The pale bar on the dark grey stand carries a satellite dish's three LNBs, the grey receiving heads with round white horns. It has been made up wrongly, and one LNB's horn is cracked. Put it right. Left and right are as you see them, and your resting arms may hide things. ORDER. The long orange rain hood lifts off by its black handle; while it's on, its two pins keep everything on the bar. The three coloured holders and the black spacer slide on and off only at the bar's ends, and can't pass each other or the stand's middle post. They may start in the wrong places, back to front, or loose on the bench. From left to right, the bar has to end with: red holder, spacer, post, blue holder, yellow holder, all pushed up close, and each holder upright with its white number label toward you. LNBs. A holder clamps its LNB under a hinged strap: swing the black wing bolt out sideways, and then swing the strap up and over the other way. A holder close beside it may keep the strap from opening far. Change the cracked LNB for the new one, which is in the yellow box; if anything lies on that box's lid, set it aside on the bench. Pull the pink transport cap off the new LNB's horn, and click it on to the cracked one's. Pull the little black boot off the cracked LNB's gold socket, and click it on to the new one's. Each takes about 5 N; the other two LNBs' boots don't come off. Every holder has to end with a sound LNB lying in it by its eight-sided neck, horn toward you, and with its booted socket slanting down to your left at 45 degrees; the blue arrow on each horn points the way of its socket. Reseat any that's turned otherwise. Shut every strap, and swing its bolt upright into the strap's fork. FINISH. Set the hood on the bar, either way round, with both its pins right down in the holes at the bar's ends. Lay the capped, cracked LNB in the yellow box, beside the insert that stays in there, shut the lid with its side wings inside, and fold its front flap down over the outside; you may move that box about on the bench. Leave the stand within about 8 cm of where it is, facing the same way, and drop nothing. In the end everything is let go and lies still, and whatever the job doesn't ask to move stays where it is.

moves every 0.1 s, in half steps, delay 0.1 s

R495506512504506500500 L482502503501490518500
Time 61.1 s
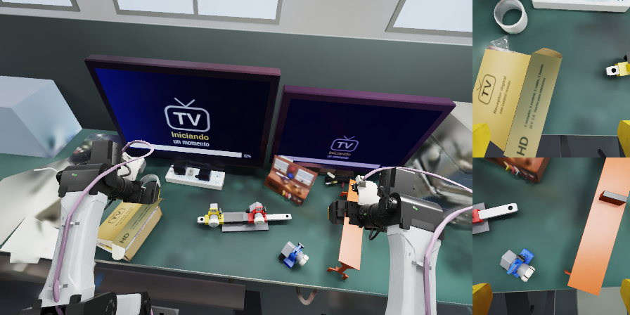C545 R587642329503589545600502490094 L426644347502588547600501493094

R490510525506512498500 L464506506500482534500
R452534537506510498500 L464518504500478556500
R419550547506504500500 L468526500499476570500
R385572552504500502493 L482538497497480582500
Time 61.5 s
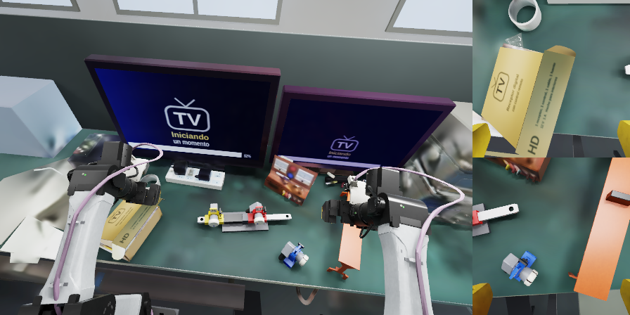C545 R582647332503590544600501491094 L425647347487589545598517495094

R374580558502498502493 L484538497500480592500
R366584563502498502489 L486542497500480598493
R366588567502500504492 L486542497501480602493
R366596565498500502489 L488546503501484600492
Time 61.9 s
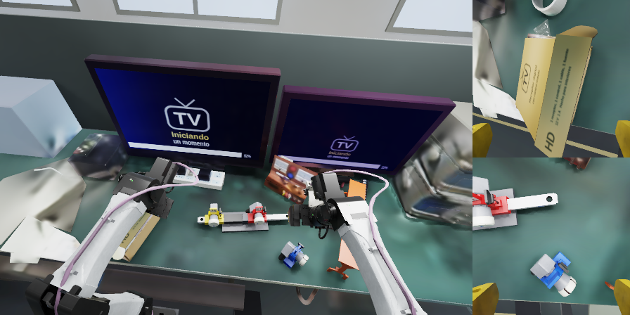C545 R559663338498592539600501501083 L429658346452578539583555492090

R366598561496498502492 L492546503498490596500
R376590558498496500489 L490530503499494582495
R385582554500496500493 L490516503501496570500
R417566548502500502491 L488502505504500554500
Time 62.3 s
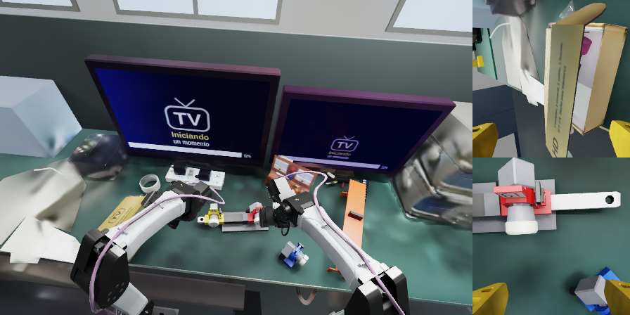C545 R536680345496594533600501509069 L432671348423554534553584488082

R441552546504500502494 L490498505503502542500
R471538540506504502500 L482496501500502532500
R486534533504504500500 L474496500498500526500
R491520523 L476492496495500520500
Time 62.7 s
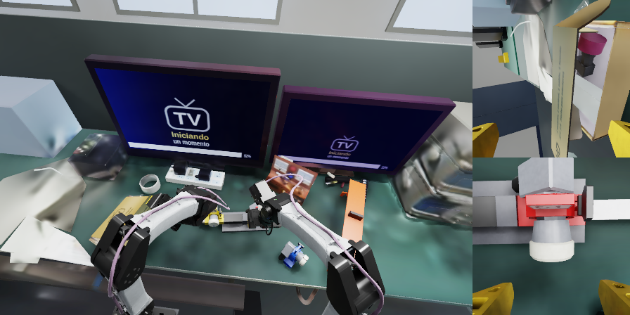C545 R528691350496595530599501510063 L431674349415541534540591489081

R495512512 L482488497497502516500
R499506508 L486488499497502514500
R500504504 L486488499497502514500
R502504504 L486488499497502512500
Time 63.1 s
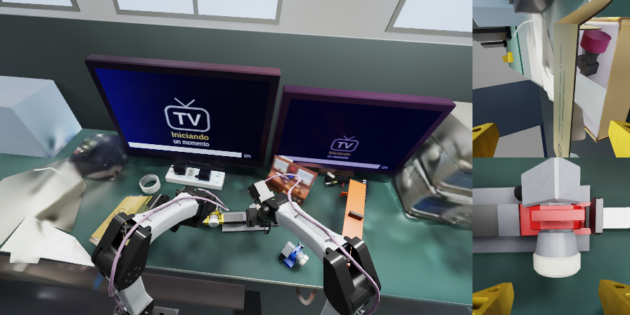C545 R527693352496595532599501510063 L430675349414539534537592489081

R502504502 L486488499497502512500
R502504502 L488490497497500512500
R500504502 L494490496497502508500
L496494496496500506500
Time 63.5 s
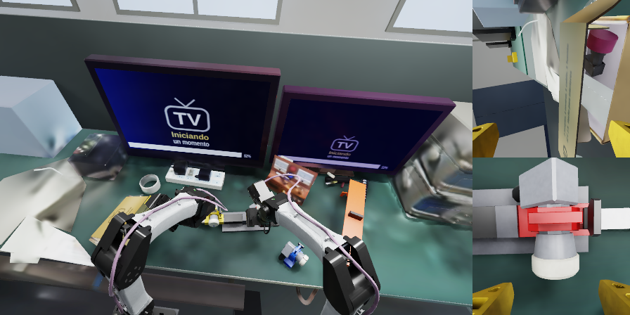C545 R527693352497595532600500509063 L429674349413536534534593489081

L498498498
hold
hold
hold
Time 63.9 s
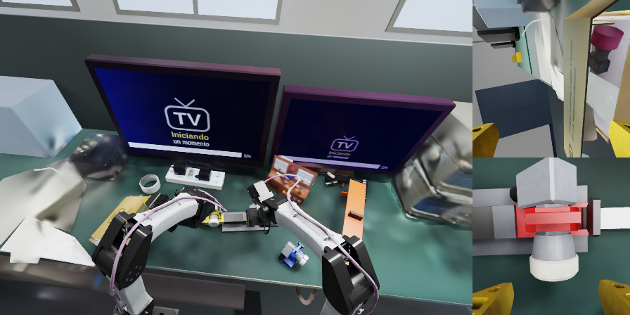C545 R528694352497595531600500509063 L428673348412534534531594487081

hold
hold
hold
R495504510504500502500 L497506514502502498500
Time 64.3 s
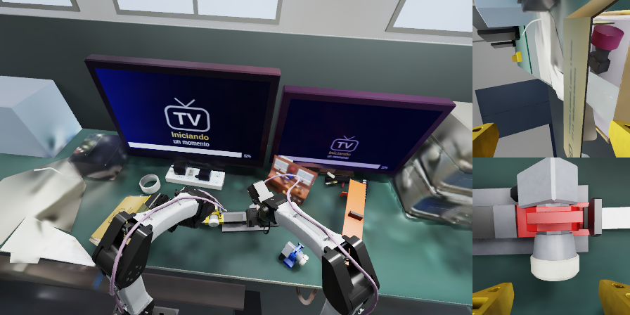C545 R527694352497595531600500509062 L428673348412534534531594487081

R491510519506500504500 L492510527502506498500
R493528522 L474514530502504498500
R499546522502500500500 L458514525502502498500
R505552514 L457506517504500498500
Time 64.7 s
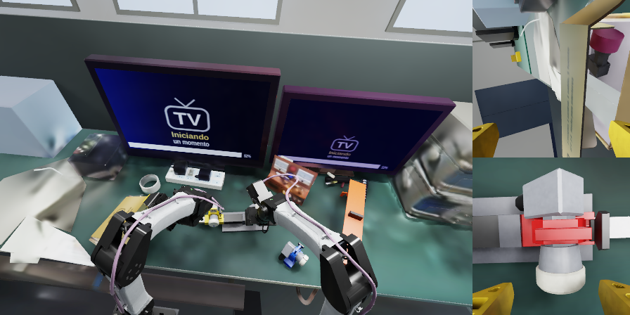C545 R526695355496594534600501509062 L425676351412534533531594486081

R510550505496500496500 L465498512506500498500
R510532501 L485494513506502498500
R508516501 L495494510506504500500
R508510499 L495482512504506500500
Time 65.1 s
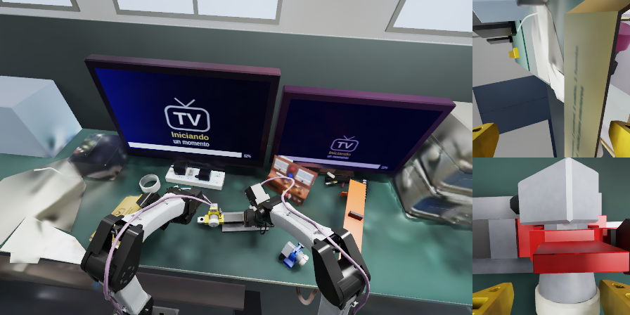C545 R525701356496594533600501509062 L419677352411535530532594486081

R510510497 L489470515500508502500
R510510497 L481454515502506500500
R510510495 L475442518504506500500
R510510495 L475436522506506500500
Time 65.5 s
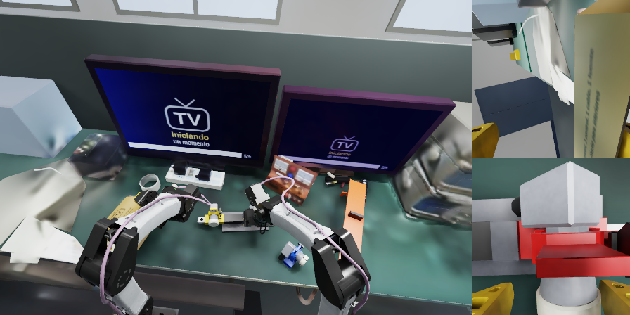C545 R525701356496594534600501509062 L417675353412535531532593483081

R510510495 L476430528508506499500
R506504500498500500460 L474428536508508497500
R502502500500500500460 L473426542506512498500
R500500500500500500460 L455418547508510497500
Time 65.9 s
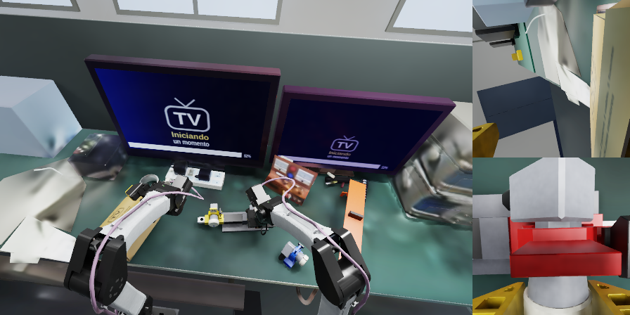C545 R527702356497595533600500509043 L411667355412535531531593481081

R496500500500500502460 L441408552512510495500
R496500500500500502460 L426406557516510495500
R496500500500500502460 L420408559518512495500
R496500500 L414418564516514497500
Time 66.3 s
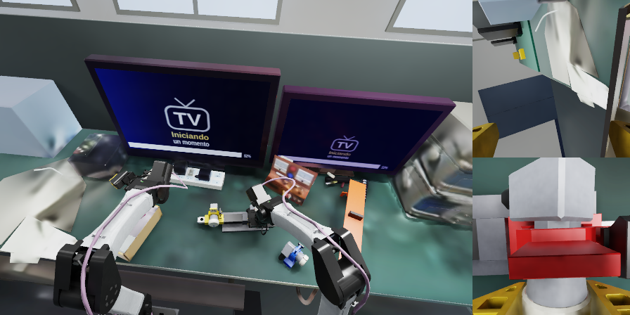C545 R527702356498595533600499509042 L399658359411536529532593482081

L410424568516516497500
R510498501500496500490 L406434572518516499500
R524498502500494500490 L405442574518516501500
R548498503500494498490 L403456578516516503500
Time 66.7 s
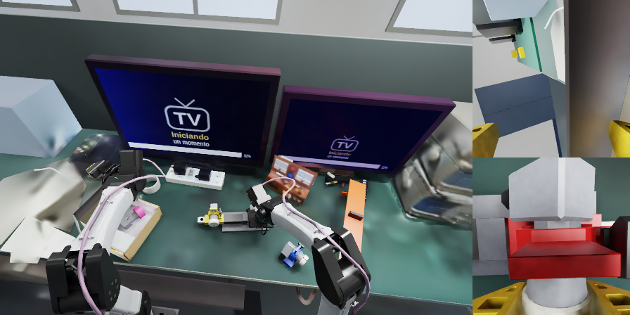C545 R527702356497595533600500510042 L382651363411537528534593483081

R574498503 L403462580516518503500
R596498504499500492490 L403468578518516505500
R609498505501502490490 L403472578520516505500
R608496503501502488490 L412480572518514505500
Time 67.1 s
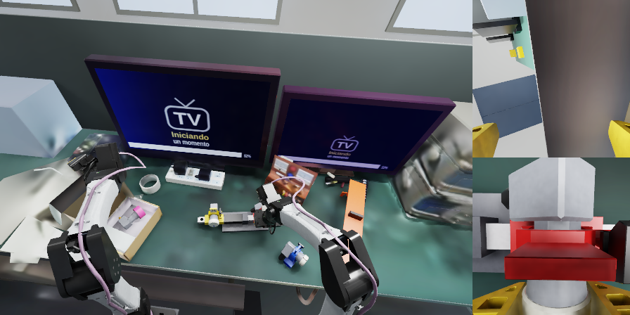C545 R535702357494595532599502513042 L364652370412539527535592483081

R606496503501502488490 L420484567518514507500
R602494501499504488490 L440482558518514507500
R594492502501504488490 L451476551518512507500
R582488501501506490490 L473466544519512509500
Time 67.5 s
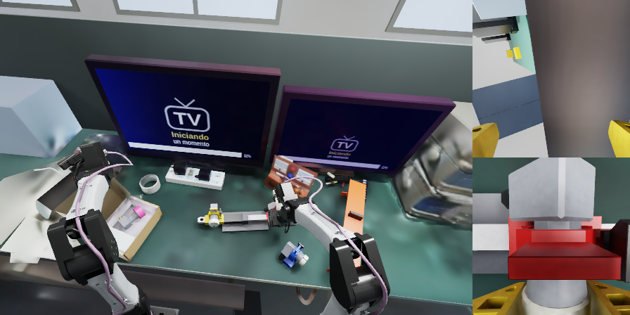C545 R549702358497595532599499513042 L351657375412540526536591482081

R572486499501506490490 L487456539521512509500
R550486499501506492490 L496452534521512509500
R532488496501504492490 L498452532521512509500
R520488497502504494490 L515460519522506503500
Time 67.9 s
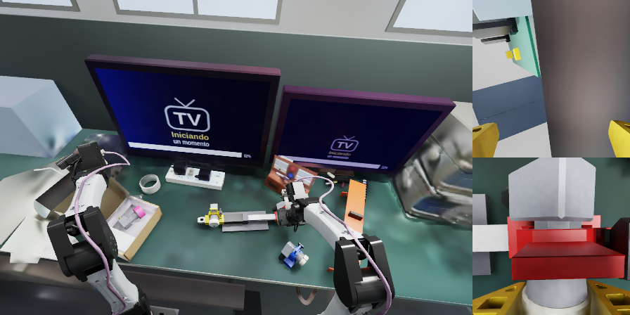C545 R557702358499595532599497511042 L349658376412540526537591482081

R518488497502504494490 L533464508524502496500
R518488497502504494490 L566478492539496479500
R518488497502504494490 L597486478550490465500
R518488497502504494490 L624500464567482446500
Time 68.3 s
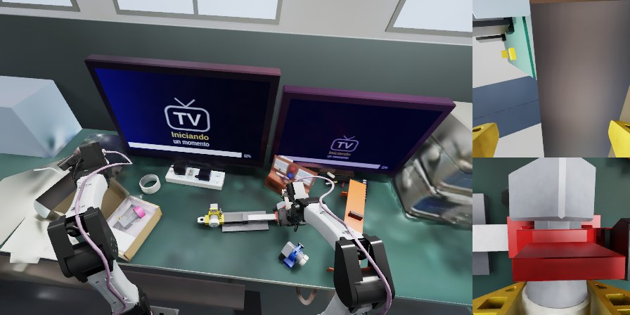C545 R558702358500595532599497511042 L353659375414544527542590488081

R512488497 L637518457578476431500
R504488498 L643540451583472416495
R496490498 L649554448584470408495
R506490502 L651556448582470406494
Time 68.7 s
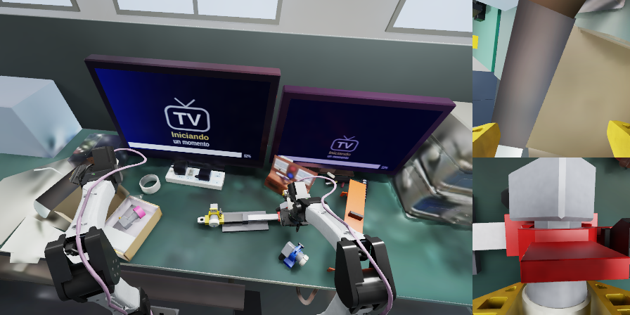C545 R560702358503595531599494509042 L373662368426558534567572521078

R516492503502494502490 L651552450582470404500
R532492504502494502490 L639548451573474415494
R543492507504496502490 L627544454565478424500
R545492509504496504490 L598532470550486443494
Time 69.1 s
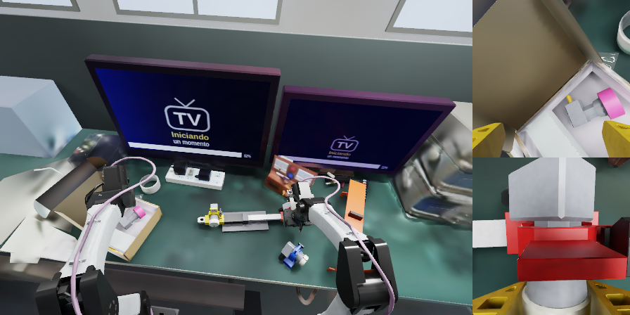C545 R564701357504595531599493509042 L395671356448572546582529549071

R541494509504494504490 L573518485539492457500
R541494511504492504490 L542500505528496474500
R541494511504492504490 L525492514521498485500
R539494513504494506490 L515488519518502493500
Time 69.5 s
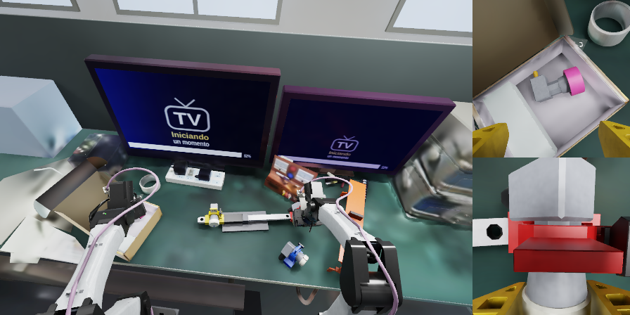C545 R574701357506595531599491508042 L405676351459575552582506557066

R537494516504496506490 L513486519516504495500
R517494517506496506490 L513486519514504497500
R499494520507494508490 L513488517514504497500
R487494521507492508490 L511488515512504499500
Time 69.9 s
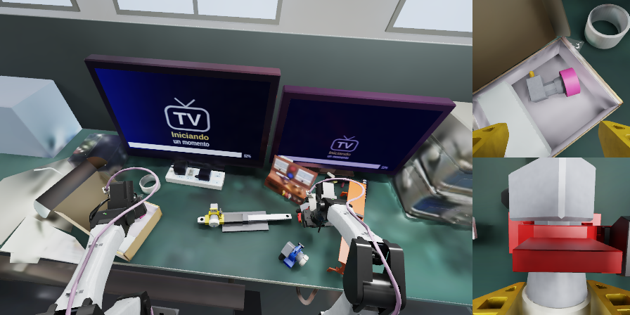C545 R582701356507595530599491506042 L405676352460574554582502558066

R483494521507492508490 L505490510510504499500
R483494521507494508490 L502492506
R485494521507494508490 L500496502
R489492521506496506490
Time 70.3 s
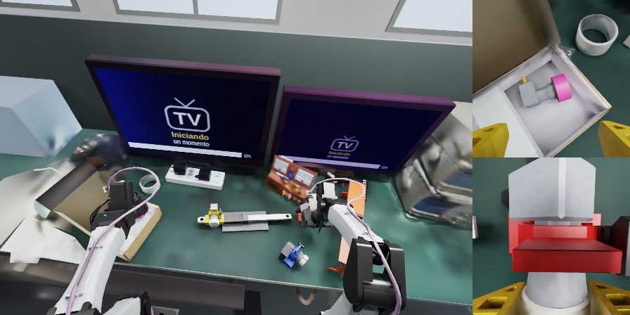C545 R582701356505595530599492507042 L407674353461571558583499556066

R491492521506496504490
R495496516
R497502510
R498506502
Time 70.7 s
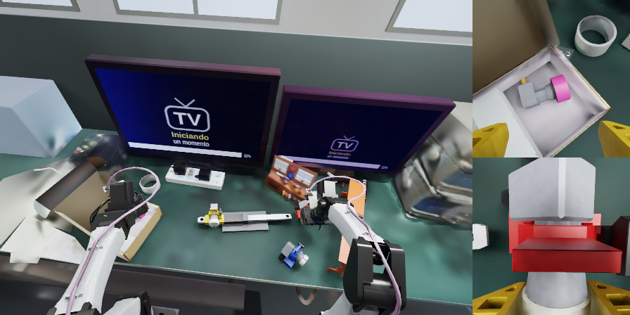C545 R581700359503594533599494508042 L407674353462571559583498556066

R498506500
hold
hold
hold
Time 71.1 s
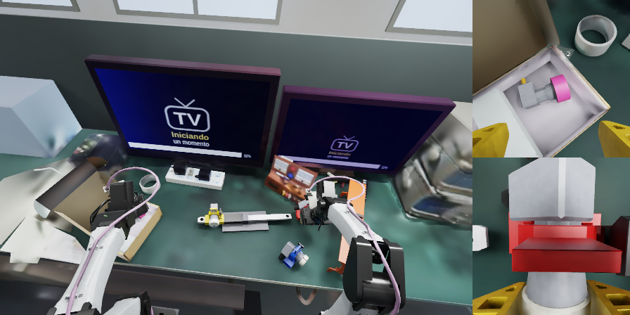C545 R581700359503594533599494509042 L407674353462571559583499556066

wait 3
R497490484492500501490
R492480466484500501490
R478438475490502503490
R467402488500506502490
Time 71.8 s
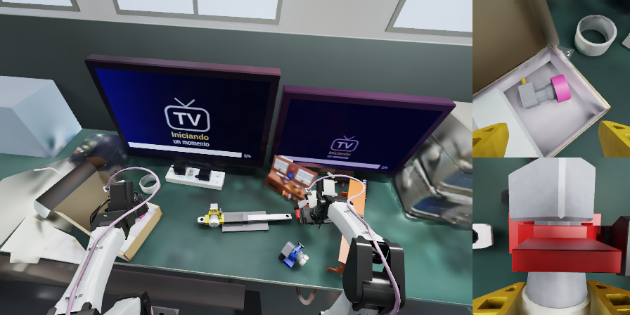C545 R580698358502595531599495509042 L407674353462571559583499556066

R420408475506504502490
R381428454508502501490
R351474422500498504490
R348516406494500504490
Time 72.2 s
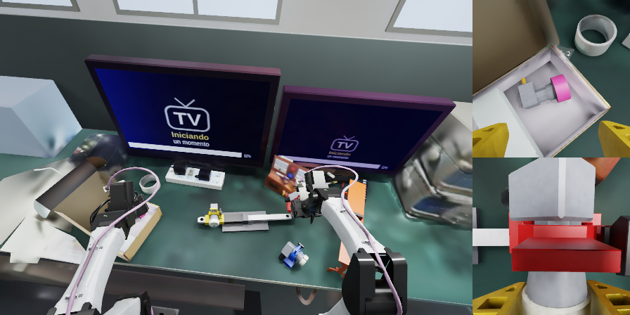C545 R564685358499593537599495514042 L407674353462571559583499556066

R359542401488506503490
R366546407490508501490
R366534419496510500490
R365532427500510500490
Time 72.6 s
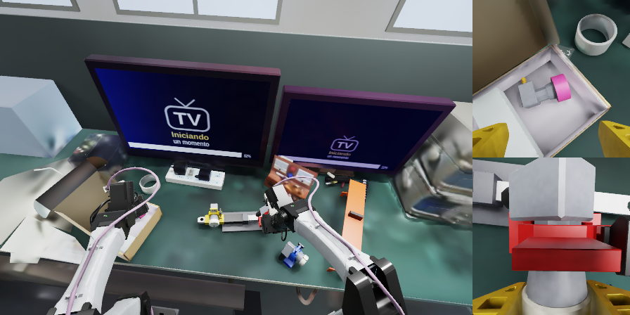C545 R535690343494595532597499524042 L407674353462571558583499556066

R365534435500510498490
R366542441498510496490
R362538449500508496490
R359526457504506498490
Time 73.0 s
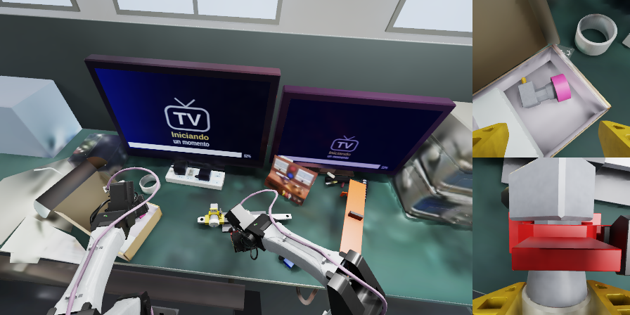C545 R508696330492596528595499530042 L407674353462571558583499556066

R374518466506506500490
R392514473506506500490
R431516488506508500490
R458516499508508499490
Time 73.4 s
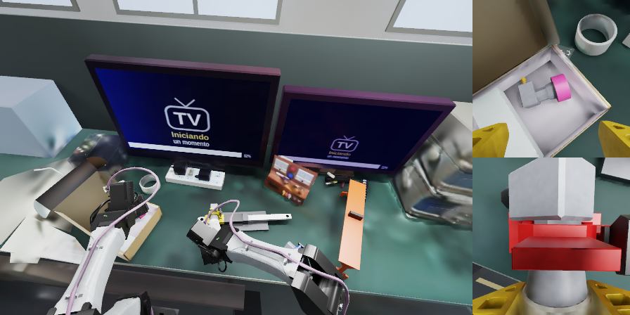C545 R483700323487595528594502535042 L407674353462571558583499556066

R492532505506510496490
R509544507505510492490
R516546507505508490490
R524546504503506490490
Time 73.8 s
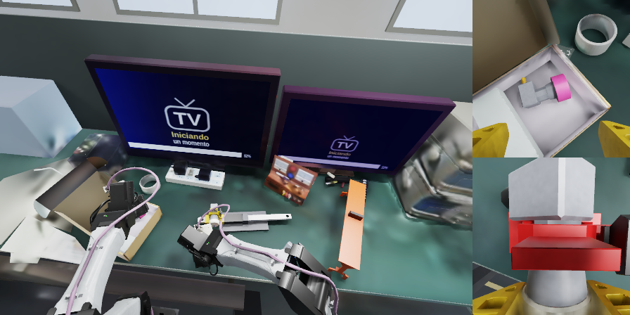C545 R477703322486595529594503534042 L407674353462571558583499556066

R528536502503506490490
R528524502503506490490
R524516504503506490490
R524516504503506490490
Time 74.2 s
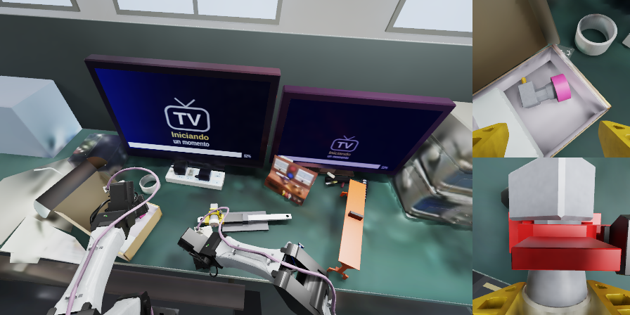C545 R478706322487595529594503534042 L407674353462571558583499556066

R524516504503506490490
R524514504503506490490
R524514502503504490490
R520512501501504492490
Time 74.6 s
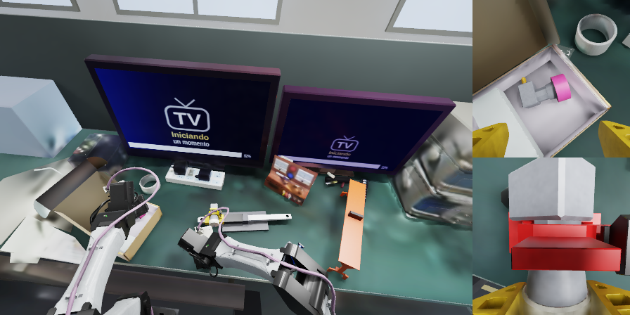C545 R478707322489595530594501533042 L407674353462571558583499556066

R514508499
R508504497
R508504497
R506506496
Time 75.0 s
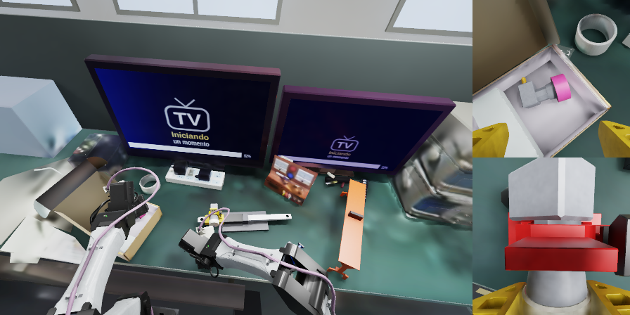C545 R480708323491594531595499531042 L407674353462571558583499556066

R506504496
R506504496
R506504496
R506504496
R504504496
R504504496
R504504498
R502504498
R502502498
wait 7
R502502498498500500521 L518502505496516500500
R502502498498500500521 L537504508492532503500
R502502498498500500519 L567506512488556503500
R494498502 L593506514486576503500
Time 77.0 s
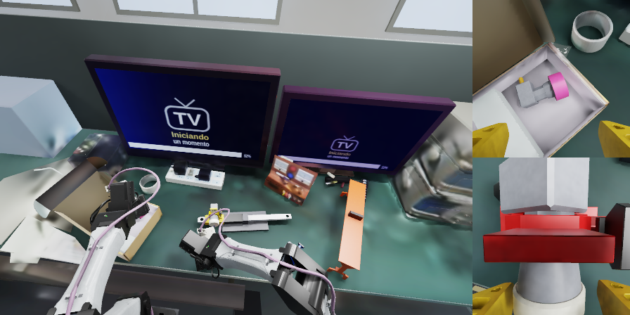C545 R482709322494595530595496531061 L409675353465572560587501550066

R488492505502498506500 L615504517486594505494
R486492505504498506500 L629500518486604505494
R496478496502500504500 L637496517486610505491
R505466490500500500500 L640492519486614505494
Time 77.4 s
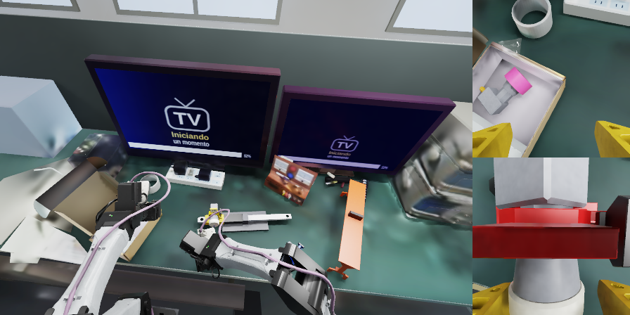C545 R482709321494595529595496531061 L424677354490577563599505509059

R505444484502498502500 L638492519486614503491
R499420482504496506500 L637494513484614503494
R501412484507490512500 L637496509484616503491
R507414490507486514500 L639494505486616501494
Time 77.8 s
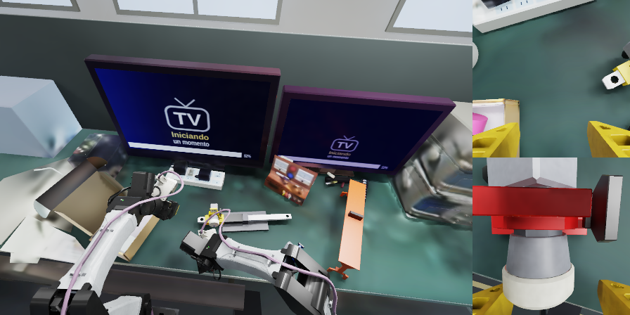C545 R484706319496596528594495532061 L443676358520582553590507456048

R553432487505480508500 L639496507490616499493
R597454478500474500500 L639496509494616494500
R645462473498468496500 L639510513497610490500
R661456475498464500500 L639524513501604486500
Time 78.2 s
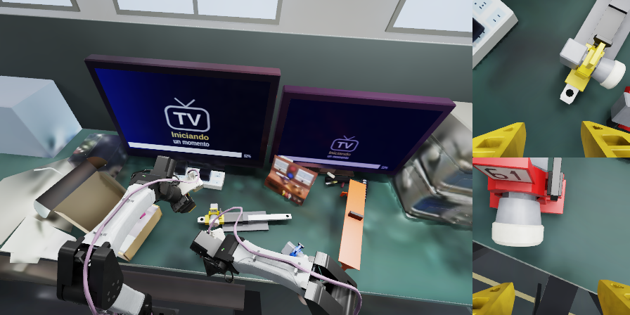C545 R494699315492596527592497540061 L462676362542586531552505415041

R666450471498458502500 L622550496499584484500
R662452467498452504500 L603568481495566484500
R654458470500450504500 L571560477493542486500
R652464470502448504500 L553548483493526488500
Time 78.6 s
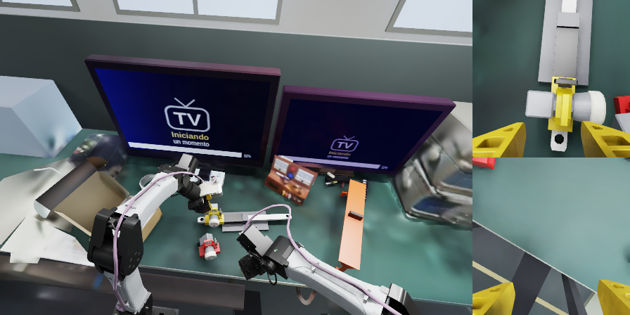C545 R523692312487596525586499551061 L479685363553585510515502401040

R639472479506446504500 L533530488495514490500
R623480486508444503500 L522516493495508490500
R618502496506450502500 L518508495495506490500
R617516504504456502500 L516506495493506490500
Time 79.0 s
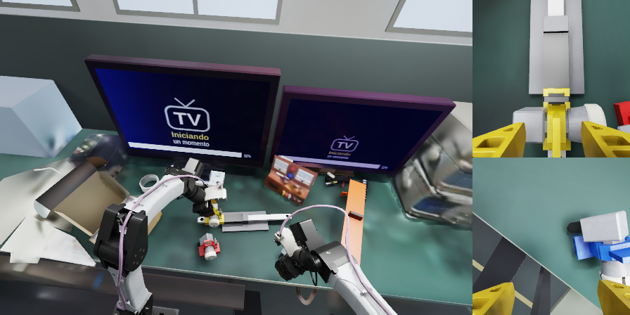C545 R550688312482595526580498560061 L482689362554584507509502400040

R597524510504464502500 L514508493493506492500
R573524515506468502500 L513508491493506492500
R535526518508472503500 L510506493494504494500
R516526525510478503500 L508504495496502496500
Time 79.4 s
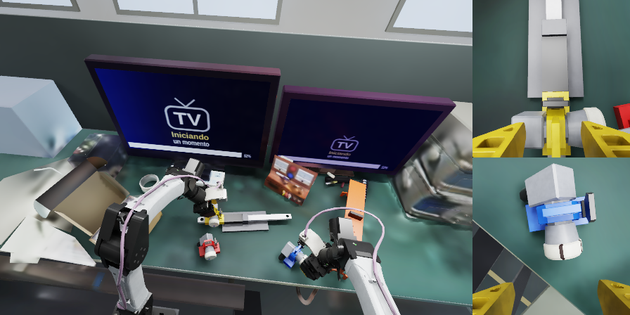C545 R569693314481596522576500565061 L483690362556583505507501400040

R495530520508482505500 L504502496
R485534515504486506500
R485520511504490506500
R487506511506492504500
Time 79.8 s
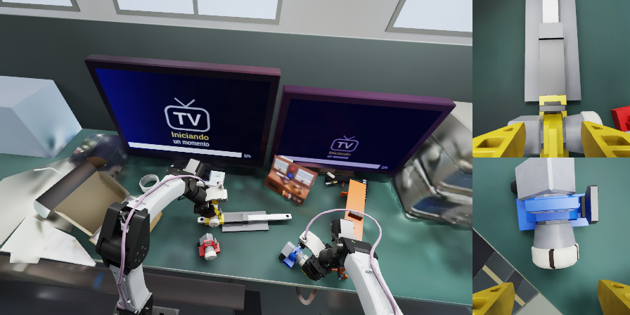C545 R570699315479596520572501569061 L484690362557582503507499400040

R489494511508494503500
R489492509506494504500
R490494505504494504500
R488494503504494504500
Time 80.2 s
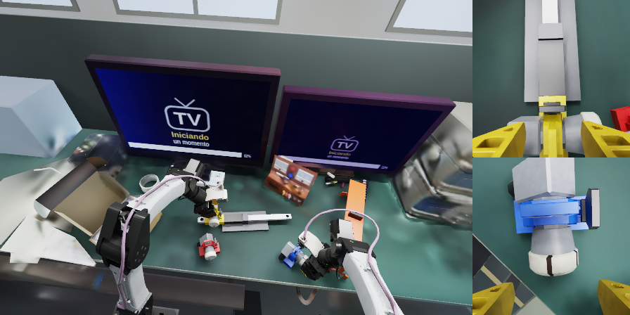C545 R570700316479595521571501570061 L484690361557582503507499400040

R490494503504496504500
R492494503
R496496502
R498496502
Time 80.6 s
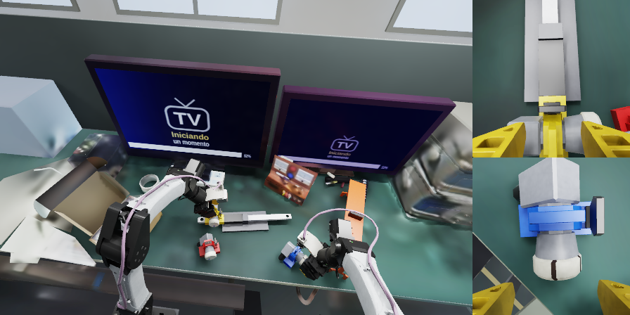C545 R569700316477595521570501571061 L484690361557582503507499400040

hold
hold
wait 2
R501506512504502500500 L510512505502498500500
R502512526510502497500 L521524513504498500500
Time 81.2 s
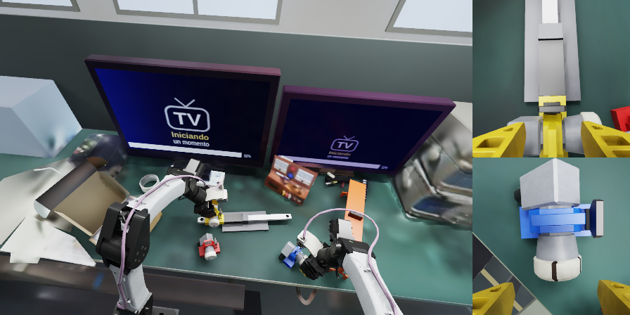C545 R569699317477595522570500572061 L484690361557582503506499400040

R496532524506502498500 L527536510502498500500
R491550519500500500500 L527544508500498502500
R491552509 L517534509
R494544506494504500500 L507520512
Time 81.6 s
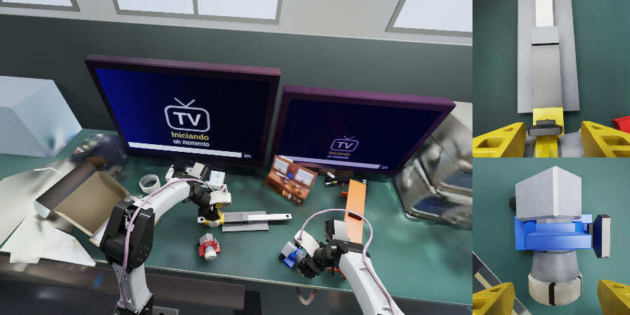C545 R567704319476594524568499573061 L488695360557582501505498400040

R499524508 L501508514
R503514508 L499506514
R504508504 L499506512
R506508500 L497506510
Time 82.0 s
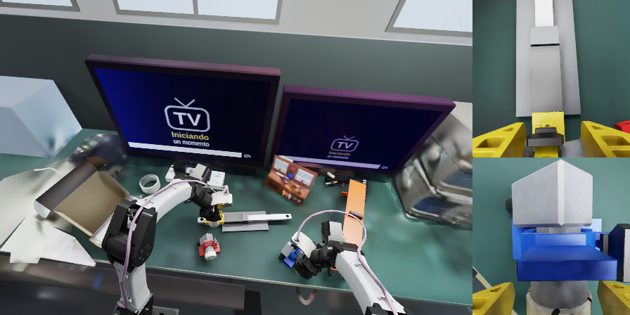C545 R566707319476594523568499573061 L489696361557582502505498400040

R506508498 L499506508502498500479
R504508498 L498504506500498500479
R504508498 L498504504500500500489
R504506498 L498504502500500500495
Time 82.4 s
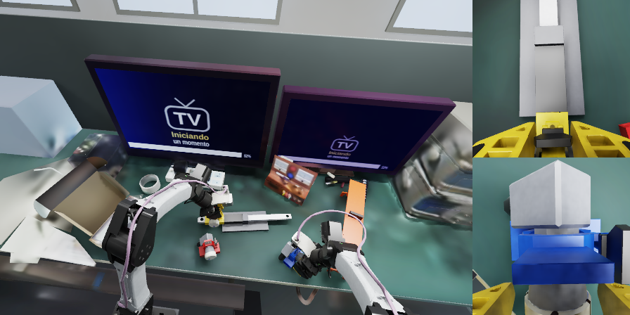C545 R566708320476594523569500573061 L489696361557582503506499400025

R504504498 L500504502500500500495
R504502500 L500504500500500500495
L490512495495498516505
L479520489490494533500
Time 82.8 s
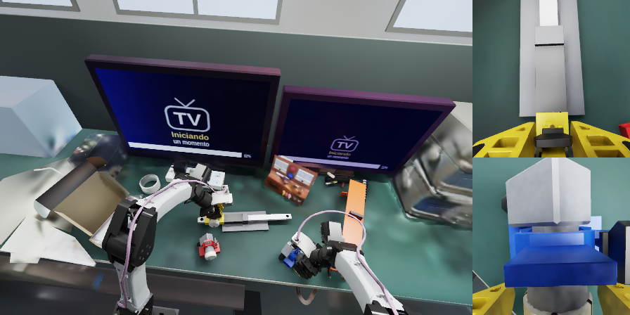C545 R566708319476595522570500572061 L489696361557582503506499400025

R502500500500500500460 L481518489489494549500
R500500500500500500460 L483518487490494561500
R500500500500500500460 L483516485490496569500
R500500500500498500460 L481518485491496571500
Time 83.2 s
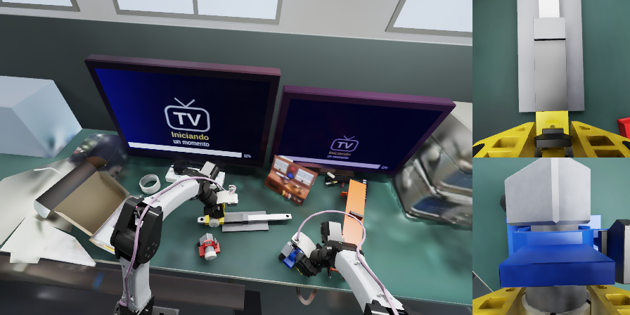C545 R566708319477595522570500572041 L491696362542591502507498400025

R500500500500500500460 L479516483491496573500
R500500500500498500460 L477514483491496573500
L483514487492498567500
L491512493494500561500
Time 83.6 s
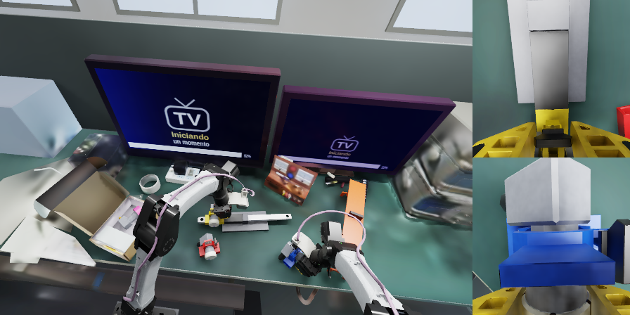C545 R566708319477595522570500572041 L493697362513599500507499400025

R497486492498500500490 L496510496497500546500
R497472486494500500490 L500510500498500534500
R500456494498500500490 L498506500499500520500
R502440506504500500490 L496504500501500512500
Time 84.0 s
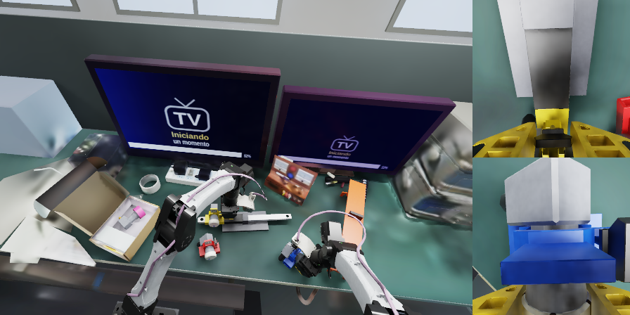C545 R566708318477595520570502572041 L495699362491600498507499400025

R501448514508500499490 L494502500501500508500
R501458514510500499490 L496502500
R499472510508498499490
R501478510506500500490
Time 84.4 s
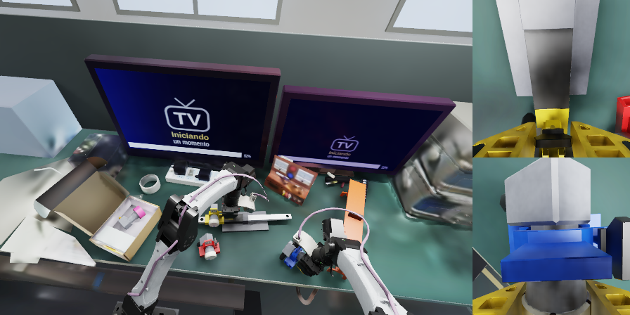C545 R566704318477595520570502572041 L495699362489599499507499400025

R499476512508500501490
R499476514508500501490
R499478514508500501490
R499484512506498502490
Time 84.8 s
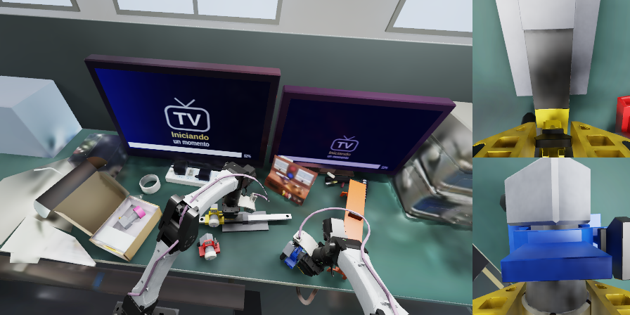C545 R567702318477595520570501572041 L495699362488599499507500400025

R498492506
hold
R496500500
R496500500
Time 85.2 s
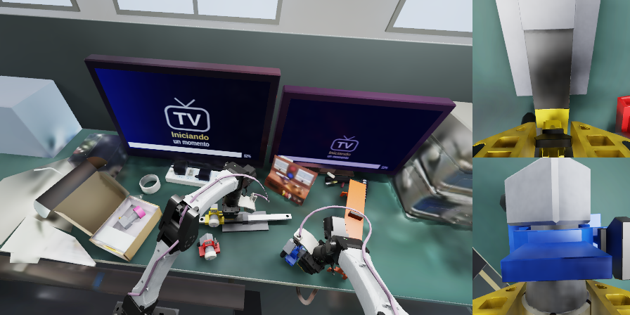C545 R567701319477595522569500572041 L495699362488599499507500400025

hold
hold
L500500500500502500515
L500500500500502500515
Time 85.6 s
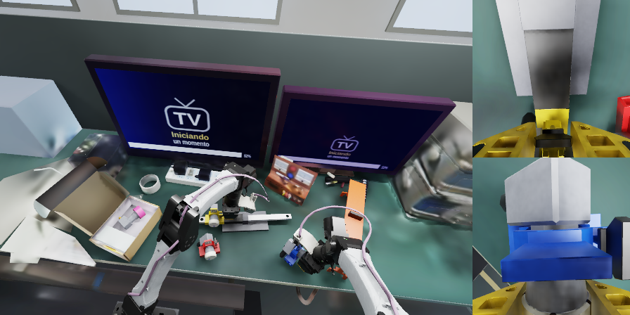C545 R566701319476595522569500573041 L495699362488599499507500400027

L500498498500502498510
L500488498
L500484496
L500484496
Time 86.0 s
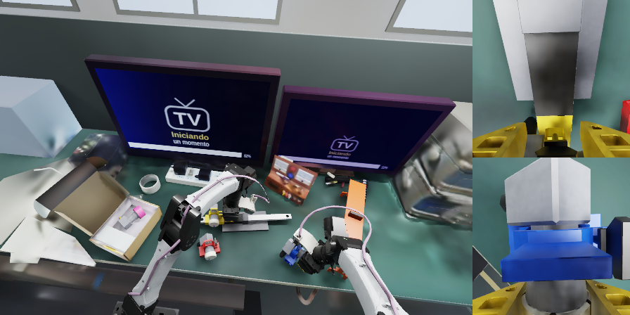C545 R566701319476595522569500573041 L495701363486599499506500400039

L488472495500502496500
L476462496502504494500
L454446499503502492500
L436436502505500490500
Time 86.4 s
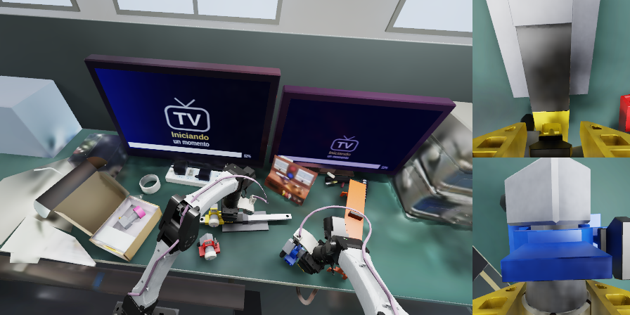C545 R566701319476595522569500573041 L493700361486599498504499400039

L434444504505498490500
L440460500501496492500
L468480498500498494500
L488492499500500494500
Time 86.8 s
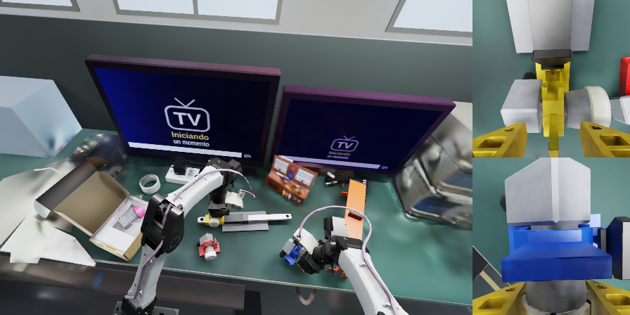C545 R566701319476595522569500573041 L482693362488599500506500400039

L502494500500500494500
L504492500502500494500
L504490500502500494500
L504490500502500494500
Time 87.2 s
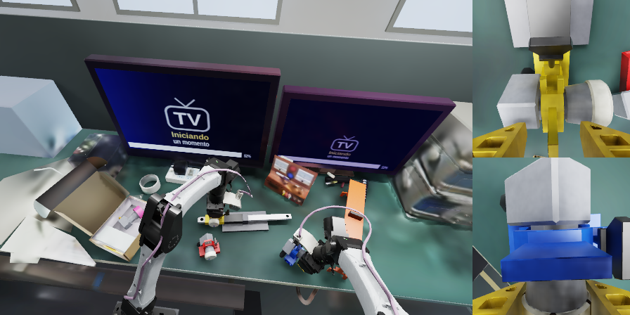C545 R566701319476595522569500573041 L481693362488599499505500400039

L502490500
L502490500
L500494500500498498460
L498498500500498498460
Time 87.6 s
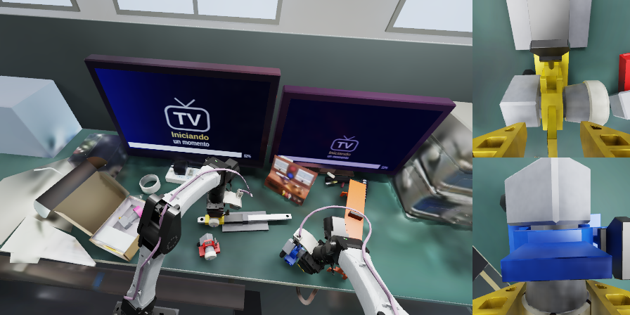C545 R566701319476595522569501573041 L482692361490600500505500400028

L498500500500498500483
L498500500500500500496
L498500500500500500495
L498500500500500500495
L512500507503502484495
L527498512504506468495
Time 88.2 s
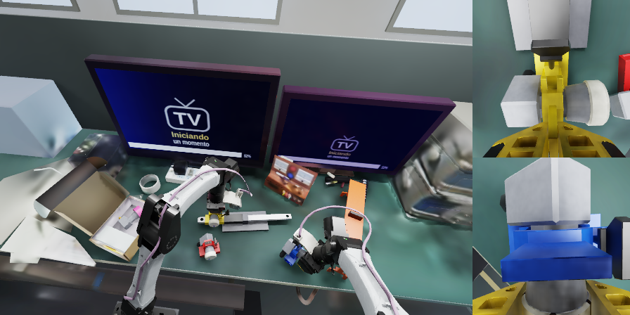C545 R566701319476595522569500573041 L482692361492600500506500400005

L523492511505508452495
L517490511506508441495
L515488509508508435495
L513486509508508433495
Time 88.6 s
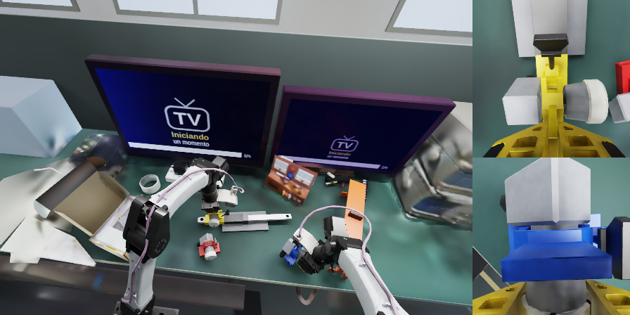C545 R566701319476595522569500573041 L480691361511599501506500400005

L513486509508508431495
L513484509508510431495
L513484509510510431495
L510484507510510431495
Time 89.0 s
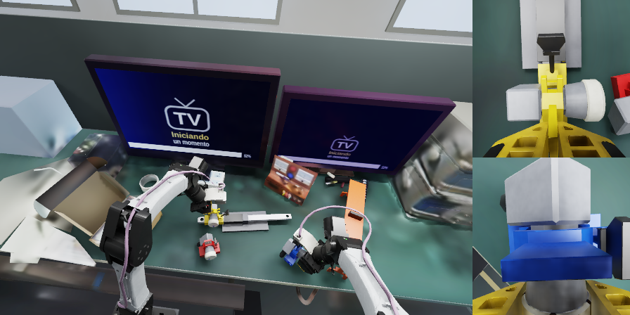C545 R566701319476595522569500573041 L477691361541591502507499400005

L508484505512510431495
L508484505512510431495
L506484504512510431495
L504486504512510431495
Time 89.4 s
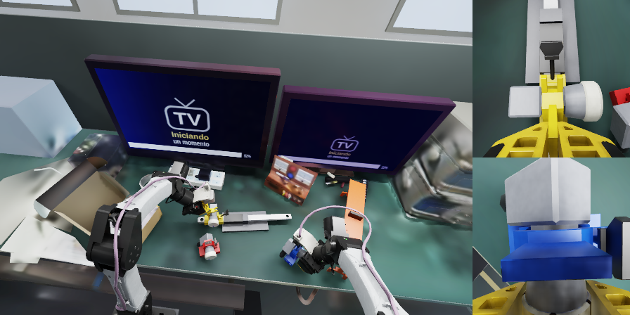C545 R566701319476595522569500573041 L474691361566575504507500400005

L502486502512510431495
L502488502512510431495
L500496502508508431495
L500506502504506434495
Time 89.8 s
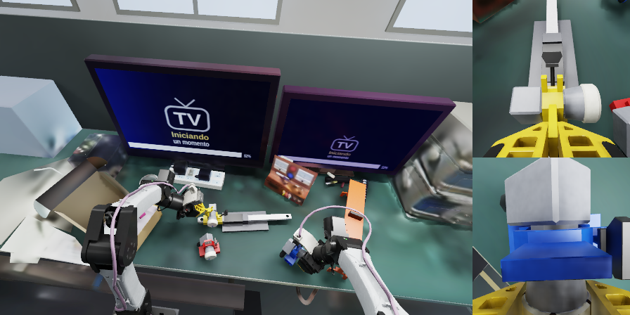C545 R566701319476595522569500573041 L471692360584553507507501400005

L502508500502506444495
L504512500499504458495
L506508500500504472495
L508506499501504482495
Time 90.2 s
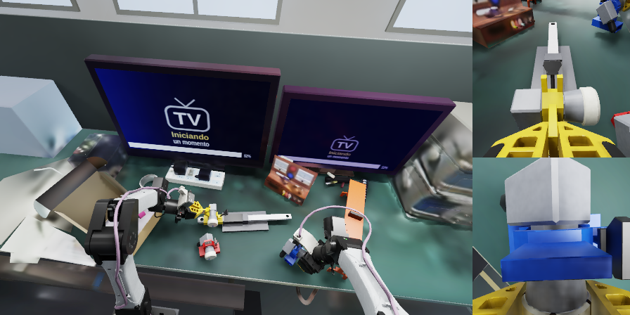C545 R566701319476595522569500573041 L470693361594533507508499400005

L508506499499504488495
L508506499499504488495
L508506499497504488529
L508506501499504488529
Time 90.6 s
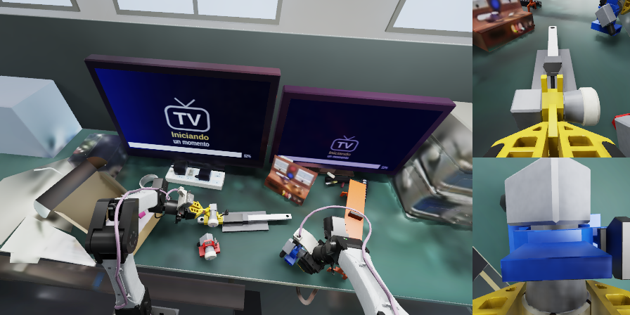C545 R566701319476595522569500573041 L470693361595530507507500400009

L506504502497502492521
L504502502
hold
hold
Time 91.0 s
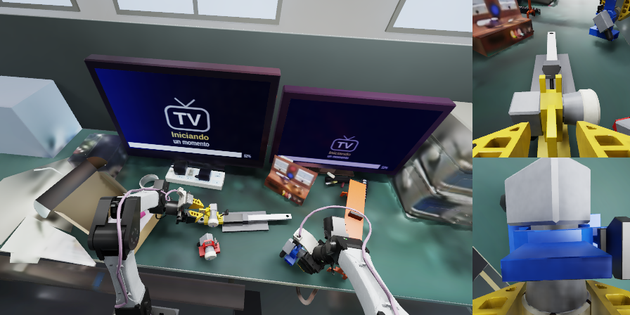C545 R566701319476595522569500573041 L470694361596526506506500400033

hold
L487496489496502500500
L472490478494504500500
L459482489496502500500
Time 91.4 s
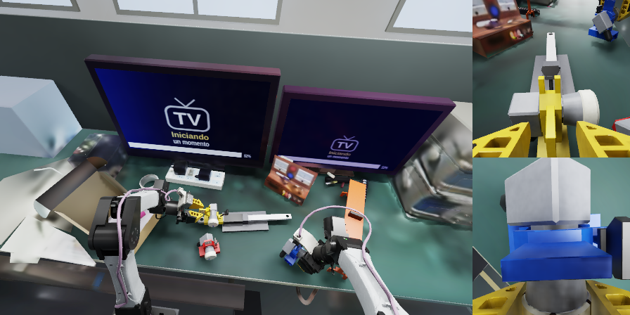C545 R566701319476595522569500573041 L470693360596526505505500400033

L450480499498498500500
L466484498
L483492491
L497496484
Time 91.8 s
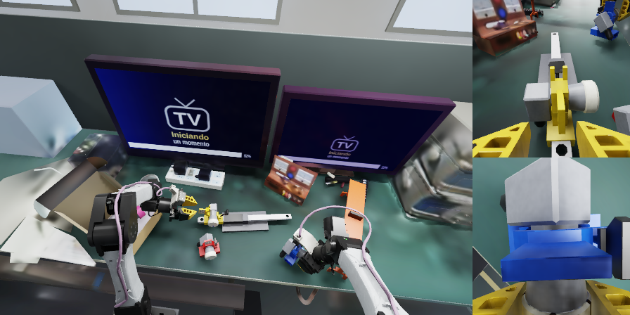C545 R566701319476595522569500573041 L464691362596526507507501400033

L499498488
L499498492
L500498494
L498500496
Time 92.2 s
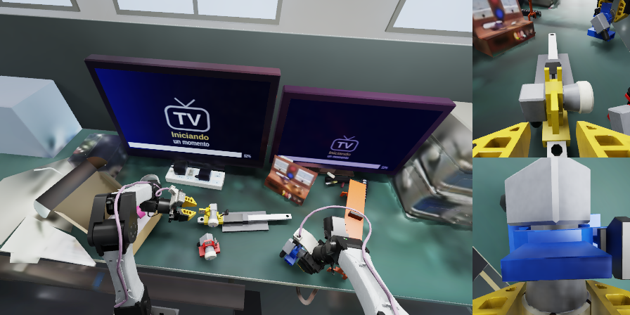C545 R566701319476595522569500573041 L464691361597525506506500400033

hold
hold
hold
hold
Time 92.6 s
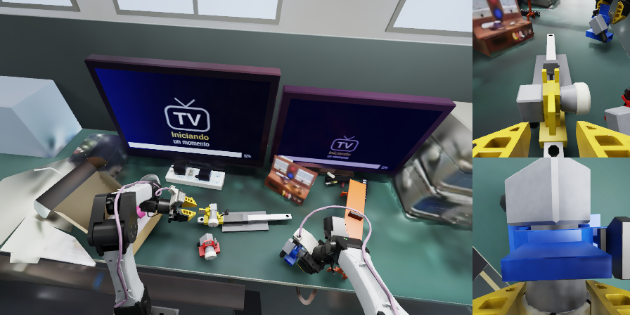C545 R566701319476595522569500573041 L464690360597525505505499400033

hold
R513498519500518500490 L498498500494490502515
R524494536500534500490 L496494500488480505515
R551486579500558498490 L499484480482472505521
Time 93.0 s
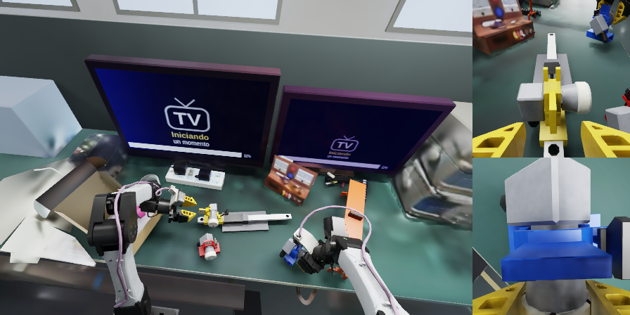C545 R567701320476595522571502571041 L464691360597525506507496400044

R574472615502576498490 L500468472484466507514
R588464655506588498490 L500468476484464507507
R591464670508592497490 L503478486480460505500
R570474654508578497490 L504490496478460505500
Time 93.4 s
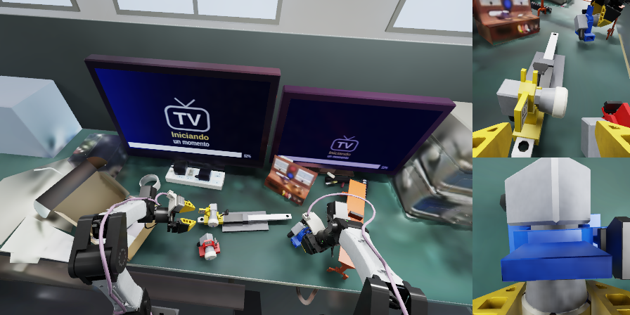C545 R576699337485595526590503543041 L464688352594528517522485404061

R551484633510566497490 L506498500476458506500
R524494589508548497490 L506496506478458505500
R508500562508536497490 L507496508480458505500
R484506535506520498490 L505496514478454505500
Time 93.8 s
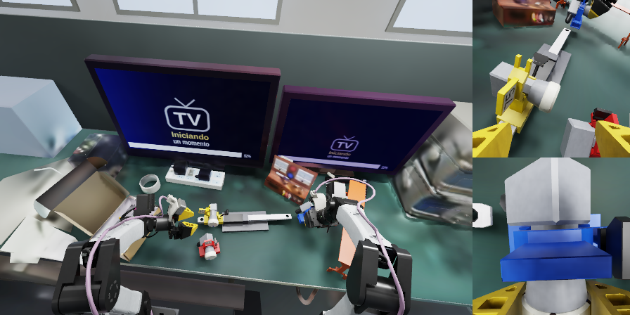C545 R583699356494595531599502514041 L465689347590534528539471413061

R473510520504510498490 L503500516478450505500
R481506515504506496490 L499504516474442506500
R493504510504504496490 L495508516470436508500
R504506506502506496490 L495506514468430506500
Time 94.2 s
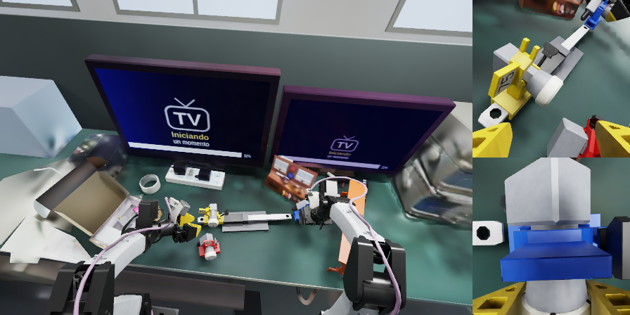C545 R578700358494595532599503510041 L468690345581543539556459428061

R506506504502504496490 L495506514466424506500
R506506504 L497506510466422506500
R506506504 L497508508464422504500
R504504504 L494508506466422504500
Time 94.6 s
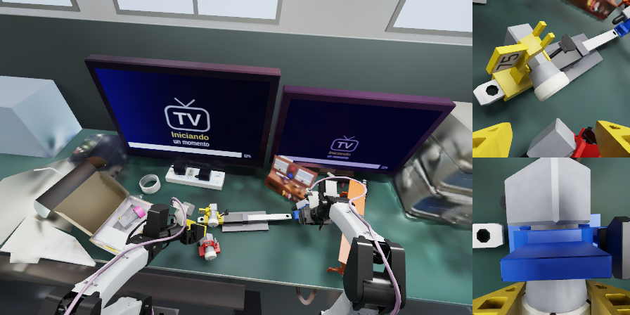C545 R579700359495594532600502509041 L471692343566556549575451455061

R502504502 L493504509468424504500
L501486518478430501500
L508468528488436497500
L516472537494450496500
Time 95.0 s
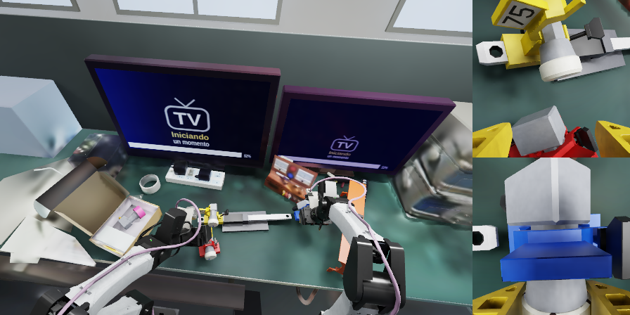C545 R579700359497594533600501508041 L475695340550570551585449486061

L521482543498460496500
L517500545502470498500
L515508545504478498500
L509496540510484495500
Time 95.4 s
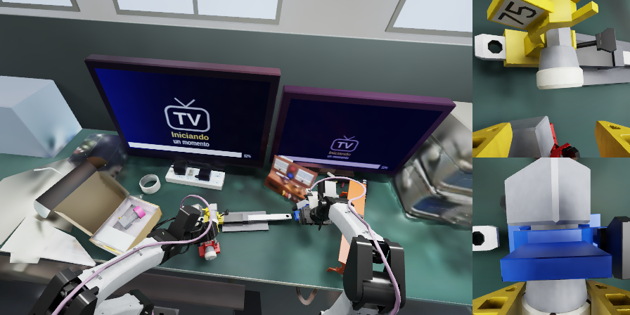C545 R579700359497594533600501508041 L478698343540576550587452503061

L508476538516488493500
L510460535521490491500
L510458535522490493500
L508460534522490493500
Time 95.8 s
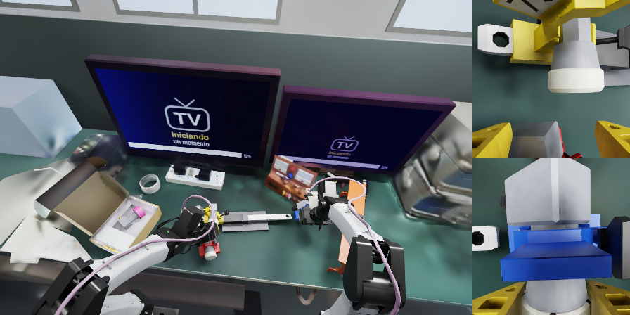C545 R579700359497594533600501508041 L478701343538579548588453507061

L508460534522490493500
L508464528520492493500
L507470520514496493500
L505478514510498495500
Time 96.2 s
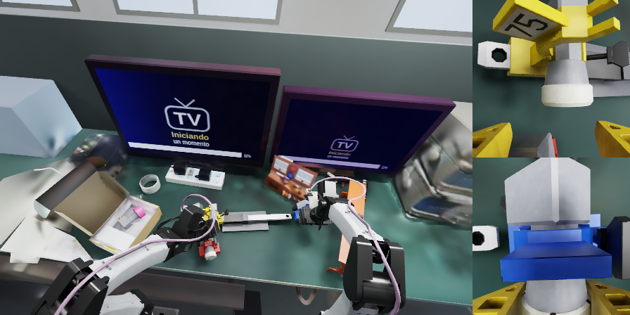C545 R579700359497594533600501508041 L479698346538575554587451507061

L505488508
hold
hold
L500504496
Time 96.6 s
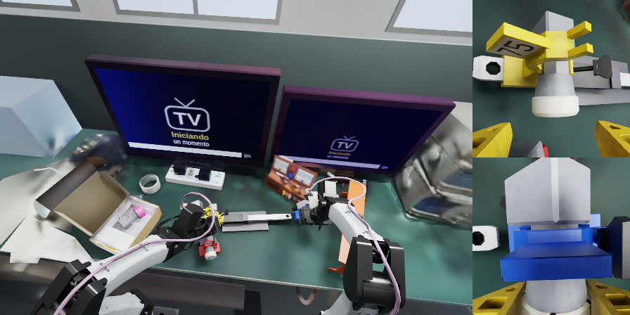C545 R579700359497594533600501508041 L480696348538572558586449506061

L500504496
L500504496
L500504496
L500504496
L500504496
L500502496
L500504496
L507504508502500498500
L513504517506500496500
L520520527504500498500
L524540531500500500500
L522544527496500502500
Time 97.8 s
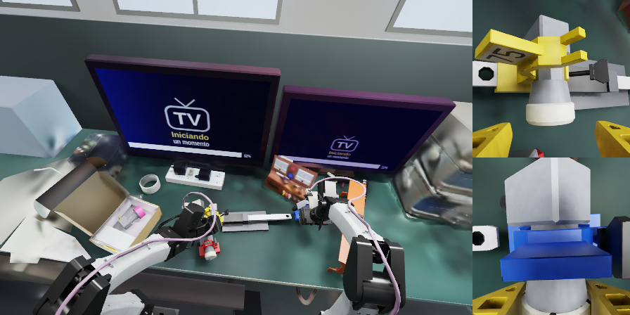C545 R579700359497594533600501508041 L481697350539571558586449505061

L518532525
L513508521
L511498517
L507496512
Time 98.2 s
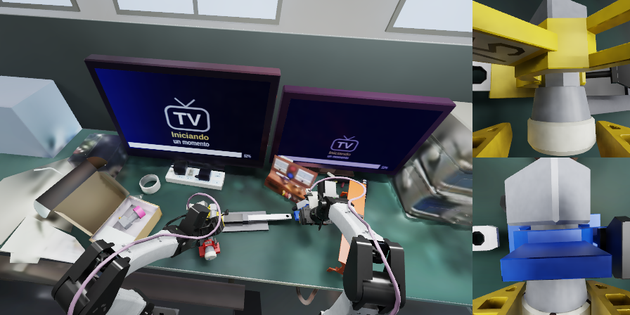C545 R579700359497594533600501508041 L483703352538574556587451506061

L505498510
L505502508
L503502508
L502502506
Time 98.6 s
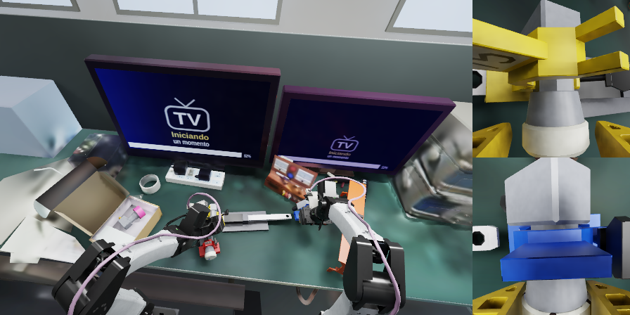C545 R579700359497594533600501508041 L484702352539573557586450506061

L500502504
L500500504500500502460
L500500502498500502460
L498500502498500502460
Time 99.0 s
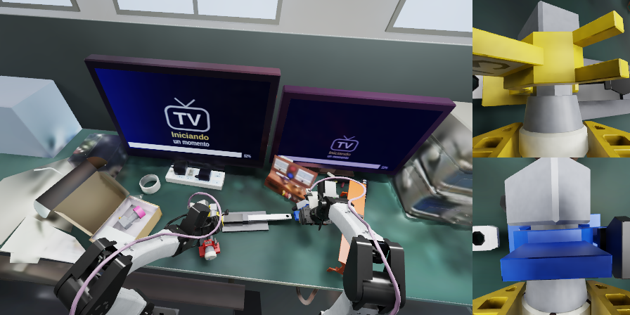C545 R579700359497594533600501508041 L484703353539572557586449506042

L498502498498500502460
L498502498500500500460
L498502498500500500460
L494496494496500502490
L491490489494500504490
L491476491494500504490
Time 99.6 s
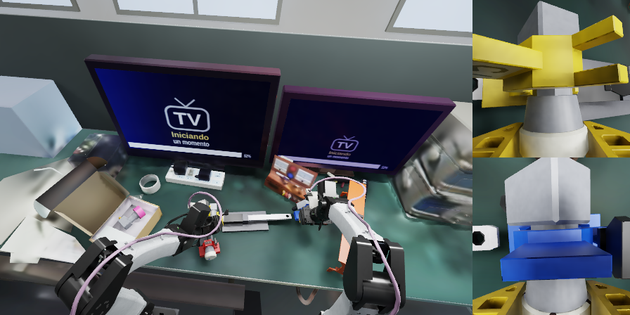C545 R579700359497594533600501508041 L484703353538573557586450506041

L493460492
L502450496498498502490
L508446495
L520442499502498500490
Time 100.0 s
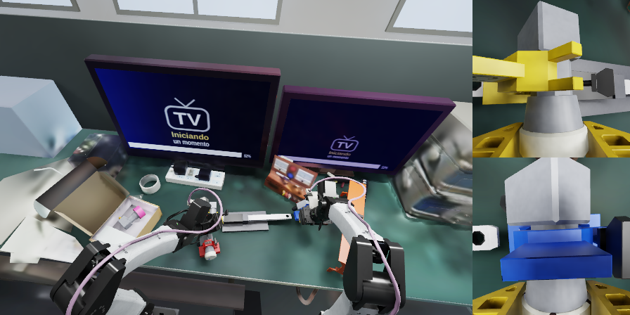C545 R579701359497594533600501508041 L484698353537575555587452507041

L532438498
L534440502504500498490
L528448504504500496490
L510474501
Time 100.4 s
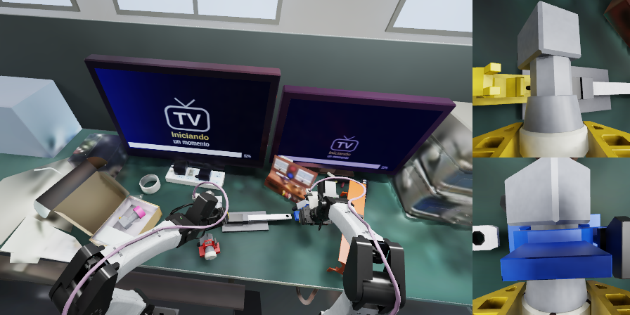C545 R579701359497594533600501508041 L490688354539573556587450505041

L500492496
L498498496
L498496498
L500494500
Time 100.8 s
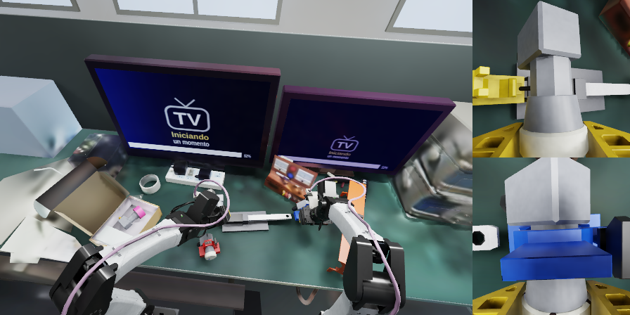C545 R579701359497594533600501508041 L491687354538573556586450506041

L500494500
L502492500
L502492502
L500492502
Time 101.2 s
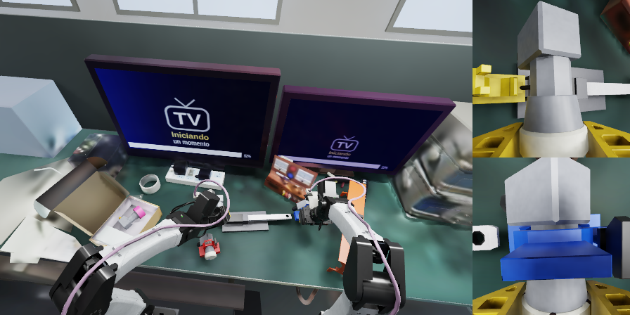C545 R579701359497594533600501508041 L491687353538574556587450506041

L500494502
L500496500
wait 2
L490496499497498512490
L482496495492496525490
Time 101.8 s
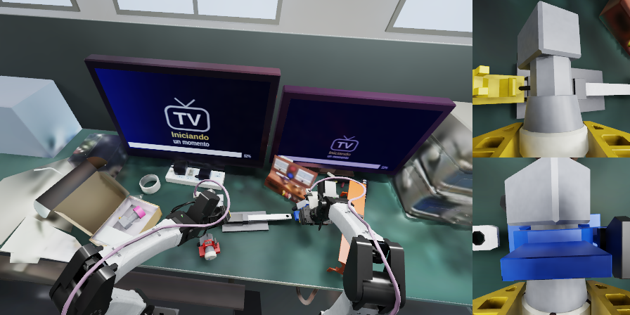C545 R579701359497594533600501508041 L491686354538574556587451506041

L484480501490496535490
L486478505487496541490
L482480507485498551490
L474484504482498559490
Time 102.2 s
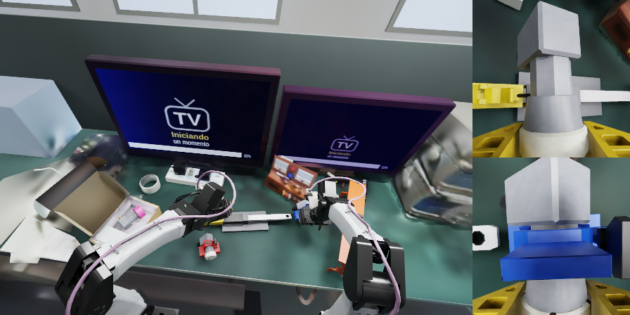C545 R579701359497594533600501508041 L492677356529577557591459509041

L466478498484500567490
L458470495485500575490
L445476480487504579490
L432482468487504581490
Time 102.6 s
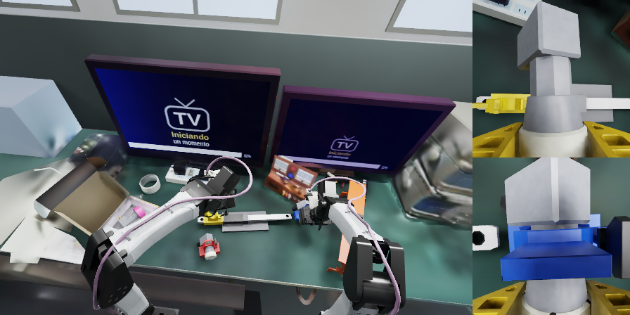C545 R579701359497594533600501508041 L493666360510582556598481510041

L429500461489504575490
L434506464490504567490
L450520475491504553490
L465526486495504540490
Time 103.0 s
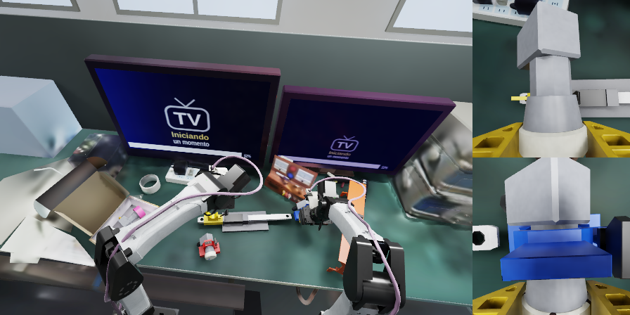C545 R579701359497594533600501508041 L487662355489582556599508508041

L473548492494502532490
L478568493494502526490
L475580490490502525490
L477576489489502523490
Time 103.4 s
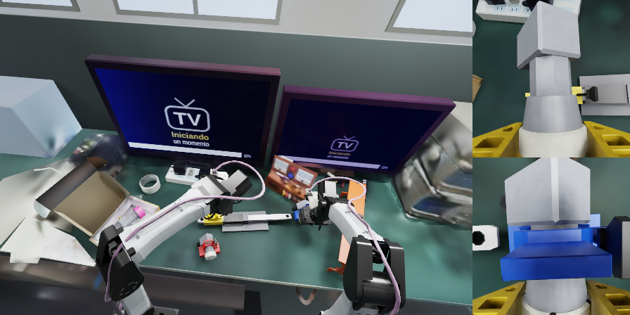C545 R579701359497594533600501508041 L484666354481582555598518507041

L484548495495502516490
L488532499497502512490
L488522499499502512490
L488518497497502512490
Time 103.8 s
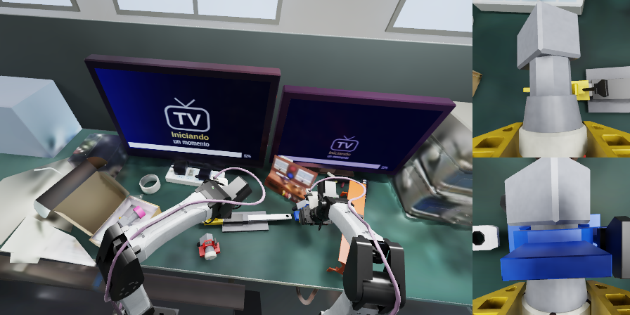C545 R579701359497594533600501508041 L483671353479582553598520506041

L486520495497502514490
L484520493495502514490
L486518495497502512490
L490512497497500508490
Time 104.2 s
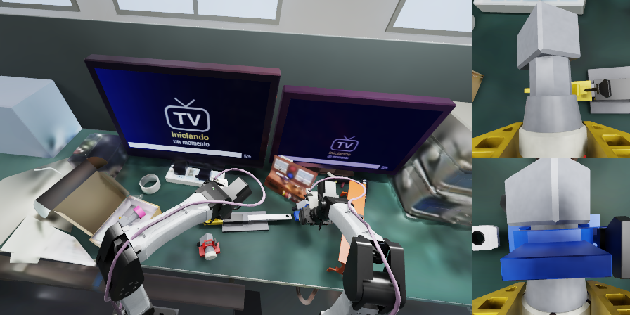C545 R579701359497594533600501508041 L483672353478582553597523506041

L494508498498500506490
L496506498
L498506498
L500506498
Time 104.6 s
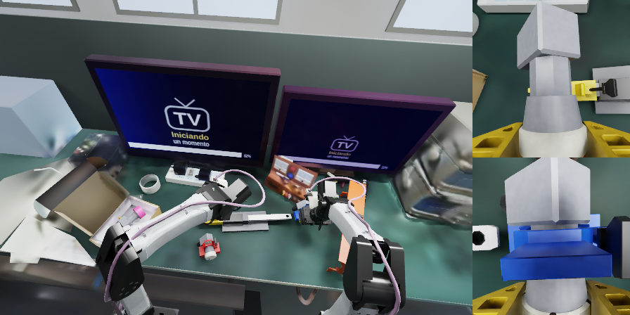C545 R579701359497594533600501508041 L482673353476581553597525506041

L500506498
hold
hold
hold
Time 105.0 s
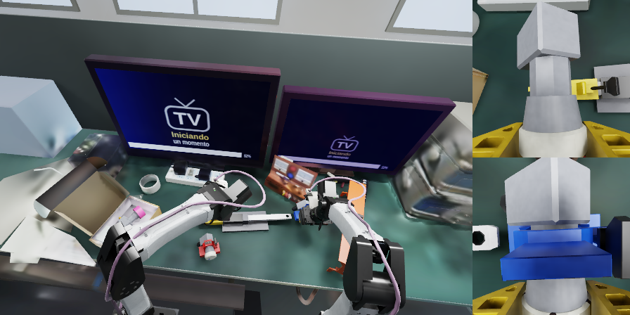C545 R579701359497594533600501508041 L482674353475581553596526505041

hold
L514500501
L530500502500498498490
L541504507504498496490
L545502513507498490490
L531512512509496489490
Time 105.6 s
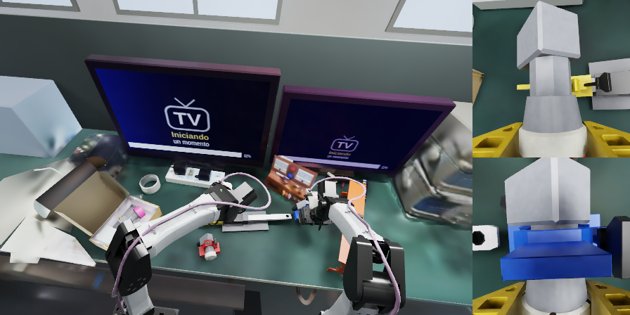C545 R579701359497594533600501508041 L485676352474582551596529503041

L523524515509496487490
L515540513507496490490
L511554509505496492490
L511554509506496494490
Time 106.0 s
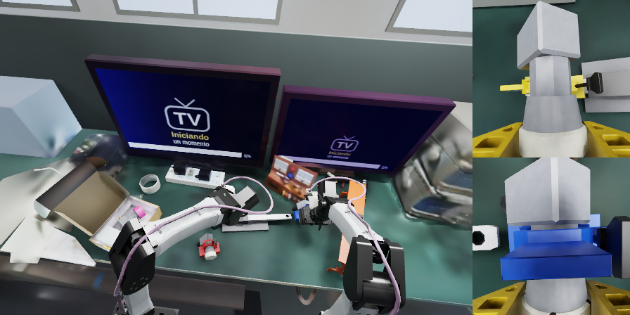C545 R579701359497594533600501508041 L487682353475581552596527503041

L511556511506496494490
L507550508504496494490
L504544506504496496490
L506524506504496494490
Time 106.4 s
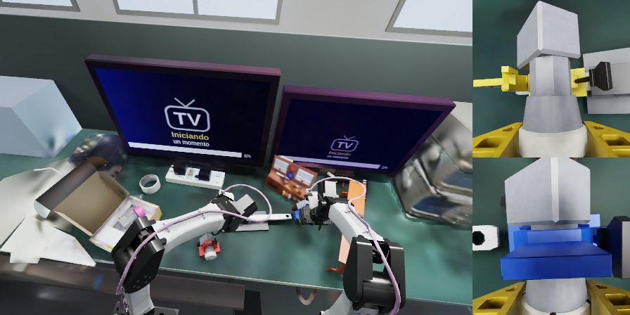C545 R579701359497594533600501508041 L486692352474582551596529503041

L509508509506496494490
L509498509506498494490
L507498508506498494490
L504498506504498494490
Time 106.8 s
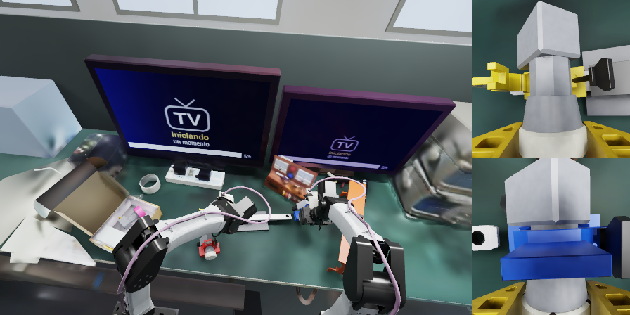C545 R579701359497594533600501508041 L487694352474582552596528504041

L504496506504498496490
L504494506504498496490
L502494504
L496498506504498496490
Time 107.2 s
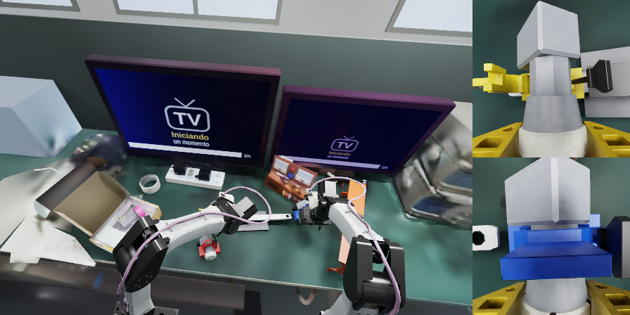C545 R579701359497594533600501508041 L487694352475581552596527504041

L492502507504500496490
L480510503
L472512500
L470508500502500498490
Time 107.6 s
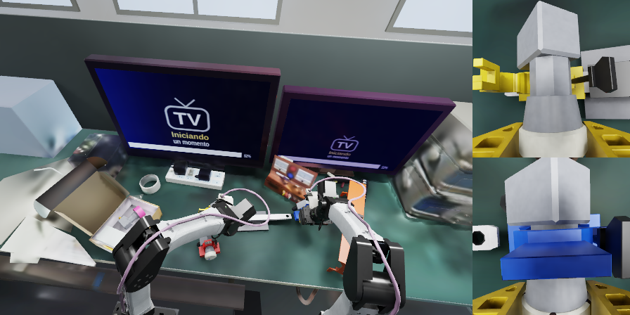C545 R579701359497594533600501508041 L486697352475581552596527505041

L474504500
L484500499
L488498499
L494492500
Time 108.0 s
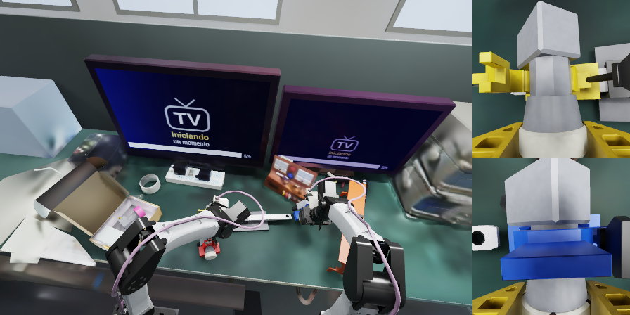C545 R579701359497594533600501508041 L482700352475581553596526506041

L496490500
L496490500
L496490500
L496492500
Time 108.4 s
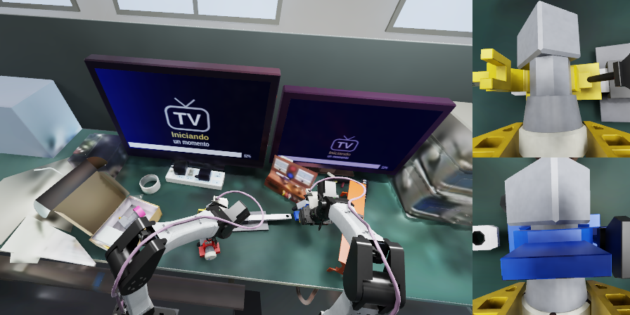C545 R579701359497594533600501508041 L482699352475581553596526506041

L498496498
L502506500
L506514502500500498490
L506524502
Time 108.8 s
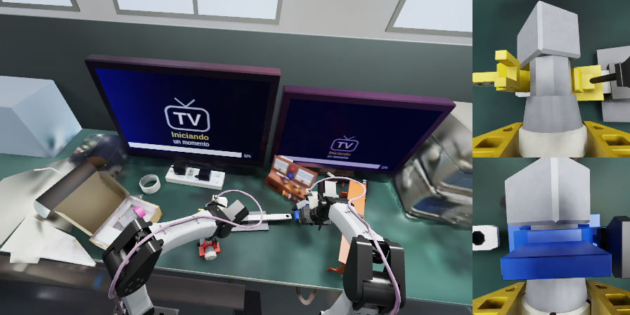C545 R579701359497594533600501508041 L481698352475581554596526505041

L506532502
L504536500496500500490
L502536498
L502532498
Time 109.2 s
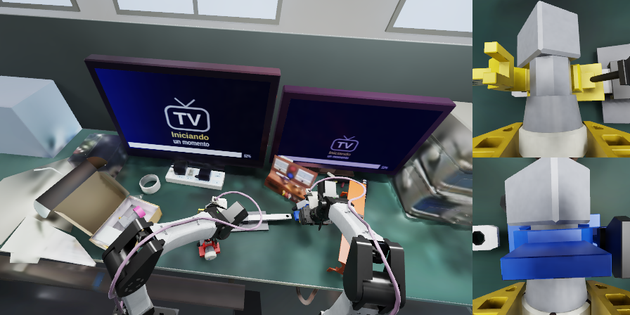C545 R579701359497594533600501508041 L481700352476580555597525505041

L502528498
L504522500
L504522500
L504522500
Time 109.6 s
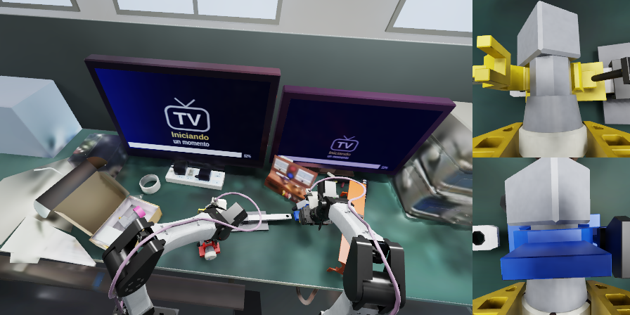C545 R579701359497594533600501508041 L481701352476580555597525505041

L504522500
L504518498
L504510498
L504504500
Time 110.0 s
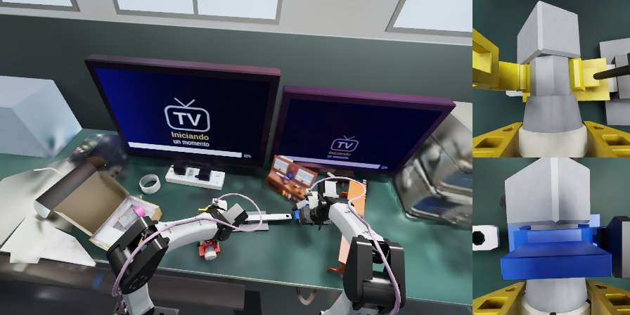C545 R579701359497594533600501508041 L481704352475581553596526505041

L504504500
L504504500
L504502500
L504502500
L504502500
L504502500
L504502500
L504502500
L504502498
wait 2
L502502498498500500514
L502502498500500500514
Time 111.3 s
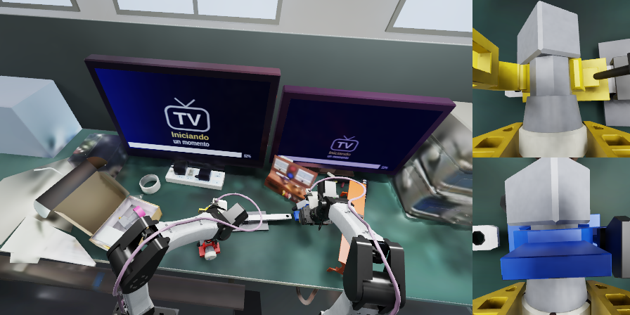C545 R579701359497594533600501508041 L481704352475581553596526505041

L500502498500500500512
L496494500
L494488502
L492488503
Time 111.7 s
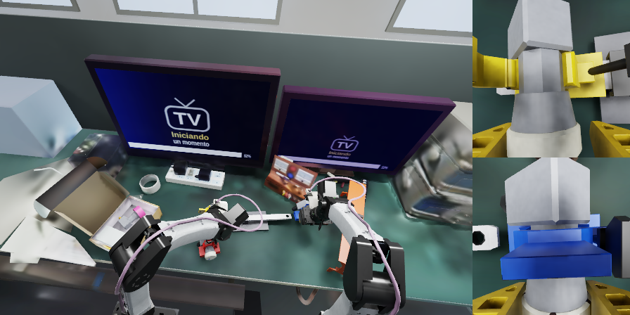C545 R579701359497594533600501508041 L482706352476582551597525504053

L491478491502498504500
L490466477500498506500
L508444475504506500500
L529424478510514493500
L525426490513522487500
L516440497513528485500
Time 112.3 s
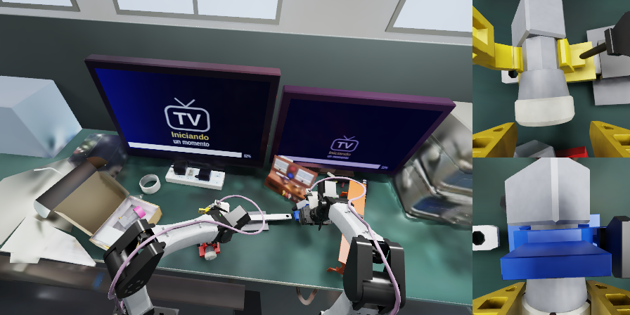C545 R579701359497594533600501508041 L484700348479582553597524500053

L498462500513534485500
L490482499509540485500
L488488503509542483500
L497482508511544481500
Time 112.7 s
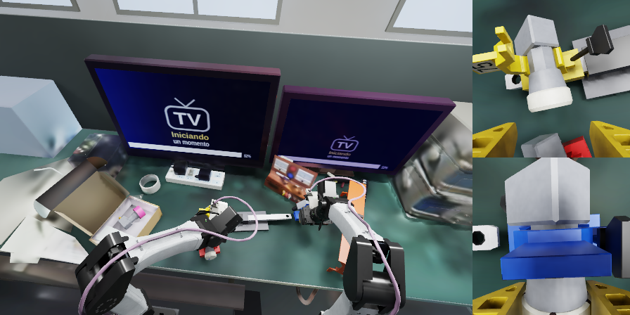C545 R579701359497594533600501508041 L482695346494580559598517487053

L503478510513548479495
L507478508515550479495
L506478506515550479493
L510478505517552479500
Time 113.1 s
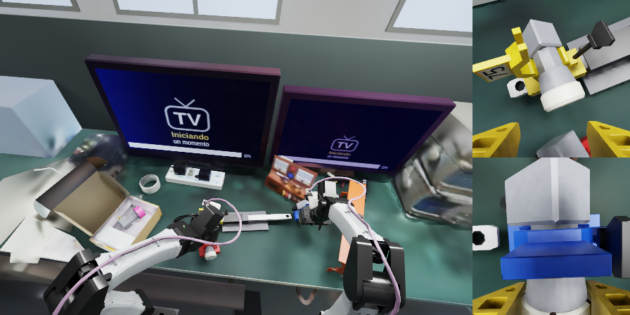C545 R579701359497594533600501508041 L478694346511578561595509470048

L510474505517552477495
L510474503519552477500
L512472501518554475495
L514470499520556475500
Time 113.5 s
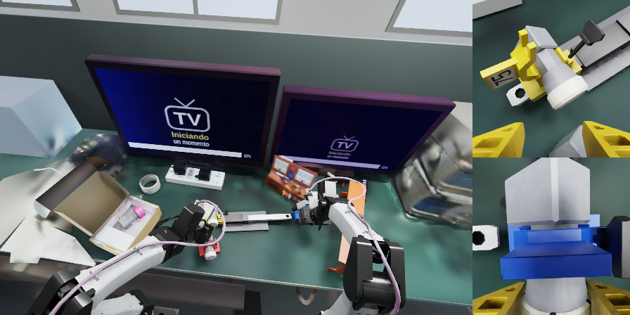C545 R579701359497594533600501508041 L474693346530574561589503454042

L514468497520558475494
L512466495522560474500
L510466493524562474500
L505466492526562474500
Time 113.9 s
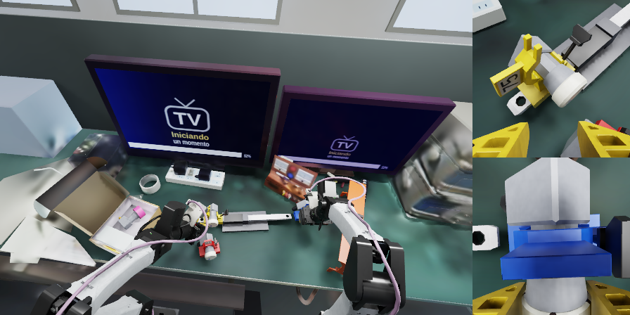C545 R579701359497594533600501508041 L471691347548567556578496438035

L505468490526560474500
L503472490524560474500
L505478488522558474500
L503478488520558475500
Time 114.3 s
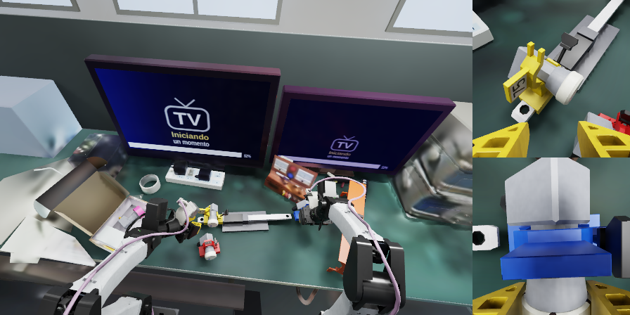C545 R579701359497594533600501508041 L467690347565558549563493423035

L505472490522556474500
L503466492524554474500
L501466490524552472500
L497470486520552473500
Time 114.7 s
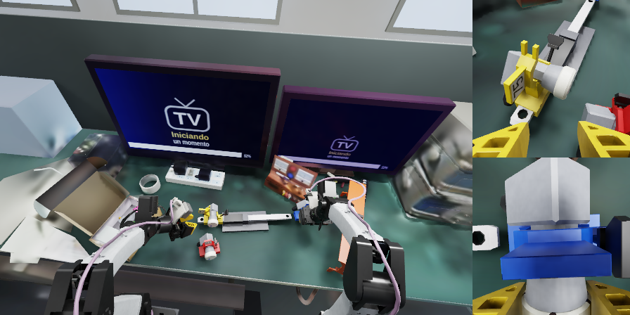C545 R579701359497594533600501508041 L464691348579550536546492412035

L497472488520550471500
L497472490518548471500
L496476506518544469500
L494480524516540469500
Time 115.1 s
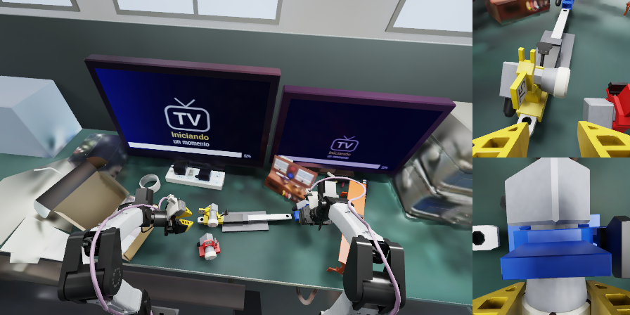C545 R579701359497594533600501508041 L461690351589541521526494404035

L495488544514530471500
L497496552512522473500
L512492527507514478500
L524490506503510480500
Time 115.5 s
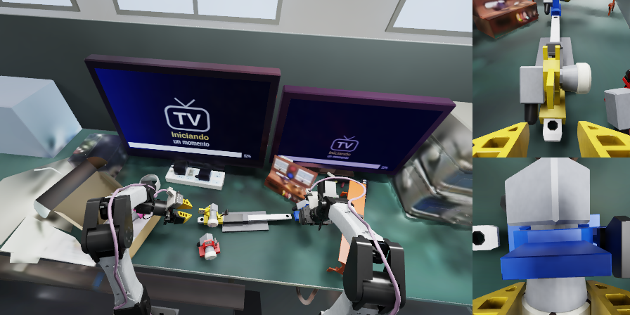C545 R579701359497594533600501508041 L459693361594534509510500400035

L525484488499506482500
L519482491497502484500
L512484493495500484500
L508484495495498486500
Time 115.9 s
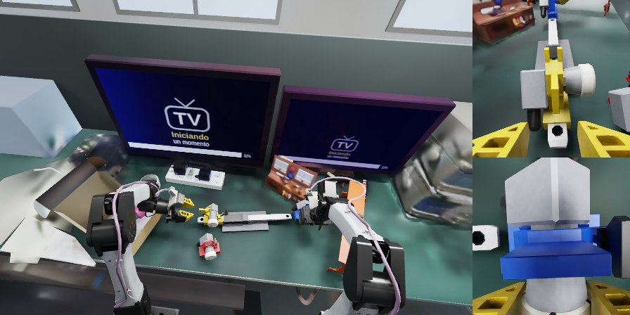C545 R579701359497594533600501508041 L461694361594533506506502400035

L508484495495498486500
L508484495495498486500
L508486495495498486500
L506490496495500490500
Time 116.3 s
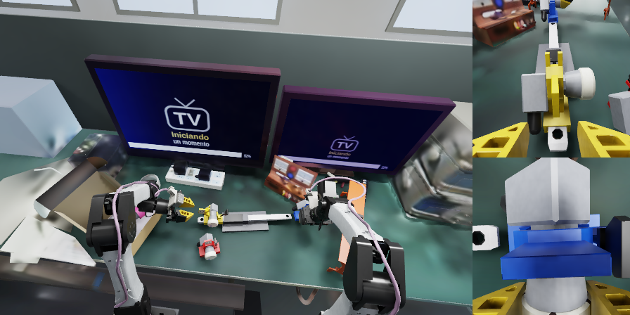C545 R579701359497594533600501508041 L461693361595530507507501400035

L504496496498500494500
L502500496
hold
hold
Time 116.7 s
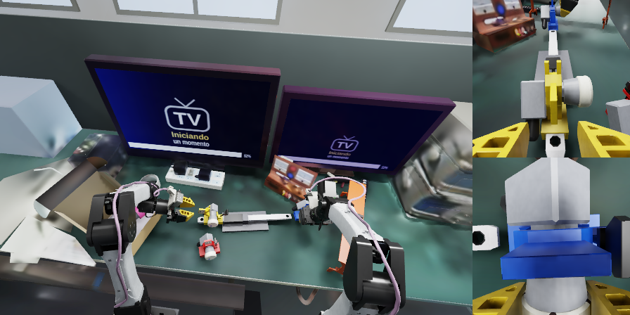C545 R579701359497594533600501508041 L462691361596526507507499400035

hold
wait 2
L515508509502498502500
L529512520
L541512513
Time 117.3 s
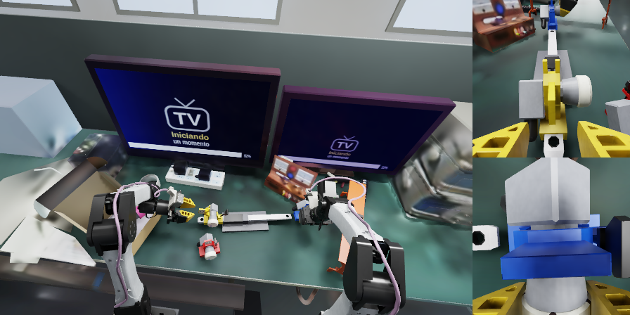C545 R579701359497594533600501508041 L463693360596526506507498400035

L543502509506500500500
L525490510508498499500
L509480519510498499500
L499476522512496499500
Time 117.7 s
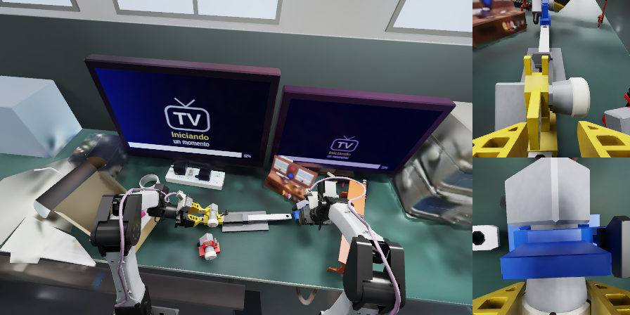C545 R579701359497594533600501508041 L470697358596527503504494400035

L497476518512496499500
L497476516512498499500
L497476512510498499500
L497478510508498499464
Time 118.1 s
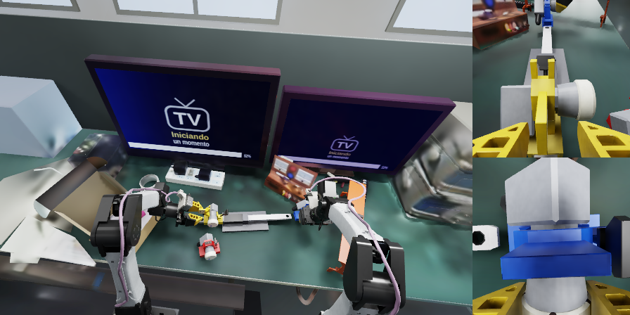C545 R579701359497594533600501508041 L470697359596527504505496400035

L497484510506498500464
L497490508504498500486
L498494504502500500495
L498494504502500500495
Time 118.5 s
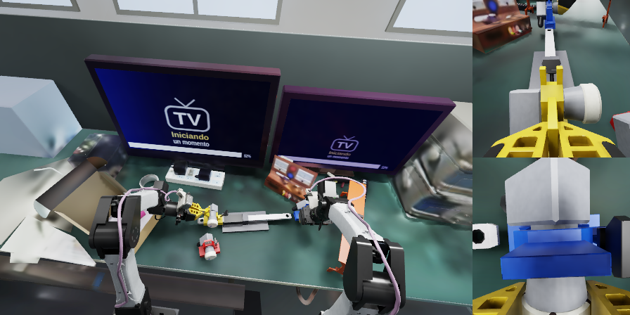C545 R579701359497594533600501508041 L470695360596527505506499400005

L498494504502500500495
L496504500495498516495
L494516498488496533495
L498512498489496551495
L502508496490498563495
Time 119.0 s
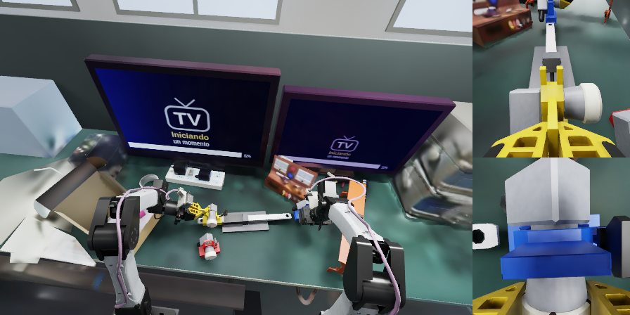C545 R579701359497594533600501508041 L469695360594534506507497400005

L506508498491498571495
L506508498491498573495
L504508498491496573495
L502508496491496573495
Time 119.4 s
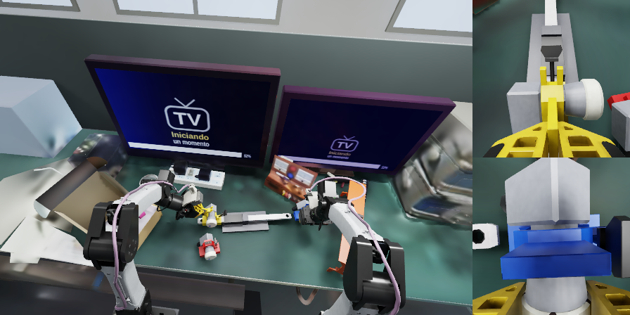C545 R579700359497594533600501508041 L470693360579562504507497400005

L500506496493496573495
L498506494493496573495
L498506494493496573495
L498506494493494573495
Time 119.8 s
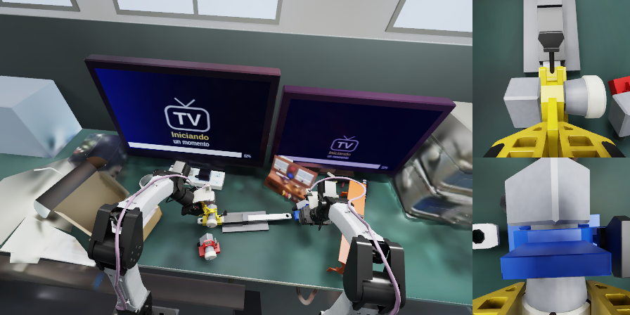C545 R579700359497594533600501508041 L473692360553585503507499400005

L498506496493494571495
L498504496493494571495
L498504494493494571495
L495502492493496573495
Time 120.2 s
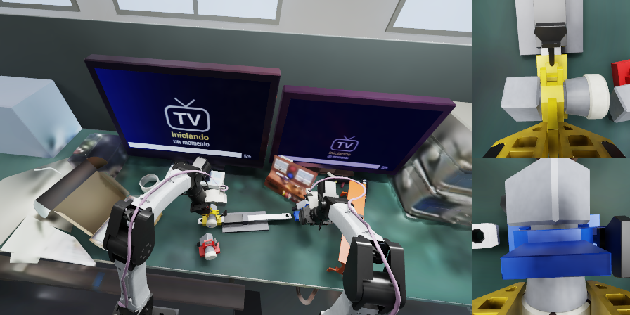C545 R579700359497594533600501508041 L475692360523597500507499400005

L504502498496498568495
L512502501498500564495
L516504505501502550495
L521504509504504538495
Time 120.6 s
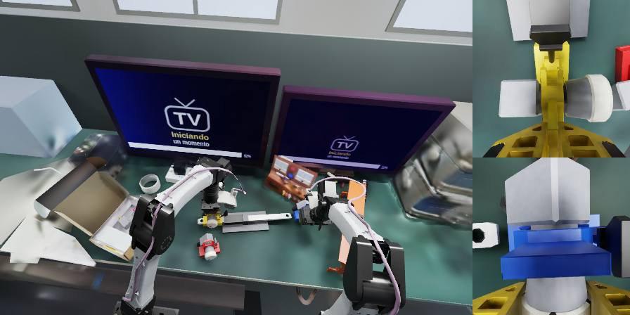C545 R579700359497594533600501508041 L478692361493600497507497400006

L512508505504502526495
L504514502503502522495
L496516500503502518495
L496516500503502516495
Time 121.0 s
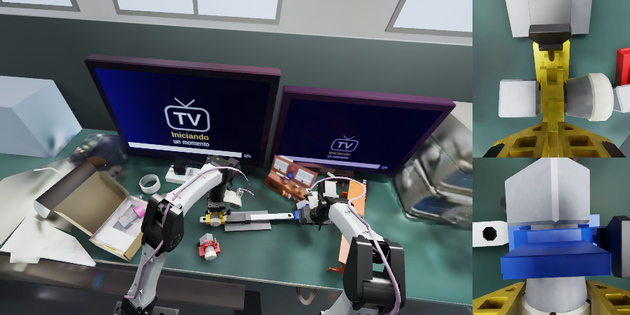C545 R579700359497594533600501508041 L481691361486599498507498400005

L496516500503502516495
L496516500501502516495
L496514502501502514495
L496514502501502510495
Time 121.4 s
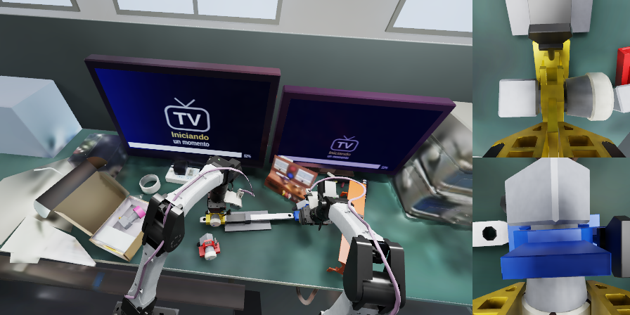C545 R579700359497594533600501508041 L481691361484599498507499400006

L498508502500502506495
L500504502
L500504502
L500504502
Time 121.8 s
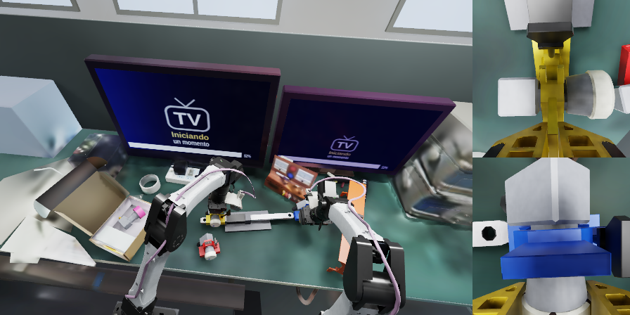C545 R579700359497594533600501508041 L481692361480598498507500400005

L500504502
L500504502
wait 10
L500502502500502500535
L500502502500502500535
L500500500500500500524
L494492498
L492488497
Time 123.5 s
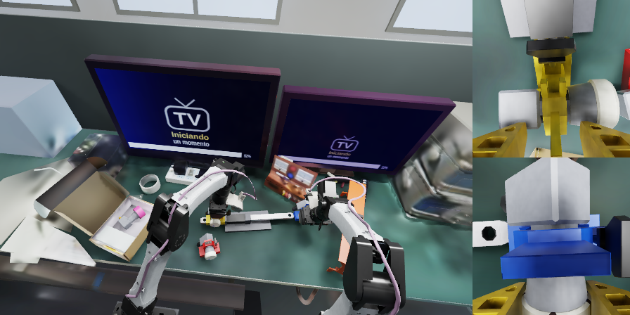C545 R579700359497594533600501508041 L482694362480598499504499400039

L492488497
L494488494
L512494497502494496500
L526502498501494492500
L552516501501494488500
L574530505503498486500
L576538505501498488500
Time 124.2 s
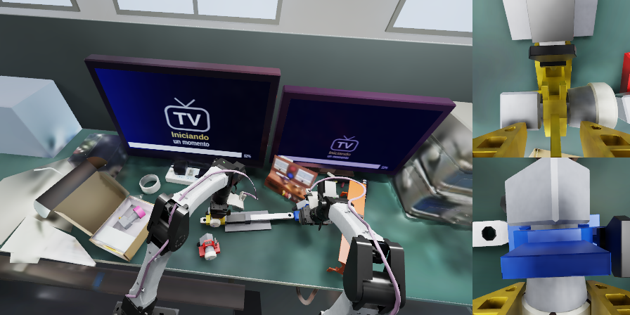C545 R579700359497594533600501508041 L484694362481598500506501400039

L564542502497498490500
L538532502495496492500
L522518503498496494500
L514510505500496494500
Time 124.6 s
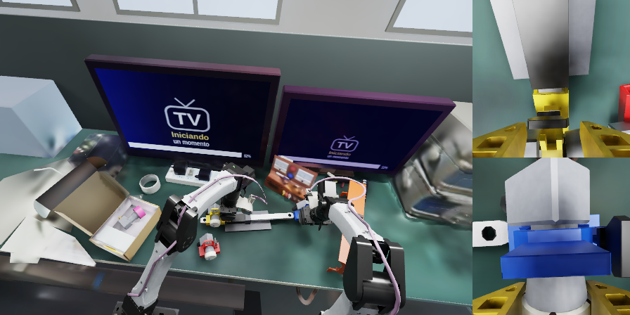C545 R579700359497594533600501508041 L493698361484599500503501400039

L512510505500496496500
L512510503500496496500
L512510503498496496500
L510510503498496496481
L506510502498498498481
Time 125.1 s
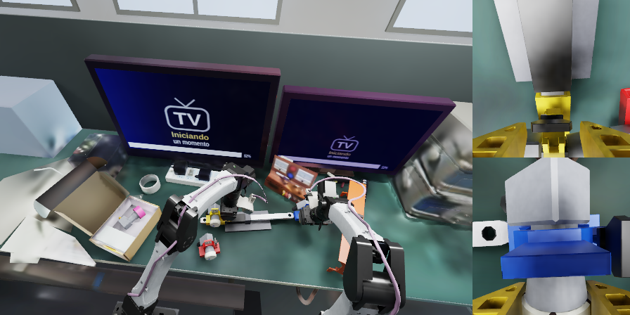C545 R579700359497594533600501508041 L494699362485599500505501400035

L502506498498498498489
L500506498498500500495
L500504498498500500495
L500504498498500500495
L518502507503502482505
L535502516506506464500
L527494512504506446500
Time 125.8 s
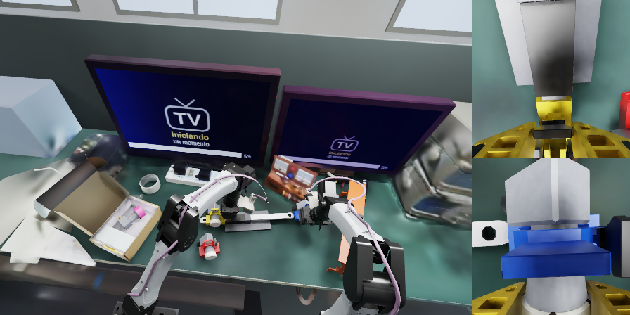C545 R579700359497594533600501508041 L494699362487599500505501400025

L521486509504508434500
L515480509505510428500
L513476511509510427500
L509474509511510427500
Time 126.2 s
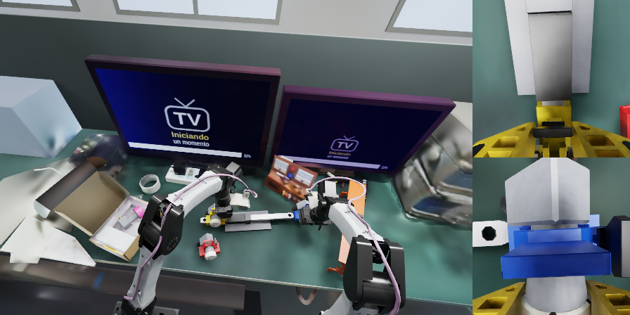C545 R579700359497594533600501508041 L493699362515599500507499400025

L507472508511512429500
L504472506513512429500
L500470504514512431500
L490476499514510437500
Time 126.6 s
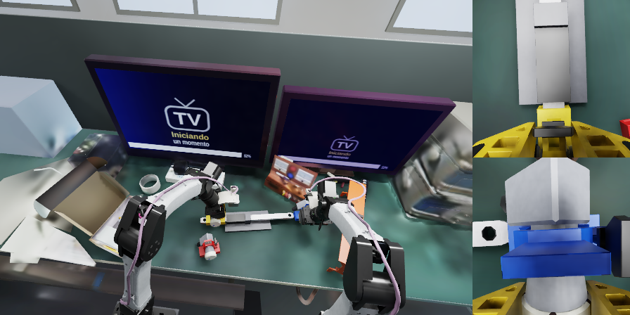C545 R579700359497594533600501508041 L491698362546589501508497400025

L482482497512508441500
L480488493509504455500
L474494496504500468500
L478494495503500478500
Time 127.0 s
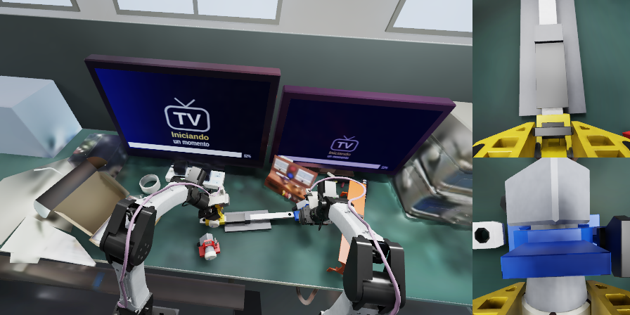C545 R579700359497594533600501508041 L489698362567574503505499400025

L484494495501500488500
L486494497501500492500
L486494495
L484496495502498496515
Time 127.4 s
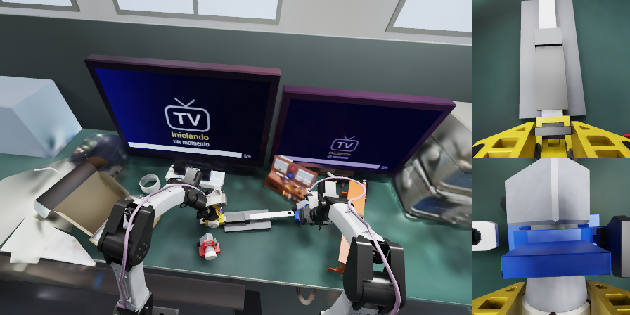C545 R579700359497594533600501508041 L488698362571570503505499400025

L484496495500498496515
L482500497500498502510
L492504495500500506500
L498504494503502508500
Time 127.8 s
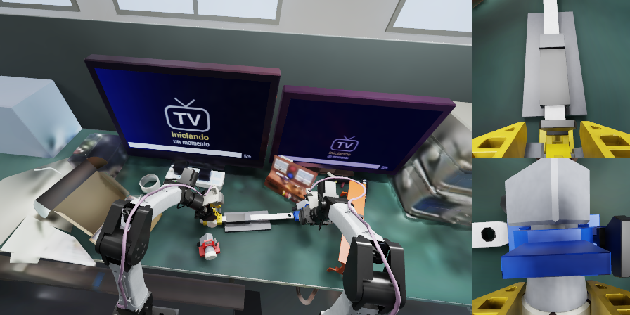C545 R579700359497594533600501508041 L487697362575566504506499400039

L498504494502500506500
L487506485495500518500
L476510475488498531500
L479488485490498535500
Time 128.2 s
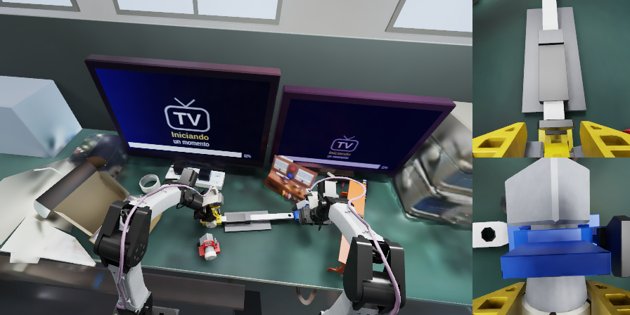C545 R579700359497594533600501508041 L485697361572569504506500400039

L486464495494500536500
L494454502498500528500
L505450512505502518500
L509464511507502508500
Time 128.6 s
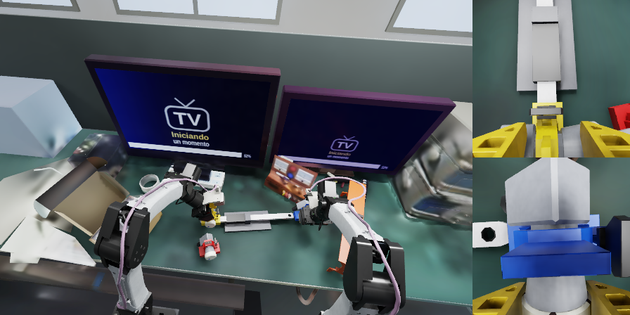C545 R579700359497594533600501508041 L482693360559581502507497400039

L511474509
L513478509506502498500
L517476513508502493500
L517476515508502493500
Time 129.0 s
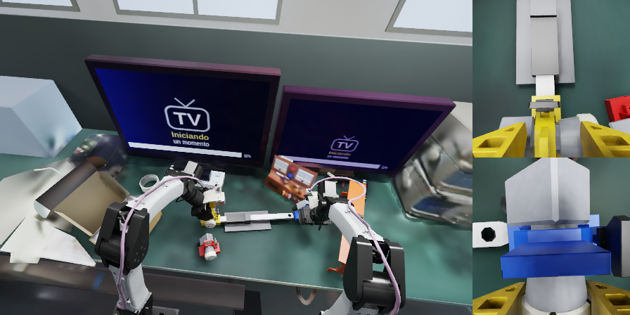C545 R579700359497594533600501508041 L481692360554584501507496400039

L513482513506502494500
L511488509504500494500
L508496503
L506500500
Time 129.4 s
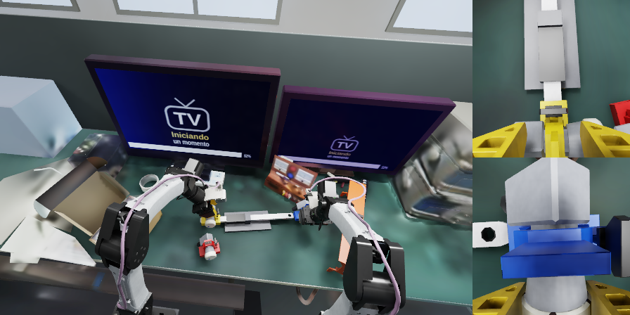C545 R579700359497594533600501508041 L482690361555583503507499400039

L506500500
L504500498
L502502496
L500504496
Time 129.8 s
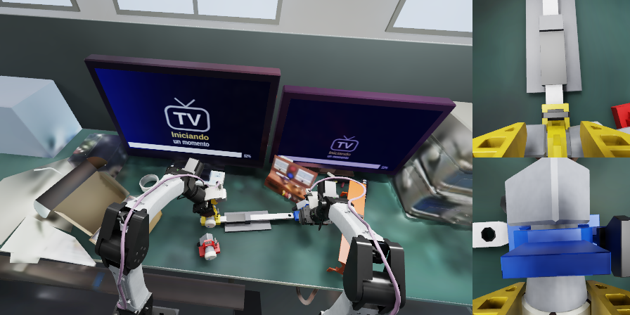C545 R579700359497594533600501508041 L483689362557582504506500400039

L500504496
L498504496
L498504496
L498502498
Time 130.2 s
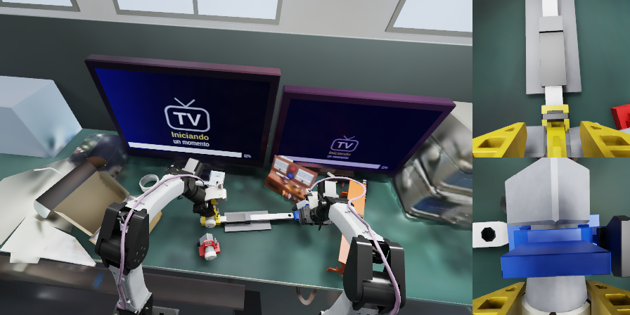C545 R579700359497594533600501508041 L483689362557582503506500400039

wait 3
L487498489495498516500
L477494479488496531500
L477478487493496541500
L480464499497496544500
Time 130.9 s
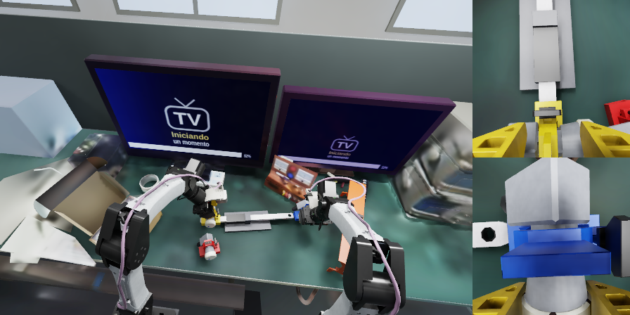C545 R579700359497594533600501508041 L483688360553585501507497400039

L482476507499494548500
L480498507497494550500
L486528507497494546500
L493542510497496542500
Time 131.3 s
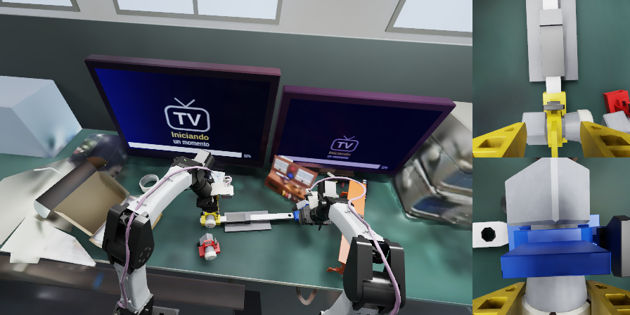C545 R579700359497594533600501508041 L484681361538592504507502400039

L493552509496496532500
L492552507496498524500
L486538507497496518500
L486528507499498514500
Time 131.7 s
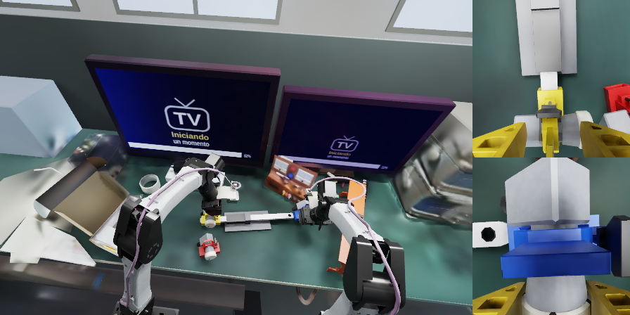C545 R579700359497594533600501508041 L486686360527596501506500400039

L486524507499498512500
L488524505499498510500
L488524505499498510500
L488522505499498510500
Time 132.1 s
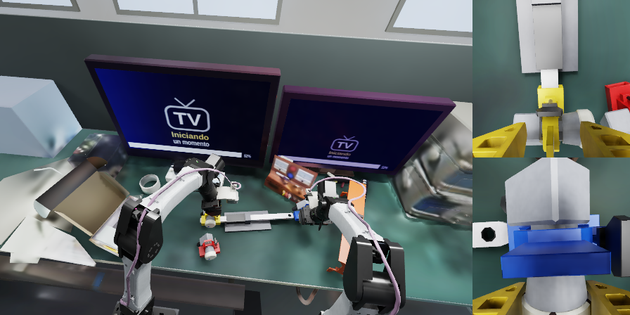C545 R579700359497594533600501508041 L485687360525597502507500400039

L490518507499498508500
L494512504
L496504502
hold
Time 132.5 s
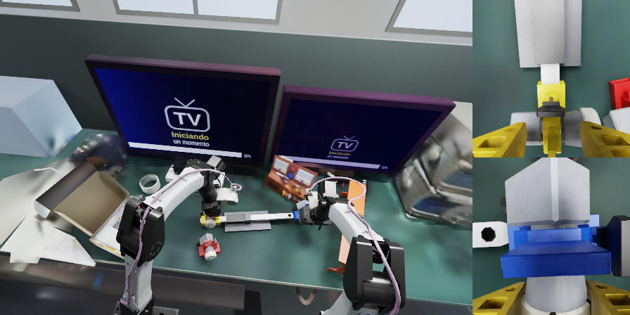C545 R579700359497594533600501508041 L484690361521598501508499400039

hold
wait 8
L508510505504500500500
L515524511506500498500
L512538505502500500500
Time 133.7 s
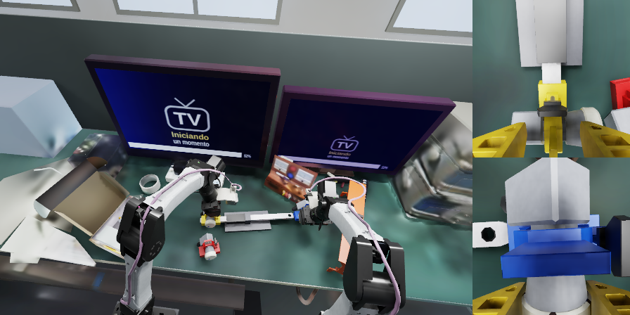C545 R579700359497594533600501508041 L484690361521598502508500400039

L510546499
L506536498
L504526500
L504516504
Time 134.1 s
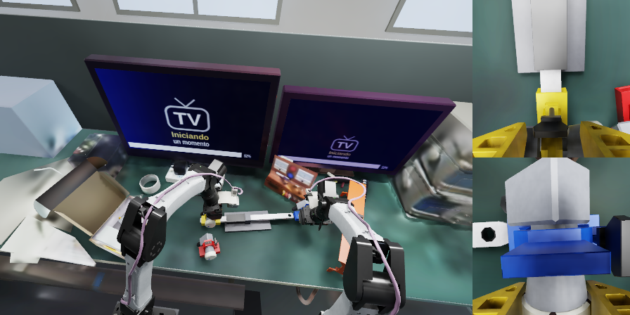C545 R579700359497594533600501508041 L485695361521598502508500400039

L502512504
L502512500
L502512500
L500512498496500504480
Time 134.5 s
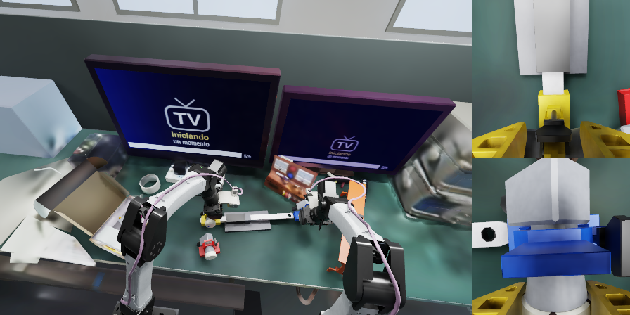C545 R579700359497594533600501508041 L486695361522598503508501400039

L498508498498500504480
L498504500498500502489
L498502500500500502495
L498500500500500502495
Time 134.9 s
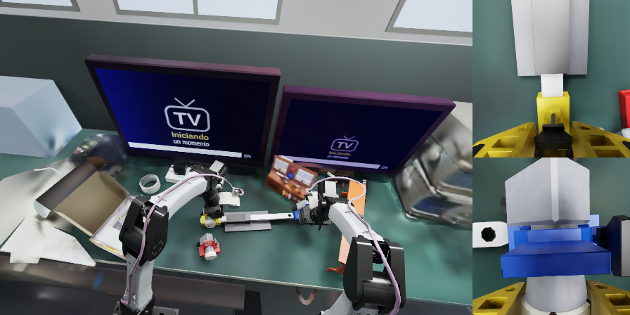C545 R579700359497594533600501508041 L486696361521598502508500400025

L498500500500500502495
L512494507503506482505
L527486514508510461500
L512490507507508447500
L498492502508506437500
L492496499506504443500
L488502497503504458500
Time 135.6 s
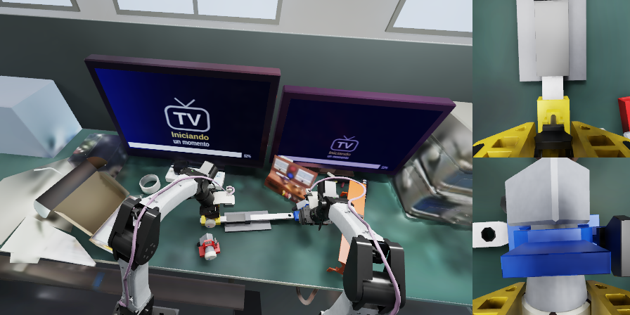C545 R579700359497594533600501508041 L485696361540592504509500400026

L488502497502504474500
L486502497501502488500
L486502497
L486502495
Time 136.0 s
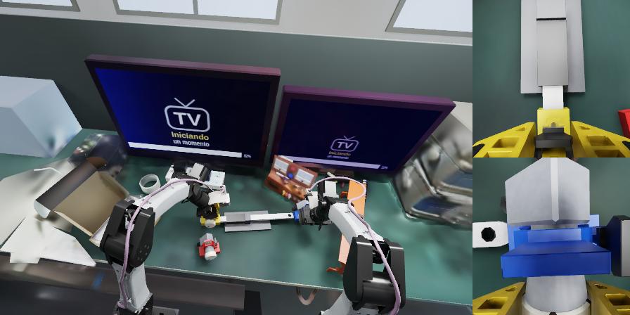C545 R579700359497594533600501508041 L485696361553585504508499400025

L484502495500502500515
L484504493500502500515
L488500497502502500510
L498492498
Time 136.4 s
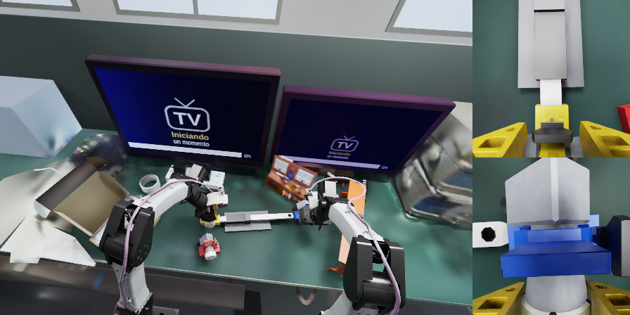C545 R579700359497594533600501508041 L483698361552585503508498400039

L498492498
L498492500
L487492489495498512500
L475492480488496525500
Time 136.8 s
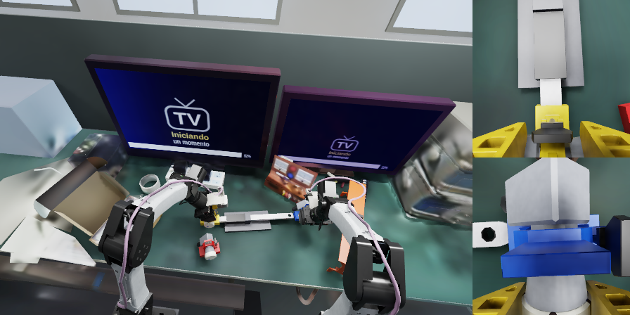C545 R579700359497594533600501508041 L483698361552585503507499400039

L481468487492496533500
L496446498496498534500
L510444507502500526500
L520456507501500518500
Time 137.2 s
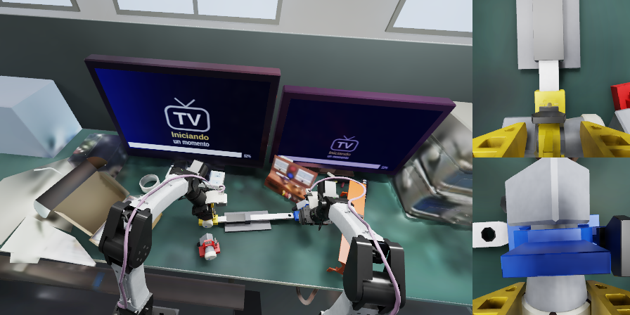C545 R579700359497594533600501508041 L480692361540592503508500400039

L512488499495498512500
L508504497493496509500
L508508497492496505500
L512504501
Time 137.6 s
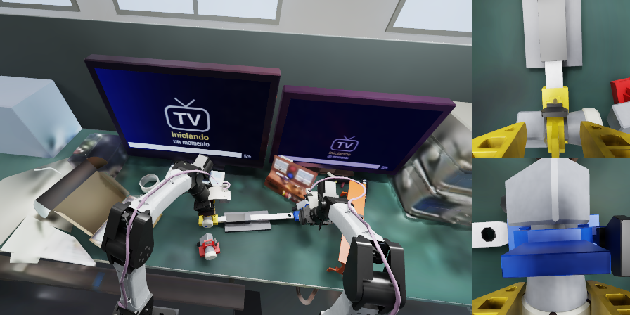C545 R579700359497594533600501508041 L480688361534594504507502400039

L516502505
L518500507
L516500505
L510498503
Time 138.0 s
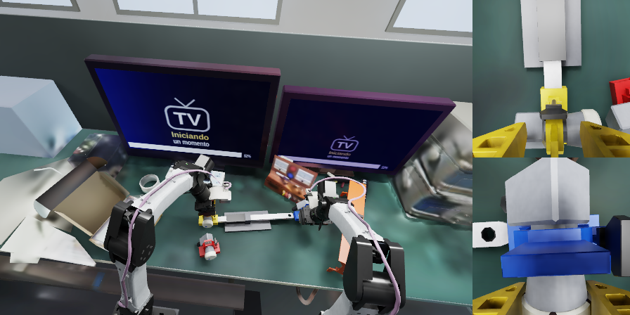C545 R579700359497594533600501508041 L481688361533594503507501400039

L506498502
L504498502
hold
hold
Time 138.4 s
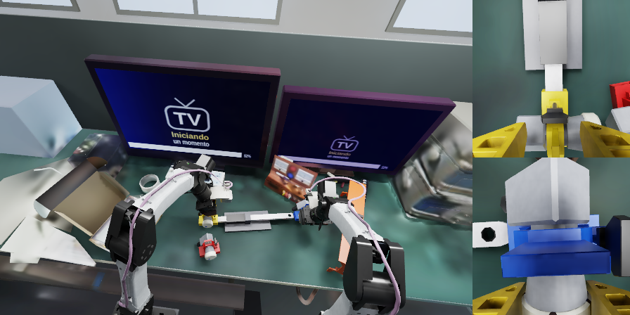C545 R579700359497594533600501508041 L482688361533594503508500400039

L498486502498480500515
L494474502498458500515
L490456499500434500515
L486440495506418498508
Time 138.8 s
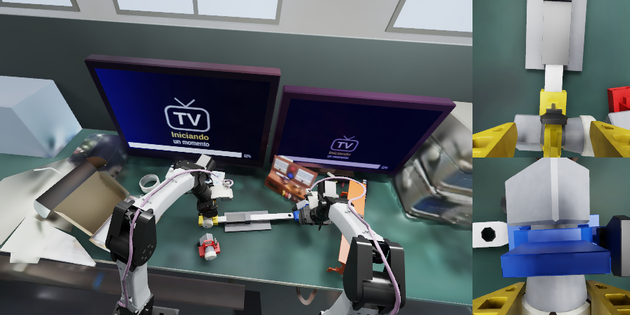C545 R579700359497594533600501508041 L482688361533594504519497402055

L479446481508408497505
L474464476508400499500
L470492476506396500500
L470508478504392500500
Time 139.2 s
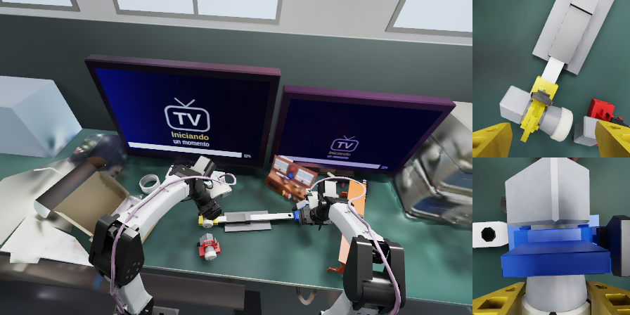C545 R579700359497594533600501508041 L481681356528595517557498418061

L467512480506390500500
L467508482508386499500
L469508482510390499500
L471510480512394499500
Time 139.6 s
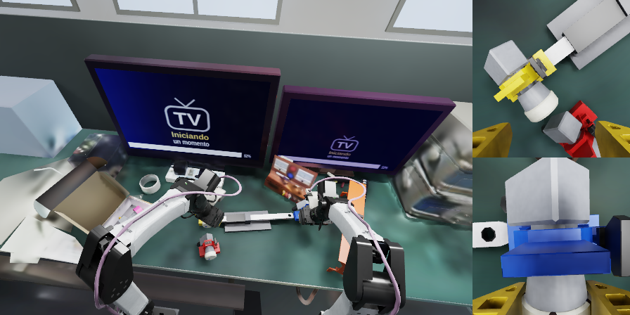C545 R579700359497594533600501508041 L479685349515596524589498454061

L475510486512410499500
L480506493514424499500
L484510507514444499500
L487520513514458501500
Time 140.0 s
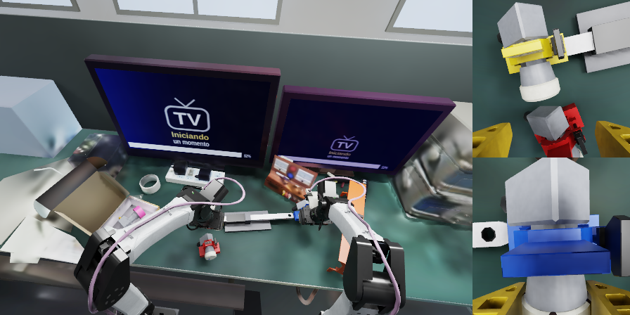C545 R579700359497594533600501508041 L479688346504596529600498492061

L483534515510472503500
L479546517507482508500
L479536515505490508500
L483522513507494508500
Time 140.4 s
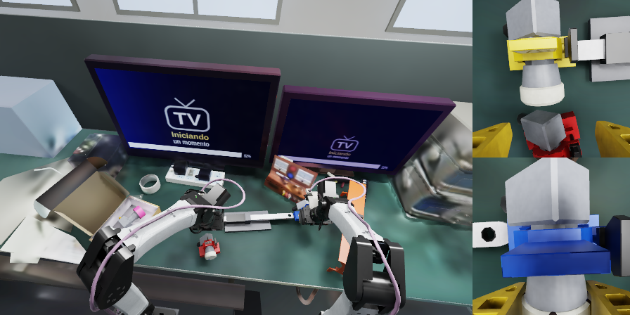C545 R579700359497594533600501508041 L479693346501595530600498504061

L485506513508496505500
L483504511508496505500
L483504509506496506500
L480504507507496508500
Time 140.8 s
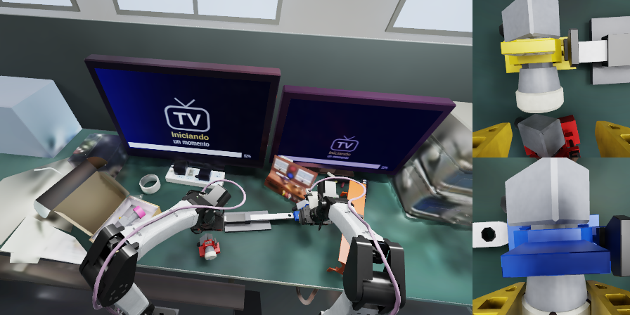C545 R579700359497594533600501508041 L480694347501595530600498505061

L482502507504496506500
L486498507504496504500
L492496505
L498496500
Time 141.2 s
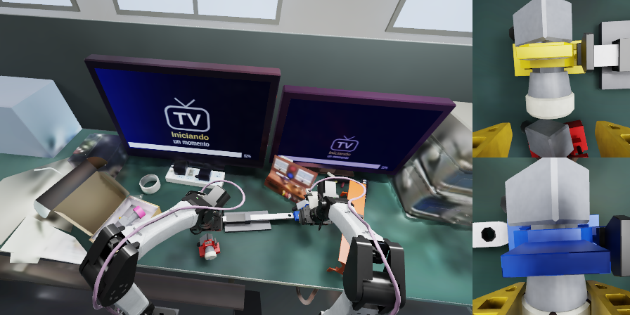C545 R579700359497594533600501508041 L478695348497595532600501506061

hold
hold
hold
hold
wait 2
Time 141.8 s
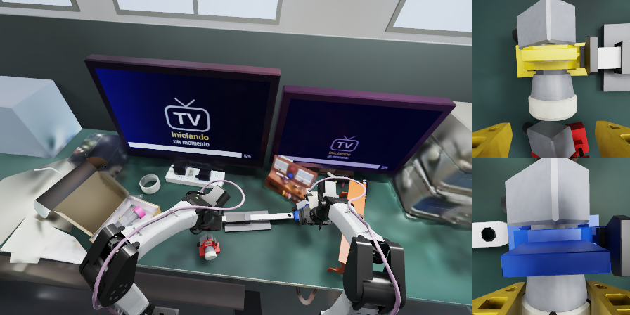C545 R579700359497594533600501508041 L477695348497595532600501507061

hold
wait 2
L505508510502502498500
L509514519506502496500
L508534524504502496500
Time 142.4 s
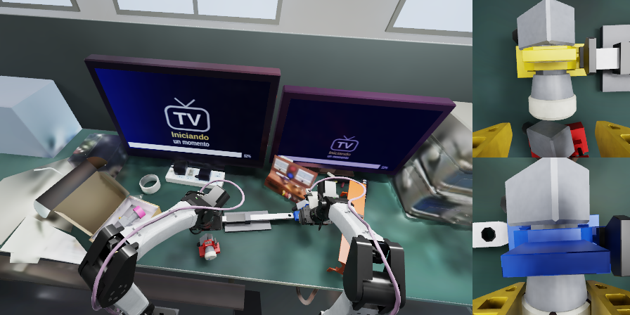C545 R579700359497594533600501508041 L477695348498594533600500507061

L502550526502500498500
L497554522498500502500
L497554518494502504500
L501536514
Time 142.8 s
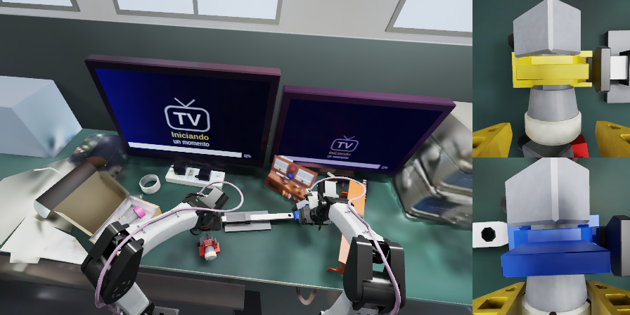C545 R579700359497594533600501508041 L477700350498594534600499509061

L501522512
L501516508
L500516504
L500516504
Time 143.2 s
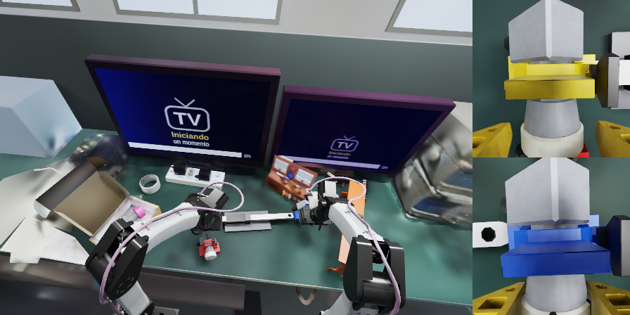C545 R579700359497594533600501508041 L477702351497594534600499509061

L500516504
L500514502
L500508500
L502502500500500498460
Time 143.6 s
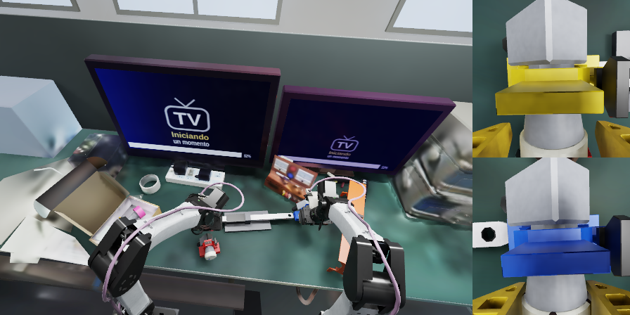C545 R579700359497594533600501508041 L477703352497594533600501508061

L502500500500500498460
L502500500500500498460
L502500500500500498460
L502500500500500498460
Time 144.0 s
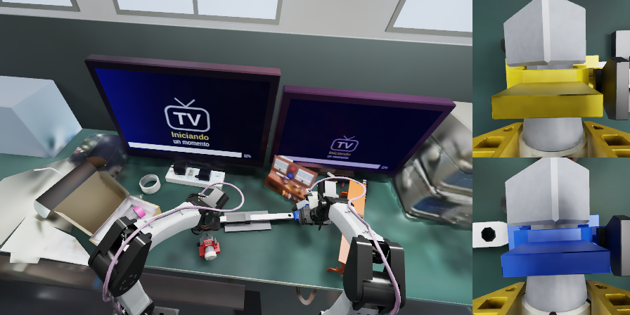C545 R579700359497594533600501508041 L477703352497594533600501508041

L502500498500500498460
L486498495499500510490
L469496492497498522490
L468492494498500526490
L468488498498500528490
L476488500500500524490
L482488501501500518490
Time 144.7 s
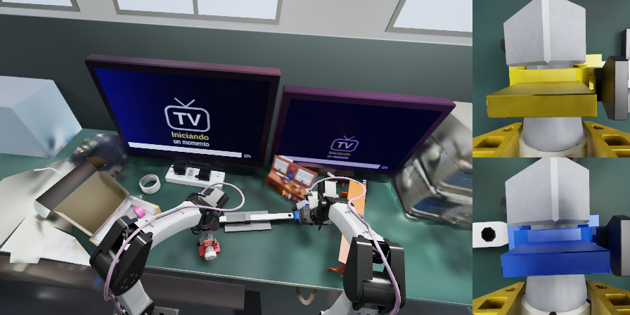C545 R579700359497594533600501508041 L475703352492594532600506507041

L486488501501498514490
L488488501503498512490
L490488503503498512490
L490490503503498510490
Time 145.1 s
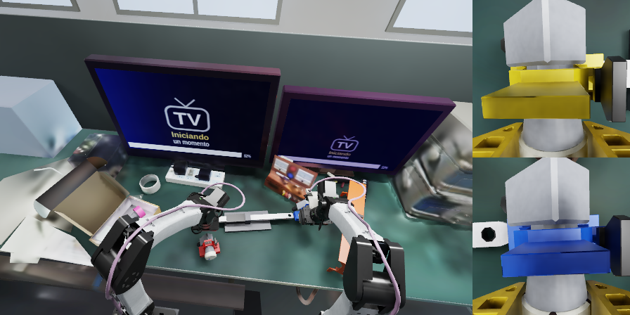C545 R579700359497594533600501508041 L474703351489594531599509507041

L492490505503498508490
L496492504
L500492504
L502494504
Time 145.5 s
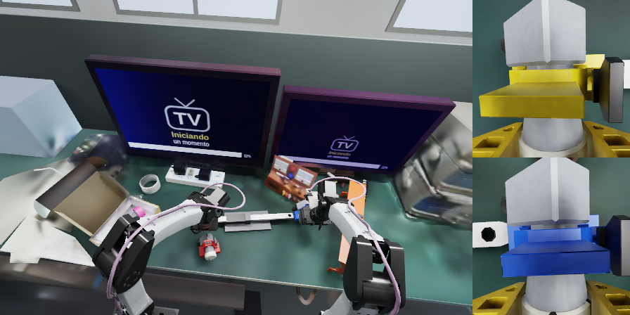C545 R579700359497594533600501508041 L472703351485594531599514508041

L492494505504502500490
L482494505504504498490
L466494502
L450496497
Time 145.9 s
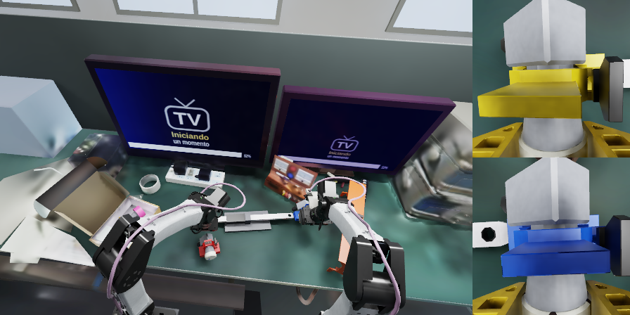C545 R579700359497594533600501508041 L472703351484594531599514507041

L442494498
L446494498504504498490
L450494497504506496490
L450496497504506496490
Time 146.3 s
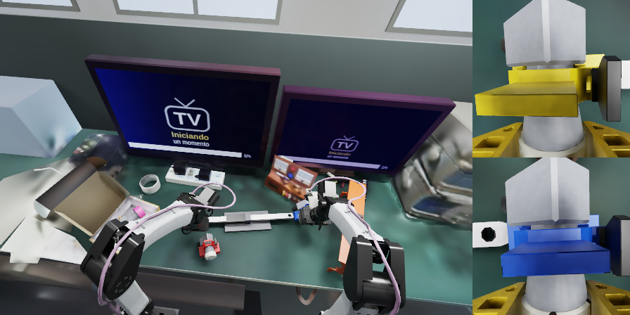C545 R579700359497594533600501508041 L462703351482594530598516508041

L448496497504504494490
L452498497503502492490
L472498500503502492490
L494500500503504492490
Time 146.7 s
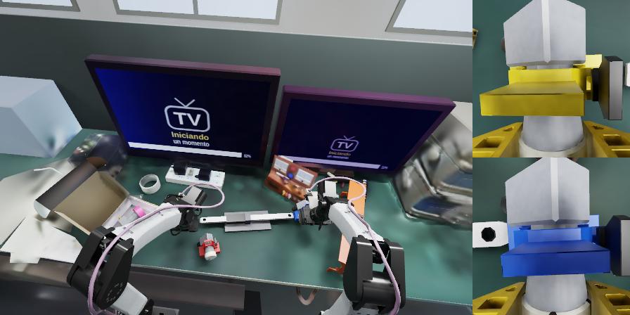C545 R579700359497594533600501508041 L453702350480593530598518509041

L508500501503506490490
L510500501503506490490
L508500501503504490490
L508500499503504490490
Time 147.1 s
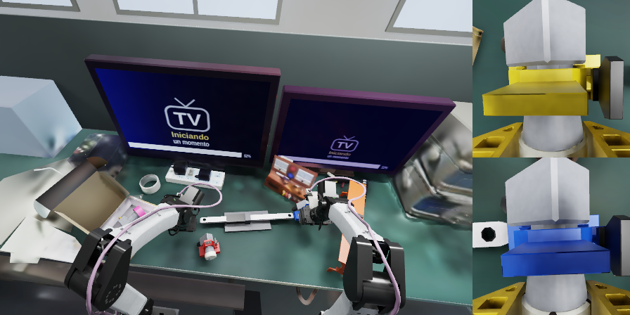C545 R579700359497594533600501508041 L452702350481593530598518509041

L506500502503502492490
L504498502502502494490
L502498504
hold
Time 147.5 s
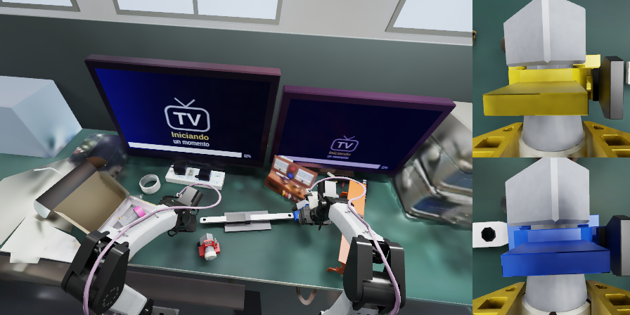C545 R579700359497594533600501508041 L453702350484594532599514507041

hold
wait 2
R500502506502500500490 L495486490496496502490
R499506510506500500490 L491474481492494505490
R499506510 L513450487496494502490
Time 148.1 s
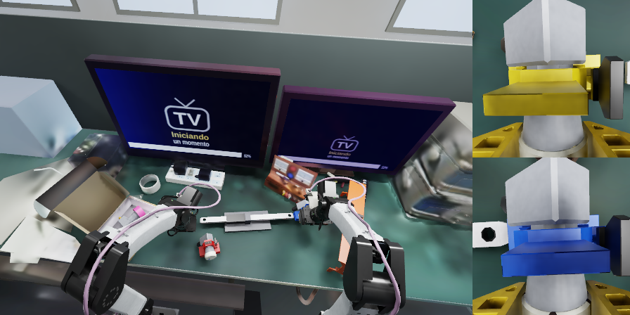C545 R579700359497594533600501508041 L452702349485594531599514507041

R498508506 L542430497502494498490
R498508502 L576436501504496496490
R498506500 L596456494502498496490
R498506500 L619480482498498500490
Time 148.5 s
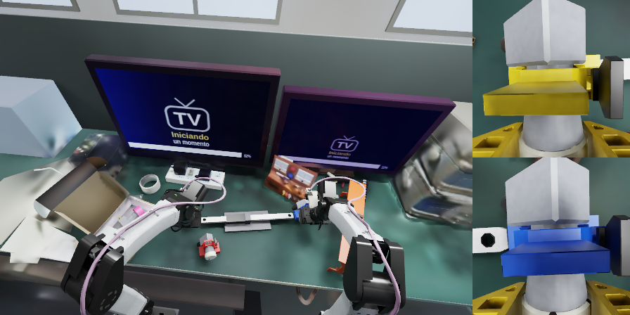C545 R579701360497594535600500508041 L461692350489594533599510506041

R498506500 L637498477494498502490
R498506498 L650504466494500502490
R498504498 L652502458498498502490
L644504440500498502490
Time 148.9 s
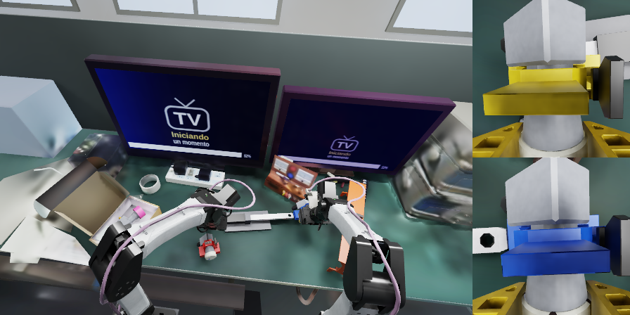C545 R579701360497594535600500508041 L486690346494594532600507498041

L638508429500500504490
L627512424502500504490
L617516426502500504490
L608522441506498500490
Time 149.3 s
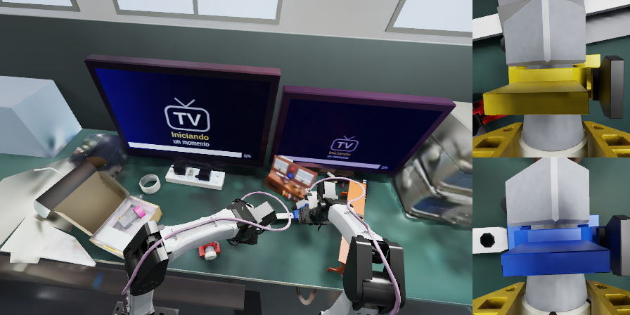C545 R579701360497593535600500508041 L512690333500595532600503490041

L601526455508498497490
L564558472506496502490
L535586484506496506490
L504596496505494510490
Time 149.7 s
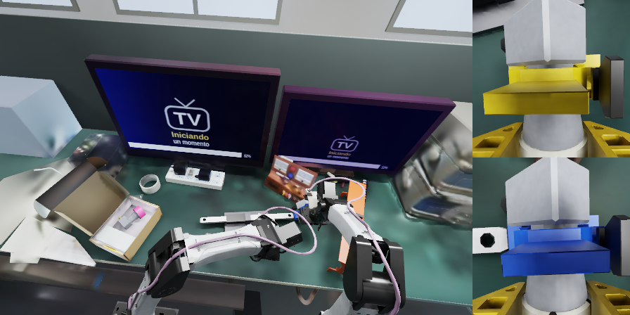C545 R579701360497593535600500508041 L529694324506594533599499486041

L488598501503494514490
L486576503505494514490
L490556503505496510490
L492536503507496510490
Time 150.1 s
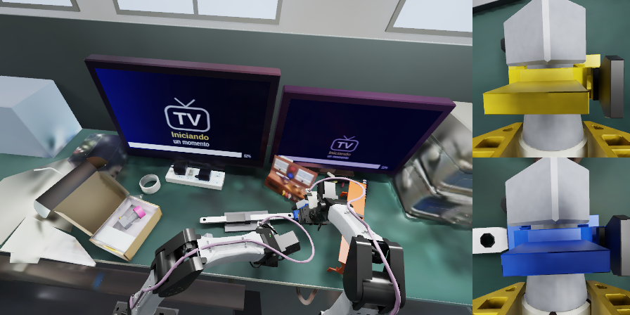C545 R579701360497593535600500508041 L528706323502595532599502487041

L490528503505496510490
L490524503505496510490
L488524503505496510490
L486524501505496512490
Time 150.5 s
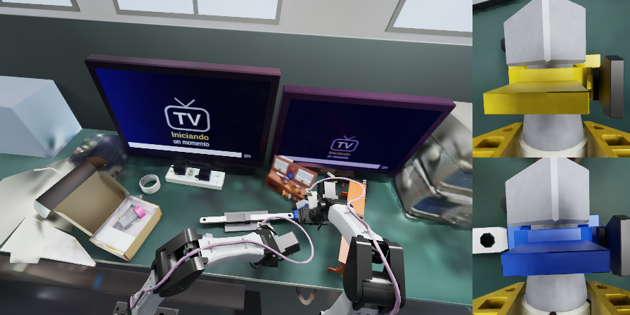C545 R579701360497594535600500508041 L528707324503595532599501487041

L486524501505496512490
L484522501503496512490
L488514499503498508490
L492506497
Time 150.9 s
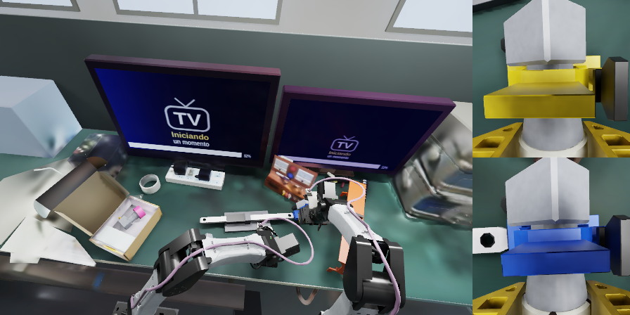C545 R579701360497594535600500508041 L528709325500594534599504489041

L494506496
L494506496
L496504496
L496506496
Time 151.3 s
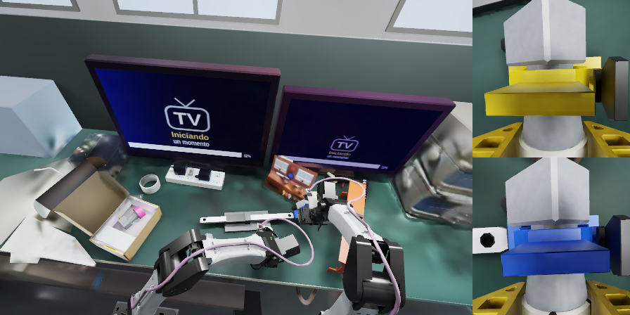C545 R579701360497594535600500508041 L528709325500593536599504490041

L496504496
L496504496
L496504496
L496504496
L496504496
L496504496
L496504496
R492500501 L496504496496500502522
R486500499 L496504496496500502522
R480498499 L496504496496500502520
R480498499 L506498500
R490496501 L512492501502500494500
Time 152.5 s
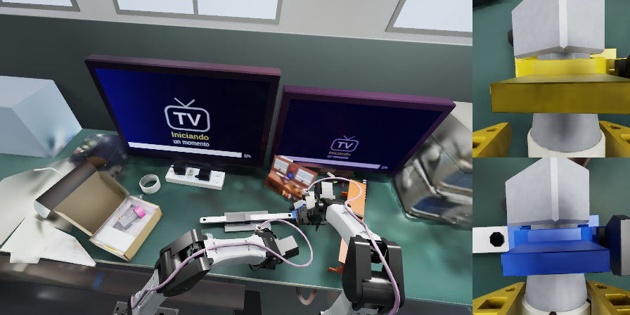C545 R576702360496594535600501509041 L526711324496594534599508489061

R500496500 L514490503502500494500
R506494500 L506478496502500498500
R508494499 L495464490500498500500
R508494499 L501442484500498498500
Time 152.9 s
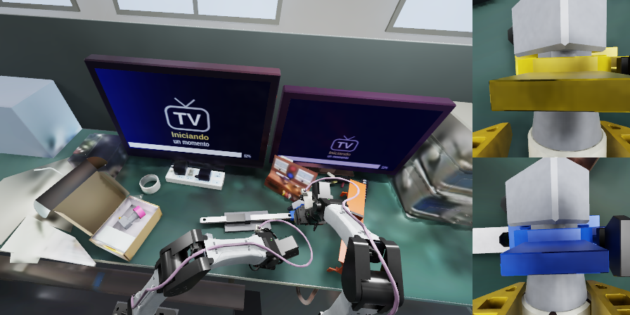C545 R574702360495594535600502509041 L525711323496594533599508490061

R508494499 L509422479502498494500
R502498500 L501416482503494490500
R496504502502502500490 L487420485503490488500
R488506501 L445426490503482488500
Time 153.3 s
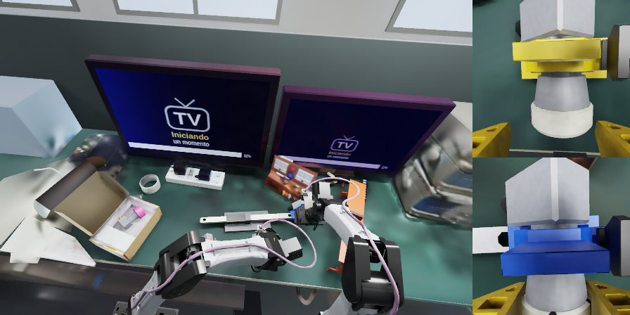C545 R575702360496594534600501509041 L526705320495594533599508491061

R482508503 L413434490503476490500
R476506504 L371442486501470490500
R472504502502498502490 L351444492501464488500
R478504499 L347460494503462488500
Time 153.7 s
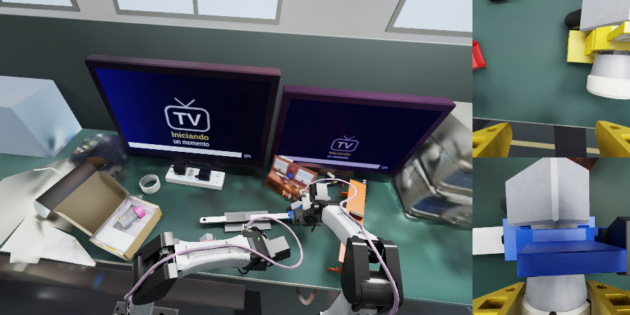C545 R573703360497594535600501508041 L511697317495594532600505501061

R486506499 L353476494503464490500
R492506497 L391494495503472492500
R494506496 L424500501503478492500
R494506496 L463510510503486490500
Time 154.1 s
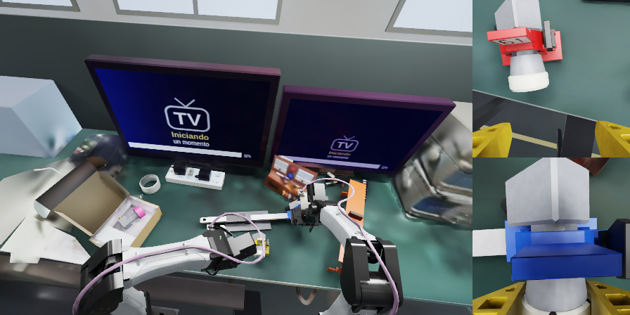C545 R571703360496593536600501508041 L488694316492595532598502519061

R494506496 L481518517503492490500
R494506496 L491526519504494494500
R494506496 L495528516502498496500
R494506496 L501518514
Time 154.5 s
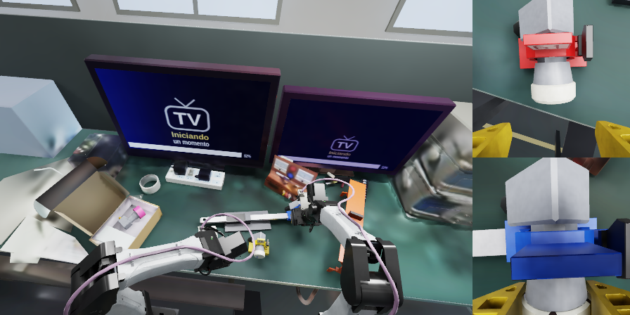C545 R571703360496593536600501508041 L483699317491595531597502524061

R494506496 L501510510
R494506496 L503502508
R494506496 L502500506
R496506496 L500500506
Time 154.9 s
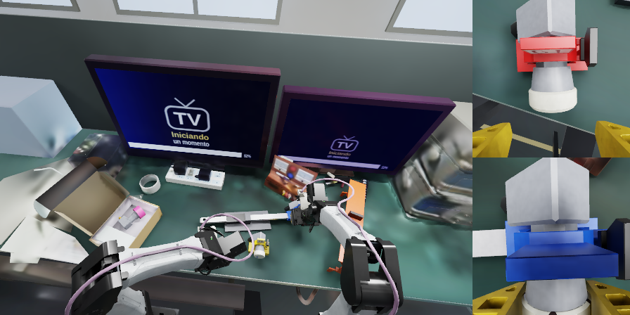C545 R571703360496593536600501508041 L483700318491595531597501525061

R496506496 L500500504
R498506496
R498506496
R498506496
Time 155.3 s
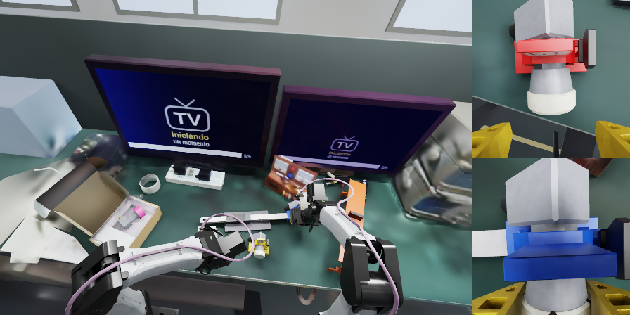C545 R571703360496593536600501508041 L484701318492595531597501524061

R498504496
R500506496
R500504496
R500504496
R500504496
R500504496
R500504496496500498521 L503504512504500496500
R500504496496500498521 L508512524505500492500
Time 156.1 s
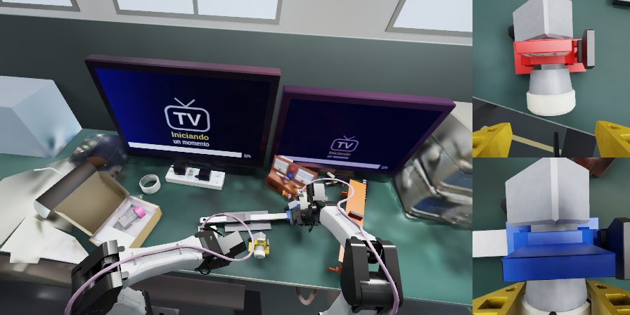C545 R571703360495593536600502509042 L484701319492595531597500524061

R500504496496500498519 L506526528504500494500
R508498505 L504536528
R515494509504504496500 L501542518500500500500
R515492511506504496500 L495548512498500504500
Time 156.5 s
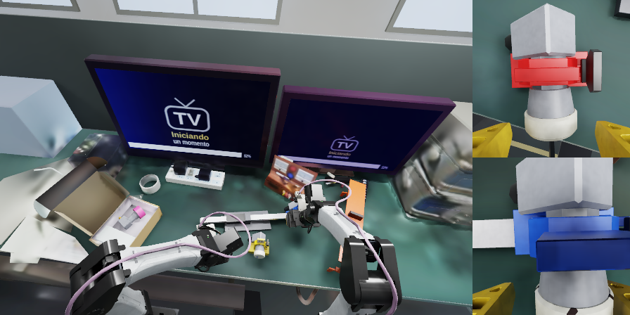C545 R569704358493594533599503510061 L482704322494594533597497525061

R510482495502498498500 L498536506
R503472480496492498500 L502520504
R502444474500480500500 L506508504
R504412476506468502500 L506506504
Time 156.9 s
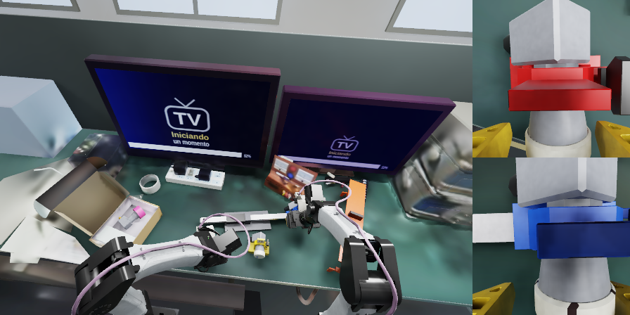C545 R569704356493595530599503512061 L481708323492594532597499526061

R507394482514452505500 L504508502
R505396482514438507500 L504508502
R507402480516422507473 L502506500
R509404479517412509473
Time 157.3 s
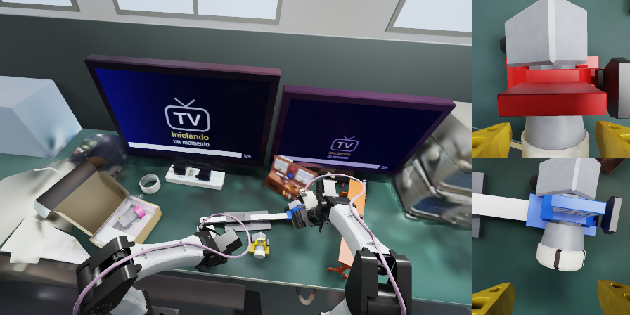C545 R572692353486594531595504531055 L482709323492594532597499525061

R518414495525404508460 L502500500500500500460
R522428507528398506465 L502500500500500500460
R523486521522394507478 L502500500500500500460
R522532527516392507500 L502498500500500500460
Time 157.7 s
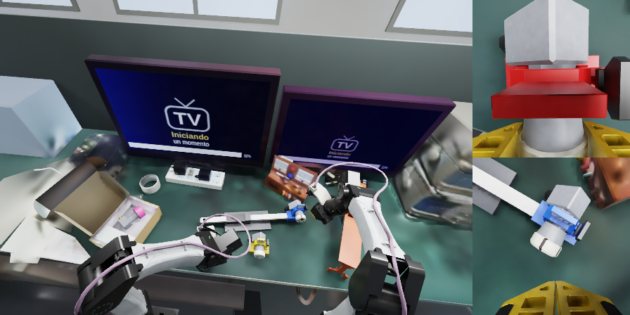C545 R579680355471590533575500567000 L482709323492594532597499525041

R523574541513398511500 L502498500500500500460
R527592550513406513500 L502498500500500500460
R521578553515426511500
R515560547517442509500
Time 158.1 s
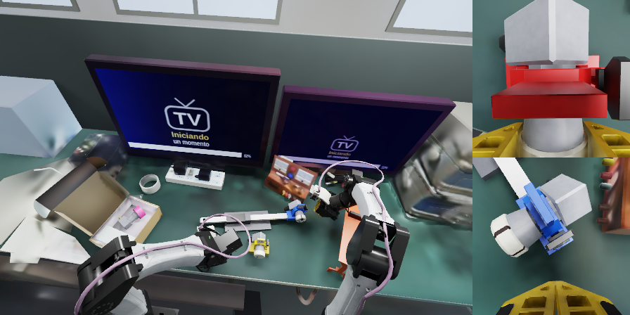C545 R587695365456588518538500593000 L482709323492594532597499525041

R494534528515462509500 L496484498498500502490
R479520517512474507500 L490470495496500504490
R466518496505484510500 L496456498498500502490
R459522489501490510500 L502446502502500498490
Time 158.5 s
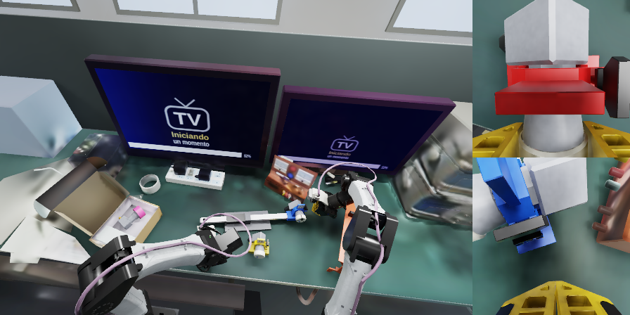C545 R589703370452587515520495598000 L482708323491595531597501525041

R461518487497492510500 L504456504
R471506492499494508500 L500466504504500496490
R482492499502496506500 L498478502
R488492497500498506500 L498480502
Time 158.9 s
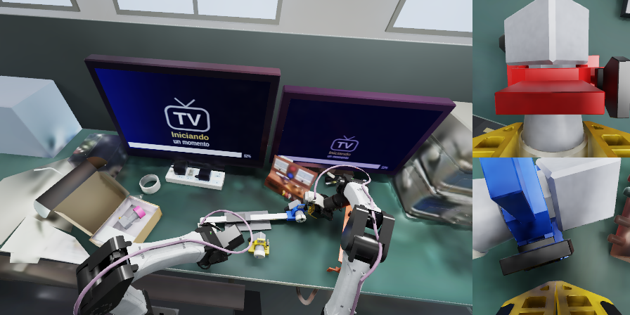C545 R585707369451586512517496598000 L482704323491595530597502525041

R488492497500498506500 L500480504504500496490
R486492495501498508500 L500480504506500496490
R488492495500498506500 L502482504506500496490
R490494495 L500488504
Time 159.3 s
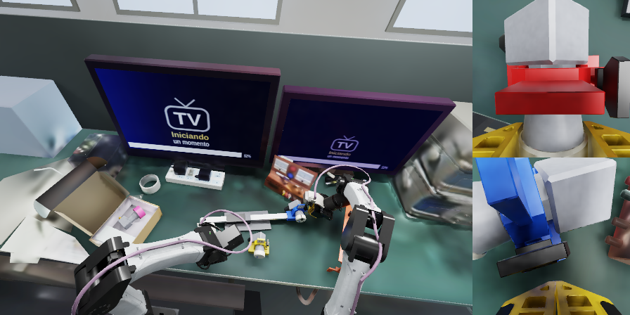C545 R585706369450585513517495598000 L482703323491595530597501525041

R492496495 L500494504
R494496494
R498496494
R500494496
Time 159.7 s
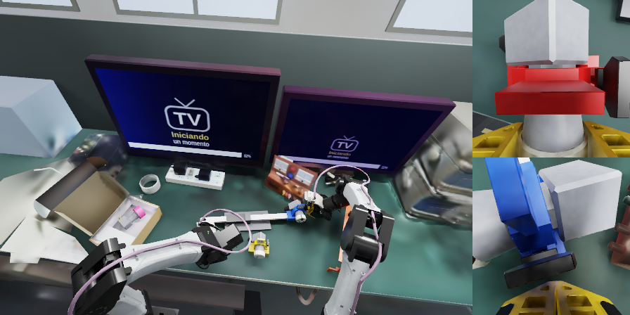C545 R584706369448585512516496599000 L482702323492595531597499525041

R502494500
R502494500
R502494502
R502494502
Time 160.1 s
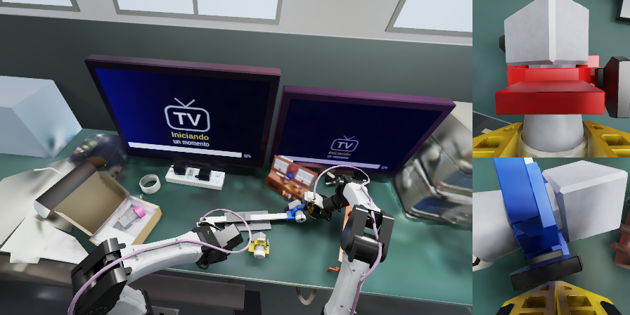C545 R584706368448584511516497599000 L482702323492595531597500525041

R502494502
R502494502
R502496502
hold
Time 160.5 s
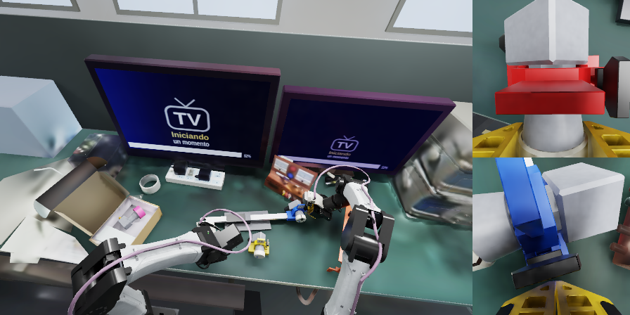C545 R584706368448584512516496599000 L482702323492594532597500525041

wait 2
R492500503 L490500507498516500490
R482500505500504500500 L481498513496530502490
R470500504 L438494534496538502490
R462502502 L403496546494540502490
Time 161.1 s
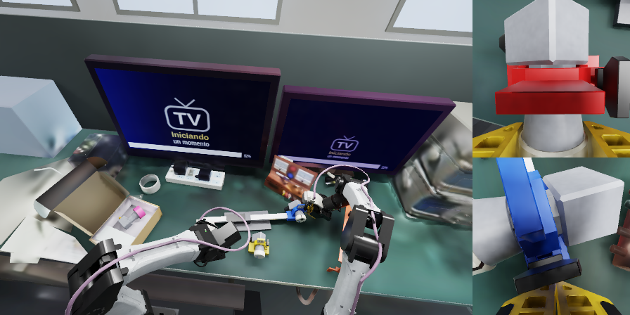C545 R582706368448585512516496599000 L480700326493594533598500519041

R460502507 L368498567496528500490
R461504511502506500500 L361496581498522500490
R445506510502506500500 L397500587500516498490
R430508509502506500500 L439504586500516496490
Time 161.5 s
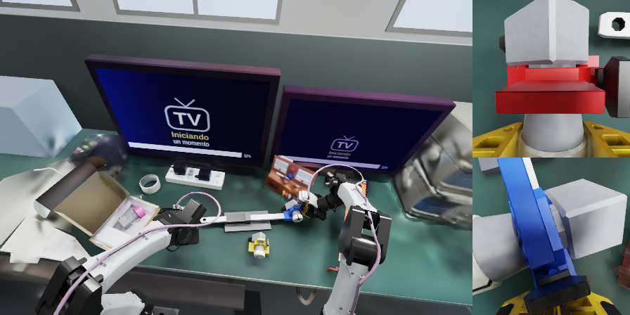C545 R577705368448585513517496598000 L455697338492594533598502517041

R416508505 L490510569500518494490
R408510506 L520510563503514490490
R410510504500506502500 L539516540503512490490
R412510506500508500500 L548522523501510490490
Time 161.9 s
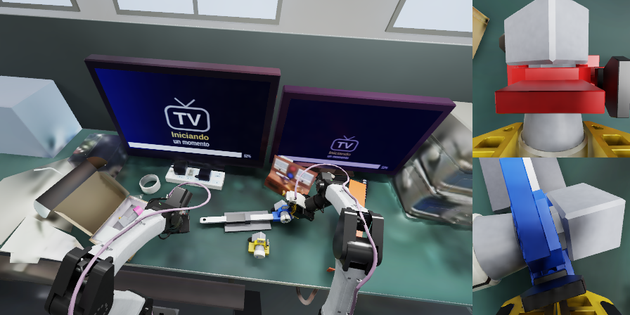C545 R563704367448585512516496599000 L449699347491594532599505513041

R414510504500506500500 L541518513501508490490
R412512502 L535512512501506490490
R424512503500504500500 L523506513503502490490
R438512504 L521506513501502490490
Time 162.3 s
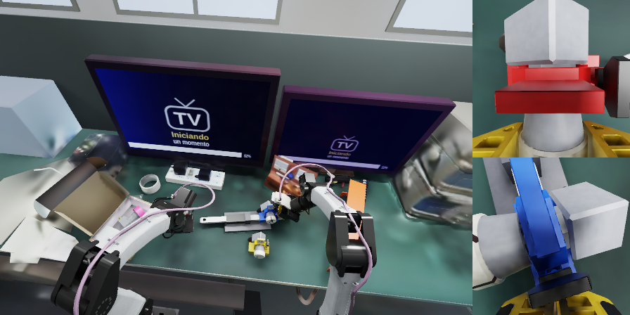C545 R548704365447584511515496599000 L452700348492594532599505510041

R458512507502504498500 L519506511501500490490
R470514504 L519506511501500490490
R484514505 L517504509501500490490
R492514507 L512502507501500492490
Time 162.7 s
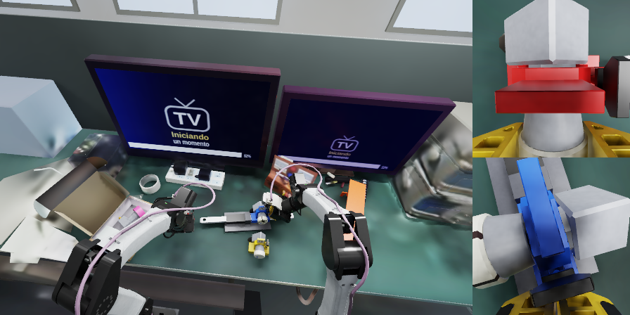C545 R540704364446584511515497599000 L453701349494594532599504509041

R498514506 L508500505
R498514506 L504500502
R498514506
R498514506
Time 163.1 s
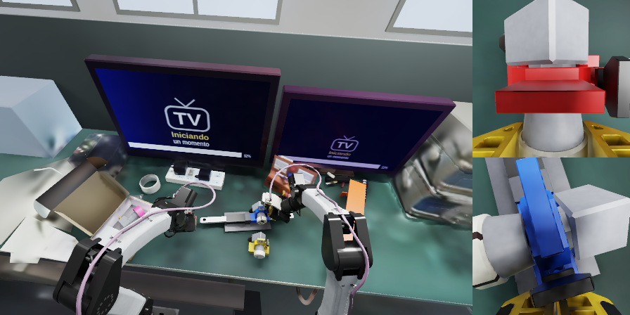C545 R540704364447584511516497599000 L454701349497594533600500509041

R506506496496498496500
R511496483492496497500
R527472490494496498500
R544450501498498498500
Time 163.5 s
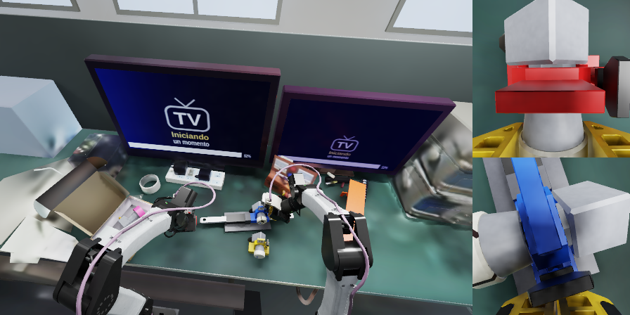C545 R540704364448585510516498599000 L455701349497594533600500509041

R547440515504500500500
R545444521506502500500
R529462508
R516474503
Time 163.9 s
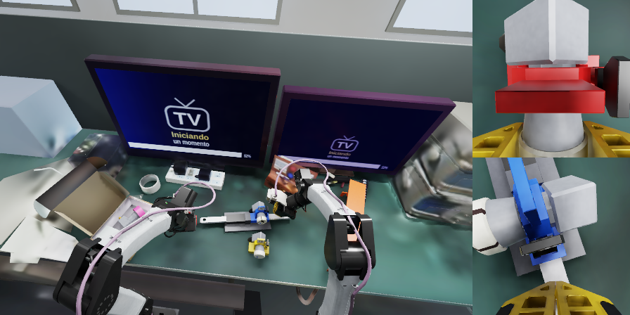C545 R545698366448585511517497599000 L455701349497594533600500509041

R512482501
R510482503
R508482505
R509482507
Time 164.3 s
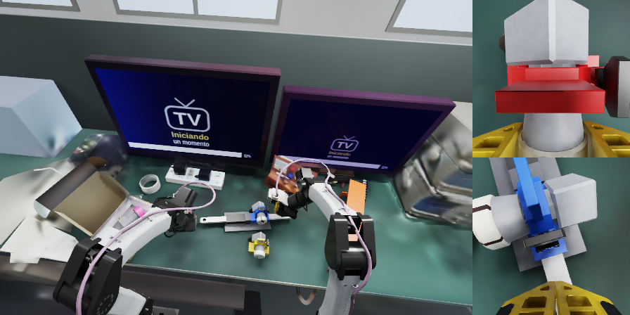C545 R546698365448585510516498599000 L455701349497594533600500509041

R507484508
R506488504
R504494502
R500496500
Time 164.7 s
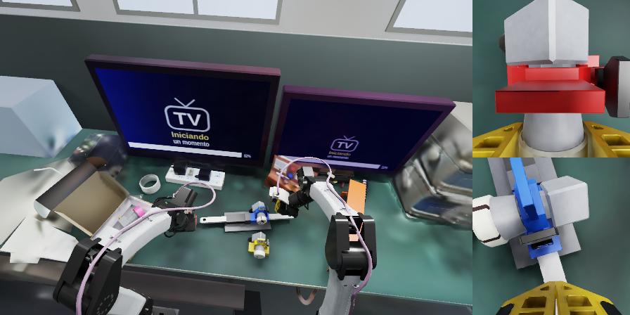C545 R547696366449585511516497599000 L455701349497594533600500509041

R498496500
R498496500
hold
hold
hold
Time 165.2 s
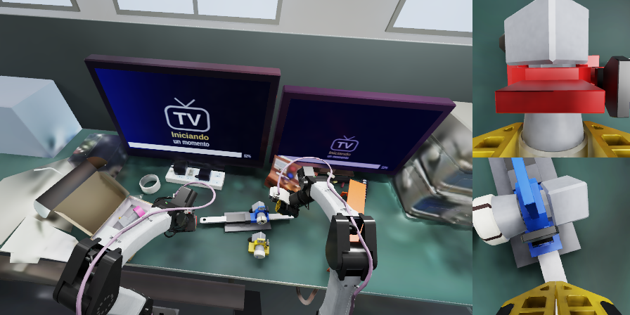C545 R547696366449585511516496599000 L454701349497594533600500509041

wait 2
R498496500498518500514 L504502506502500500490
R498492498496536498512 L511506509504500500490
R495488478492556497533 L515510509
R492488462486570493525 L519514511
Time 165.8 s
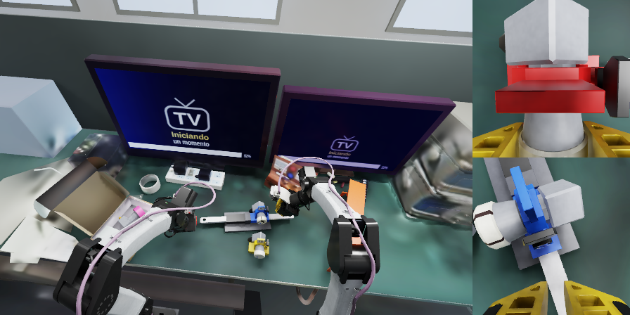C545 R547694365449585515524497597017 L455701349497594533600500509041

R484488441481584491539 L515512509
R482484433481596489526 L509508507
R479488421481604489514 L503504508
R479490419483610489500 L500504506
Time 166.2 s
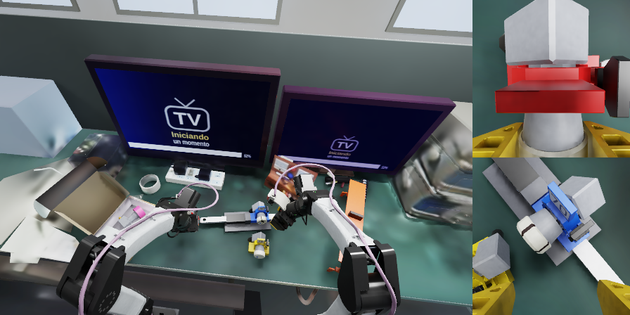C545 R542688352459588525556503583061 L457702350497594533600500509041

R479504421485608491500 L502504506
R483516425487606491500 L502504506
R490530433487604491500 L502504506
R496536438487602491500 L500504502
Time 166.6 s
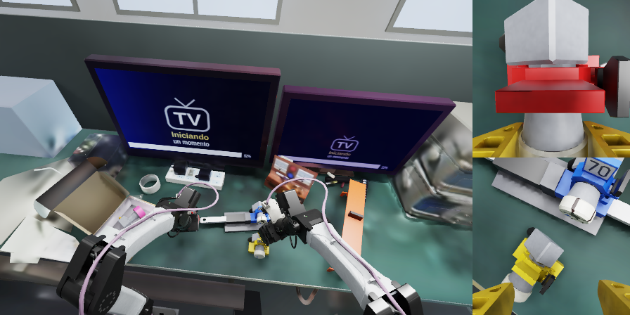C545 R533684337474591533585506552061 L457702350497594534600500509041

R496542438489594491500
R494544436491588489500
R491542447495572488500
R487536461497562490500 L500504496
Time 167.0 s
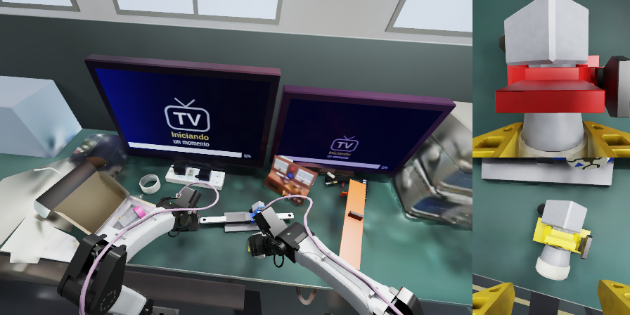C545 R526688325488594532598507518061 L457702351497594535600500510041

R495546484501548490500 L500504496
R500554500501536488500 L500504496
R511560511501526486500 L498504496
R517564517501518486500 L498504496
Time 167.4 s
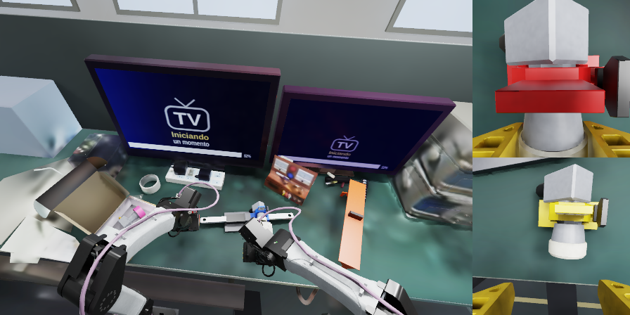C545 R523692320495595531600506499061 L457702351497594535600500510041

R517552517503512488500 L498504496
R515536515505508490500 L498502498
R511522515507506490500
R513520515507506490500
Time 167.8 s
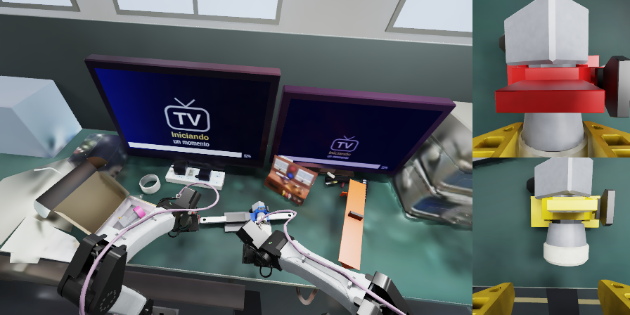C545 R523697320497596529600504496061 L457703351497594535600500510041

R515520513507506490500
R515520513507506490500
R513518509505504490500
R509510507504504494500
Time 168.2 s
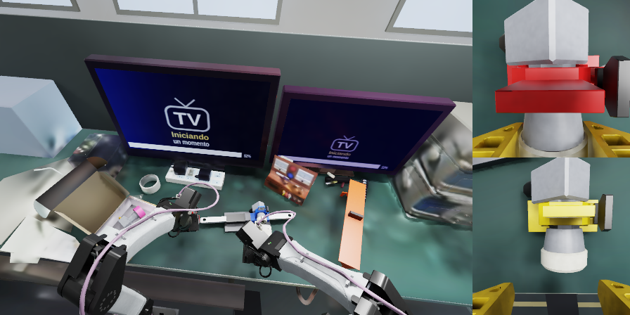C545 R524698321500595531600502494061 L457703351497594535600500510041

R504504506
hold
hold
hold
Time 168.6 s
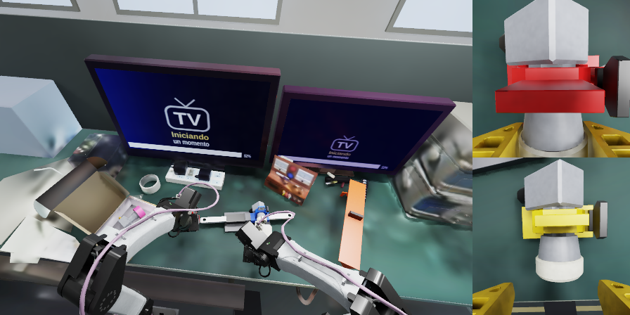C545 R524699322502594533600500493061 L457703351497594535600500510041

hold
R494508506502498502500 L506500500
R491514517504498504500 L514500499498498502490
R495532520502500502500 L520500501498500502490
R503544522 L524498502
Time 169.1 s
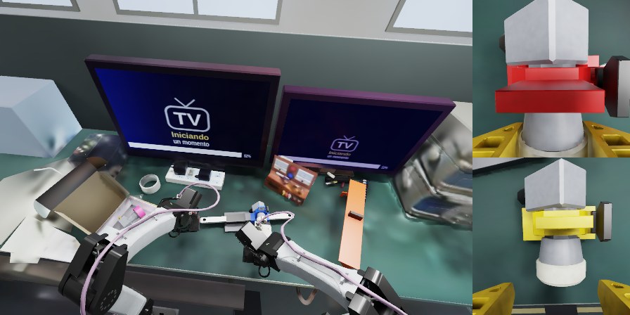C545 R524701323502594533600501493061 L458704350496594533600501509041

R509544515498502498500 L516490507
R507536512 L513488509
R499516510 L507488508
R497506508 L507488508
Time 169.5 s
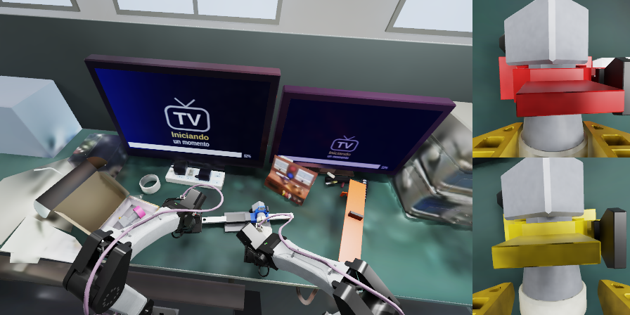C545 R526708324504595532599499490061 L460704350495594532600502509041

R496498506 L507488508
R496498504 L507488508
L511494509
L515502509504498500490
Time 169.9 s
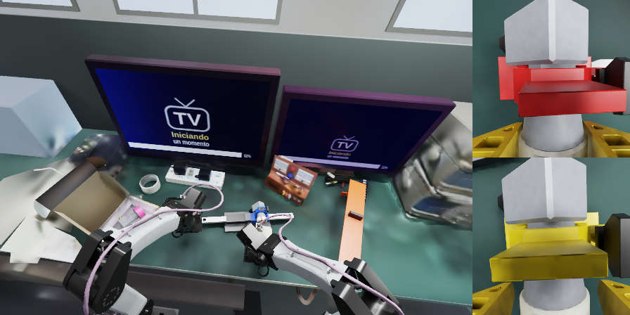C545 R526708325503594533599500490061 L460704350495594533600502509041

L518508507
L524510504
R498500500498498500460 L532506506
R498500500498500500460 L537504508502502496490
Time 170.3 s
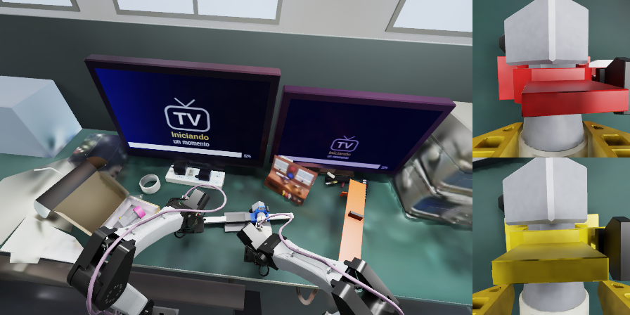C545 R526708325503594533600500491052 L462705350493594533599504510041

R496500500498500500460 L525500510
R496498500500500500460 L523500509502502494490
R496498500500500500460 L523502509503502490490
R498498500500500500460 L521502509503504490490
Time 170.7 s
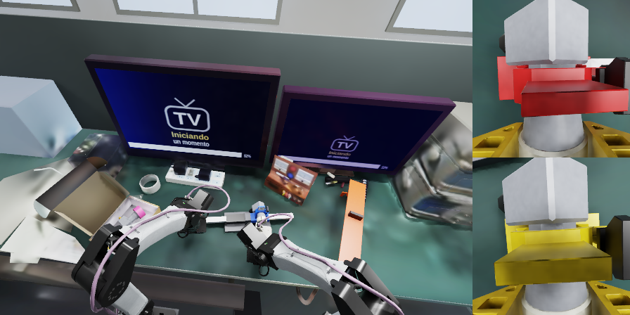C545 R526708325503595533600499491042 L463705350490594532599507511041

L521502509503504490490
L521502509503504490490
R502486496498500498490 L521502509503504492490
R507472491496500496490 L519500509503504492490
R504456496498500500490 L519500509503504492490
R498446504504500504490 L519500509503504492490
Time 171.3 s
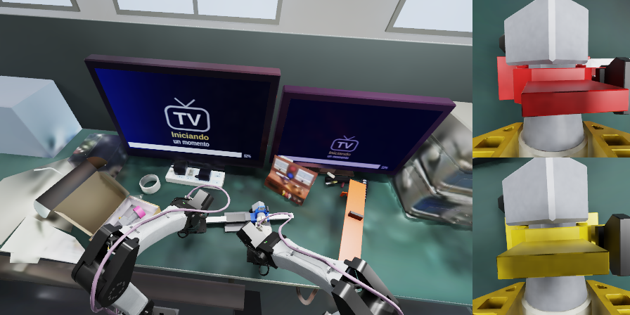C545 R526707325505595530600498491042 L463705350490594532599507511041

R494452506506500506490 L517500509503502492490
R495460508508500505490 L514500507502502494490
R496470506506500504490 L512500503502502494490
R498476506506500504490 L510500499
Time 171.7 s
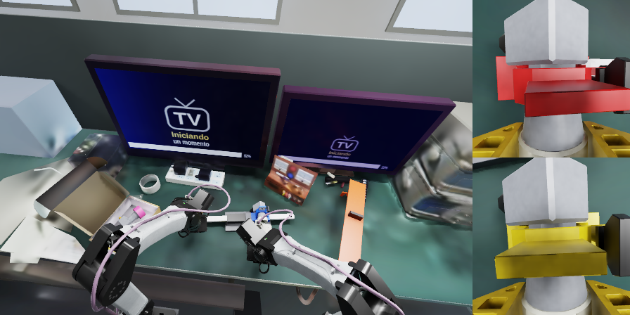C545 R526704324505596529600498492042 L463705351491594534599505511041

R498476506508502503490 L510500499
R497476508508500505490 L510500497
R497478508508500505490 L508500497
R499484508506502504490 L508500497
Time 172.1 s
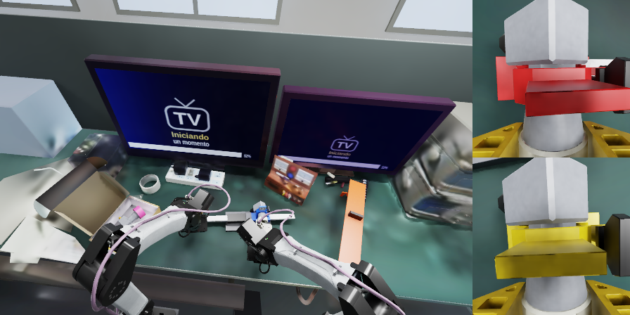C545 R526702324504595530600498492042 L464705351492594534599505511041

R498492506 L508500497
R500498504 L506500498
L506500496
L506500496
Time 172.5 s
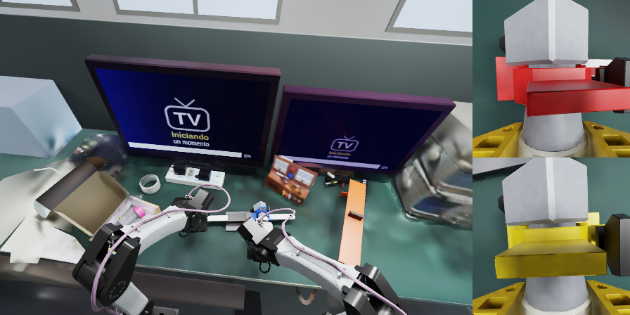C545 R526701325503595532600500492042 L464705352492593535599504511041

L506500496
L506500496
L504500496
L504500496
L504500496
L504500496
L504500496
R514496493496492496490 L500498496498506494490
R527492488492482495490 L498494496497510486490
R555470490494474496490 L488490497497512482490
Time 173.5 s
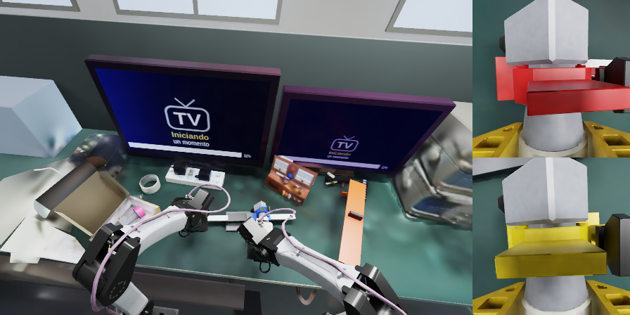C545 R526700325503595532600499492042 L464705352494593535599503511041

R576450495496468500490 L478486497497512480490
R603444513498468502490 L472480498499512482490
R622454528498468502490 L462476498501508484490
R633480549496470500490 L454472499501502488490
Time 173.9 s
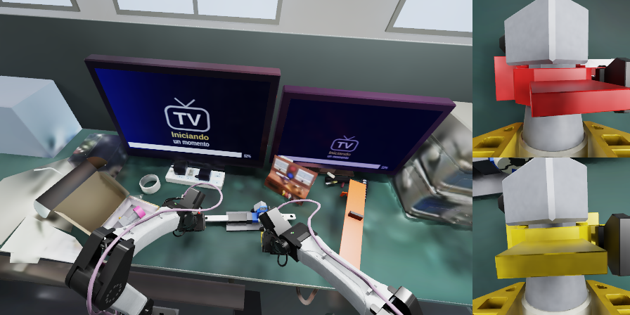C545 R541690330500594535600500497042 L463706352506594534599491506041

R629492566498468500490 L448468499501498492490
R616504587500468502490 L452466499
R605516603502468504490 L456466497502494502490
R591534610502472506490 L462466496502492504490
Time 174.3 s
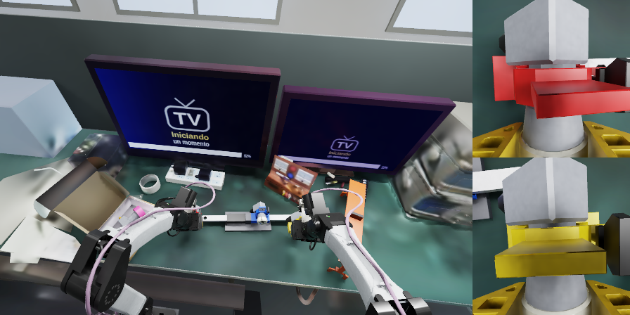C545 R568689340503595532600498498042 L461706353514593533599485502041

R579540611503474508490 L464466496502492504490
R554532597507478508490 L464466496504490504490
R538524584509482507490 L464466496502490504490
R510518559511486509490 L466470496502490504490
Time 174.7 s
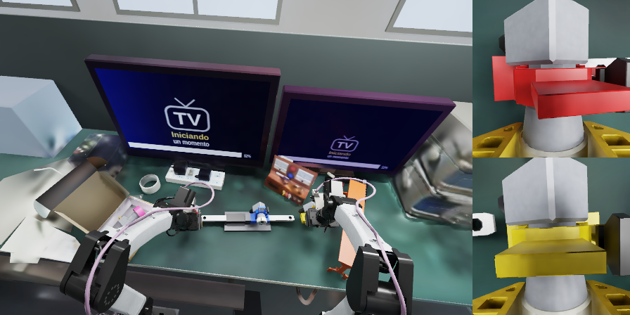C545 R584696354502596529600497502042 L460705352514593533599484502041

R491518545509488509490 L474476500502492504490
R470522526507488510490 L484484505504492504490
R457524513503488510490 L491490511504492504490
R460520509503488510490 L495492512504494502490
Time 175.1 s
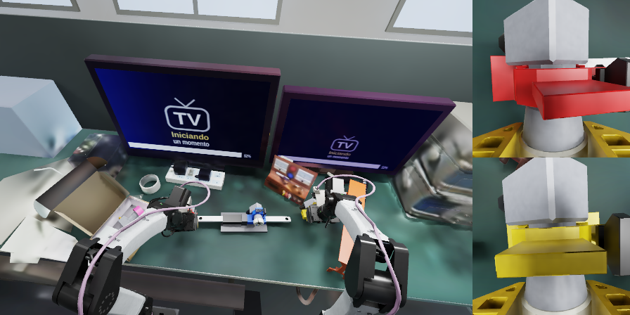C545 R586698359502595531600497504042 L457703351513594532599485503041

R464522504501490510490 L495492512504494502490
R474522500501492510490 L495492512504494502490
R480522497499494510490 L495492512504494502490
R478522497499494510490 L495492512504494502490
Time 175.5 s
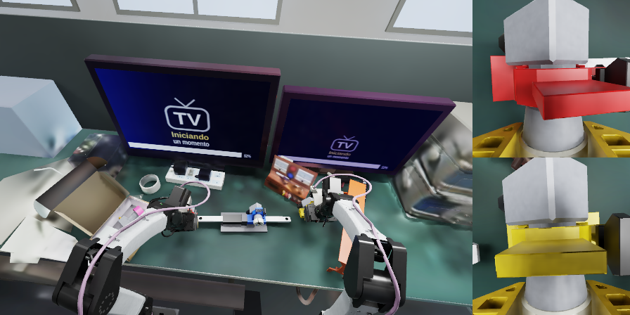C545 R584698360501595533600497506042 L457703350513594532599485503041

R480520499499494510490 L497494512504494502490
R482518499499494510490 L497496512504494502490
R484512501499496508490 L499496510504496500490
R490506501 L499496510
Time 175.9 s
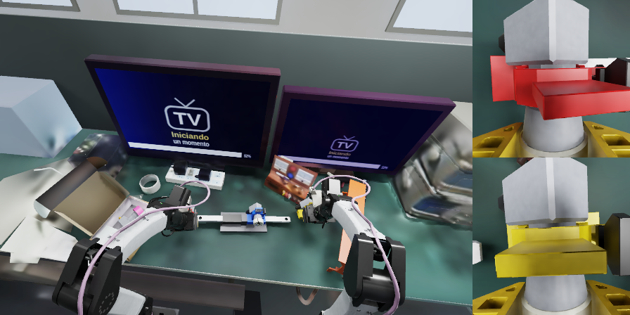C545 R583700360498595532600500507042 L457702351512594532599486504041

R494502500 L501498508
L500500506
L500500506
L500502504
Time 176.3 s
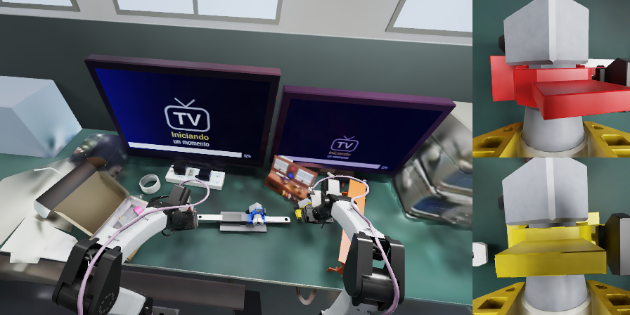C545 R582700360495595532600502508042 L457701352512594533598484508041

L500504500502506504490
L502506496500508504490
L502506496500508504490
L502506496500506504490
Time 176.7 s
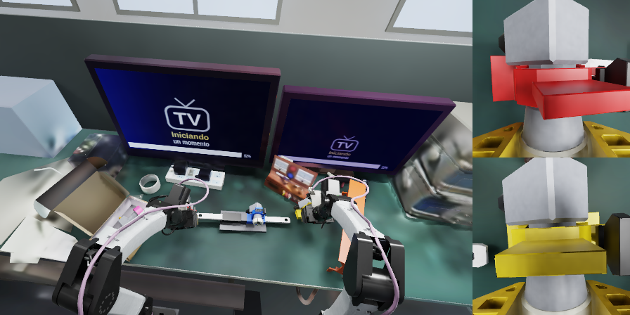C545 R582700360495595532600502508042 L457701352513593534598484508041

L502506496500506504490
L502506496
L502506496
L500506496
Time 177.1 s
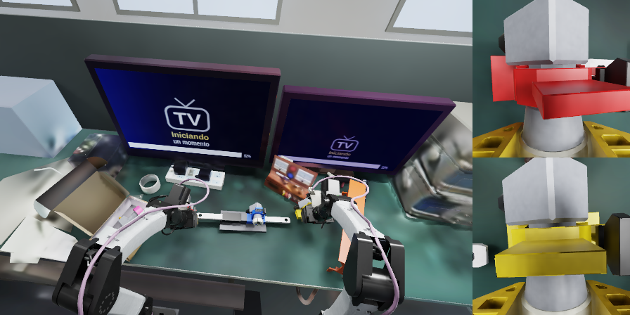C545 R582700360495595532600502508042 L457701353512593535599485506041

L500506496
L500510498
L500512500
L502516500
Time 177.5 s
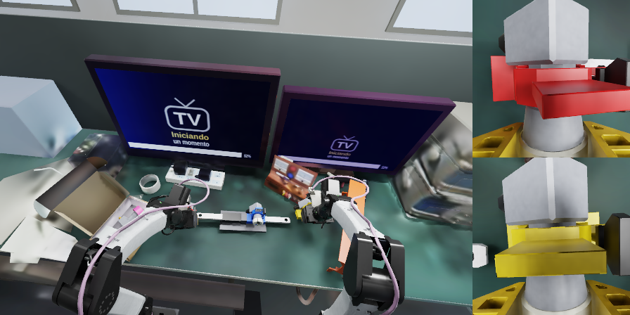C545 R581700360495595532600502508042 L457701353512593535599485506041

L502520500
L502526498
L506528498
L506530498
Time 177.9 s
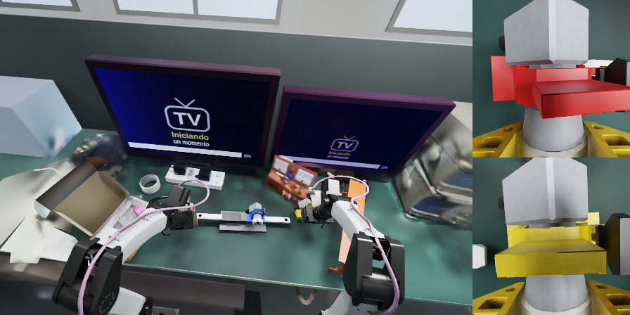C545 R581700360495595532600502508041 L456702353510593536599487506041

L506530496
L508530495
L508528493496502496490
L508524493494502496490
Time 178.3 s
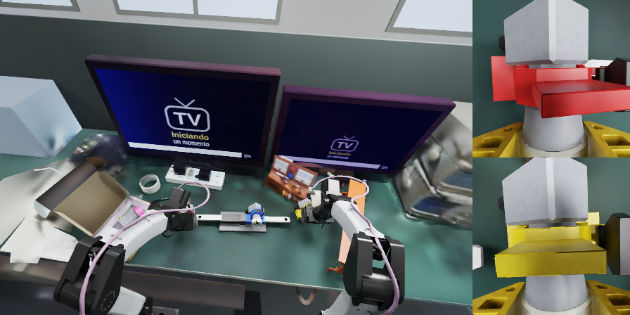C545 R582700360496595532600502508041 L456705353510593537599487506041

L508520493494502496490
L508516493494502496490
L508516493494502496490
L508516493494502496490
L508516493494502496490
L499516492494504496490
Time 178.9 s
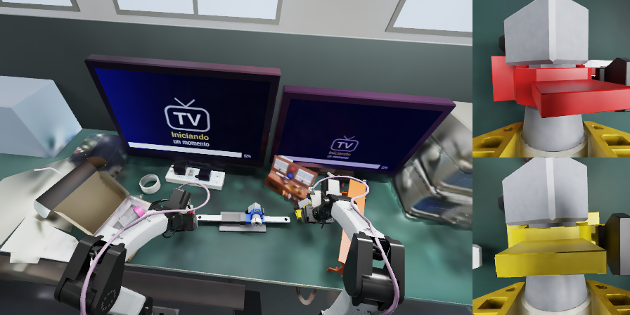C545 R582700360496595532600502508041 L456706353510592537599487506041

L489514491494506496490
L477514485492504499490
L467514482490504501490
L458512477488502507490
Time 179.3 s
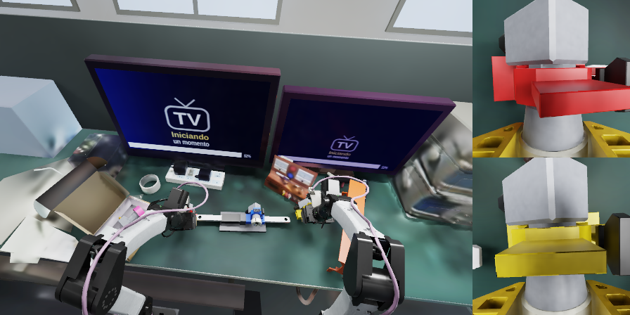C545 R582700360496595532600502508041 L455706355512592538599485505041

L454514469485502511490
L457512459479504519490
L459510457476504526490
L465502460474506530490
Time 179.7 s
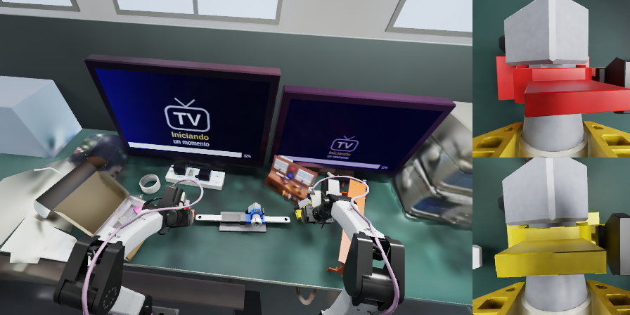C545 R582700360496595532600502508041 L451704358511590542599486504041

L466496464476504532490
L471506460474502528490
L479520451471500524490
L488532445467502520490
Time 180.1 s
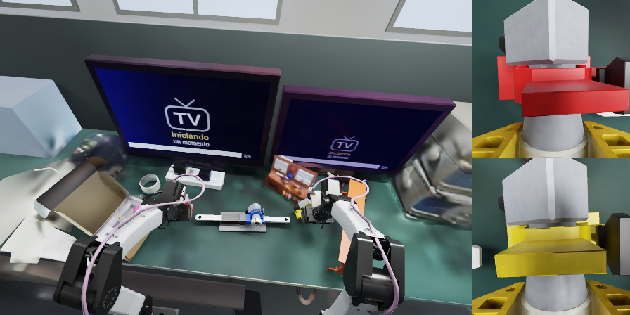C545 R582700360496595532600502508041 L450699361505589546600494502041

L496538442467502518490
L492538444469500516490
L484538445469498514490
L475536448471496514490
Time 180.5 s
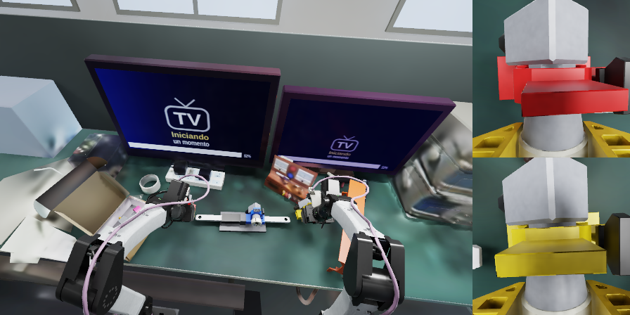C545 R582700360496595532600502508041 L453699361504589545600496498041

L473536448471494514490
L475536448471494514490
L475536448471494514490
L477532449473496512490
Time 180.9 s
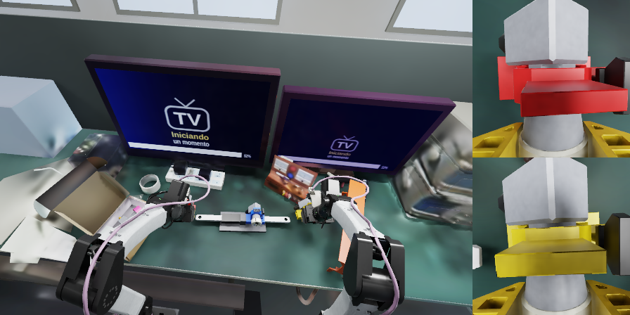C545 R582700360496595532600502508041 L452699360503590543600498499041

L481526455477498510490
L486518463480498507490
L490514471484498505490
L492510476488500503490
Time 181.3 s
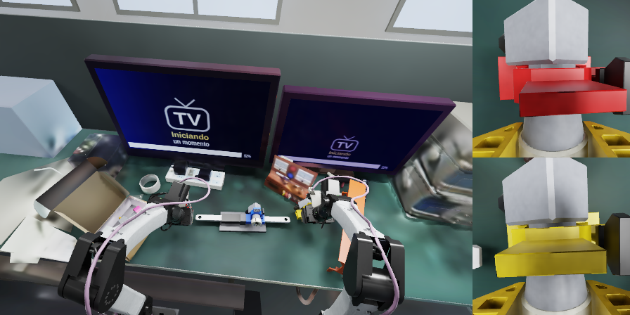C545 R582700360496595532600502508041 L450702357499593537600501500041

L495504486492500503490
L500500494
hold
hold
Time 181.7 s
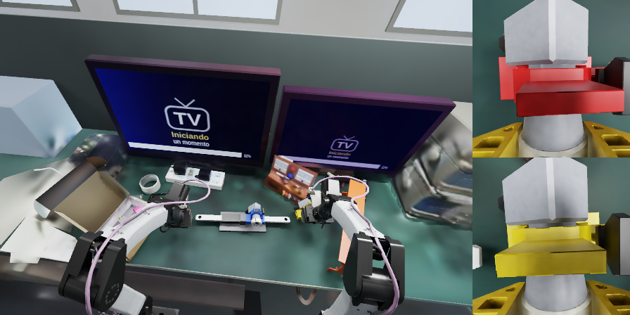C545 R582700360496595532600502508041 L449703354497595532600503501041

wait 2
L506500504501502490490
L512500505503504482490
L512502503502504476490
L508502503504502474490
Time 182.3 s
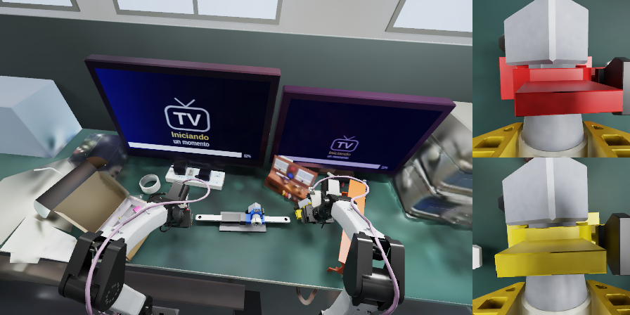C545 R582700360496595532600502508041 L450703354500595532600500501041

L504504500503502478490
L504504496503502482490
L514500495503504486490
L522498495503506490490
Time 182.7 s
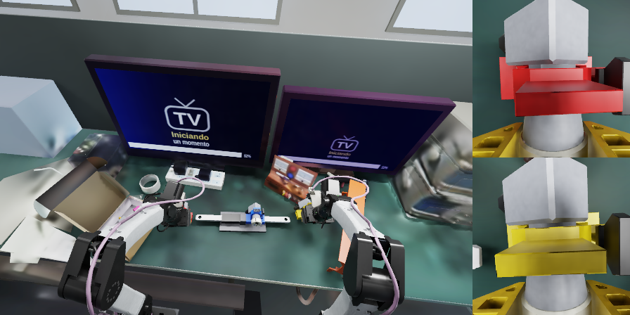C545 R582700360496595532600502508041 L449704355506595532600492503041

L522498495503506492490
L516498497503504492490
L514498497503504492490
L510498497503504492490
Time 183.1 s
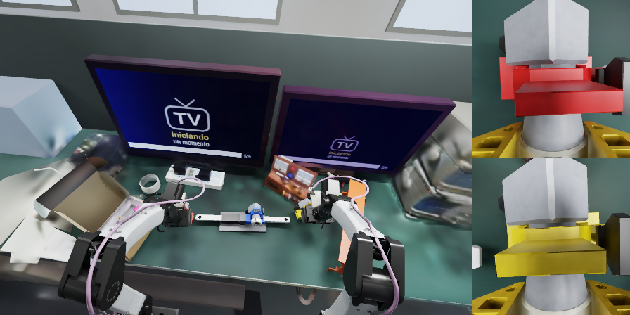C545 R582700360496595532600502508041 L450704355508595532600491502041

L510498497504504494490
L510498495504504494490
L508498495504502494490
L506496498
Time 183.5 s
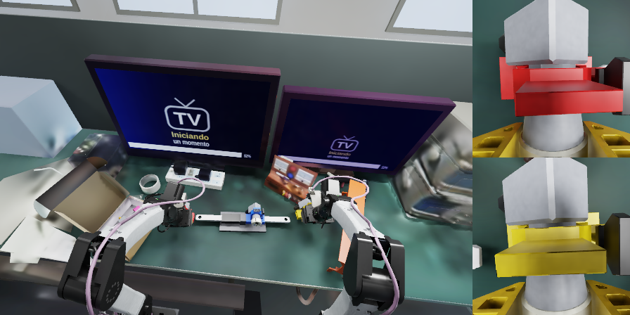C545 R582700360496595532600502508041 L451704355509594532599489502041

L504496500
hold
hold
hold
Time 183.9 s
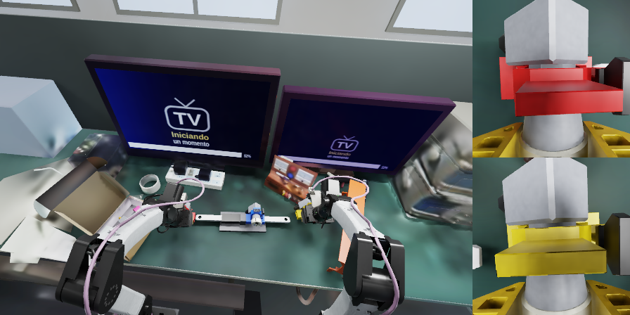C545 R582700360496595532600502508041 L452703355511594533599487501041

hold
L502500500
L506500500
L512500499
L516498499
L516498501
L516498503
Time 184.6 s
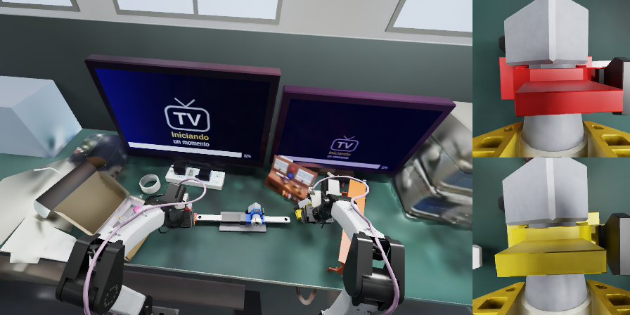C545 R582700360496595532600502508041 L454703354512594533599487500041

L510498503
L506498504
hold
hold
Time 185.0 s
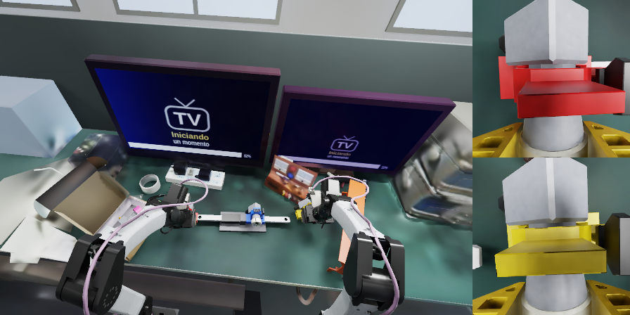C545 R582700360496595532600502508041 L455703354512593534599487501041

hold
hold
hold
hold
hold
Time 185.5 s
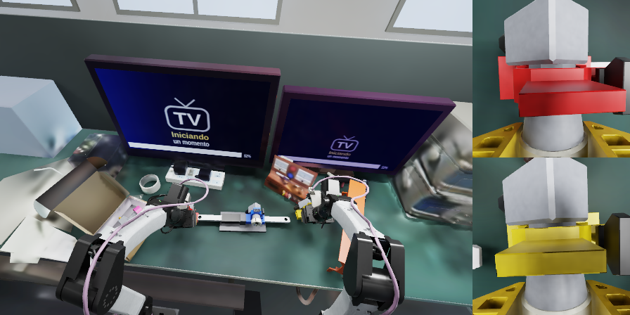C545 R582700360496595532600502508041 L455703354512593534599487501041

hold
hold
hold
hold
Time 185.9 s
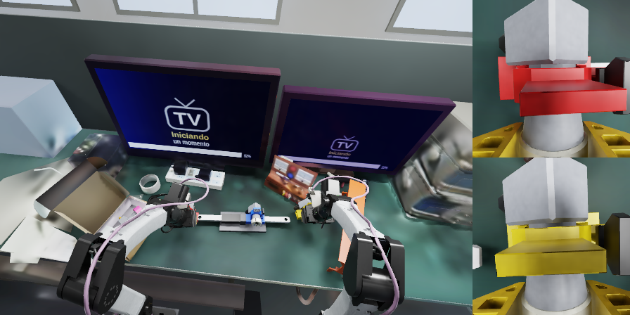C545 R582700360496595532600502508041 L455703355512594533599487501041

hold
L500506500500498506490
L502512502503496510490
L508514501501496512490
L510514501503496510490
L516512503503498508490
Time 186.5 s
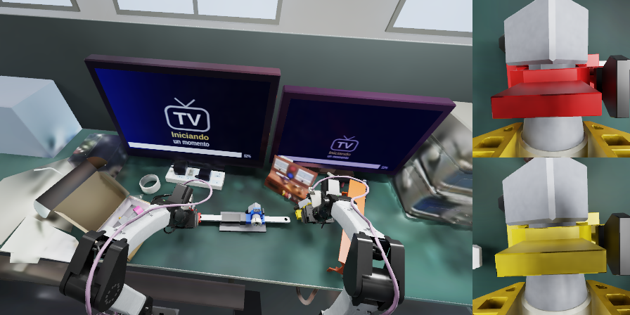C545 R582700360496595532600502508041 L457704354508594533600491501041

L522510499500502506490
L518512499
L510512495
L504512494
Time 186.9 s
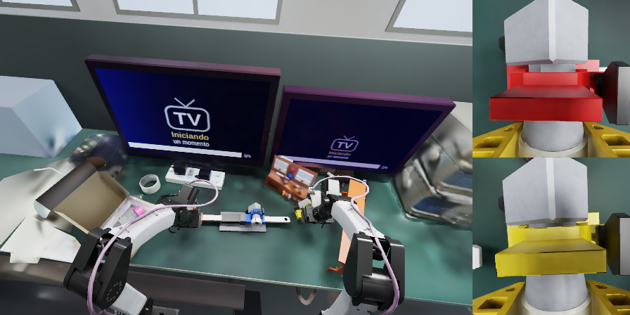C545 R582700360496595532600502508041 L459704355505593535600495501041

L504512494
L506512494
L506514494
L506512494
L504512494
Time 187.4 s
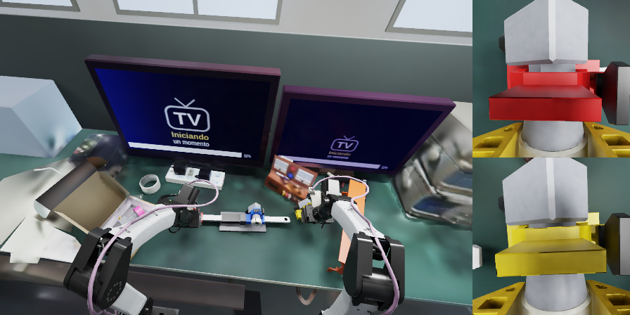C545 R582700360496595532600502508041 L459704355504593535600495502041

L504512494
L504512494
L504512494
L504512494
L504512494
R500500494502506500490 L504512494496502500522
R499502486502512498490 L504512494496502500522
R492504470502514498490 L504512494496502500520
R488498463504516498490 L496500494
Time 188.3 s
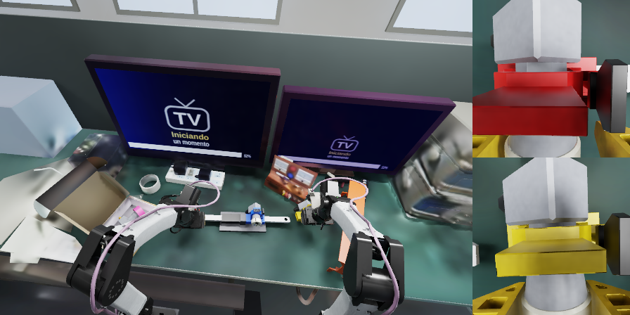C545 R581703358496595530600502506041 L461706355505594533600494500061

R488486475508514497490 L490494499
R491482489510512499490 L490494497
R490482503510508499490 L491484479496498502500
R486486505508504499490 L488476463490500503500
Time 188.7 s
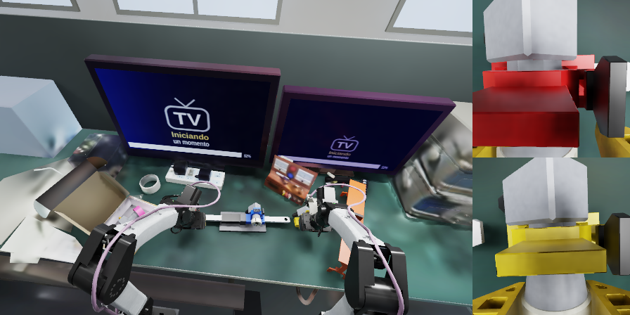C545 R578703353497596529600502501041 L461706355506594533600494500061

R488488505508502497490 L497444454493506492500
R494486506508502497490 L507420451497510480500
R500486506508504497490 L500412464504510466500
R504484506508504497490 L486416477507508455500
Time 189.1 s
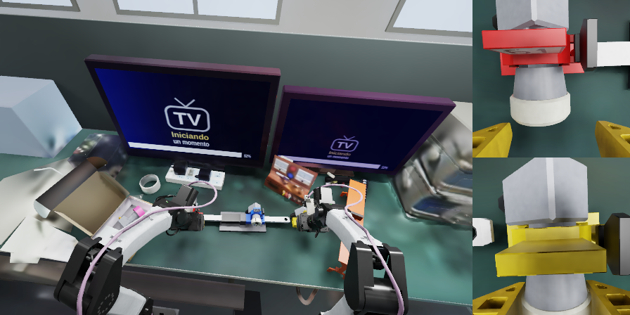C545 R576704352497596529600502502041 L461698349512594532599488498061

R504484506508504497490 L474452500505506454460
R504484506506502498490 L475486510501508454460
R502486506506502500490 L483516515497512456460
R500492504 L490522525499514456477
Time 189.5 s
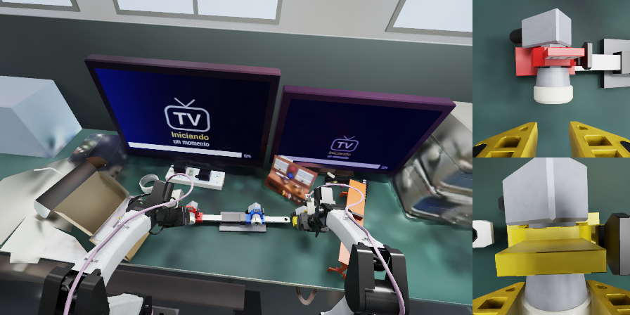C545 R576703353498595531600502501041 L454690350530588537594467501017

R500496504 L496520534505514456490
L499516540507514453500
L495516542509512451500
L487518547509510451500
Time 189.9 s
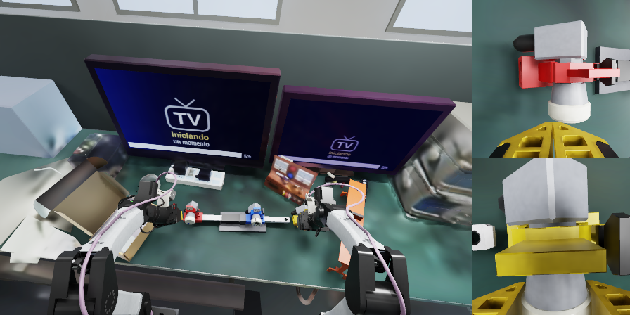C545 R576702353498595532600502500041 L450694355548580535586448501000

L483520551509506455500
L480520555509504459500
L495516548512504467500
L509514544512504475500
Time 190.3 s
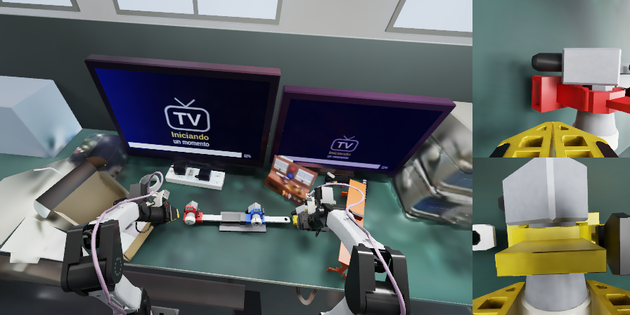C545 R576702353498595532600502500041 L445702360562570534573432505000

L528512522511506483500
L536518506505506488500
L532514496501506490500
L522510497499504492500
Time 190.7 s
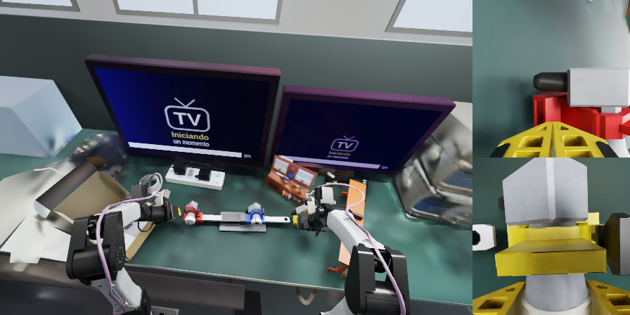C545 R576702353498595532600502500041 L447705363567565536570428501000

L510502501499502492500
L508502499499502492500
L508504497497502492500
L508504495497502492500
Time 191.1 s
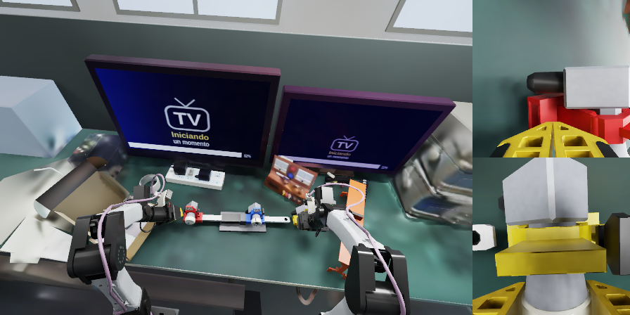C545 R576702353498595532600502500041 L449705364568564536569428499000

L506504496496502494500
L504502498
hold
hold
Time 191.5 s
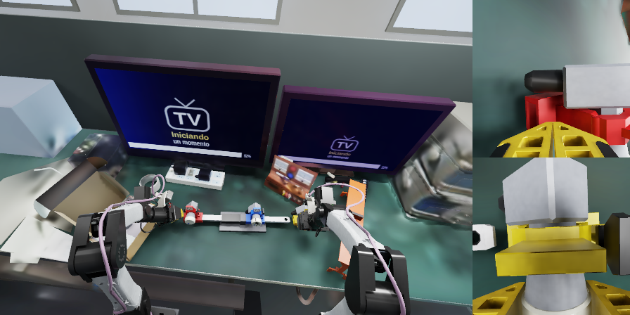C545 R576702353498595532600502500041 L450706363570563535567426500000

hold
hold
L510496505500498500500
L519494511502494502500
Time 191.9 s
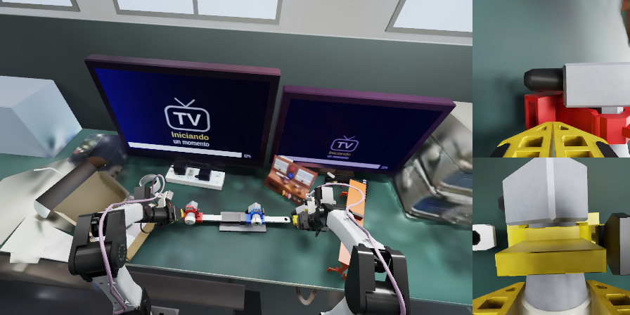C545 R576702353498595532600502500041 L450706363570563535567425500000

L531494510504494502500
L537496510504496504500
L533494512504492504500
L533488520508490505500
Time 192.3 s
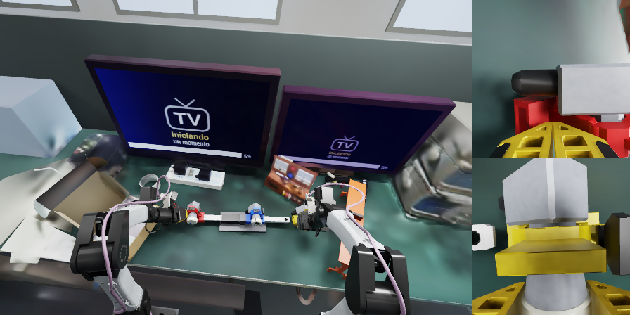C545 R576702353498595532600502500041 L455706363571562533565424502000

L551488515508490505500
L567488512508494505500
L571488507508496505500
L563488508508496503500
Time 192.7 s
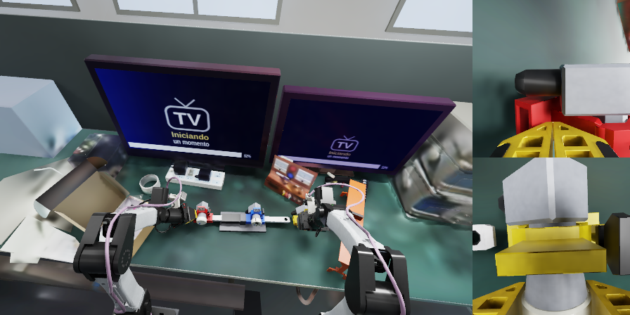C545 R576702353498595532600502500041 L466707362571563532566425502000

L543490507510494503500
L531490508510494503500
L513488511510494505500
L503488512508494505500
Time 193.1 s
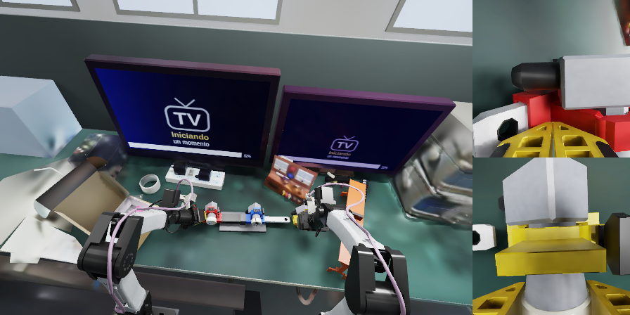C545 R576702353498595532600502500041 L474707361572563531565424502000

L501488512510496503500
L501488512510496503500
L501488510510496505500
L501488510510496505500
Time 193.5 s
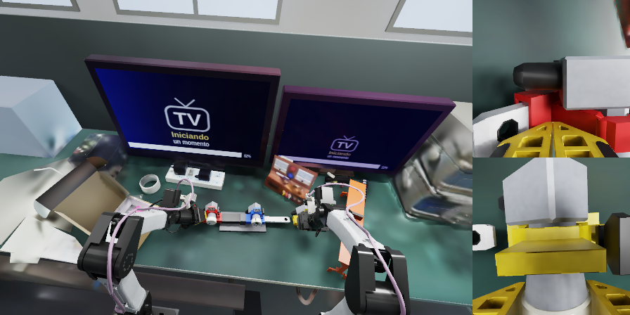C545 R576702353498595532600502500041 L474707362571563531566425503000

L494486498506500504500
L487484487498504502500
L472460494500504500500
L456440501502502500500
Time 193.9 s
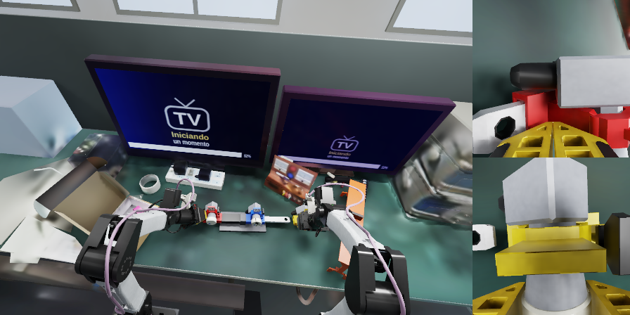C545 R576702353498595532600502500041 L474705361569564533567426502000

L455436511506500500500
L461442513506500498500
L480468501
L490488493
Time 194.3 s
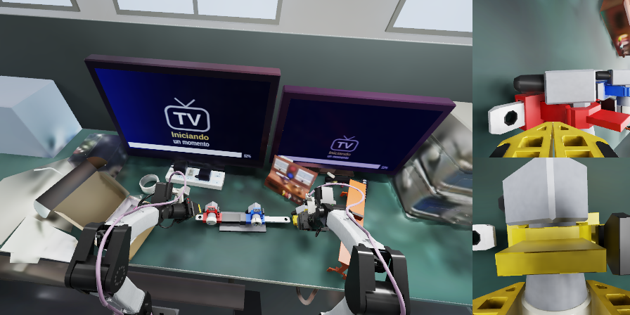C545 R576702353498595532600502500041 L468697364569563537568426500000

L493494492
L494492496
L494490498
L494490500
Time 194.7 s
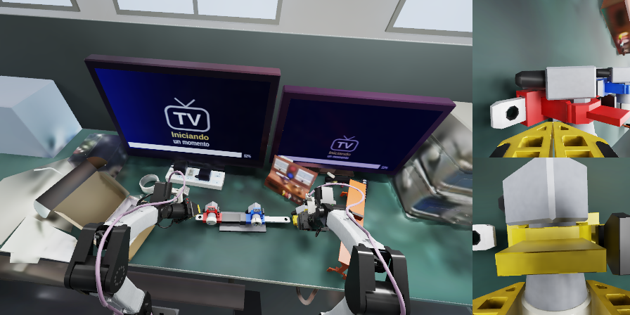C545 R576702353498595532600502500041 L468697363569563535567426501000

L494490502
L498492502
L500496500
hold
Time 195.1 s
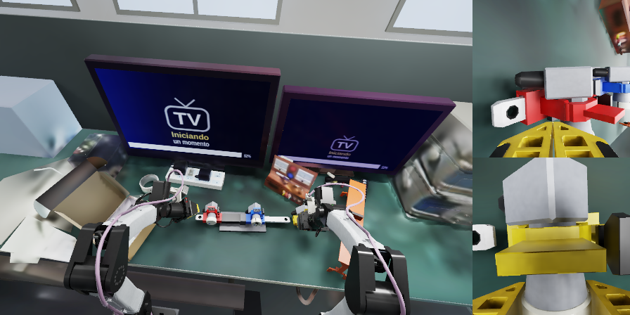C545 R576702353498595532600502500041 L467696363570563535567426500000

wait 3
R494500500
R488498503502502500490
R482498501
R476500502
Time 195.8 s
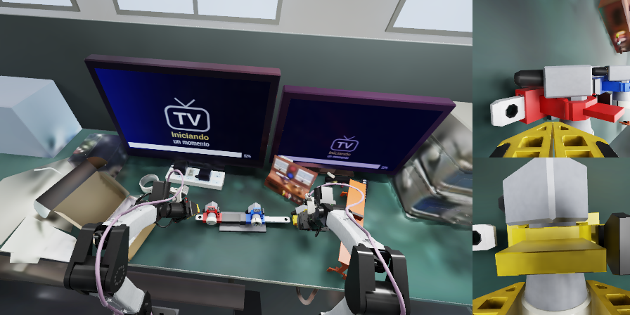C545 R576702353498595532600502500041 L467696363570563534567426500000

R482500501
R490500501
hold
hold
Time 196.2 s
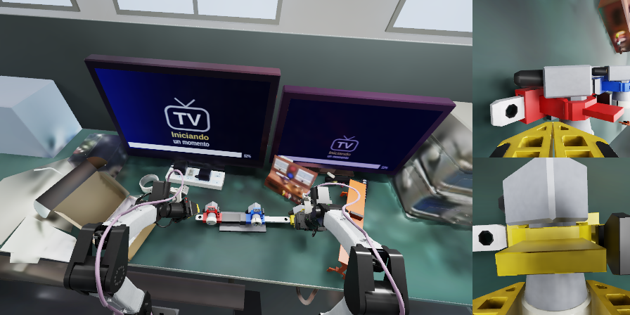C545 R574702354498595533600502500041 L467696363570563534567426500000

hold
hold
R498496500
R500496500
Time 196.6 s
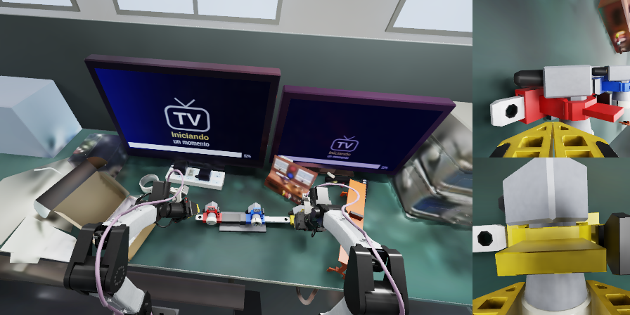C545 R573702354499595533600502499041 L467696363570563534567426500000

R500496500
R500496500
R500494500
R500496500
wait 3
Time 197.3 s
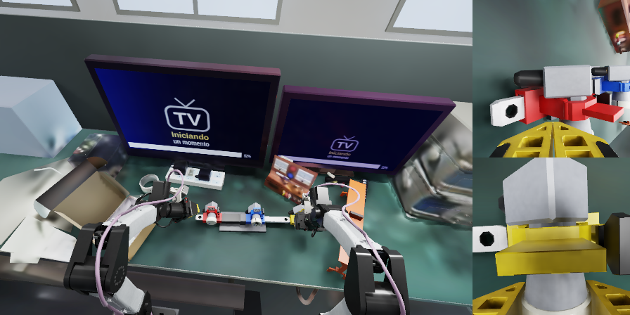C545 R573702354499594533600502499041 L467695363570563534567426500000

hold
R494500500
R488500501
R482500499
R478500499500498500490
R486500499
R494498500
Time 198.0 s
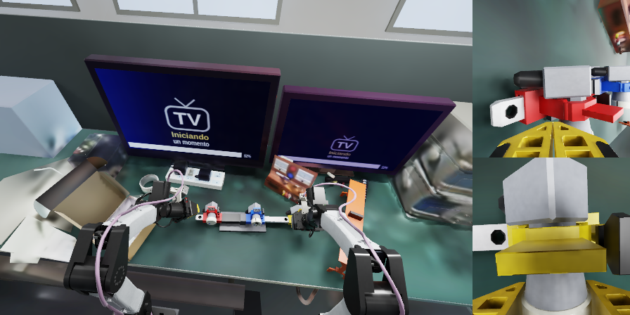C545 R570702354498594533600502501041 L467695363570563535567425500000

hold
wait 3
R496502502
R492508503502504502490
R484510503
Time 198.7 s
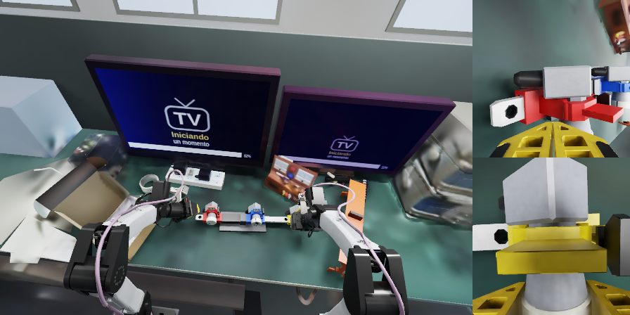C545 R570702354498594533600502500041 L467695363570563535567425500000

R480512501
R478510501500500502490
R476508502
R482508499
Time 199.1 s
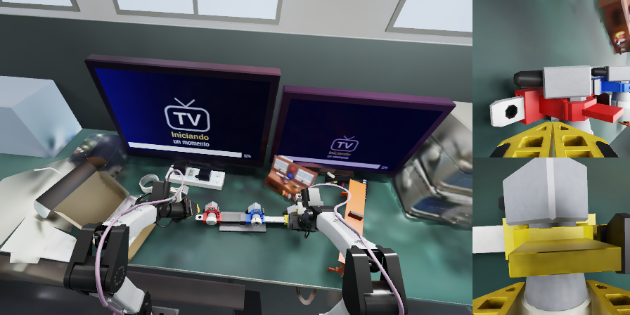C545 R567703354498594534600502500041 L467695363570563535567425500000

R488508497
R496510496
R498510496
R498510496
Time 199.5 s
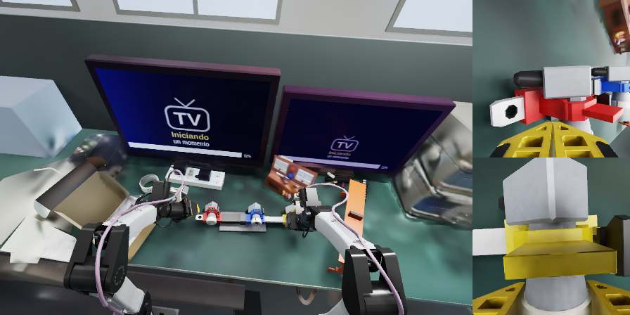C545 R565703354498594535600502500041 L467695363570563535567425500000

R498510496
R498510496
R498510496
R498510496
R498508496
R500508496
R500508496
R500508496
R500508496
R500508496
R500506496
R500506496
R500506496
R500506496
R500506496
R500506496
R500506496496498500521 L482510477497514512514
R500506496496498500521 L467522456493526522509
R500506496498498500519 L431514458496536534528
R500492500 L406506468499540540521
R500480504 L384500477501544544527
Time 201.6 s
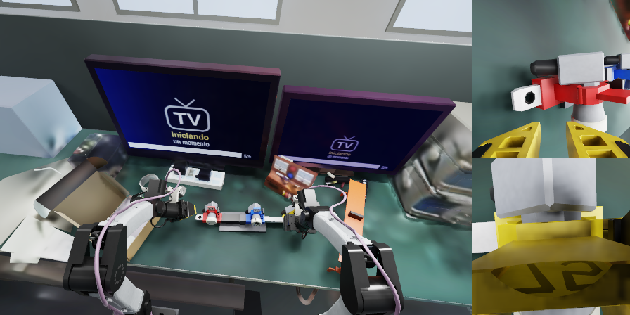C545 R565706353498595531600502499061 L460695361566569530574433493024

R501478508506500500500 L378508476497546546515
R501470490500498500500 L384518466493548547508
R502462470494496498500 L391522461491548545500
R496438462494484496500 L391524461491550547500
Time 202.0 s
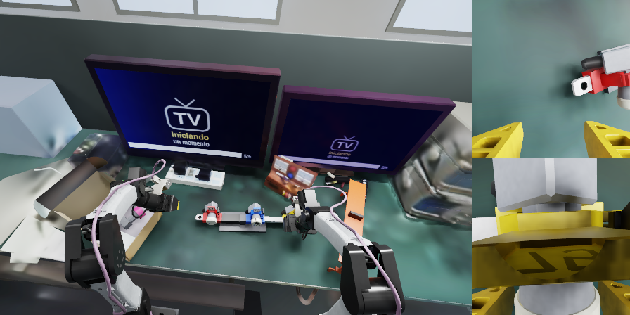C545 R565705352498595530600502500061 L440692364552581526585453478045

R487420461496474494500 L389526465491552547500
R470416468495452490500 L374530470491554551500
R456424471493434488500 L362534475492554555500
R445446484487416487479 L358538475491552553500
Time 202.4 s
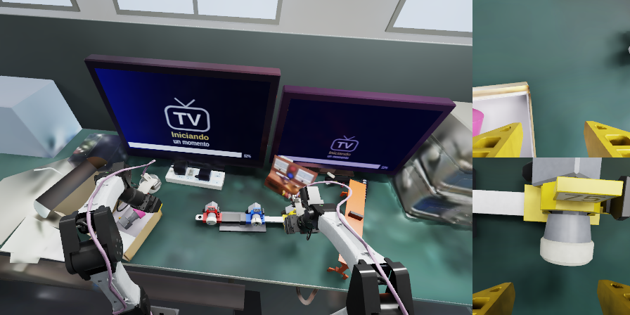C545 R562694347496596529599499515061 L420693364534592521588476459045

R439462494483404485479 L358540475489548551500
R437476510481396485488 L384538479491540541500
R437490514477392483500 L409534484490532531500
R437496516475390484500 L445538492493524520500
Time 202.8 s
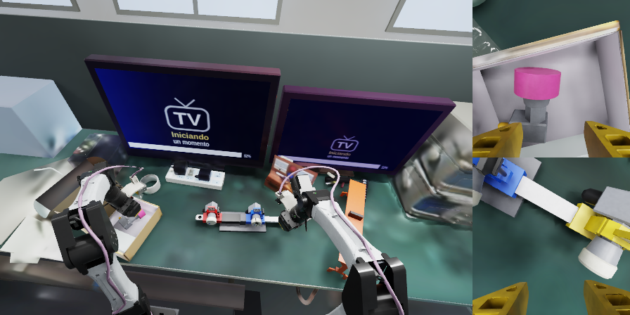C545 R553686348491597521581494558041 L398697362513598516583498445045

R437494518475388486500 L466542500493518512500
R438492526477394487500 L486552497490512505500
R438494530479400489500 L499562490488508497500
R448498525483416489500 L507554486488506495500
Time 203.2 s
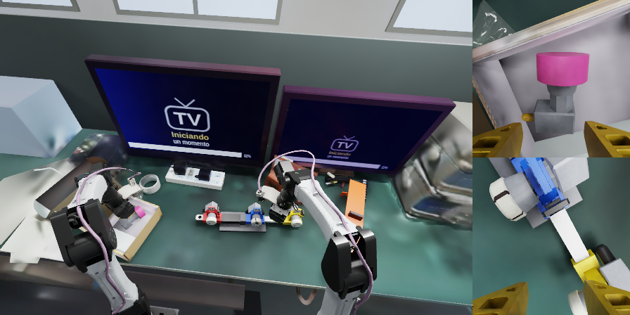C545 R542683357491599509539495592041 L392700363506599516579506439045

R455502517485430491500 L509544481488504495500
R469510512488450493500 L509532483488504495500
R475518516492464495500 L509528483490504495500
R488534503490478497500 L509528483488504493500
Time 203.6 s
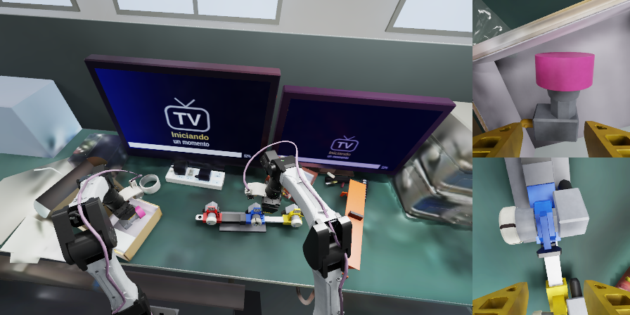C545 R534682364492600505506495600041 L391703364505599516579505438045

R495548490486488495500 L511528483488504493500
R499540486488494497500 L509524483490502495500
R499534490490496497500 L507514488494502496500
R500528494492498499500 L505504490
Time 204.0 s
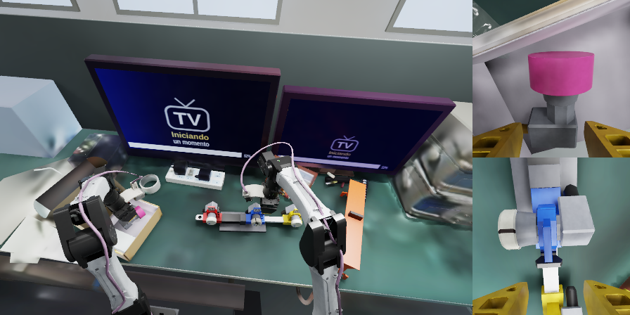C545 R533685363493600502499498600041 L392706363507599513578503437045

R500522496492500499500 L504500494
R500522496492500499500 L504500496
R500522496492500499500
R502518494492500499500
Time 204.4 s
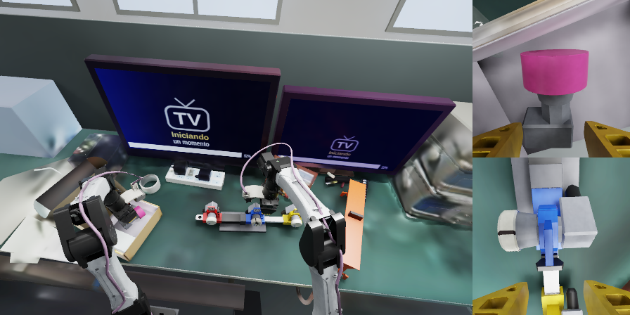C545 R532686364493600502499498600041 L392706362508599511577501437045

R502512494
R500504494
R500500496
hold
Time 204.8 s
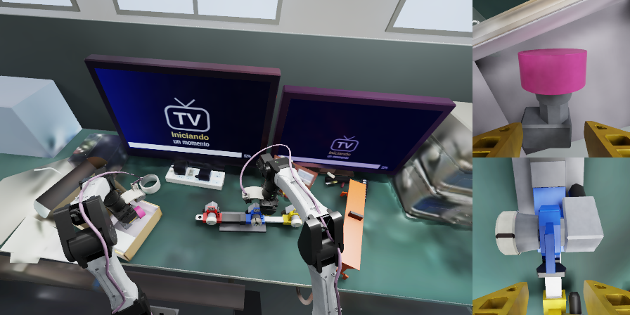C545 R532688363493600499498500600041 L392706362508599511577501437045

hold
hold
R500496502
R500496502
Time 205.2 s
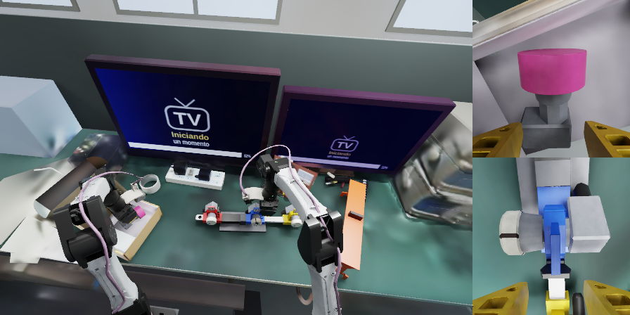C545 R533689363494600498498502600041 L392706362508599511577501437045

R500496504
R500496502
R500496504
R497510508506500502500 L499514508
R495522514510500501500 L497532516504500502500
R496536506506500502500 L501548512502500500500
R500540496502500500500 L506562506498502498500
R498520498 L506548506
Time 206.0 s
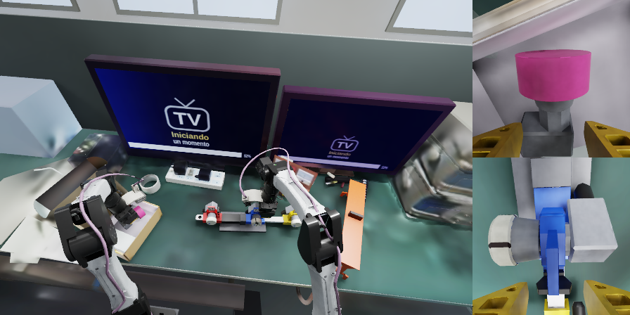C545 R532694363494600497498503600041 L392710361508599511577501437045

R498502502 L503528510
R496492504508500501500 L499512512
R498490502506500502500 L499510510
R498490500 L501510508
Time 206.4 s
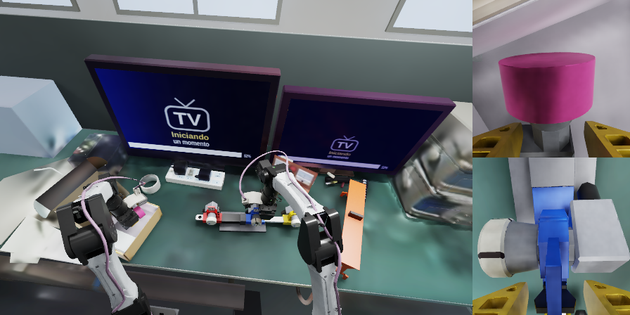C545 R532696363494600497498502600041 L393713361508599510577500437045

R498490498 L501510508
R500490498504500500479 L502510506
R500490498504500500479 L502506504
R500490500504500500489
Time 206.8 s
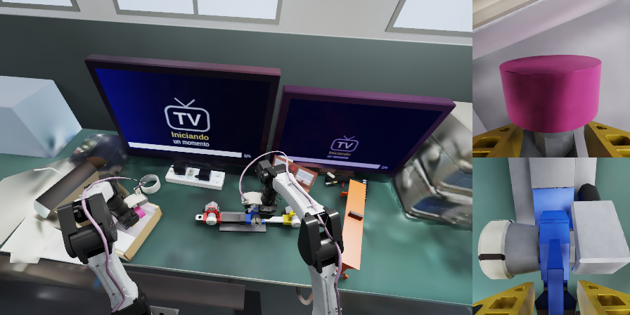C545 R532696363493600498498502600028 L393715362508599510577500436045

R500492502
R500494502
R500494502
R490492507503496516506
R479488511506492530500
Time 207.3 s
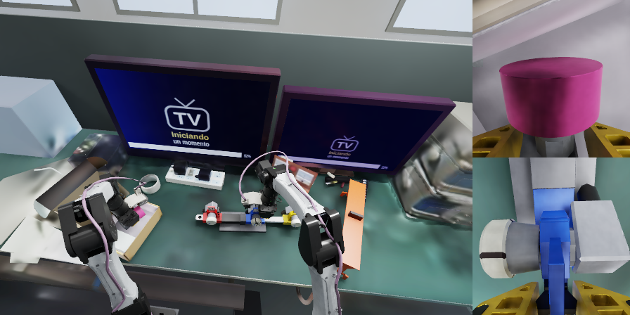C545 R532696362493600499498501600025 L393715362508599510577500436045

R485488509505492548500
R486486507504492562500
R490486505505492570500
R492486507505492572500
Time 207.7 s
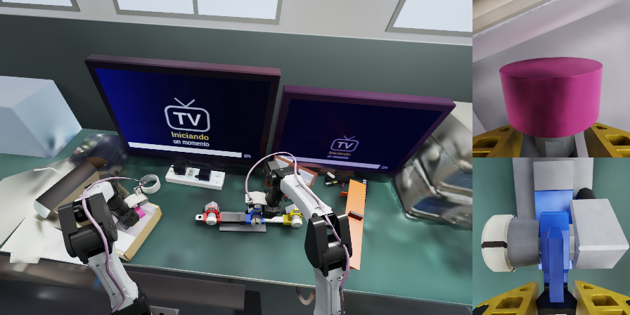C545 R534696362478597500497500600025 L393715362508599510577500436045

R494486504505492572500
R496486504505492570500
R502490502502494566500
R506496502502496562500
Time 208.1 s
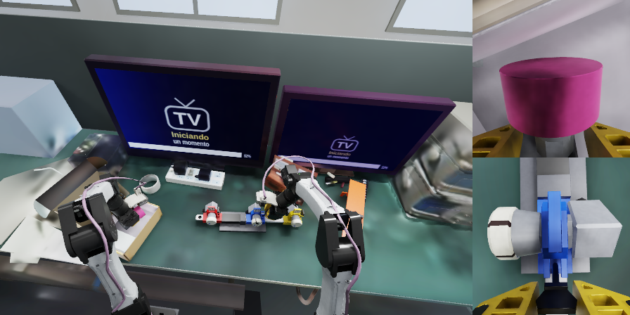C545 R537697362450587500497499600025 L393715362508599510577500436045

R504498500499498552500
R502502500497500544500
R494500500496500534500
R490498501496500528500
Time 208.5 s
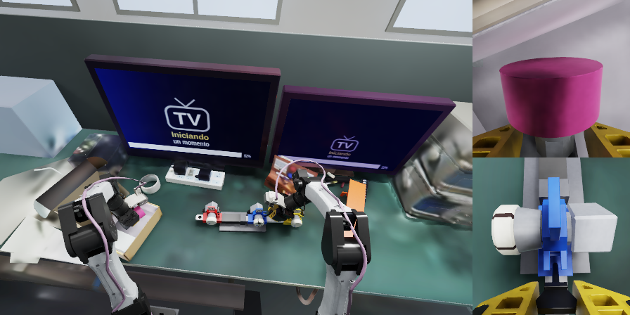C545 R540698362437577501497497600025 L393715362508599510577500436045

R488498501496500524500
R488498501495500522500
R488498503495500522516
R488498503495500520516
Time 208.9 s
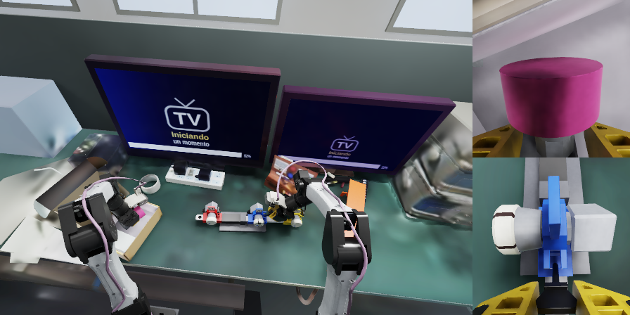C545 R540698362434575501497496600027 L393715362508599510577500436045

R492502503495500516510
R496510500495500508500
R498512500
R502508500
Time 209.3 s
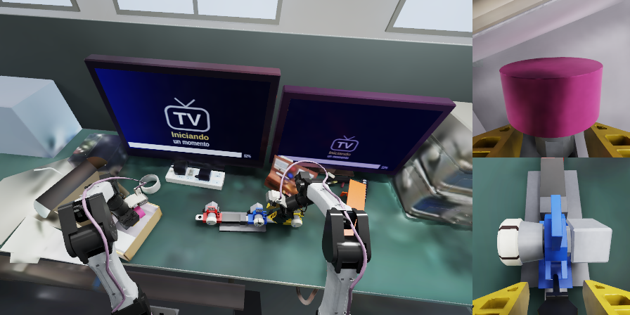C545 R538697362427569500497497600039 L393715362508599510577500436045

R488490503498502502500
R472476506496506506500
R452464505499504510500
R436454506501502512500
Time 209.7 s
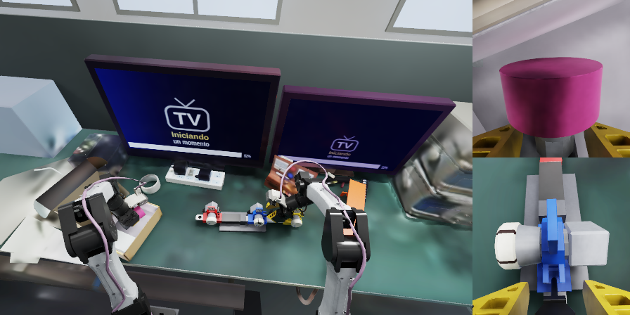C545 R537696363426567500499499600039 L393715362508599510577500436045

R432458500503498510500
R438462498505498510500
R464468500504502506500
R480472501506502504500
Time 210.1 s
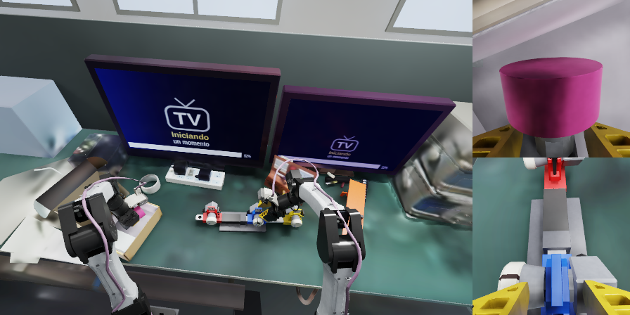C545 R528694362423563497497501600039 L393715362508599510577500436045

R490476501506502502500
R492478499506502500500
R494478496
R494478496
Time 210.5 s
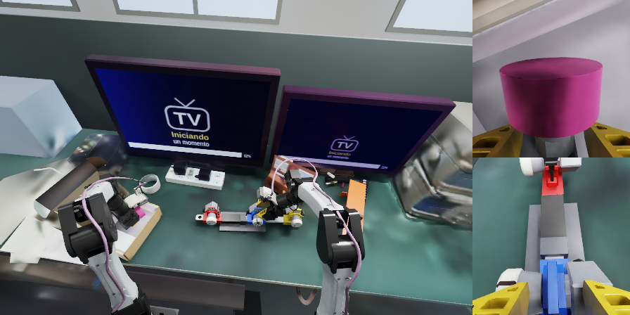C545 R527693363422562498498500600039 L393715362508599510577500436045

R494484494
R498494496
R500504498
R502508500
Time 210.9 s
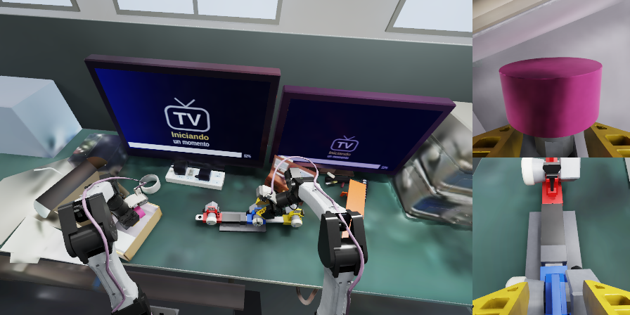C545 R526690363421562500498497600039 L393715362508599510577500436045

R502508500
R502508500
R502506500
R502506500
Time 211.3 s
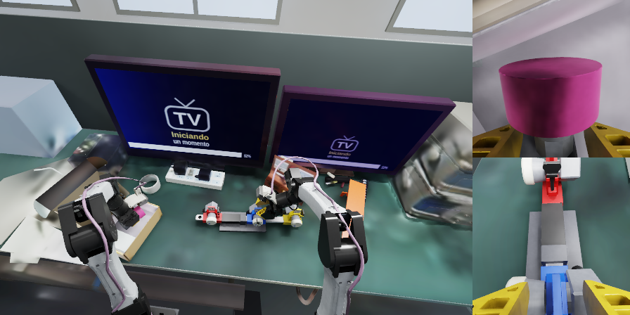C545 R526690363421562500499498600039 L393715362508599510577500436045

R502506500
R502506500
R502504500
hold
hold
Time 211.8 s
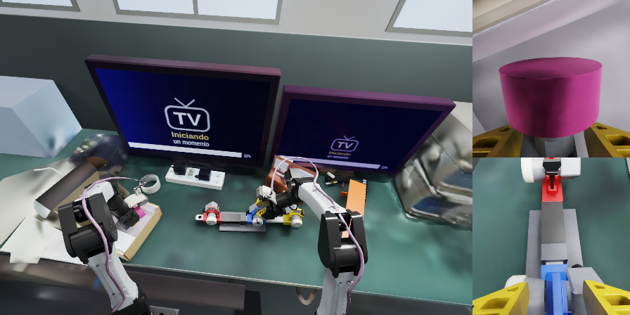C545 R526690363422563500499498600039 L393715362508599510577500436045

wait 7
R500502500500500500460
R500502500500500500460
R500502500500500500482
R500500502500500500495
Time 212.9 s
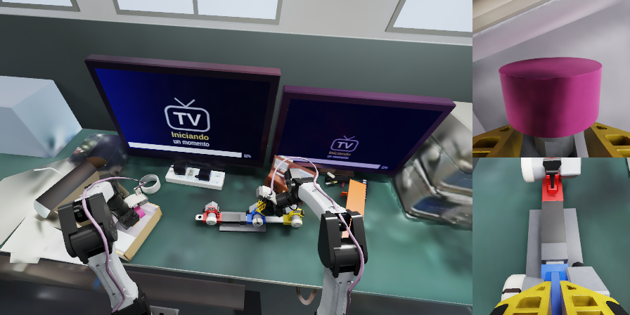C545 R526691363422563500499498600006 L393715362508599510577500436045

R500500502500500500495
R500500502500500500495
R508510497495502482495
R516520493490506463495
R511516491490506443495
R509510489489506429495
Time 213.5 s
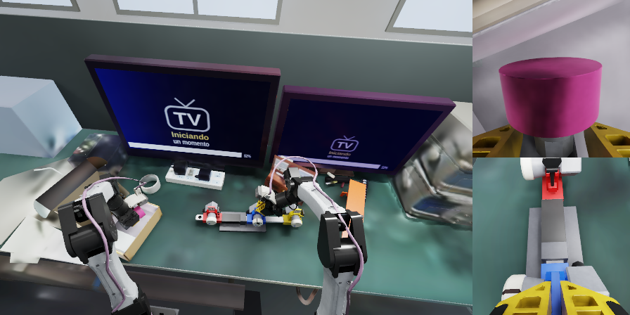C545 R526690363425566500499498600006 L393715362508599510577500436045

R509508487491506420495
R511508485491506418495
R505506492493506426495
R500502494494506432495
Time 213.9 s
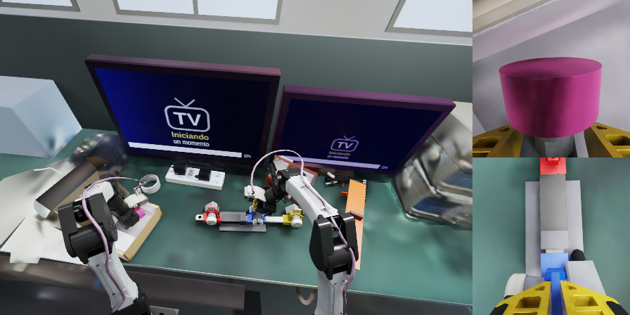C545 R523689362453588500497499600006 L393715362508599510577500436045

R494500498496504446495
R490496503499504460495
R498496502500504476495
R502496502501504488495
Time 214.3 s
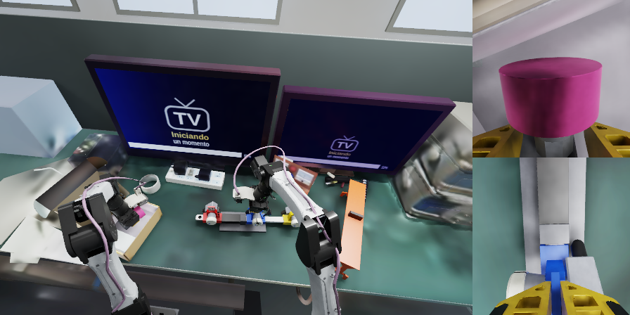C545 R519689363476597499497500600006 L393715362508599510577500436045

R504496502502504494495
R504494502
R504494502
R504494502
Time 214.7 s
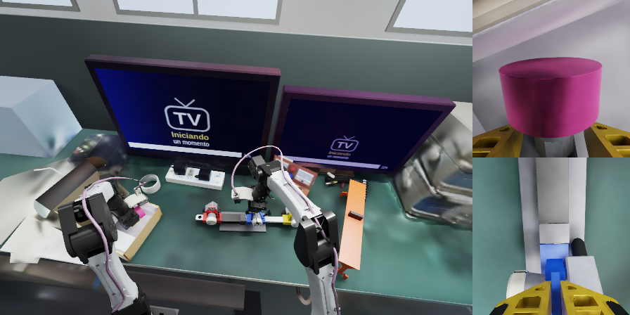C545 R519690363479598499497500600006 L393715362508599510577500436045

R504494502
R502494502
R500494502
R496496502
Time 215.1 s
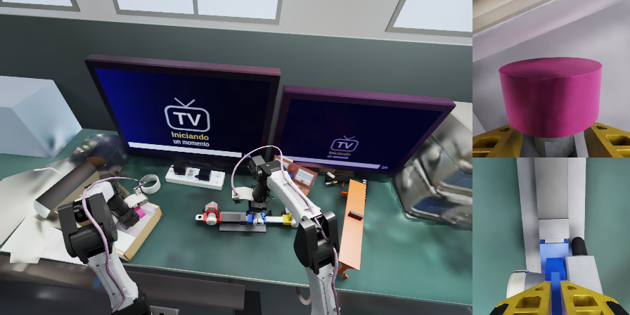C545 R520689363481598500498500600006 L393715362508599510577500436045

R496496502
R496496502
R496496502
R496496502
R496496502
R496496502
R496496502
R496496502
R496496502
R496496502
R496496502500498502516
R498498502500498502516
R498498500500498502513
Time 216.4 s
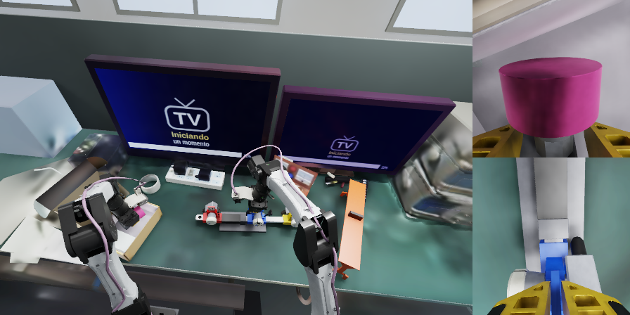C545 R520688363481598501498499600014 L393715362508599510577500436045

R503512492
R505514492
R505514492
R490506501499496514500
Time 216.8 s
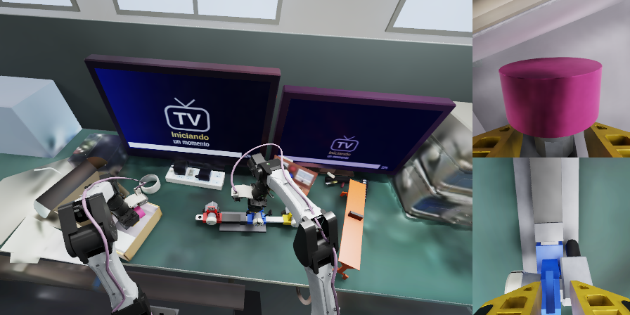C545 R519688364479598501498498600020 L393715362508599510577500436045

R472498508504492532500
R473490510505492550500
R481474513510494561500
R493460514513498571500
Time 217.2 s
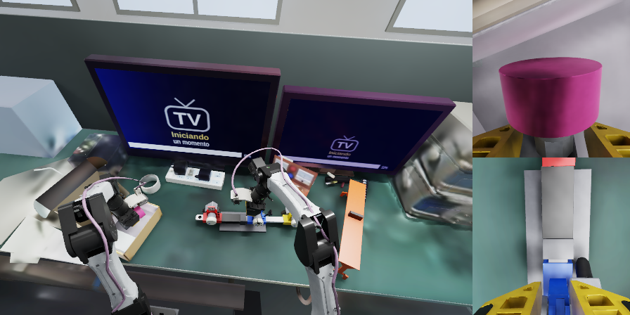C545 R517692362467594496495502600020 L393715362508599510577500436045

R495450516515498575500
R495458512513498571500
R497470508510498565500
R496476504507498550500
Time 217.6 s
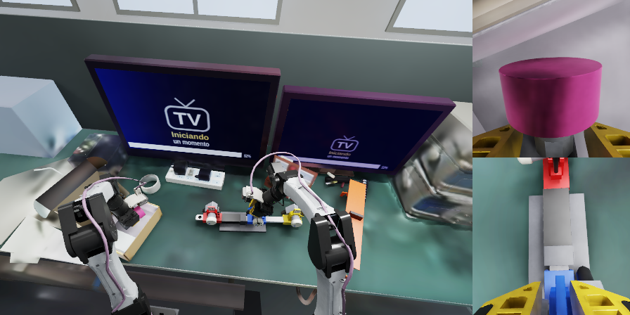C545 R519692362439579497498502600020 L393715362508599510577500436045

R496476504506498538500
R494474504508498524500
R496476504507500514500
R498478502507500510500
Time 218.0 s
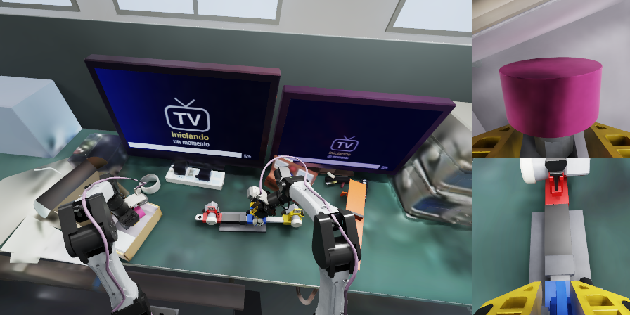C545 R519692362427568497498501600020 L393715362508599510577500436045

R500478504506500506500
R500480502506500506500
R502478504506500504500
R502480502504500504500
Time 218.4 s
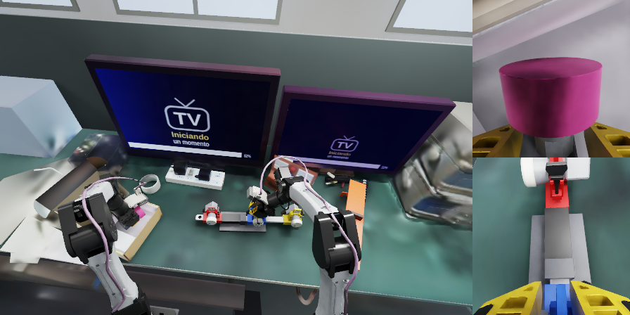C545 R519691362426567498497501600020 L393715362508599510577500436045

R502484502
R500492502502500502479
R500496500500500500479
R500498500500500500493
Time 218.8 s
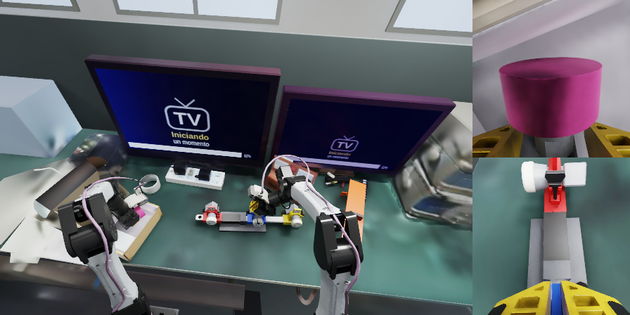C545 R519689362425566499497499600006 L393715362508599510577500436045

R500498500500500500495
R500498502500500500495
R500498502500502500495
R508510497497504480495
R516522493491508460495
R514522493492508442495
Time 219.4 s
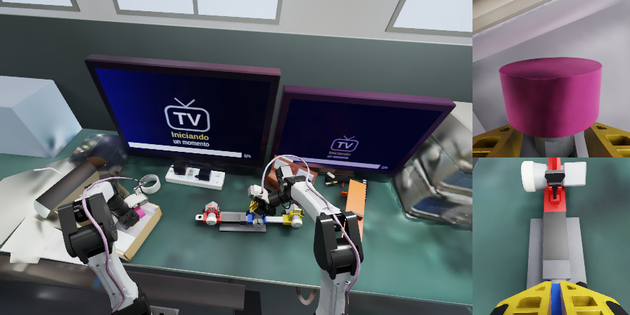C545 R520690362426567499498499600005 L393715362508599510577500436045

R507522491491506430495
R503520490491506424495
R503520490491506422495
R497516492493506428495
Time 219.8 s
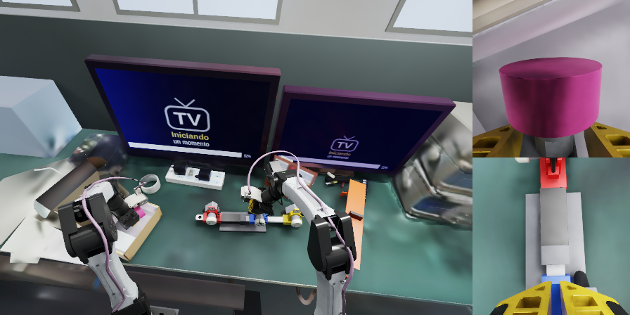C545 R518691362450586500498499600005 L393715362508599510577500436045

R492510495496504434495
R486506499499502448495
R480502503502502462495
R486498501503502478495
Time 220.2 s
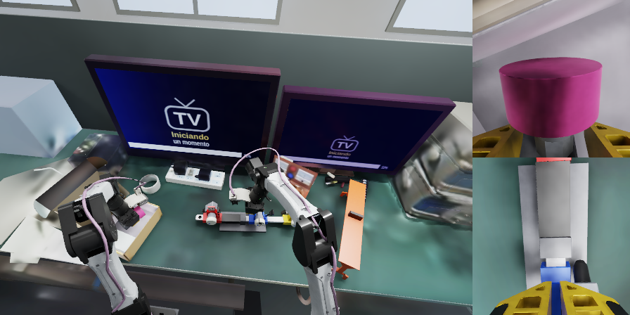C545 R516693363477597498498501600005 L393715362508599510577500436045

R490494503503502488495
R492494503504500494495
R492492503
R492492503504500496529
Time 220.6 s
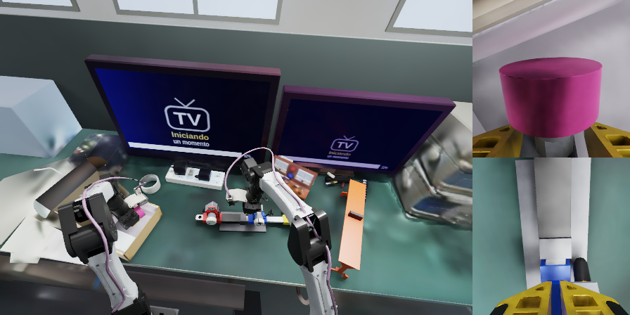C545 R515693363483598498498501600006 L393715362508599510577500436045

R492492503504500496529
R494496502502500496521
R506512498498502494500
R512518497495502492500
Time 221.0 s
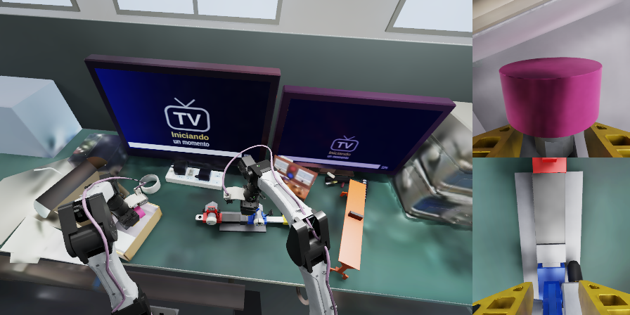C545 R513690363482598501497498600033 L393715362508599510577500436045

R510518499496502494500
R515500491492502495500
R519484483490500495500
R512464493494500498500
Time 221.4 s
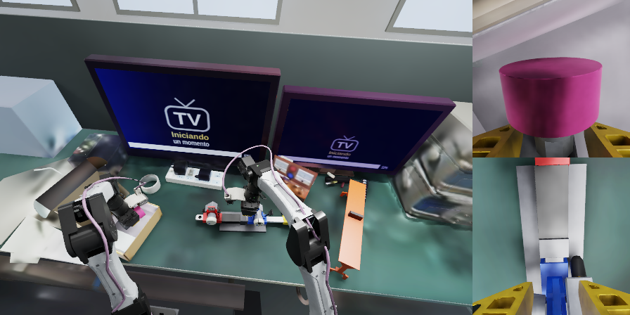C545 R514689362485599500498500600033 L393715362508599510577500436045

R506454504500500500500
R505472508
R508496499
R510514495494500498500
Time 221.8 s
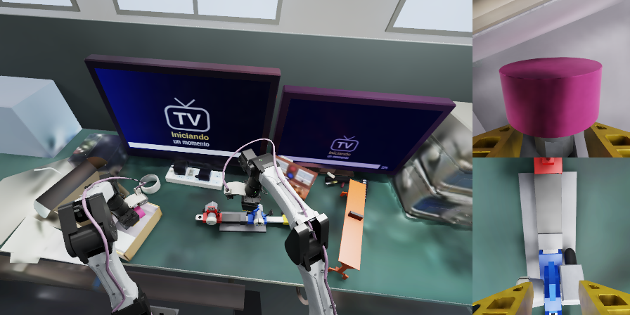C545 R514681363484599502498497600033 L393715362508599510577500436045

R508516497494500498500
R506516500
R504514502
R502514502
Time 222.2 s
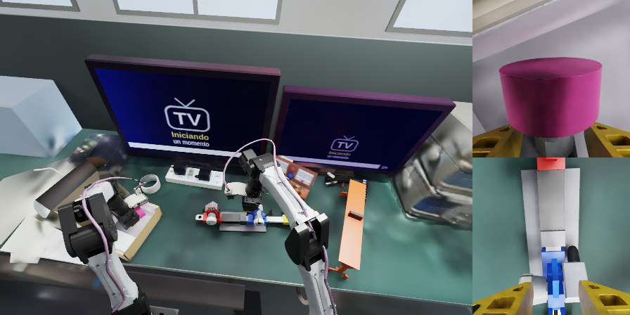C545 R514682363484599501498499600033 L393715362508599510577500436045

R500510500
R500504500
hold
hold
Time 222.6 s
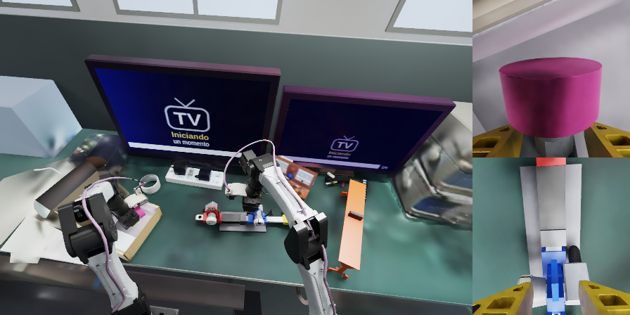C545 R515683363485599500498500600033 L393715362508599510577500436045

R499496508510510499505 L500500500500500500460
R497492518520522499505 L500500500500500500460
R501484514528532496510 L500500500500500500471
R503458514538538496508 L500500500500500500471
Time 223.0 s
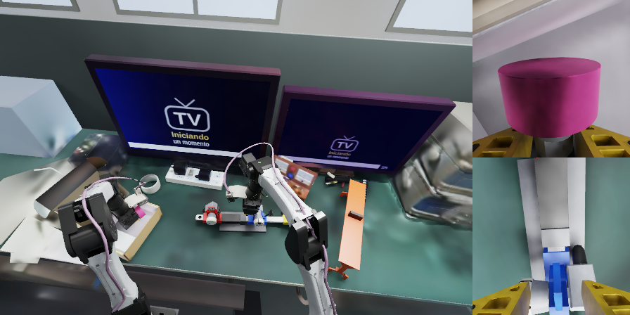C545 R516688362488599499503502600039 L393715362508599510577500436030

R499438512546542495513 L500500500500500500471
R497434514550548495509
R503442510554556492513
R510448505555566490509
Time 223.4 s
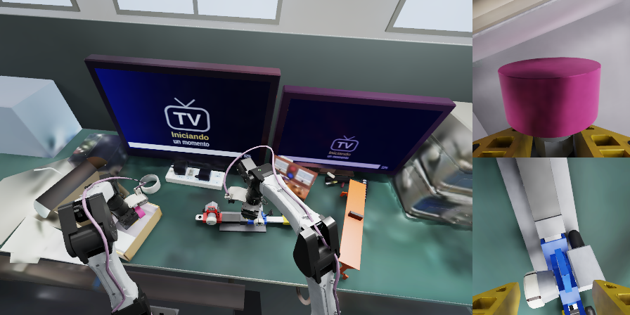C545 R517685360495599514520487597055 L393715362508599510577500436030

R514450499563574490505 L503486490496500496490
R514446499570580491500 L509472481492500495490
R515454491574584491500 L509446481492500495490
R515462487576586491500 L507424486494500496490
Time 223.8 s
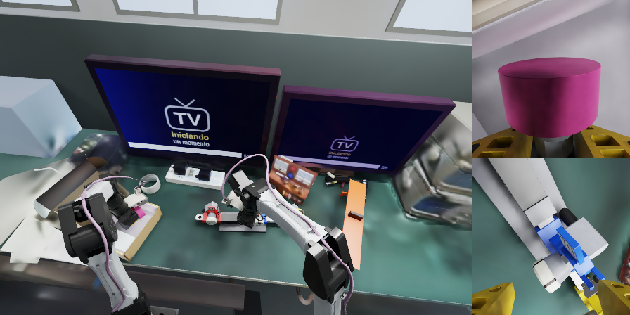C545 R519684354513593533544465582061 L393713361510599508577498436030

R519478481575586489500 L504406494500500500490
R523488478575584489500 L500396498504500502490
R523496480573578489500 L500406500506500502490
R521512481567572486500 L500422500506500502490
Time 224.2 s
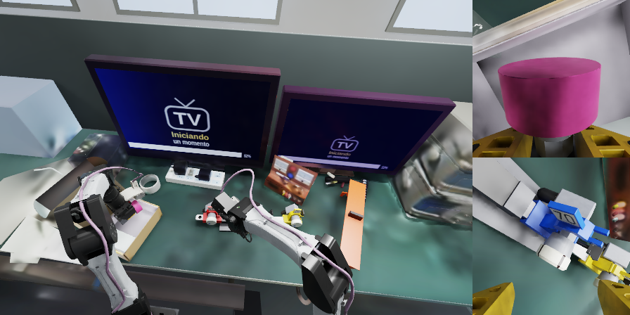C545 R519686348536580549564441550061 L393701362509599508577498436030

R513522489557560486500 L504452494
R506520494551548489500 L505472492
R505508512546534495500 L503480492
R504500526540524497500 L502480496
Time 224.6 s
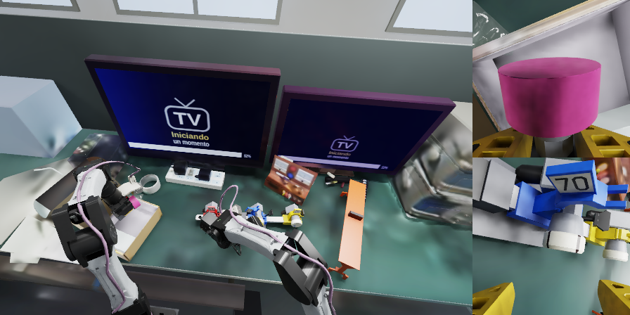C545 R520695344556566550567428519061 L393696363509599509577498436030

R516496531530516498500 L502480498
R524498532522510497500 L500480500
R520490527520506497500 L500480500
R513486521518504497500 L500484502
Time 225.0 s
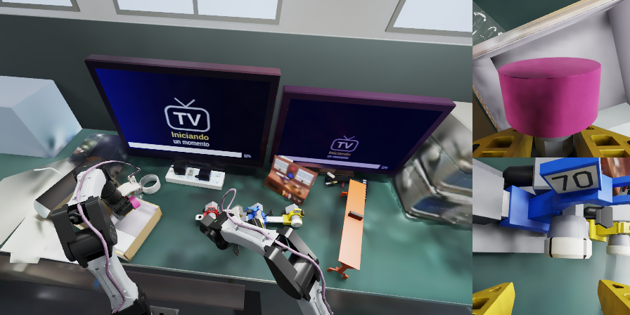C545 R521698347561561550567426508061 L393695362509599509577498436030

R503484514516500497500 L500492502
R501484512514500497500
R501484510514500497500
R501484510514498497500
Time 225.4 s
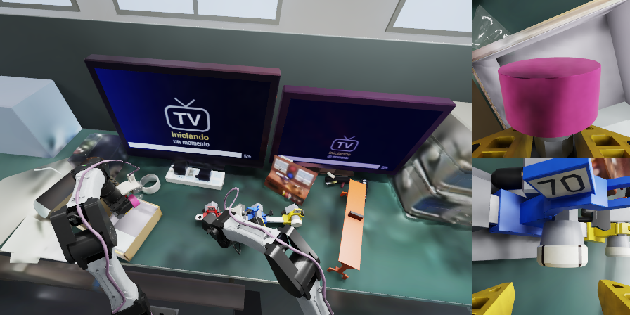C545 R523698348562561550567426506061 L393693362509599511577500436030

R501486510512498497500
R500490506508500497500
R498490504506500500500
R498492502
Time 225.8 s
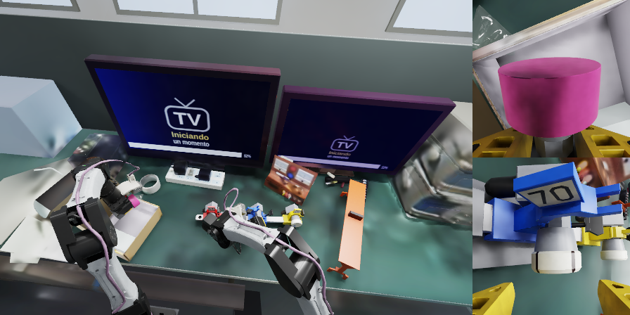C545 R523698349563557553566425503061 L393693362509599511577500436030

R498494500
R498496500
R496496498
R498496498
R498496498
R498496498
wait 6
R503508518502498504500
R508520536503496508500
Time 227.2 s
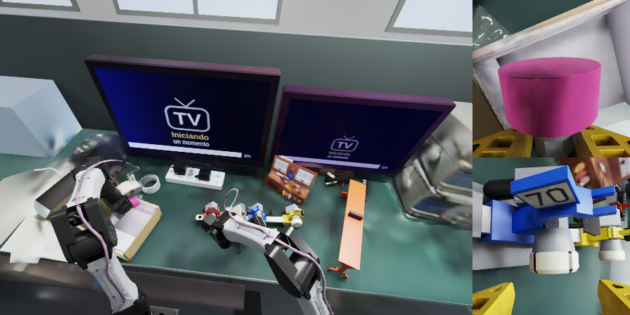C545 R523697349563556554566425502061 L393693362509599511577500436030

R525528538502498506500
R542536533498500502500
R535530522
R517520513
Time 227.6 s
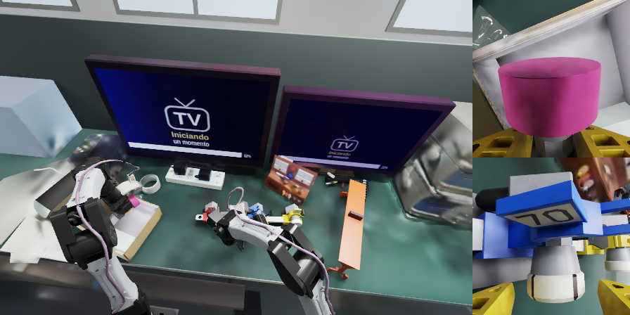C545 R527700353562557554567426502061 L393693362509599511577500436030

R503510508
R500506504
R502508502
R504508500
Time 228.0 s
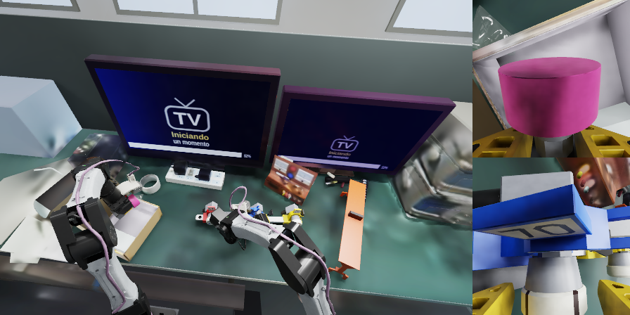C545 R528701354561557554567426502061 L393693363509599511577500436030

R504508500
R504506500
R502504500500500500460
R500502500500500500460
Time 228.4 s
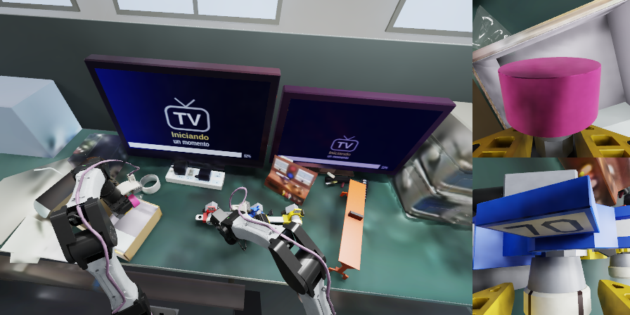C545 R528702354561557555567426503052 L393693363509599511577500436030

R500500500500502500460
R500500500500502500460
R500500500500502500460
R500500500500502500460
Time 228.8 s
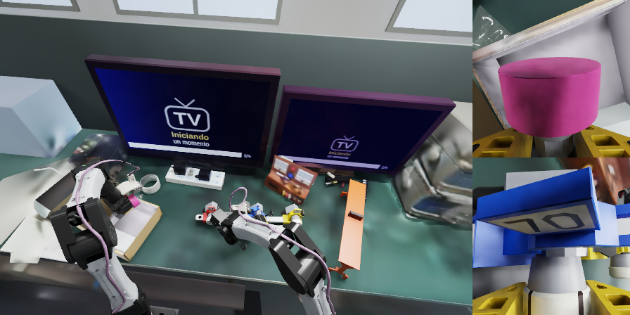C545 R528702354561557555567426503041 L393693363509599511577500436030

R504490498498502500490
R506478494496500498490
R504464496
R500452500
R508442503
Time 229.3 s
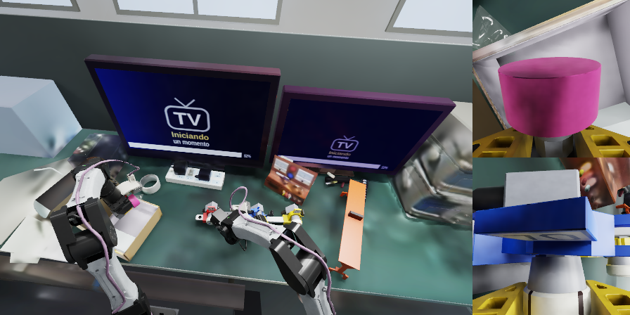C545 R528700354561558553567426504041 L393693363509599511577500436030

R516440503500498498490
R532436502502498498490
R540434503
R542442501502500498490
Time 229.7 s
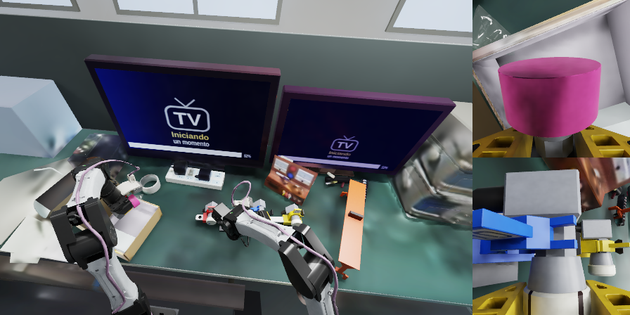C545 R530692354561559554568427504041 L393693362509599510577500436030

R538456500502500498490
R526478498
R516492497
R508500499
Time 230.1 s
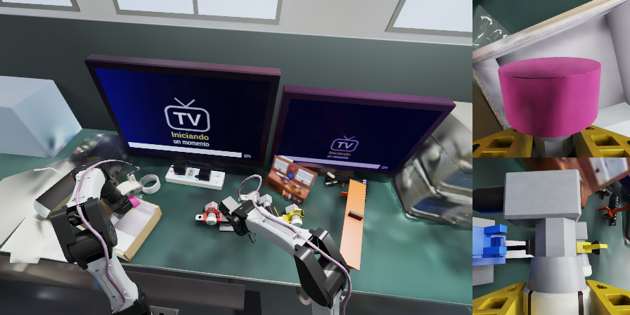C545 R535685354560559554569428502042 L393693362509599510577500436030

R504500500
R504498502
R504496502
R504496502
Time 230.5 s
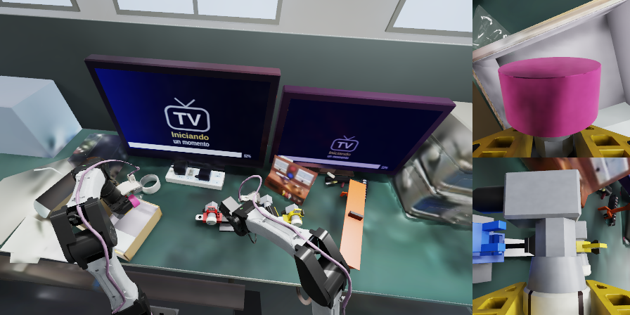C545 R535686354561559554568427503042 L393693362509599510577500436030

R502496504
R502494504
R502496504
R502496502
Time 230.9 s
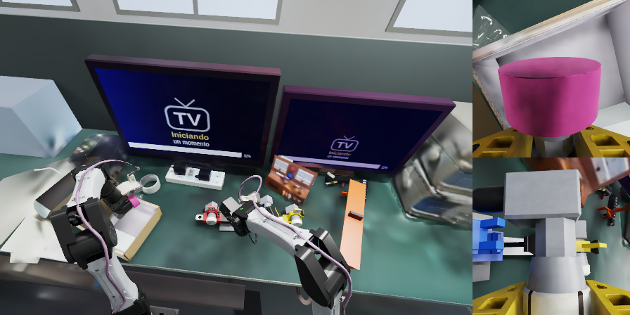C545 R536686354561559554568427504042 L393693362509599510577500436030

R500496502
hold
hold
hold
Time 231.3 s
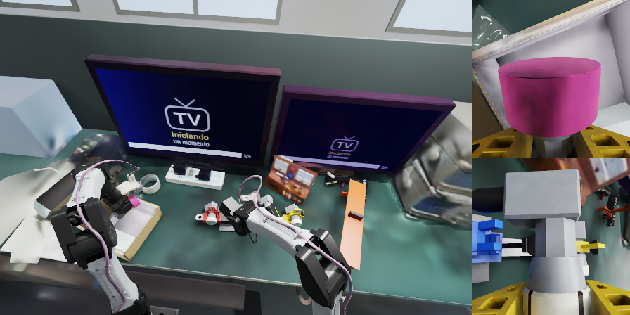C545 R536685354561558554568426503042 L393693362509599510577500436030

hold
hold
hold
R506494498494496502490
R512490493490492507490
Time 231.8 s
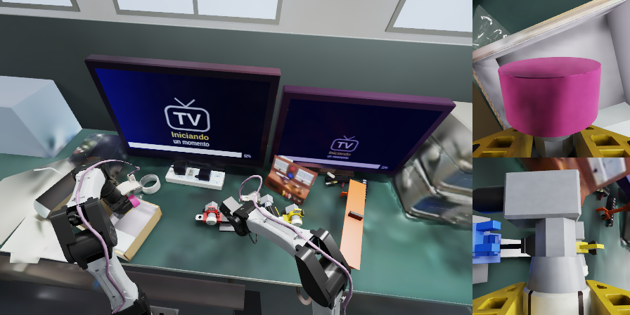C545 R536685354561558554567426503042 L393693362509599510577500436030

R534470476489492523490
R552456461491492541490
R530470438488488561490
R495494426487482575490
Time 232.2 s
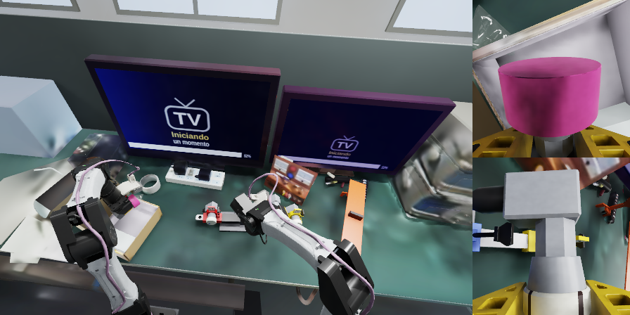C545 R544678350554564554574433504042 L393693362509599510577500436030

R449532423486474587490
R421556425486470593490
R399578428490472593490
R389586429494476591490
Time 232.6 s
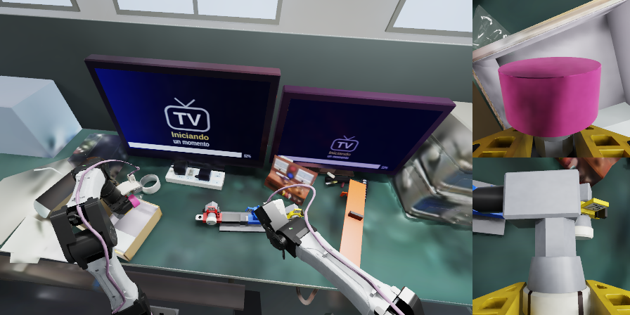C545 R544679336523581555593465512042 L393693362509599510577500436030

R371608434493476575490
R358620441490476561490
R363608459493478547490
R380590474494484538490
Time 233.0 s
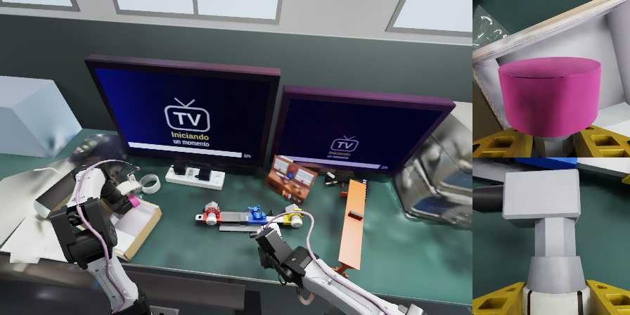C545 R532698323495586550597492524042 L393693362509599510577500436030

R415574489496490530490
R441570494497494522490
R464558494495496516490
R473548492495494512490
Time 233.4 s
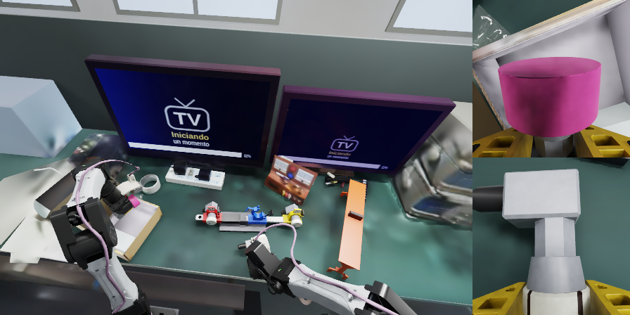C545 R525711319487587547596499527042 L393693362509599510577500436030

R472524496497494512490
R472514498497494512490
R474510496497494510490
R478510493495494510490
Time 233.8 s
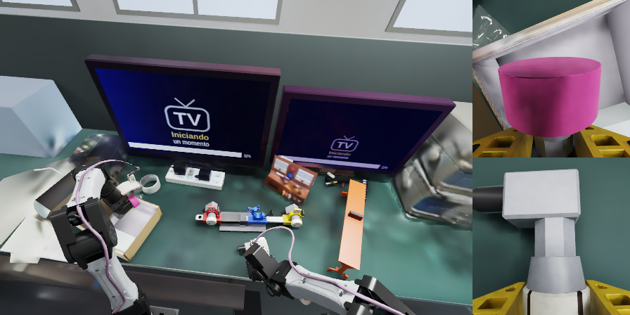C545 R524714319486587548596500527042 L393693362509599510577500436030

R479512491495494508490
R479512491495494508490
R483512491494496506490
R488508493496496504490
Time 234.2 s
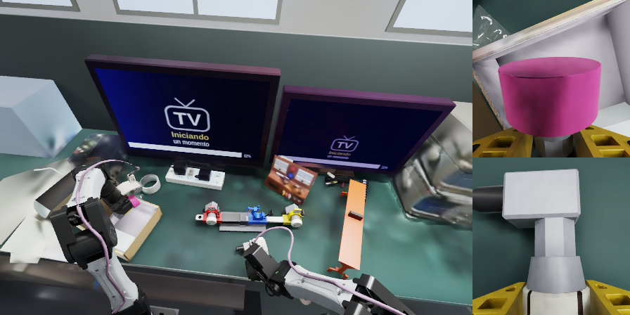C545 R523715319484587547596503528042 L393693362509599510577500436030

R492502497
hold
hold
hold
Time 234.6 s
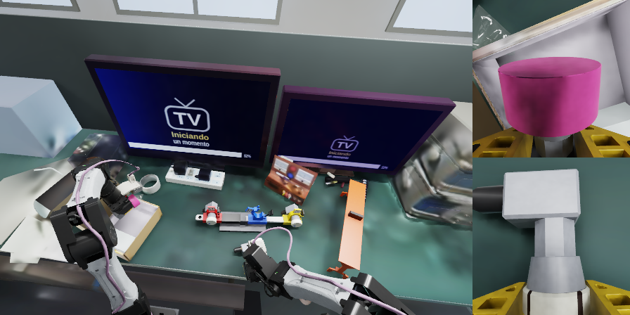C545 R521715318482587545595505529042 L393693362509599510577500436030

hold
R502500500500500500520
R502500500500500500520
R502502500500500500518
R504502500
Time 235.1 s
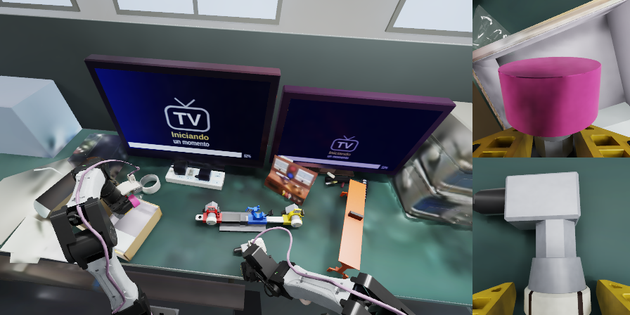C545 R521715319481587546595505529059 L393693362509599510577500436030

R504502498
R504502498
R518498475490502493500
R533496450479502487500
R519458427468498504500
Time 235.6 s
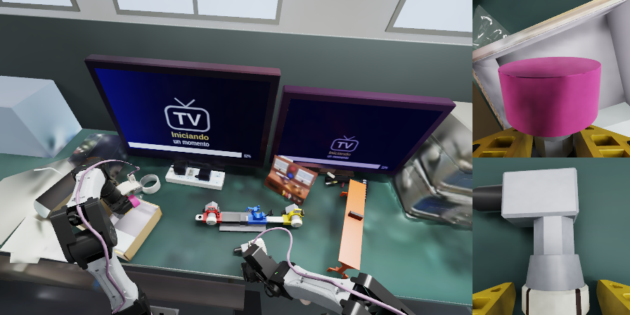C545 R522716317482588544596504529060 L393693362509599510577500436030

R494420414462494525500
R468382440449502551512
R454366465436510568512
R446364498423516577507 L513494509514500503490
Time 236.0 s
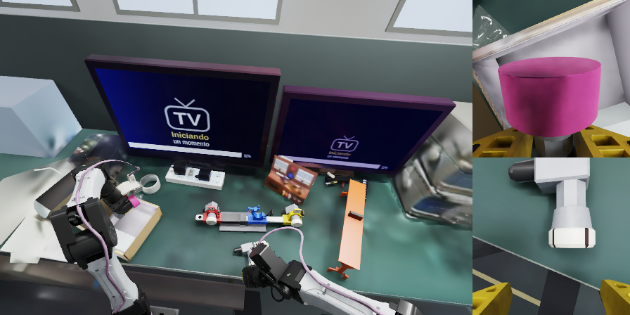C545 R521702310468590530593524528068 L393693362509599510577500436030

R432364506415514582500 L525488518528500506490
R417362521415510584500 L555472508543502507490
R410358534419508585500 L579444507557504510490
R413372546431504577500 L608428491569504512490
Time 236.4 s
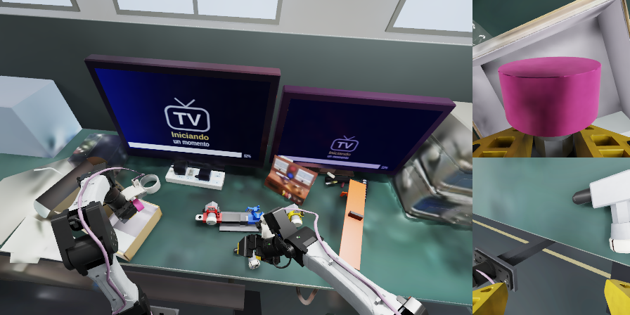C545 R512682319437577507578563500071 L399697360508598516576504435029

R415386552440502568500 L623428482575502513490
R432416538457498551500 L629432476577500513476
R450436527470498536500 L623432478581496515476
R473454512483498523500 L613424485585492516476
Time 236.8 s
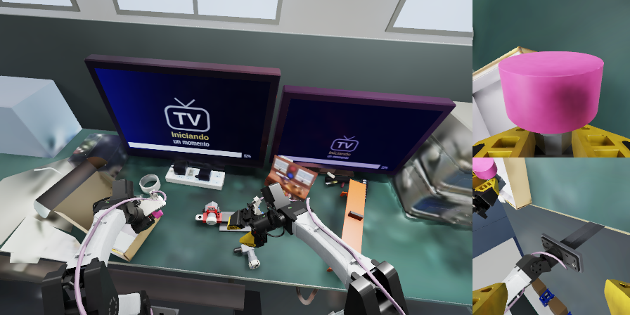C545 R501670329418556492556580478071 L422691349506590544569528433025

R484462507491498517500 L610418489589486516490
R490472505497498512500 L616406492595488508490
R494476504499498510500 L624396492598488500490
R494478506501498508500 L633400481594492490490
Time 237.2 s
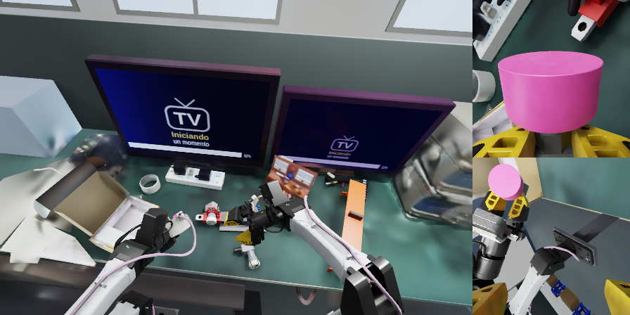C545 R499667329415551490552581473071 L448686340508568572556557440025

R494480506501498508500 L643402473589496482490
R496482506500498506500 L620418472575494481490
R498490502 L599428478563490480490
L561438490549484481490
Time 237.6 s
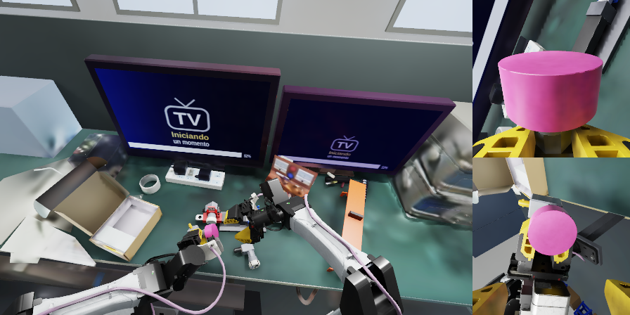C545 R498665330413548489550583474071 L476683331523543587542577451025

L546446493539486481490
L518448501529484480490
L501450508523484478490
L491454511517484479490
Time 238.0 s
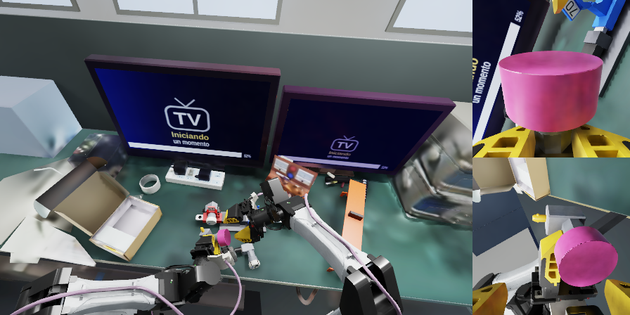C545 R498664330413548489549583474071 L484682328524531592540583461025

L489462511513486483490
L491466509511488483490
L493466509511490485490
L492472507509492487490
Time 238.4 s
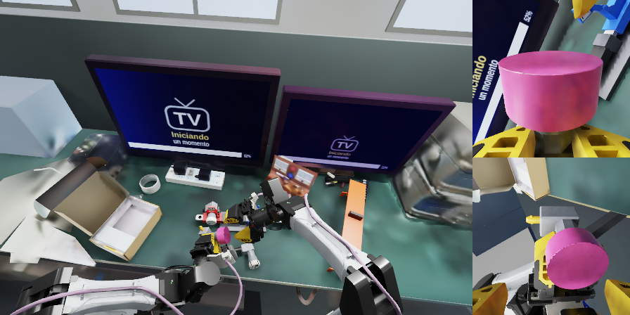C545 R498665330413548489549583474071 L484680329522527594544583465025

L494478504505494490490
L496488502504496494490
L498496500
hold
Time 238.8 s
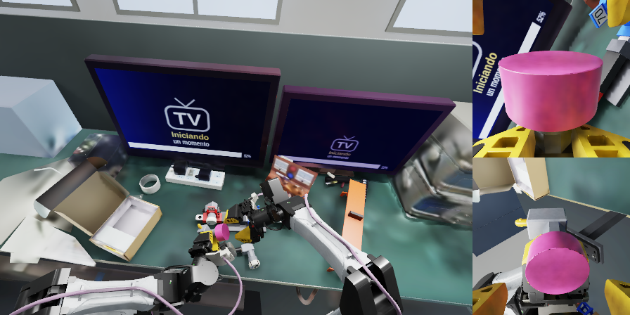C545 R498665330413548489549583474071 L483676330520522595549582470025

hold
L502504498
L502504498
L502504500
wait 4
R490502507504510502500
R479502511508520503500
R470510506506520504500
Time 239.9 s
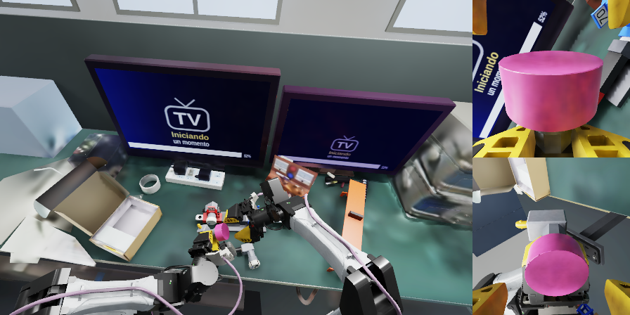C545 R498665331413548490549583473071 L483676330520522595550582471025

R462510494506514504500
R462506496506508504500
R468510496504506502500
R480506499
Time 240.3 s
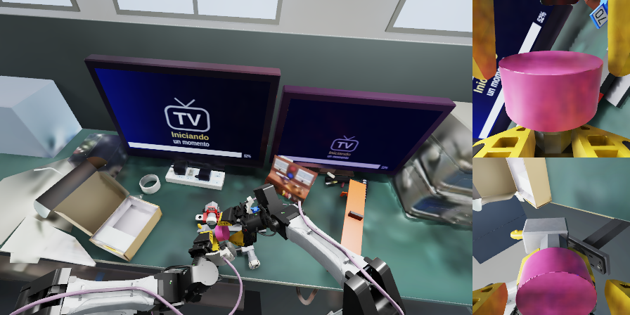C545 R493668329412548495547584472071 L483676330521522595549582470025

R490506501
R496506500
R498508498
R500508498
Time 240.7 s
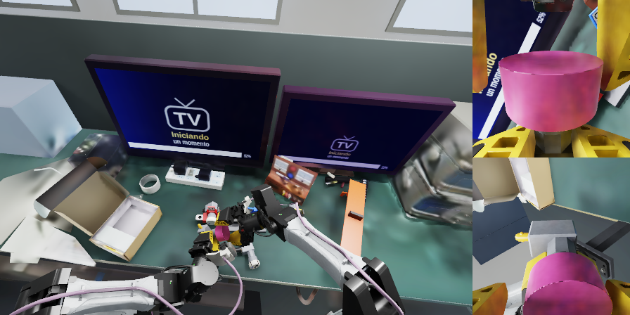C545 R491668330412547496546584472071 L484676330521523595549582470025

R500508496
R500506496
hold
R500494500
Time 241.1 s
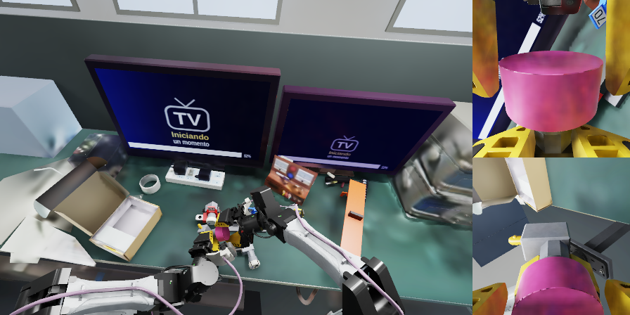C545 R491670329412548497547583471071 L484676330521523595549582470025

R500492500
R500492500
R500494498
R500496498
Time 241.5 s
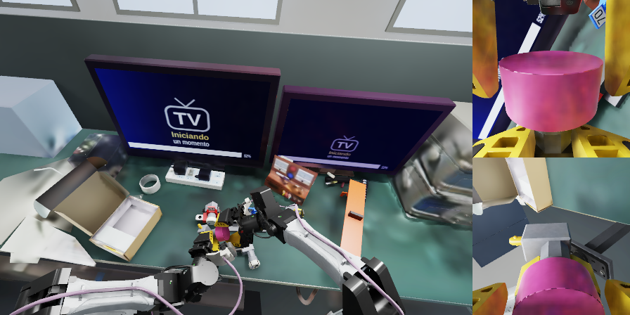C545 R491669329412548497547584471071 L484676330521523595549582470025

hold
hold
hold
hold
R502502498500500500488
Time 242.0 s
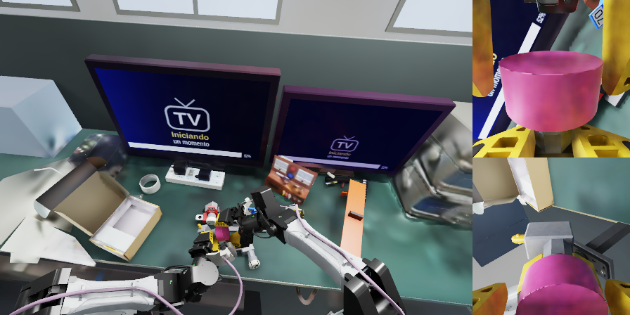C545 R491669329412548497546584472071 L484676330521523595549582470025

R504504496500500500488
R504504496500500500493
hold
R500500500500500500489
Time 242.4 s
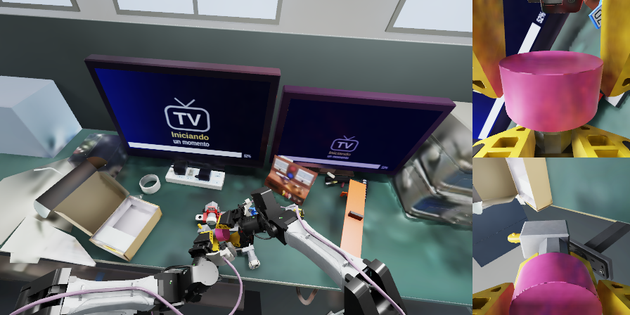C545 R491670329412548497546584471060 L484676330521523595549582470025

R500500502500500500489
R500500502500500500494
hold
hold
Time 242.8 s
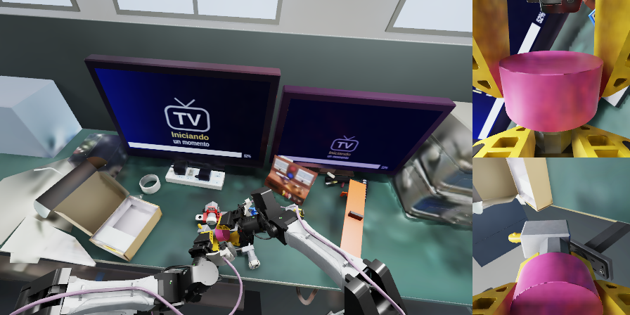C545 R491669329412548497546584472053 L484677330521523595549582470025

hold
R500500500500500500460
hold
hold
hold
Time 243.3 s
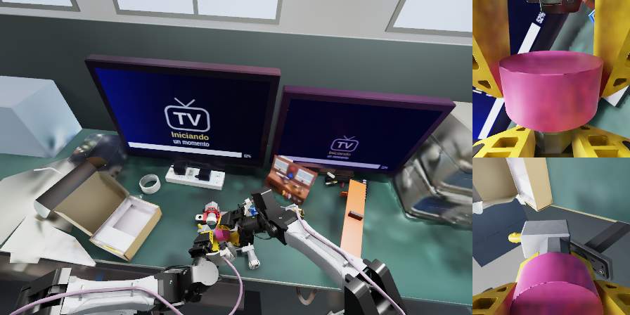C545 R491669329412548497546584472053 L484677330521523595549582470025

hold
R508498497498498500490
R516496493
R523492490
R529486488
R533482488
R535480490 L494500500
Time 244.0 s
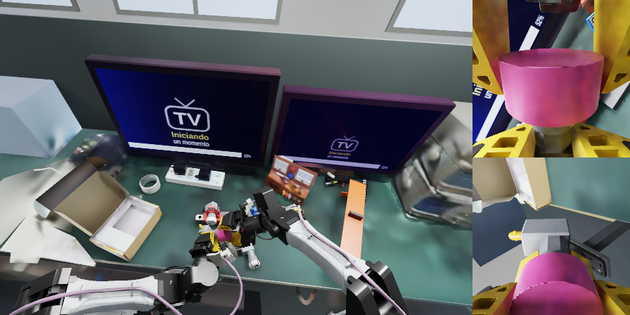C545 R493669328412548497547584472053 L485676329523523595549581469025

R535478490 L492500503
R534478492 L494500502
R526476492
R520468497502496502490
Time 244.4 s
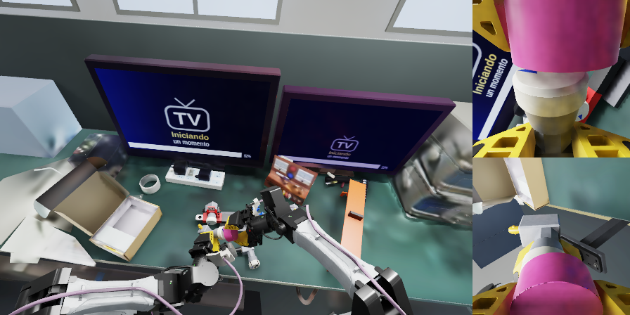C545 R498668328413549497547583470053 L484676329521523595549582470025

R512470497502496504490
R506472496502496504490
R502478494502496506490
R500480496502496506490
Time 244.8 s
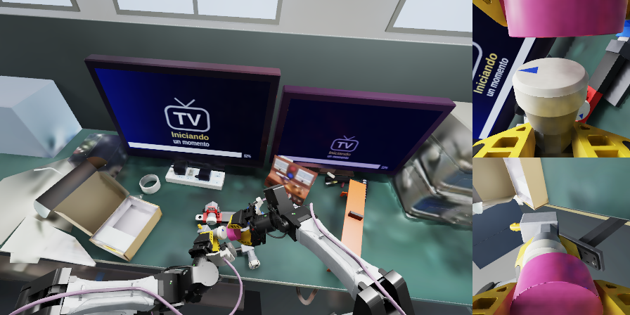C545 R500666328413550497548583470053 L484677329521522595549582470025

R500480496502496506490
R500482498502496506490
R500484498
R500486500
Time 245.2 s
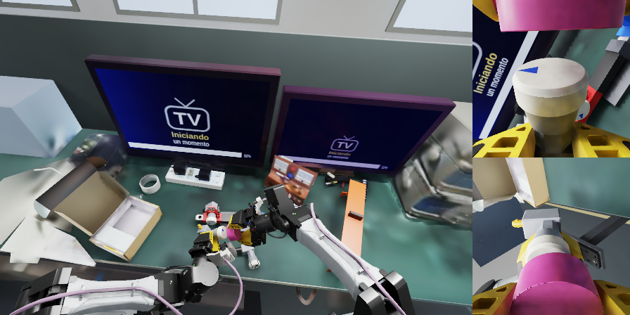C545 R500665328413548497547583471053 L484677329521523595549582470025

R500490500
hold
hold
hold
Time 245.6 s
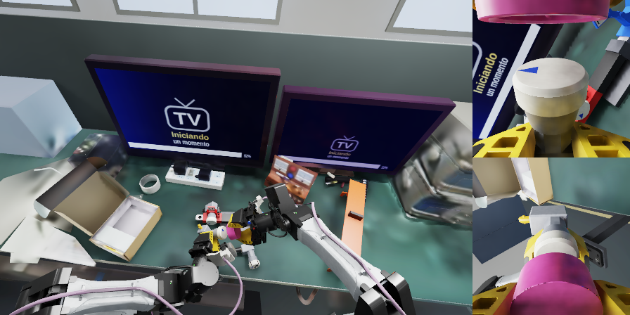C545 R500663328412547496546584472053 L484677329521523595549582470025

hold
L487522489486500505490
L474548478471498512490
L470548468463500512490
L471540462458500509490
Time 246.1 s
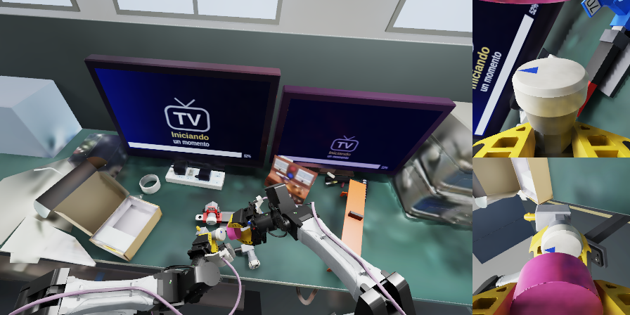C545 R500663327412547496546584472053 L481680328518530594547581465025

L475538458456502509490
L475540456454504509490
L475544458453504511490
L473546458451506513490
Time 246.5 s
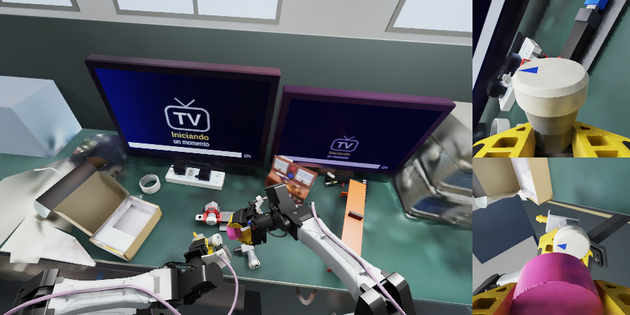C545 R500663327412547496546584472053 L479684323517548586545574450025

L473546460449508513490
L474548464445508514490
L472550466439510514490
L474552466435514514490
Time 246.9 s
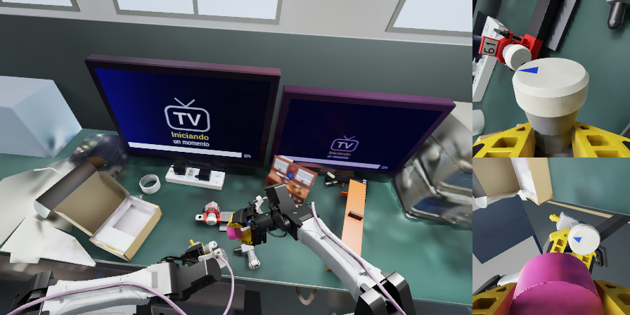C545 R500663327412547496546584472053 L475690319515568571541561432025

L470556472427516517490
L466562476421520521490
L460566501415514520490
L457566523411508518490
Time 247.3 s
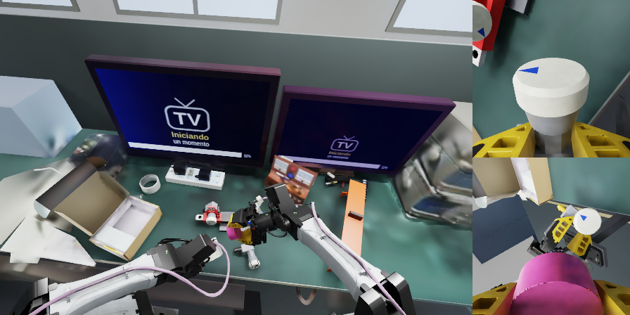C545 R500663327412547496546584472053 L468697320508589544541538417025

L470560538425506511490
L489550541442508502490
L501550514462514496490
L503554492472514498490
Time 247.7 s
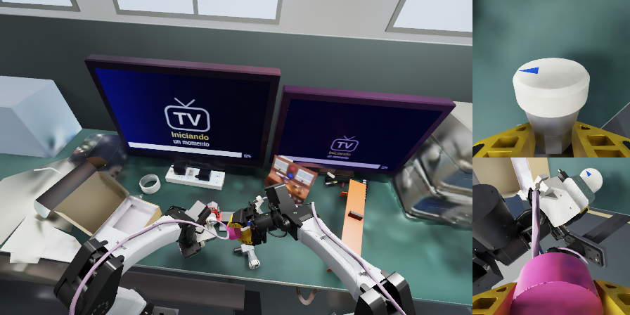C545 R500663327412547496546584472053 L462707331498599512546511412025

L500546476480512499490
L498540470484510499490
L496528470486508499490
L496518474488508499490
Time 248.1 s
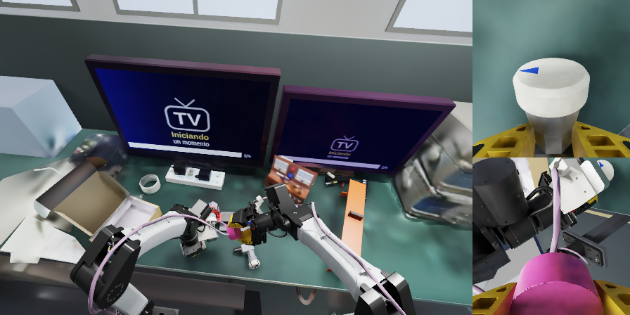C545 R500663327412547496546584472053 L462712331499600505544505410025

L496512476488508501490
L496512474488508501490
L496512474488506501490
L494510474488506501490
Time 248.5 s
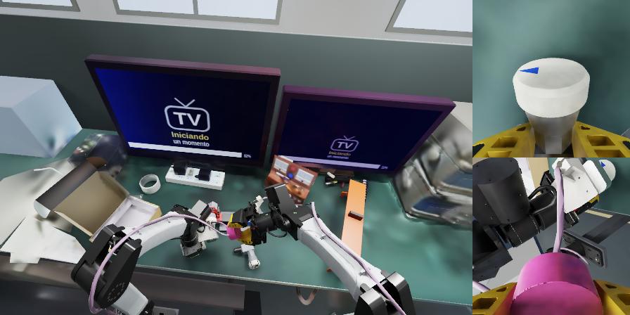C545 R500663327412547496546584472053 L462713331499600505543505410025

L494508476490506501490
L495506480492504501490
L495504486494502500490
L497502492
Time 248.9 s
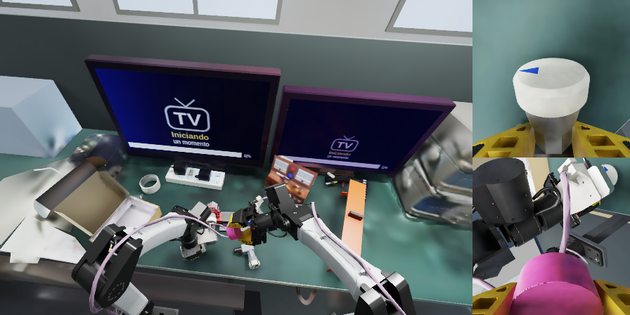C545 R500663327412547496546584472053 L462714329499600501541501409025

hold
hold
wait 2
R522516495505498484490 L498500500500500502520
R545530487512496469490 L498500500500500500520
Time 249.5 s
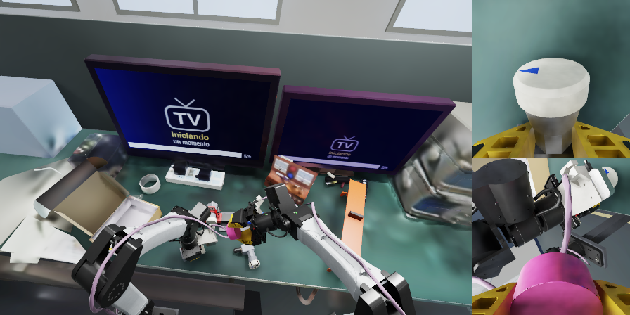C545 R501663327412548496547584473053 L462714328499600500540500408026

R582526493527496454490 L498500500500500500517
R610520495538496441490
R640500501552494432490
R659488504561492426490
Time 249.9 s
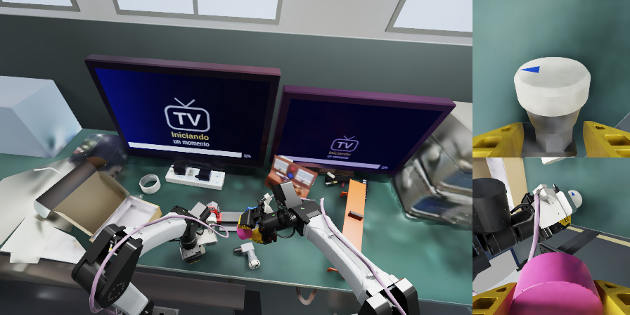C545 R511665329423564505563576483053 L462714328499600500540500409044

R666486501561492422490 L495484490496500504500
R666490499559494420490 L491468483492500507500
R648494494549496429490 L497446490496498504500
R632496493542498437490 L506426506502498500500
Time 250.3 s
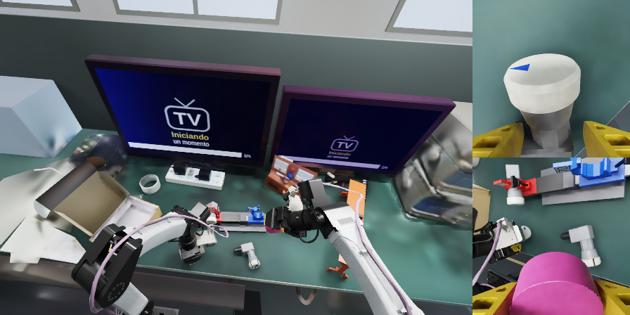C545 R535660332449580530585553504053 L461713326497600497540498409044

R596506490527498452490 L523430513506496496500
R567518488514500465490 L533444510506496496500
R535526488503498478490 L560464502500500498500
R519526491497498486490 L588474498494504498500
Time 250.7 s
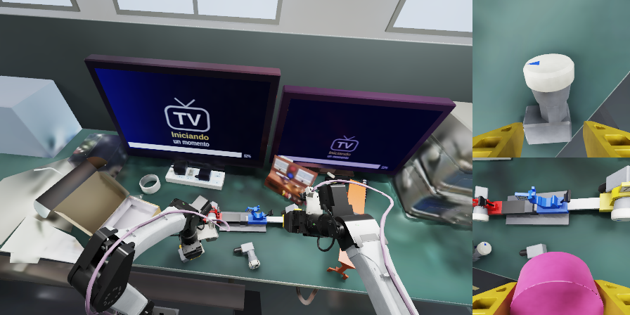C545 R549657331467582546594532511053 L463705328498600498540499409044

R509522491495498492490 L629480506492508499500
R505520490496498496490 L653484506490510499500
R505520490494500496490 L665484511492512497500
R503520490494500496490 L667482513494510494500
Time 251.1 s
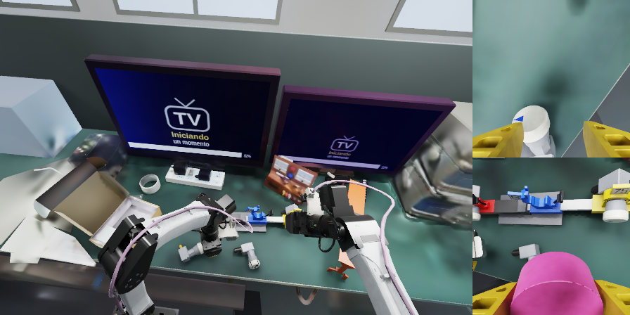C545 R550658331469583546595528512053 L484703330498600495531496405044

R503514492 L639484513496506494500
R502508494 L615488513498504494500
R500504496 L574500503498502496500
L552512501500500496500
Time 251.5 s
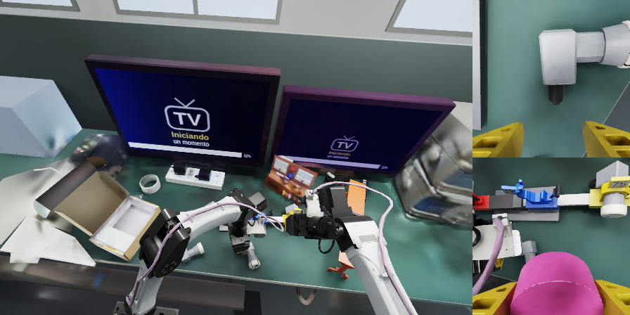C545 R551660330471585544596527511053 L507702333502600494524494403044

L526526494498498500500
L516534493496496502500
L514526497
L512518497
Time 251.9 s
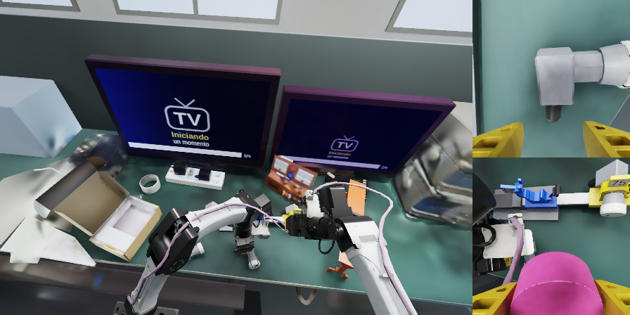C545 R551660330471585544596527511053 L510705333500600492524492403044

L512510495
L512506495
L512506495
L510506495
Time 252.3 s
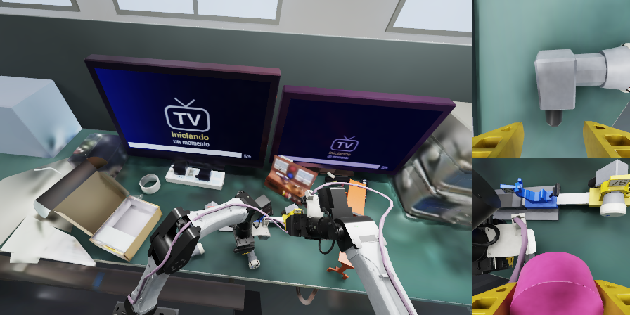C545 R551660330471585544596527511053 L510706333500600492524492403044

L510506495
L506506498
L502504500
hold
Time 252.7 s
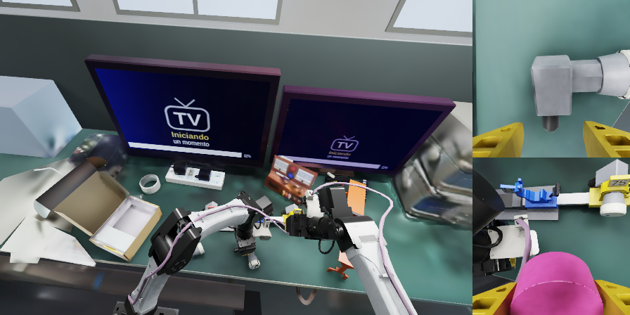C545 R551660330471585544596527511053 L511707332501600492525492403044

hold
hold
L504518504502500496500
L510536505504498494500
L504548500502498498500
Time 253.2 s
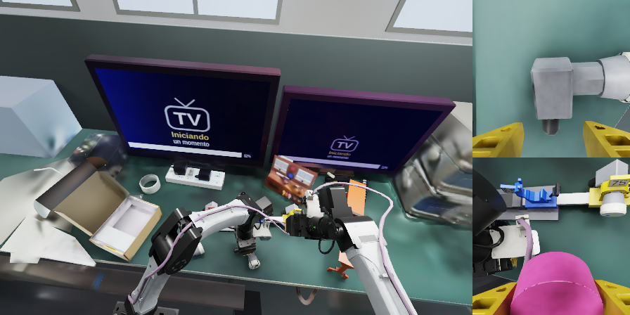C545 R551660330471585544596527511053 L511708332501600492525492404044

L500552498500498500500
L502534500
L504516500
L508502503
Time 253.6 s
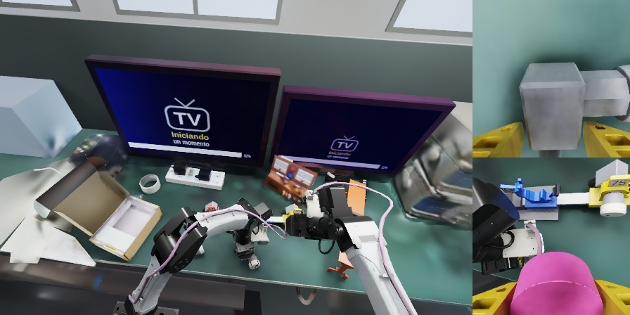C545 R551660330471585544596527511053 L510716331500600491526491404044

L506496502
L504496502
L502496500
L502496500
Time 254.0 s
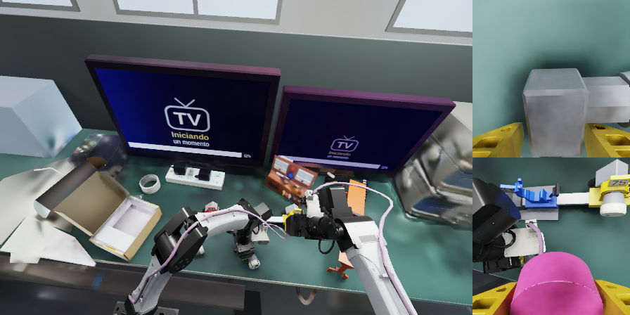C545 R551660330471585544596527511053 L511716332501600492526492404044

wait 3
L502498500500500500460
L502498500500500500460
L500498502502500500471
L500498502502500500470
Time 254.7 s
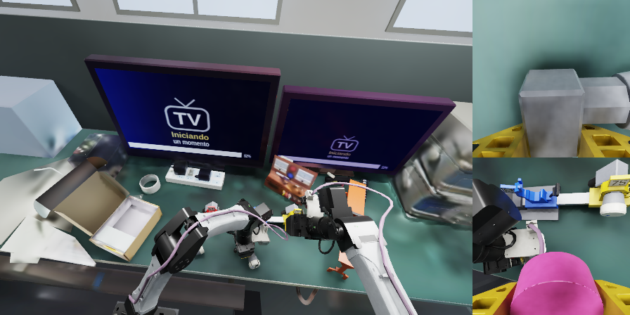C545 R551660330471585544596527511053 L511716331501600491526491404031

L500498502502500500470
L492486497498500502490
L485476491496500506490
L490452495498500504490
L498430500
L507424508504500496490
L509428507506500494490
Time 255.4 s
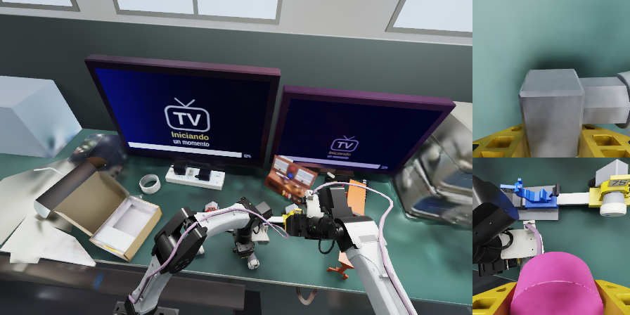C545 R551660330471585544596527511053 L511712331499599490526490404031

L500448502
L498462500
L498470500
L500472502
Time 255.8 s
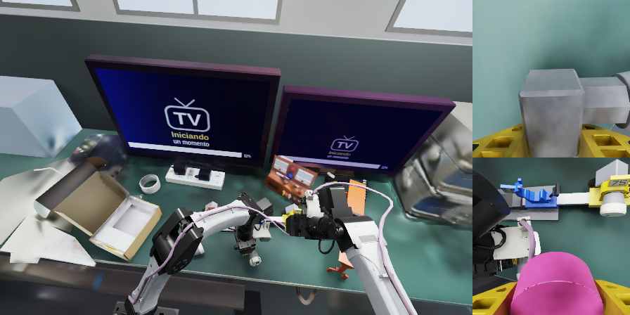C545 R551660330471585544596527511053 L511708331500600491526491404031

L502472504
L502472504
L502474504
L502482504
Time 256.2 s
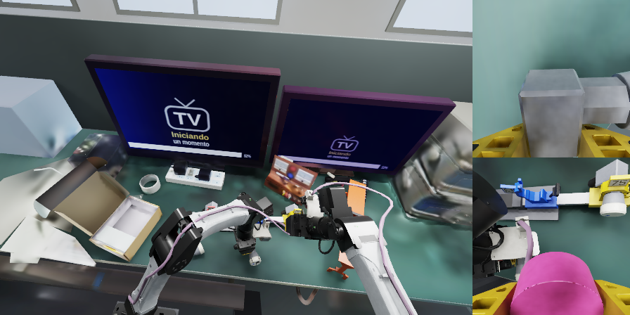C545 R551660330471585544596527511053 L511706331500600491526491404031

L500492502
hold
L498504500
L498504500
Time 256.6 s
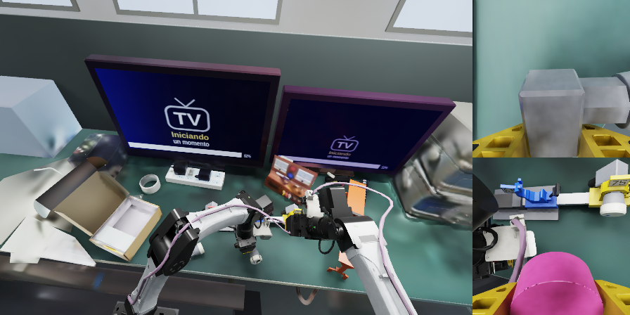C545 R551660330471585544596527511053 L511704332502600492526492404031

L498504500
L498504500
L498504500
L498504500
L498504500
L498504500
L500504500
R503488514522516503490 L517490487485494487490
R504478530544532503490 L532476474472488474490
R473496488561526508490 L559440480459478453490
R443508450571516511490 L578404495452468435490
R434514440559504514490 L581382513453464429490
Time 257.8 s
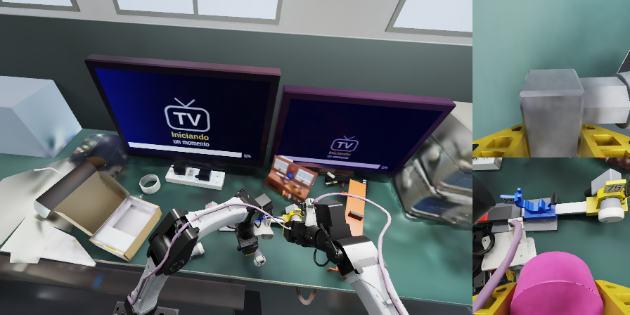C545 R548663326473576559596526510053 L515701329513597481530478407031

R445502459547502515490 L575378517457466429490
R474480504531510514490 L559402506466476442490
R493482520519514509490 L548422499475484456490
R504478524514514507490 L536446496484492469490
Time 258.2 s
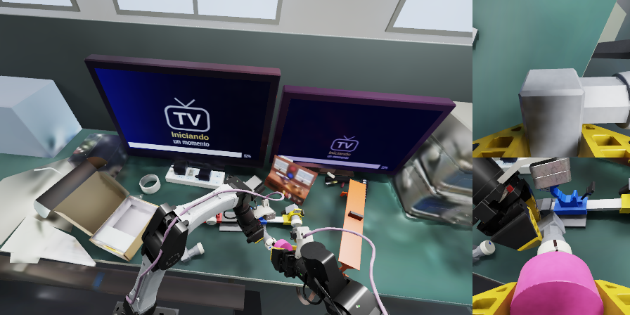C545 R539667315465562570593528522053 L523689332542586470537454419031

R503480520512510505490 L528460498490498477490
R503484516508508503490 L520468501495500482490
R503486514508506503490 L518470505497500484490
R501490510506504502490 L516472505499500484490
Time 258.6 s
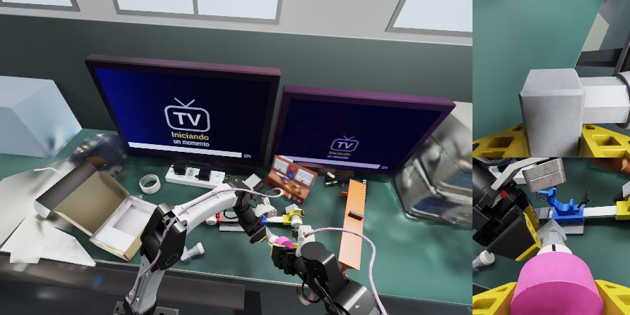C545 R539666316467559574594529519053 L525686331547582467536448423031

R499492508 L516474505499500486490
R500498504 L512480505499500488490
L508482505499500490490
L506488504502500494490
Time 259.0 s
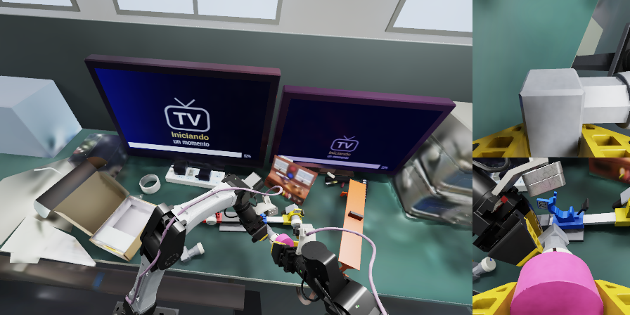C545 R539664318468556576594529518053 L526684332550579466534445423031

R498504498 L502494502
R498504498
hold
hold
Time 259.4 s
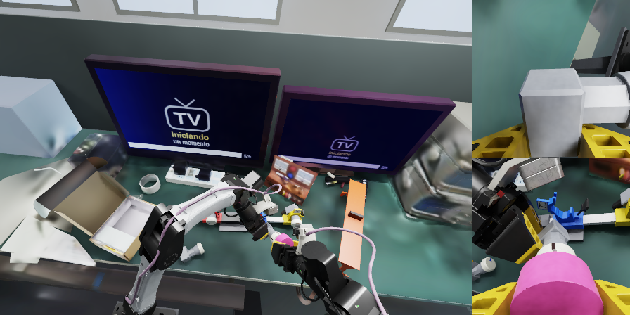C545 R539664318468557576594529518053 L527683332552578466533445423031

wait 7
R496504506502498502490
R491506513504496504490
R491516515504496504490
R489518515504496502490
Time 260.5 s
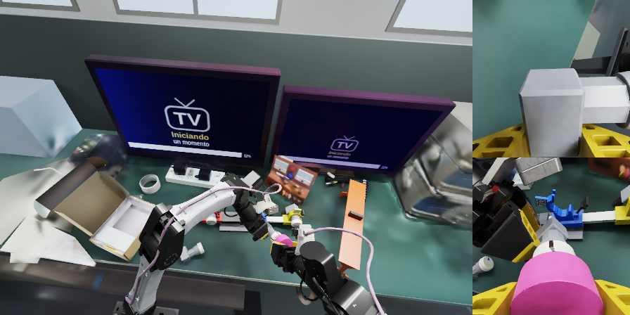C545 R539667318468557576594529518053 L527682332552578466533445423031

R491508511504496502490
R491496509504496502490
R492488507506496504490
R494486506506496504490
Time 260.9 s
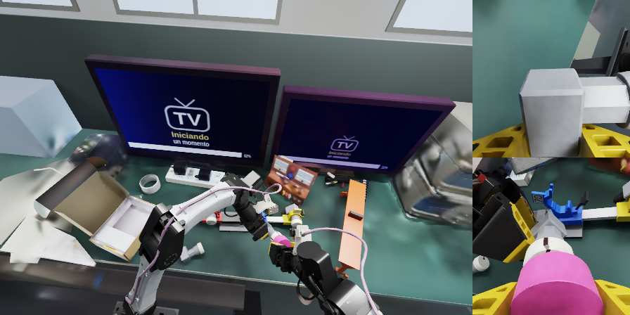C545 R539670319468558575594529518053 L527682332552578466533445423031

R494488504504496504490
R494490504504496502490
R494490502
R496492502
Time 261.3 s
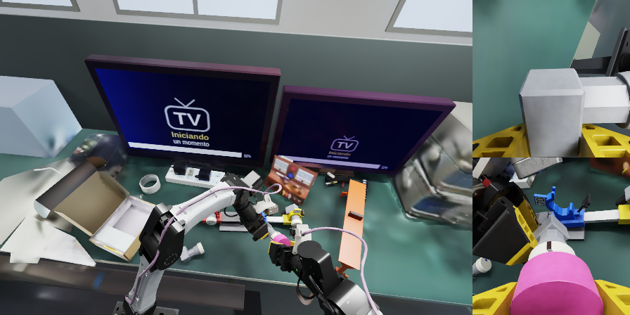C545 R538669320467557576594529519053 L527682332552578466533445423031

R498494500
R500496500
hold
hold
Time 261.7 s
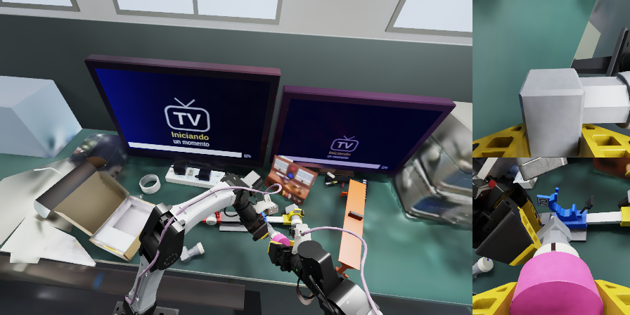C545 R538669320466556576594529520053 L527683332552578467533445423031

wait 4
R500498502
R502500506502500502490
R500500506
hold
R496504500
R498506498
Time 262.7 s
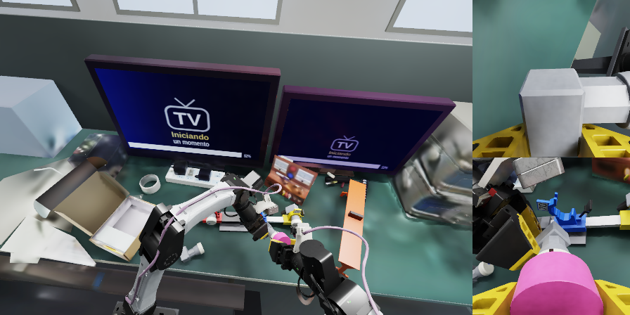C545 R538668321466555577593530520053 L527683332552578467533445423031

R498508498
R498508498
R500508498
R500506498
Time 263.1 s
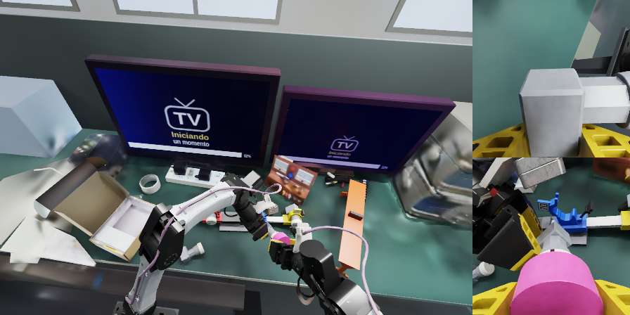C545 R538668321466555577593530520053 L527683332552578467533445423031

hold
hold
hold
hold
R500502498
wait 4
R496500504502502502490
R495500510
R493502514
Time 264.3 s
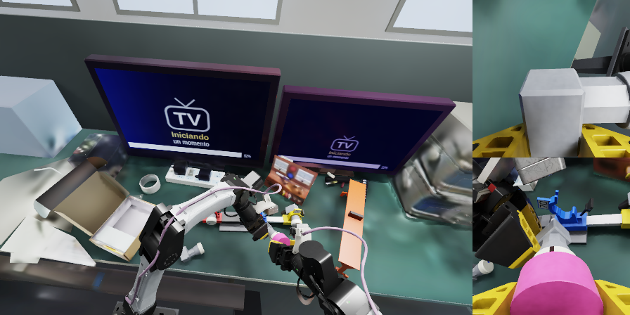C545 R538669320466555576593530521053 L527683332552578467533445423031

R489502519504502502490
R489506523
R488508525
R486506529
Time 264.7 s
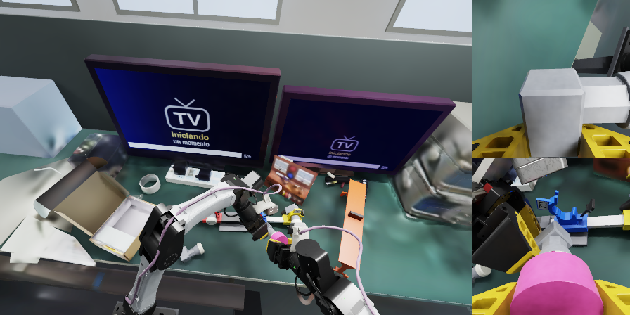C545 R537670322466555577594529520053 L526683333552579467534446423031

R486508531 L502496496
R490514529502500502490 L505494492
R490516525500500502490 L507494490496502496490
R493510516 L507494491
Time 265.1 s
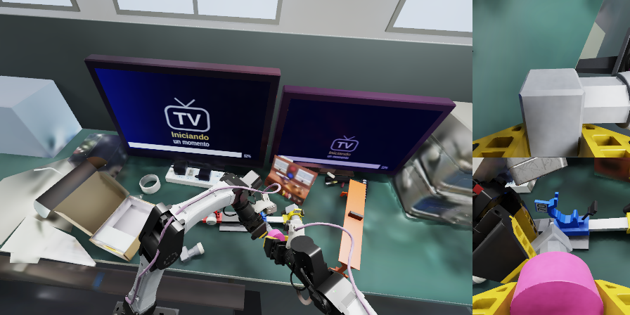C545 R535673326467555577594529519053 L525684334551580468535447423031

R495504510 L506494494
R496504506 L505494492
R496504506 L505494492
R496504506 L505494492
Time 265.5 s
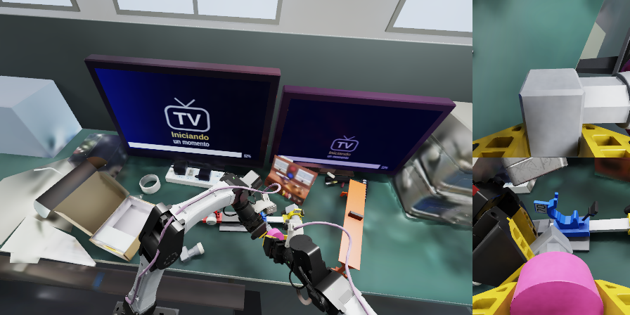C545 R535673327467555577594529519053 L525684334551580469535447423031

R496504506 L505494492
R496502506 L505494492
R496502504 L507494490
R498504502 L507494490
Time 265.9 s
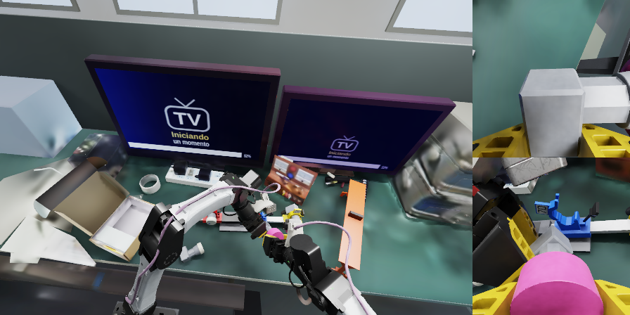C545 R535673327467554577593530519053 L525684334551580469536447423031

L507494488
L507494488
L507494488498504496490
L507494488498504496490
L507494488
L507494488
L507494488
R500502500498500500520 L507494488
R500504500498500500520 L507494488
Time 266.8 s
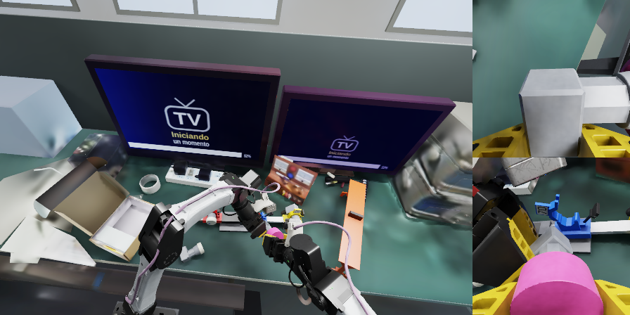C545 R535673327467554577593530520053 L525684335552580469536447423031

R500502500498500500518 L507494488
L496502506
L496502506
L496502504
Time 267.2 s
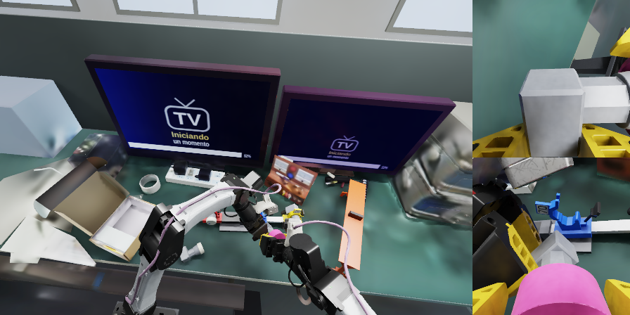C545 R534674328466554577593530520071 L527683332553578466533445423031

L496502504
R511502481494500496500 L496502504
R520506463488500493500 L496502504
R539490449491506493500 L496502504
R552472442497512492500 L495502508
R583456445516534495500 L489506517504496506490
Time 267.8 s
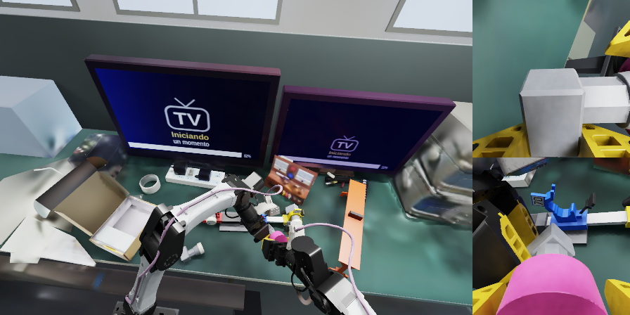C545 R537674324468557576594529518071 L528682330553576464530443424031

R603452449530552496500 L485508521504494506490
R561446454547550513468 L495492542511488489490
R519450461558544528468 L502476564518484473490
R464474494556544532474 L482454591523472456490
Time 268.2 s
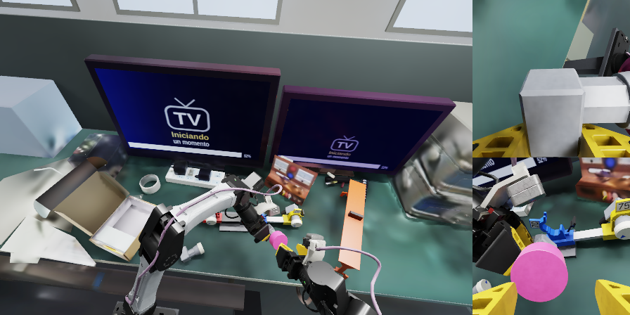C545 R542664314473538588594532515049 L527682331555576465530443424031

R446478534557558538490 L465436609524466444490
R441514578547570519494 L443436610522460444490
R428544595540566501500 L437440608523460446490
R415536610534556500500 L453458581517470457490
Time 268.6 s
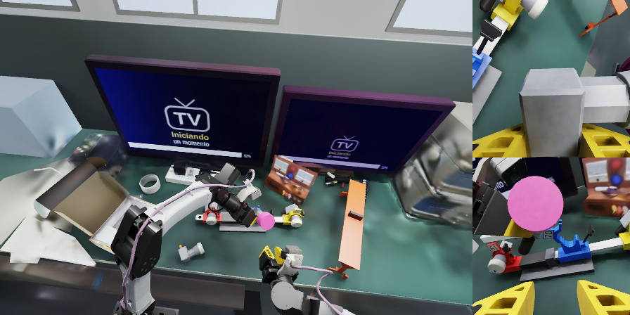C545 R529673318487520597596529507031 L517675345575564485534442426031

R402530627532550502500 L472470558514480467490
R396504631529540512500 L496480538511492479490
R398470621530530524500 L508486524509498485490
R433434583528520532500 L511488517509500489490
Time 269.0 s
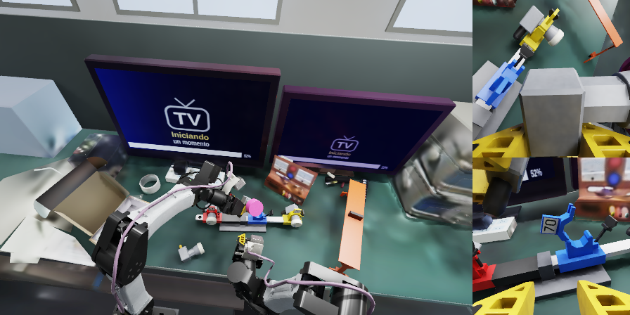C545 R513689337510513599598515488031 L511672352584554496535440428031

R457450555519516521500 L507492516508500493490
R486482525508512505500 L505496514506500496490
R499494510502508500500 L505498512506500496490
R502496504502506498500 L505498512506498496490
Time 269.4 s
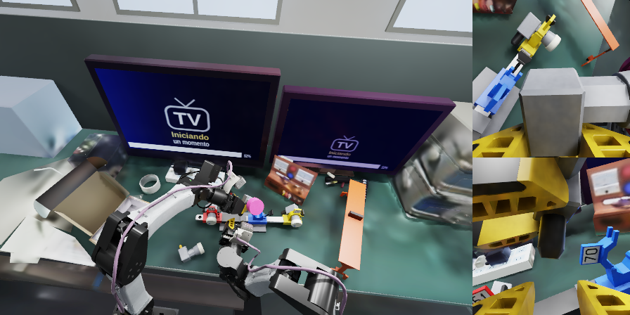C545 R505682346515505599594529485031 L512671353585552497533441427031

R502494502 L503500510
R502494502 L500504506
R502498502500506496500 L498504504
L498504502
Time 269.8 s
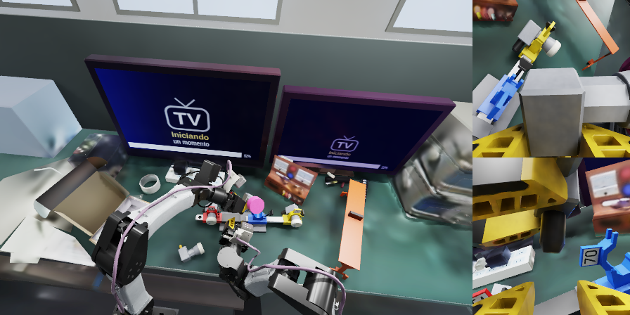C545 R505682346516504599594530484031 L512670354586550498532442425031

L500504500
L500506498
L500506498
L500504500
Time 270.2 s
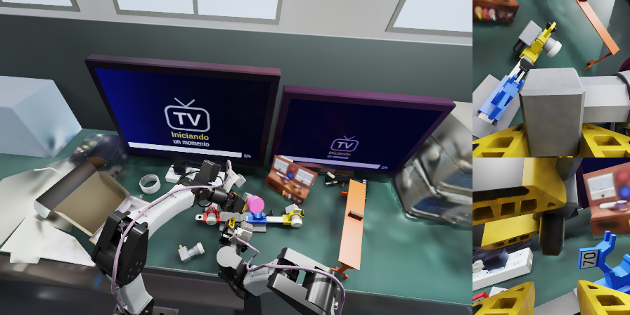C545 R505681346518503598594529482031 L512671354586550499533442426031

hold
hold
hold
hold
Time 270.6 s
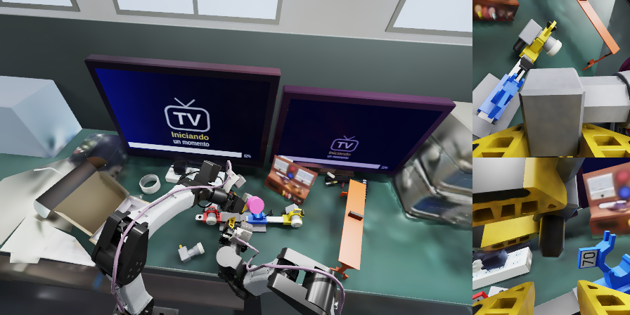C545 R505681346518504598594528482031 L512671354586550498533442426031

hold
hold
R501492508496500502500
R503484516494502502500
R510470523496502504500
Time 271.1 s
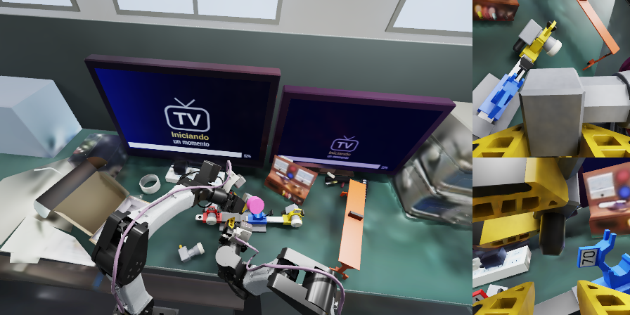C545 R505682347518505598595526481031 L512671354586550498533442426031

R516454529501502508500
R520450527503500510500
R518452525505500512500
R511464515505498510500
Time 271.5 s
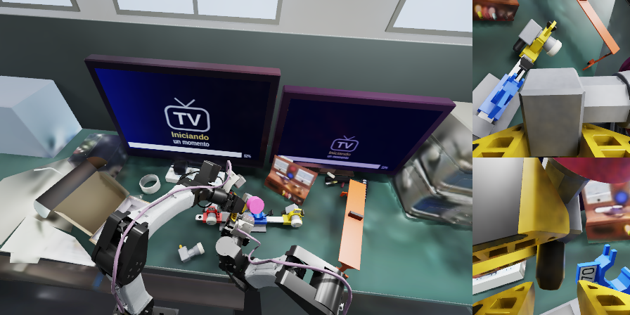C545 R508678351522506597594526478031 L512671354586550498533442426031

R503472508505498510500
R498478502503496508500
R498478500503496508500
R498476500505496508500
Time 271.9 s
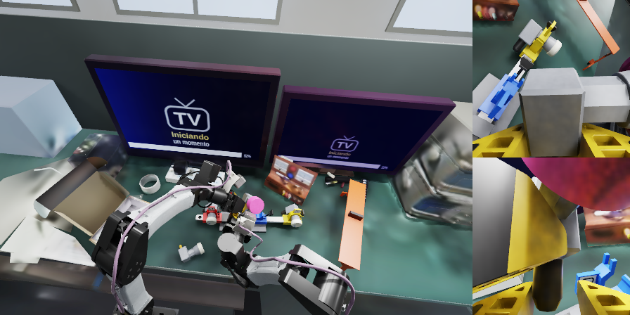C545 R509678353522507597594526477031 L512671354586550498533442426031

R498474500505498510500
R500478500505498510500
R500486500505500508500
R500494500
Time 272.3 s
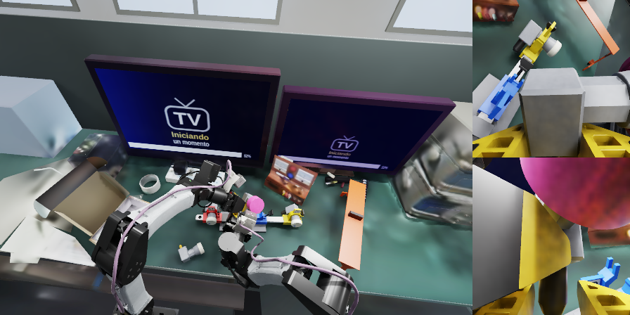C545 R508675353521506598593529479031 L512671354586550498533442426031

hold
hold
R500500500500500500469
R500500500500500500469
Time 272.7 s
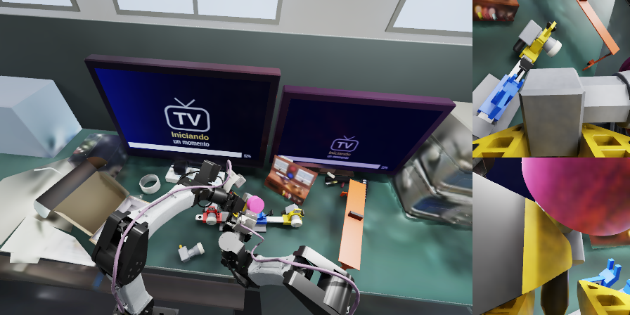C545 R508674353520506598593530479025 L512671354586550498533442426031

R500502500500500500482
R500502500500500500482
R500502500500500500482
R497506492500502502490
R495512484502504502490
R488524475
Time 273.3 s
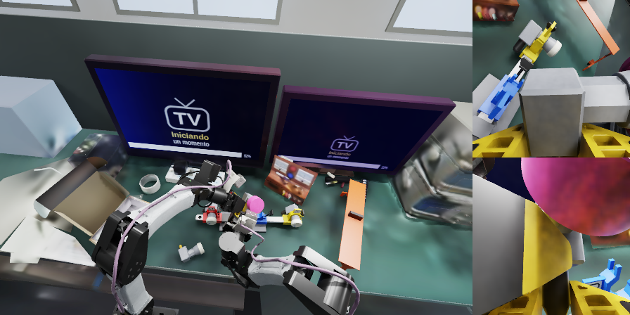C545 R508674353520505598593531479019 L512671354586550498533442426031

R486534467
R479540461498500498490
R475544462496496494490 L500498506
R478540467493494492490 L503492512508500497490
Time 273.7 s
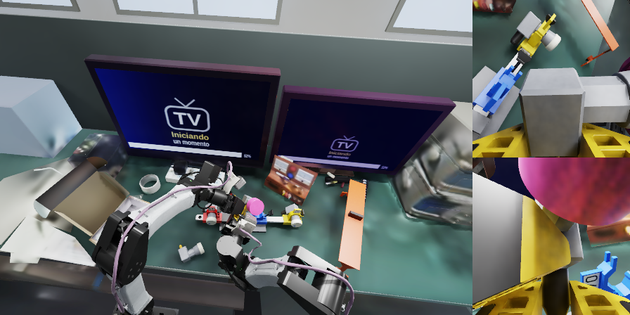C545 R508676351524504597591535476019 L512672352585552496533439428031

R480536473493494490490 L503492514508500497490
R487528481495496492490 L501494512506500498490
R495526488495498492490 L498498502
R499526492495498490490 L498498496
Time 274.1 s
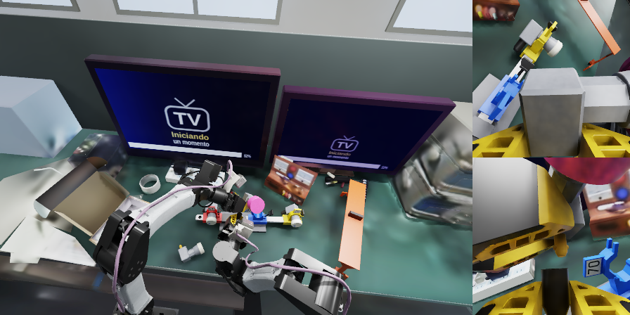C545 R505677348521504598591535479019 L512671354586551499533442426031

R499526492495498490490 L497500492
R499524492495498492490 L497500492
R500516494496500494490 L497500492
R500508498 L497500492
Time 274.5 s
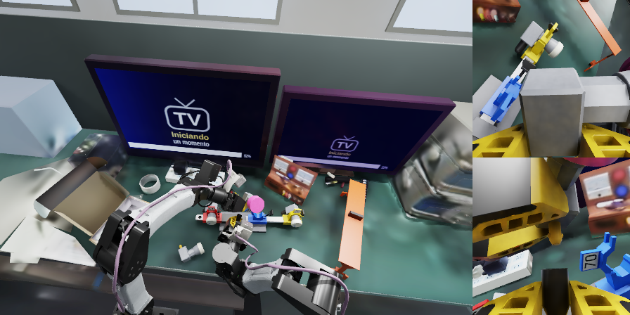C545 R505680347521505598592532479019 L512671355586551499533442425031

R502504500 L500500494
L500498494
L500498496
L500496498
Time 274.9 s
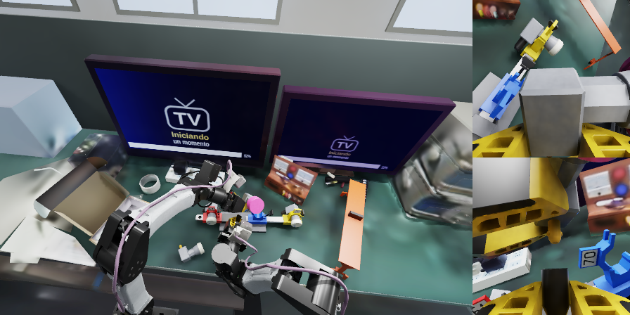C545 R505681347521506598593531479019 L512671354586551498533441426031

L502496498
L502496498
hold
hold
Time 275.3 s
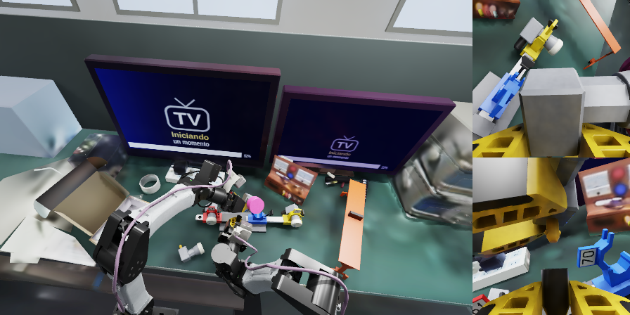C545 R505681347521506598593530478019 L512671354586551498533441426031

L482508499501494508490
L462516500501490516490
L424522499502482528490
L392522497504478536490
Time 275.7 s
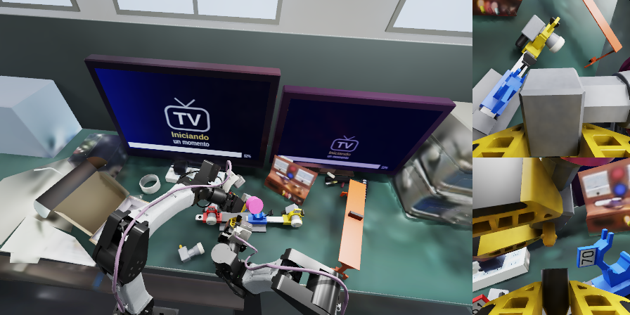C545 R505681347521506598593530478019 L510672354585553499536441427031

L363526491503476542490
L351534488499478546490
L345548482491482549490
L342558478485484551490
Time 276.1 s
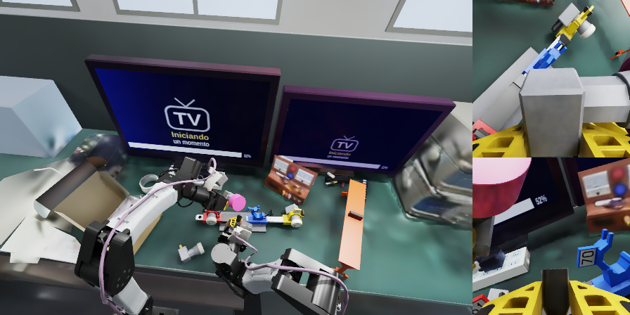C545 R505681347521506598593530478019 L491672356575565511553450431031

L334560475481486553490
L328554475482488555490
L322546478482488555490
L318544480482488555490
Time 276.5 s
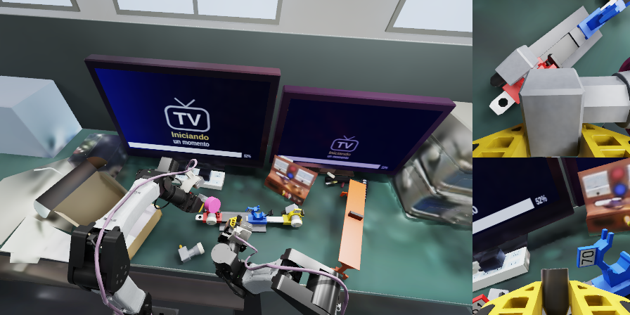C545 R505681347521506598593530478019 L466678357558580513570459441031

L318550478476488558490
L318556476472488558490
L318558474470488556490
L316554472470488556490
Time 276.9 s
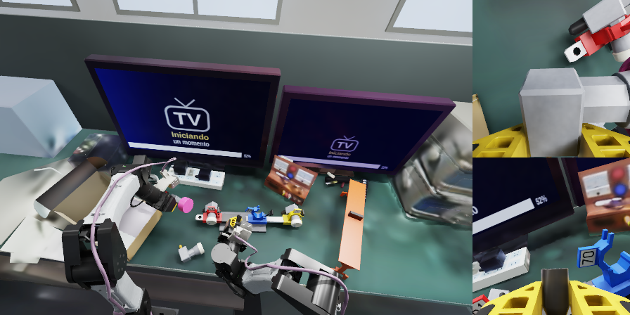C545 R505681347521506598593530478019 L438683359536592514584475452031

L318550472469488554490
L322546472469486552490
L344542472471488544490
L364538471470488538490
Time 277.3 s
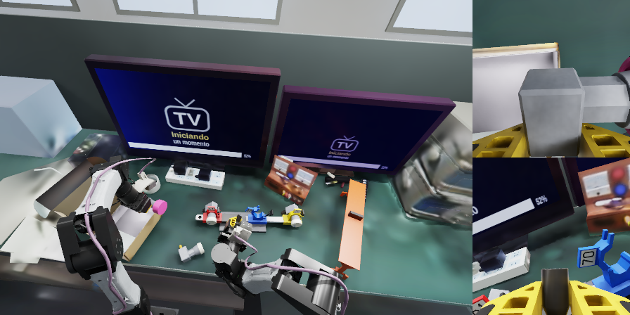C545 R505681347521506598593530478019 L410689359513599509592491463031

L400532472474492530490
L426526475477494524490
L458518475481498515490
L476512477485500511490
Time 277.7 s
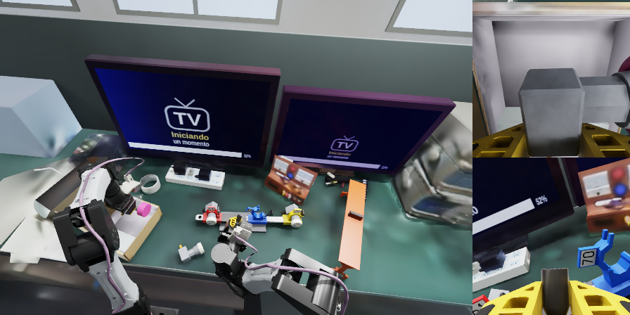C545 R505681347521506598593530478019 L395692359501600503595500468031

L487510479486500507490
L491510479486500507490
L491510479486500507490
L491512479486500507490
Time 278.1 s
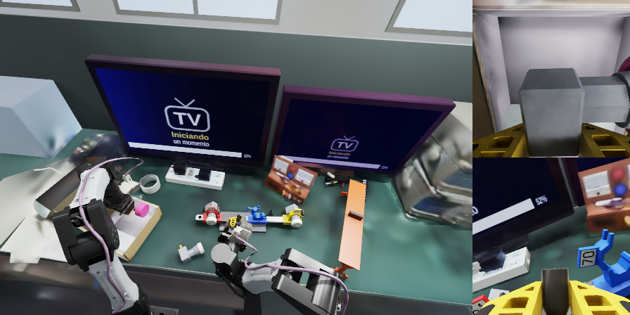C545 R505681347521506598593530478019 L394692358499600502595502468031

L495510480488500505490
L499510484490500501490
L501506486492500501490
L503504490
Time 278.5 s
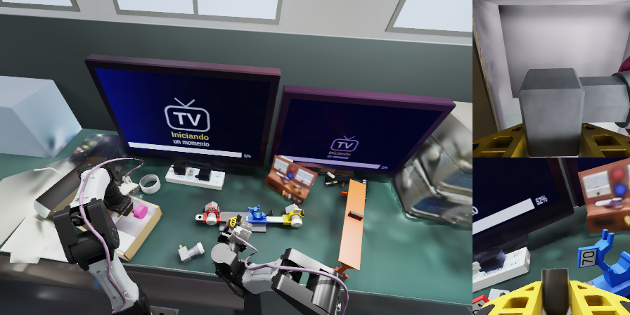C545 R505681347521506598593530478019 L393693357496600498595503468031

L502502494
L504502498
hold
hold
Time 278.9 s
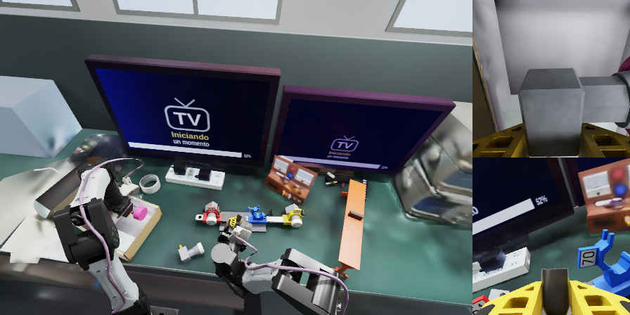C545 R505681347521506598593530478019 L393693356496600497595503468031

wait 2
L500510504504500498490
L501516508508502497490
L500522506508502495490
L500520506508500495490
L499510508510500497490
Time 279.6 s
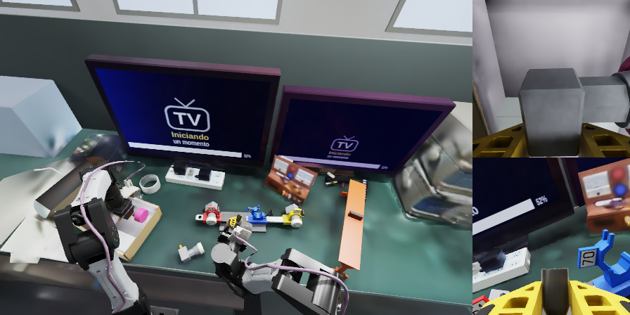C545 R505681347521506598593531478019 L393696355497600496595501467031

L497502510508500497490
L497496510508500497490
L497494510508500499490
L493506518512500501490
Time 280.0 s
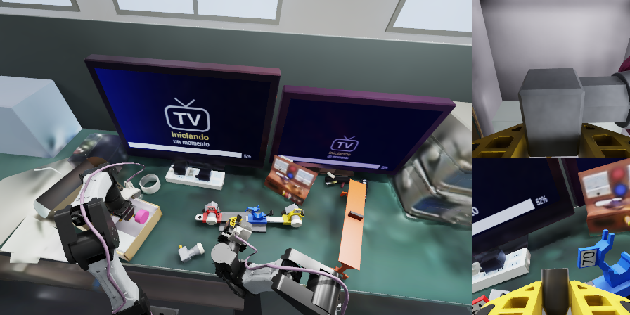C545 R505681347521506598593531478019 L393698355498600496595501467031

L490520527516500503490
L491540523512500501490
L493554516510500501490
L497560510506500500490
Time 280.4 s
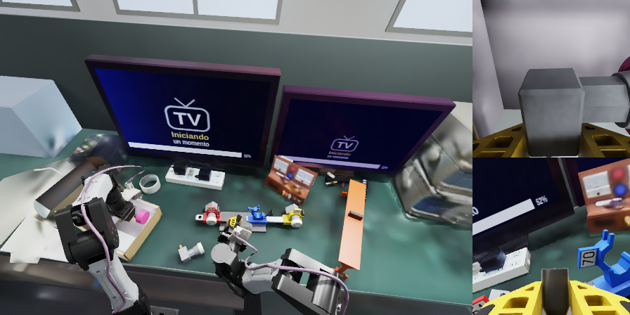C545 R505681347521506598593531478019 L393702356497600499594503467031

L498564504504500498490
L498552504502500498490
L498538506
L499520508
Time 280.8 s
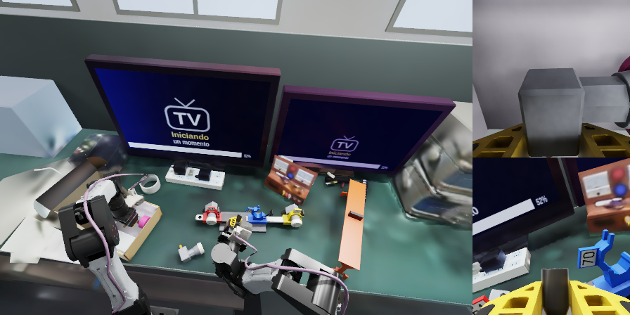C545 R505681347521506598593531478019 L393711355498600498594501467031

L499510508
L499504508
L498502506
L500504504
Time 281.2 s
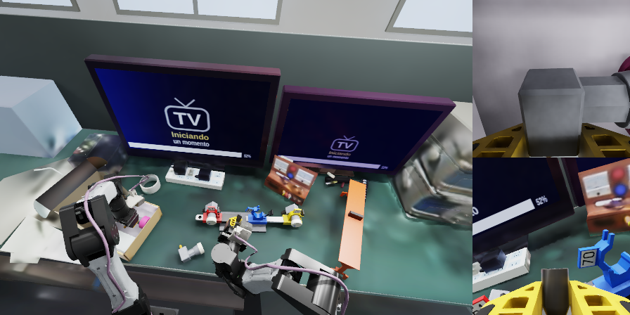C545 R505681347521506598593531478019 L393712355497600499594502467031

L500504504
hold
hold
hold
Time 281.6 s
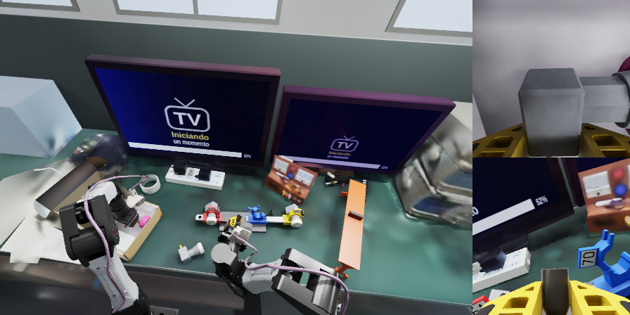C545 R505681347521506598593531478019 L393713356497600500594502467031

hold
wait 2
L500500498498500498514
L500500498498500498511
L500500498498500500510
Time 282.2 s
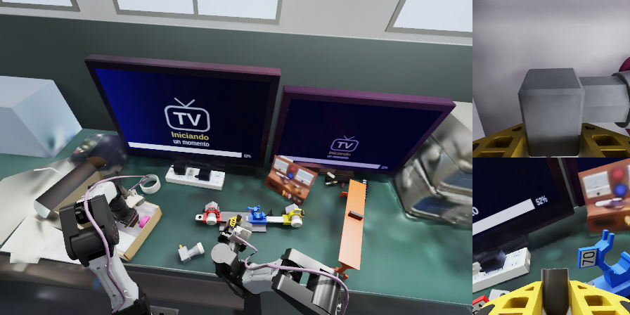C545 R505681347521506598593531478019 L393713356498600500595502467036

hold
L500496500
hold
L507480488494500496500
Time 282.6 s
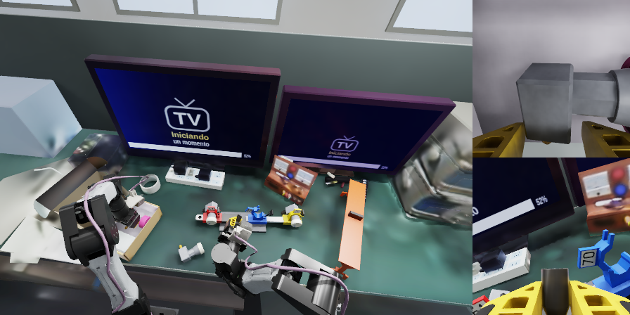C545 R505681347521506598593531478019 L393713356498600500595501468041

L512466475488498495500
L511432483492498497500
L507402491498498500500
L510394501506496504500
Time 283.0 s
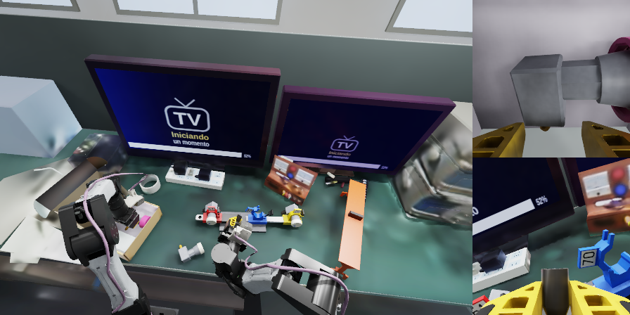C545 R505681347521506598593531478019 L394709354501600495595498468041

L514394503510492505500
L524422496510482503500
L534446496508474501500
L563474482506458498500
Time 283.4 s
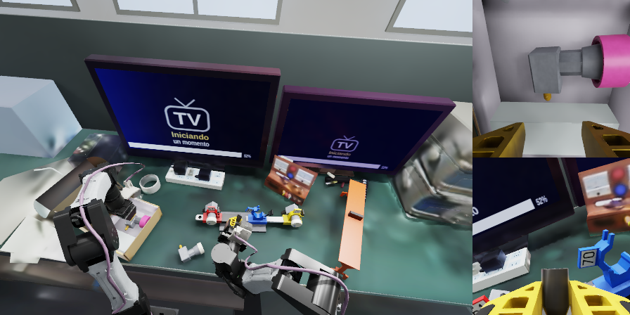C545 R505681347521506598593531478019 L395696355499600499596501471041

L586488470506446496500
L625500450506434494500
L643504445508426493500
L655506444510420493500
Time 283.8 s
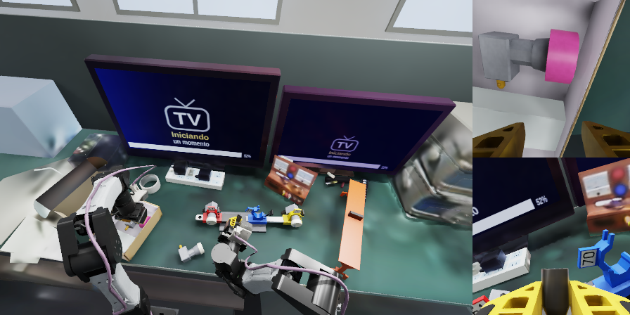C545 R505681347521506598593531478019 L410696348501600496600498491041

L655508446512416493500
L649512448512422493500
L643514449509430491500
L616512464511442491500
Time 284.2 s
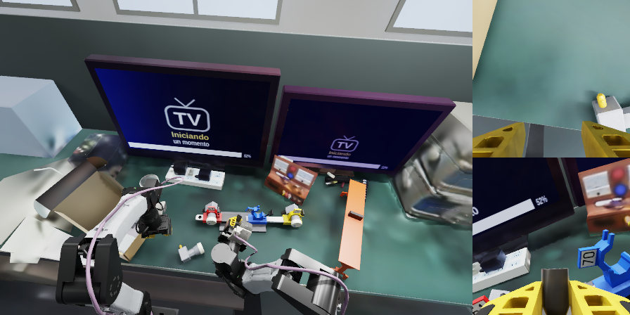C545 R505681347521506598593531478019 L437699336505600498598496519041

L595508478512452493500
L562514496512464495500
L541522507512472495500
L518532507508480497500
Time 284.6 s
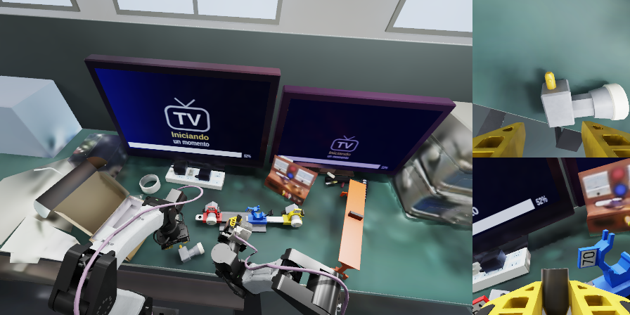C545 R505681347521506598593531478019 L453701331508600500594493534041

L508538503504486500500
L502528504502490502500
L502518504502494502500
L502506506506496502500
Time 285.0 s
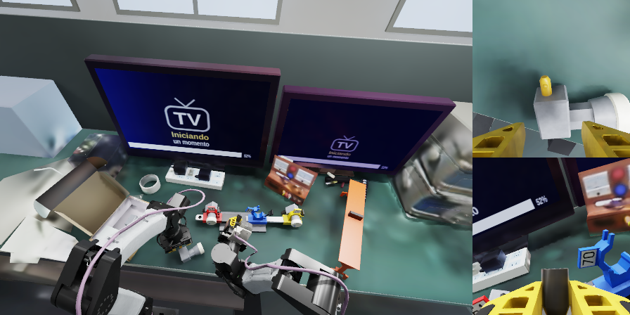C545 R505681347521506598593531478019 L454706331508600500591493540041

L502504506506496502500
L500504504
hold
hold
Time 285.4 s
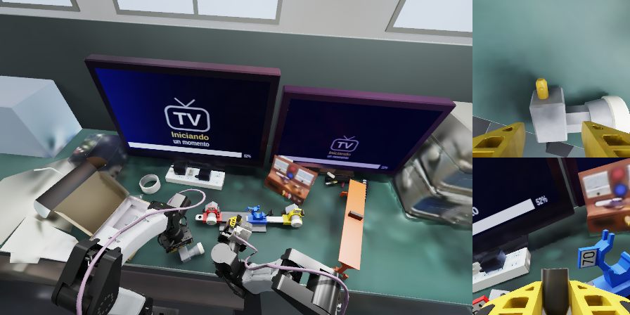C545 R505681347521506598593531478019 L454706331508600501591492540041

hold
hold
L498496502
L498496500
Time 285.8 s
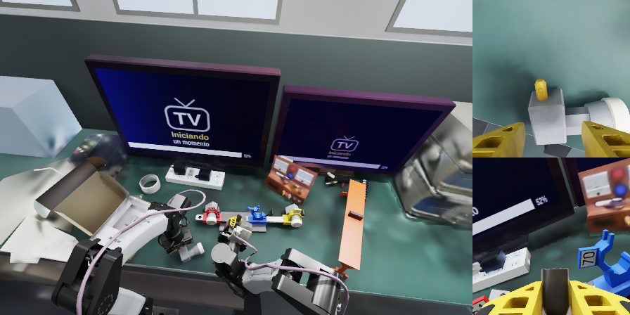C545 R505681347521506598593531478019 L455707331508600502591492541041

L498496500
hold
hold
hold
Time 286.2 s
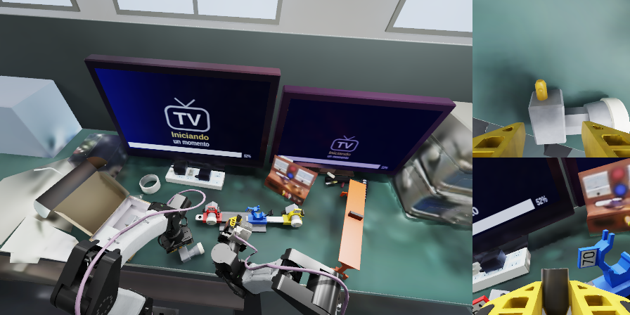C545 R505681347521506598593531478019 L454707331508600503591492541041

hold
L498506498500496498500
L498514498500490496500
L495520492498488498500
L497520490498490498500
L498514496500492496500
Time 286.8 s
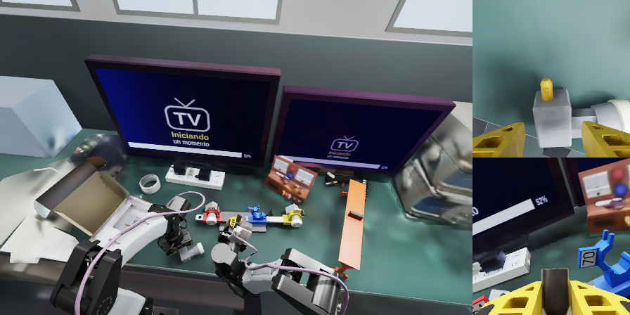C545 R505681347521506598593531478019 L454709330507600502590493544041

L500506500500494496500
L502500506
L502498506
L502498506
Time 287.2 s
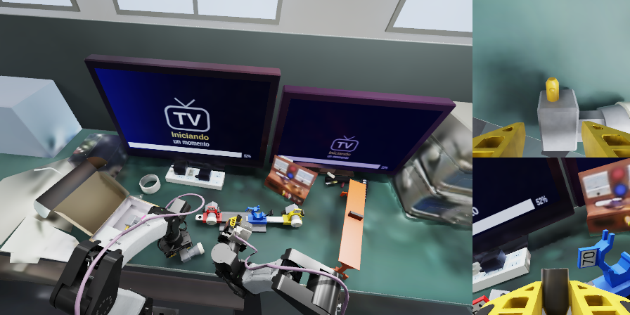C545 R505681347521506598593531478019 L453710329507600501589493546041

L502498506
L507510512504498496500
L509522515506500496500
L507534508502500498500
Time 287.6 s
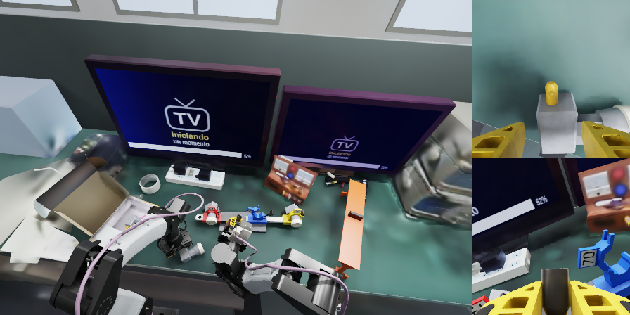C545 R505681347521506598593531478019 L453710330508600503588492546041

L504544494496500500500
L501536492
L504522494
L504510500
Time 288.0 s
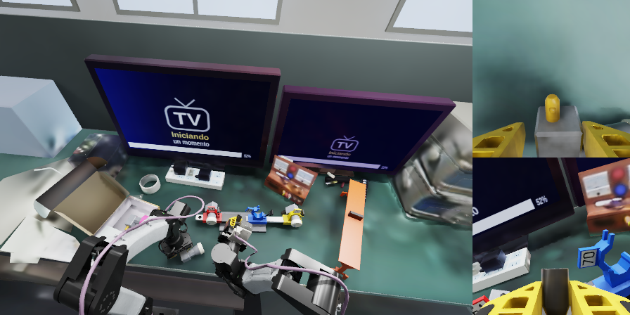C545 R505681347521506598593531478019 L453715330508600503588492547041

L504508498
L504510496
L504510494
L502508494
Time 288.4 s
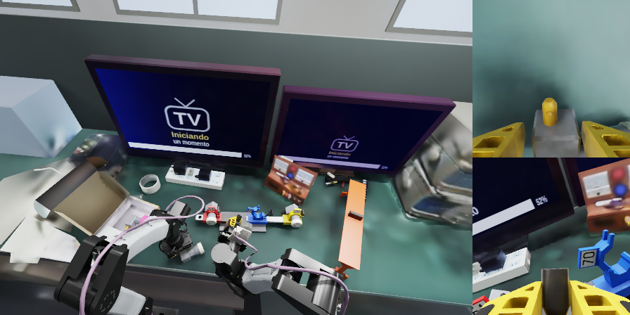C545 R505681347521506598593531478019 L454715331508600504588491547041

L500506494
L500502496
hold
hold
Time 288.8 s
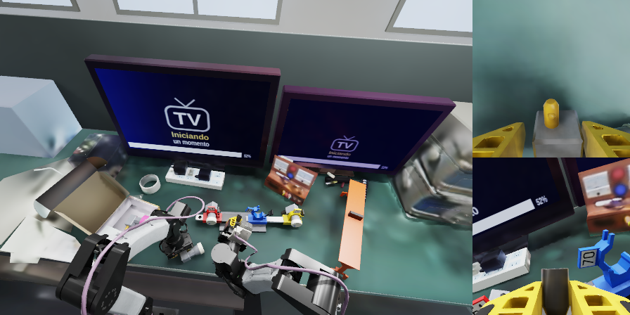C545 R505681347521506598593531478019 L454716330508600503588492547041

L500500498498500500460
L500500498498500500460
L500500498500500500470
L500500498500500500470
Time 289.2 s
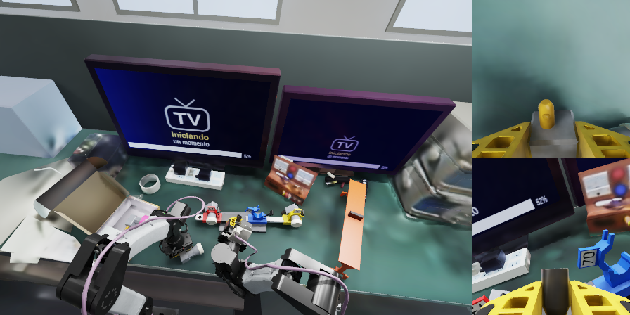C545 R505681347521506598593531478019 L454716330508600503588491547031

L500500498500500500470
L495490488494500502490
L492480476488500505490
L495456484492500503490
L500434498498500500490
L505428516508500497490
L507434522512500497490
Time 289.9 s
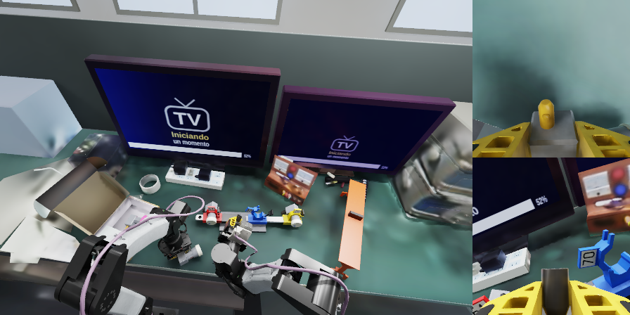C545 R505681347521506598593531478019 L453712328507600498588495548031

L503456512508500497490
L502474504
L502480504
L503480508506500498490
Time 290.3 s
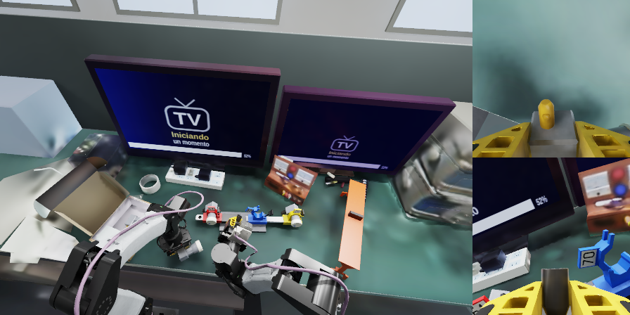C545 R505681347521506598593531478019 L454707329507600499588494547031

L503480510506500498490
L503480512508500497490
L503482512508500497490
L503488510
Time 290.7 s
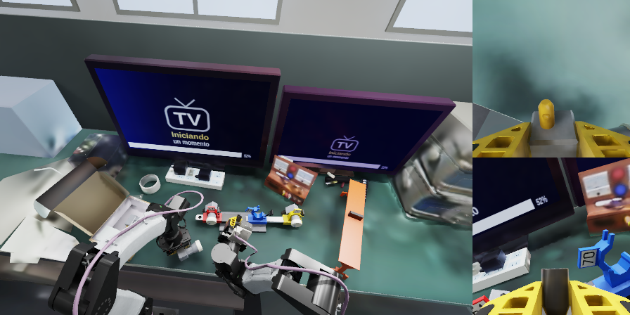C545 R505681347521506598593531478019 L454706329508600500588493547031

L502496506
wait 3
L505496510512512503490
L509490521524526504490
L522478529540542505490
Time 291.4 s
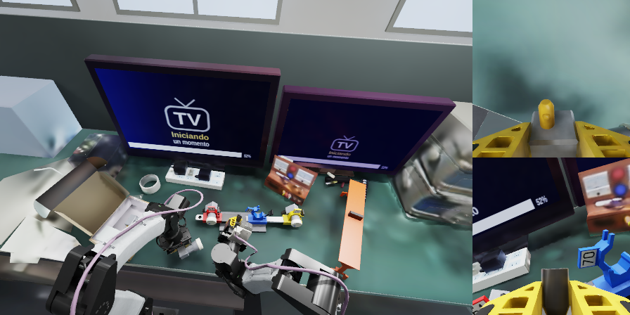C545 R505681347521506598593531478019 L454704330509600503589491545031

L526472530553554509490
L538466526565568510490
L544462525573576511490
L552454529579582511490
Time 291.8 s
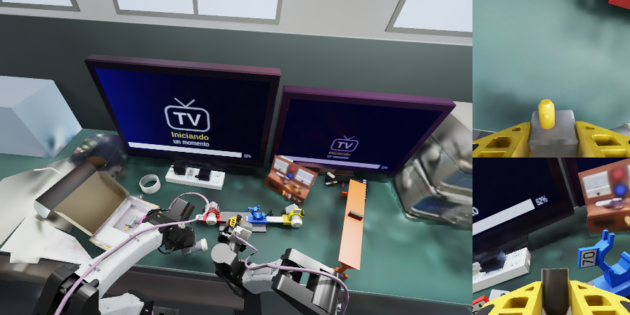C545 R505681347521506598593531478019 L460699331512596525597484516031

L556448532583582509490
R507500488502498506490 L560444534587584508490
R517500477503496512490 L564440532589586506490
R542504443501492516490 L568434530592586504490
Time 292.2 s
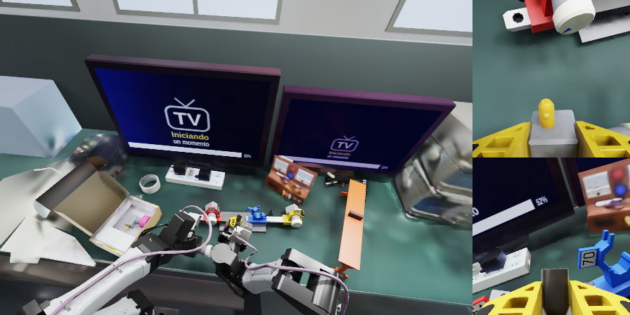C545 R505680346521506598592532478019 L467693331527582550594488468031

R560504412499488520490 L574428525594588502490
R577514383493482518490 L577422519596592500490
R588528368489478517490 L581416513598594500490
R579518365486466531490 L579414509600594499490
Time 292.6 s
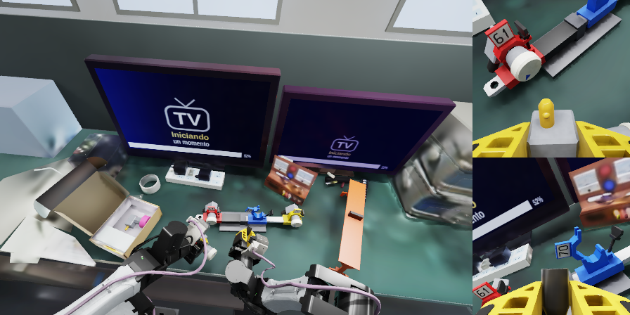C545 R515679332512508599590541486019 L475688332549562561572510432031

R566504367485456545490 L574412505604592497490
R533484390480446563490 L568414502604592497490
R506486407474438570490 L566416498604592497490
R473490422468426570490 L562426494602590499490
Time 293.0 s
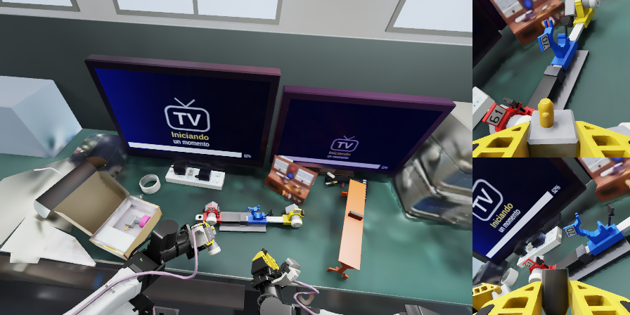C545 R524670311482508598568573506019 L482681334574539555540541418031

R447490421467414570490 L559430490604588499490
R430464442475412574490 L557422490610584497490
R423436461483412581490 L556408496616580494490
R409462522484434557490 L554398502622572490490
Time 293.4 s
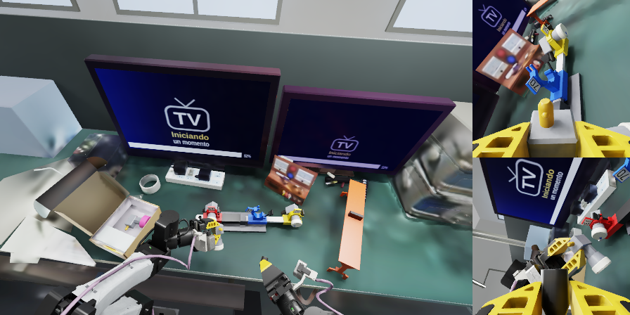C545 R521659302445500584522597514019 L490679336591526533507569428031

R392486563482448537490 L550406503621564488490
R379512580481456517490 L542430497607552487490
R383500574483458517490 L536448494593542488490
R411458546496466528490 L527460490571530489490
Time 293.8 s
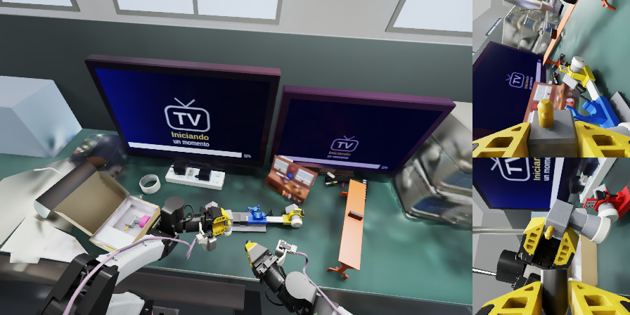C545 R510667317435508575512599500019 L497669340598511514494594467031

R438436530504476530490 L520466493555522490490
R463444510508484524490 L513472491540516491490
R478464501507488514490 L508480493528510492490
R488478499505492508490 L506486494520508495490
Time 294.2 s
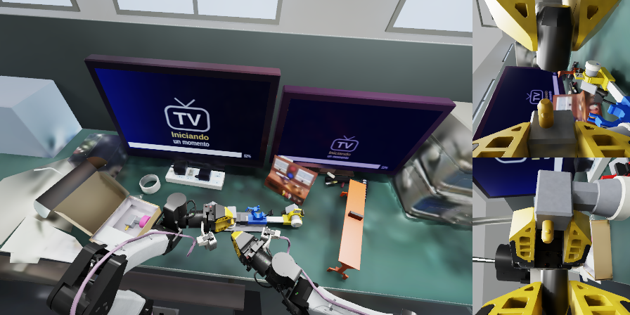C545 R501663323427504568503600498019 L500666340599507508494599488031

R492486501504496506490 L504488494514506495490
R494488500504496506490 L504490494512506495490
R494488500504496504490 L504490494512506495490
R494492500 L504492496510504495490
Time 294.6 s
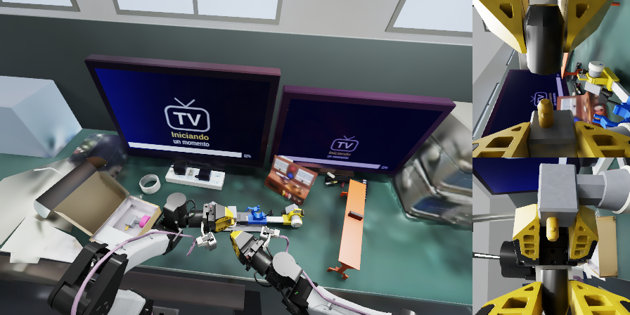C545 R500662323426502567501600499019 L500665340600505506495600492031

R496494500 L502494496506502498490
R498496502 L500496498
hold
hold
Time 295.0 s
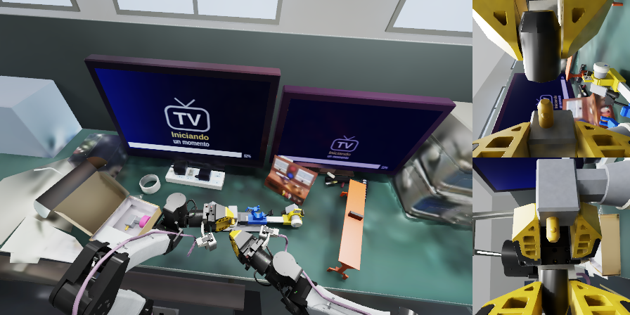C545 R500661323425500566500600500019 L501664339600503505497600496031

hold
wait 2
R499498508500502502490
R499496514
R499500522500504504490
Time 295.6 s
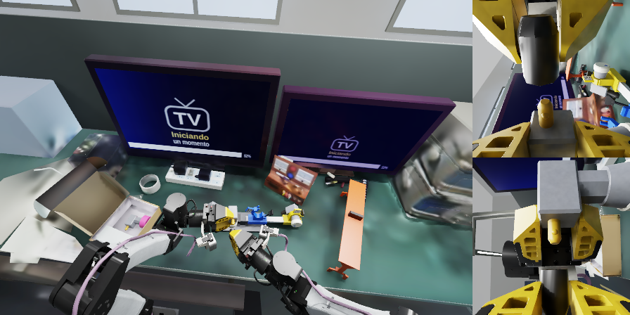C545 R500661323425500566500600500019 L501664339600503505497600496031

R502502524498504502490
R501502516
R500498506
hold
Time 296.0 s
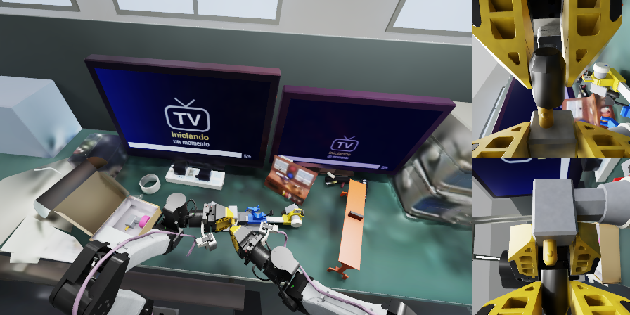C545 R500662327426501568500600499019 L501664339600503505497600496031

hold
hold
hold
hold
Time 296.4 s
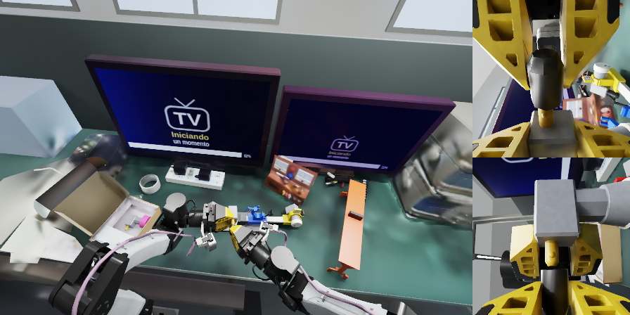C545 R500661327426500568500600499019 L500664339600504505497600496031

R498498504500498502490
R499498508
R499498514502498502490
R497496516
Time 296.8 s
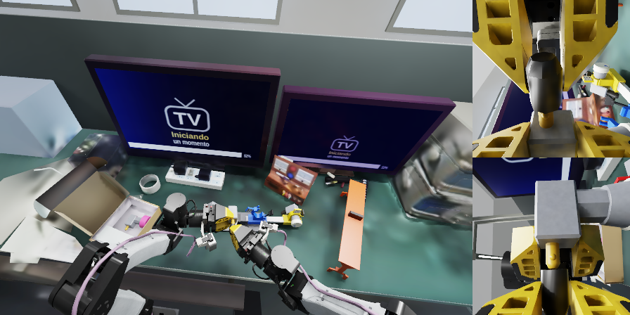C545 R500661328426500567499600499019 L500664339600504505497600496031

R497496522
R498498528
R498500532 L502500496
R500502532500502500490 L503500492
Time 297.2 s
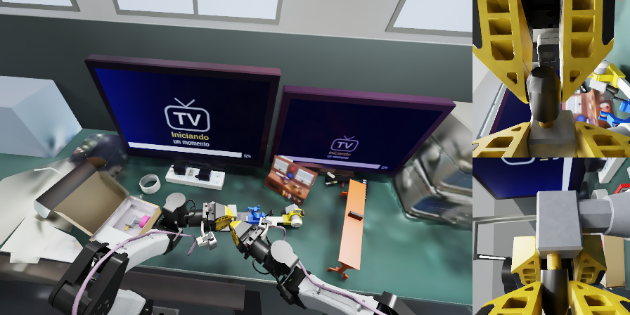C545 R500661331426499567498600500019 L500664341600504508496600496031

R499500522 L505500488500508500490
R499500510 L503500488500508500490
R501500508 L505500486500508500490
R501500508 L505500488500508500490
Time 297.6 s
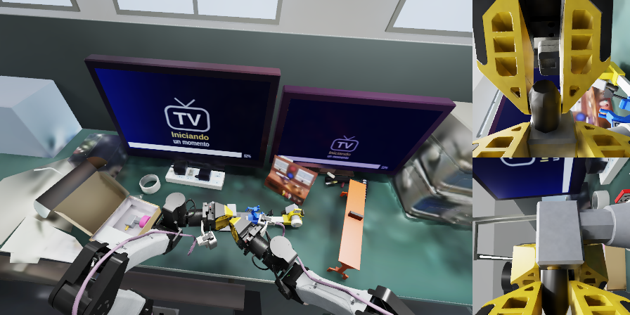C545 R499661334425499567498600500019 L500665341600504509496600495031

R501500508 L505500488500508500490
R501500508 L503500488500508500490
R501500508 L503500488500508500490
R501500508 L505500488500508500490
R501500508 L505500488500508500490
R501500508 L505498488502508500490
R501500508 L503498488502508500490
R501500508 L505498488502508498490
R501498508 L505498488500508498490
R501498508 L505498488500508498490
R497498512500498500490 L505498488500508498490
R493498518500496502490 L505498488500508498490
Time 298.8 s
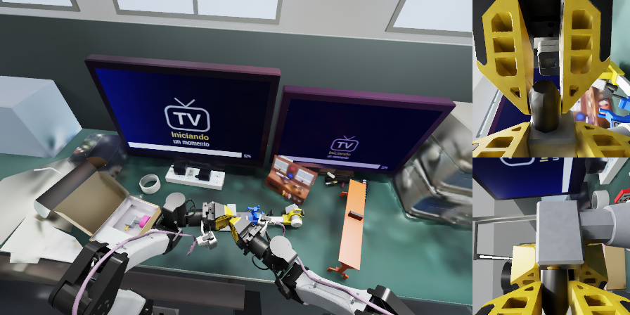C545 R499661334425499566498600499019 L500665341600504509496600496031

R494500528 L505498488500508498490
R496504534 L507498484500510498490
R500502528 L511498477500512498490
R503502522 L514498471500516498490
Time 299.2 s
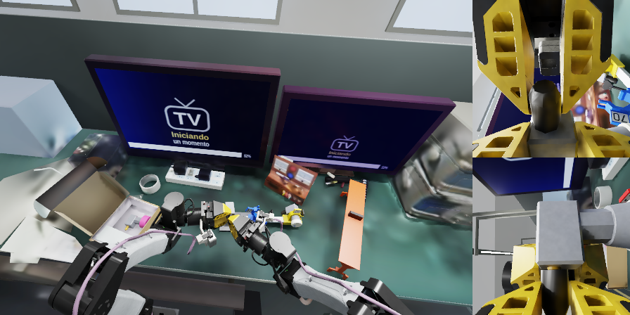C545 R498662336422498563497600500019 L498665344599504513496600496031

R505502516496506498490 L516498467500518498490
R505502516496508498490 L516498467500518498490
R505502516496508498490 L516498467500518498490
R505502516496508498490 L516498467500518498490
R505502516498508498490 L516498467500518498490
R505502516498508498490 L516498467500518498490
R505502516498508498490 L516498467500518498490
R505502516498508498490 L516498467500518498490
R505502516498508498490 L516498467500518498490
R505502516498508498490 L516498467500518498490
R505502516498508498490 L516498467500518498490
R509502511498512498490 L516498467500518498490
R514502505498516496490 L516498467500518498490
R516502493498518498490 L516498467500518498490
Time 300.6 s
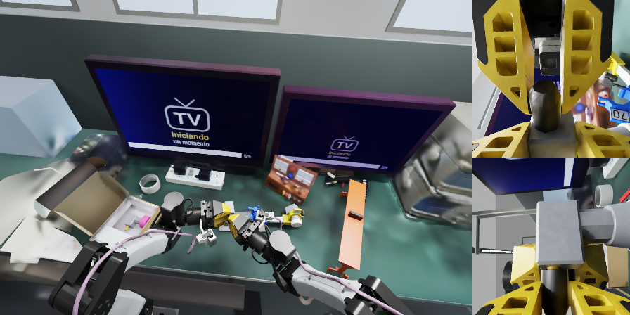C545 R498662337422497563496600500019 L498665344599504514496600496031

R519500485498520498490 L516498467500518498490
R517500477500518498490 L514500467498518500490
R512500473500512500490 L512502473498514500490
R511500479502508500490 L509502481498510500490
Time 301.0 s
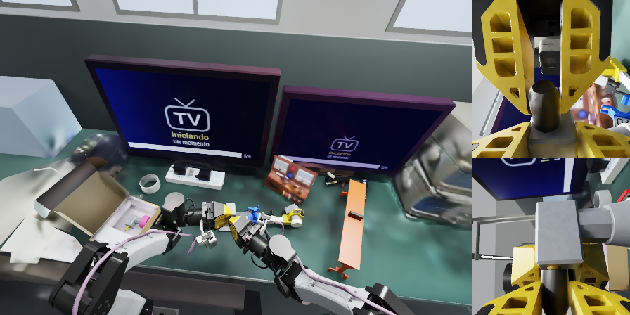C545 R499661334426498567497600499019 L499664342600503509497600497031

R507500488 L505504488498506500490
R505500492 L503504492
R505500492 L502504494
R505500492 L502504494
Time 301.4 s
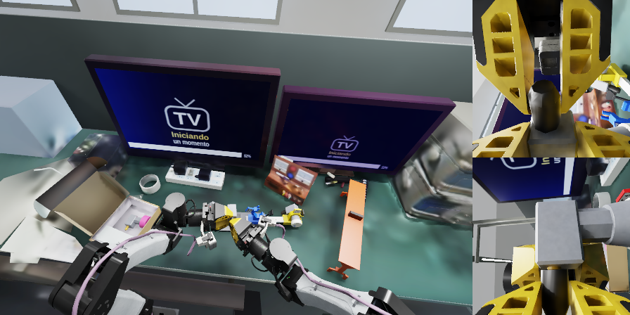C545 R499661333427498568497600499019 L500664341600503507497600497031

R505500492 L502504494
R505502492 L502504494
R505500492 L502504494
R505500492 L502504494
R505500492 L502504494
R505500492 L502504494
R505502492 L502504494
R505502492 L502504494
R505502488500504498490 L502504494
R507502484 L502504494
R507502478 L502504496
R506502474502502500490 L502504498
R505502478 L500504502
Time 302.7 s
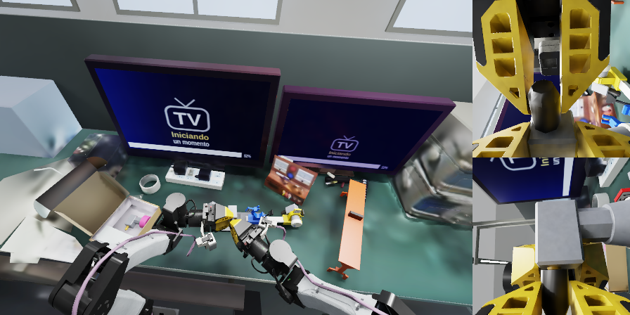C545 R500661332428499569497600499019 L500664339600503505497600497031

R503502484 L498504506
R503500488 L497504510
R501502488 L497504510
R501500488 L497504510
R501500488 L497502510
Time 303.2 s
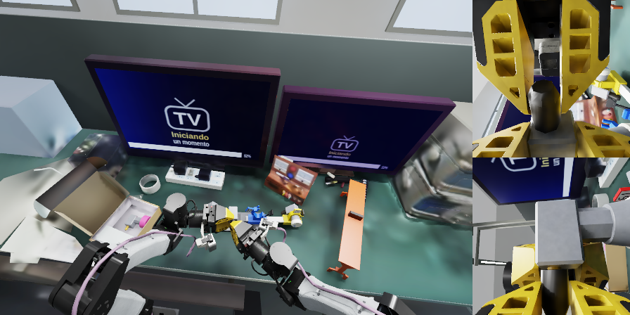C545 R500661331428499570497600499019 L501664338600503503497600497031

R501500488 L497502510
R501498490 L497500512
R502498494 L497500514498494500490
L495500516500492500490
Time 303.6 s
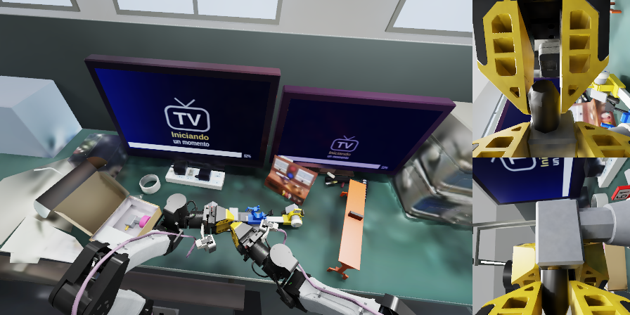C545 R500661330429499570497600499019 L501664337600503501497600496031

L495500516500492500490
L497500516500492500490
L499500512500494500490
R500498498502498500514 L499500512
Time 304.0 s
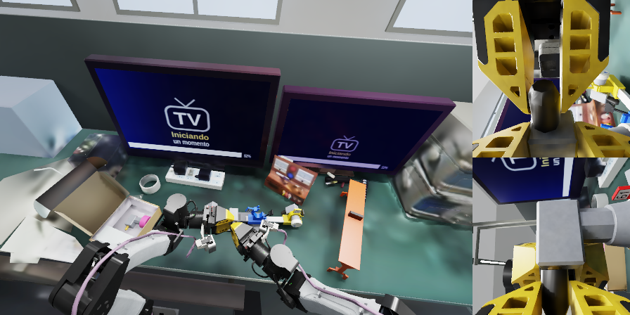C545 R500661330429499570498600499019 L501664337600503501497600496031

R500498498500498500513 L497500512
R500498500500498500511 L497498512
R500508502 L498496506
R500508502 L498496504
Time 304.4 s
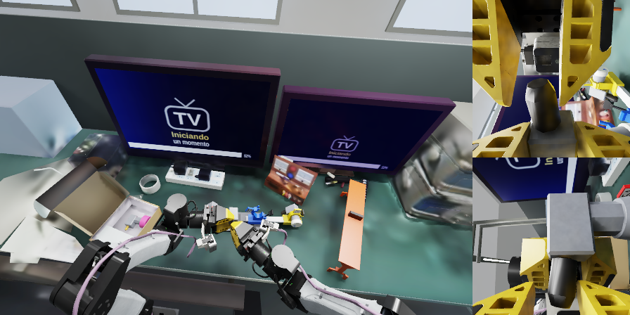C545 R500660329428497569496600501030 L501665338600504503497600495031

R500508504 L500496500
R503522490494504494500 L500494498
R504534476489506489500 L500494498
R505554456482500477500 L500496498
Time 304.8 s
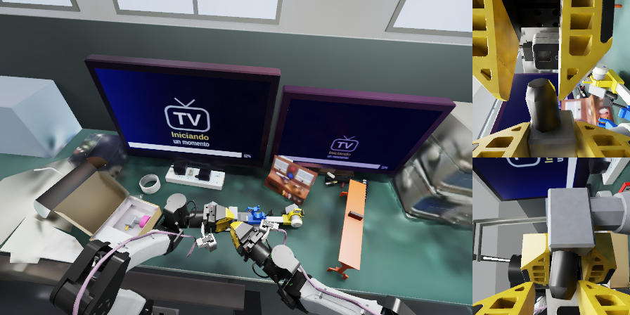C545 R500660328427497569497600501030 L501665339600504504497600495031

R506570445476494468500 L500496498
R524586442463484452514 L502476504489494489490
R538600439450476439514 L503458512477486479490
R566552442436468444525 L503462510452480467490
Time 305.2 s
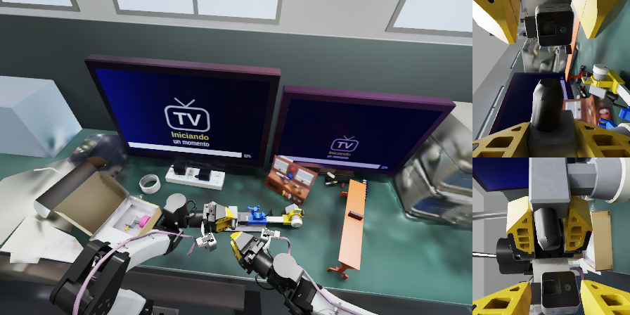C545 R501663319424509564507600494040 L501664339600502505499600493031

R587496448427464455518 L504478506431476460490
R607472453410468470510 L508498499411474454490
R615484444391468481500 L508496499402470448490
R606508439375470496500 L506492502398466445490
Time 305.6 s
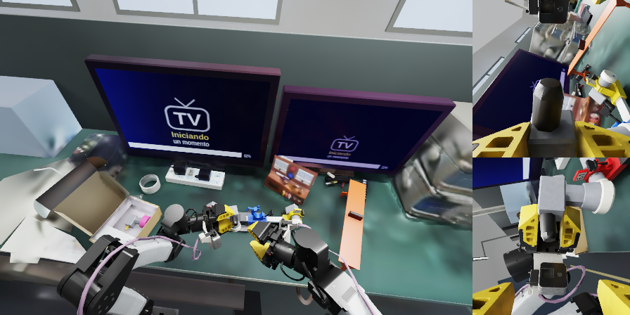C545 R516652320422533554521594473061 L502664339598492518515590460031

R594512438366472511500 L502490506396462443490
R582496463374482536500 L499494508394460443490
R573472487387494555500 L497500510394456443490
R553484487408506564500 L492492507398456441490
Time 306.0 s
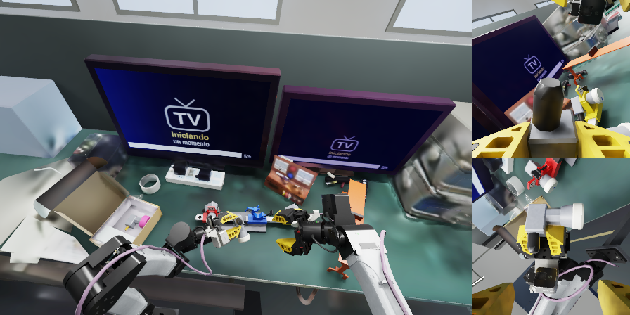C545 R535651325420553528520567428061 L506667336591487539540553425031

R528496470426512567500 L490490505400456438490
R505498458446512556500 L490492505400458436490
R498500466455512543500 L492498503400458434490
R495496478468508530500 L500494504405462426490
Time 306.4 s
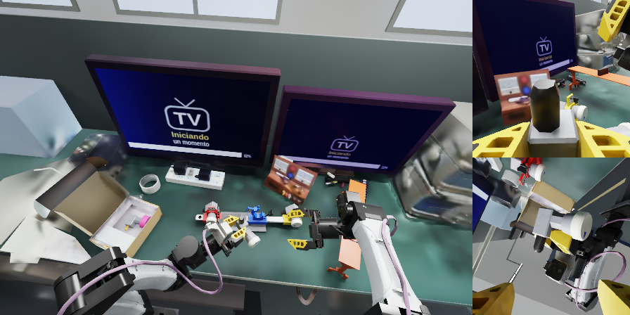C545 R543653325410539520500545411061 L509665333580489559560500420031

R495494484475504522500 L508480505410462418490
R495494488477502516500 L522486507418462413490
R495496488479502513500 L536504506422464415490
R495498488479502511500 L546528503435470426490
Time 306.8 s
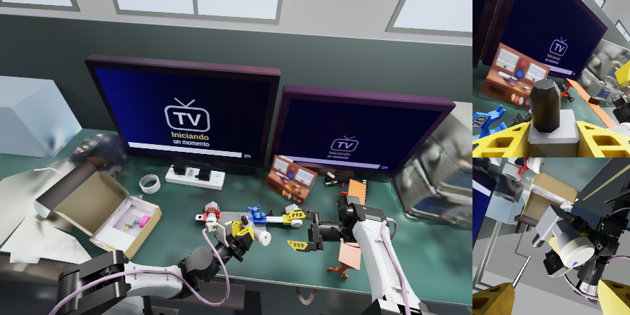C545 R543653324408534520496541409061 L515663331567493574560446441031

R495496488481502511500 L550530501446474433490
R497498488481502509500 L536512500464480446490
R497500490484502507500 L526492498477484455490
R497500492488500505500 L508480499488488467490
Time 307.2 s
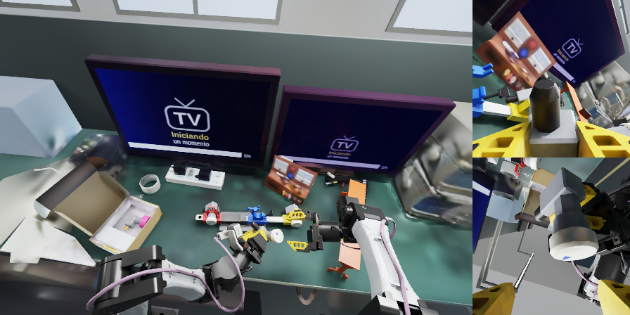C545 R542653324407531518494537407061 L525670330557499582549420466031

R498500494494500502500 L500480498495492478490
L498486496499496486490
L500488496499498492490
L502490494502500494490
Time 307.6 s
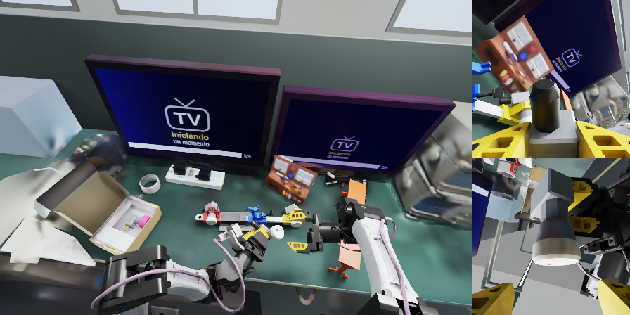C545 R542652323406530517493533406061 L525668331553498585542414472031

L504490494
L504490494
L502494496
L502496498
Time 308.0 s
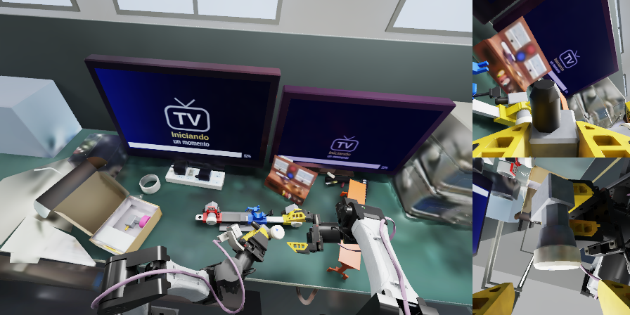C545 R542653323406530517493533406061 L525667330553496585540413471031

hold
hold
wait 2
R493502512500504500500
R486504525500510500500
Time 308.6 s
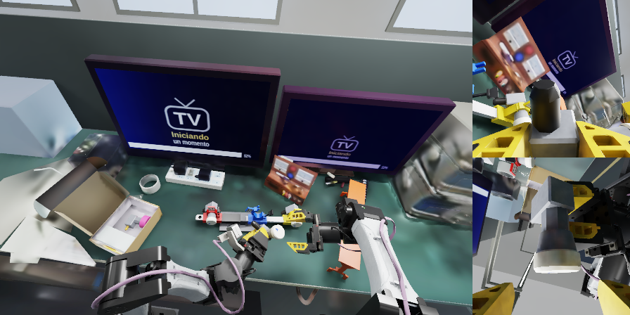C545 R542653323406530518493532406061 L525667330553496585540413471031

R469506522502508500500
R457504515
R458504509504500500500
R464506508502498500500
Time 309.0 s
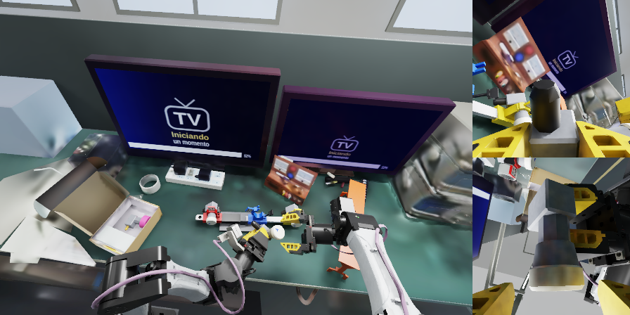C545 R537655323407530519491532406061 L525667330553496585540413471031

R481504513
R491502513
R499500512
R499500508506502498500
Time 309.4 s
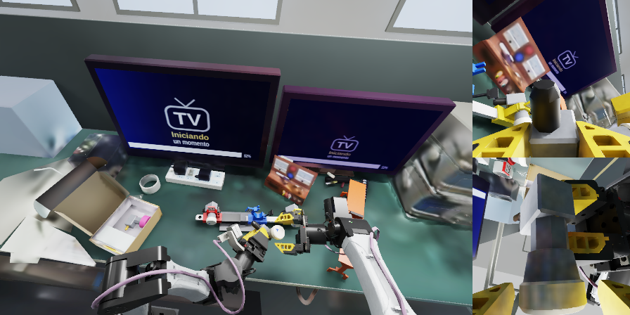C545 R534655323406530518492530405061 L525667330553496585540413471031

R498502506506500498500
R498500504506500496500
R498500504
hold
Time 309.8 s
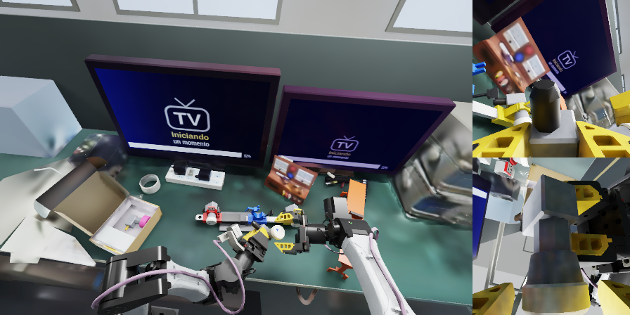C545 R534656324406530518491531405061 L525667330553496585540413471031

R500498504502500498460
R502498502502500498460
R502498502500500500460
R502498502500500500460
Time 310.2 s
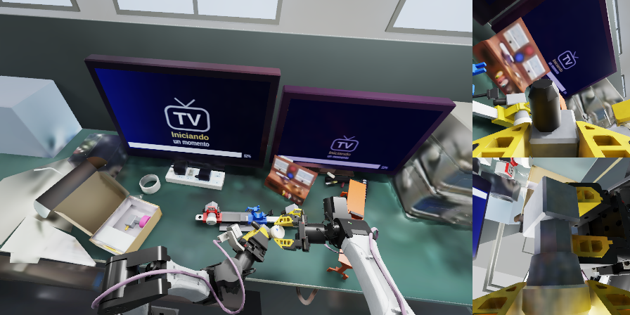C545 R533656324406530518492532406041 L525667330552496585540413471031

R500498502500500500460
R500498502500500500460
hold
hold
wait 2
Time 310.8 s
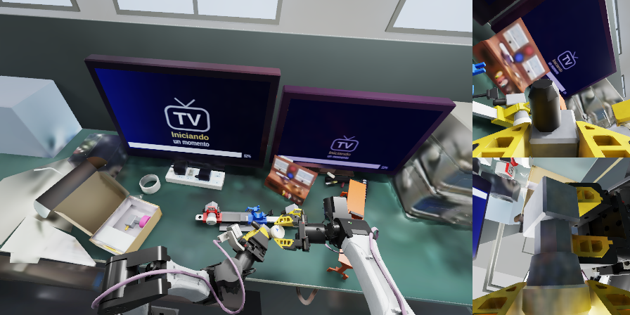C545 R534656324407530518492532406041 L525667330552495585540413471031

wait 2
L498502500500500500518
L498502500500500500518
L498502500500500500516
hold
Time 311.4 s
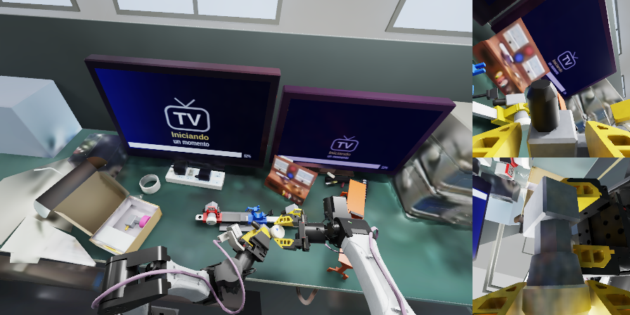C545 R534656324407531518492531405041 L525667330552495585540413471047

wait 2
L490502493500498500500
L479502487500494500500
L470504466
L463502450500498500500
L465494452
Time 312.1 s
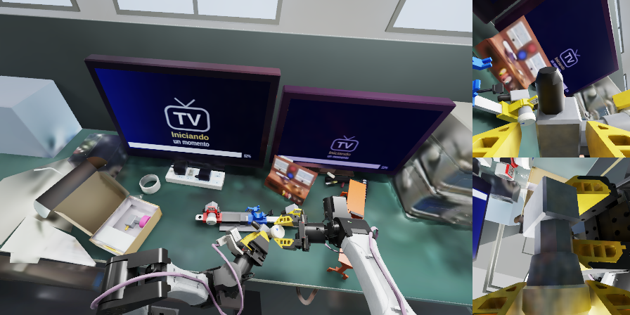C545 R534656324407531518492531405041 L524669327553497585541414471047

L470486464500500496500
L479486483
L484490495
L488494501
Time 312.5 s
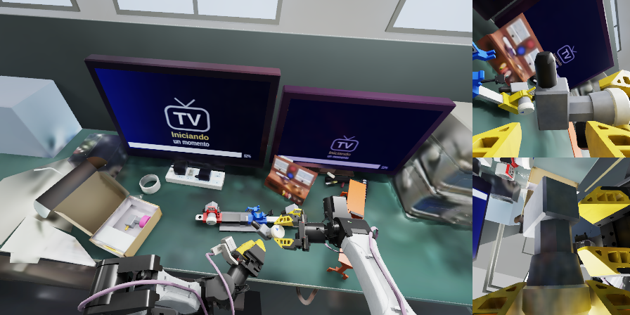C545 R534656324407531518492532405041 L521668321554496584540413471047

L490498501
L490498501
L490498501
L492498501
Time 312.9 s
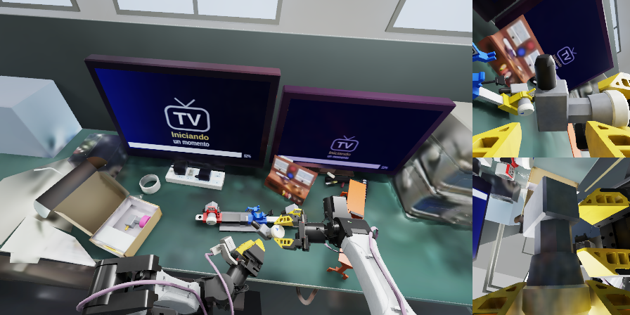C545 R534656324407531518492532405041 L520668321553496585540413471047

hold
hold
L500504500
hold
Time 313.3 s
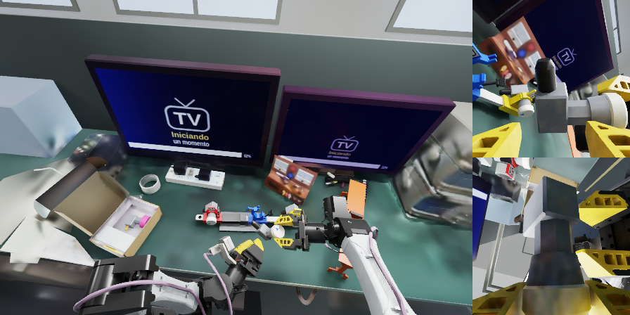C545 R534656324407531518492532406041 L520667321553496585540413471047

hold
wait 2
R504510506511498485490 L488508507496496504500
R507520514522496470490 L477518514493492510500
R510526529537490451490 L467518518489488513500
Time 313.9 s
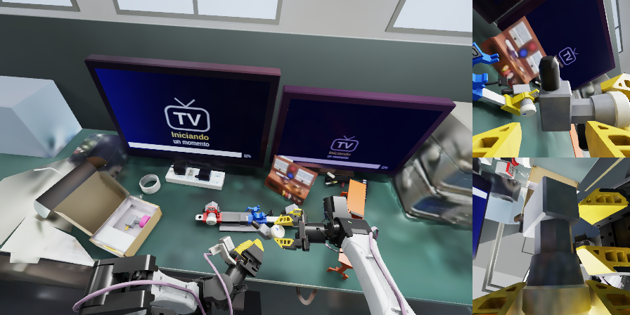C545 R534655325407531519493534406041 L519668321553497585542414472047

R511532541544486437490 L463516520489486513500
R510534555555480424490 L456524525485484517500
R512538563561478416490 L452536527483482523500
R513536569566478410490 L434540534478478530500
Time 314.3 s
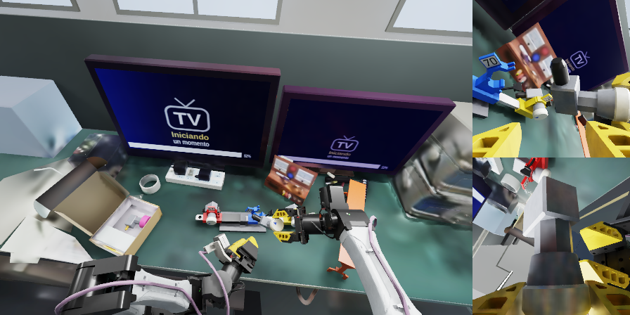C545 R533655330415549521511556418041 L514668323548504588548415478047

R517534573570478405490 L420542539476474534500
R519528581574478405490 L397534549470468536500
R522522589578480405490 L385524554468464536500
R522514595582480404490 L370510563464456536500
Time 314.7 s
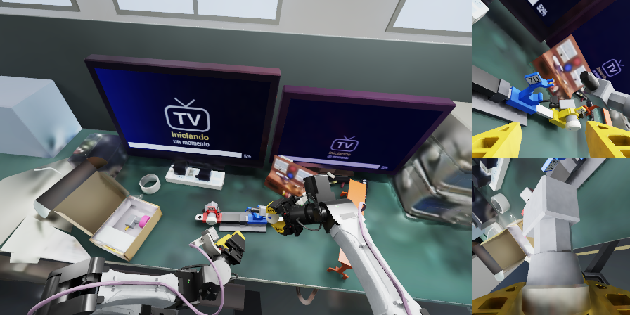C545 R530656337435570530547568443041 L501672330534520592560420495047

R520508597584480404490 L360506565460454537500
R516502595582480408490 L350508570456452539500
R512498593579482415490 L344510568455452541500
R511502581569486425490 L342510566453452541500
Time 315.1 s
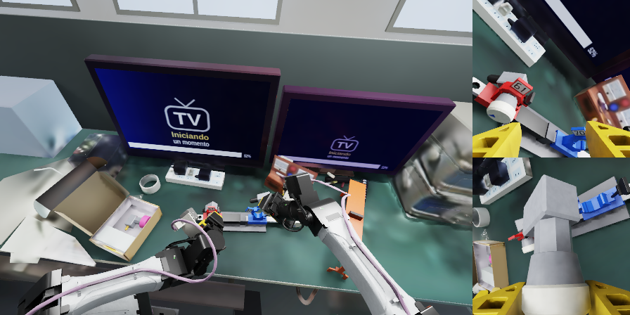C545 R528657345458576549579558478041 L479668344504537593568431525047

R511512571560490434490 L346508566452452539500
R512518561549496447490 L346510566451452541500
R508518556541500459490 L346510564451452541500
R509534546530502472490 L346506560451452541496
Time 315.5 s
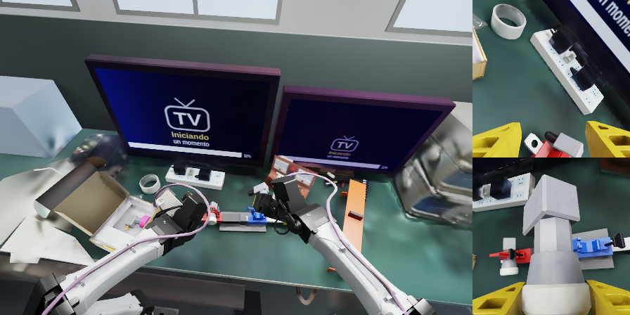C545 R526659351471572564592538499041 L452667358468553579564451559047

R510554535521504479490 L346500560451452541500
R514564523513506481490 L345496556449452541500
R513560519509508483490 L341492554447450544500
R511536519509508487490 L341490548447448546500
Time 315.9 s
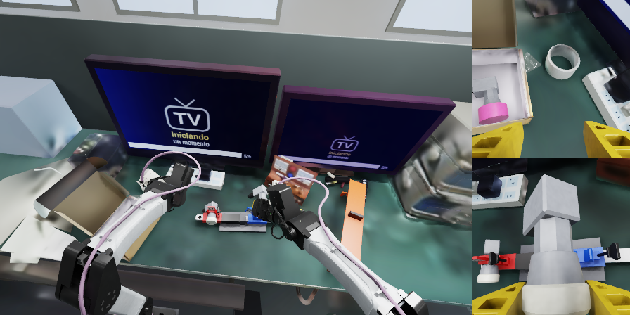C545 R527668352475571566595531503041 L427668371439560551549478584044

R509516521511508491490 L341488546445448546500
R509506521511508491490 L351488556453454541500
R509506519509508491490 L362486567462458537500
R511508517507508491490 L383494556474468528500
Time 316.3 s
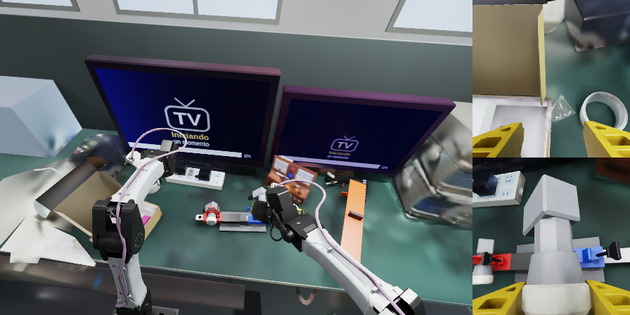C545 R527670353476570567595530503041 L403667385420556520526503596044

R511508515507506491490 L402504538481478523500
R511508513507506491490 L426516503481486515500
R509506509506504494490 L441516490483490511500
R506502506504504496490 L463510490487494509500
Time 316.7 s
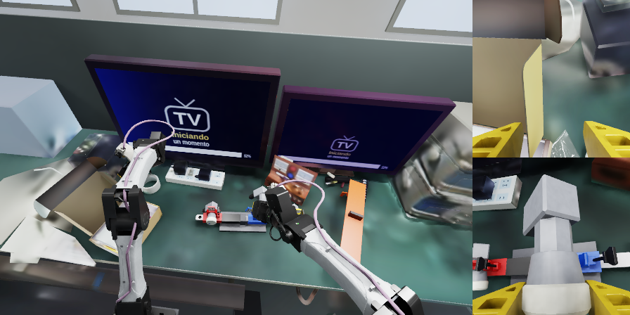C545 R527671354479569569596527502041 L389669392414551507514510598044

R502500504 L478508495489496509500
L486508499491498509500
L488508501491498509500
L488508501493498509500
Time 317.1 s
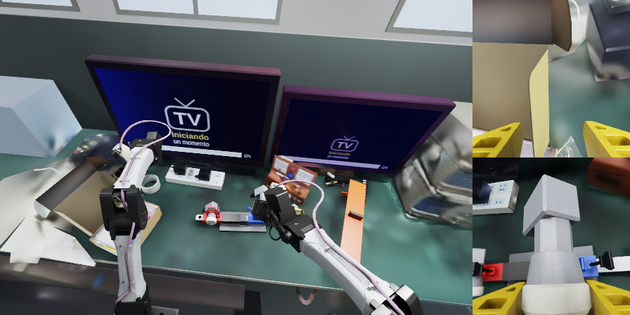C545 R528671355481568571597526501041 L387669392414551505513512598044

L488508501493498509500
L490508501494498506500
L492502499496498504500
L494498498
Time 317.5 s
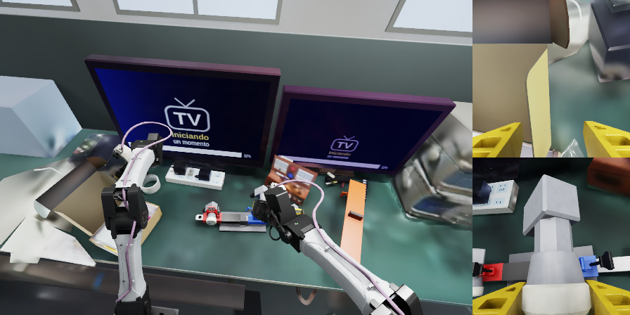C545 R528671355481568571597526501041 L386671392413549503512516598044

L496494498
L498496498
hold
hold
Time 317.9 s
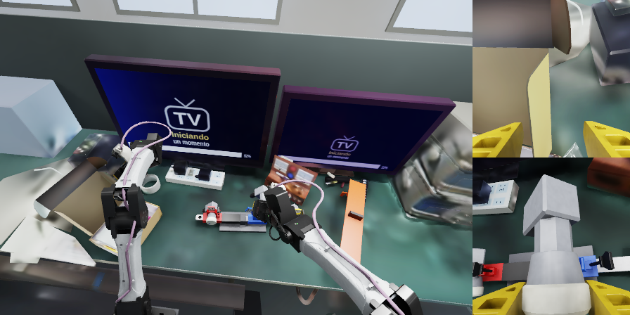C545 R528671355481568571597526501041 L385670392412548503512516598044

hold
hold
hold
R512500497500498500490 L500498494502504496500
R524500498500496502490 L499496490503508492500
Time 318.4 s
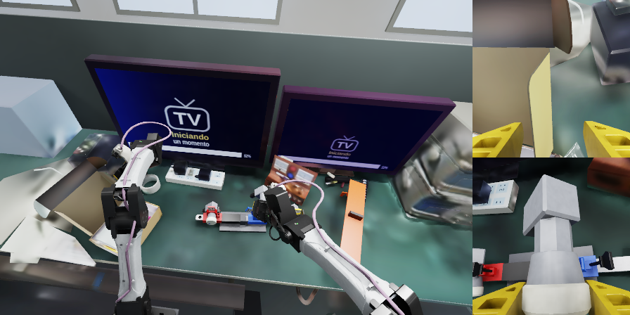C545 R528671355481568571597526501041 L385670392412548502512516598044

R532500502502498504490 L495490454501512482500
R535492508508500505490 L493470424502516472500
R523498509512498505490 L485452389507522457500
R509506509514498505490 L480450373509526447500
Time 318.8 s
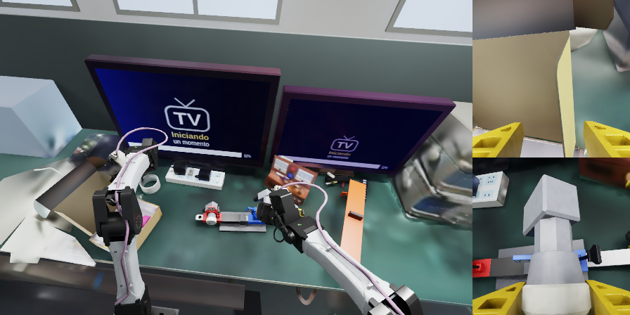C545 R532676354481571568597526500041 L383672381416554502517523596044

R503518510514496505490 L471462364510530439500
R499524512512498505490 L467476366508532435500
R499530514512498503490 L464488380510530439500
R499534516510500503490 L465490394512526445500
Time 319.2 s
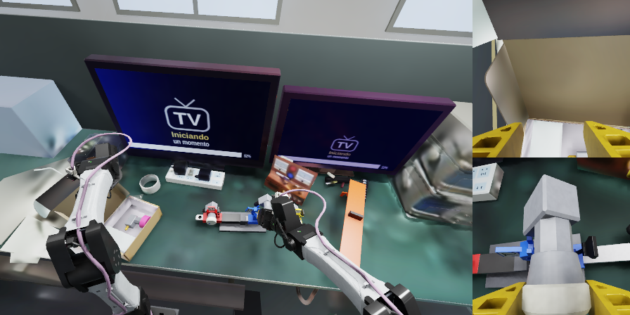C545 R533683353480570569596526501041 L373663355433574507525514596044

R501542512506500502490 L477496429511524459500
R504558500498498498490 L489500459512522469500
R506540498 L495510492513520479500
R500504506 L497516508513518485500
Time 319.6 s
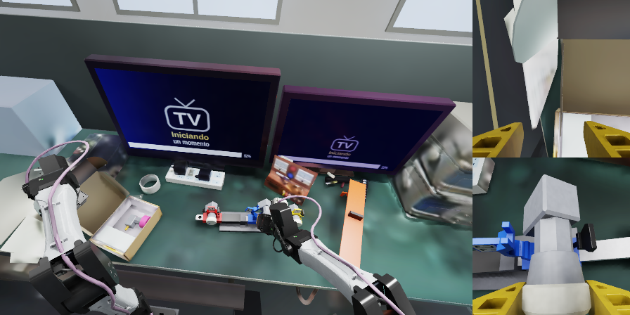C545 R533692353480570569596526501041 L364661339448585510529507595044

R501492508 L495524514511514491500
R501492508 L495532518510510493500
R501492508 L499524522510508495500
R503492508 L500512524510506497500
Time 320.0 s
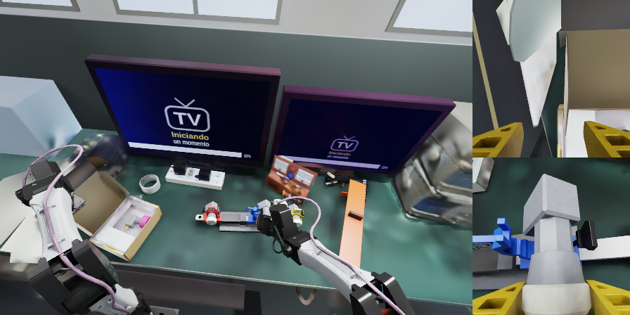C545 R533692353480570569596527501042 L363665337453587511533505594044

R503494508 L499504522512506499500
R502496506 L501502520512506499500
R492500507502502500490 L501502520512506499500
R484502507502504502490 L503502518510504497500
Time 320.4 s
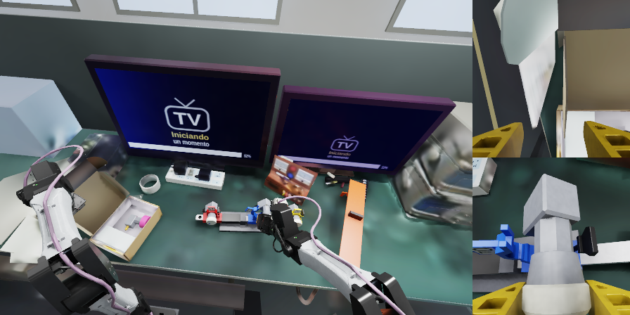C545 R533692354479568570596527502042 L363666338453587512534505594044

R472512504 L503500516510504499500
R464514502 L501498510508502499500
R462516500502502500490 L502498506
R470516500 L502494502
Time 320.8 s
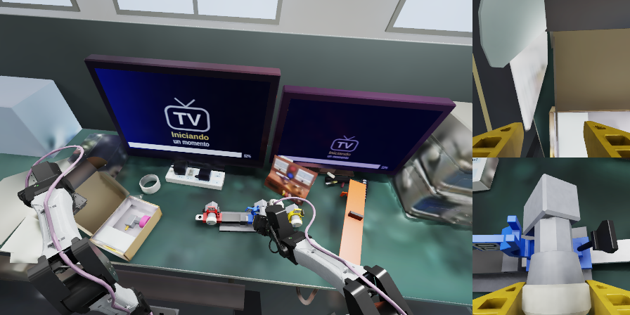C545 R529695354479569569596526503042 L363667340455588516535501594044

R484508501 L502492500
R492504499 L502494498
L502494496
L500494496
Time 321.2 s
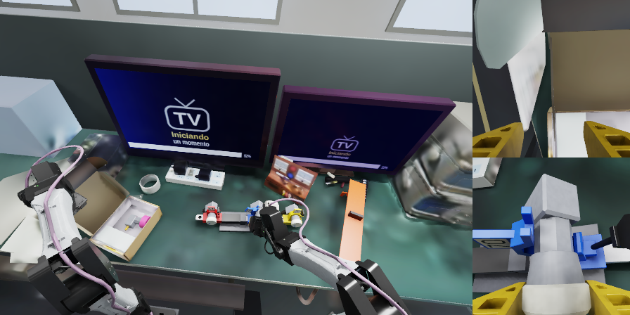C545 R527696354479568570596526504042 L363667341455587517536500593044

L500496498
hold
hold
hold
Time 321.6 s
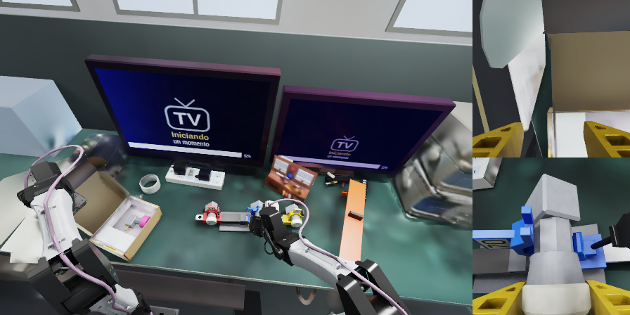C545 R526696354480568571596526503041 L363666341454587518536500593044

R500506502
R498510506502500502490
R498518504
R498524502500500502490
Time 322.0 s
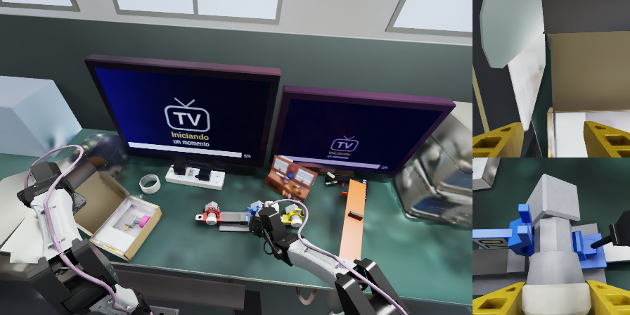C545 R526697354480568571596526502041 L363666341454587518536500593044

R500522502500500500490
R500524500498500500490
R502518498
R502514496
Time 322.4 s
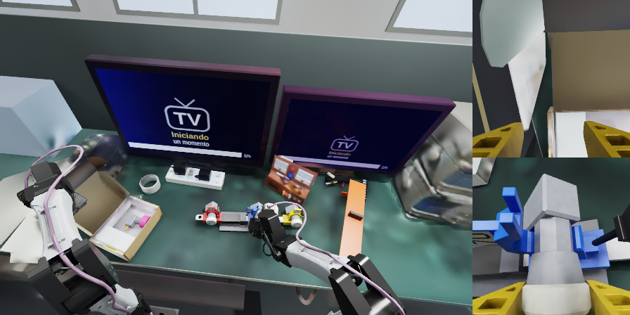C545 R526701354480568571596527501041 L364666340454587517536500593044

R502508498
hold
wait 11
R500502498498498500514 L490506505500498504500
R500502498498498500513 L481510511502498506500
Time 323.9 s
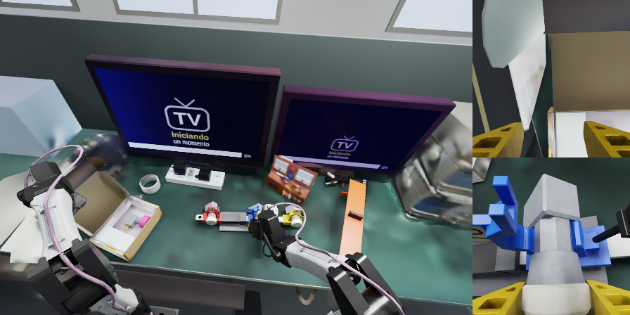C545 R526702354480568571596527501042 L363666340454587517535500593044

R498502498498498500512 L477528514502496506500
L477546514500496504500
L482554507
L486550505496496500500
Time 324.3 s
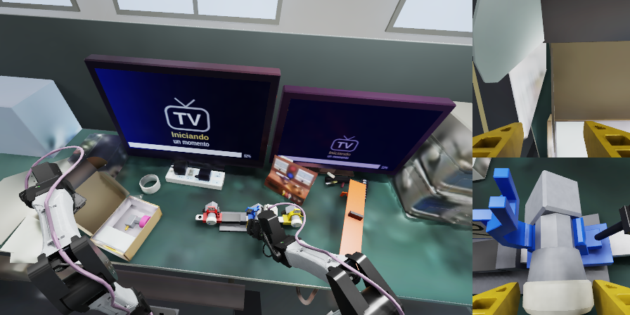C545 R526702354479569570596527502053 L361669342452586516534501594044

R507496484496500496500 L490532505
R514494465491500493500 L494518504
R513472451493492492500 L498512502
R508448445500486494500 L500512500
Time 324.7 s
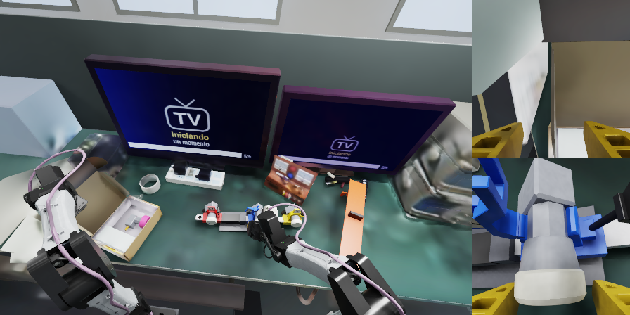C545 R527703351481571567597525501053 L359673342452586515533503594044

R501446456499476490500 L502514500
R496460466495468486500 L502514500
R495476482491462481500 L502510500
R492468497493458480500 L502504500
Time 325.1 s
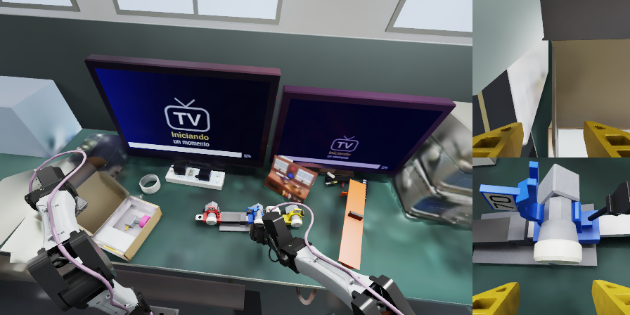C545 R528696345476573564597521511053 L359674342452586514533503594044

R490458505495454482495 L502502502502500500495
R490460505495452482495 L502502500500500500495
R488466505493450480489 L502500500500502500494
R488470505491450479492 L502496502500502500494
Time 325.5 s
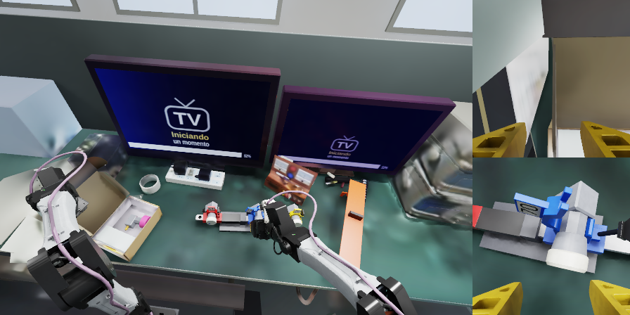C545 R527689347471576557594514530047 L359675342452586514533503595039

R488472503491450479489 L502498502500502500494
R490472501491452481492 L502498500500502500494
R492478497491452481495 L500498500500500500494
R494482494489452481500 L502498500500502500494
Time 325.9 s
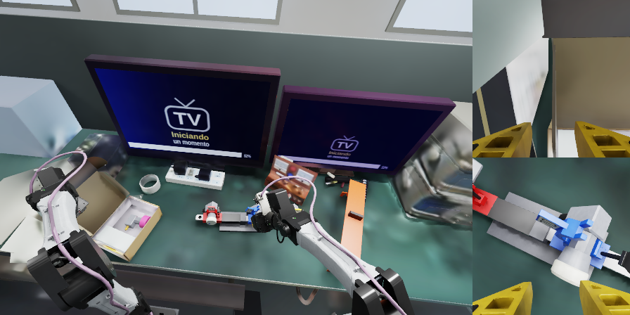C545 R525684350467581548587506550034 L359675342452586514533502595030

R494484494489450481500 L502496502500502500494
R496484494489450479500 L500498500500500500494
R495486492489446479500 L500498500500500500494
R495486490486444477500 L500498500502500500494
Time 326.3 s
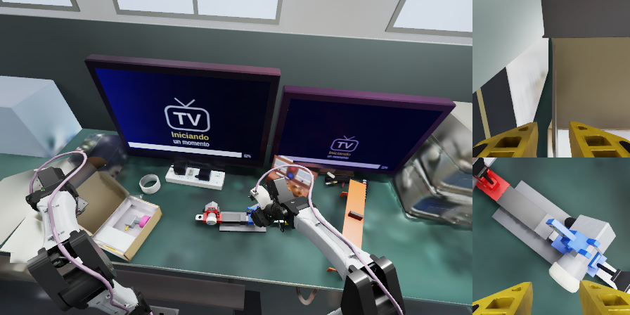C545 R524681352466586537574501568034 L359675342452586514533502595021

R497490490484440475500 L500498500500500500494
R497492490482436473500 L502498500500500500494
R499498492482434473500 L496482506511500517494
R499502492480432473500 L489466511520500535495
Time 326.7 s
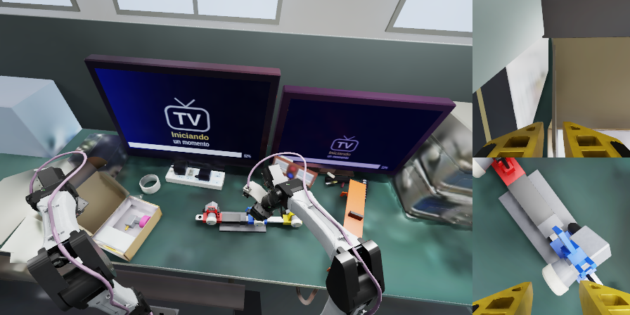C545 R523679356469592524552496585034 L359675342451586515533502595013

R499506490480434473500 L508462497527502550495
R501506488478436473500 L524454492530506560495
R499506488482442475500 L535456486530508566495
R500504494484446477500 L533456486532506568500
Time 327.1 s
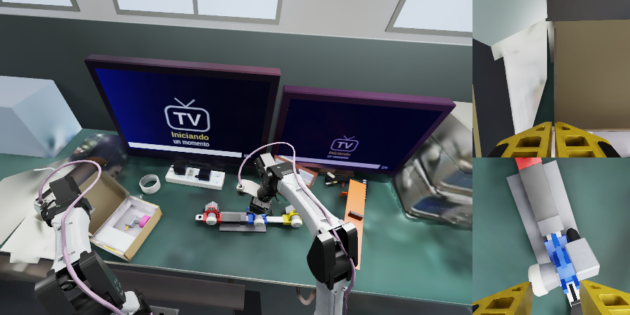C545 R521679360475596510524496597034 L365674339437574524535499594001

R494510500491456481500 L531458488533504570500
R484514507495464484500 L531458488535504570500
R490530493491476487500 L535472486532506566500
R495538480487484489500 L539486479528506562500
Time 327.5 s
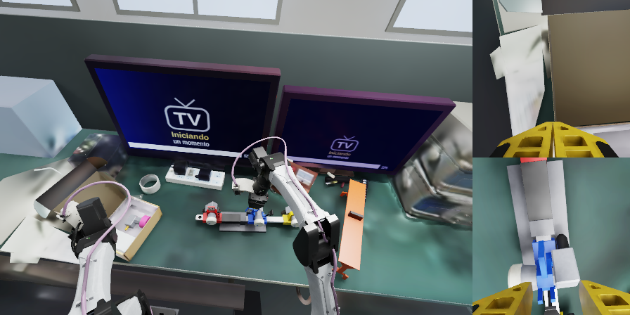C545 R519680365480598506504495600034 L374675335421548537542499591000

R502530476487490491500 L535502482521506549500
R505520478490494495500 L527508486514504537500
R503516480490496495500 L510490495512500523500
R503514480490496495500 L500476500511498515500
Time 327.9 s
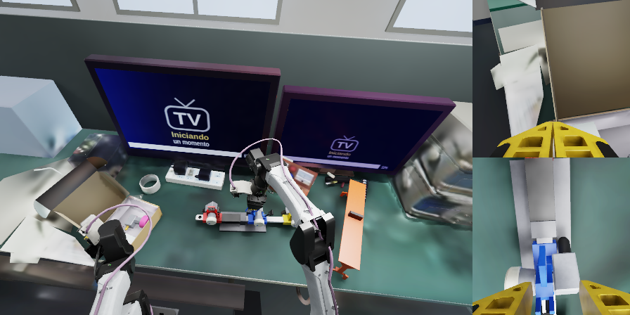C545 R519682365482598503499497600034 L381681332415529545548504588000

R501512482492498497500 L496472502511498511500
R501512482492498497500 L496480502509498507500
R501512484492498497500 L498486502506500506540
R501506488494498496500 L500492500504500504540
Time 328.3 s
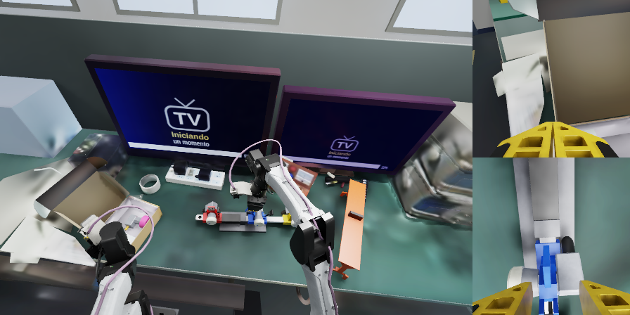C545 R519683364483599501499498600034 L380679332414524545547503588007

R501504492 L500496500502500504526
hold
hold
R500496502
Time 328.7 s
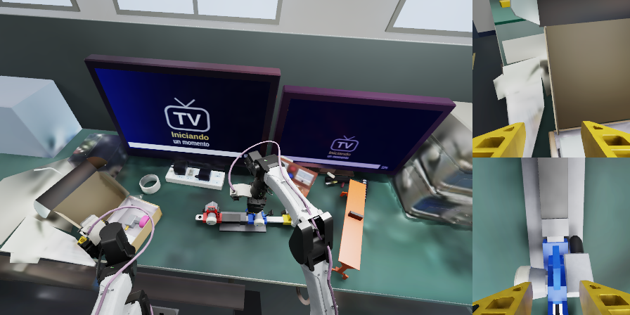C545 R519684362484599498498501600034 L380678332413522545547502588041

R498496502
R498496502
R498496502 L507512486494494496500
R500496504 L514520471488490495500
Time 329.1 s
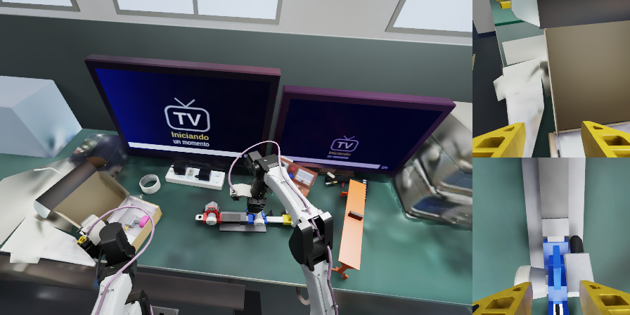C545 R519684362485599498498501600034 L380678332413521545546502589041

R500496502 L530512466490492495500
R500496504 L540500465496494496500
R500496502 L538494475500498498500
R500496502 L531494482500500498500
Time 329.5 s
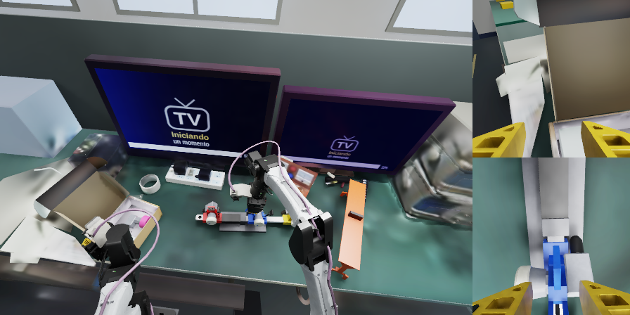C545 R519684362485599498498501600034 L386676329414520546547502588041

L513502485
L505504488498496496500
L499502492498494496500
L498500494
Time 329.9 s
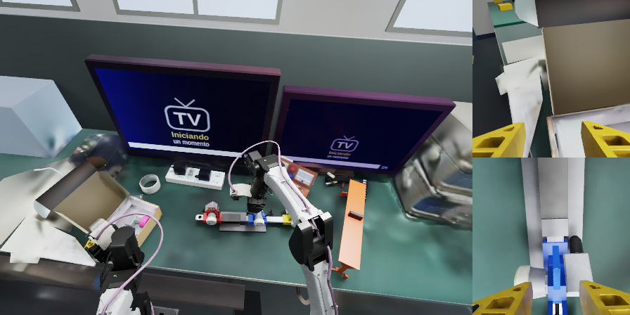C545 R519684362485599499498501600034 L389676328414520547548503588041

L498498496
L498496498
L498494500
L498494500
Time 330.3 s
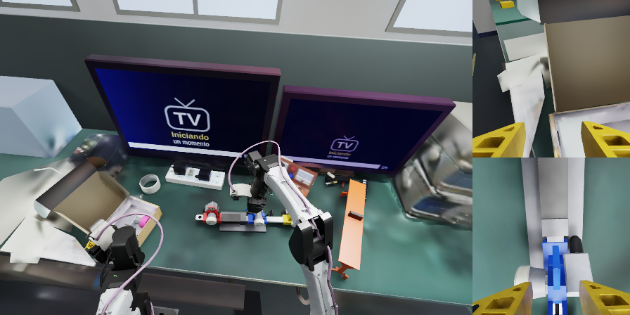C545 R519684362485599499498501600034 L389676327414522545547503588041

hold
hold
hold
hold
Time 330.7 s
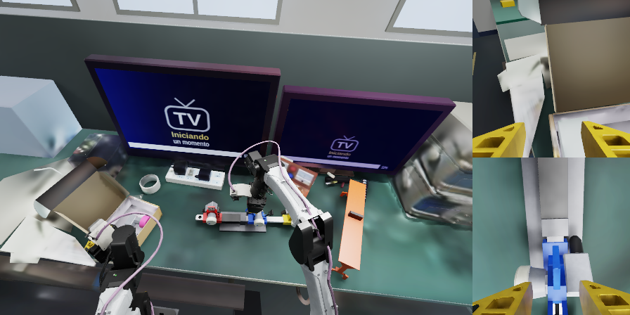C545 R519684362485599499498501600034 L389676327414522545547502588041

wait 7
R494512506504500502500 L499512510491508485500
R491526513506500502500 L497528520482514471500
R492540505502500500500 L479524523475512454495
R494542496500500498500 L469522524470508444495
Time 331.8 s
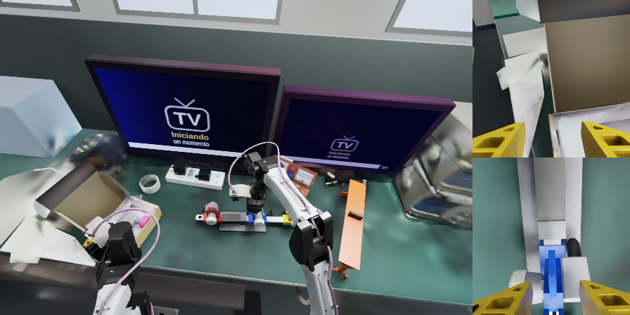C545 R518687363484599499498500600034 L387675329415529544547503588040

R494526494 L463518522470504434495
R492508497 L467518522469504428500
R492494499 L461514523471502426500
R494492498 L455504523471500426500
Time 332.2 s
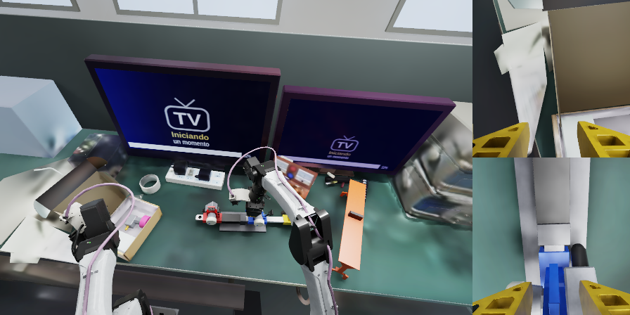C545 R518692363485599498498501600034 L377672333425557535544502590035

R496492494 L461502521478500433500
R496494494 L473500518482500441500
R498494494500500500466 L477504518487502453500
R498498496500502500466 L471504522492502462500
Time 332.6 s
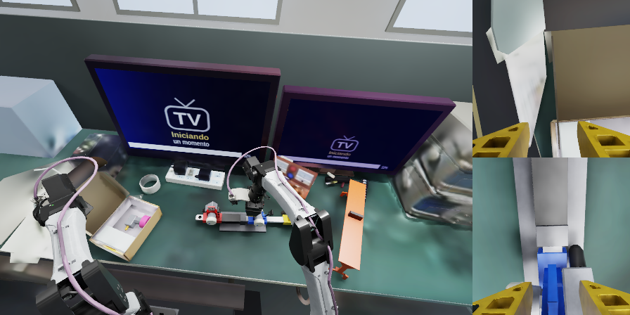C545 R518691363485599500497500600024 L365667339443578525540500592035

R500500496498502500486 L473528518494502472500
R500500498500502500495 L479546511495502478500
R500500500500500500495 L492562503493502482500
R502500500500500500495 L496562500493502484500
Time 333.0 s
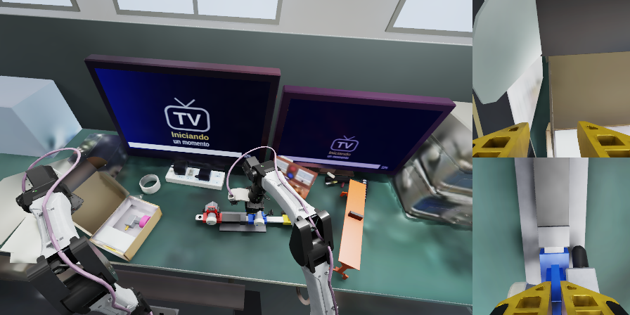C545 R518691363485599500498500600006 L358669343452585522538498592035

L500542498495504490500
L502530498497504492500
R488494505501496516495 L506524496500504494500
R477488510504492534495 L506522498500504494500
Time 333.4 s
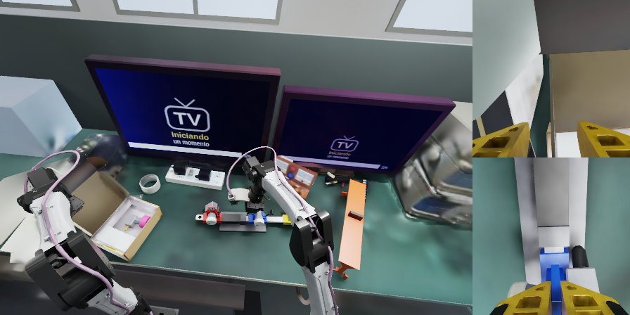C545 R518691363485599500498500600006 L357673343455587520538498592035

R483484509503492550495 L506522496500504494500
R488480507502492562495 L506520496498504494500
R496478506502492568495 L506516496
R498478506505492570495 L504510500
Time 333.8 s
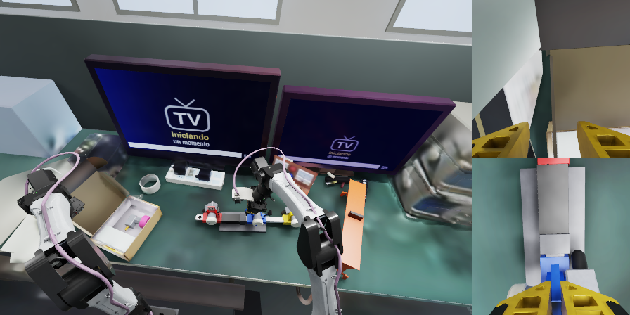C545 R518690362467594500497499600006 L357675342456588521539498592035

R504482504502494566495 L502506500500500498495
R510488501502494562495 L502506498500500498495
R510494499501496548495 L500502498500500500490
R510498497498496538495 L500500500500500500490
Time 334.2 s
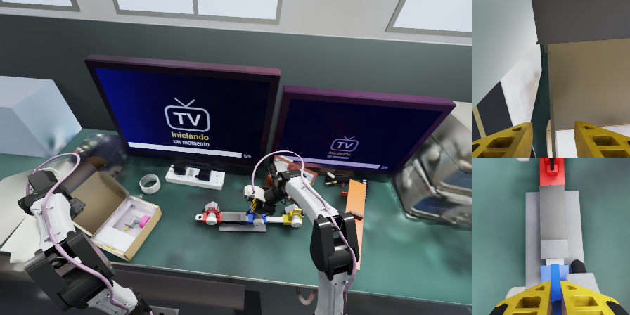C545 R522689362441581500498498600006 L358676342457588521540498592029

R504498498500496524495 L500498500500500500490
R500500498499498514495 L500498500500500502490
R498500498499498510495 L500498500500500502490
R498500498499498508495 L500498500500500500492
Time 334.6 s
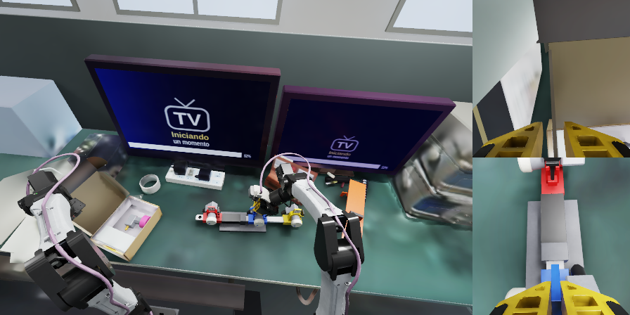C545 R523689362433575501498498600006 L358676342458588521540498592013

R498500498499498508495 L500498500500500500495
R498500498499498508495 L500498500500500500495
R498500500498498506495
hold
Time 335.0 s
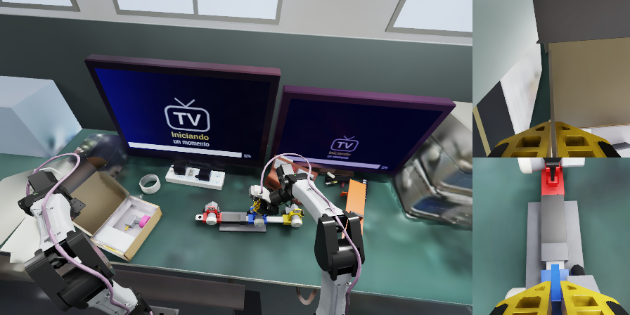C545 R523689362432574501498498600006 L358676342458588521540498592002

hold
hold
L500498500500500500505
hold
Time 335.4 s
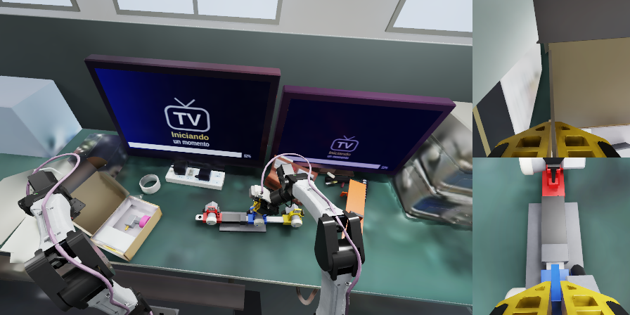C545 R523689362432573500498497600006 L358676342458588521540497592002

hold
hold
hold
R498502500498500500516
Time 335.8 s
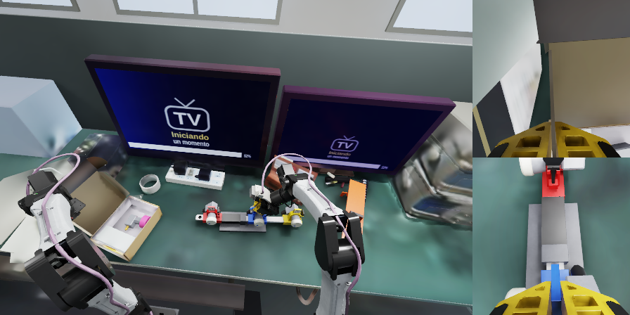C545 R523689362431572500498498600006 L358676342458588521540497592002

R500502500498500500516
R500500500500500498513
R502504504
R502506504
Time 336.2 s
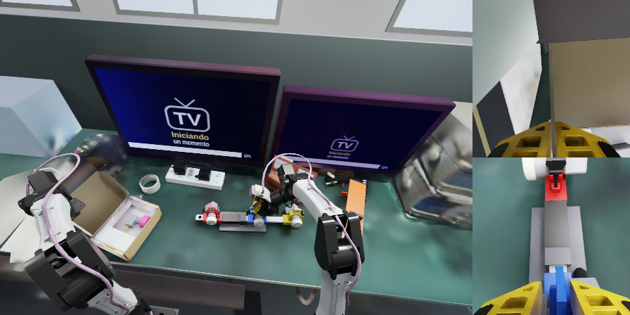C545 R522689362430571499497499600020 L358676342458588521539497592002

R504506506
R516516501499504480500
R528524494494506466500
R526520492493506450500
R519514491494504440500
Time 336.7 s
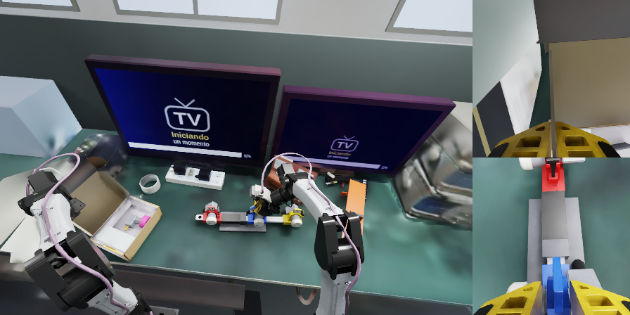C545 R525690362435576500499500600020 L358676342458588521540497592002

R506506494498502440500
R500502496498500442500
R504506496499502454500
R506508498498502464500
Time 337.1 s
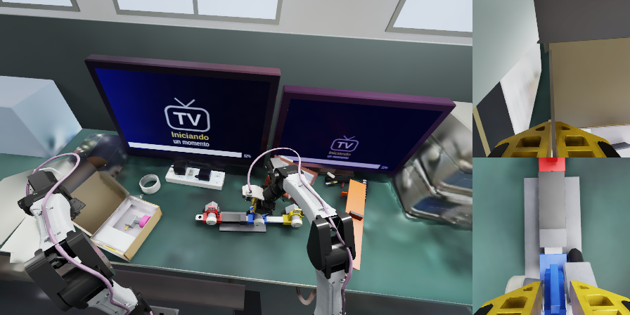C545 R522688363456590500496498600020 L358676342458588521540497592002

R514512493496504476500
R514508495497504484500
R512506495497504490500
R508504495497502492500
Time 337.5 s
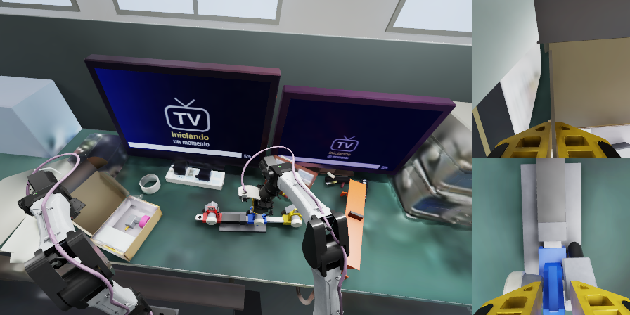C545 R522689363465594500497499600020 L358676342458588521540497592002

R506504498500502494500
R504504498500502494500
R504504498
hold
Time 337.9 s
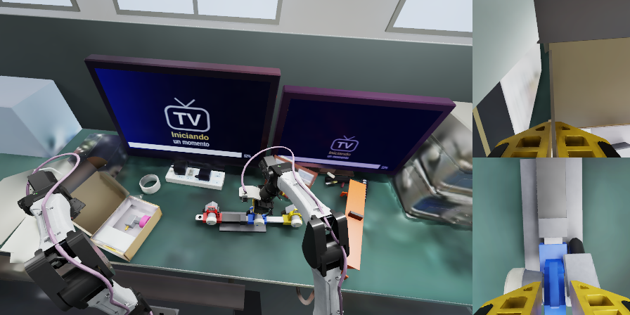C545 R523689363467594500498500600020 L358676342458588521540497592002

R500502498500500498479
R500502498500500500479
R500500498500500500493
R500500498500500500495
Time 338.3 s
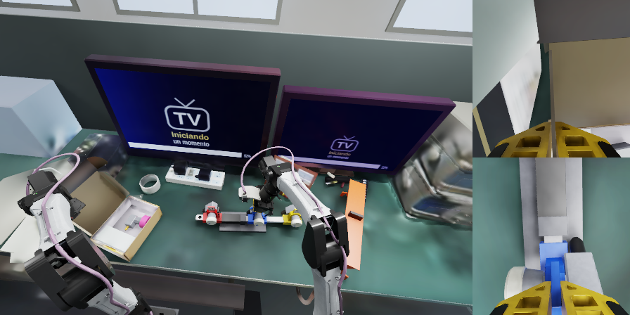C545 R523689363468595500498499600006 L358676342458588521540497592002

R500500498500500500495
R500500498500500500495
R490494503503496516495
R480490507506492530495
R486488505505492546495
R490488503504492558495
R496486502504492566495
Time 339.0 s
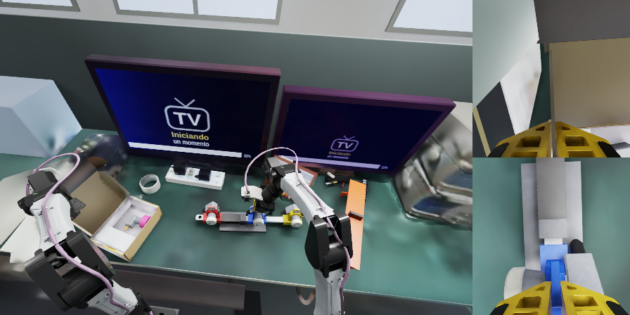C545 R524689363459591500498499600006 L358676342458588521540497592002

R496486502506490568495
R498486502508490568495
R500486500508492566495
R504492498508494560495
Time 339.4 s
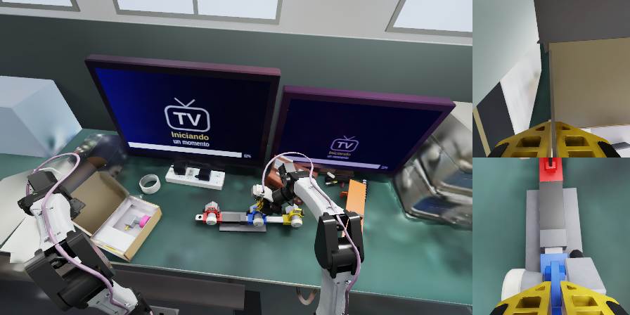C545 R527690363433575500499499600006 L358676342458588521540497592002

R508498497506496556495
R508500497503496544495
R508504497500498534495
R502502498500498524495
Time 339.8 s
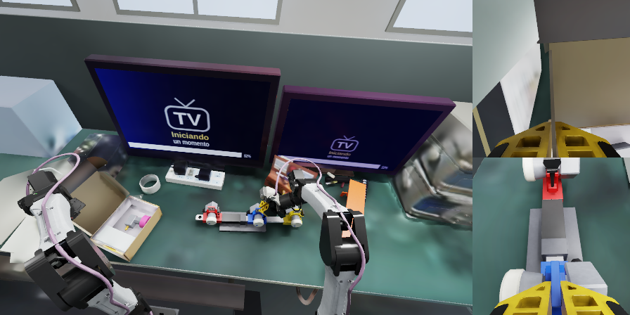C545 R529691362419558500499498600006 L358676342458588521540497592002

R500502498499498518495
R500502498499498514495
R500502498499498514495
R500502498499498514525
R500502498499498514525
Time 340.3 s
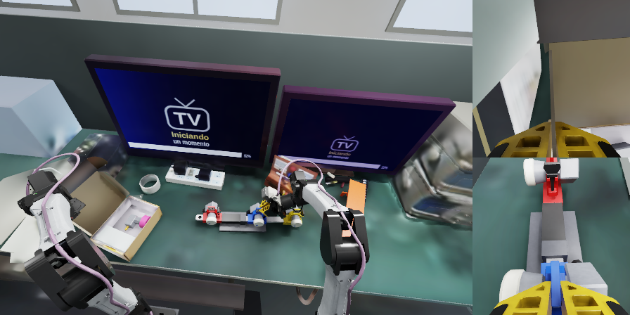C545 R529691362417555500499498600008 L358676342458588521540497592002

R500502498501498510518
R500494500502500506500
R498490502
R500492502
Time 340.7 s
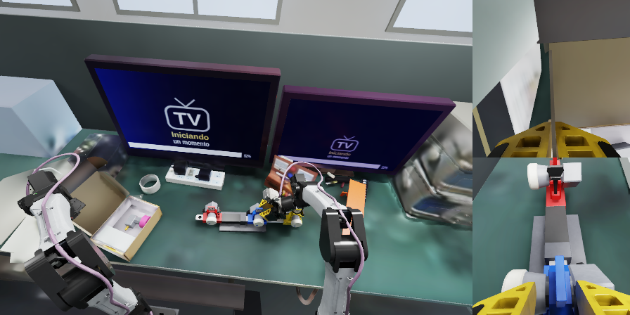C545 R529693362414550499498499600029 L358676342458588521540497592002

R518510497501500482500
R538526492498500464500
R556532496499500450508
R570528503500500442508
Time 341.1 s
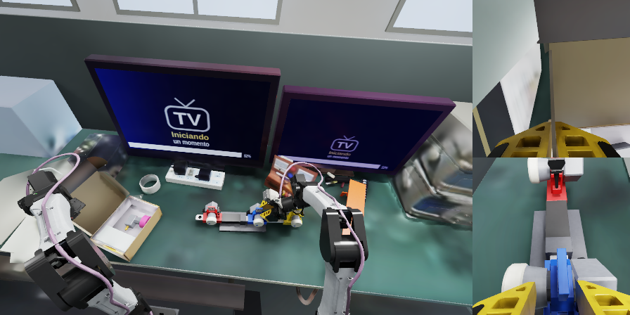C545 R531695361416555498498499600031 L358676342458588521540497592002

R563516508503500448507
R552512505503500458500
R534510498500500470500
R524502498501500480500
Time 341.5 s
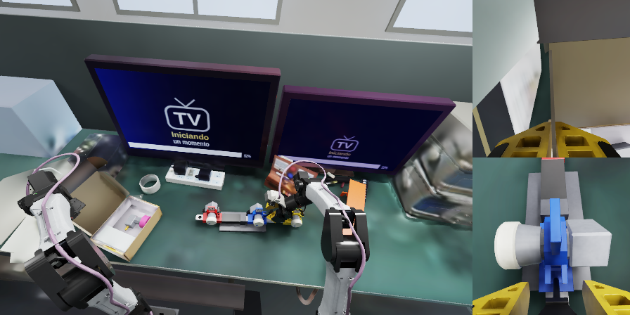C545 R538697362428570499497499600039 L358676342458588521540497592002

R516496501501500486500
R514492501501500488500
R512492503503500488500
R512490503503502490500
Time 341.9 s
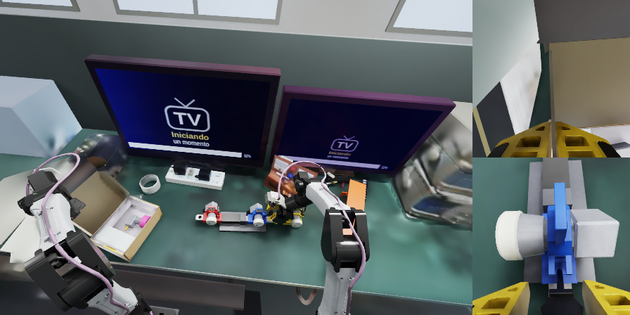C545 R539698362431572498497500600039 L358676342458588521540497592002

R508490503503502492500
R506490502
R502488502
R500490502
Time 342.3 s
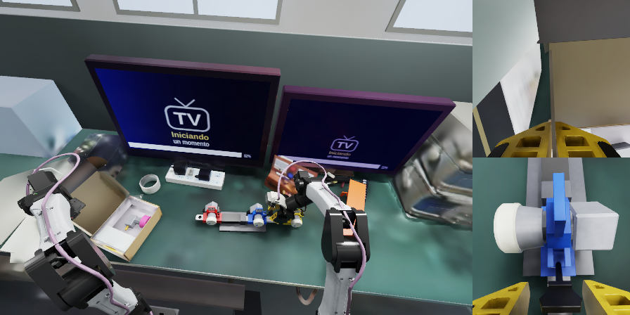C545 R540698362434575499497499600039 L358676342458588521540497592002

R500494502
hold
hold
hold
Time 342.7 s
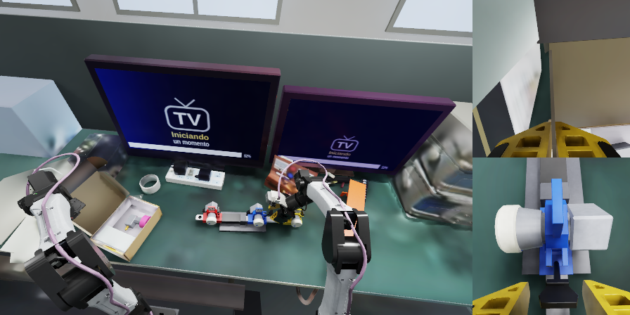C545 R540697362434575500497498600039 L358676342458588521540497592002

R498502500498500500481 L494488504507498518500
R498500500500500500481 L488474507514496533500
R498502500500500500489 L504468498521496547500
R498502500500498502495 L513464491524494555500
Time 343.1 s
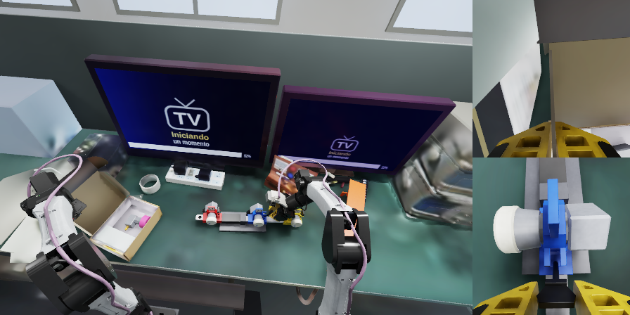C545 R540697362434576500498498600026 L359676342454585523540497592002

R498502500500498502495 L521464487526494558500
R498502500500498502495 L523464484526494560500
R498502500500498502505 L523466482528492560500
L525466482528492560500
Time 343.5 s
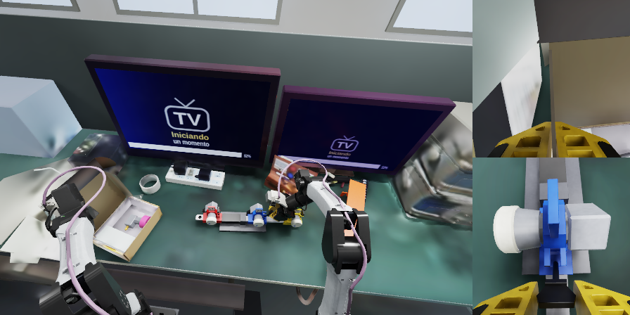C545 R540697362434576500498499600026 L366675339435569532542498591002

R506508498495504484500 L525464484530494562500
R516514495490508467500 L525462484532494562500
R512510495491508449500 L529474482530496558500
R508506495494508434500 L533484482530496554500
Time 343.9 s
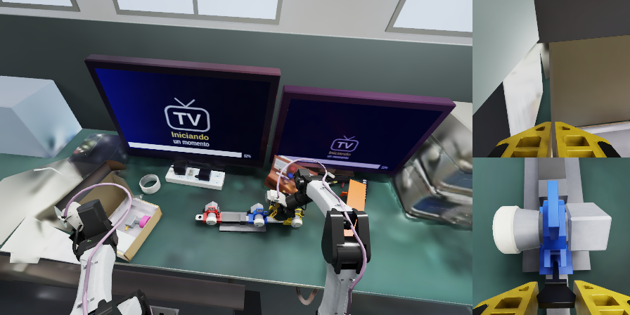C545 R540697362438579499499500600026 L374676336421548539544500590002

R508504493495506426500 L531498484523498543500
R507504491495506422500 L527510486516500533500
R509504489495508422500 L515504491511500519500
R511504489495508424500 L508500493507498512500
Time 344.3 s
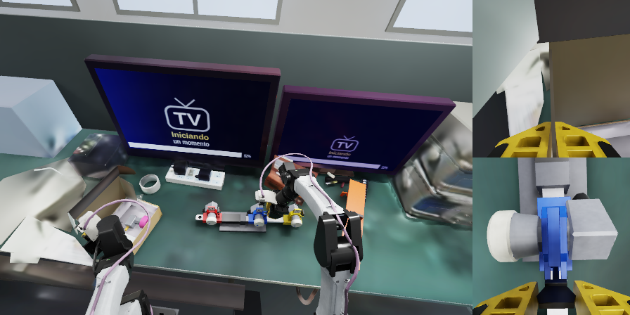C545 R537695362466594499498500600026 L379678333414528543545502589002

R504504494495508430500 L502496498506500506500
R496504496496506434500 L502496498504498506500
R492504501499504448500 L500498498506500504535
R490506503501502460500 L500496496506498504535
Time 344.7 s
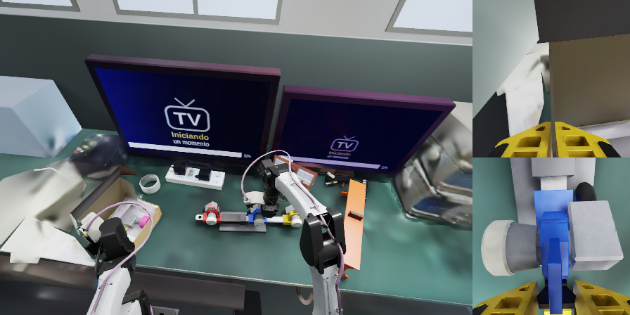C545 R534695362498600498498502600026 L380679333413526543545503589008

R488506503502502476500 L502498500506500502520
R488506503503502486500 L504502502
R486504503504502494500 L504504504
R486504503 L504504504
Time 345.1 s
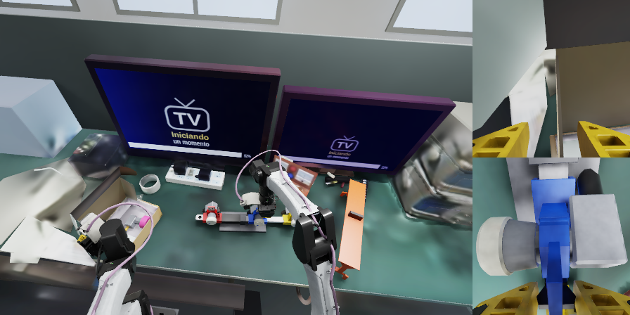C545 R535695362511599498499502600026 L379678332412523542543503590035

R486506503502500498515 L511510487496498496500
R486504503502500498515 L520520471490492495500
R490506503502500498510 L536512466492494495500
R502512502 L544506465494494496500
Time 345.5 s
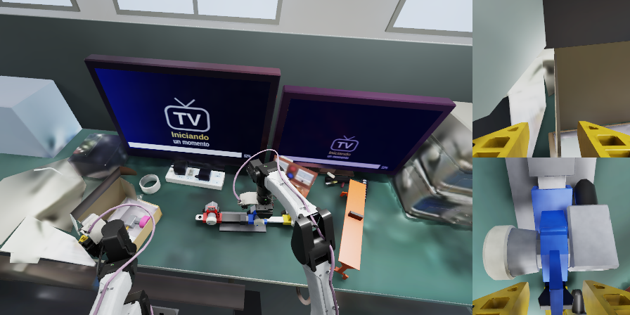C545 R532694363510599500498500600039 L382677331412522542544502590035

R512514503 L542502473496498496500
R512514503 L537500480498498496500
R504502498497498508500 L517504483494496496500
R496490494495494518500 L505502488494494498500
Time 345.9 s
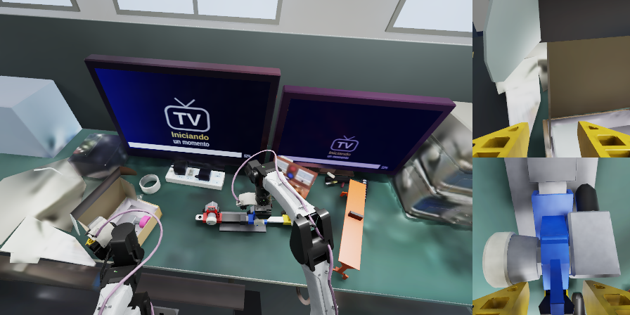C545 R531695363511599499499501600039 L389675329414521546547500588035

R506468494496496528500 L497498488496494498500
R516448495500498536500 L495496492
R518440495502498532500 L496494494
R514434495506498528500 L498492496
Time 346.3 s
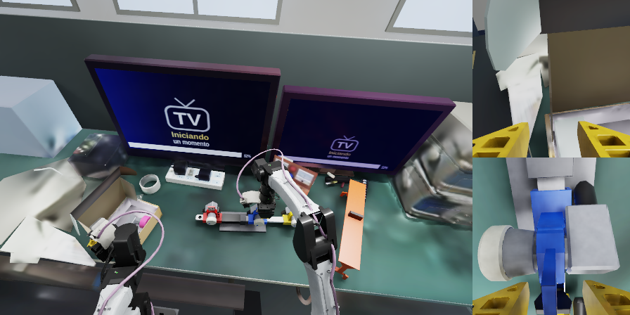C545 R534694363501600496500504600039 L390676328414523545546502589035

R500446494507494520500 L498492498
R491458491505494514500 L498494498
R489466489505494512500
R491466489505494510500
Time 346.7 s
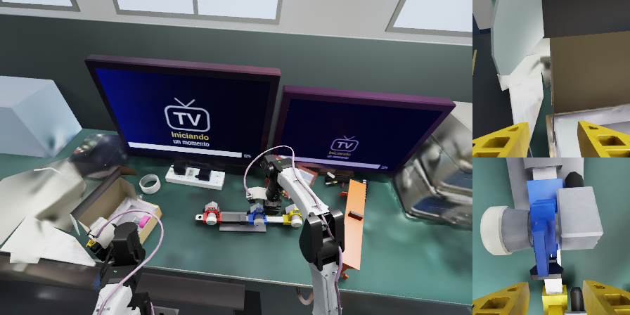C545 R537691364495600497501503600039 L390675328413523544545501589035

R491468491505494508500
R493468490505496508500
R495472490502496506500
R497484492
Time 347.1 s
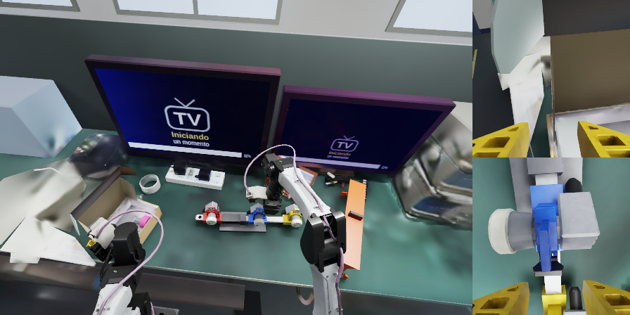C545 R536688364492600499500501600039 L390675328413523544545501589035

R500496494
R500504498
R500504500
R500504502
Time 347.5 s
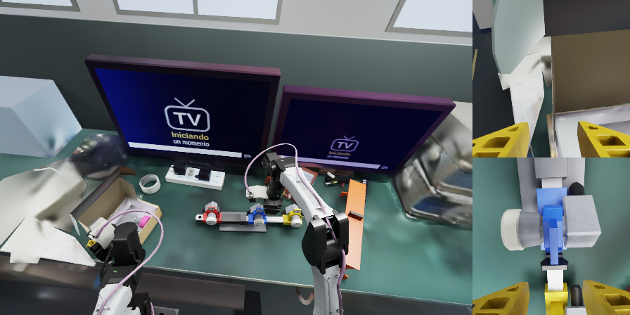C545 R535686363491600499498501600039 L390675328413523544545501589035

R500504502
R500504502
R500504504
R500504502
R500504504
R500504502
R500504502
R506500498501498508500 L503500484494498500500
R511498491501494514500 L506500468486496499500
R546492465495496522496 L511484457486496499495
R582478443494498528500 L517472455488498499495
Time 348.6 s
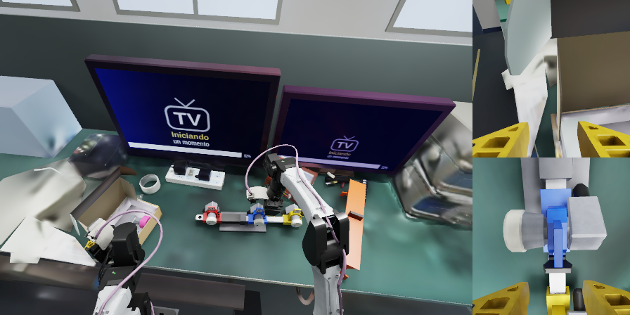C545 R536688361488599496497503600039 L390674326412524542544502590034

R615458426496504536483 L524460468490508497490
R629450421501506540485 L527452476490514497490
R634464435503510542477 L510428493487514491490
R633482449503512542484 L492410507485512487490
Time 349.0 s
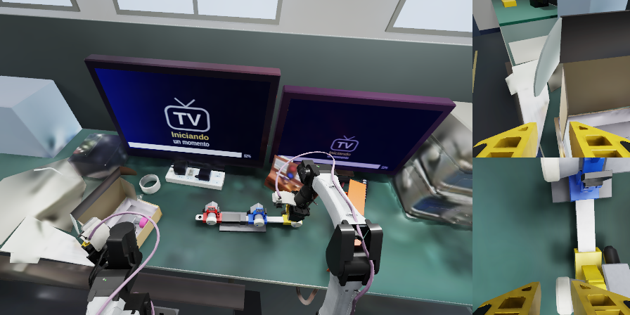C545 R558684351472596494505507600018 L393663322414524546547501588021

R610526497500512538487 L470410526478506473490
R586560532500512534500 L459426545469504462492
R546586563498504528500 L461464573462504444494
R521592579499502522500 L468496592461504430495
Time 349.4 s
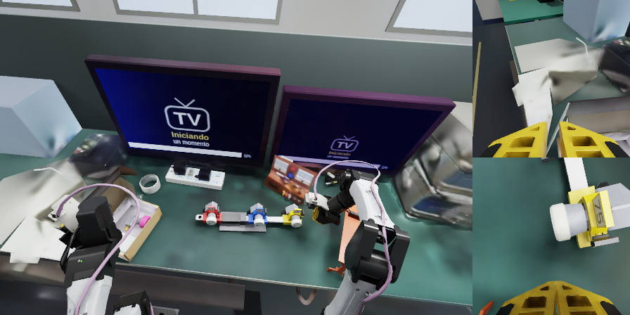C545 R580688351456590499516509598000 L385641326415534540542499591007

R506564568503500516500 L484534589463502424495
R503538552507500512500 L497558574465498424500
R500514528505500508500 L509570551469496428500
R497504514504500506500 L514558535474494434500
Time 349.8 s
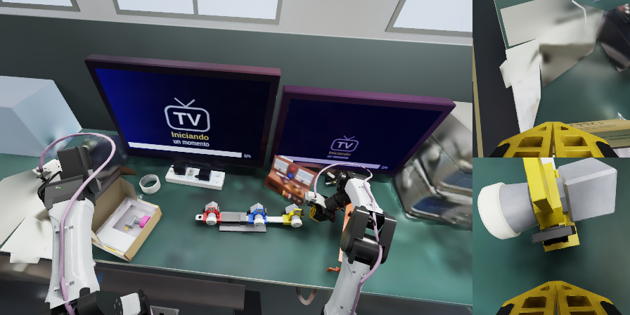C545 R583700361450587498516511598000 L377639344430565529540502591000

R494502506 L503546542482494445505
R494502502 L491540553489496455500
R494502500 L487554539490496467500
R494502500 L487568523490498475500
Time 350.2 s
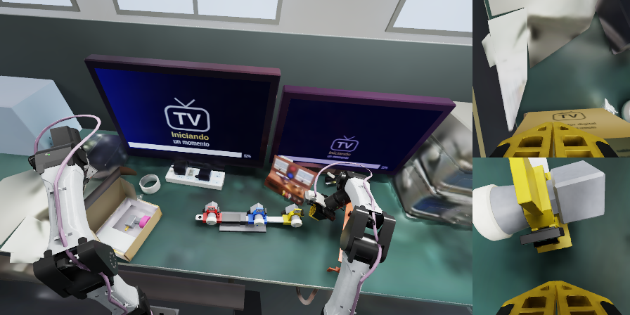C545 R583699362450586499516510598000 L372643355445580523537498593000

R496504500 L498568502493498482500
R496504500 L504560500497496488500
R498504498 L520562497499496492500
R498504498 L536558492504496494500
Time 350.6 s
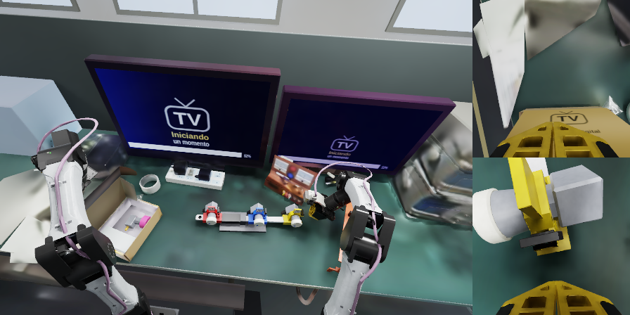C545 R582699362449586500516510598000 L370652356451585518534500594000

R500504498 L557562482506498496500
R500504498 L571562479508500497500
R500504498 L577568477506498500500
L575574475
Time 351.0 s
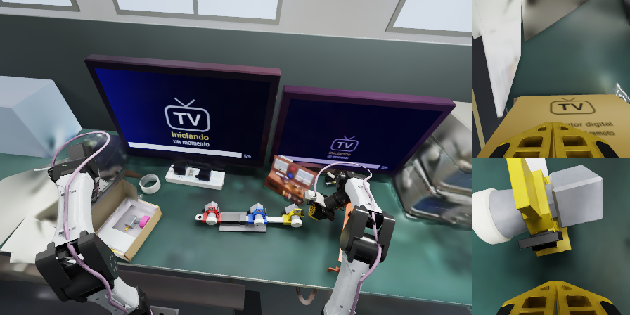C545 R582700362448586500515510598000 L378663353453587518534499594000

L570578473504494500500
L570578471504494500500
L570576473504494500500
L569576477506496502500
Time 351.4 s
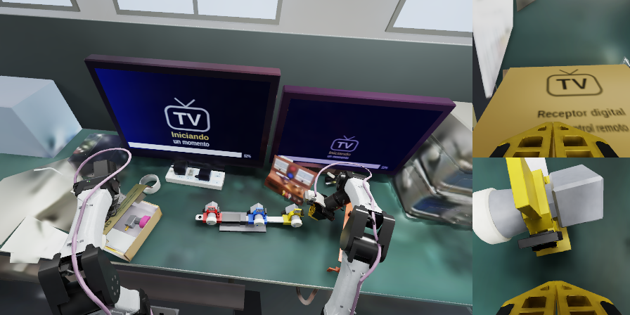C545 R582700362448586500515510598000 L390676349454587518535499594000

L563582476504498502500
L558590472500498500500
L543582477
L531570480
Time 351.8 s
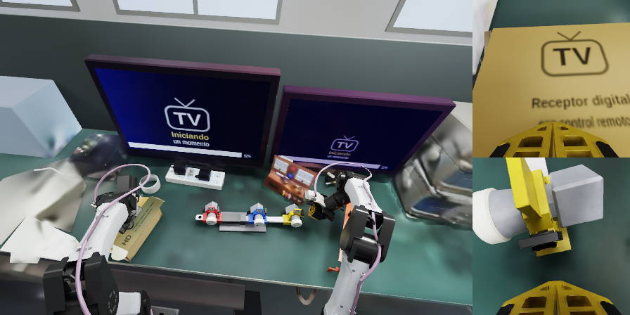C545 R582700362448586500515510598000 L400689346454587519536498593000

L519558483500496500500
L515556483
L513554479494500500500
L514554475490500501500
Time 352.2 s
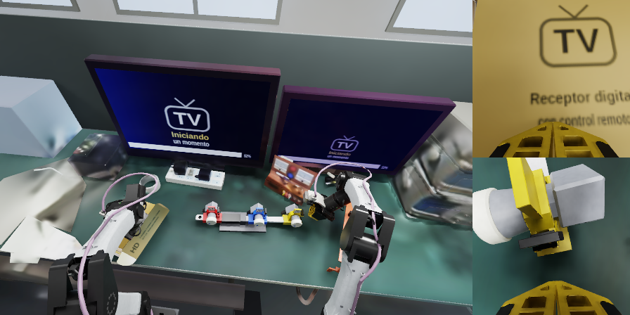C545 R582700362448586499515510598000 L403697345454587520535497594000

L511542477490500501500
L509532477490500501500
L507522478492500501500
L507518478490500501500
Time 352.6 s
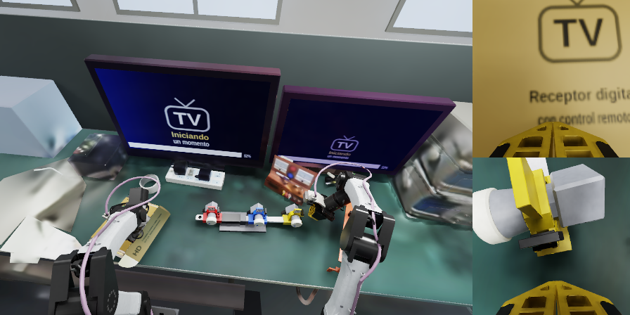C545 R582700362448585499515510598000 L404701345454587520535497594000

L507518478490500501500
L506518476490500501500
L505518478490500501500
L503512482492500501500
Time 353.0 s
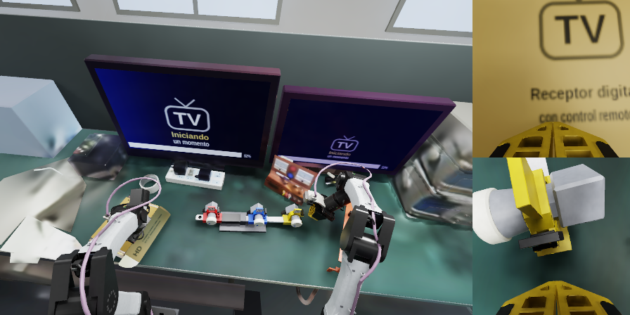C545 R582700362448585499515510598000 L404702344454587519535498594000

L501506488
L499504492
L500502494
hold
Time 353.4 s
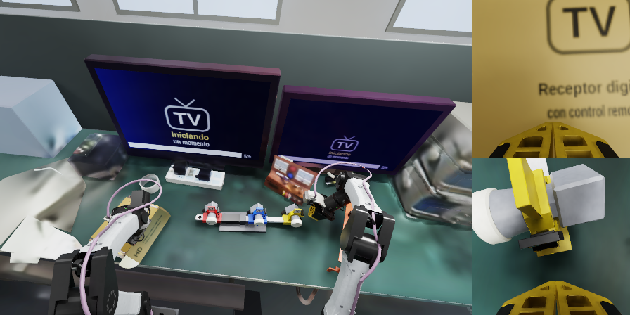C545 R582700362448585499515510598000 L405703342454587517535500594000

hold
hold
hold
R494512506502502498500 L502488496498500498500
R487524511 L503476488496498498500
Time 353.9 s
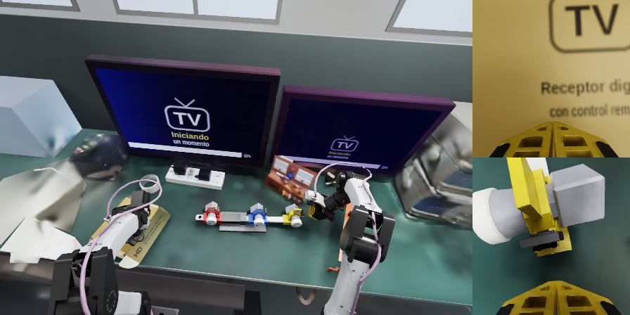C545 R582700362448586499515510598000 L405703342454587517535501594000

R480532505 L509468489498496494500
R474532504500500500500 L518460493501496492500
R478520503 L536464500505498490500
R489502509 L554474498505500486500
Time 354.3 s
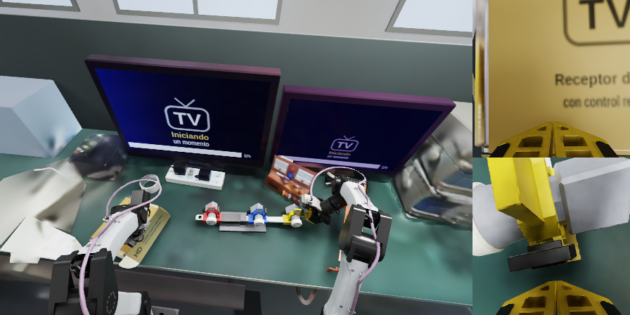C545 R580706361448585498515512598000 L406701339455588512534505594000

R497496510 L560486494503500482500
R496494506 L558492492503498478500
R496494504 L550492501507498478500
R496494504 L547492511511498477500
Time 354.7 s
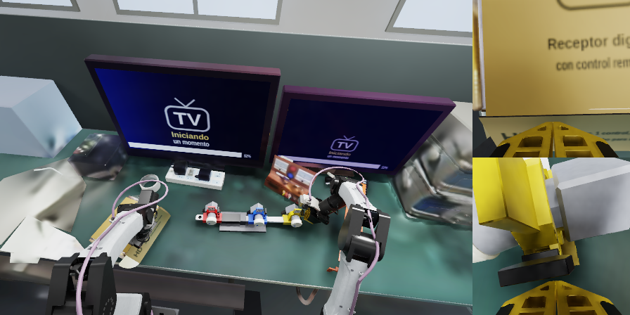C545 R579707362448586498515511598000 L413701337460591511535505593000

R486494507 L539506517511500481500
R477494510502504500500 L533520518511502483500
R465494510 L519540517507504488500
R458494509 L509558511503504490500
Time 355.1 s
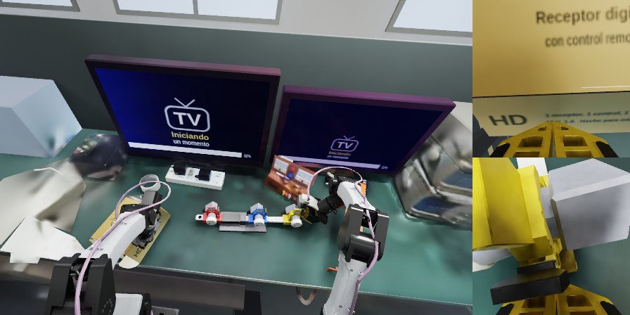C545 R577707362449586498516512598000 L417703337465593513536501593000

R453486511506506502500 L493556512501502490500
R443482514506506502500 L479548517501502492500
R414482510506500504500 L475530520503500492500
R392482507504496506500 L477520518504500494500
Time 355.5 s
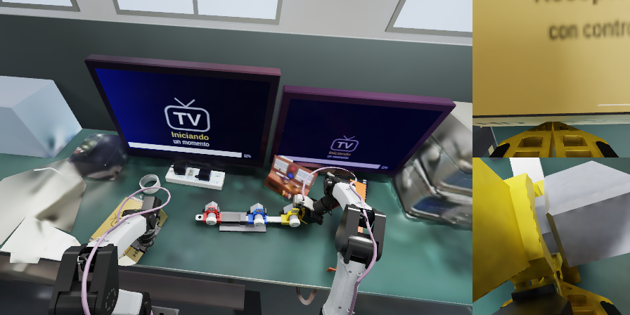C545 R573708363450587500520512597000 L415711337466594510535503594000

R398484501504496506500 L489510517504502494500
R418486501502498506500 L497504514504504496500
R448488501 L501502512504504496500
R466488502502502504500 L501500512504504496500
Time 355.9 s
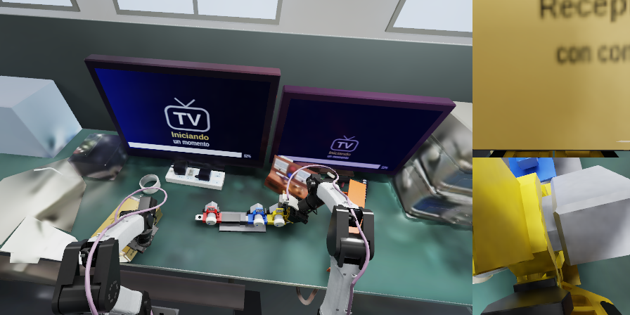C545 R558707362449586498516512598000 L413713337467594508534503594000

R478488503 L501500512504502496500
R480488503 L501500512506502496500
R484488503 L501500512506502496500
R488488503 L501498510
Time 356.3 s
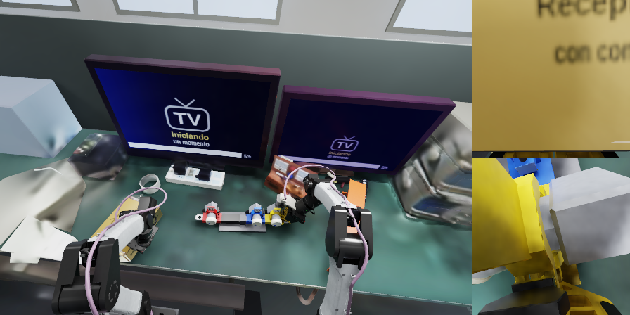C545 R556707362449586498517513598000 L413713337468594509535503594000

R488488503506498502500 L499498510
R488488503506498502500 L499498508
R497478490500496502500 L499498508
R507470480496494502500 L499496508
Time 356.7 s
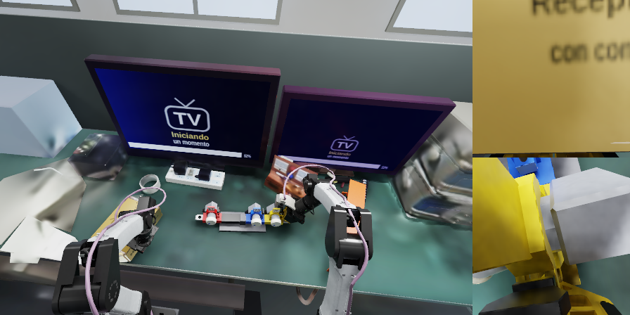C545 R555707362449586498517512598000 L414714337470595509535502594000

R527448486498496502500 L498496506
R546428495502498502500 L498496506
R551424511508500501500 L498496504
R553434513508502499500 L498496502
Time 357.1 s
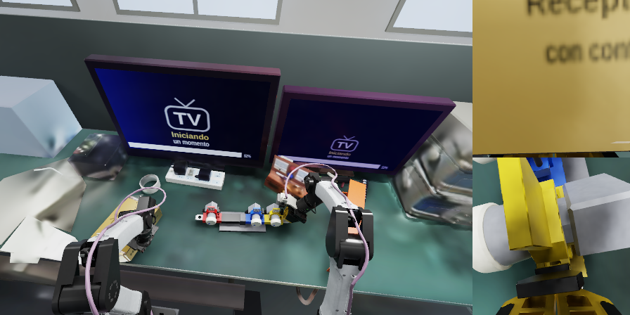C545 R557703361448585496515514598000 L414714338470595510536501593000

R536456502
R520474495
R514484493
R514484497
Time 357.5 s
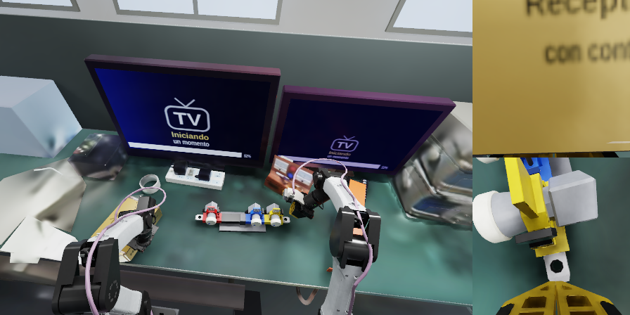C545 R561698363448585498516512598000 L414714338470595511536501593000

R514484499
R514484501
R510486501
R510490501
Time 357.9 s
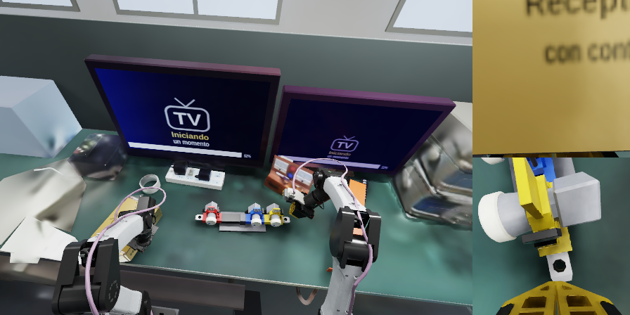C545 R561697362448585498515512598000 L414714338470595511535501593000

R508494499
R504496502
R502496502
hold
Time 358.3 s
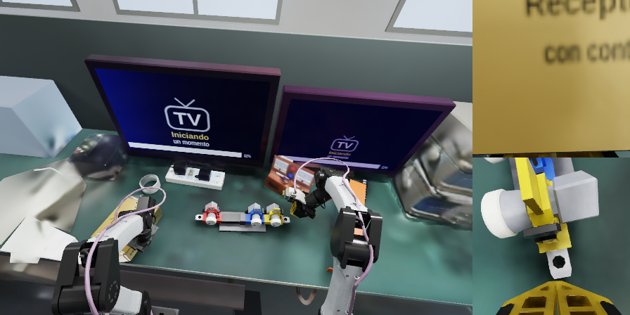C545 R562696362448585498515512598000 L414713338470595511535500593000

hold
hold
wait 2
R520498495502500494514 L507492484494496500500
R535494488503500490506 L514484469488494501500
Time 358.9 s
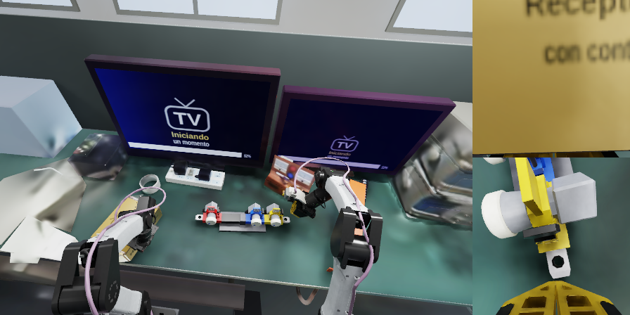C545 R563696362448585498515511598001 L414713338470595511535500593000

R579476479507504486506 L528462462488496501500
R610462471509510481500 L539448459486500501500
R642452463513514479512 L537434457484500499500
R656446460512516475510 L525428454482498497500
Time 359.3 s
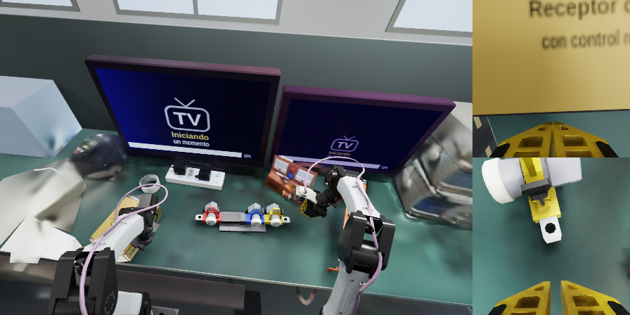C545 R575690361454588507521504598009 L416706338468594513536499593000

R658442462514516475514 L514418465486496497500
R658440466516516475509 L510410475490496497500
R652442468514516475513 L509428479492498497500
R648444470514516475508 L509450479490498497500
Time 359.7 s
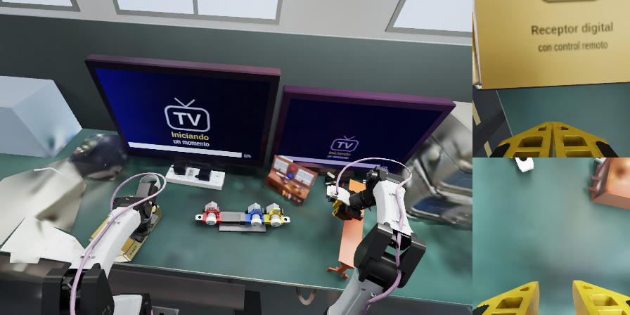C545 R602679356467592522533490594026 L418690340468593517536496593000

R619458476511512481507 L510486469486498497500
R591476482505510488500 L510504469484498497500
R551512491494506496500 L510512473486498497500
R528540502486502505500 L511512477488498497500
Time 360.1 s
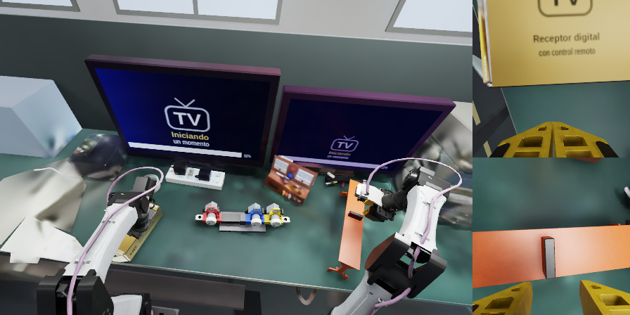C545 R623667351482592534541475588035 L418684339468593516536496593000

R509566509481500511500 L509510479488498497500
R501576514479498513500 L511510481488498497500
R499562510483498509500 L509510483490498497500
R497544510488498505500 L507508490492500497500
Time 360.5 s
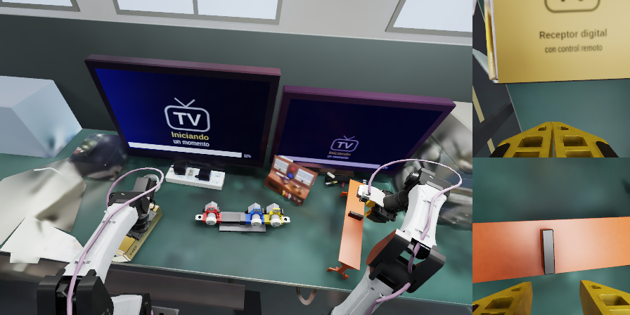C545 R625672352479593529542482589035 L418685338468594514535499594000

R497530508492498503500 L506506496
R498526506492500503500 L504504500
R500526506494500502500 L504502502
R500526506494500502500 L504500502
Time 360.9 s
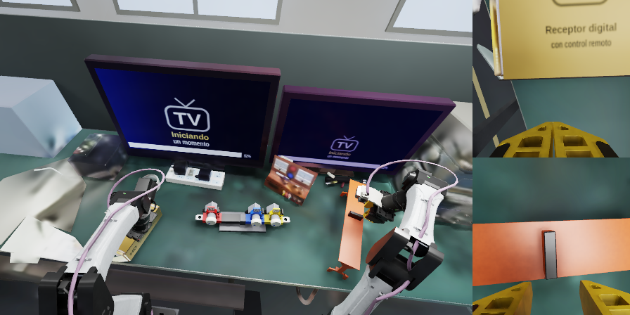C545 R624673352478594527541483590035 L418686336468594510535502594000

R500526506494500504500
R500522506494500502500
R500514504
hold
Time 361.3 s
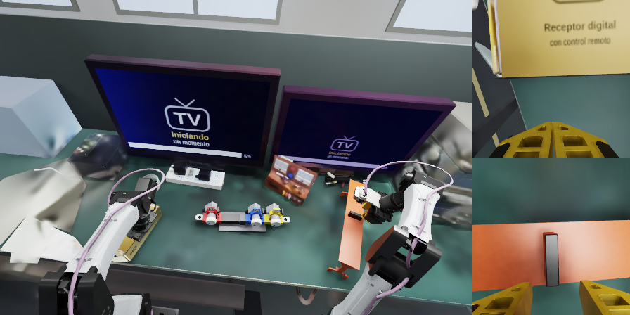C545 R624677353477594524541487590035 L419686337469594511535501594000

R500494502
R502494500
R502494502
R502494500
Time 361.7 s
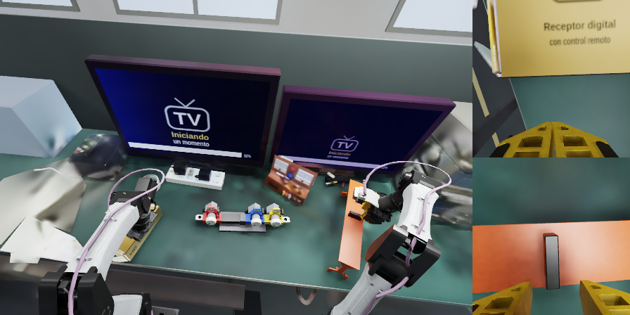C545 R624677353477594524541488590035 L419686337469594511535501594000

R502496500
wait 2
R496508498496502504500
R490516497490502507500
R484532501485502509500
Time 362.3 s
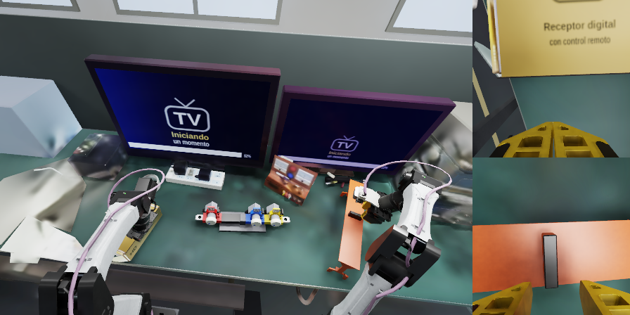C545 R624677353477594524542487590035 L419686337469594511535501594000

R478550505479500513500
R478556507479500513500
R480552505481500513500
R488532499487500509500
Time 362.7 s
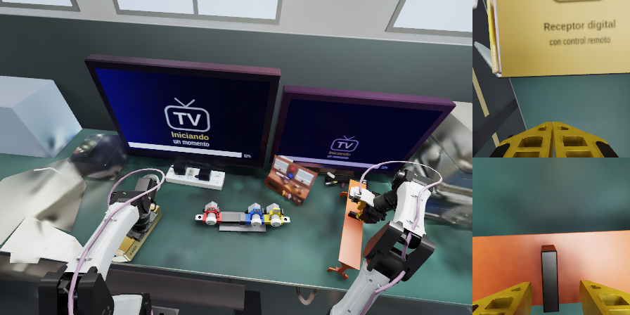C545 R622682355473595518542495591035 L419686337469594511535501594000

R492514497492500505500
R494508494494500504500
R493508492494500504500
R493508492494500504500
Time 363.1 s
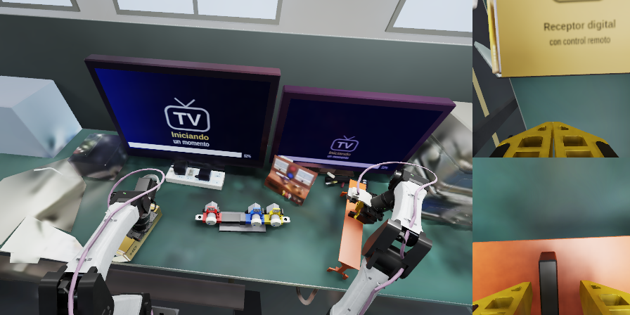C545 R622684355472595516542497591035 L419686337469594511535501594000

R493508492494500504500
R494508494494500504500
R494508496
R496506498496500502465
R498504500498498500465
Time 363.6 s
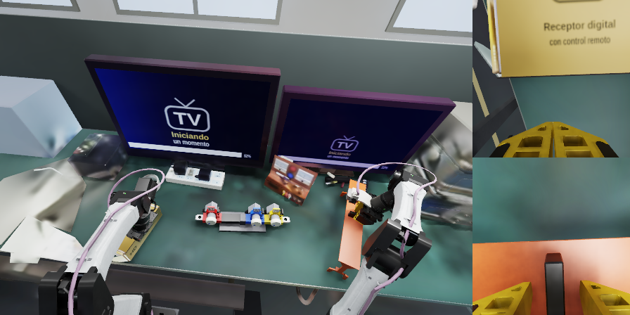C545 R621685354471595514542500591025 L419686337469594511535501594000

R500500500500500500485
R500500500500500500489
R500500500500500500489
R500500500500500500489
R498492498502500500490
R498482496504498498490
R495474490506498498490
R491466485508498495490
R480452463508500495490
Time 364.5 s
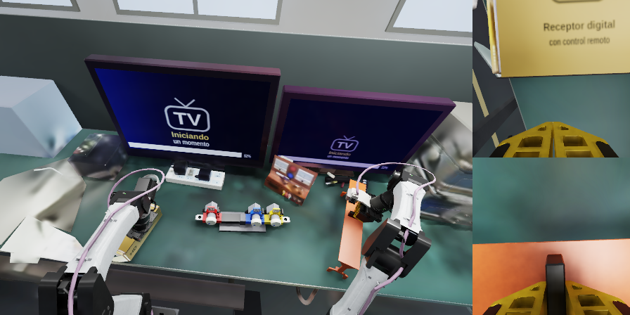C545 R621685354470595513542500591012 L419686337469594511535501594000

R468438444510500495490
R470434444512500493490
R479436457515500491490
R493454478515498491490
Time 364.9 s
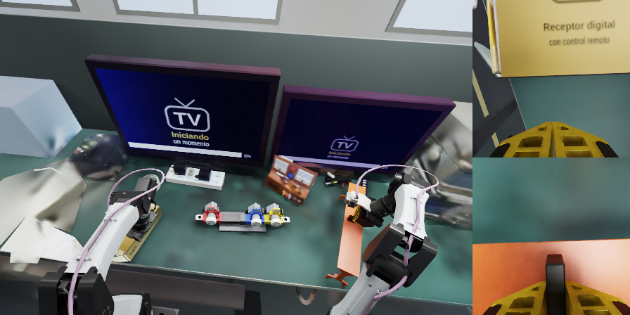C545 R615680347470595513542501591012 L419686337469594511535501594000

R501474492512498493490
R508484499510500495490
R508486499510500495490
R508484499510500495490
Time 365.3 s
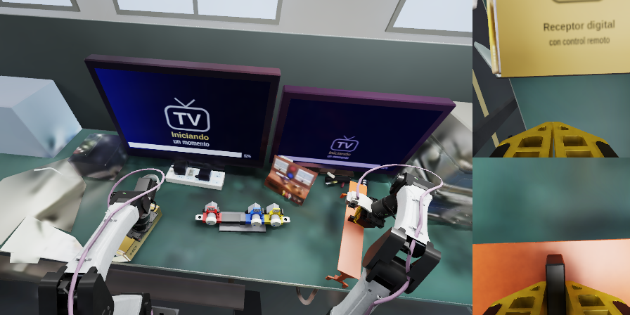C545 R614677345471595514542499591012 L419686337469594511535501594000

R506486498510500495490
R504484500508500497490
R502482500508500497490
R500486502506498498490
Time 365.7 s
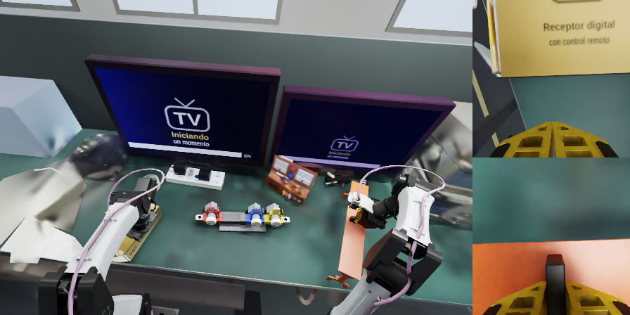C545 R615677345473595516542497591012 L419686337469594511535501594000

R498490504
R498496504
R498498504
hold
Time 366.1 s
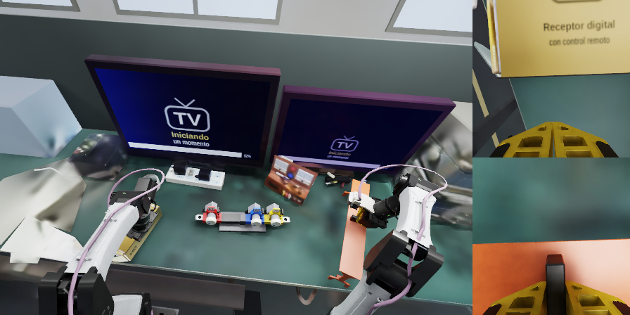C545 R615675345474595518541495591012 L419686337469594511535501594000

hold
hold
R493496512502522502490
R485494521504544500490
R447492513502564502490
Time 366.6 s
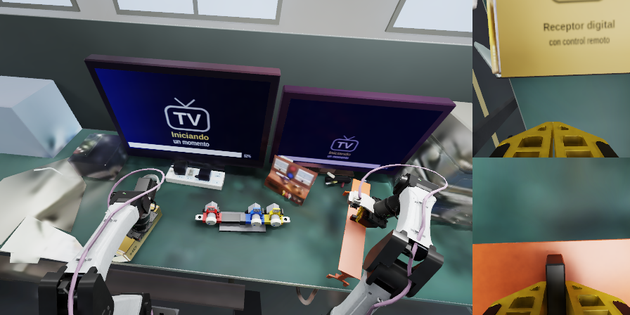C545 R615675345474595519545494589012 L419686337469594511535501594000

R406490506498574504490
R380486502498578506490
R380488502498582504490
R388494501498580504490
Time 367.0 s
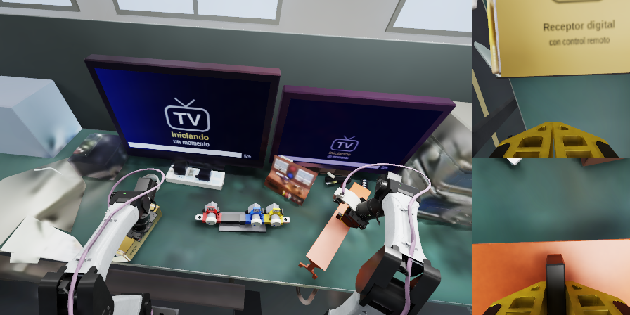C545 R597672344478594526568496573012 L419686337469594511535501594000

R394500505498578502490
R394502509498570500490
R394502511498564500490
R395500515500556500490
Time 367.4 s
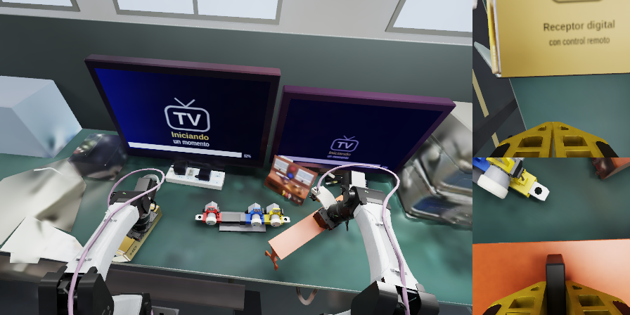C545 R574670342483594529585499552012 L419686337469594511535501594000

R397500515502552500490
R397502515502546498490
R395500515504544498490
R393498519504540498490
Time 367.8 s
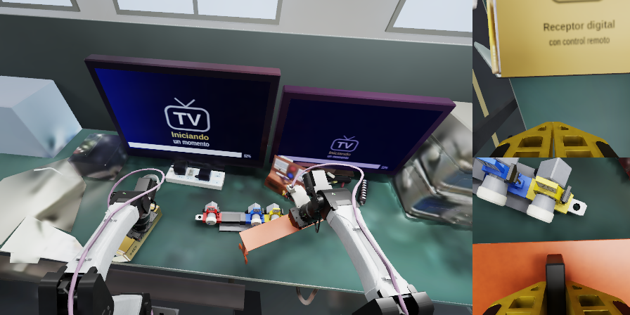C545 R552670341486595528592501540012 L419686337469594511535501594000

R390494529506538498490
R394494539506534496490
R398496539506530496490
R419500543506528494490
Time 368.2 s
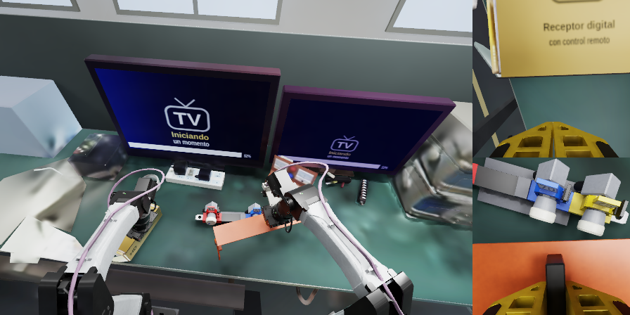C545 R531668341487595529595503532012 L419686337469594511535501594000

R435502546506526494490
R452504557505528492490
R458504567505530492490
R469506574505532492490
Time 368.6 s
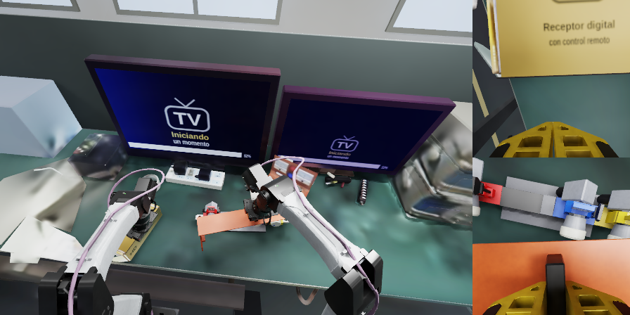C545 R518667346489595529597504524012 L419686337469594511535501594000

R479508578505536492490
R489510581507536491490
R493510583510534493490
R499520570512528493490
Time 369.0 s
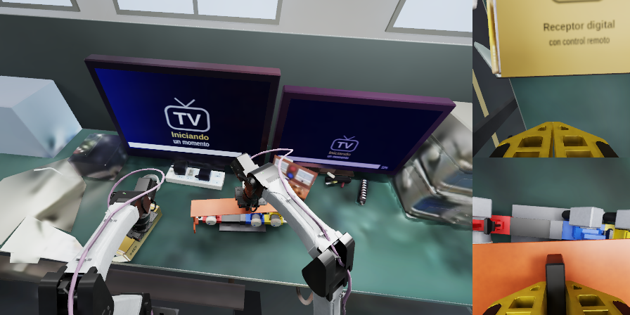C545 R512667357492595530599504512012 L419686337469594511535501594000

R502530556510522493490
R508540536507516490490
R508546528505514490490
R508542528505510490490
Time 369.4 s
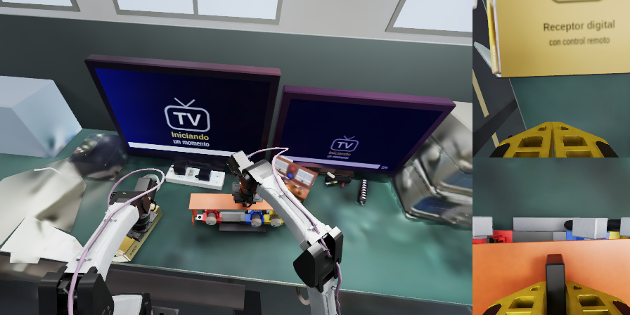C545 R510669361494595531600504506012 L419686337469594511535501594000

R508534526507510490490
R506522528509508491490
R506522528509508491490
R508520528507508491490
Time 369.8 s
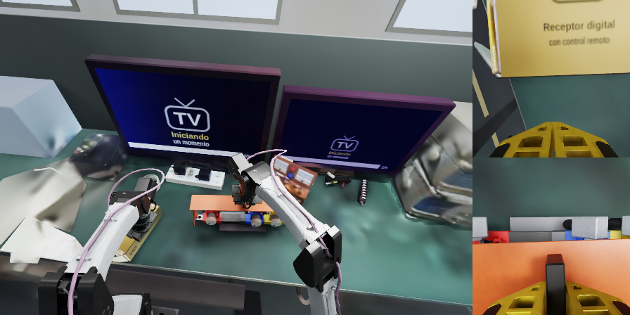C545 R510671361495595530600504505012 L419686337469594511535501594000

R508520526507508491490
R507518522507508491490
R505516516506506494490
R505508510504504496490
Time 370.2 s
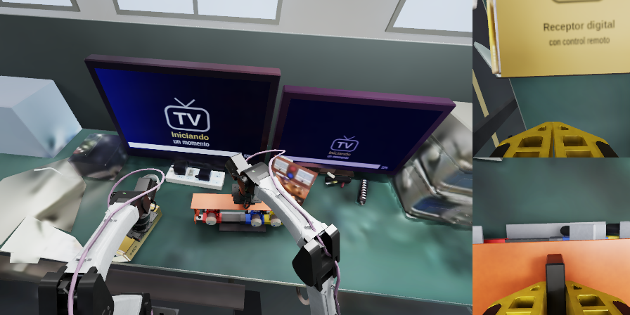C545 R511673363498595533600501502012 L419686337469594511535501594000

R502500506
hold
hold
hold
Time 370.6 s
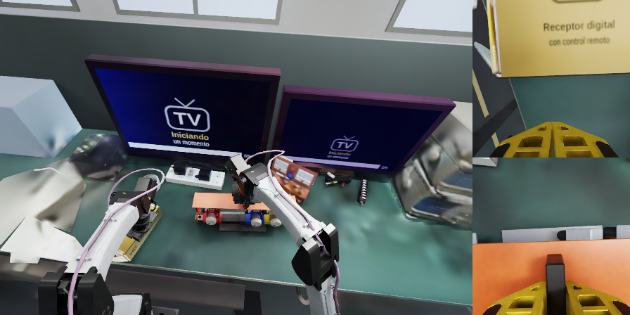C545 R511674364500594534600500500012 L419686337469594511535501594000

hold
R498508496498498500490
R498516494496498502490
R498516494
R498512494
R494500494
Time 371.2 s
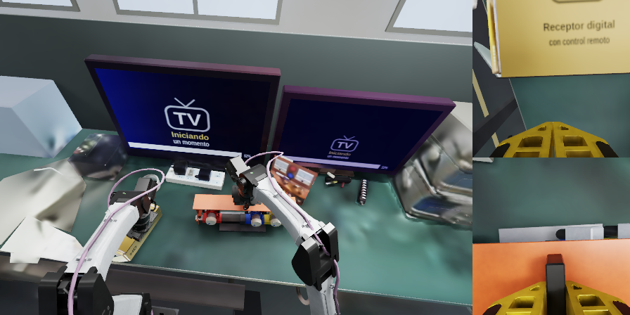C545 R512676364501594533600499500012 L419686337469594511535501594000

R494498496
R496500494
R496500494
R496500494
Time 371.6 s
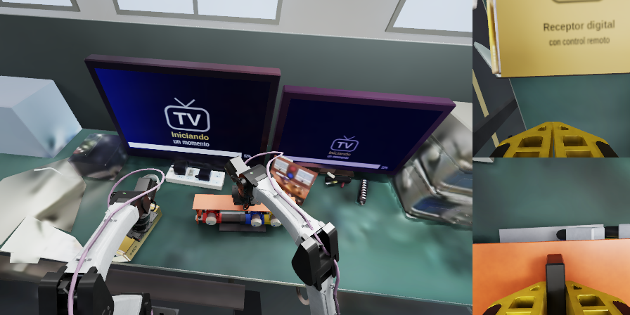C545 R511676364501594533600499501012 L419686337469594511535501594000

R498496496
R498492498
R500494498
R498500502
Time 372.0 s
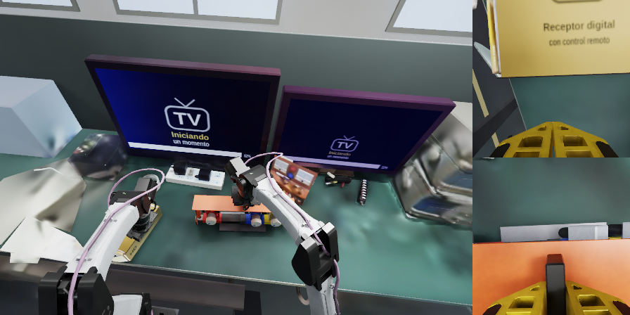C545 R511677364500595532600500501012 L419686337469594511535501594000

R496506506504500502490
R496514506
R498520504
R502516502502500502490
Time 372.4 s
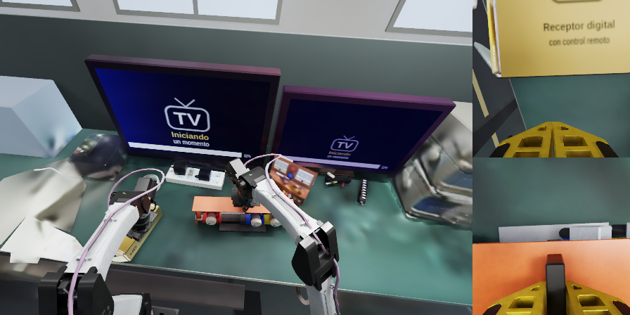C545 R511680364500595532600500501012 L419686337469594511535501594000

R504512498
R504506498
R500504498
R500504498
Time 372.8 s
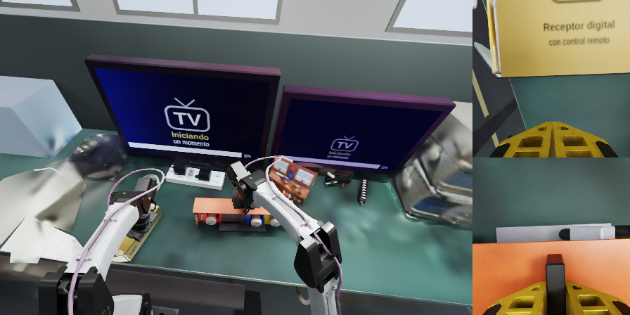C545 R511682364499594533600500502012 L419686337469594511535501594000

R498504498
hold
hold
hold
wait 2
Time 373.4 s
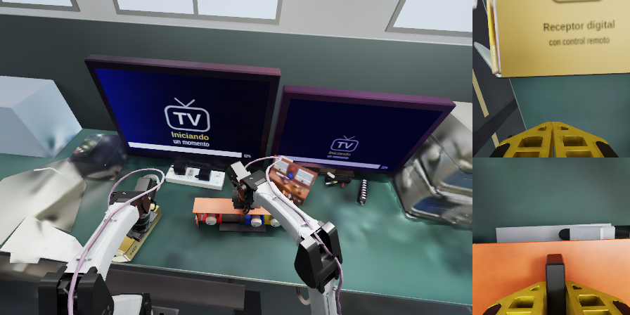C545 R511682364499594533600501502012 L419686337469594511535501594000

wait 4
R500504500498500498529
R500504500498500498529
R502502500498500498522
R502502500
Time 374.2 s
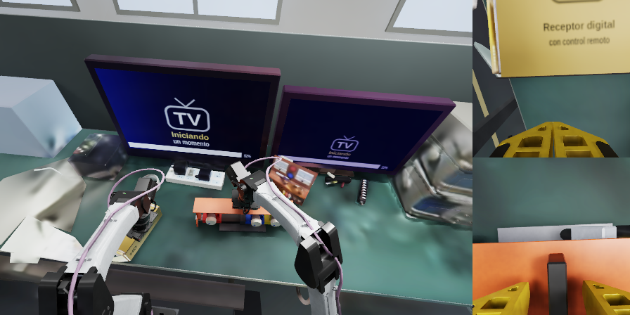C545 R511682364498594533600501501039 L419686337469594511535501594000

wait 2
R509492487496500494500
R512478475491500493500
R508452475498500496500
R501432480502498500500
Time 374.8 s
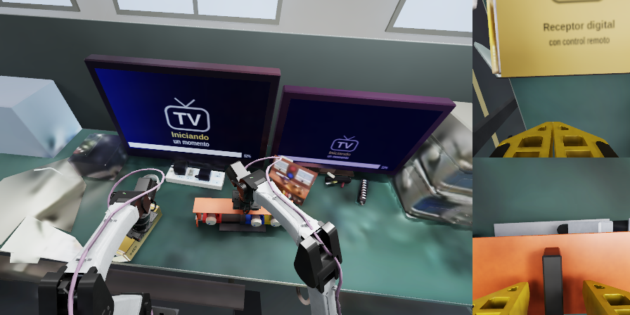C545 R512681362500595531600500501039 L419686337469594511535501594000

R507438478506496502500
R512446475506496502500
R549460455504496500500
R580466437502494500500
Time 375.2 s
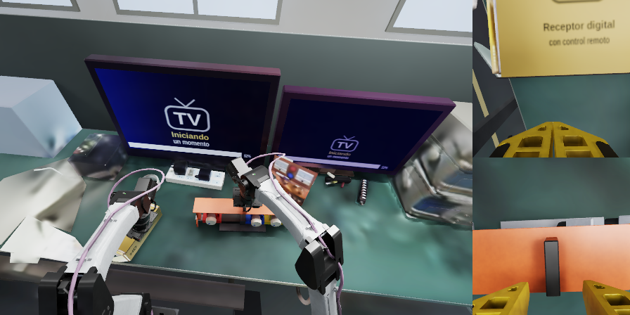C545 R512675360499595532600501501039 L419686337469594511535501594000

R607468423502496500500
R616462428506500502500
R589466448508500503500
R558476464508498503500
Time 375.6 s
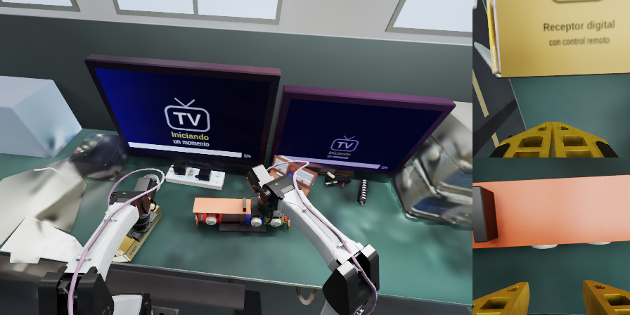C545 R529671348501595530600499500039 L419686337469594511535501594000

R525488484506494502500
R510496493504494502500
R500494498504494502500
R500492498
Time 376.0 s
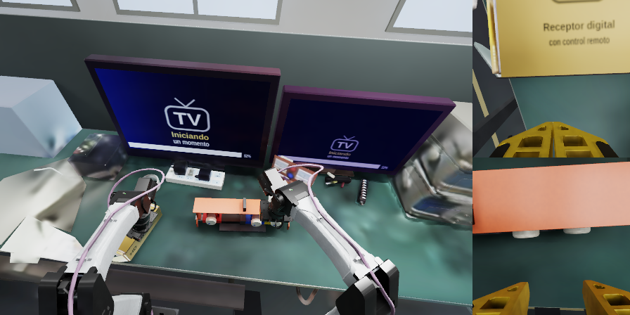C545 R534670345500595531600500500039 L419686337469594511535501594000

R502492498
R502492496
R502492496
R502490498
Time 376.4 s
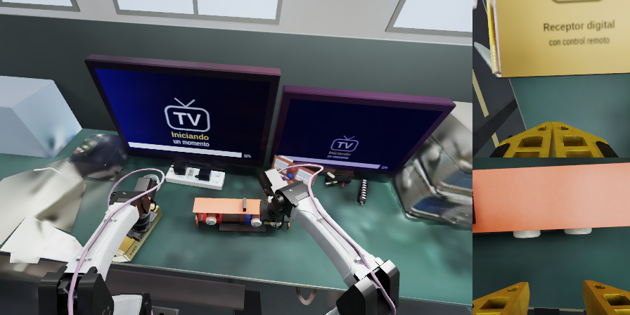C545 R534670345500595531600500501039 L419686337469594511535501594000

R502494500
hold
hold
hold
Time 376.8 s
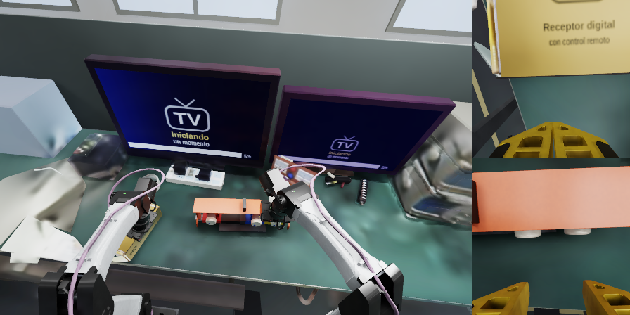C545 R534669345499594533600501502039 L419686337469594511535501594000

hold
L500502500500500500540
L500500500500500500540
L500500500500500500528
L500500500500500500506
hold
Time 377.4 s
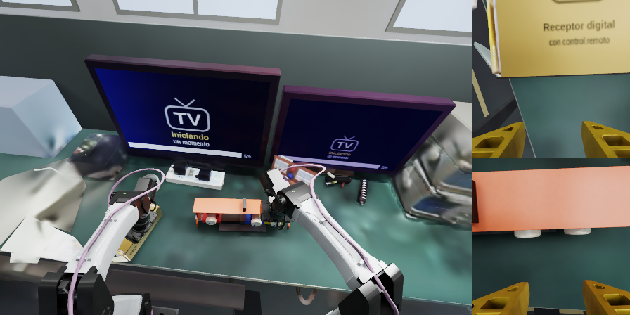C545 R534669345499594533600500502039 L419686337469594511535501594042

hold
hold
hold
hold
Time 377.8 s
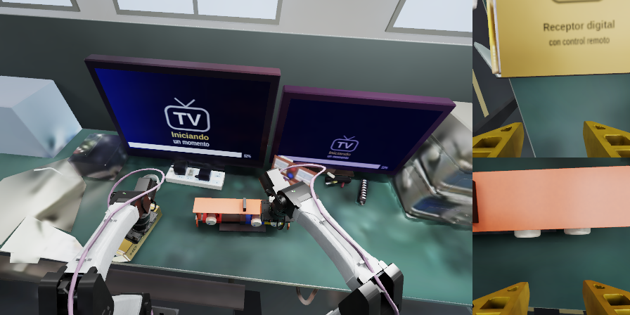C545 R534669345499594533600500502039 L419686337469594511535501594044

hold
hold
hold
hold
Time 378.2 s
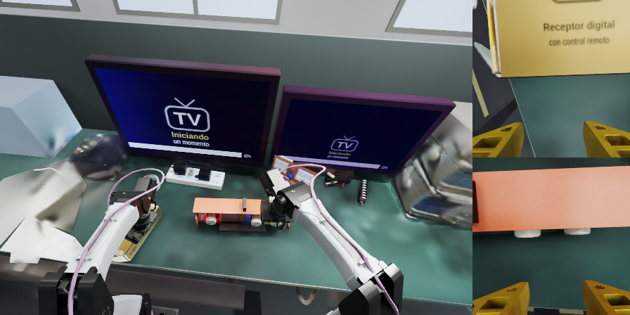C545 R534669345499594533600500502039 L419686337469594511535501594044

hold
hold
hold
hold
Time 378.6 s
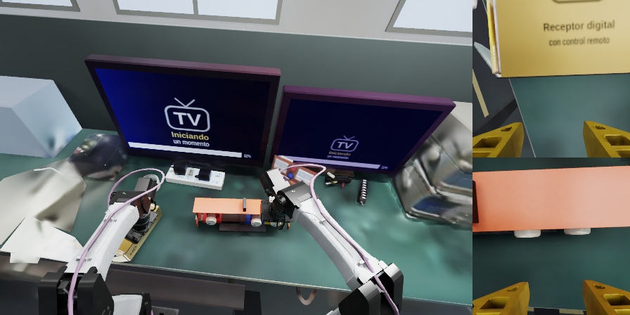C545 R534669345499594533600500502039 L419686337469594511535501594044

done
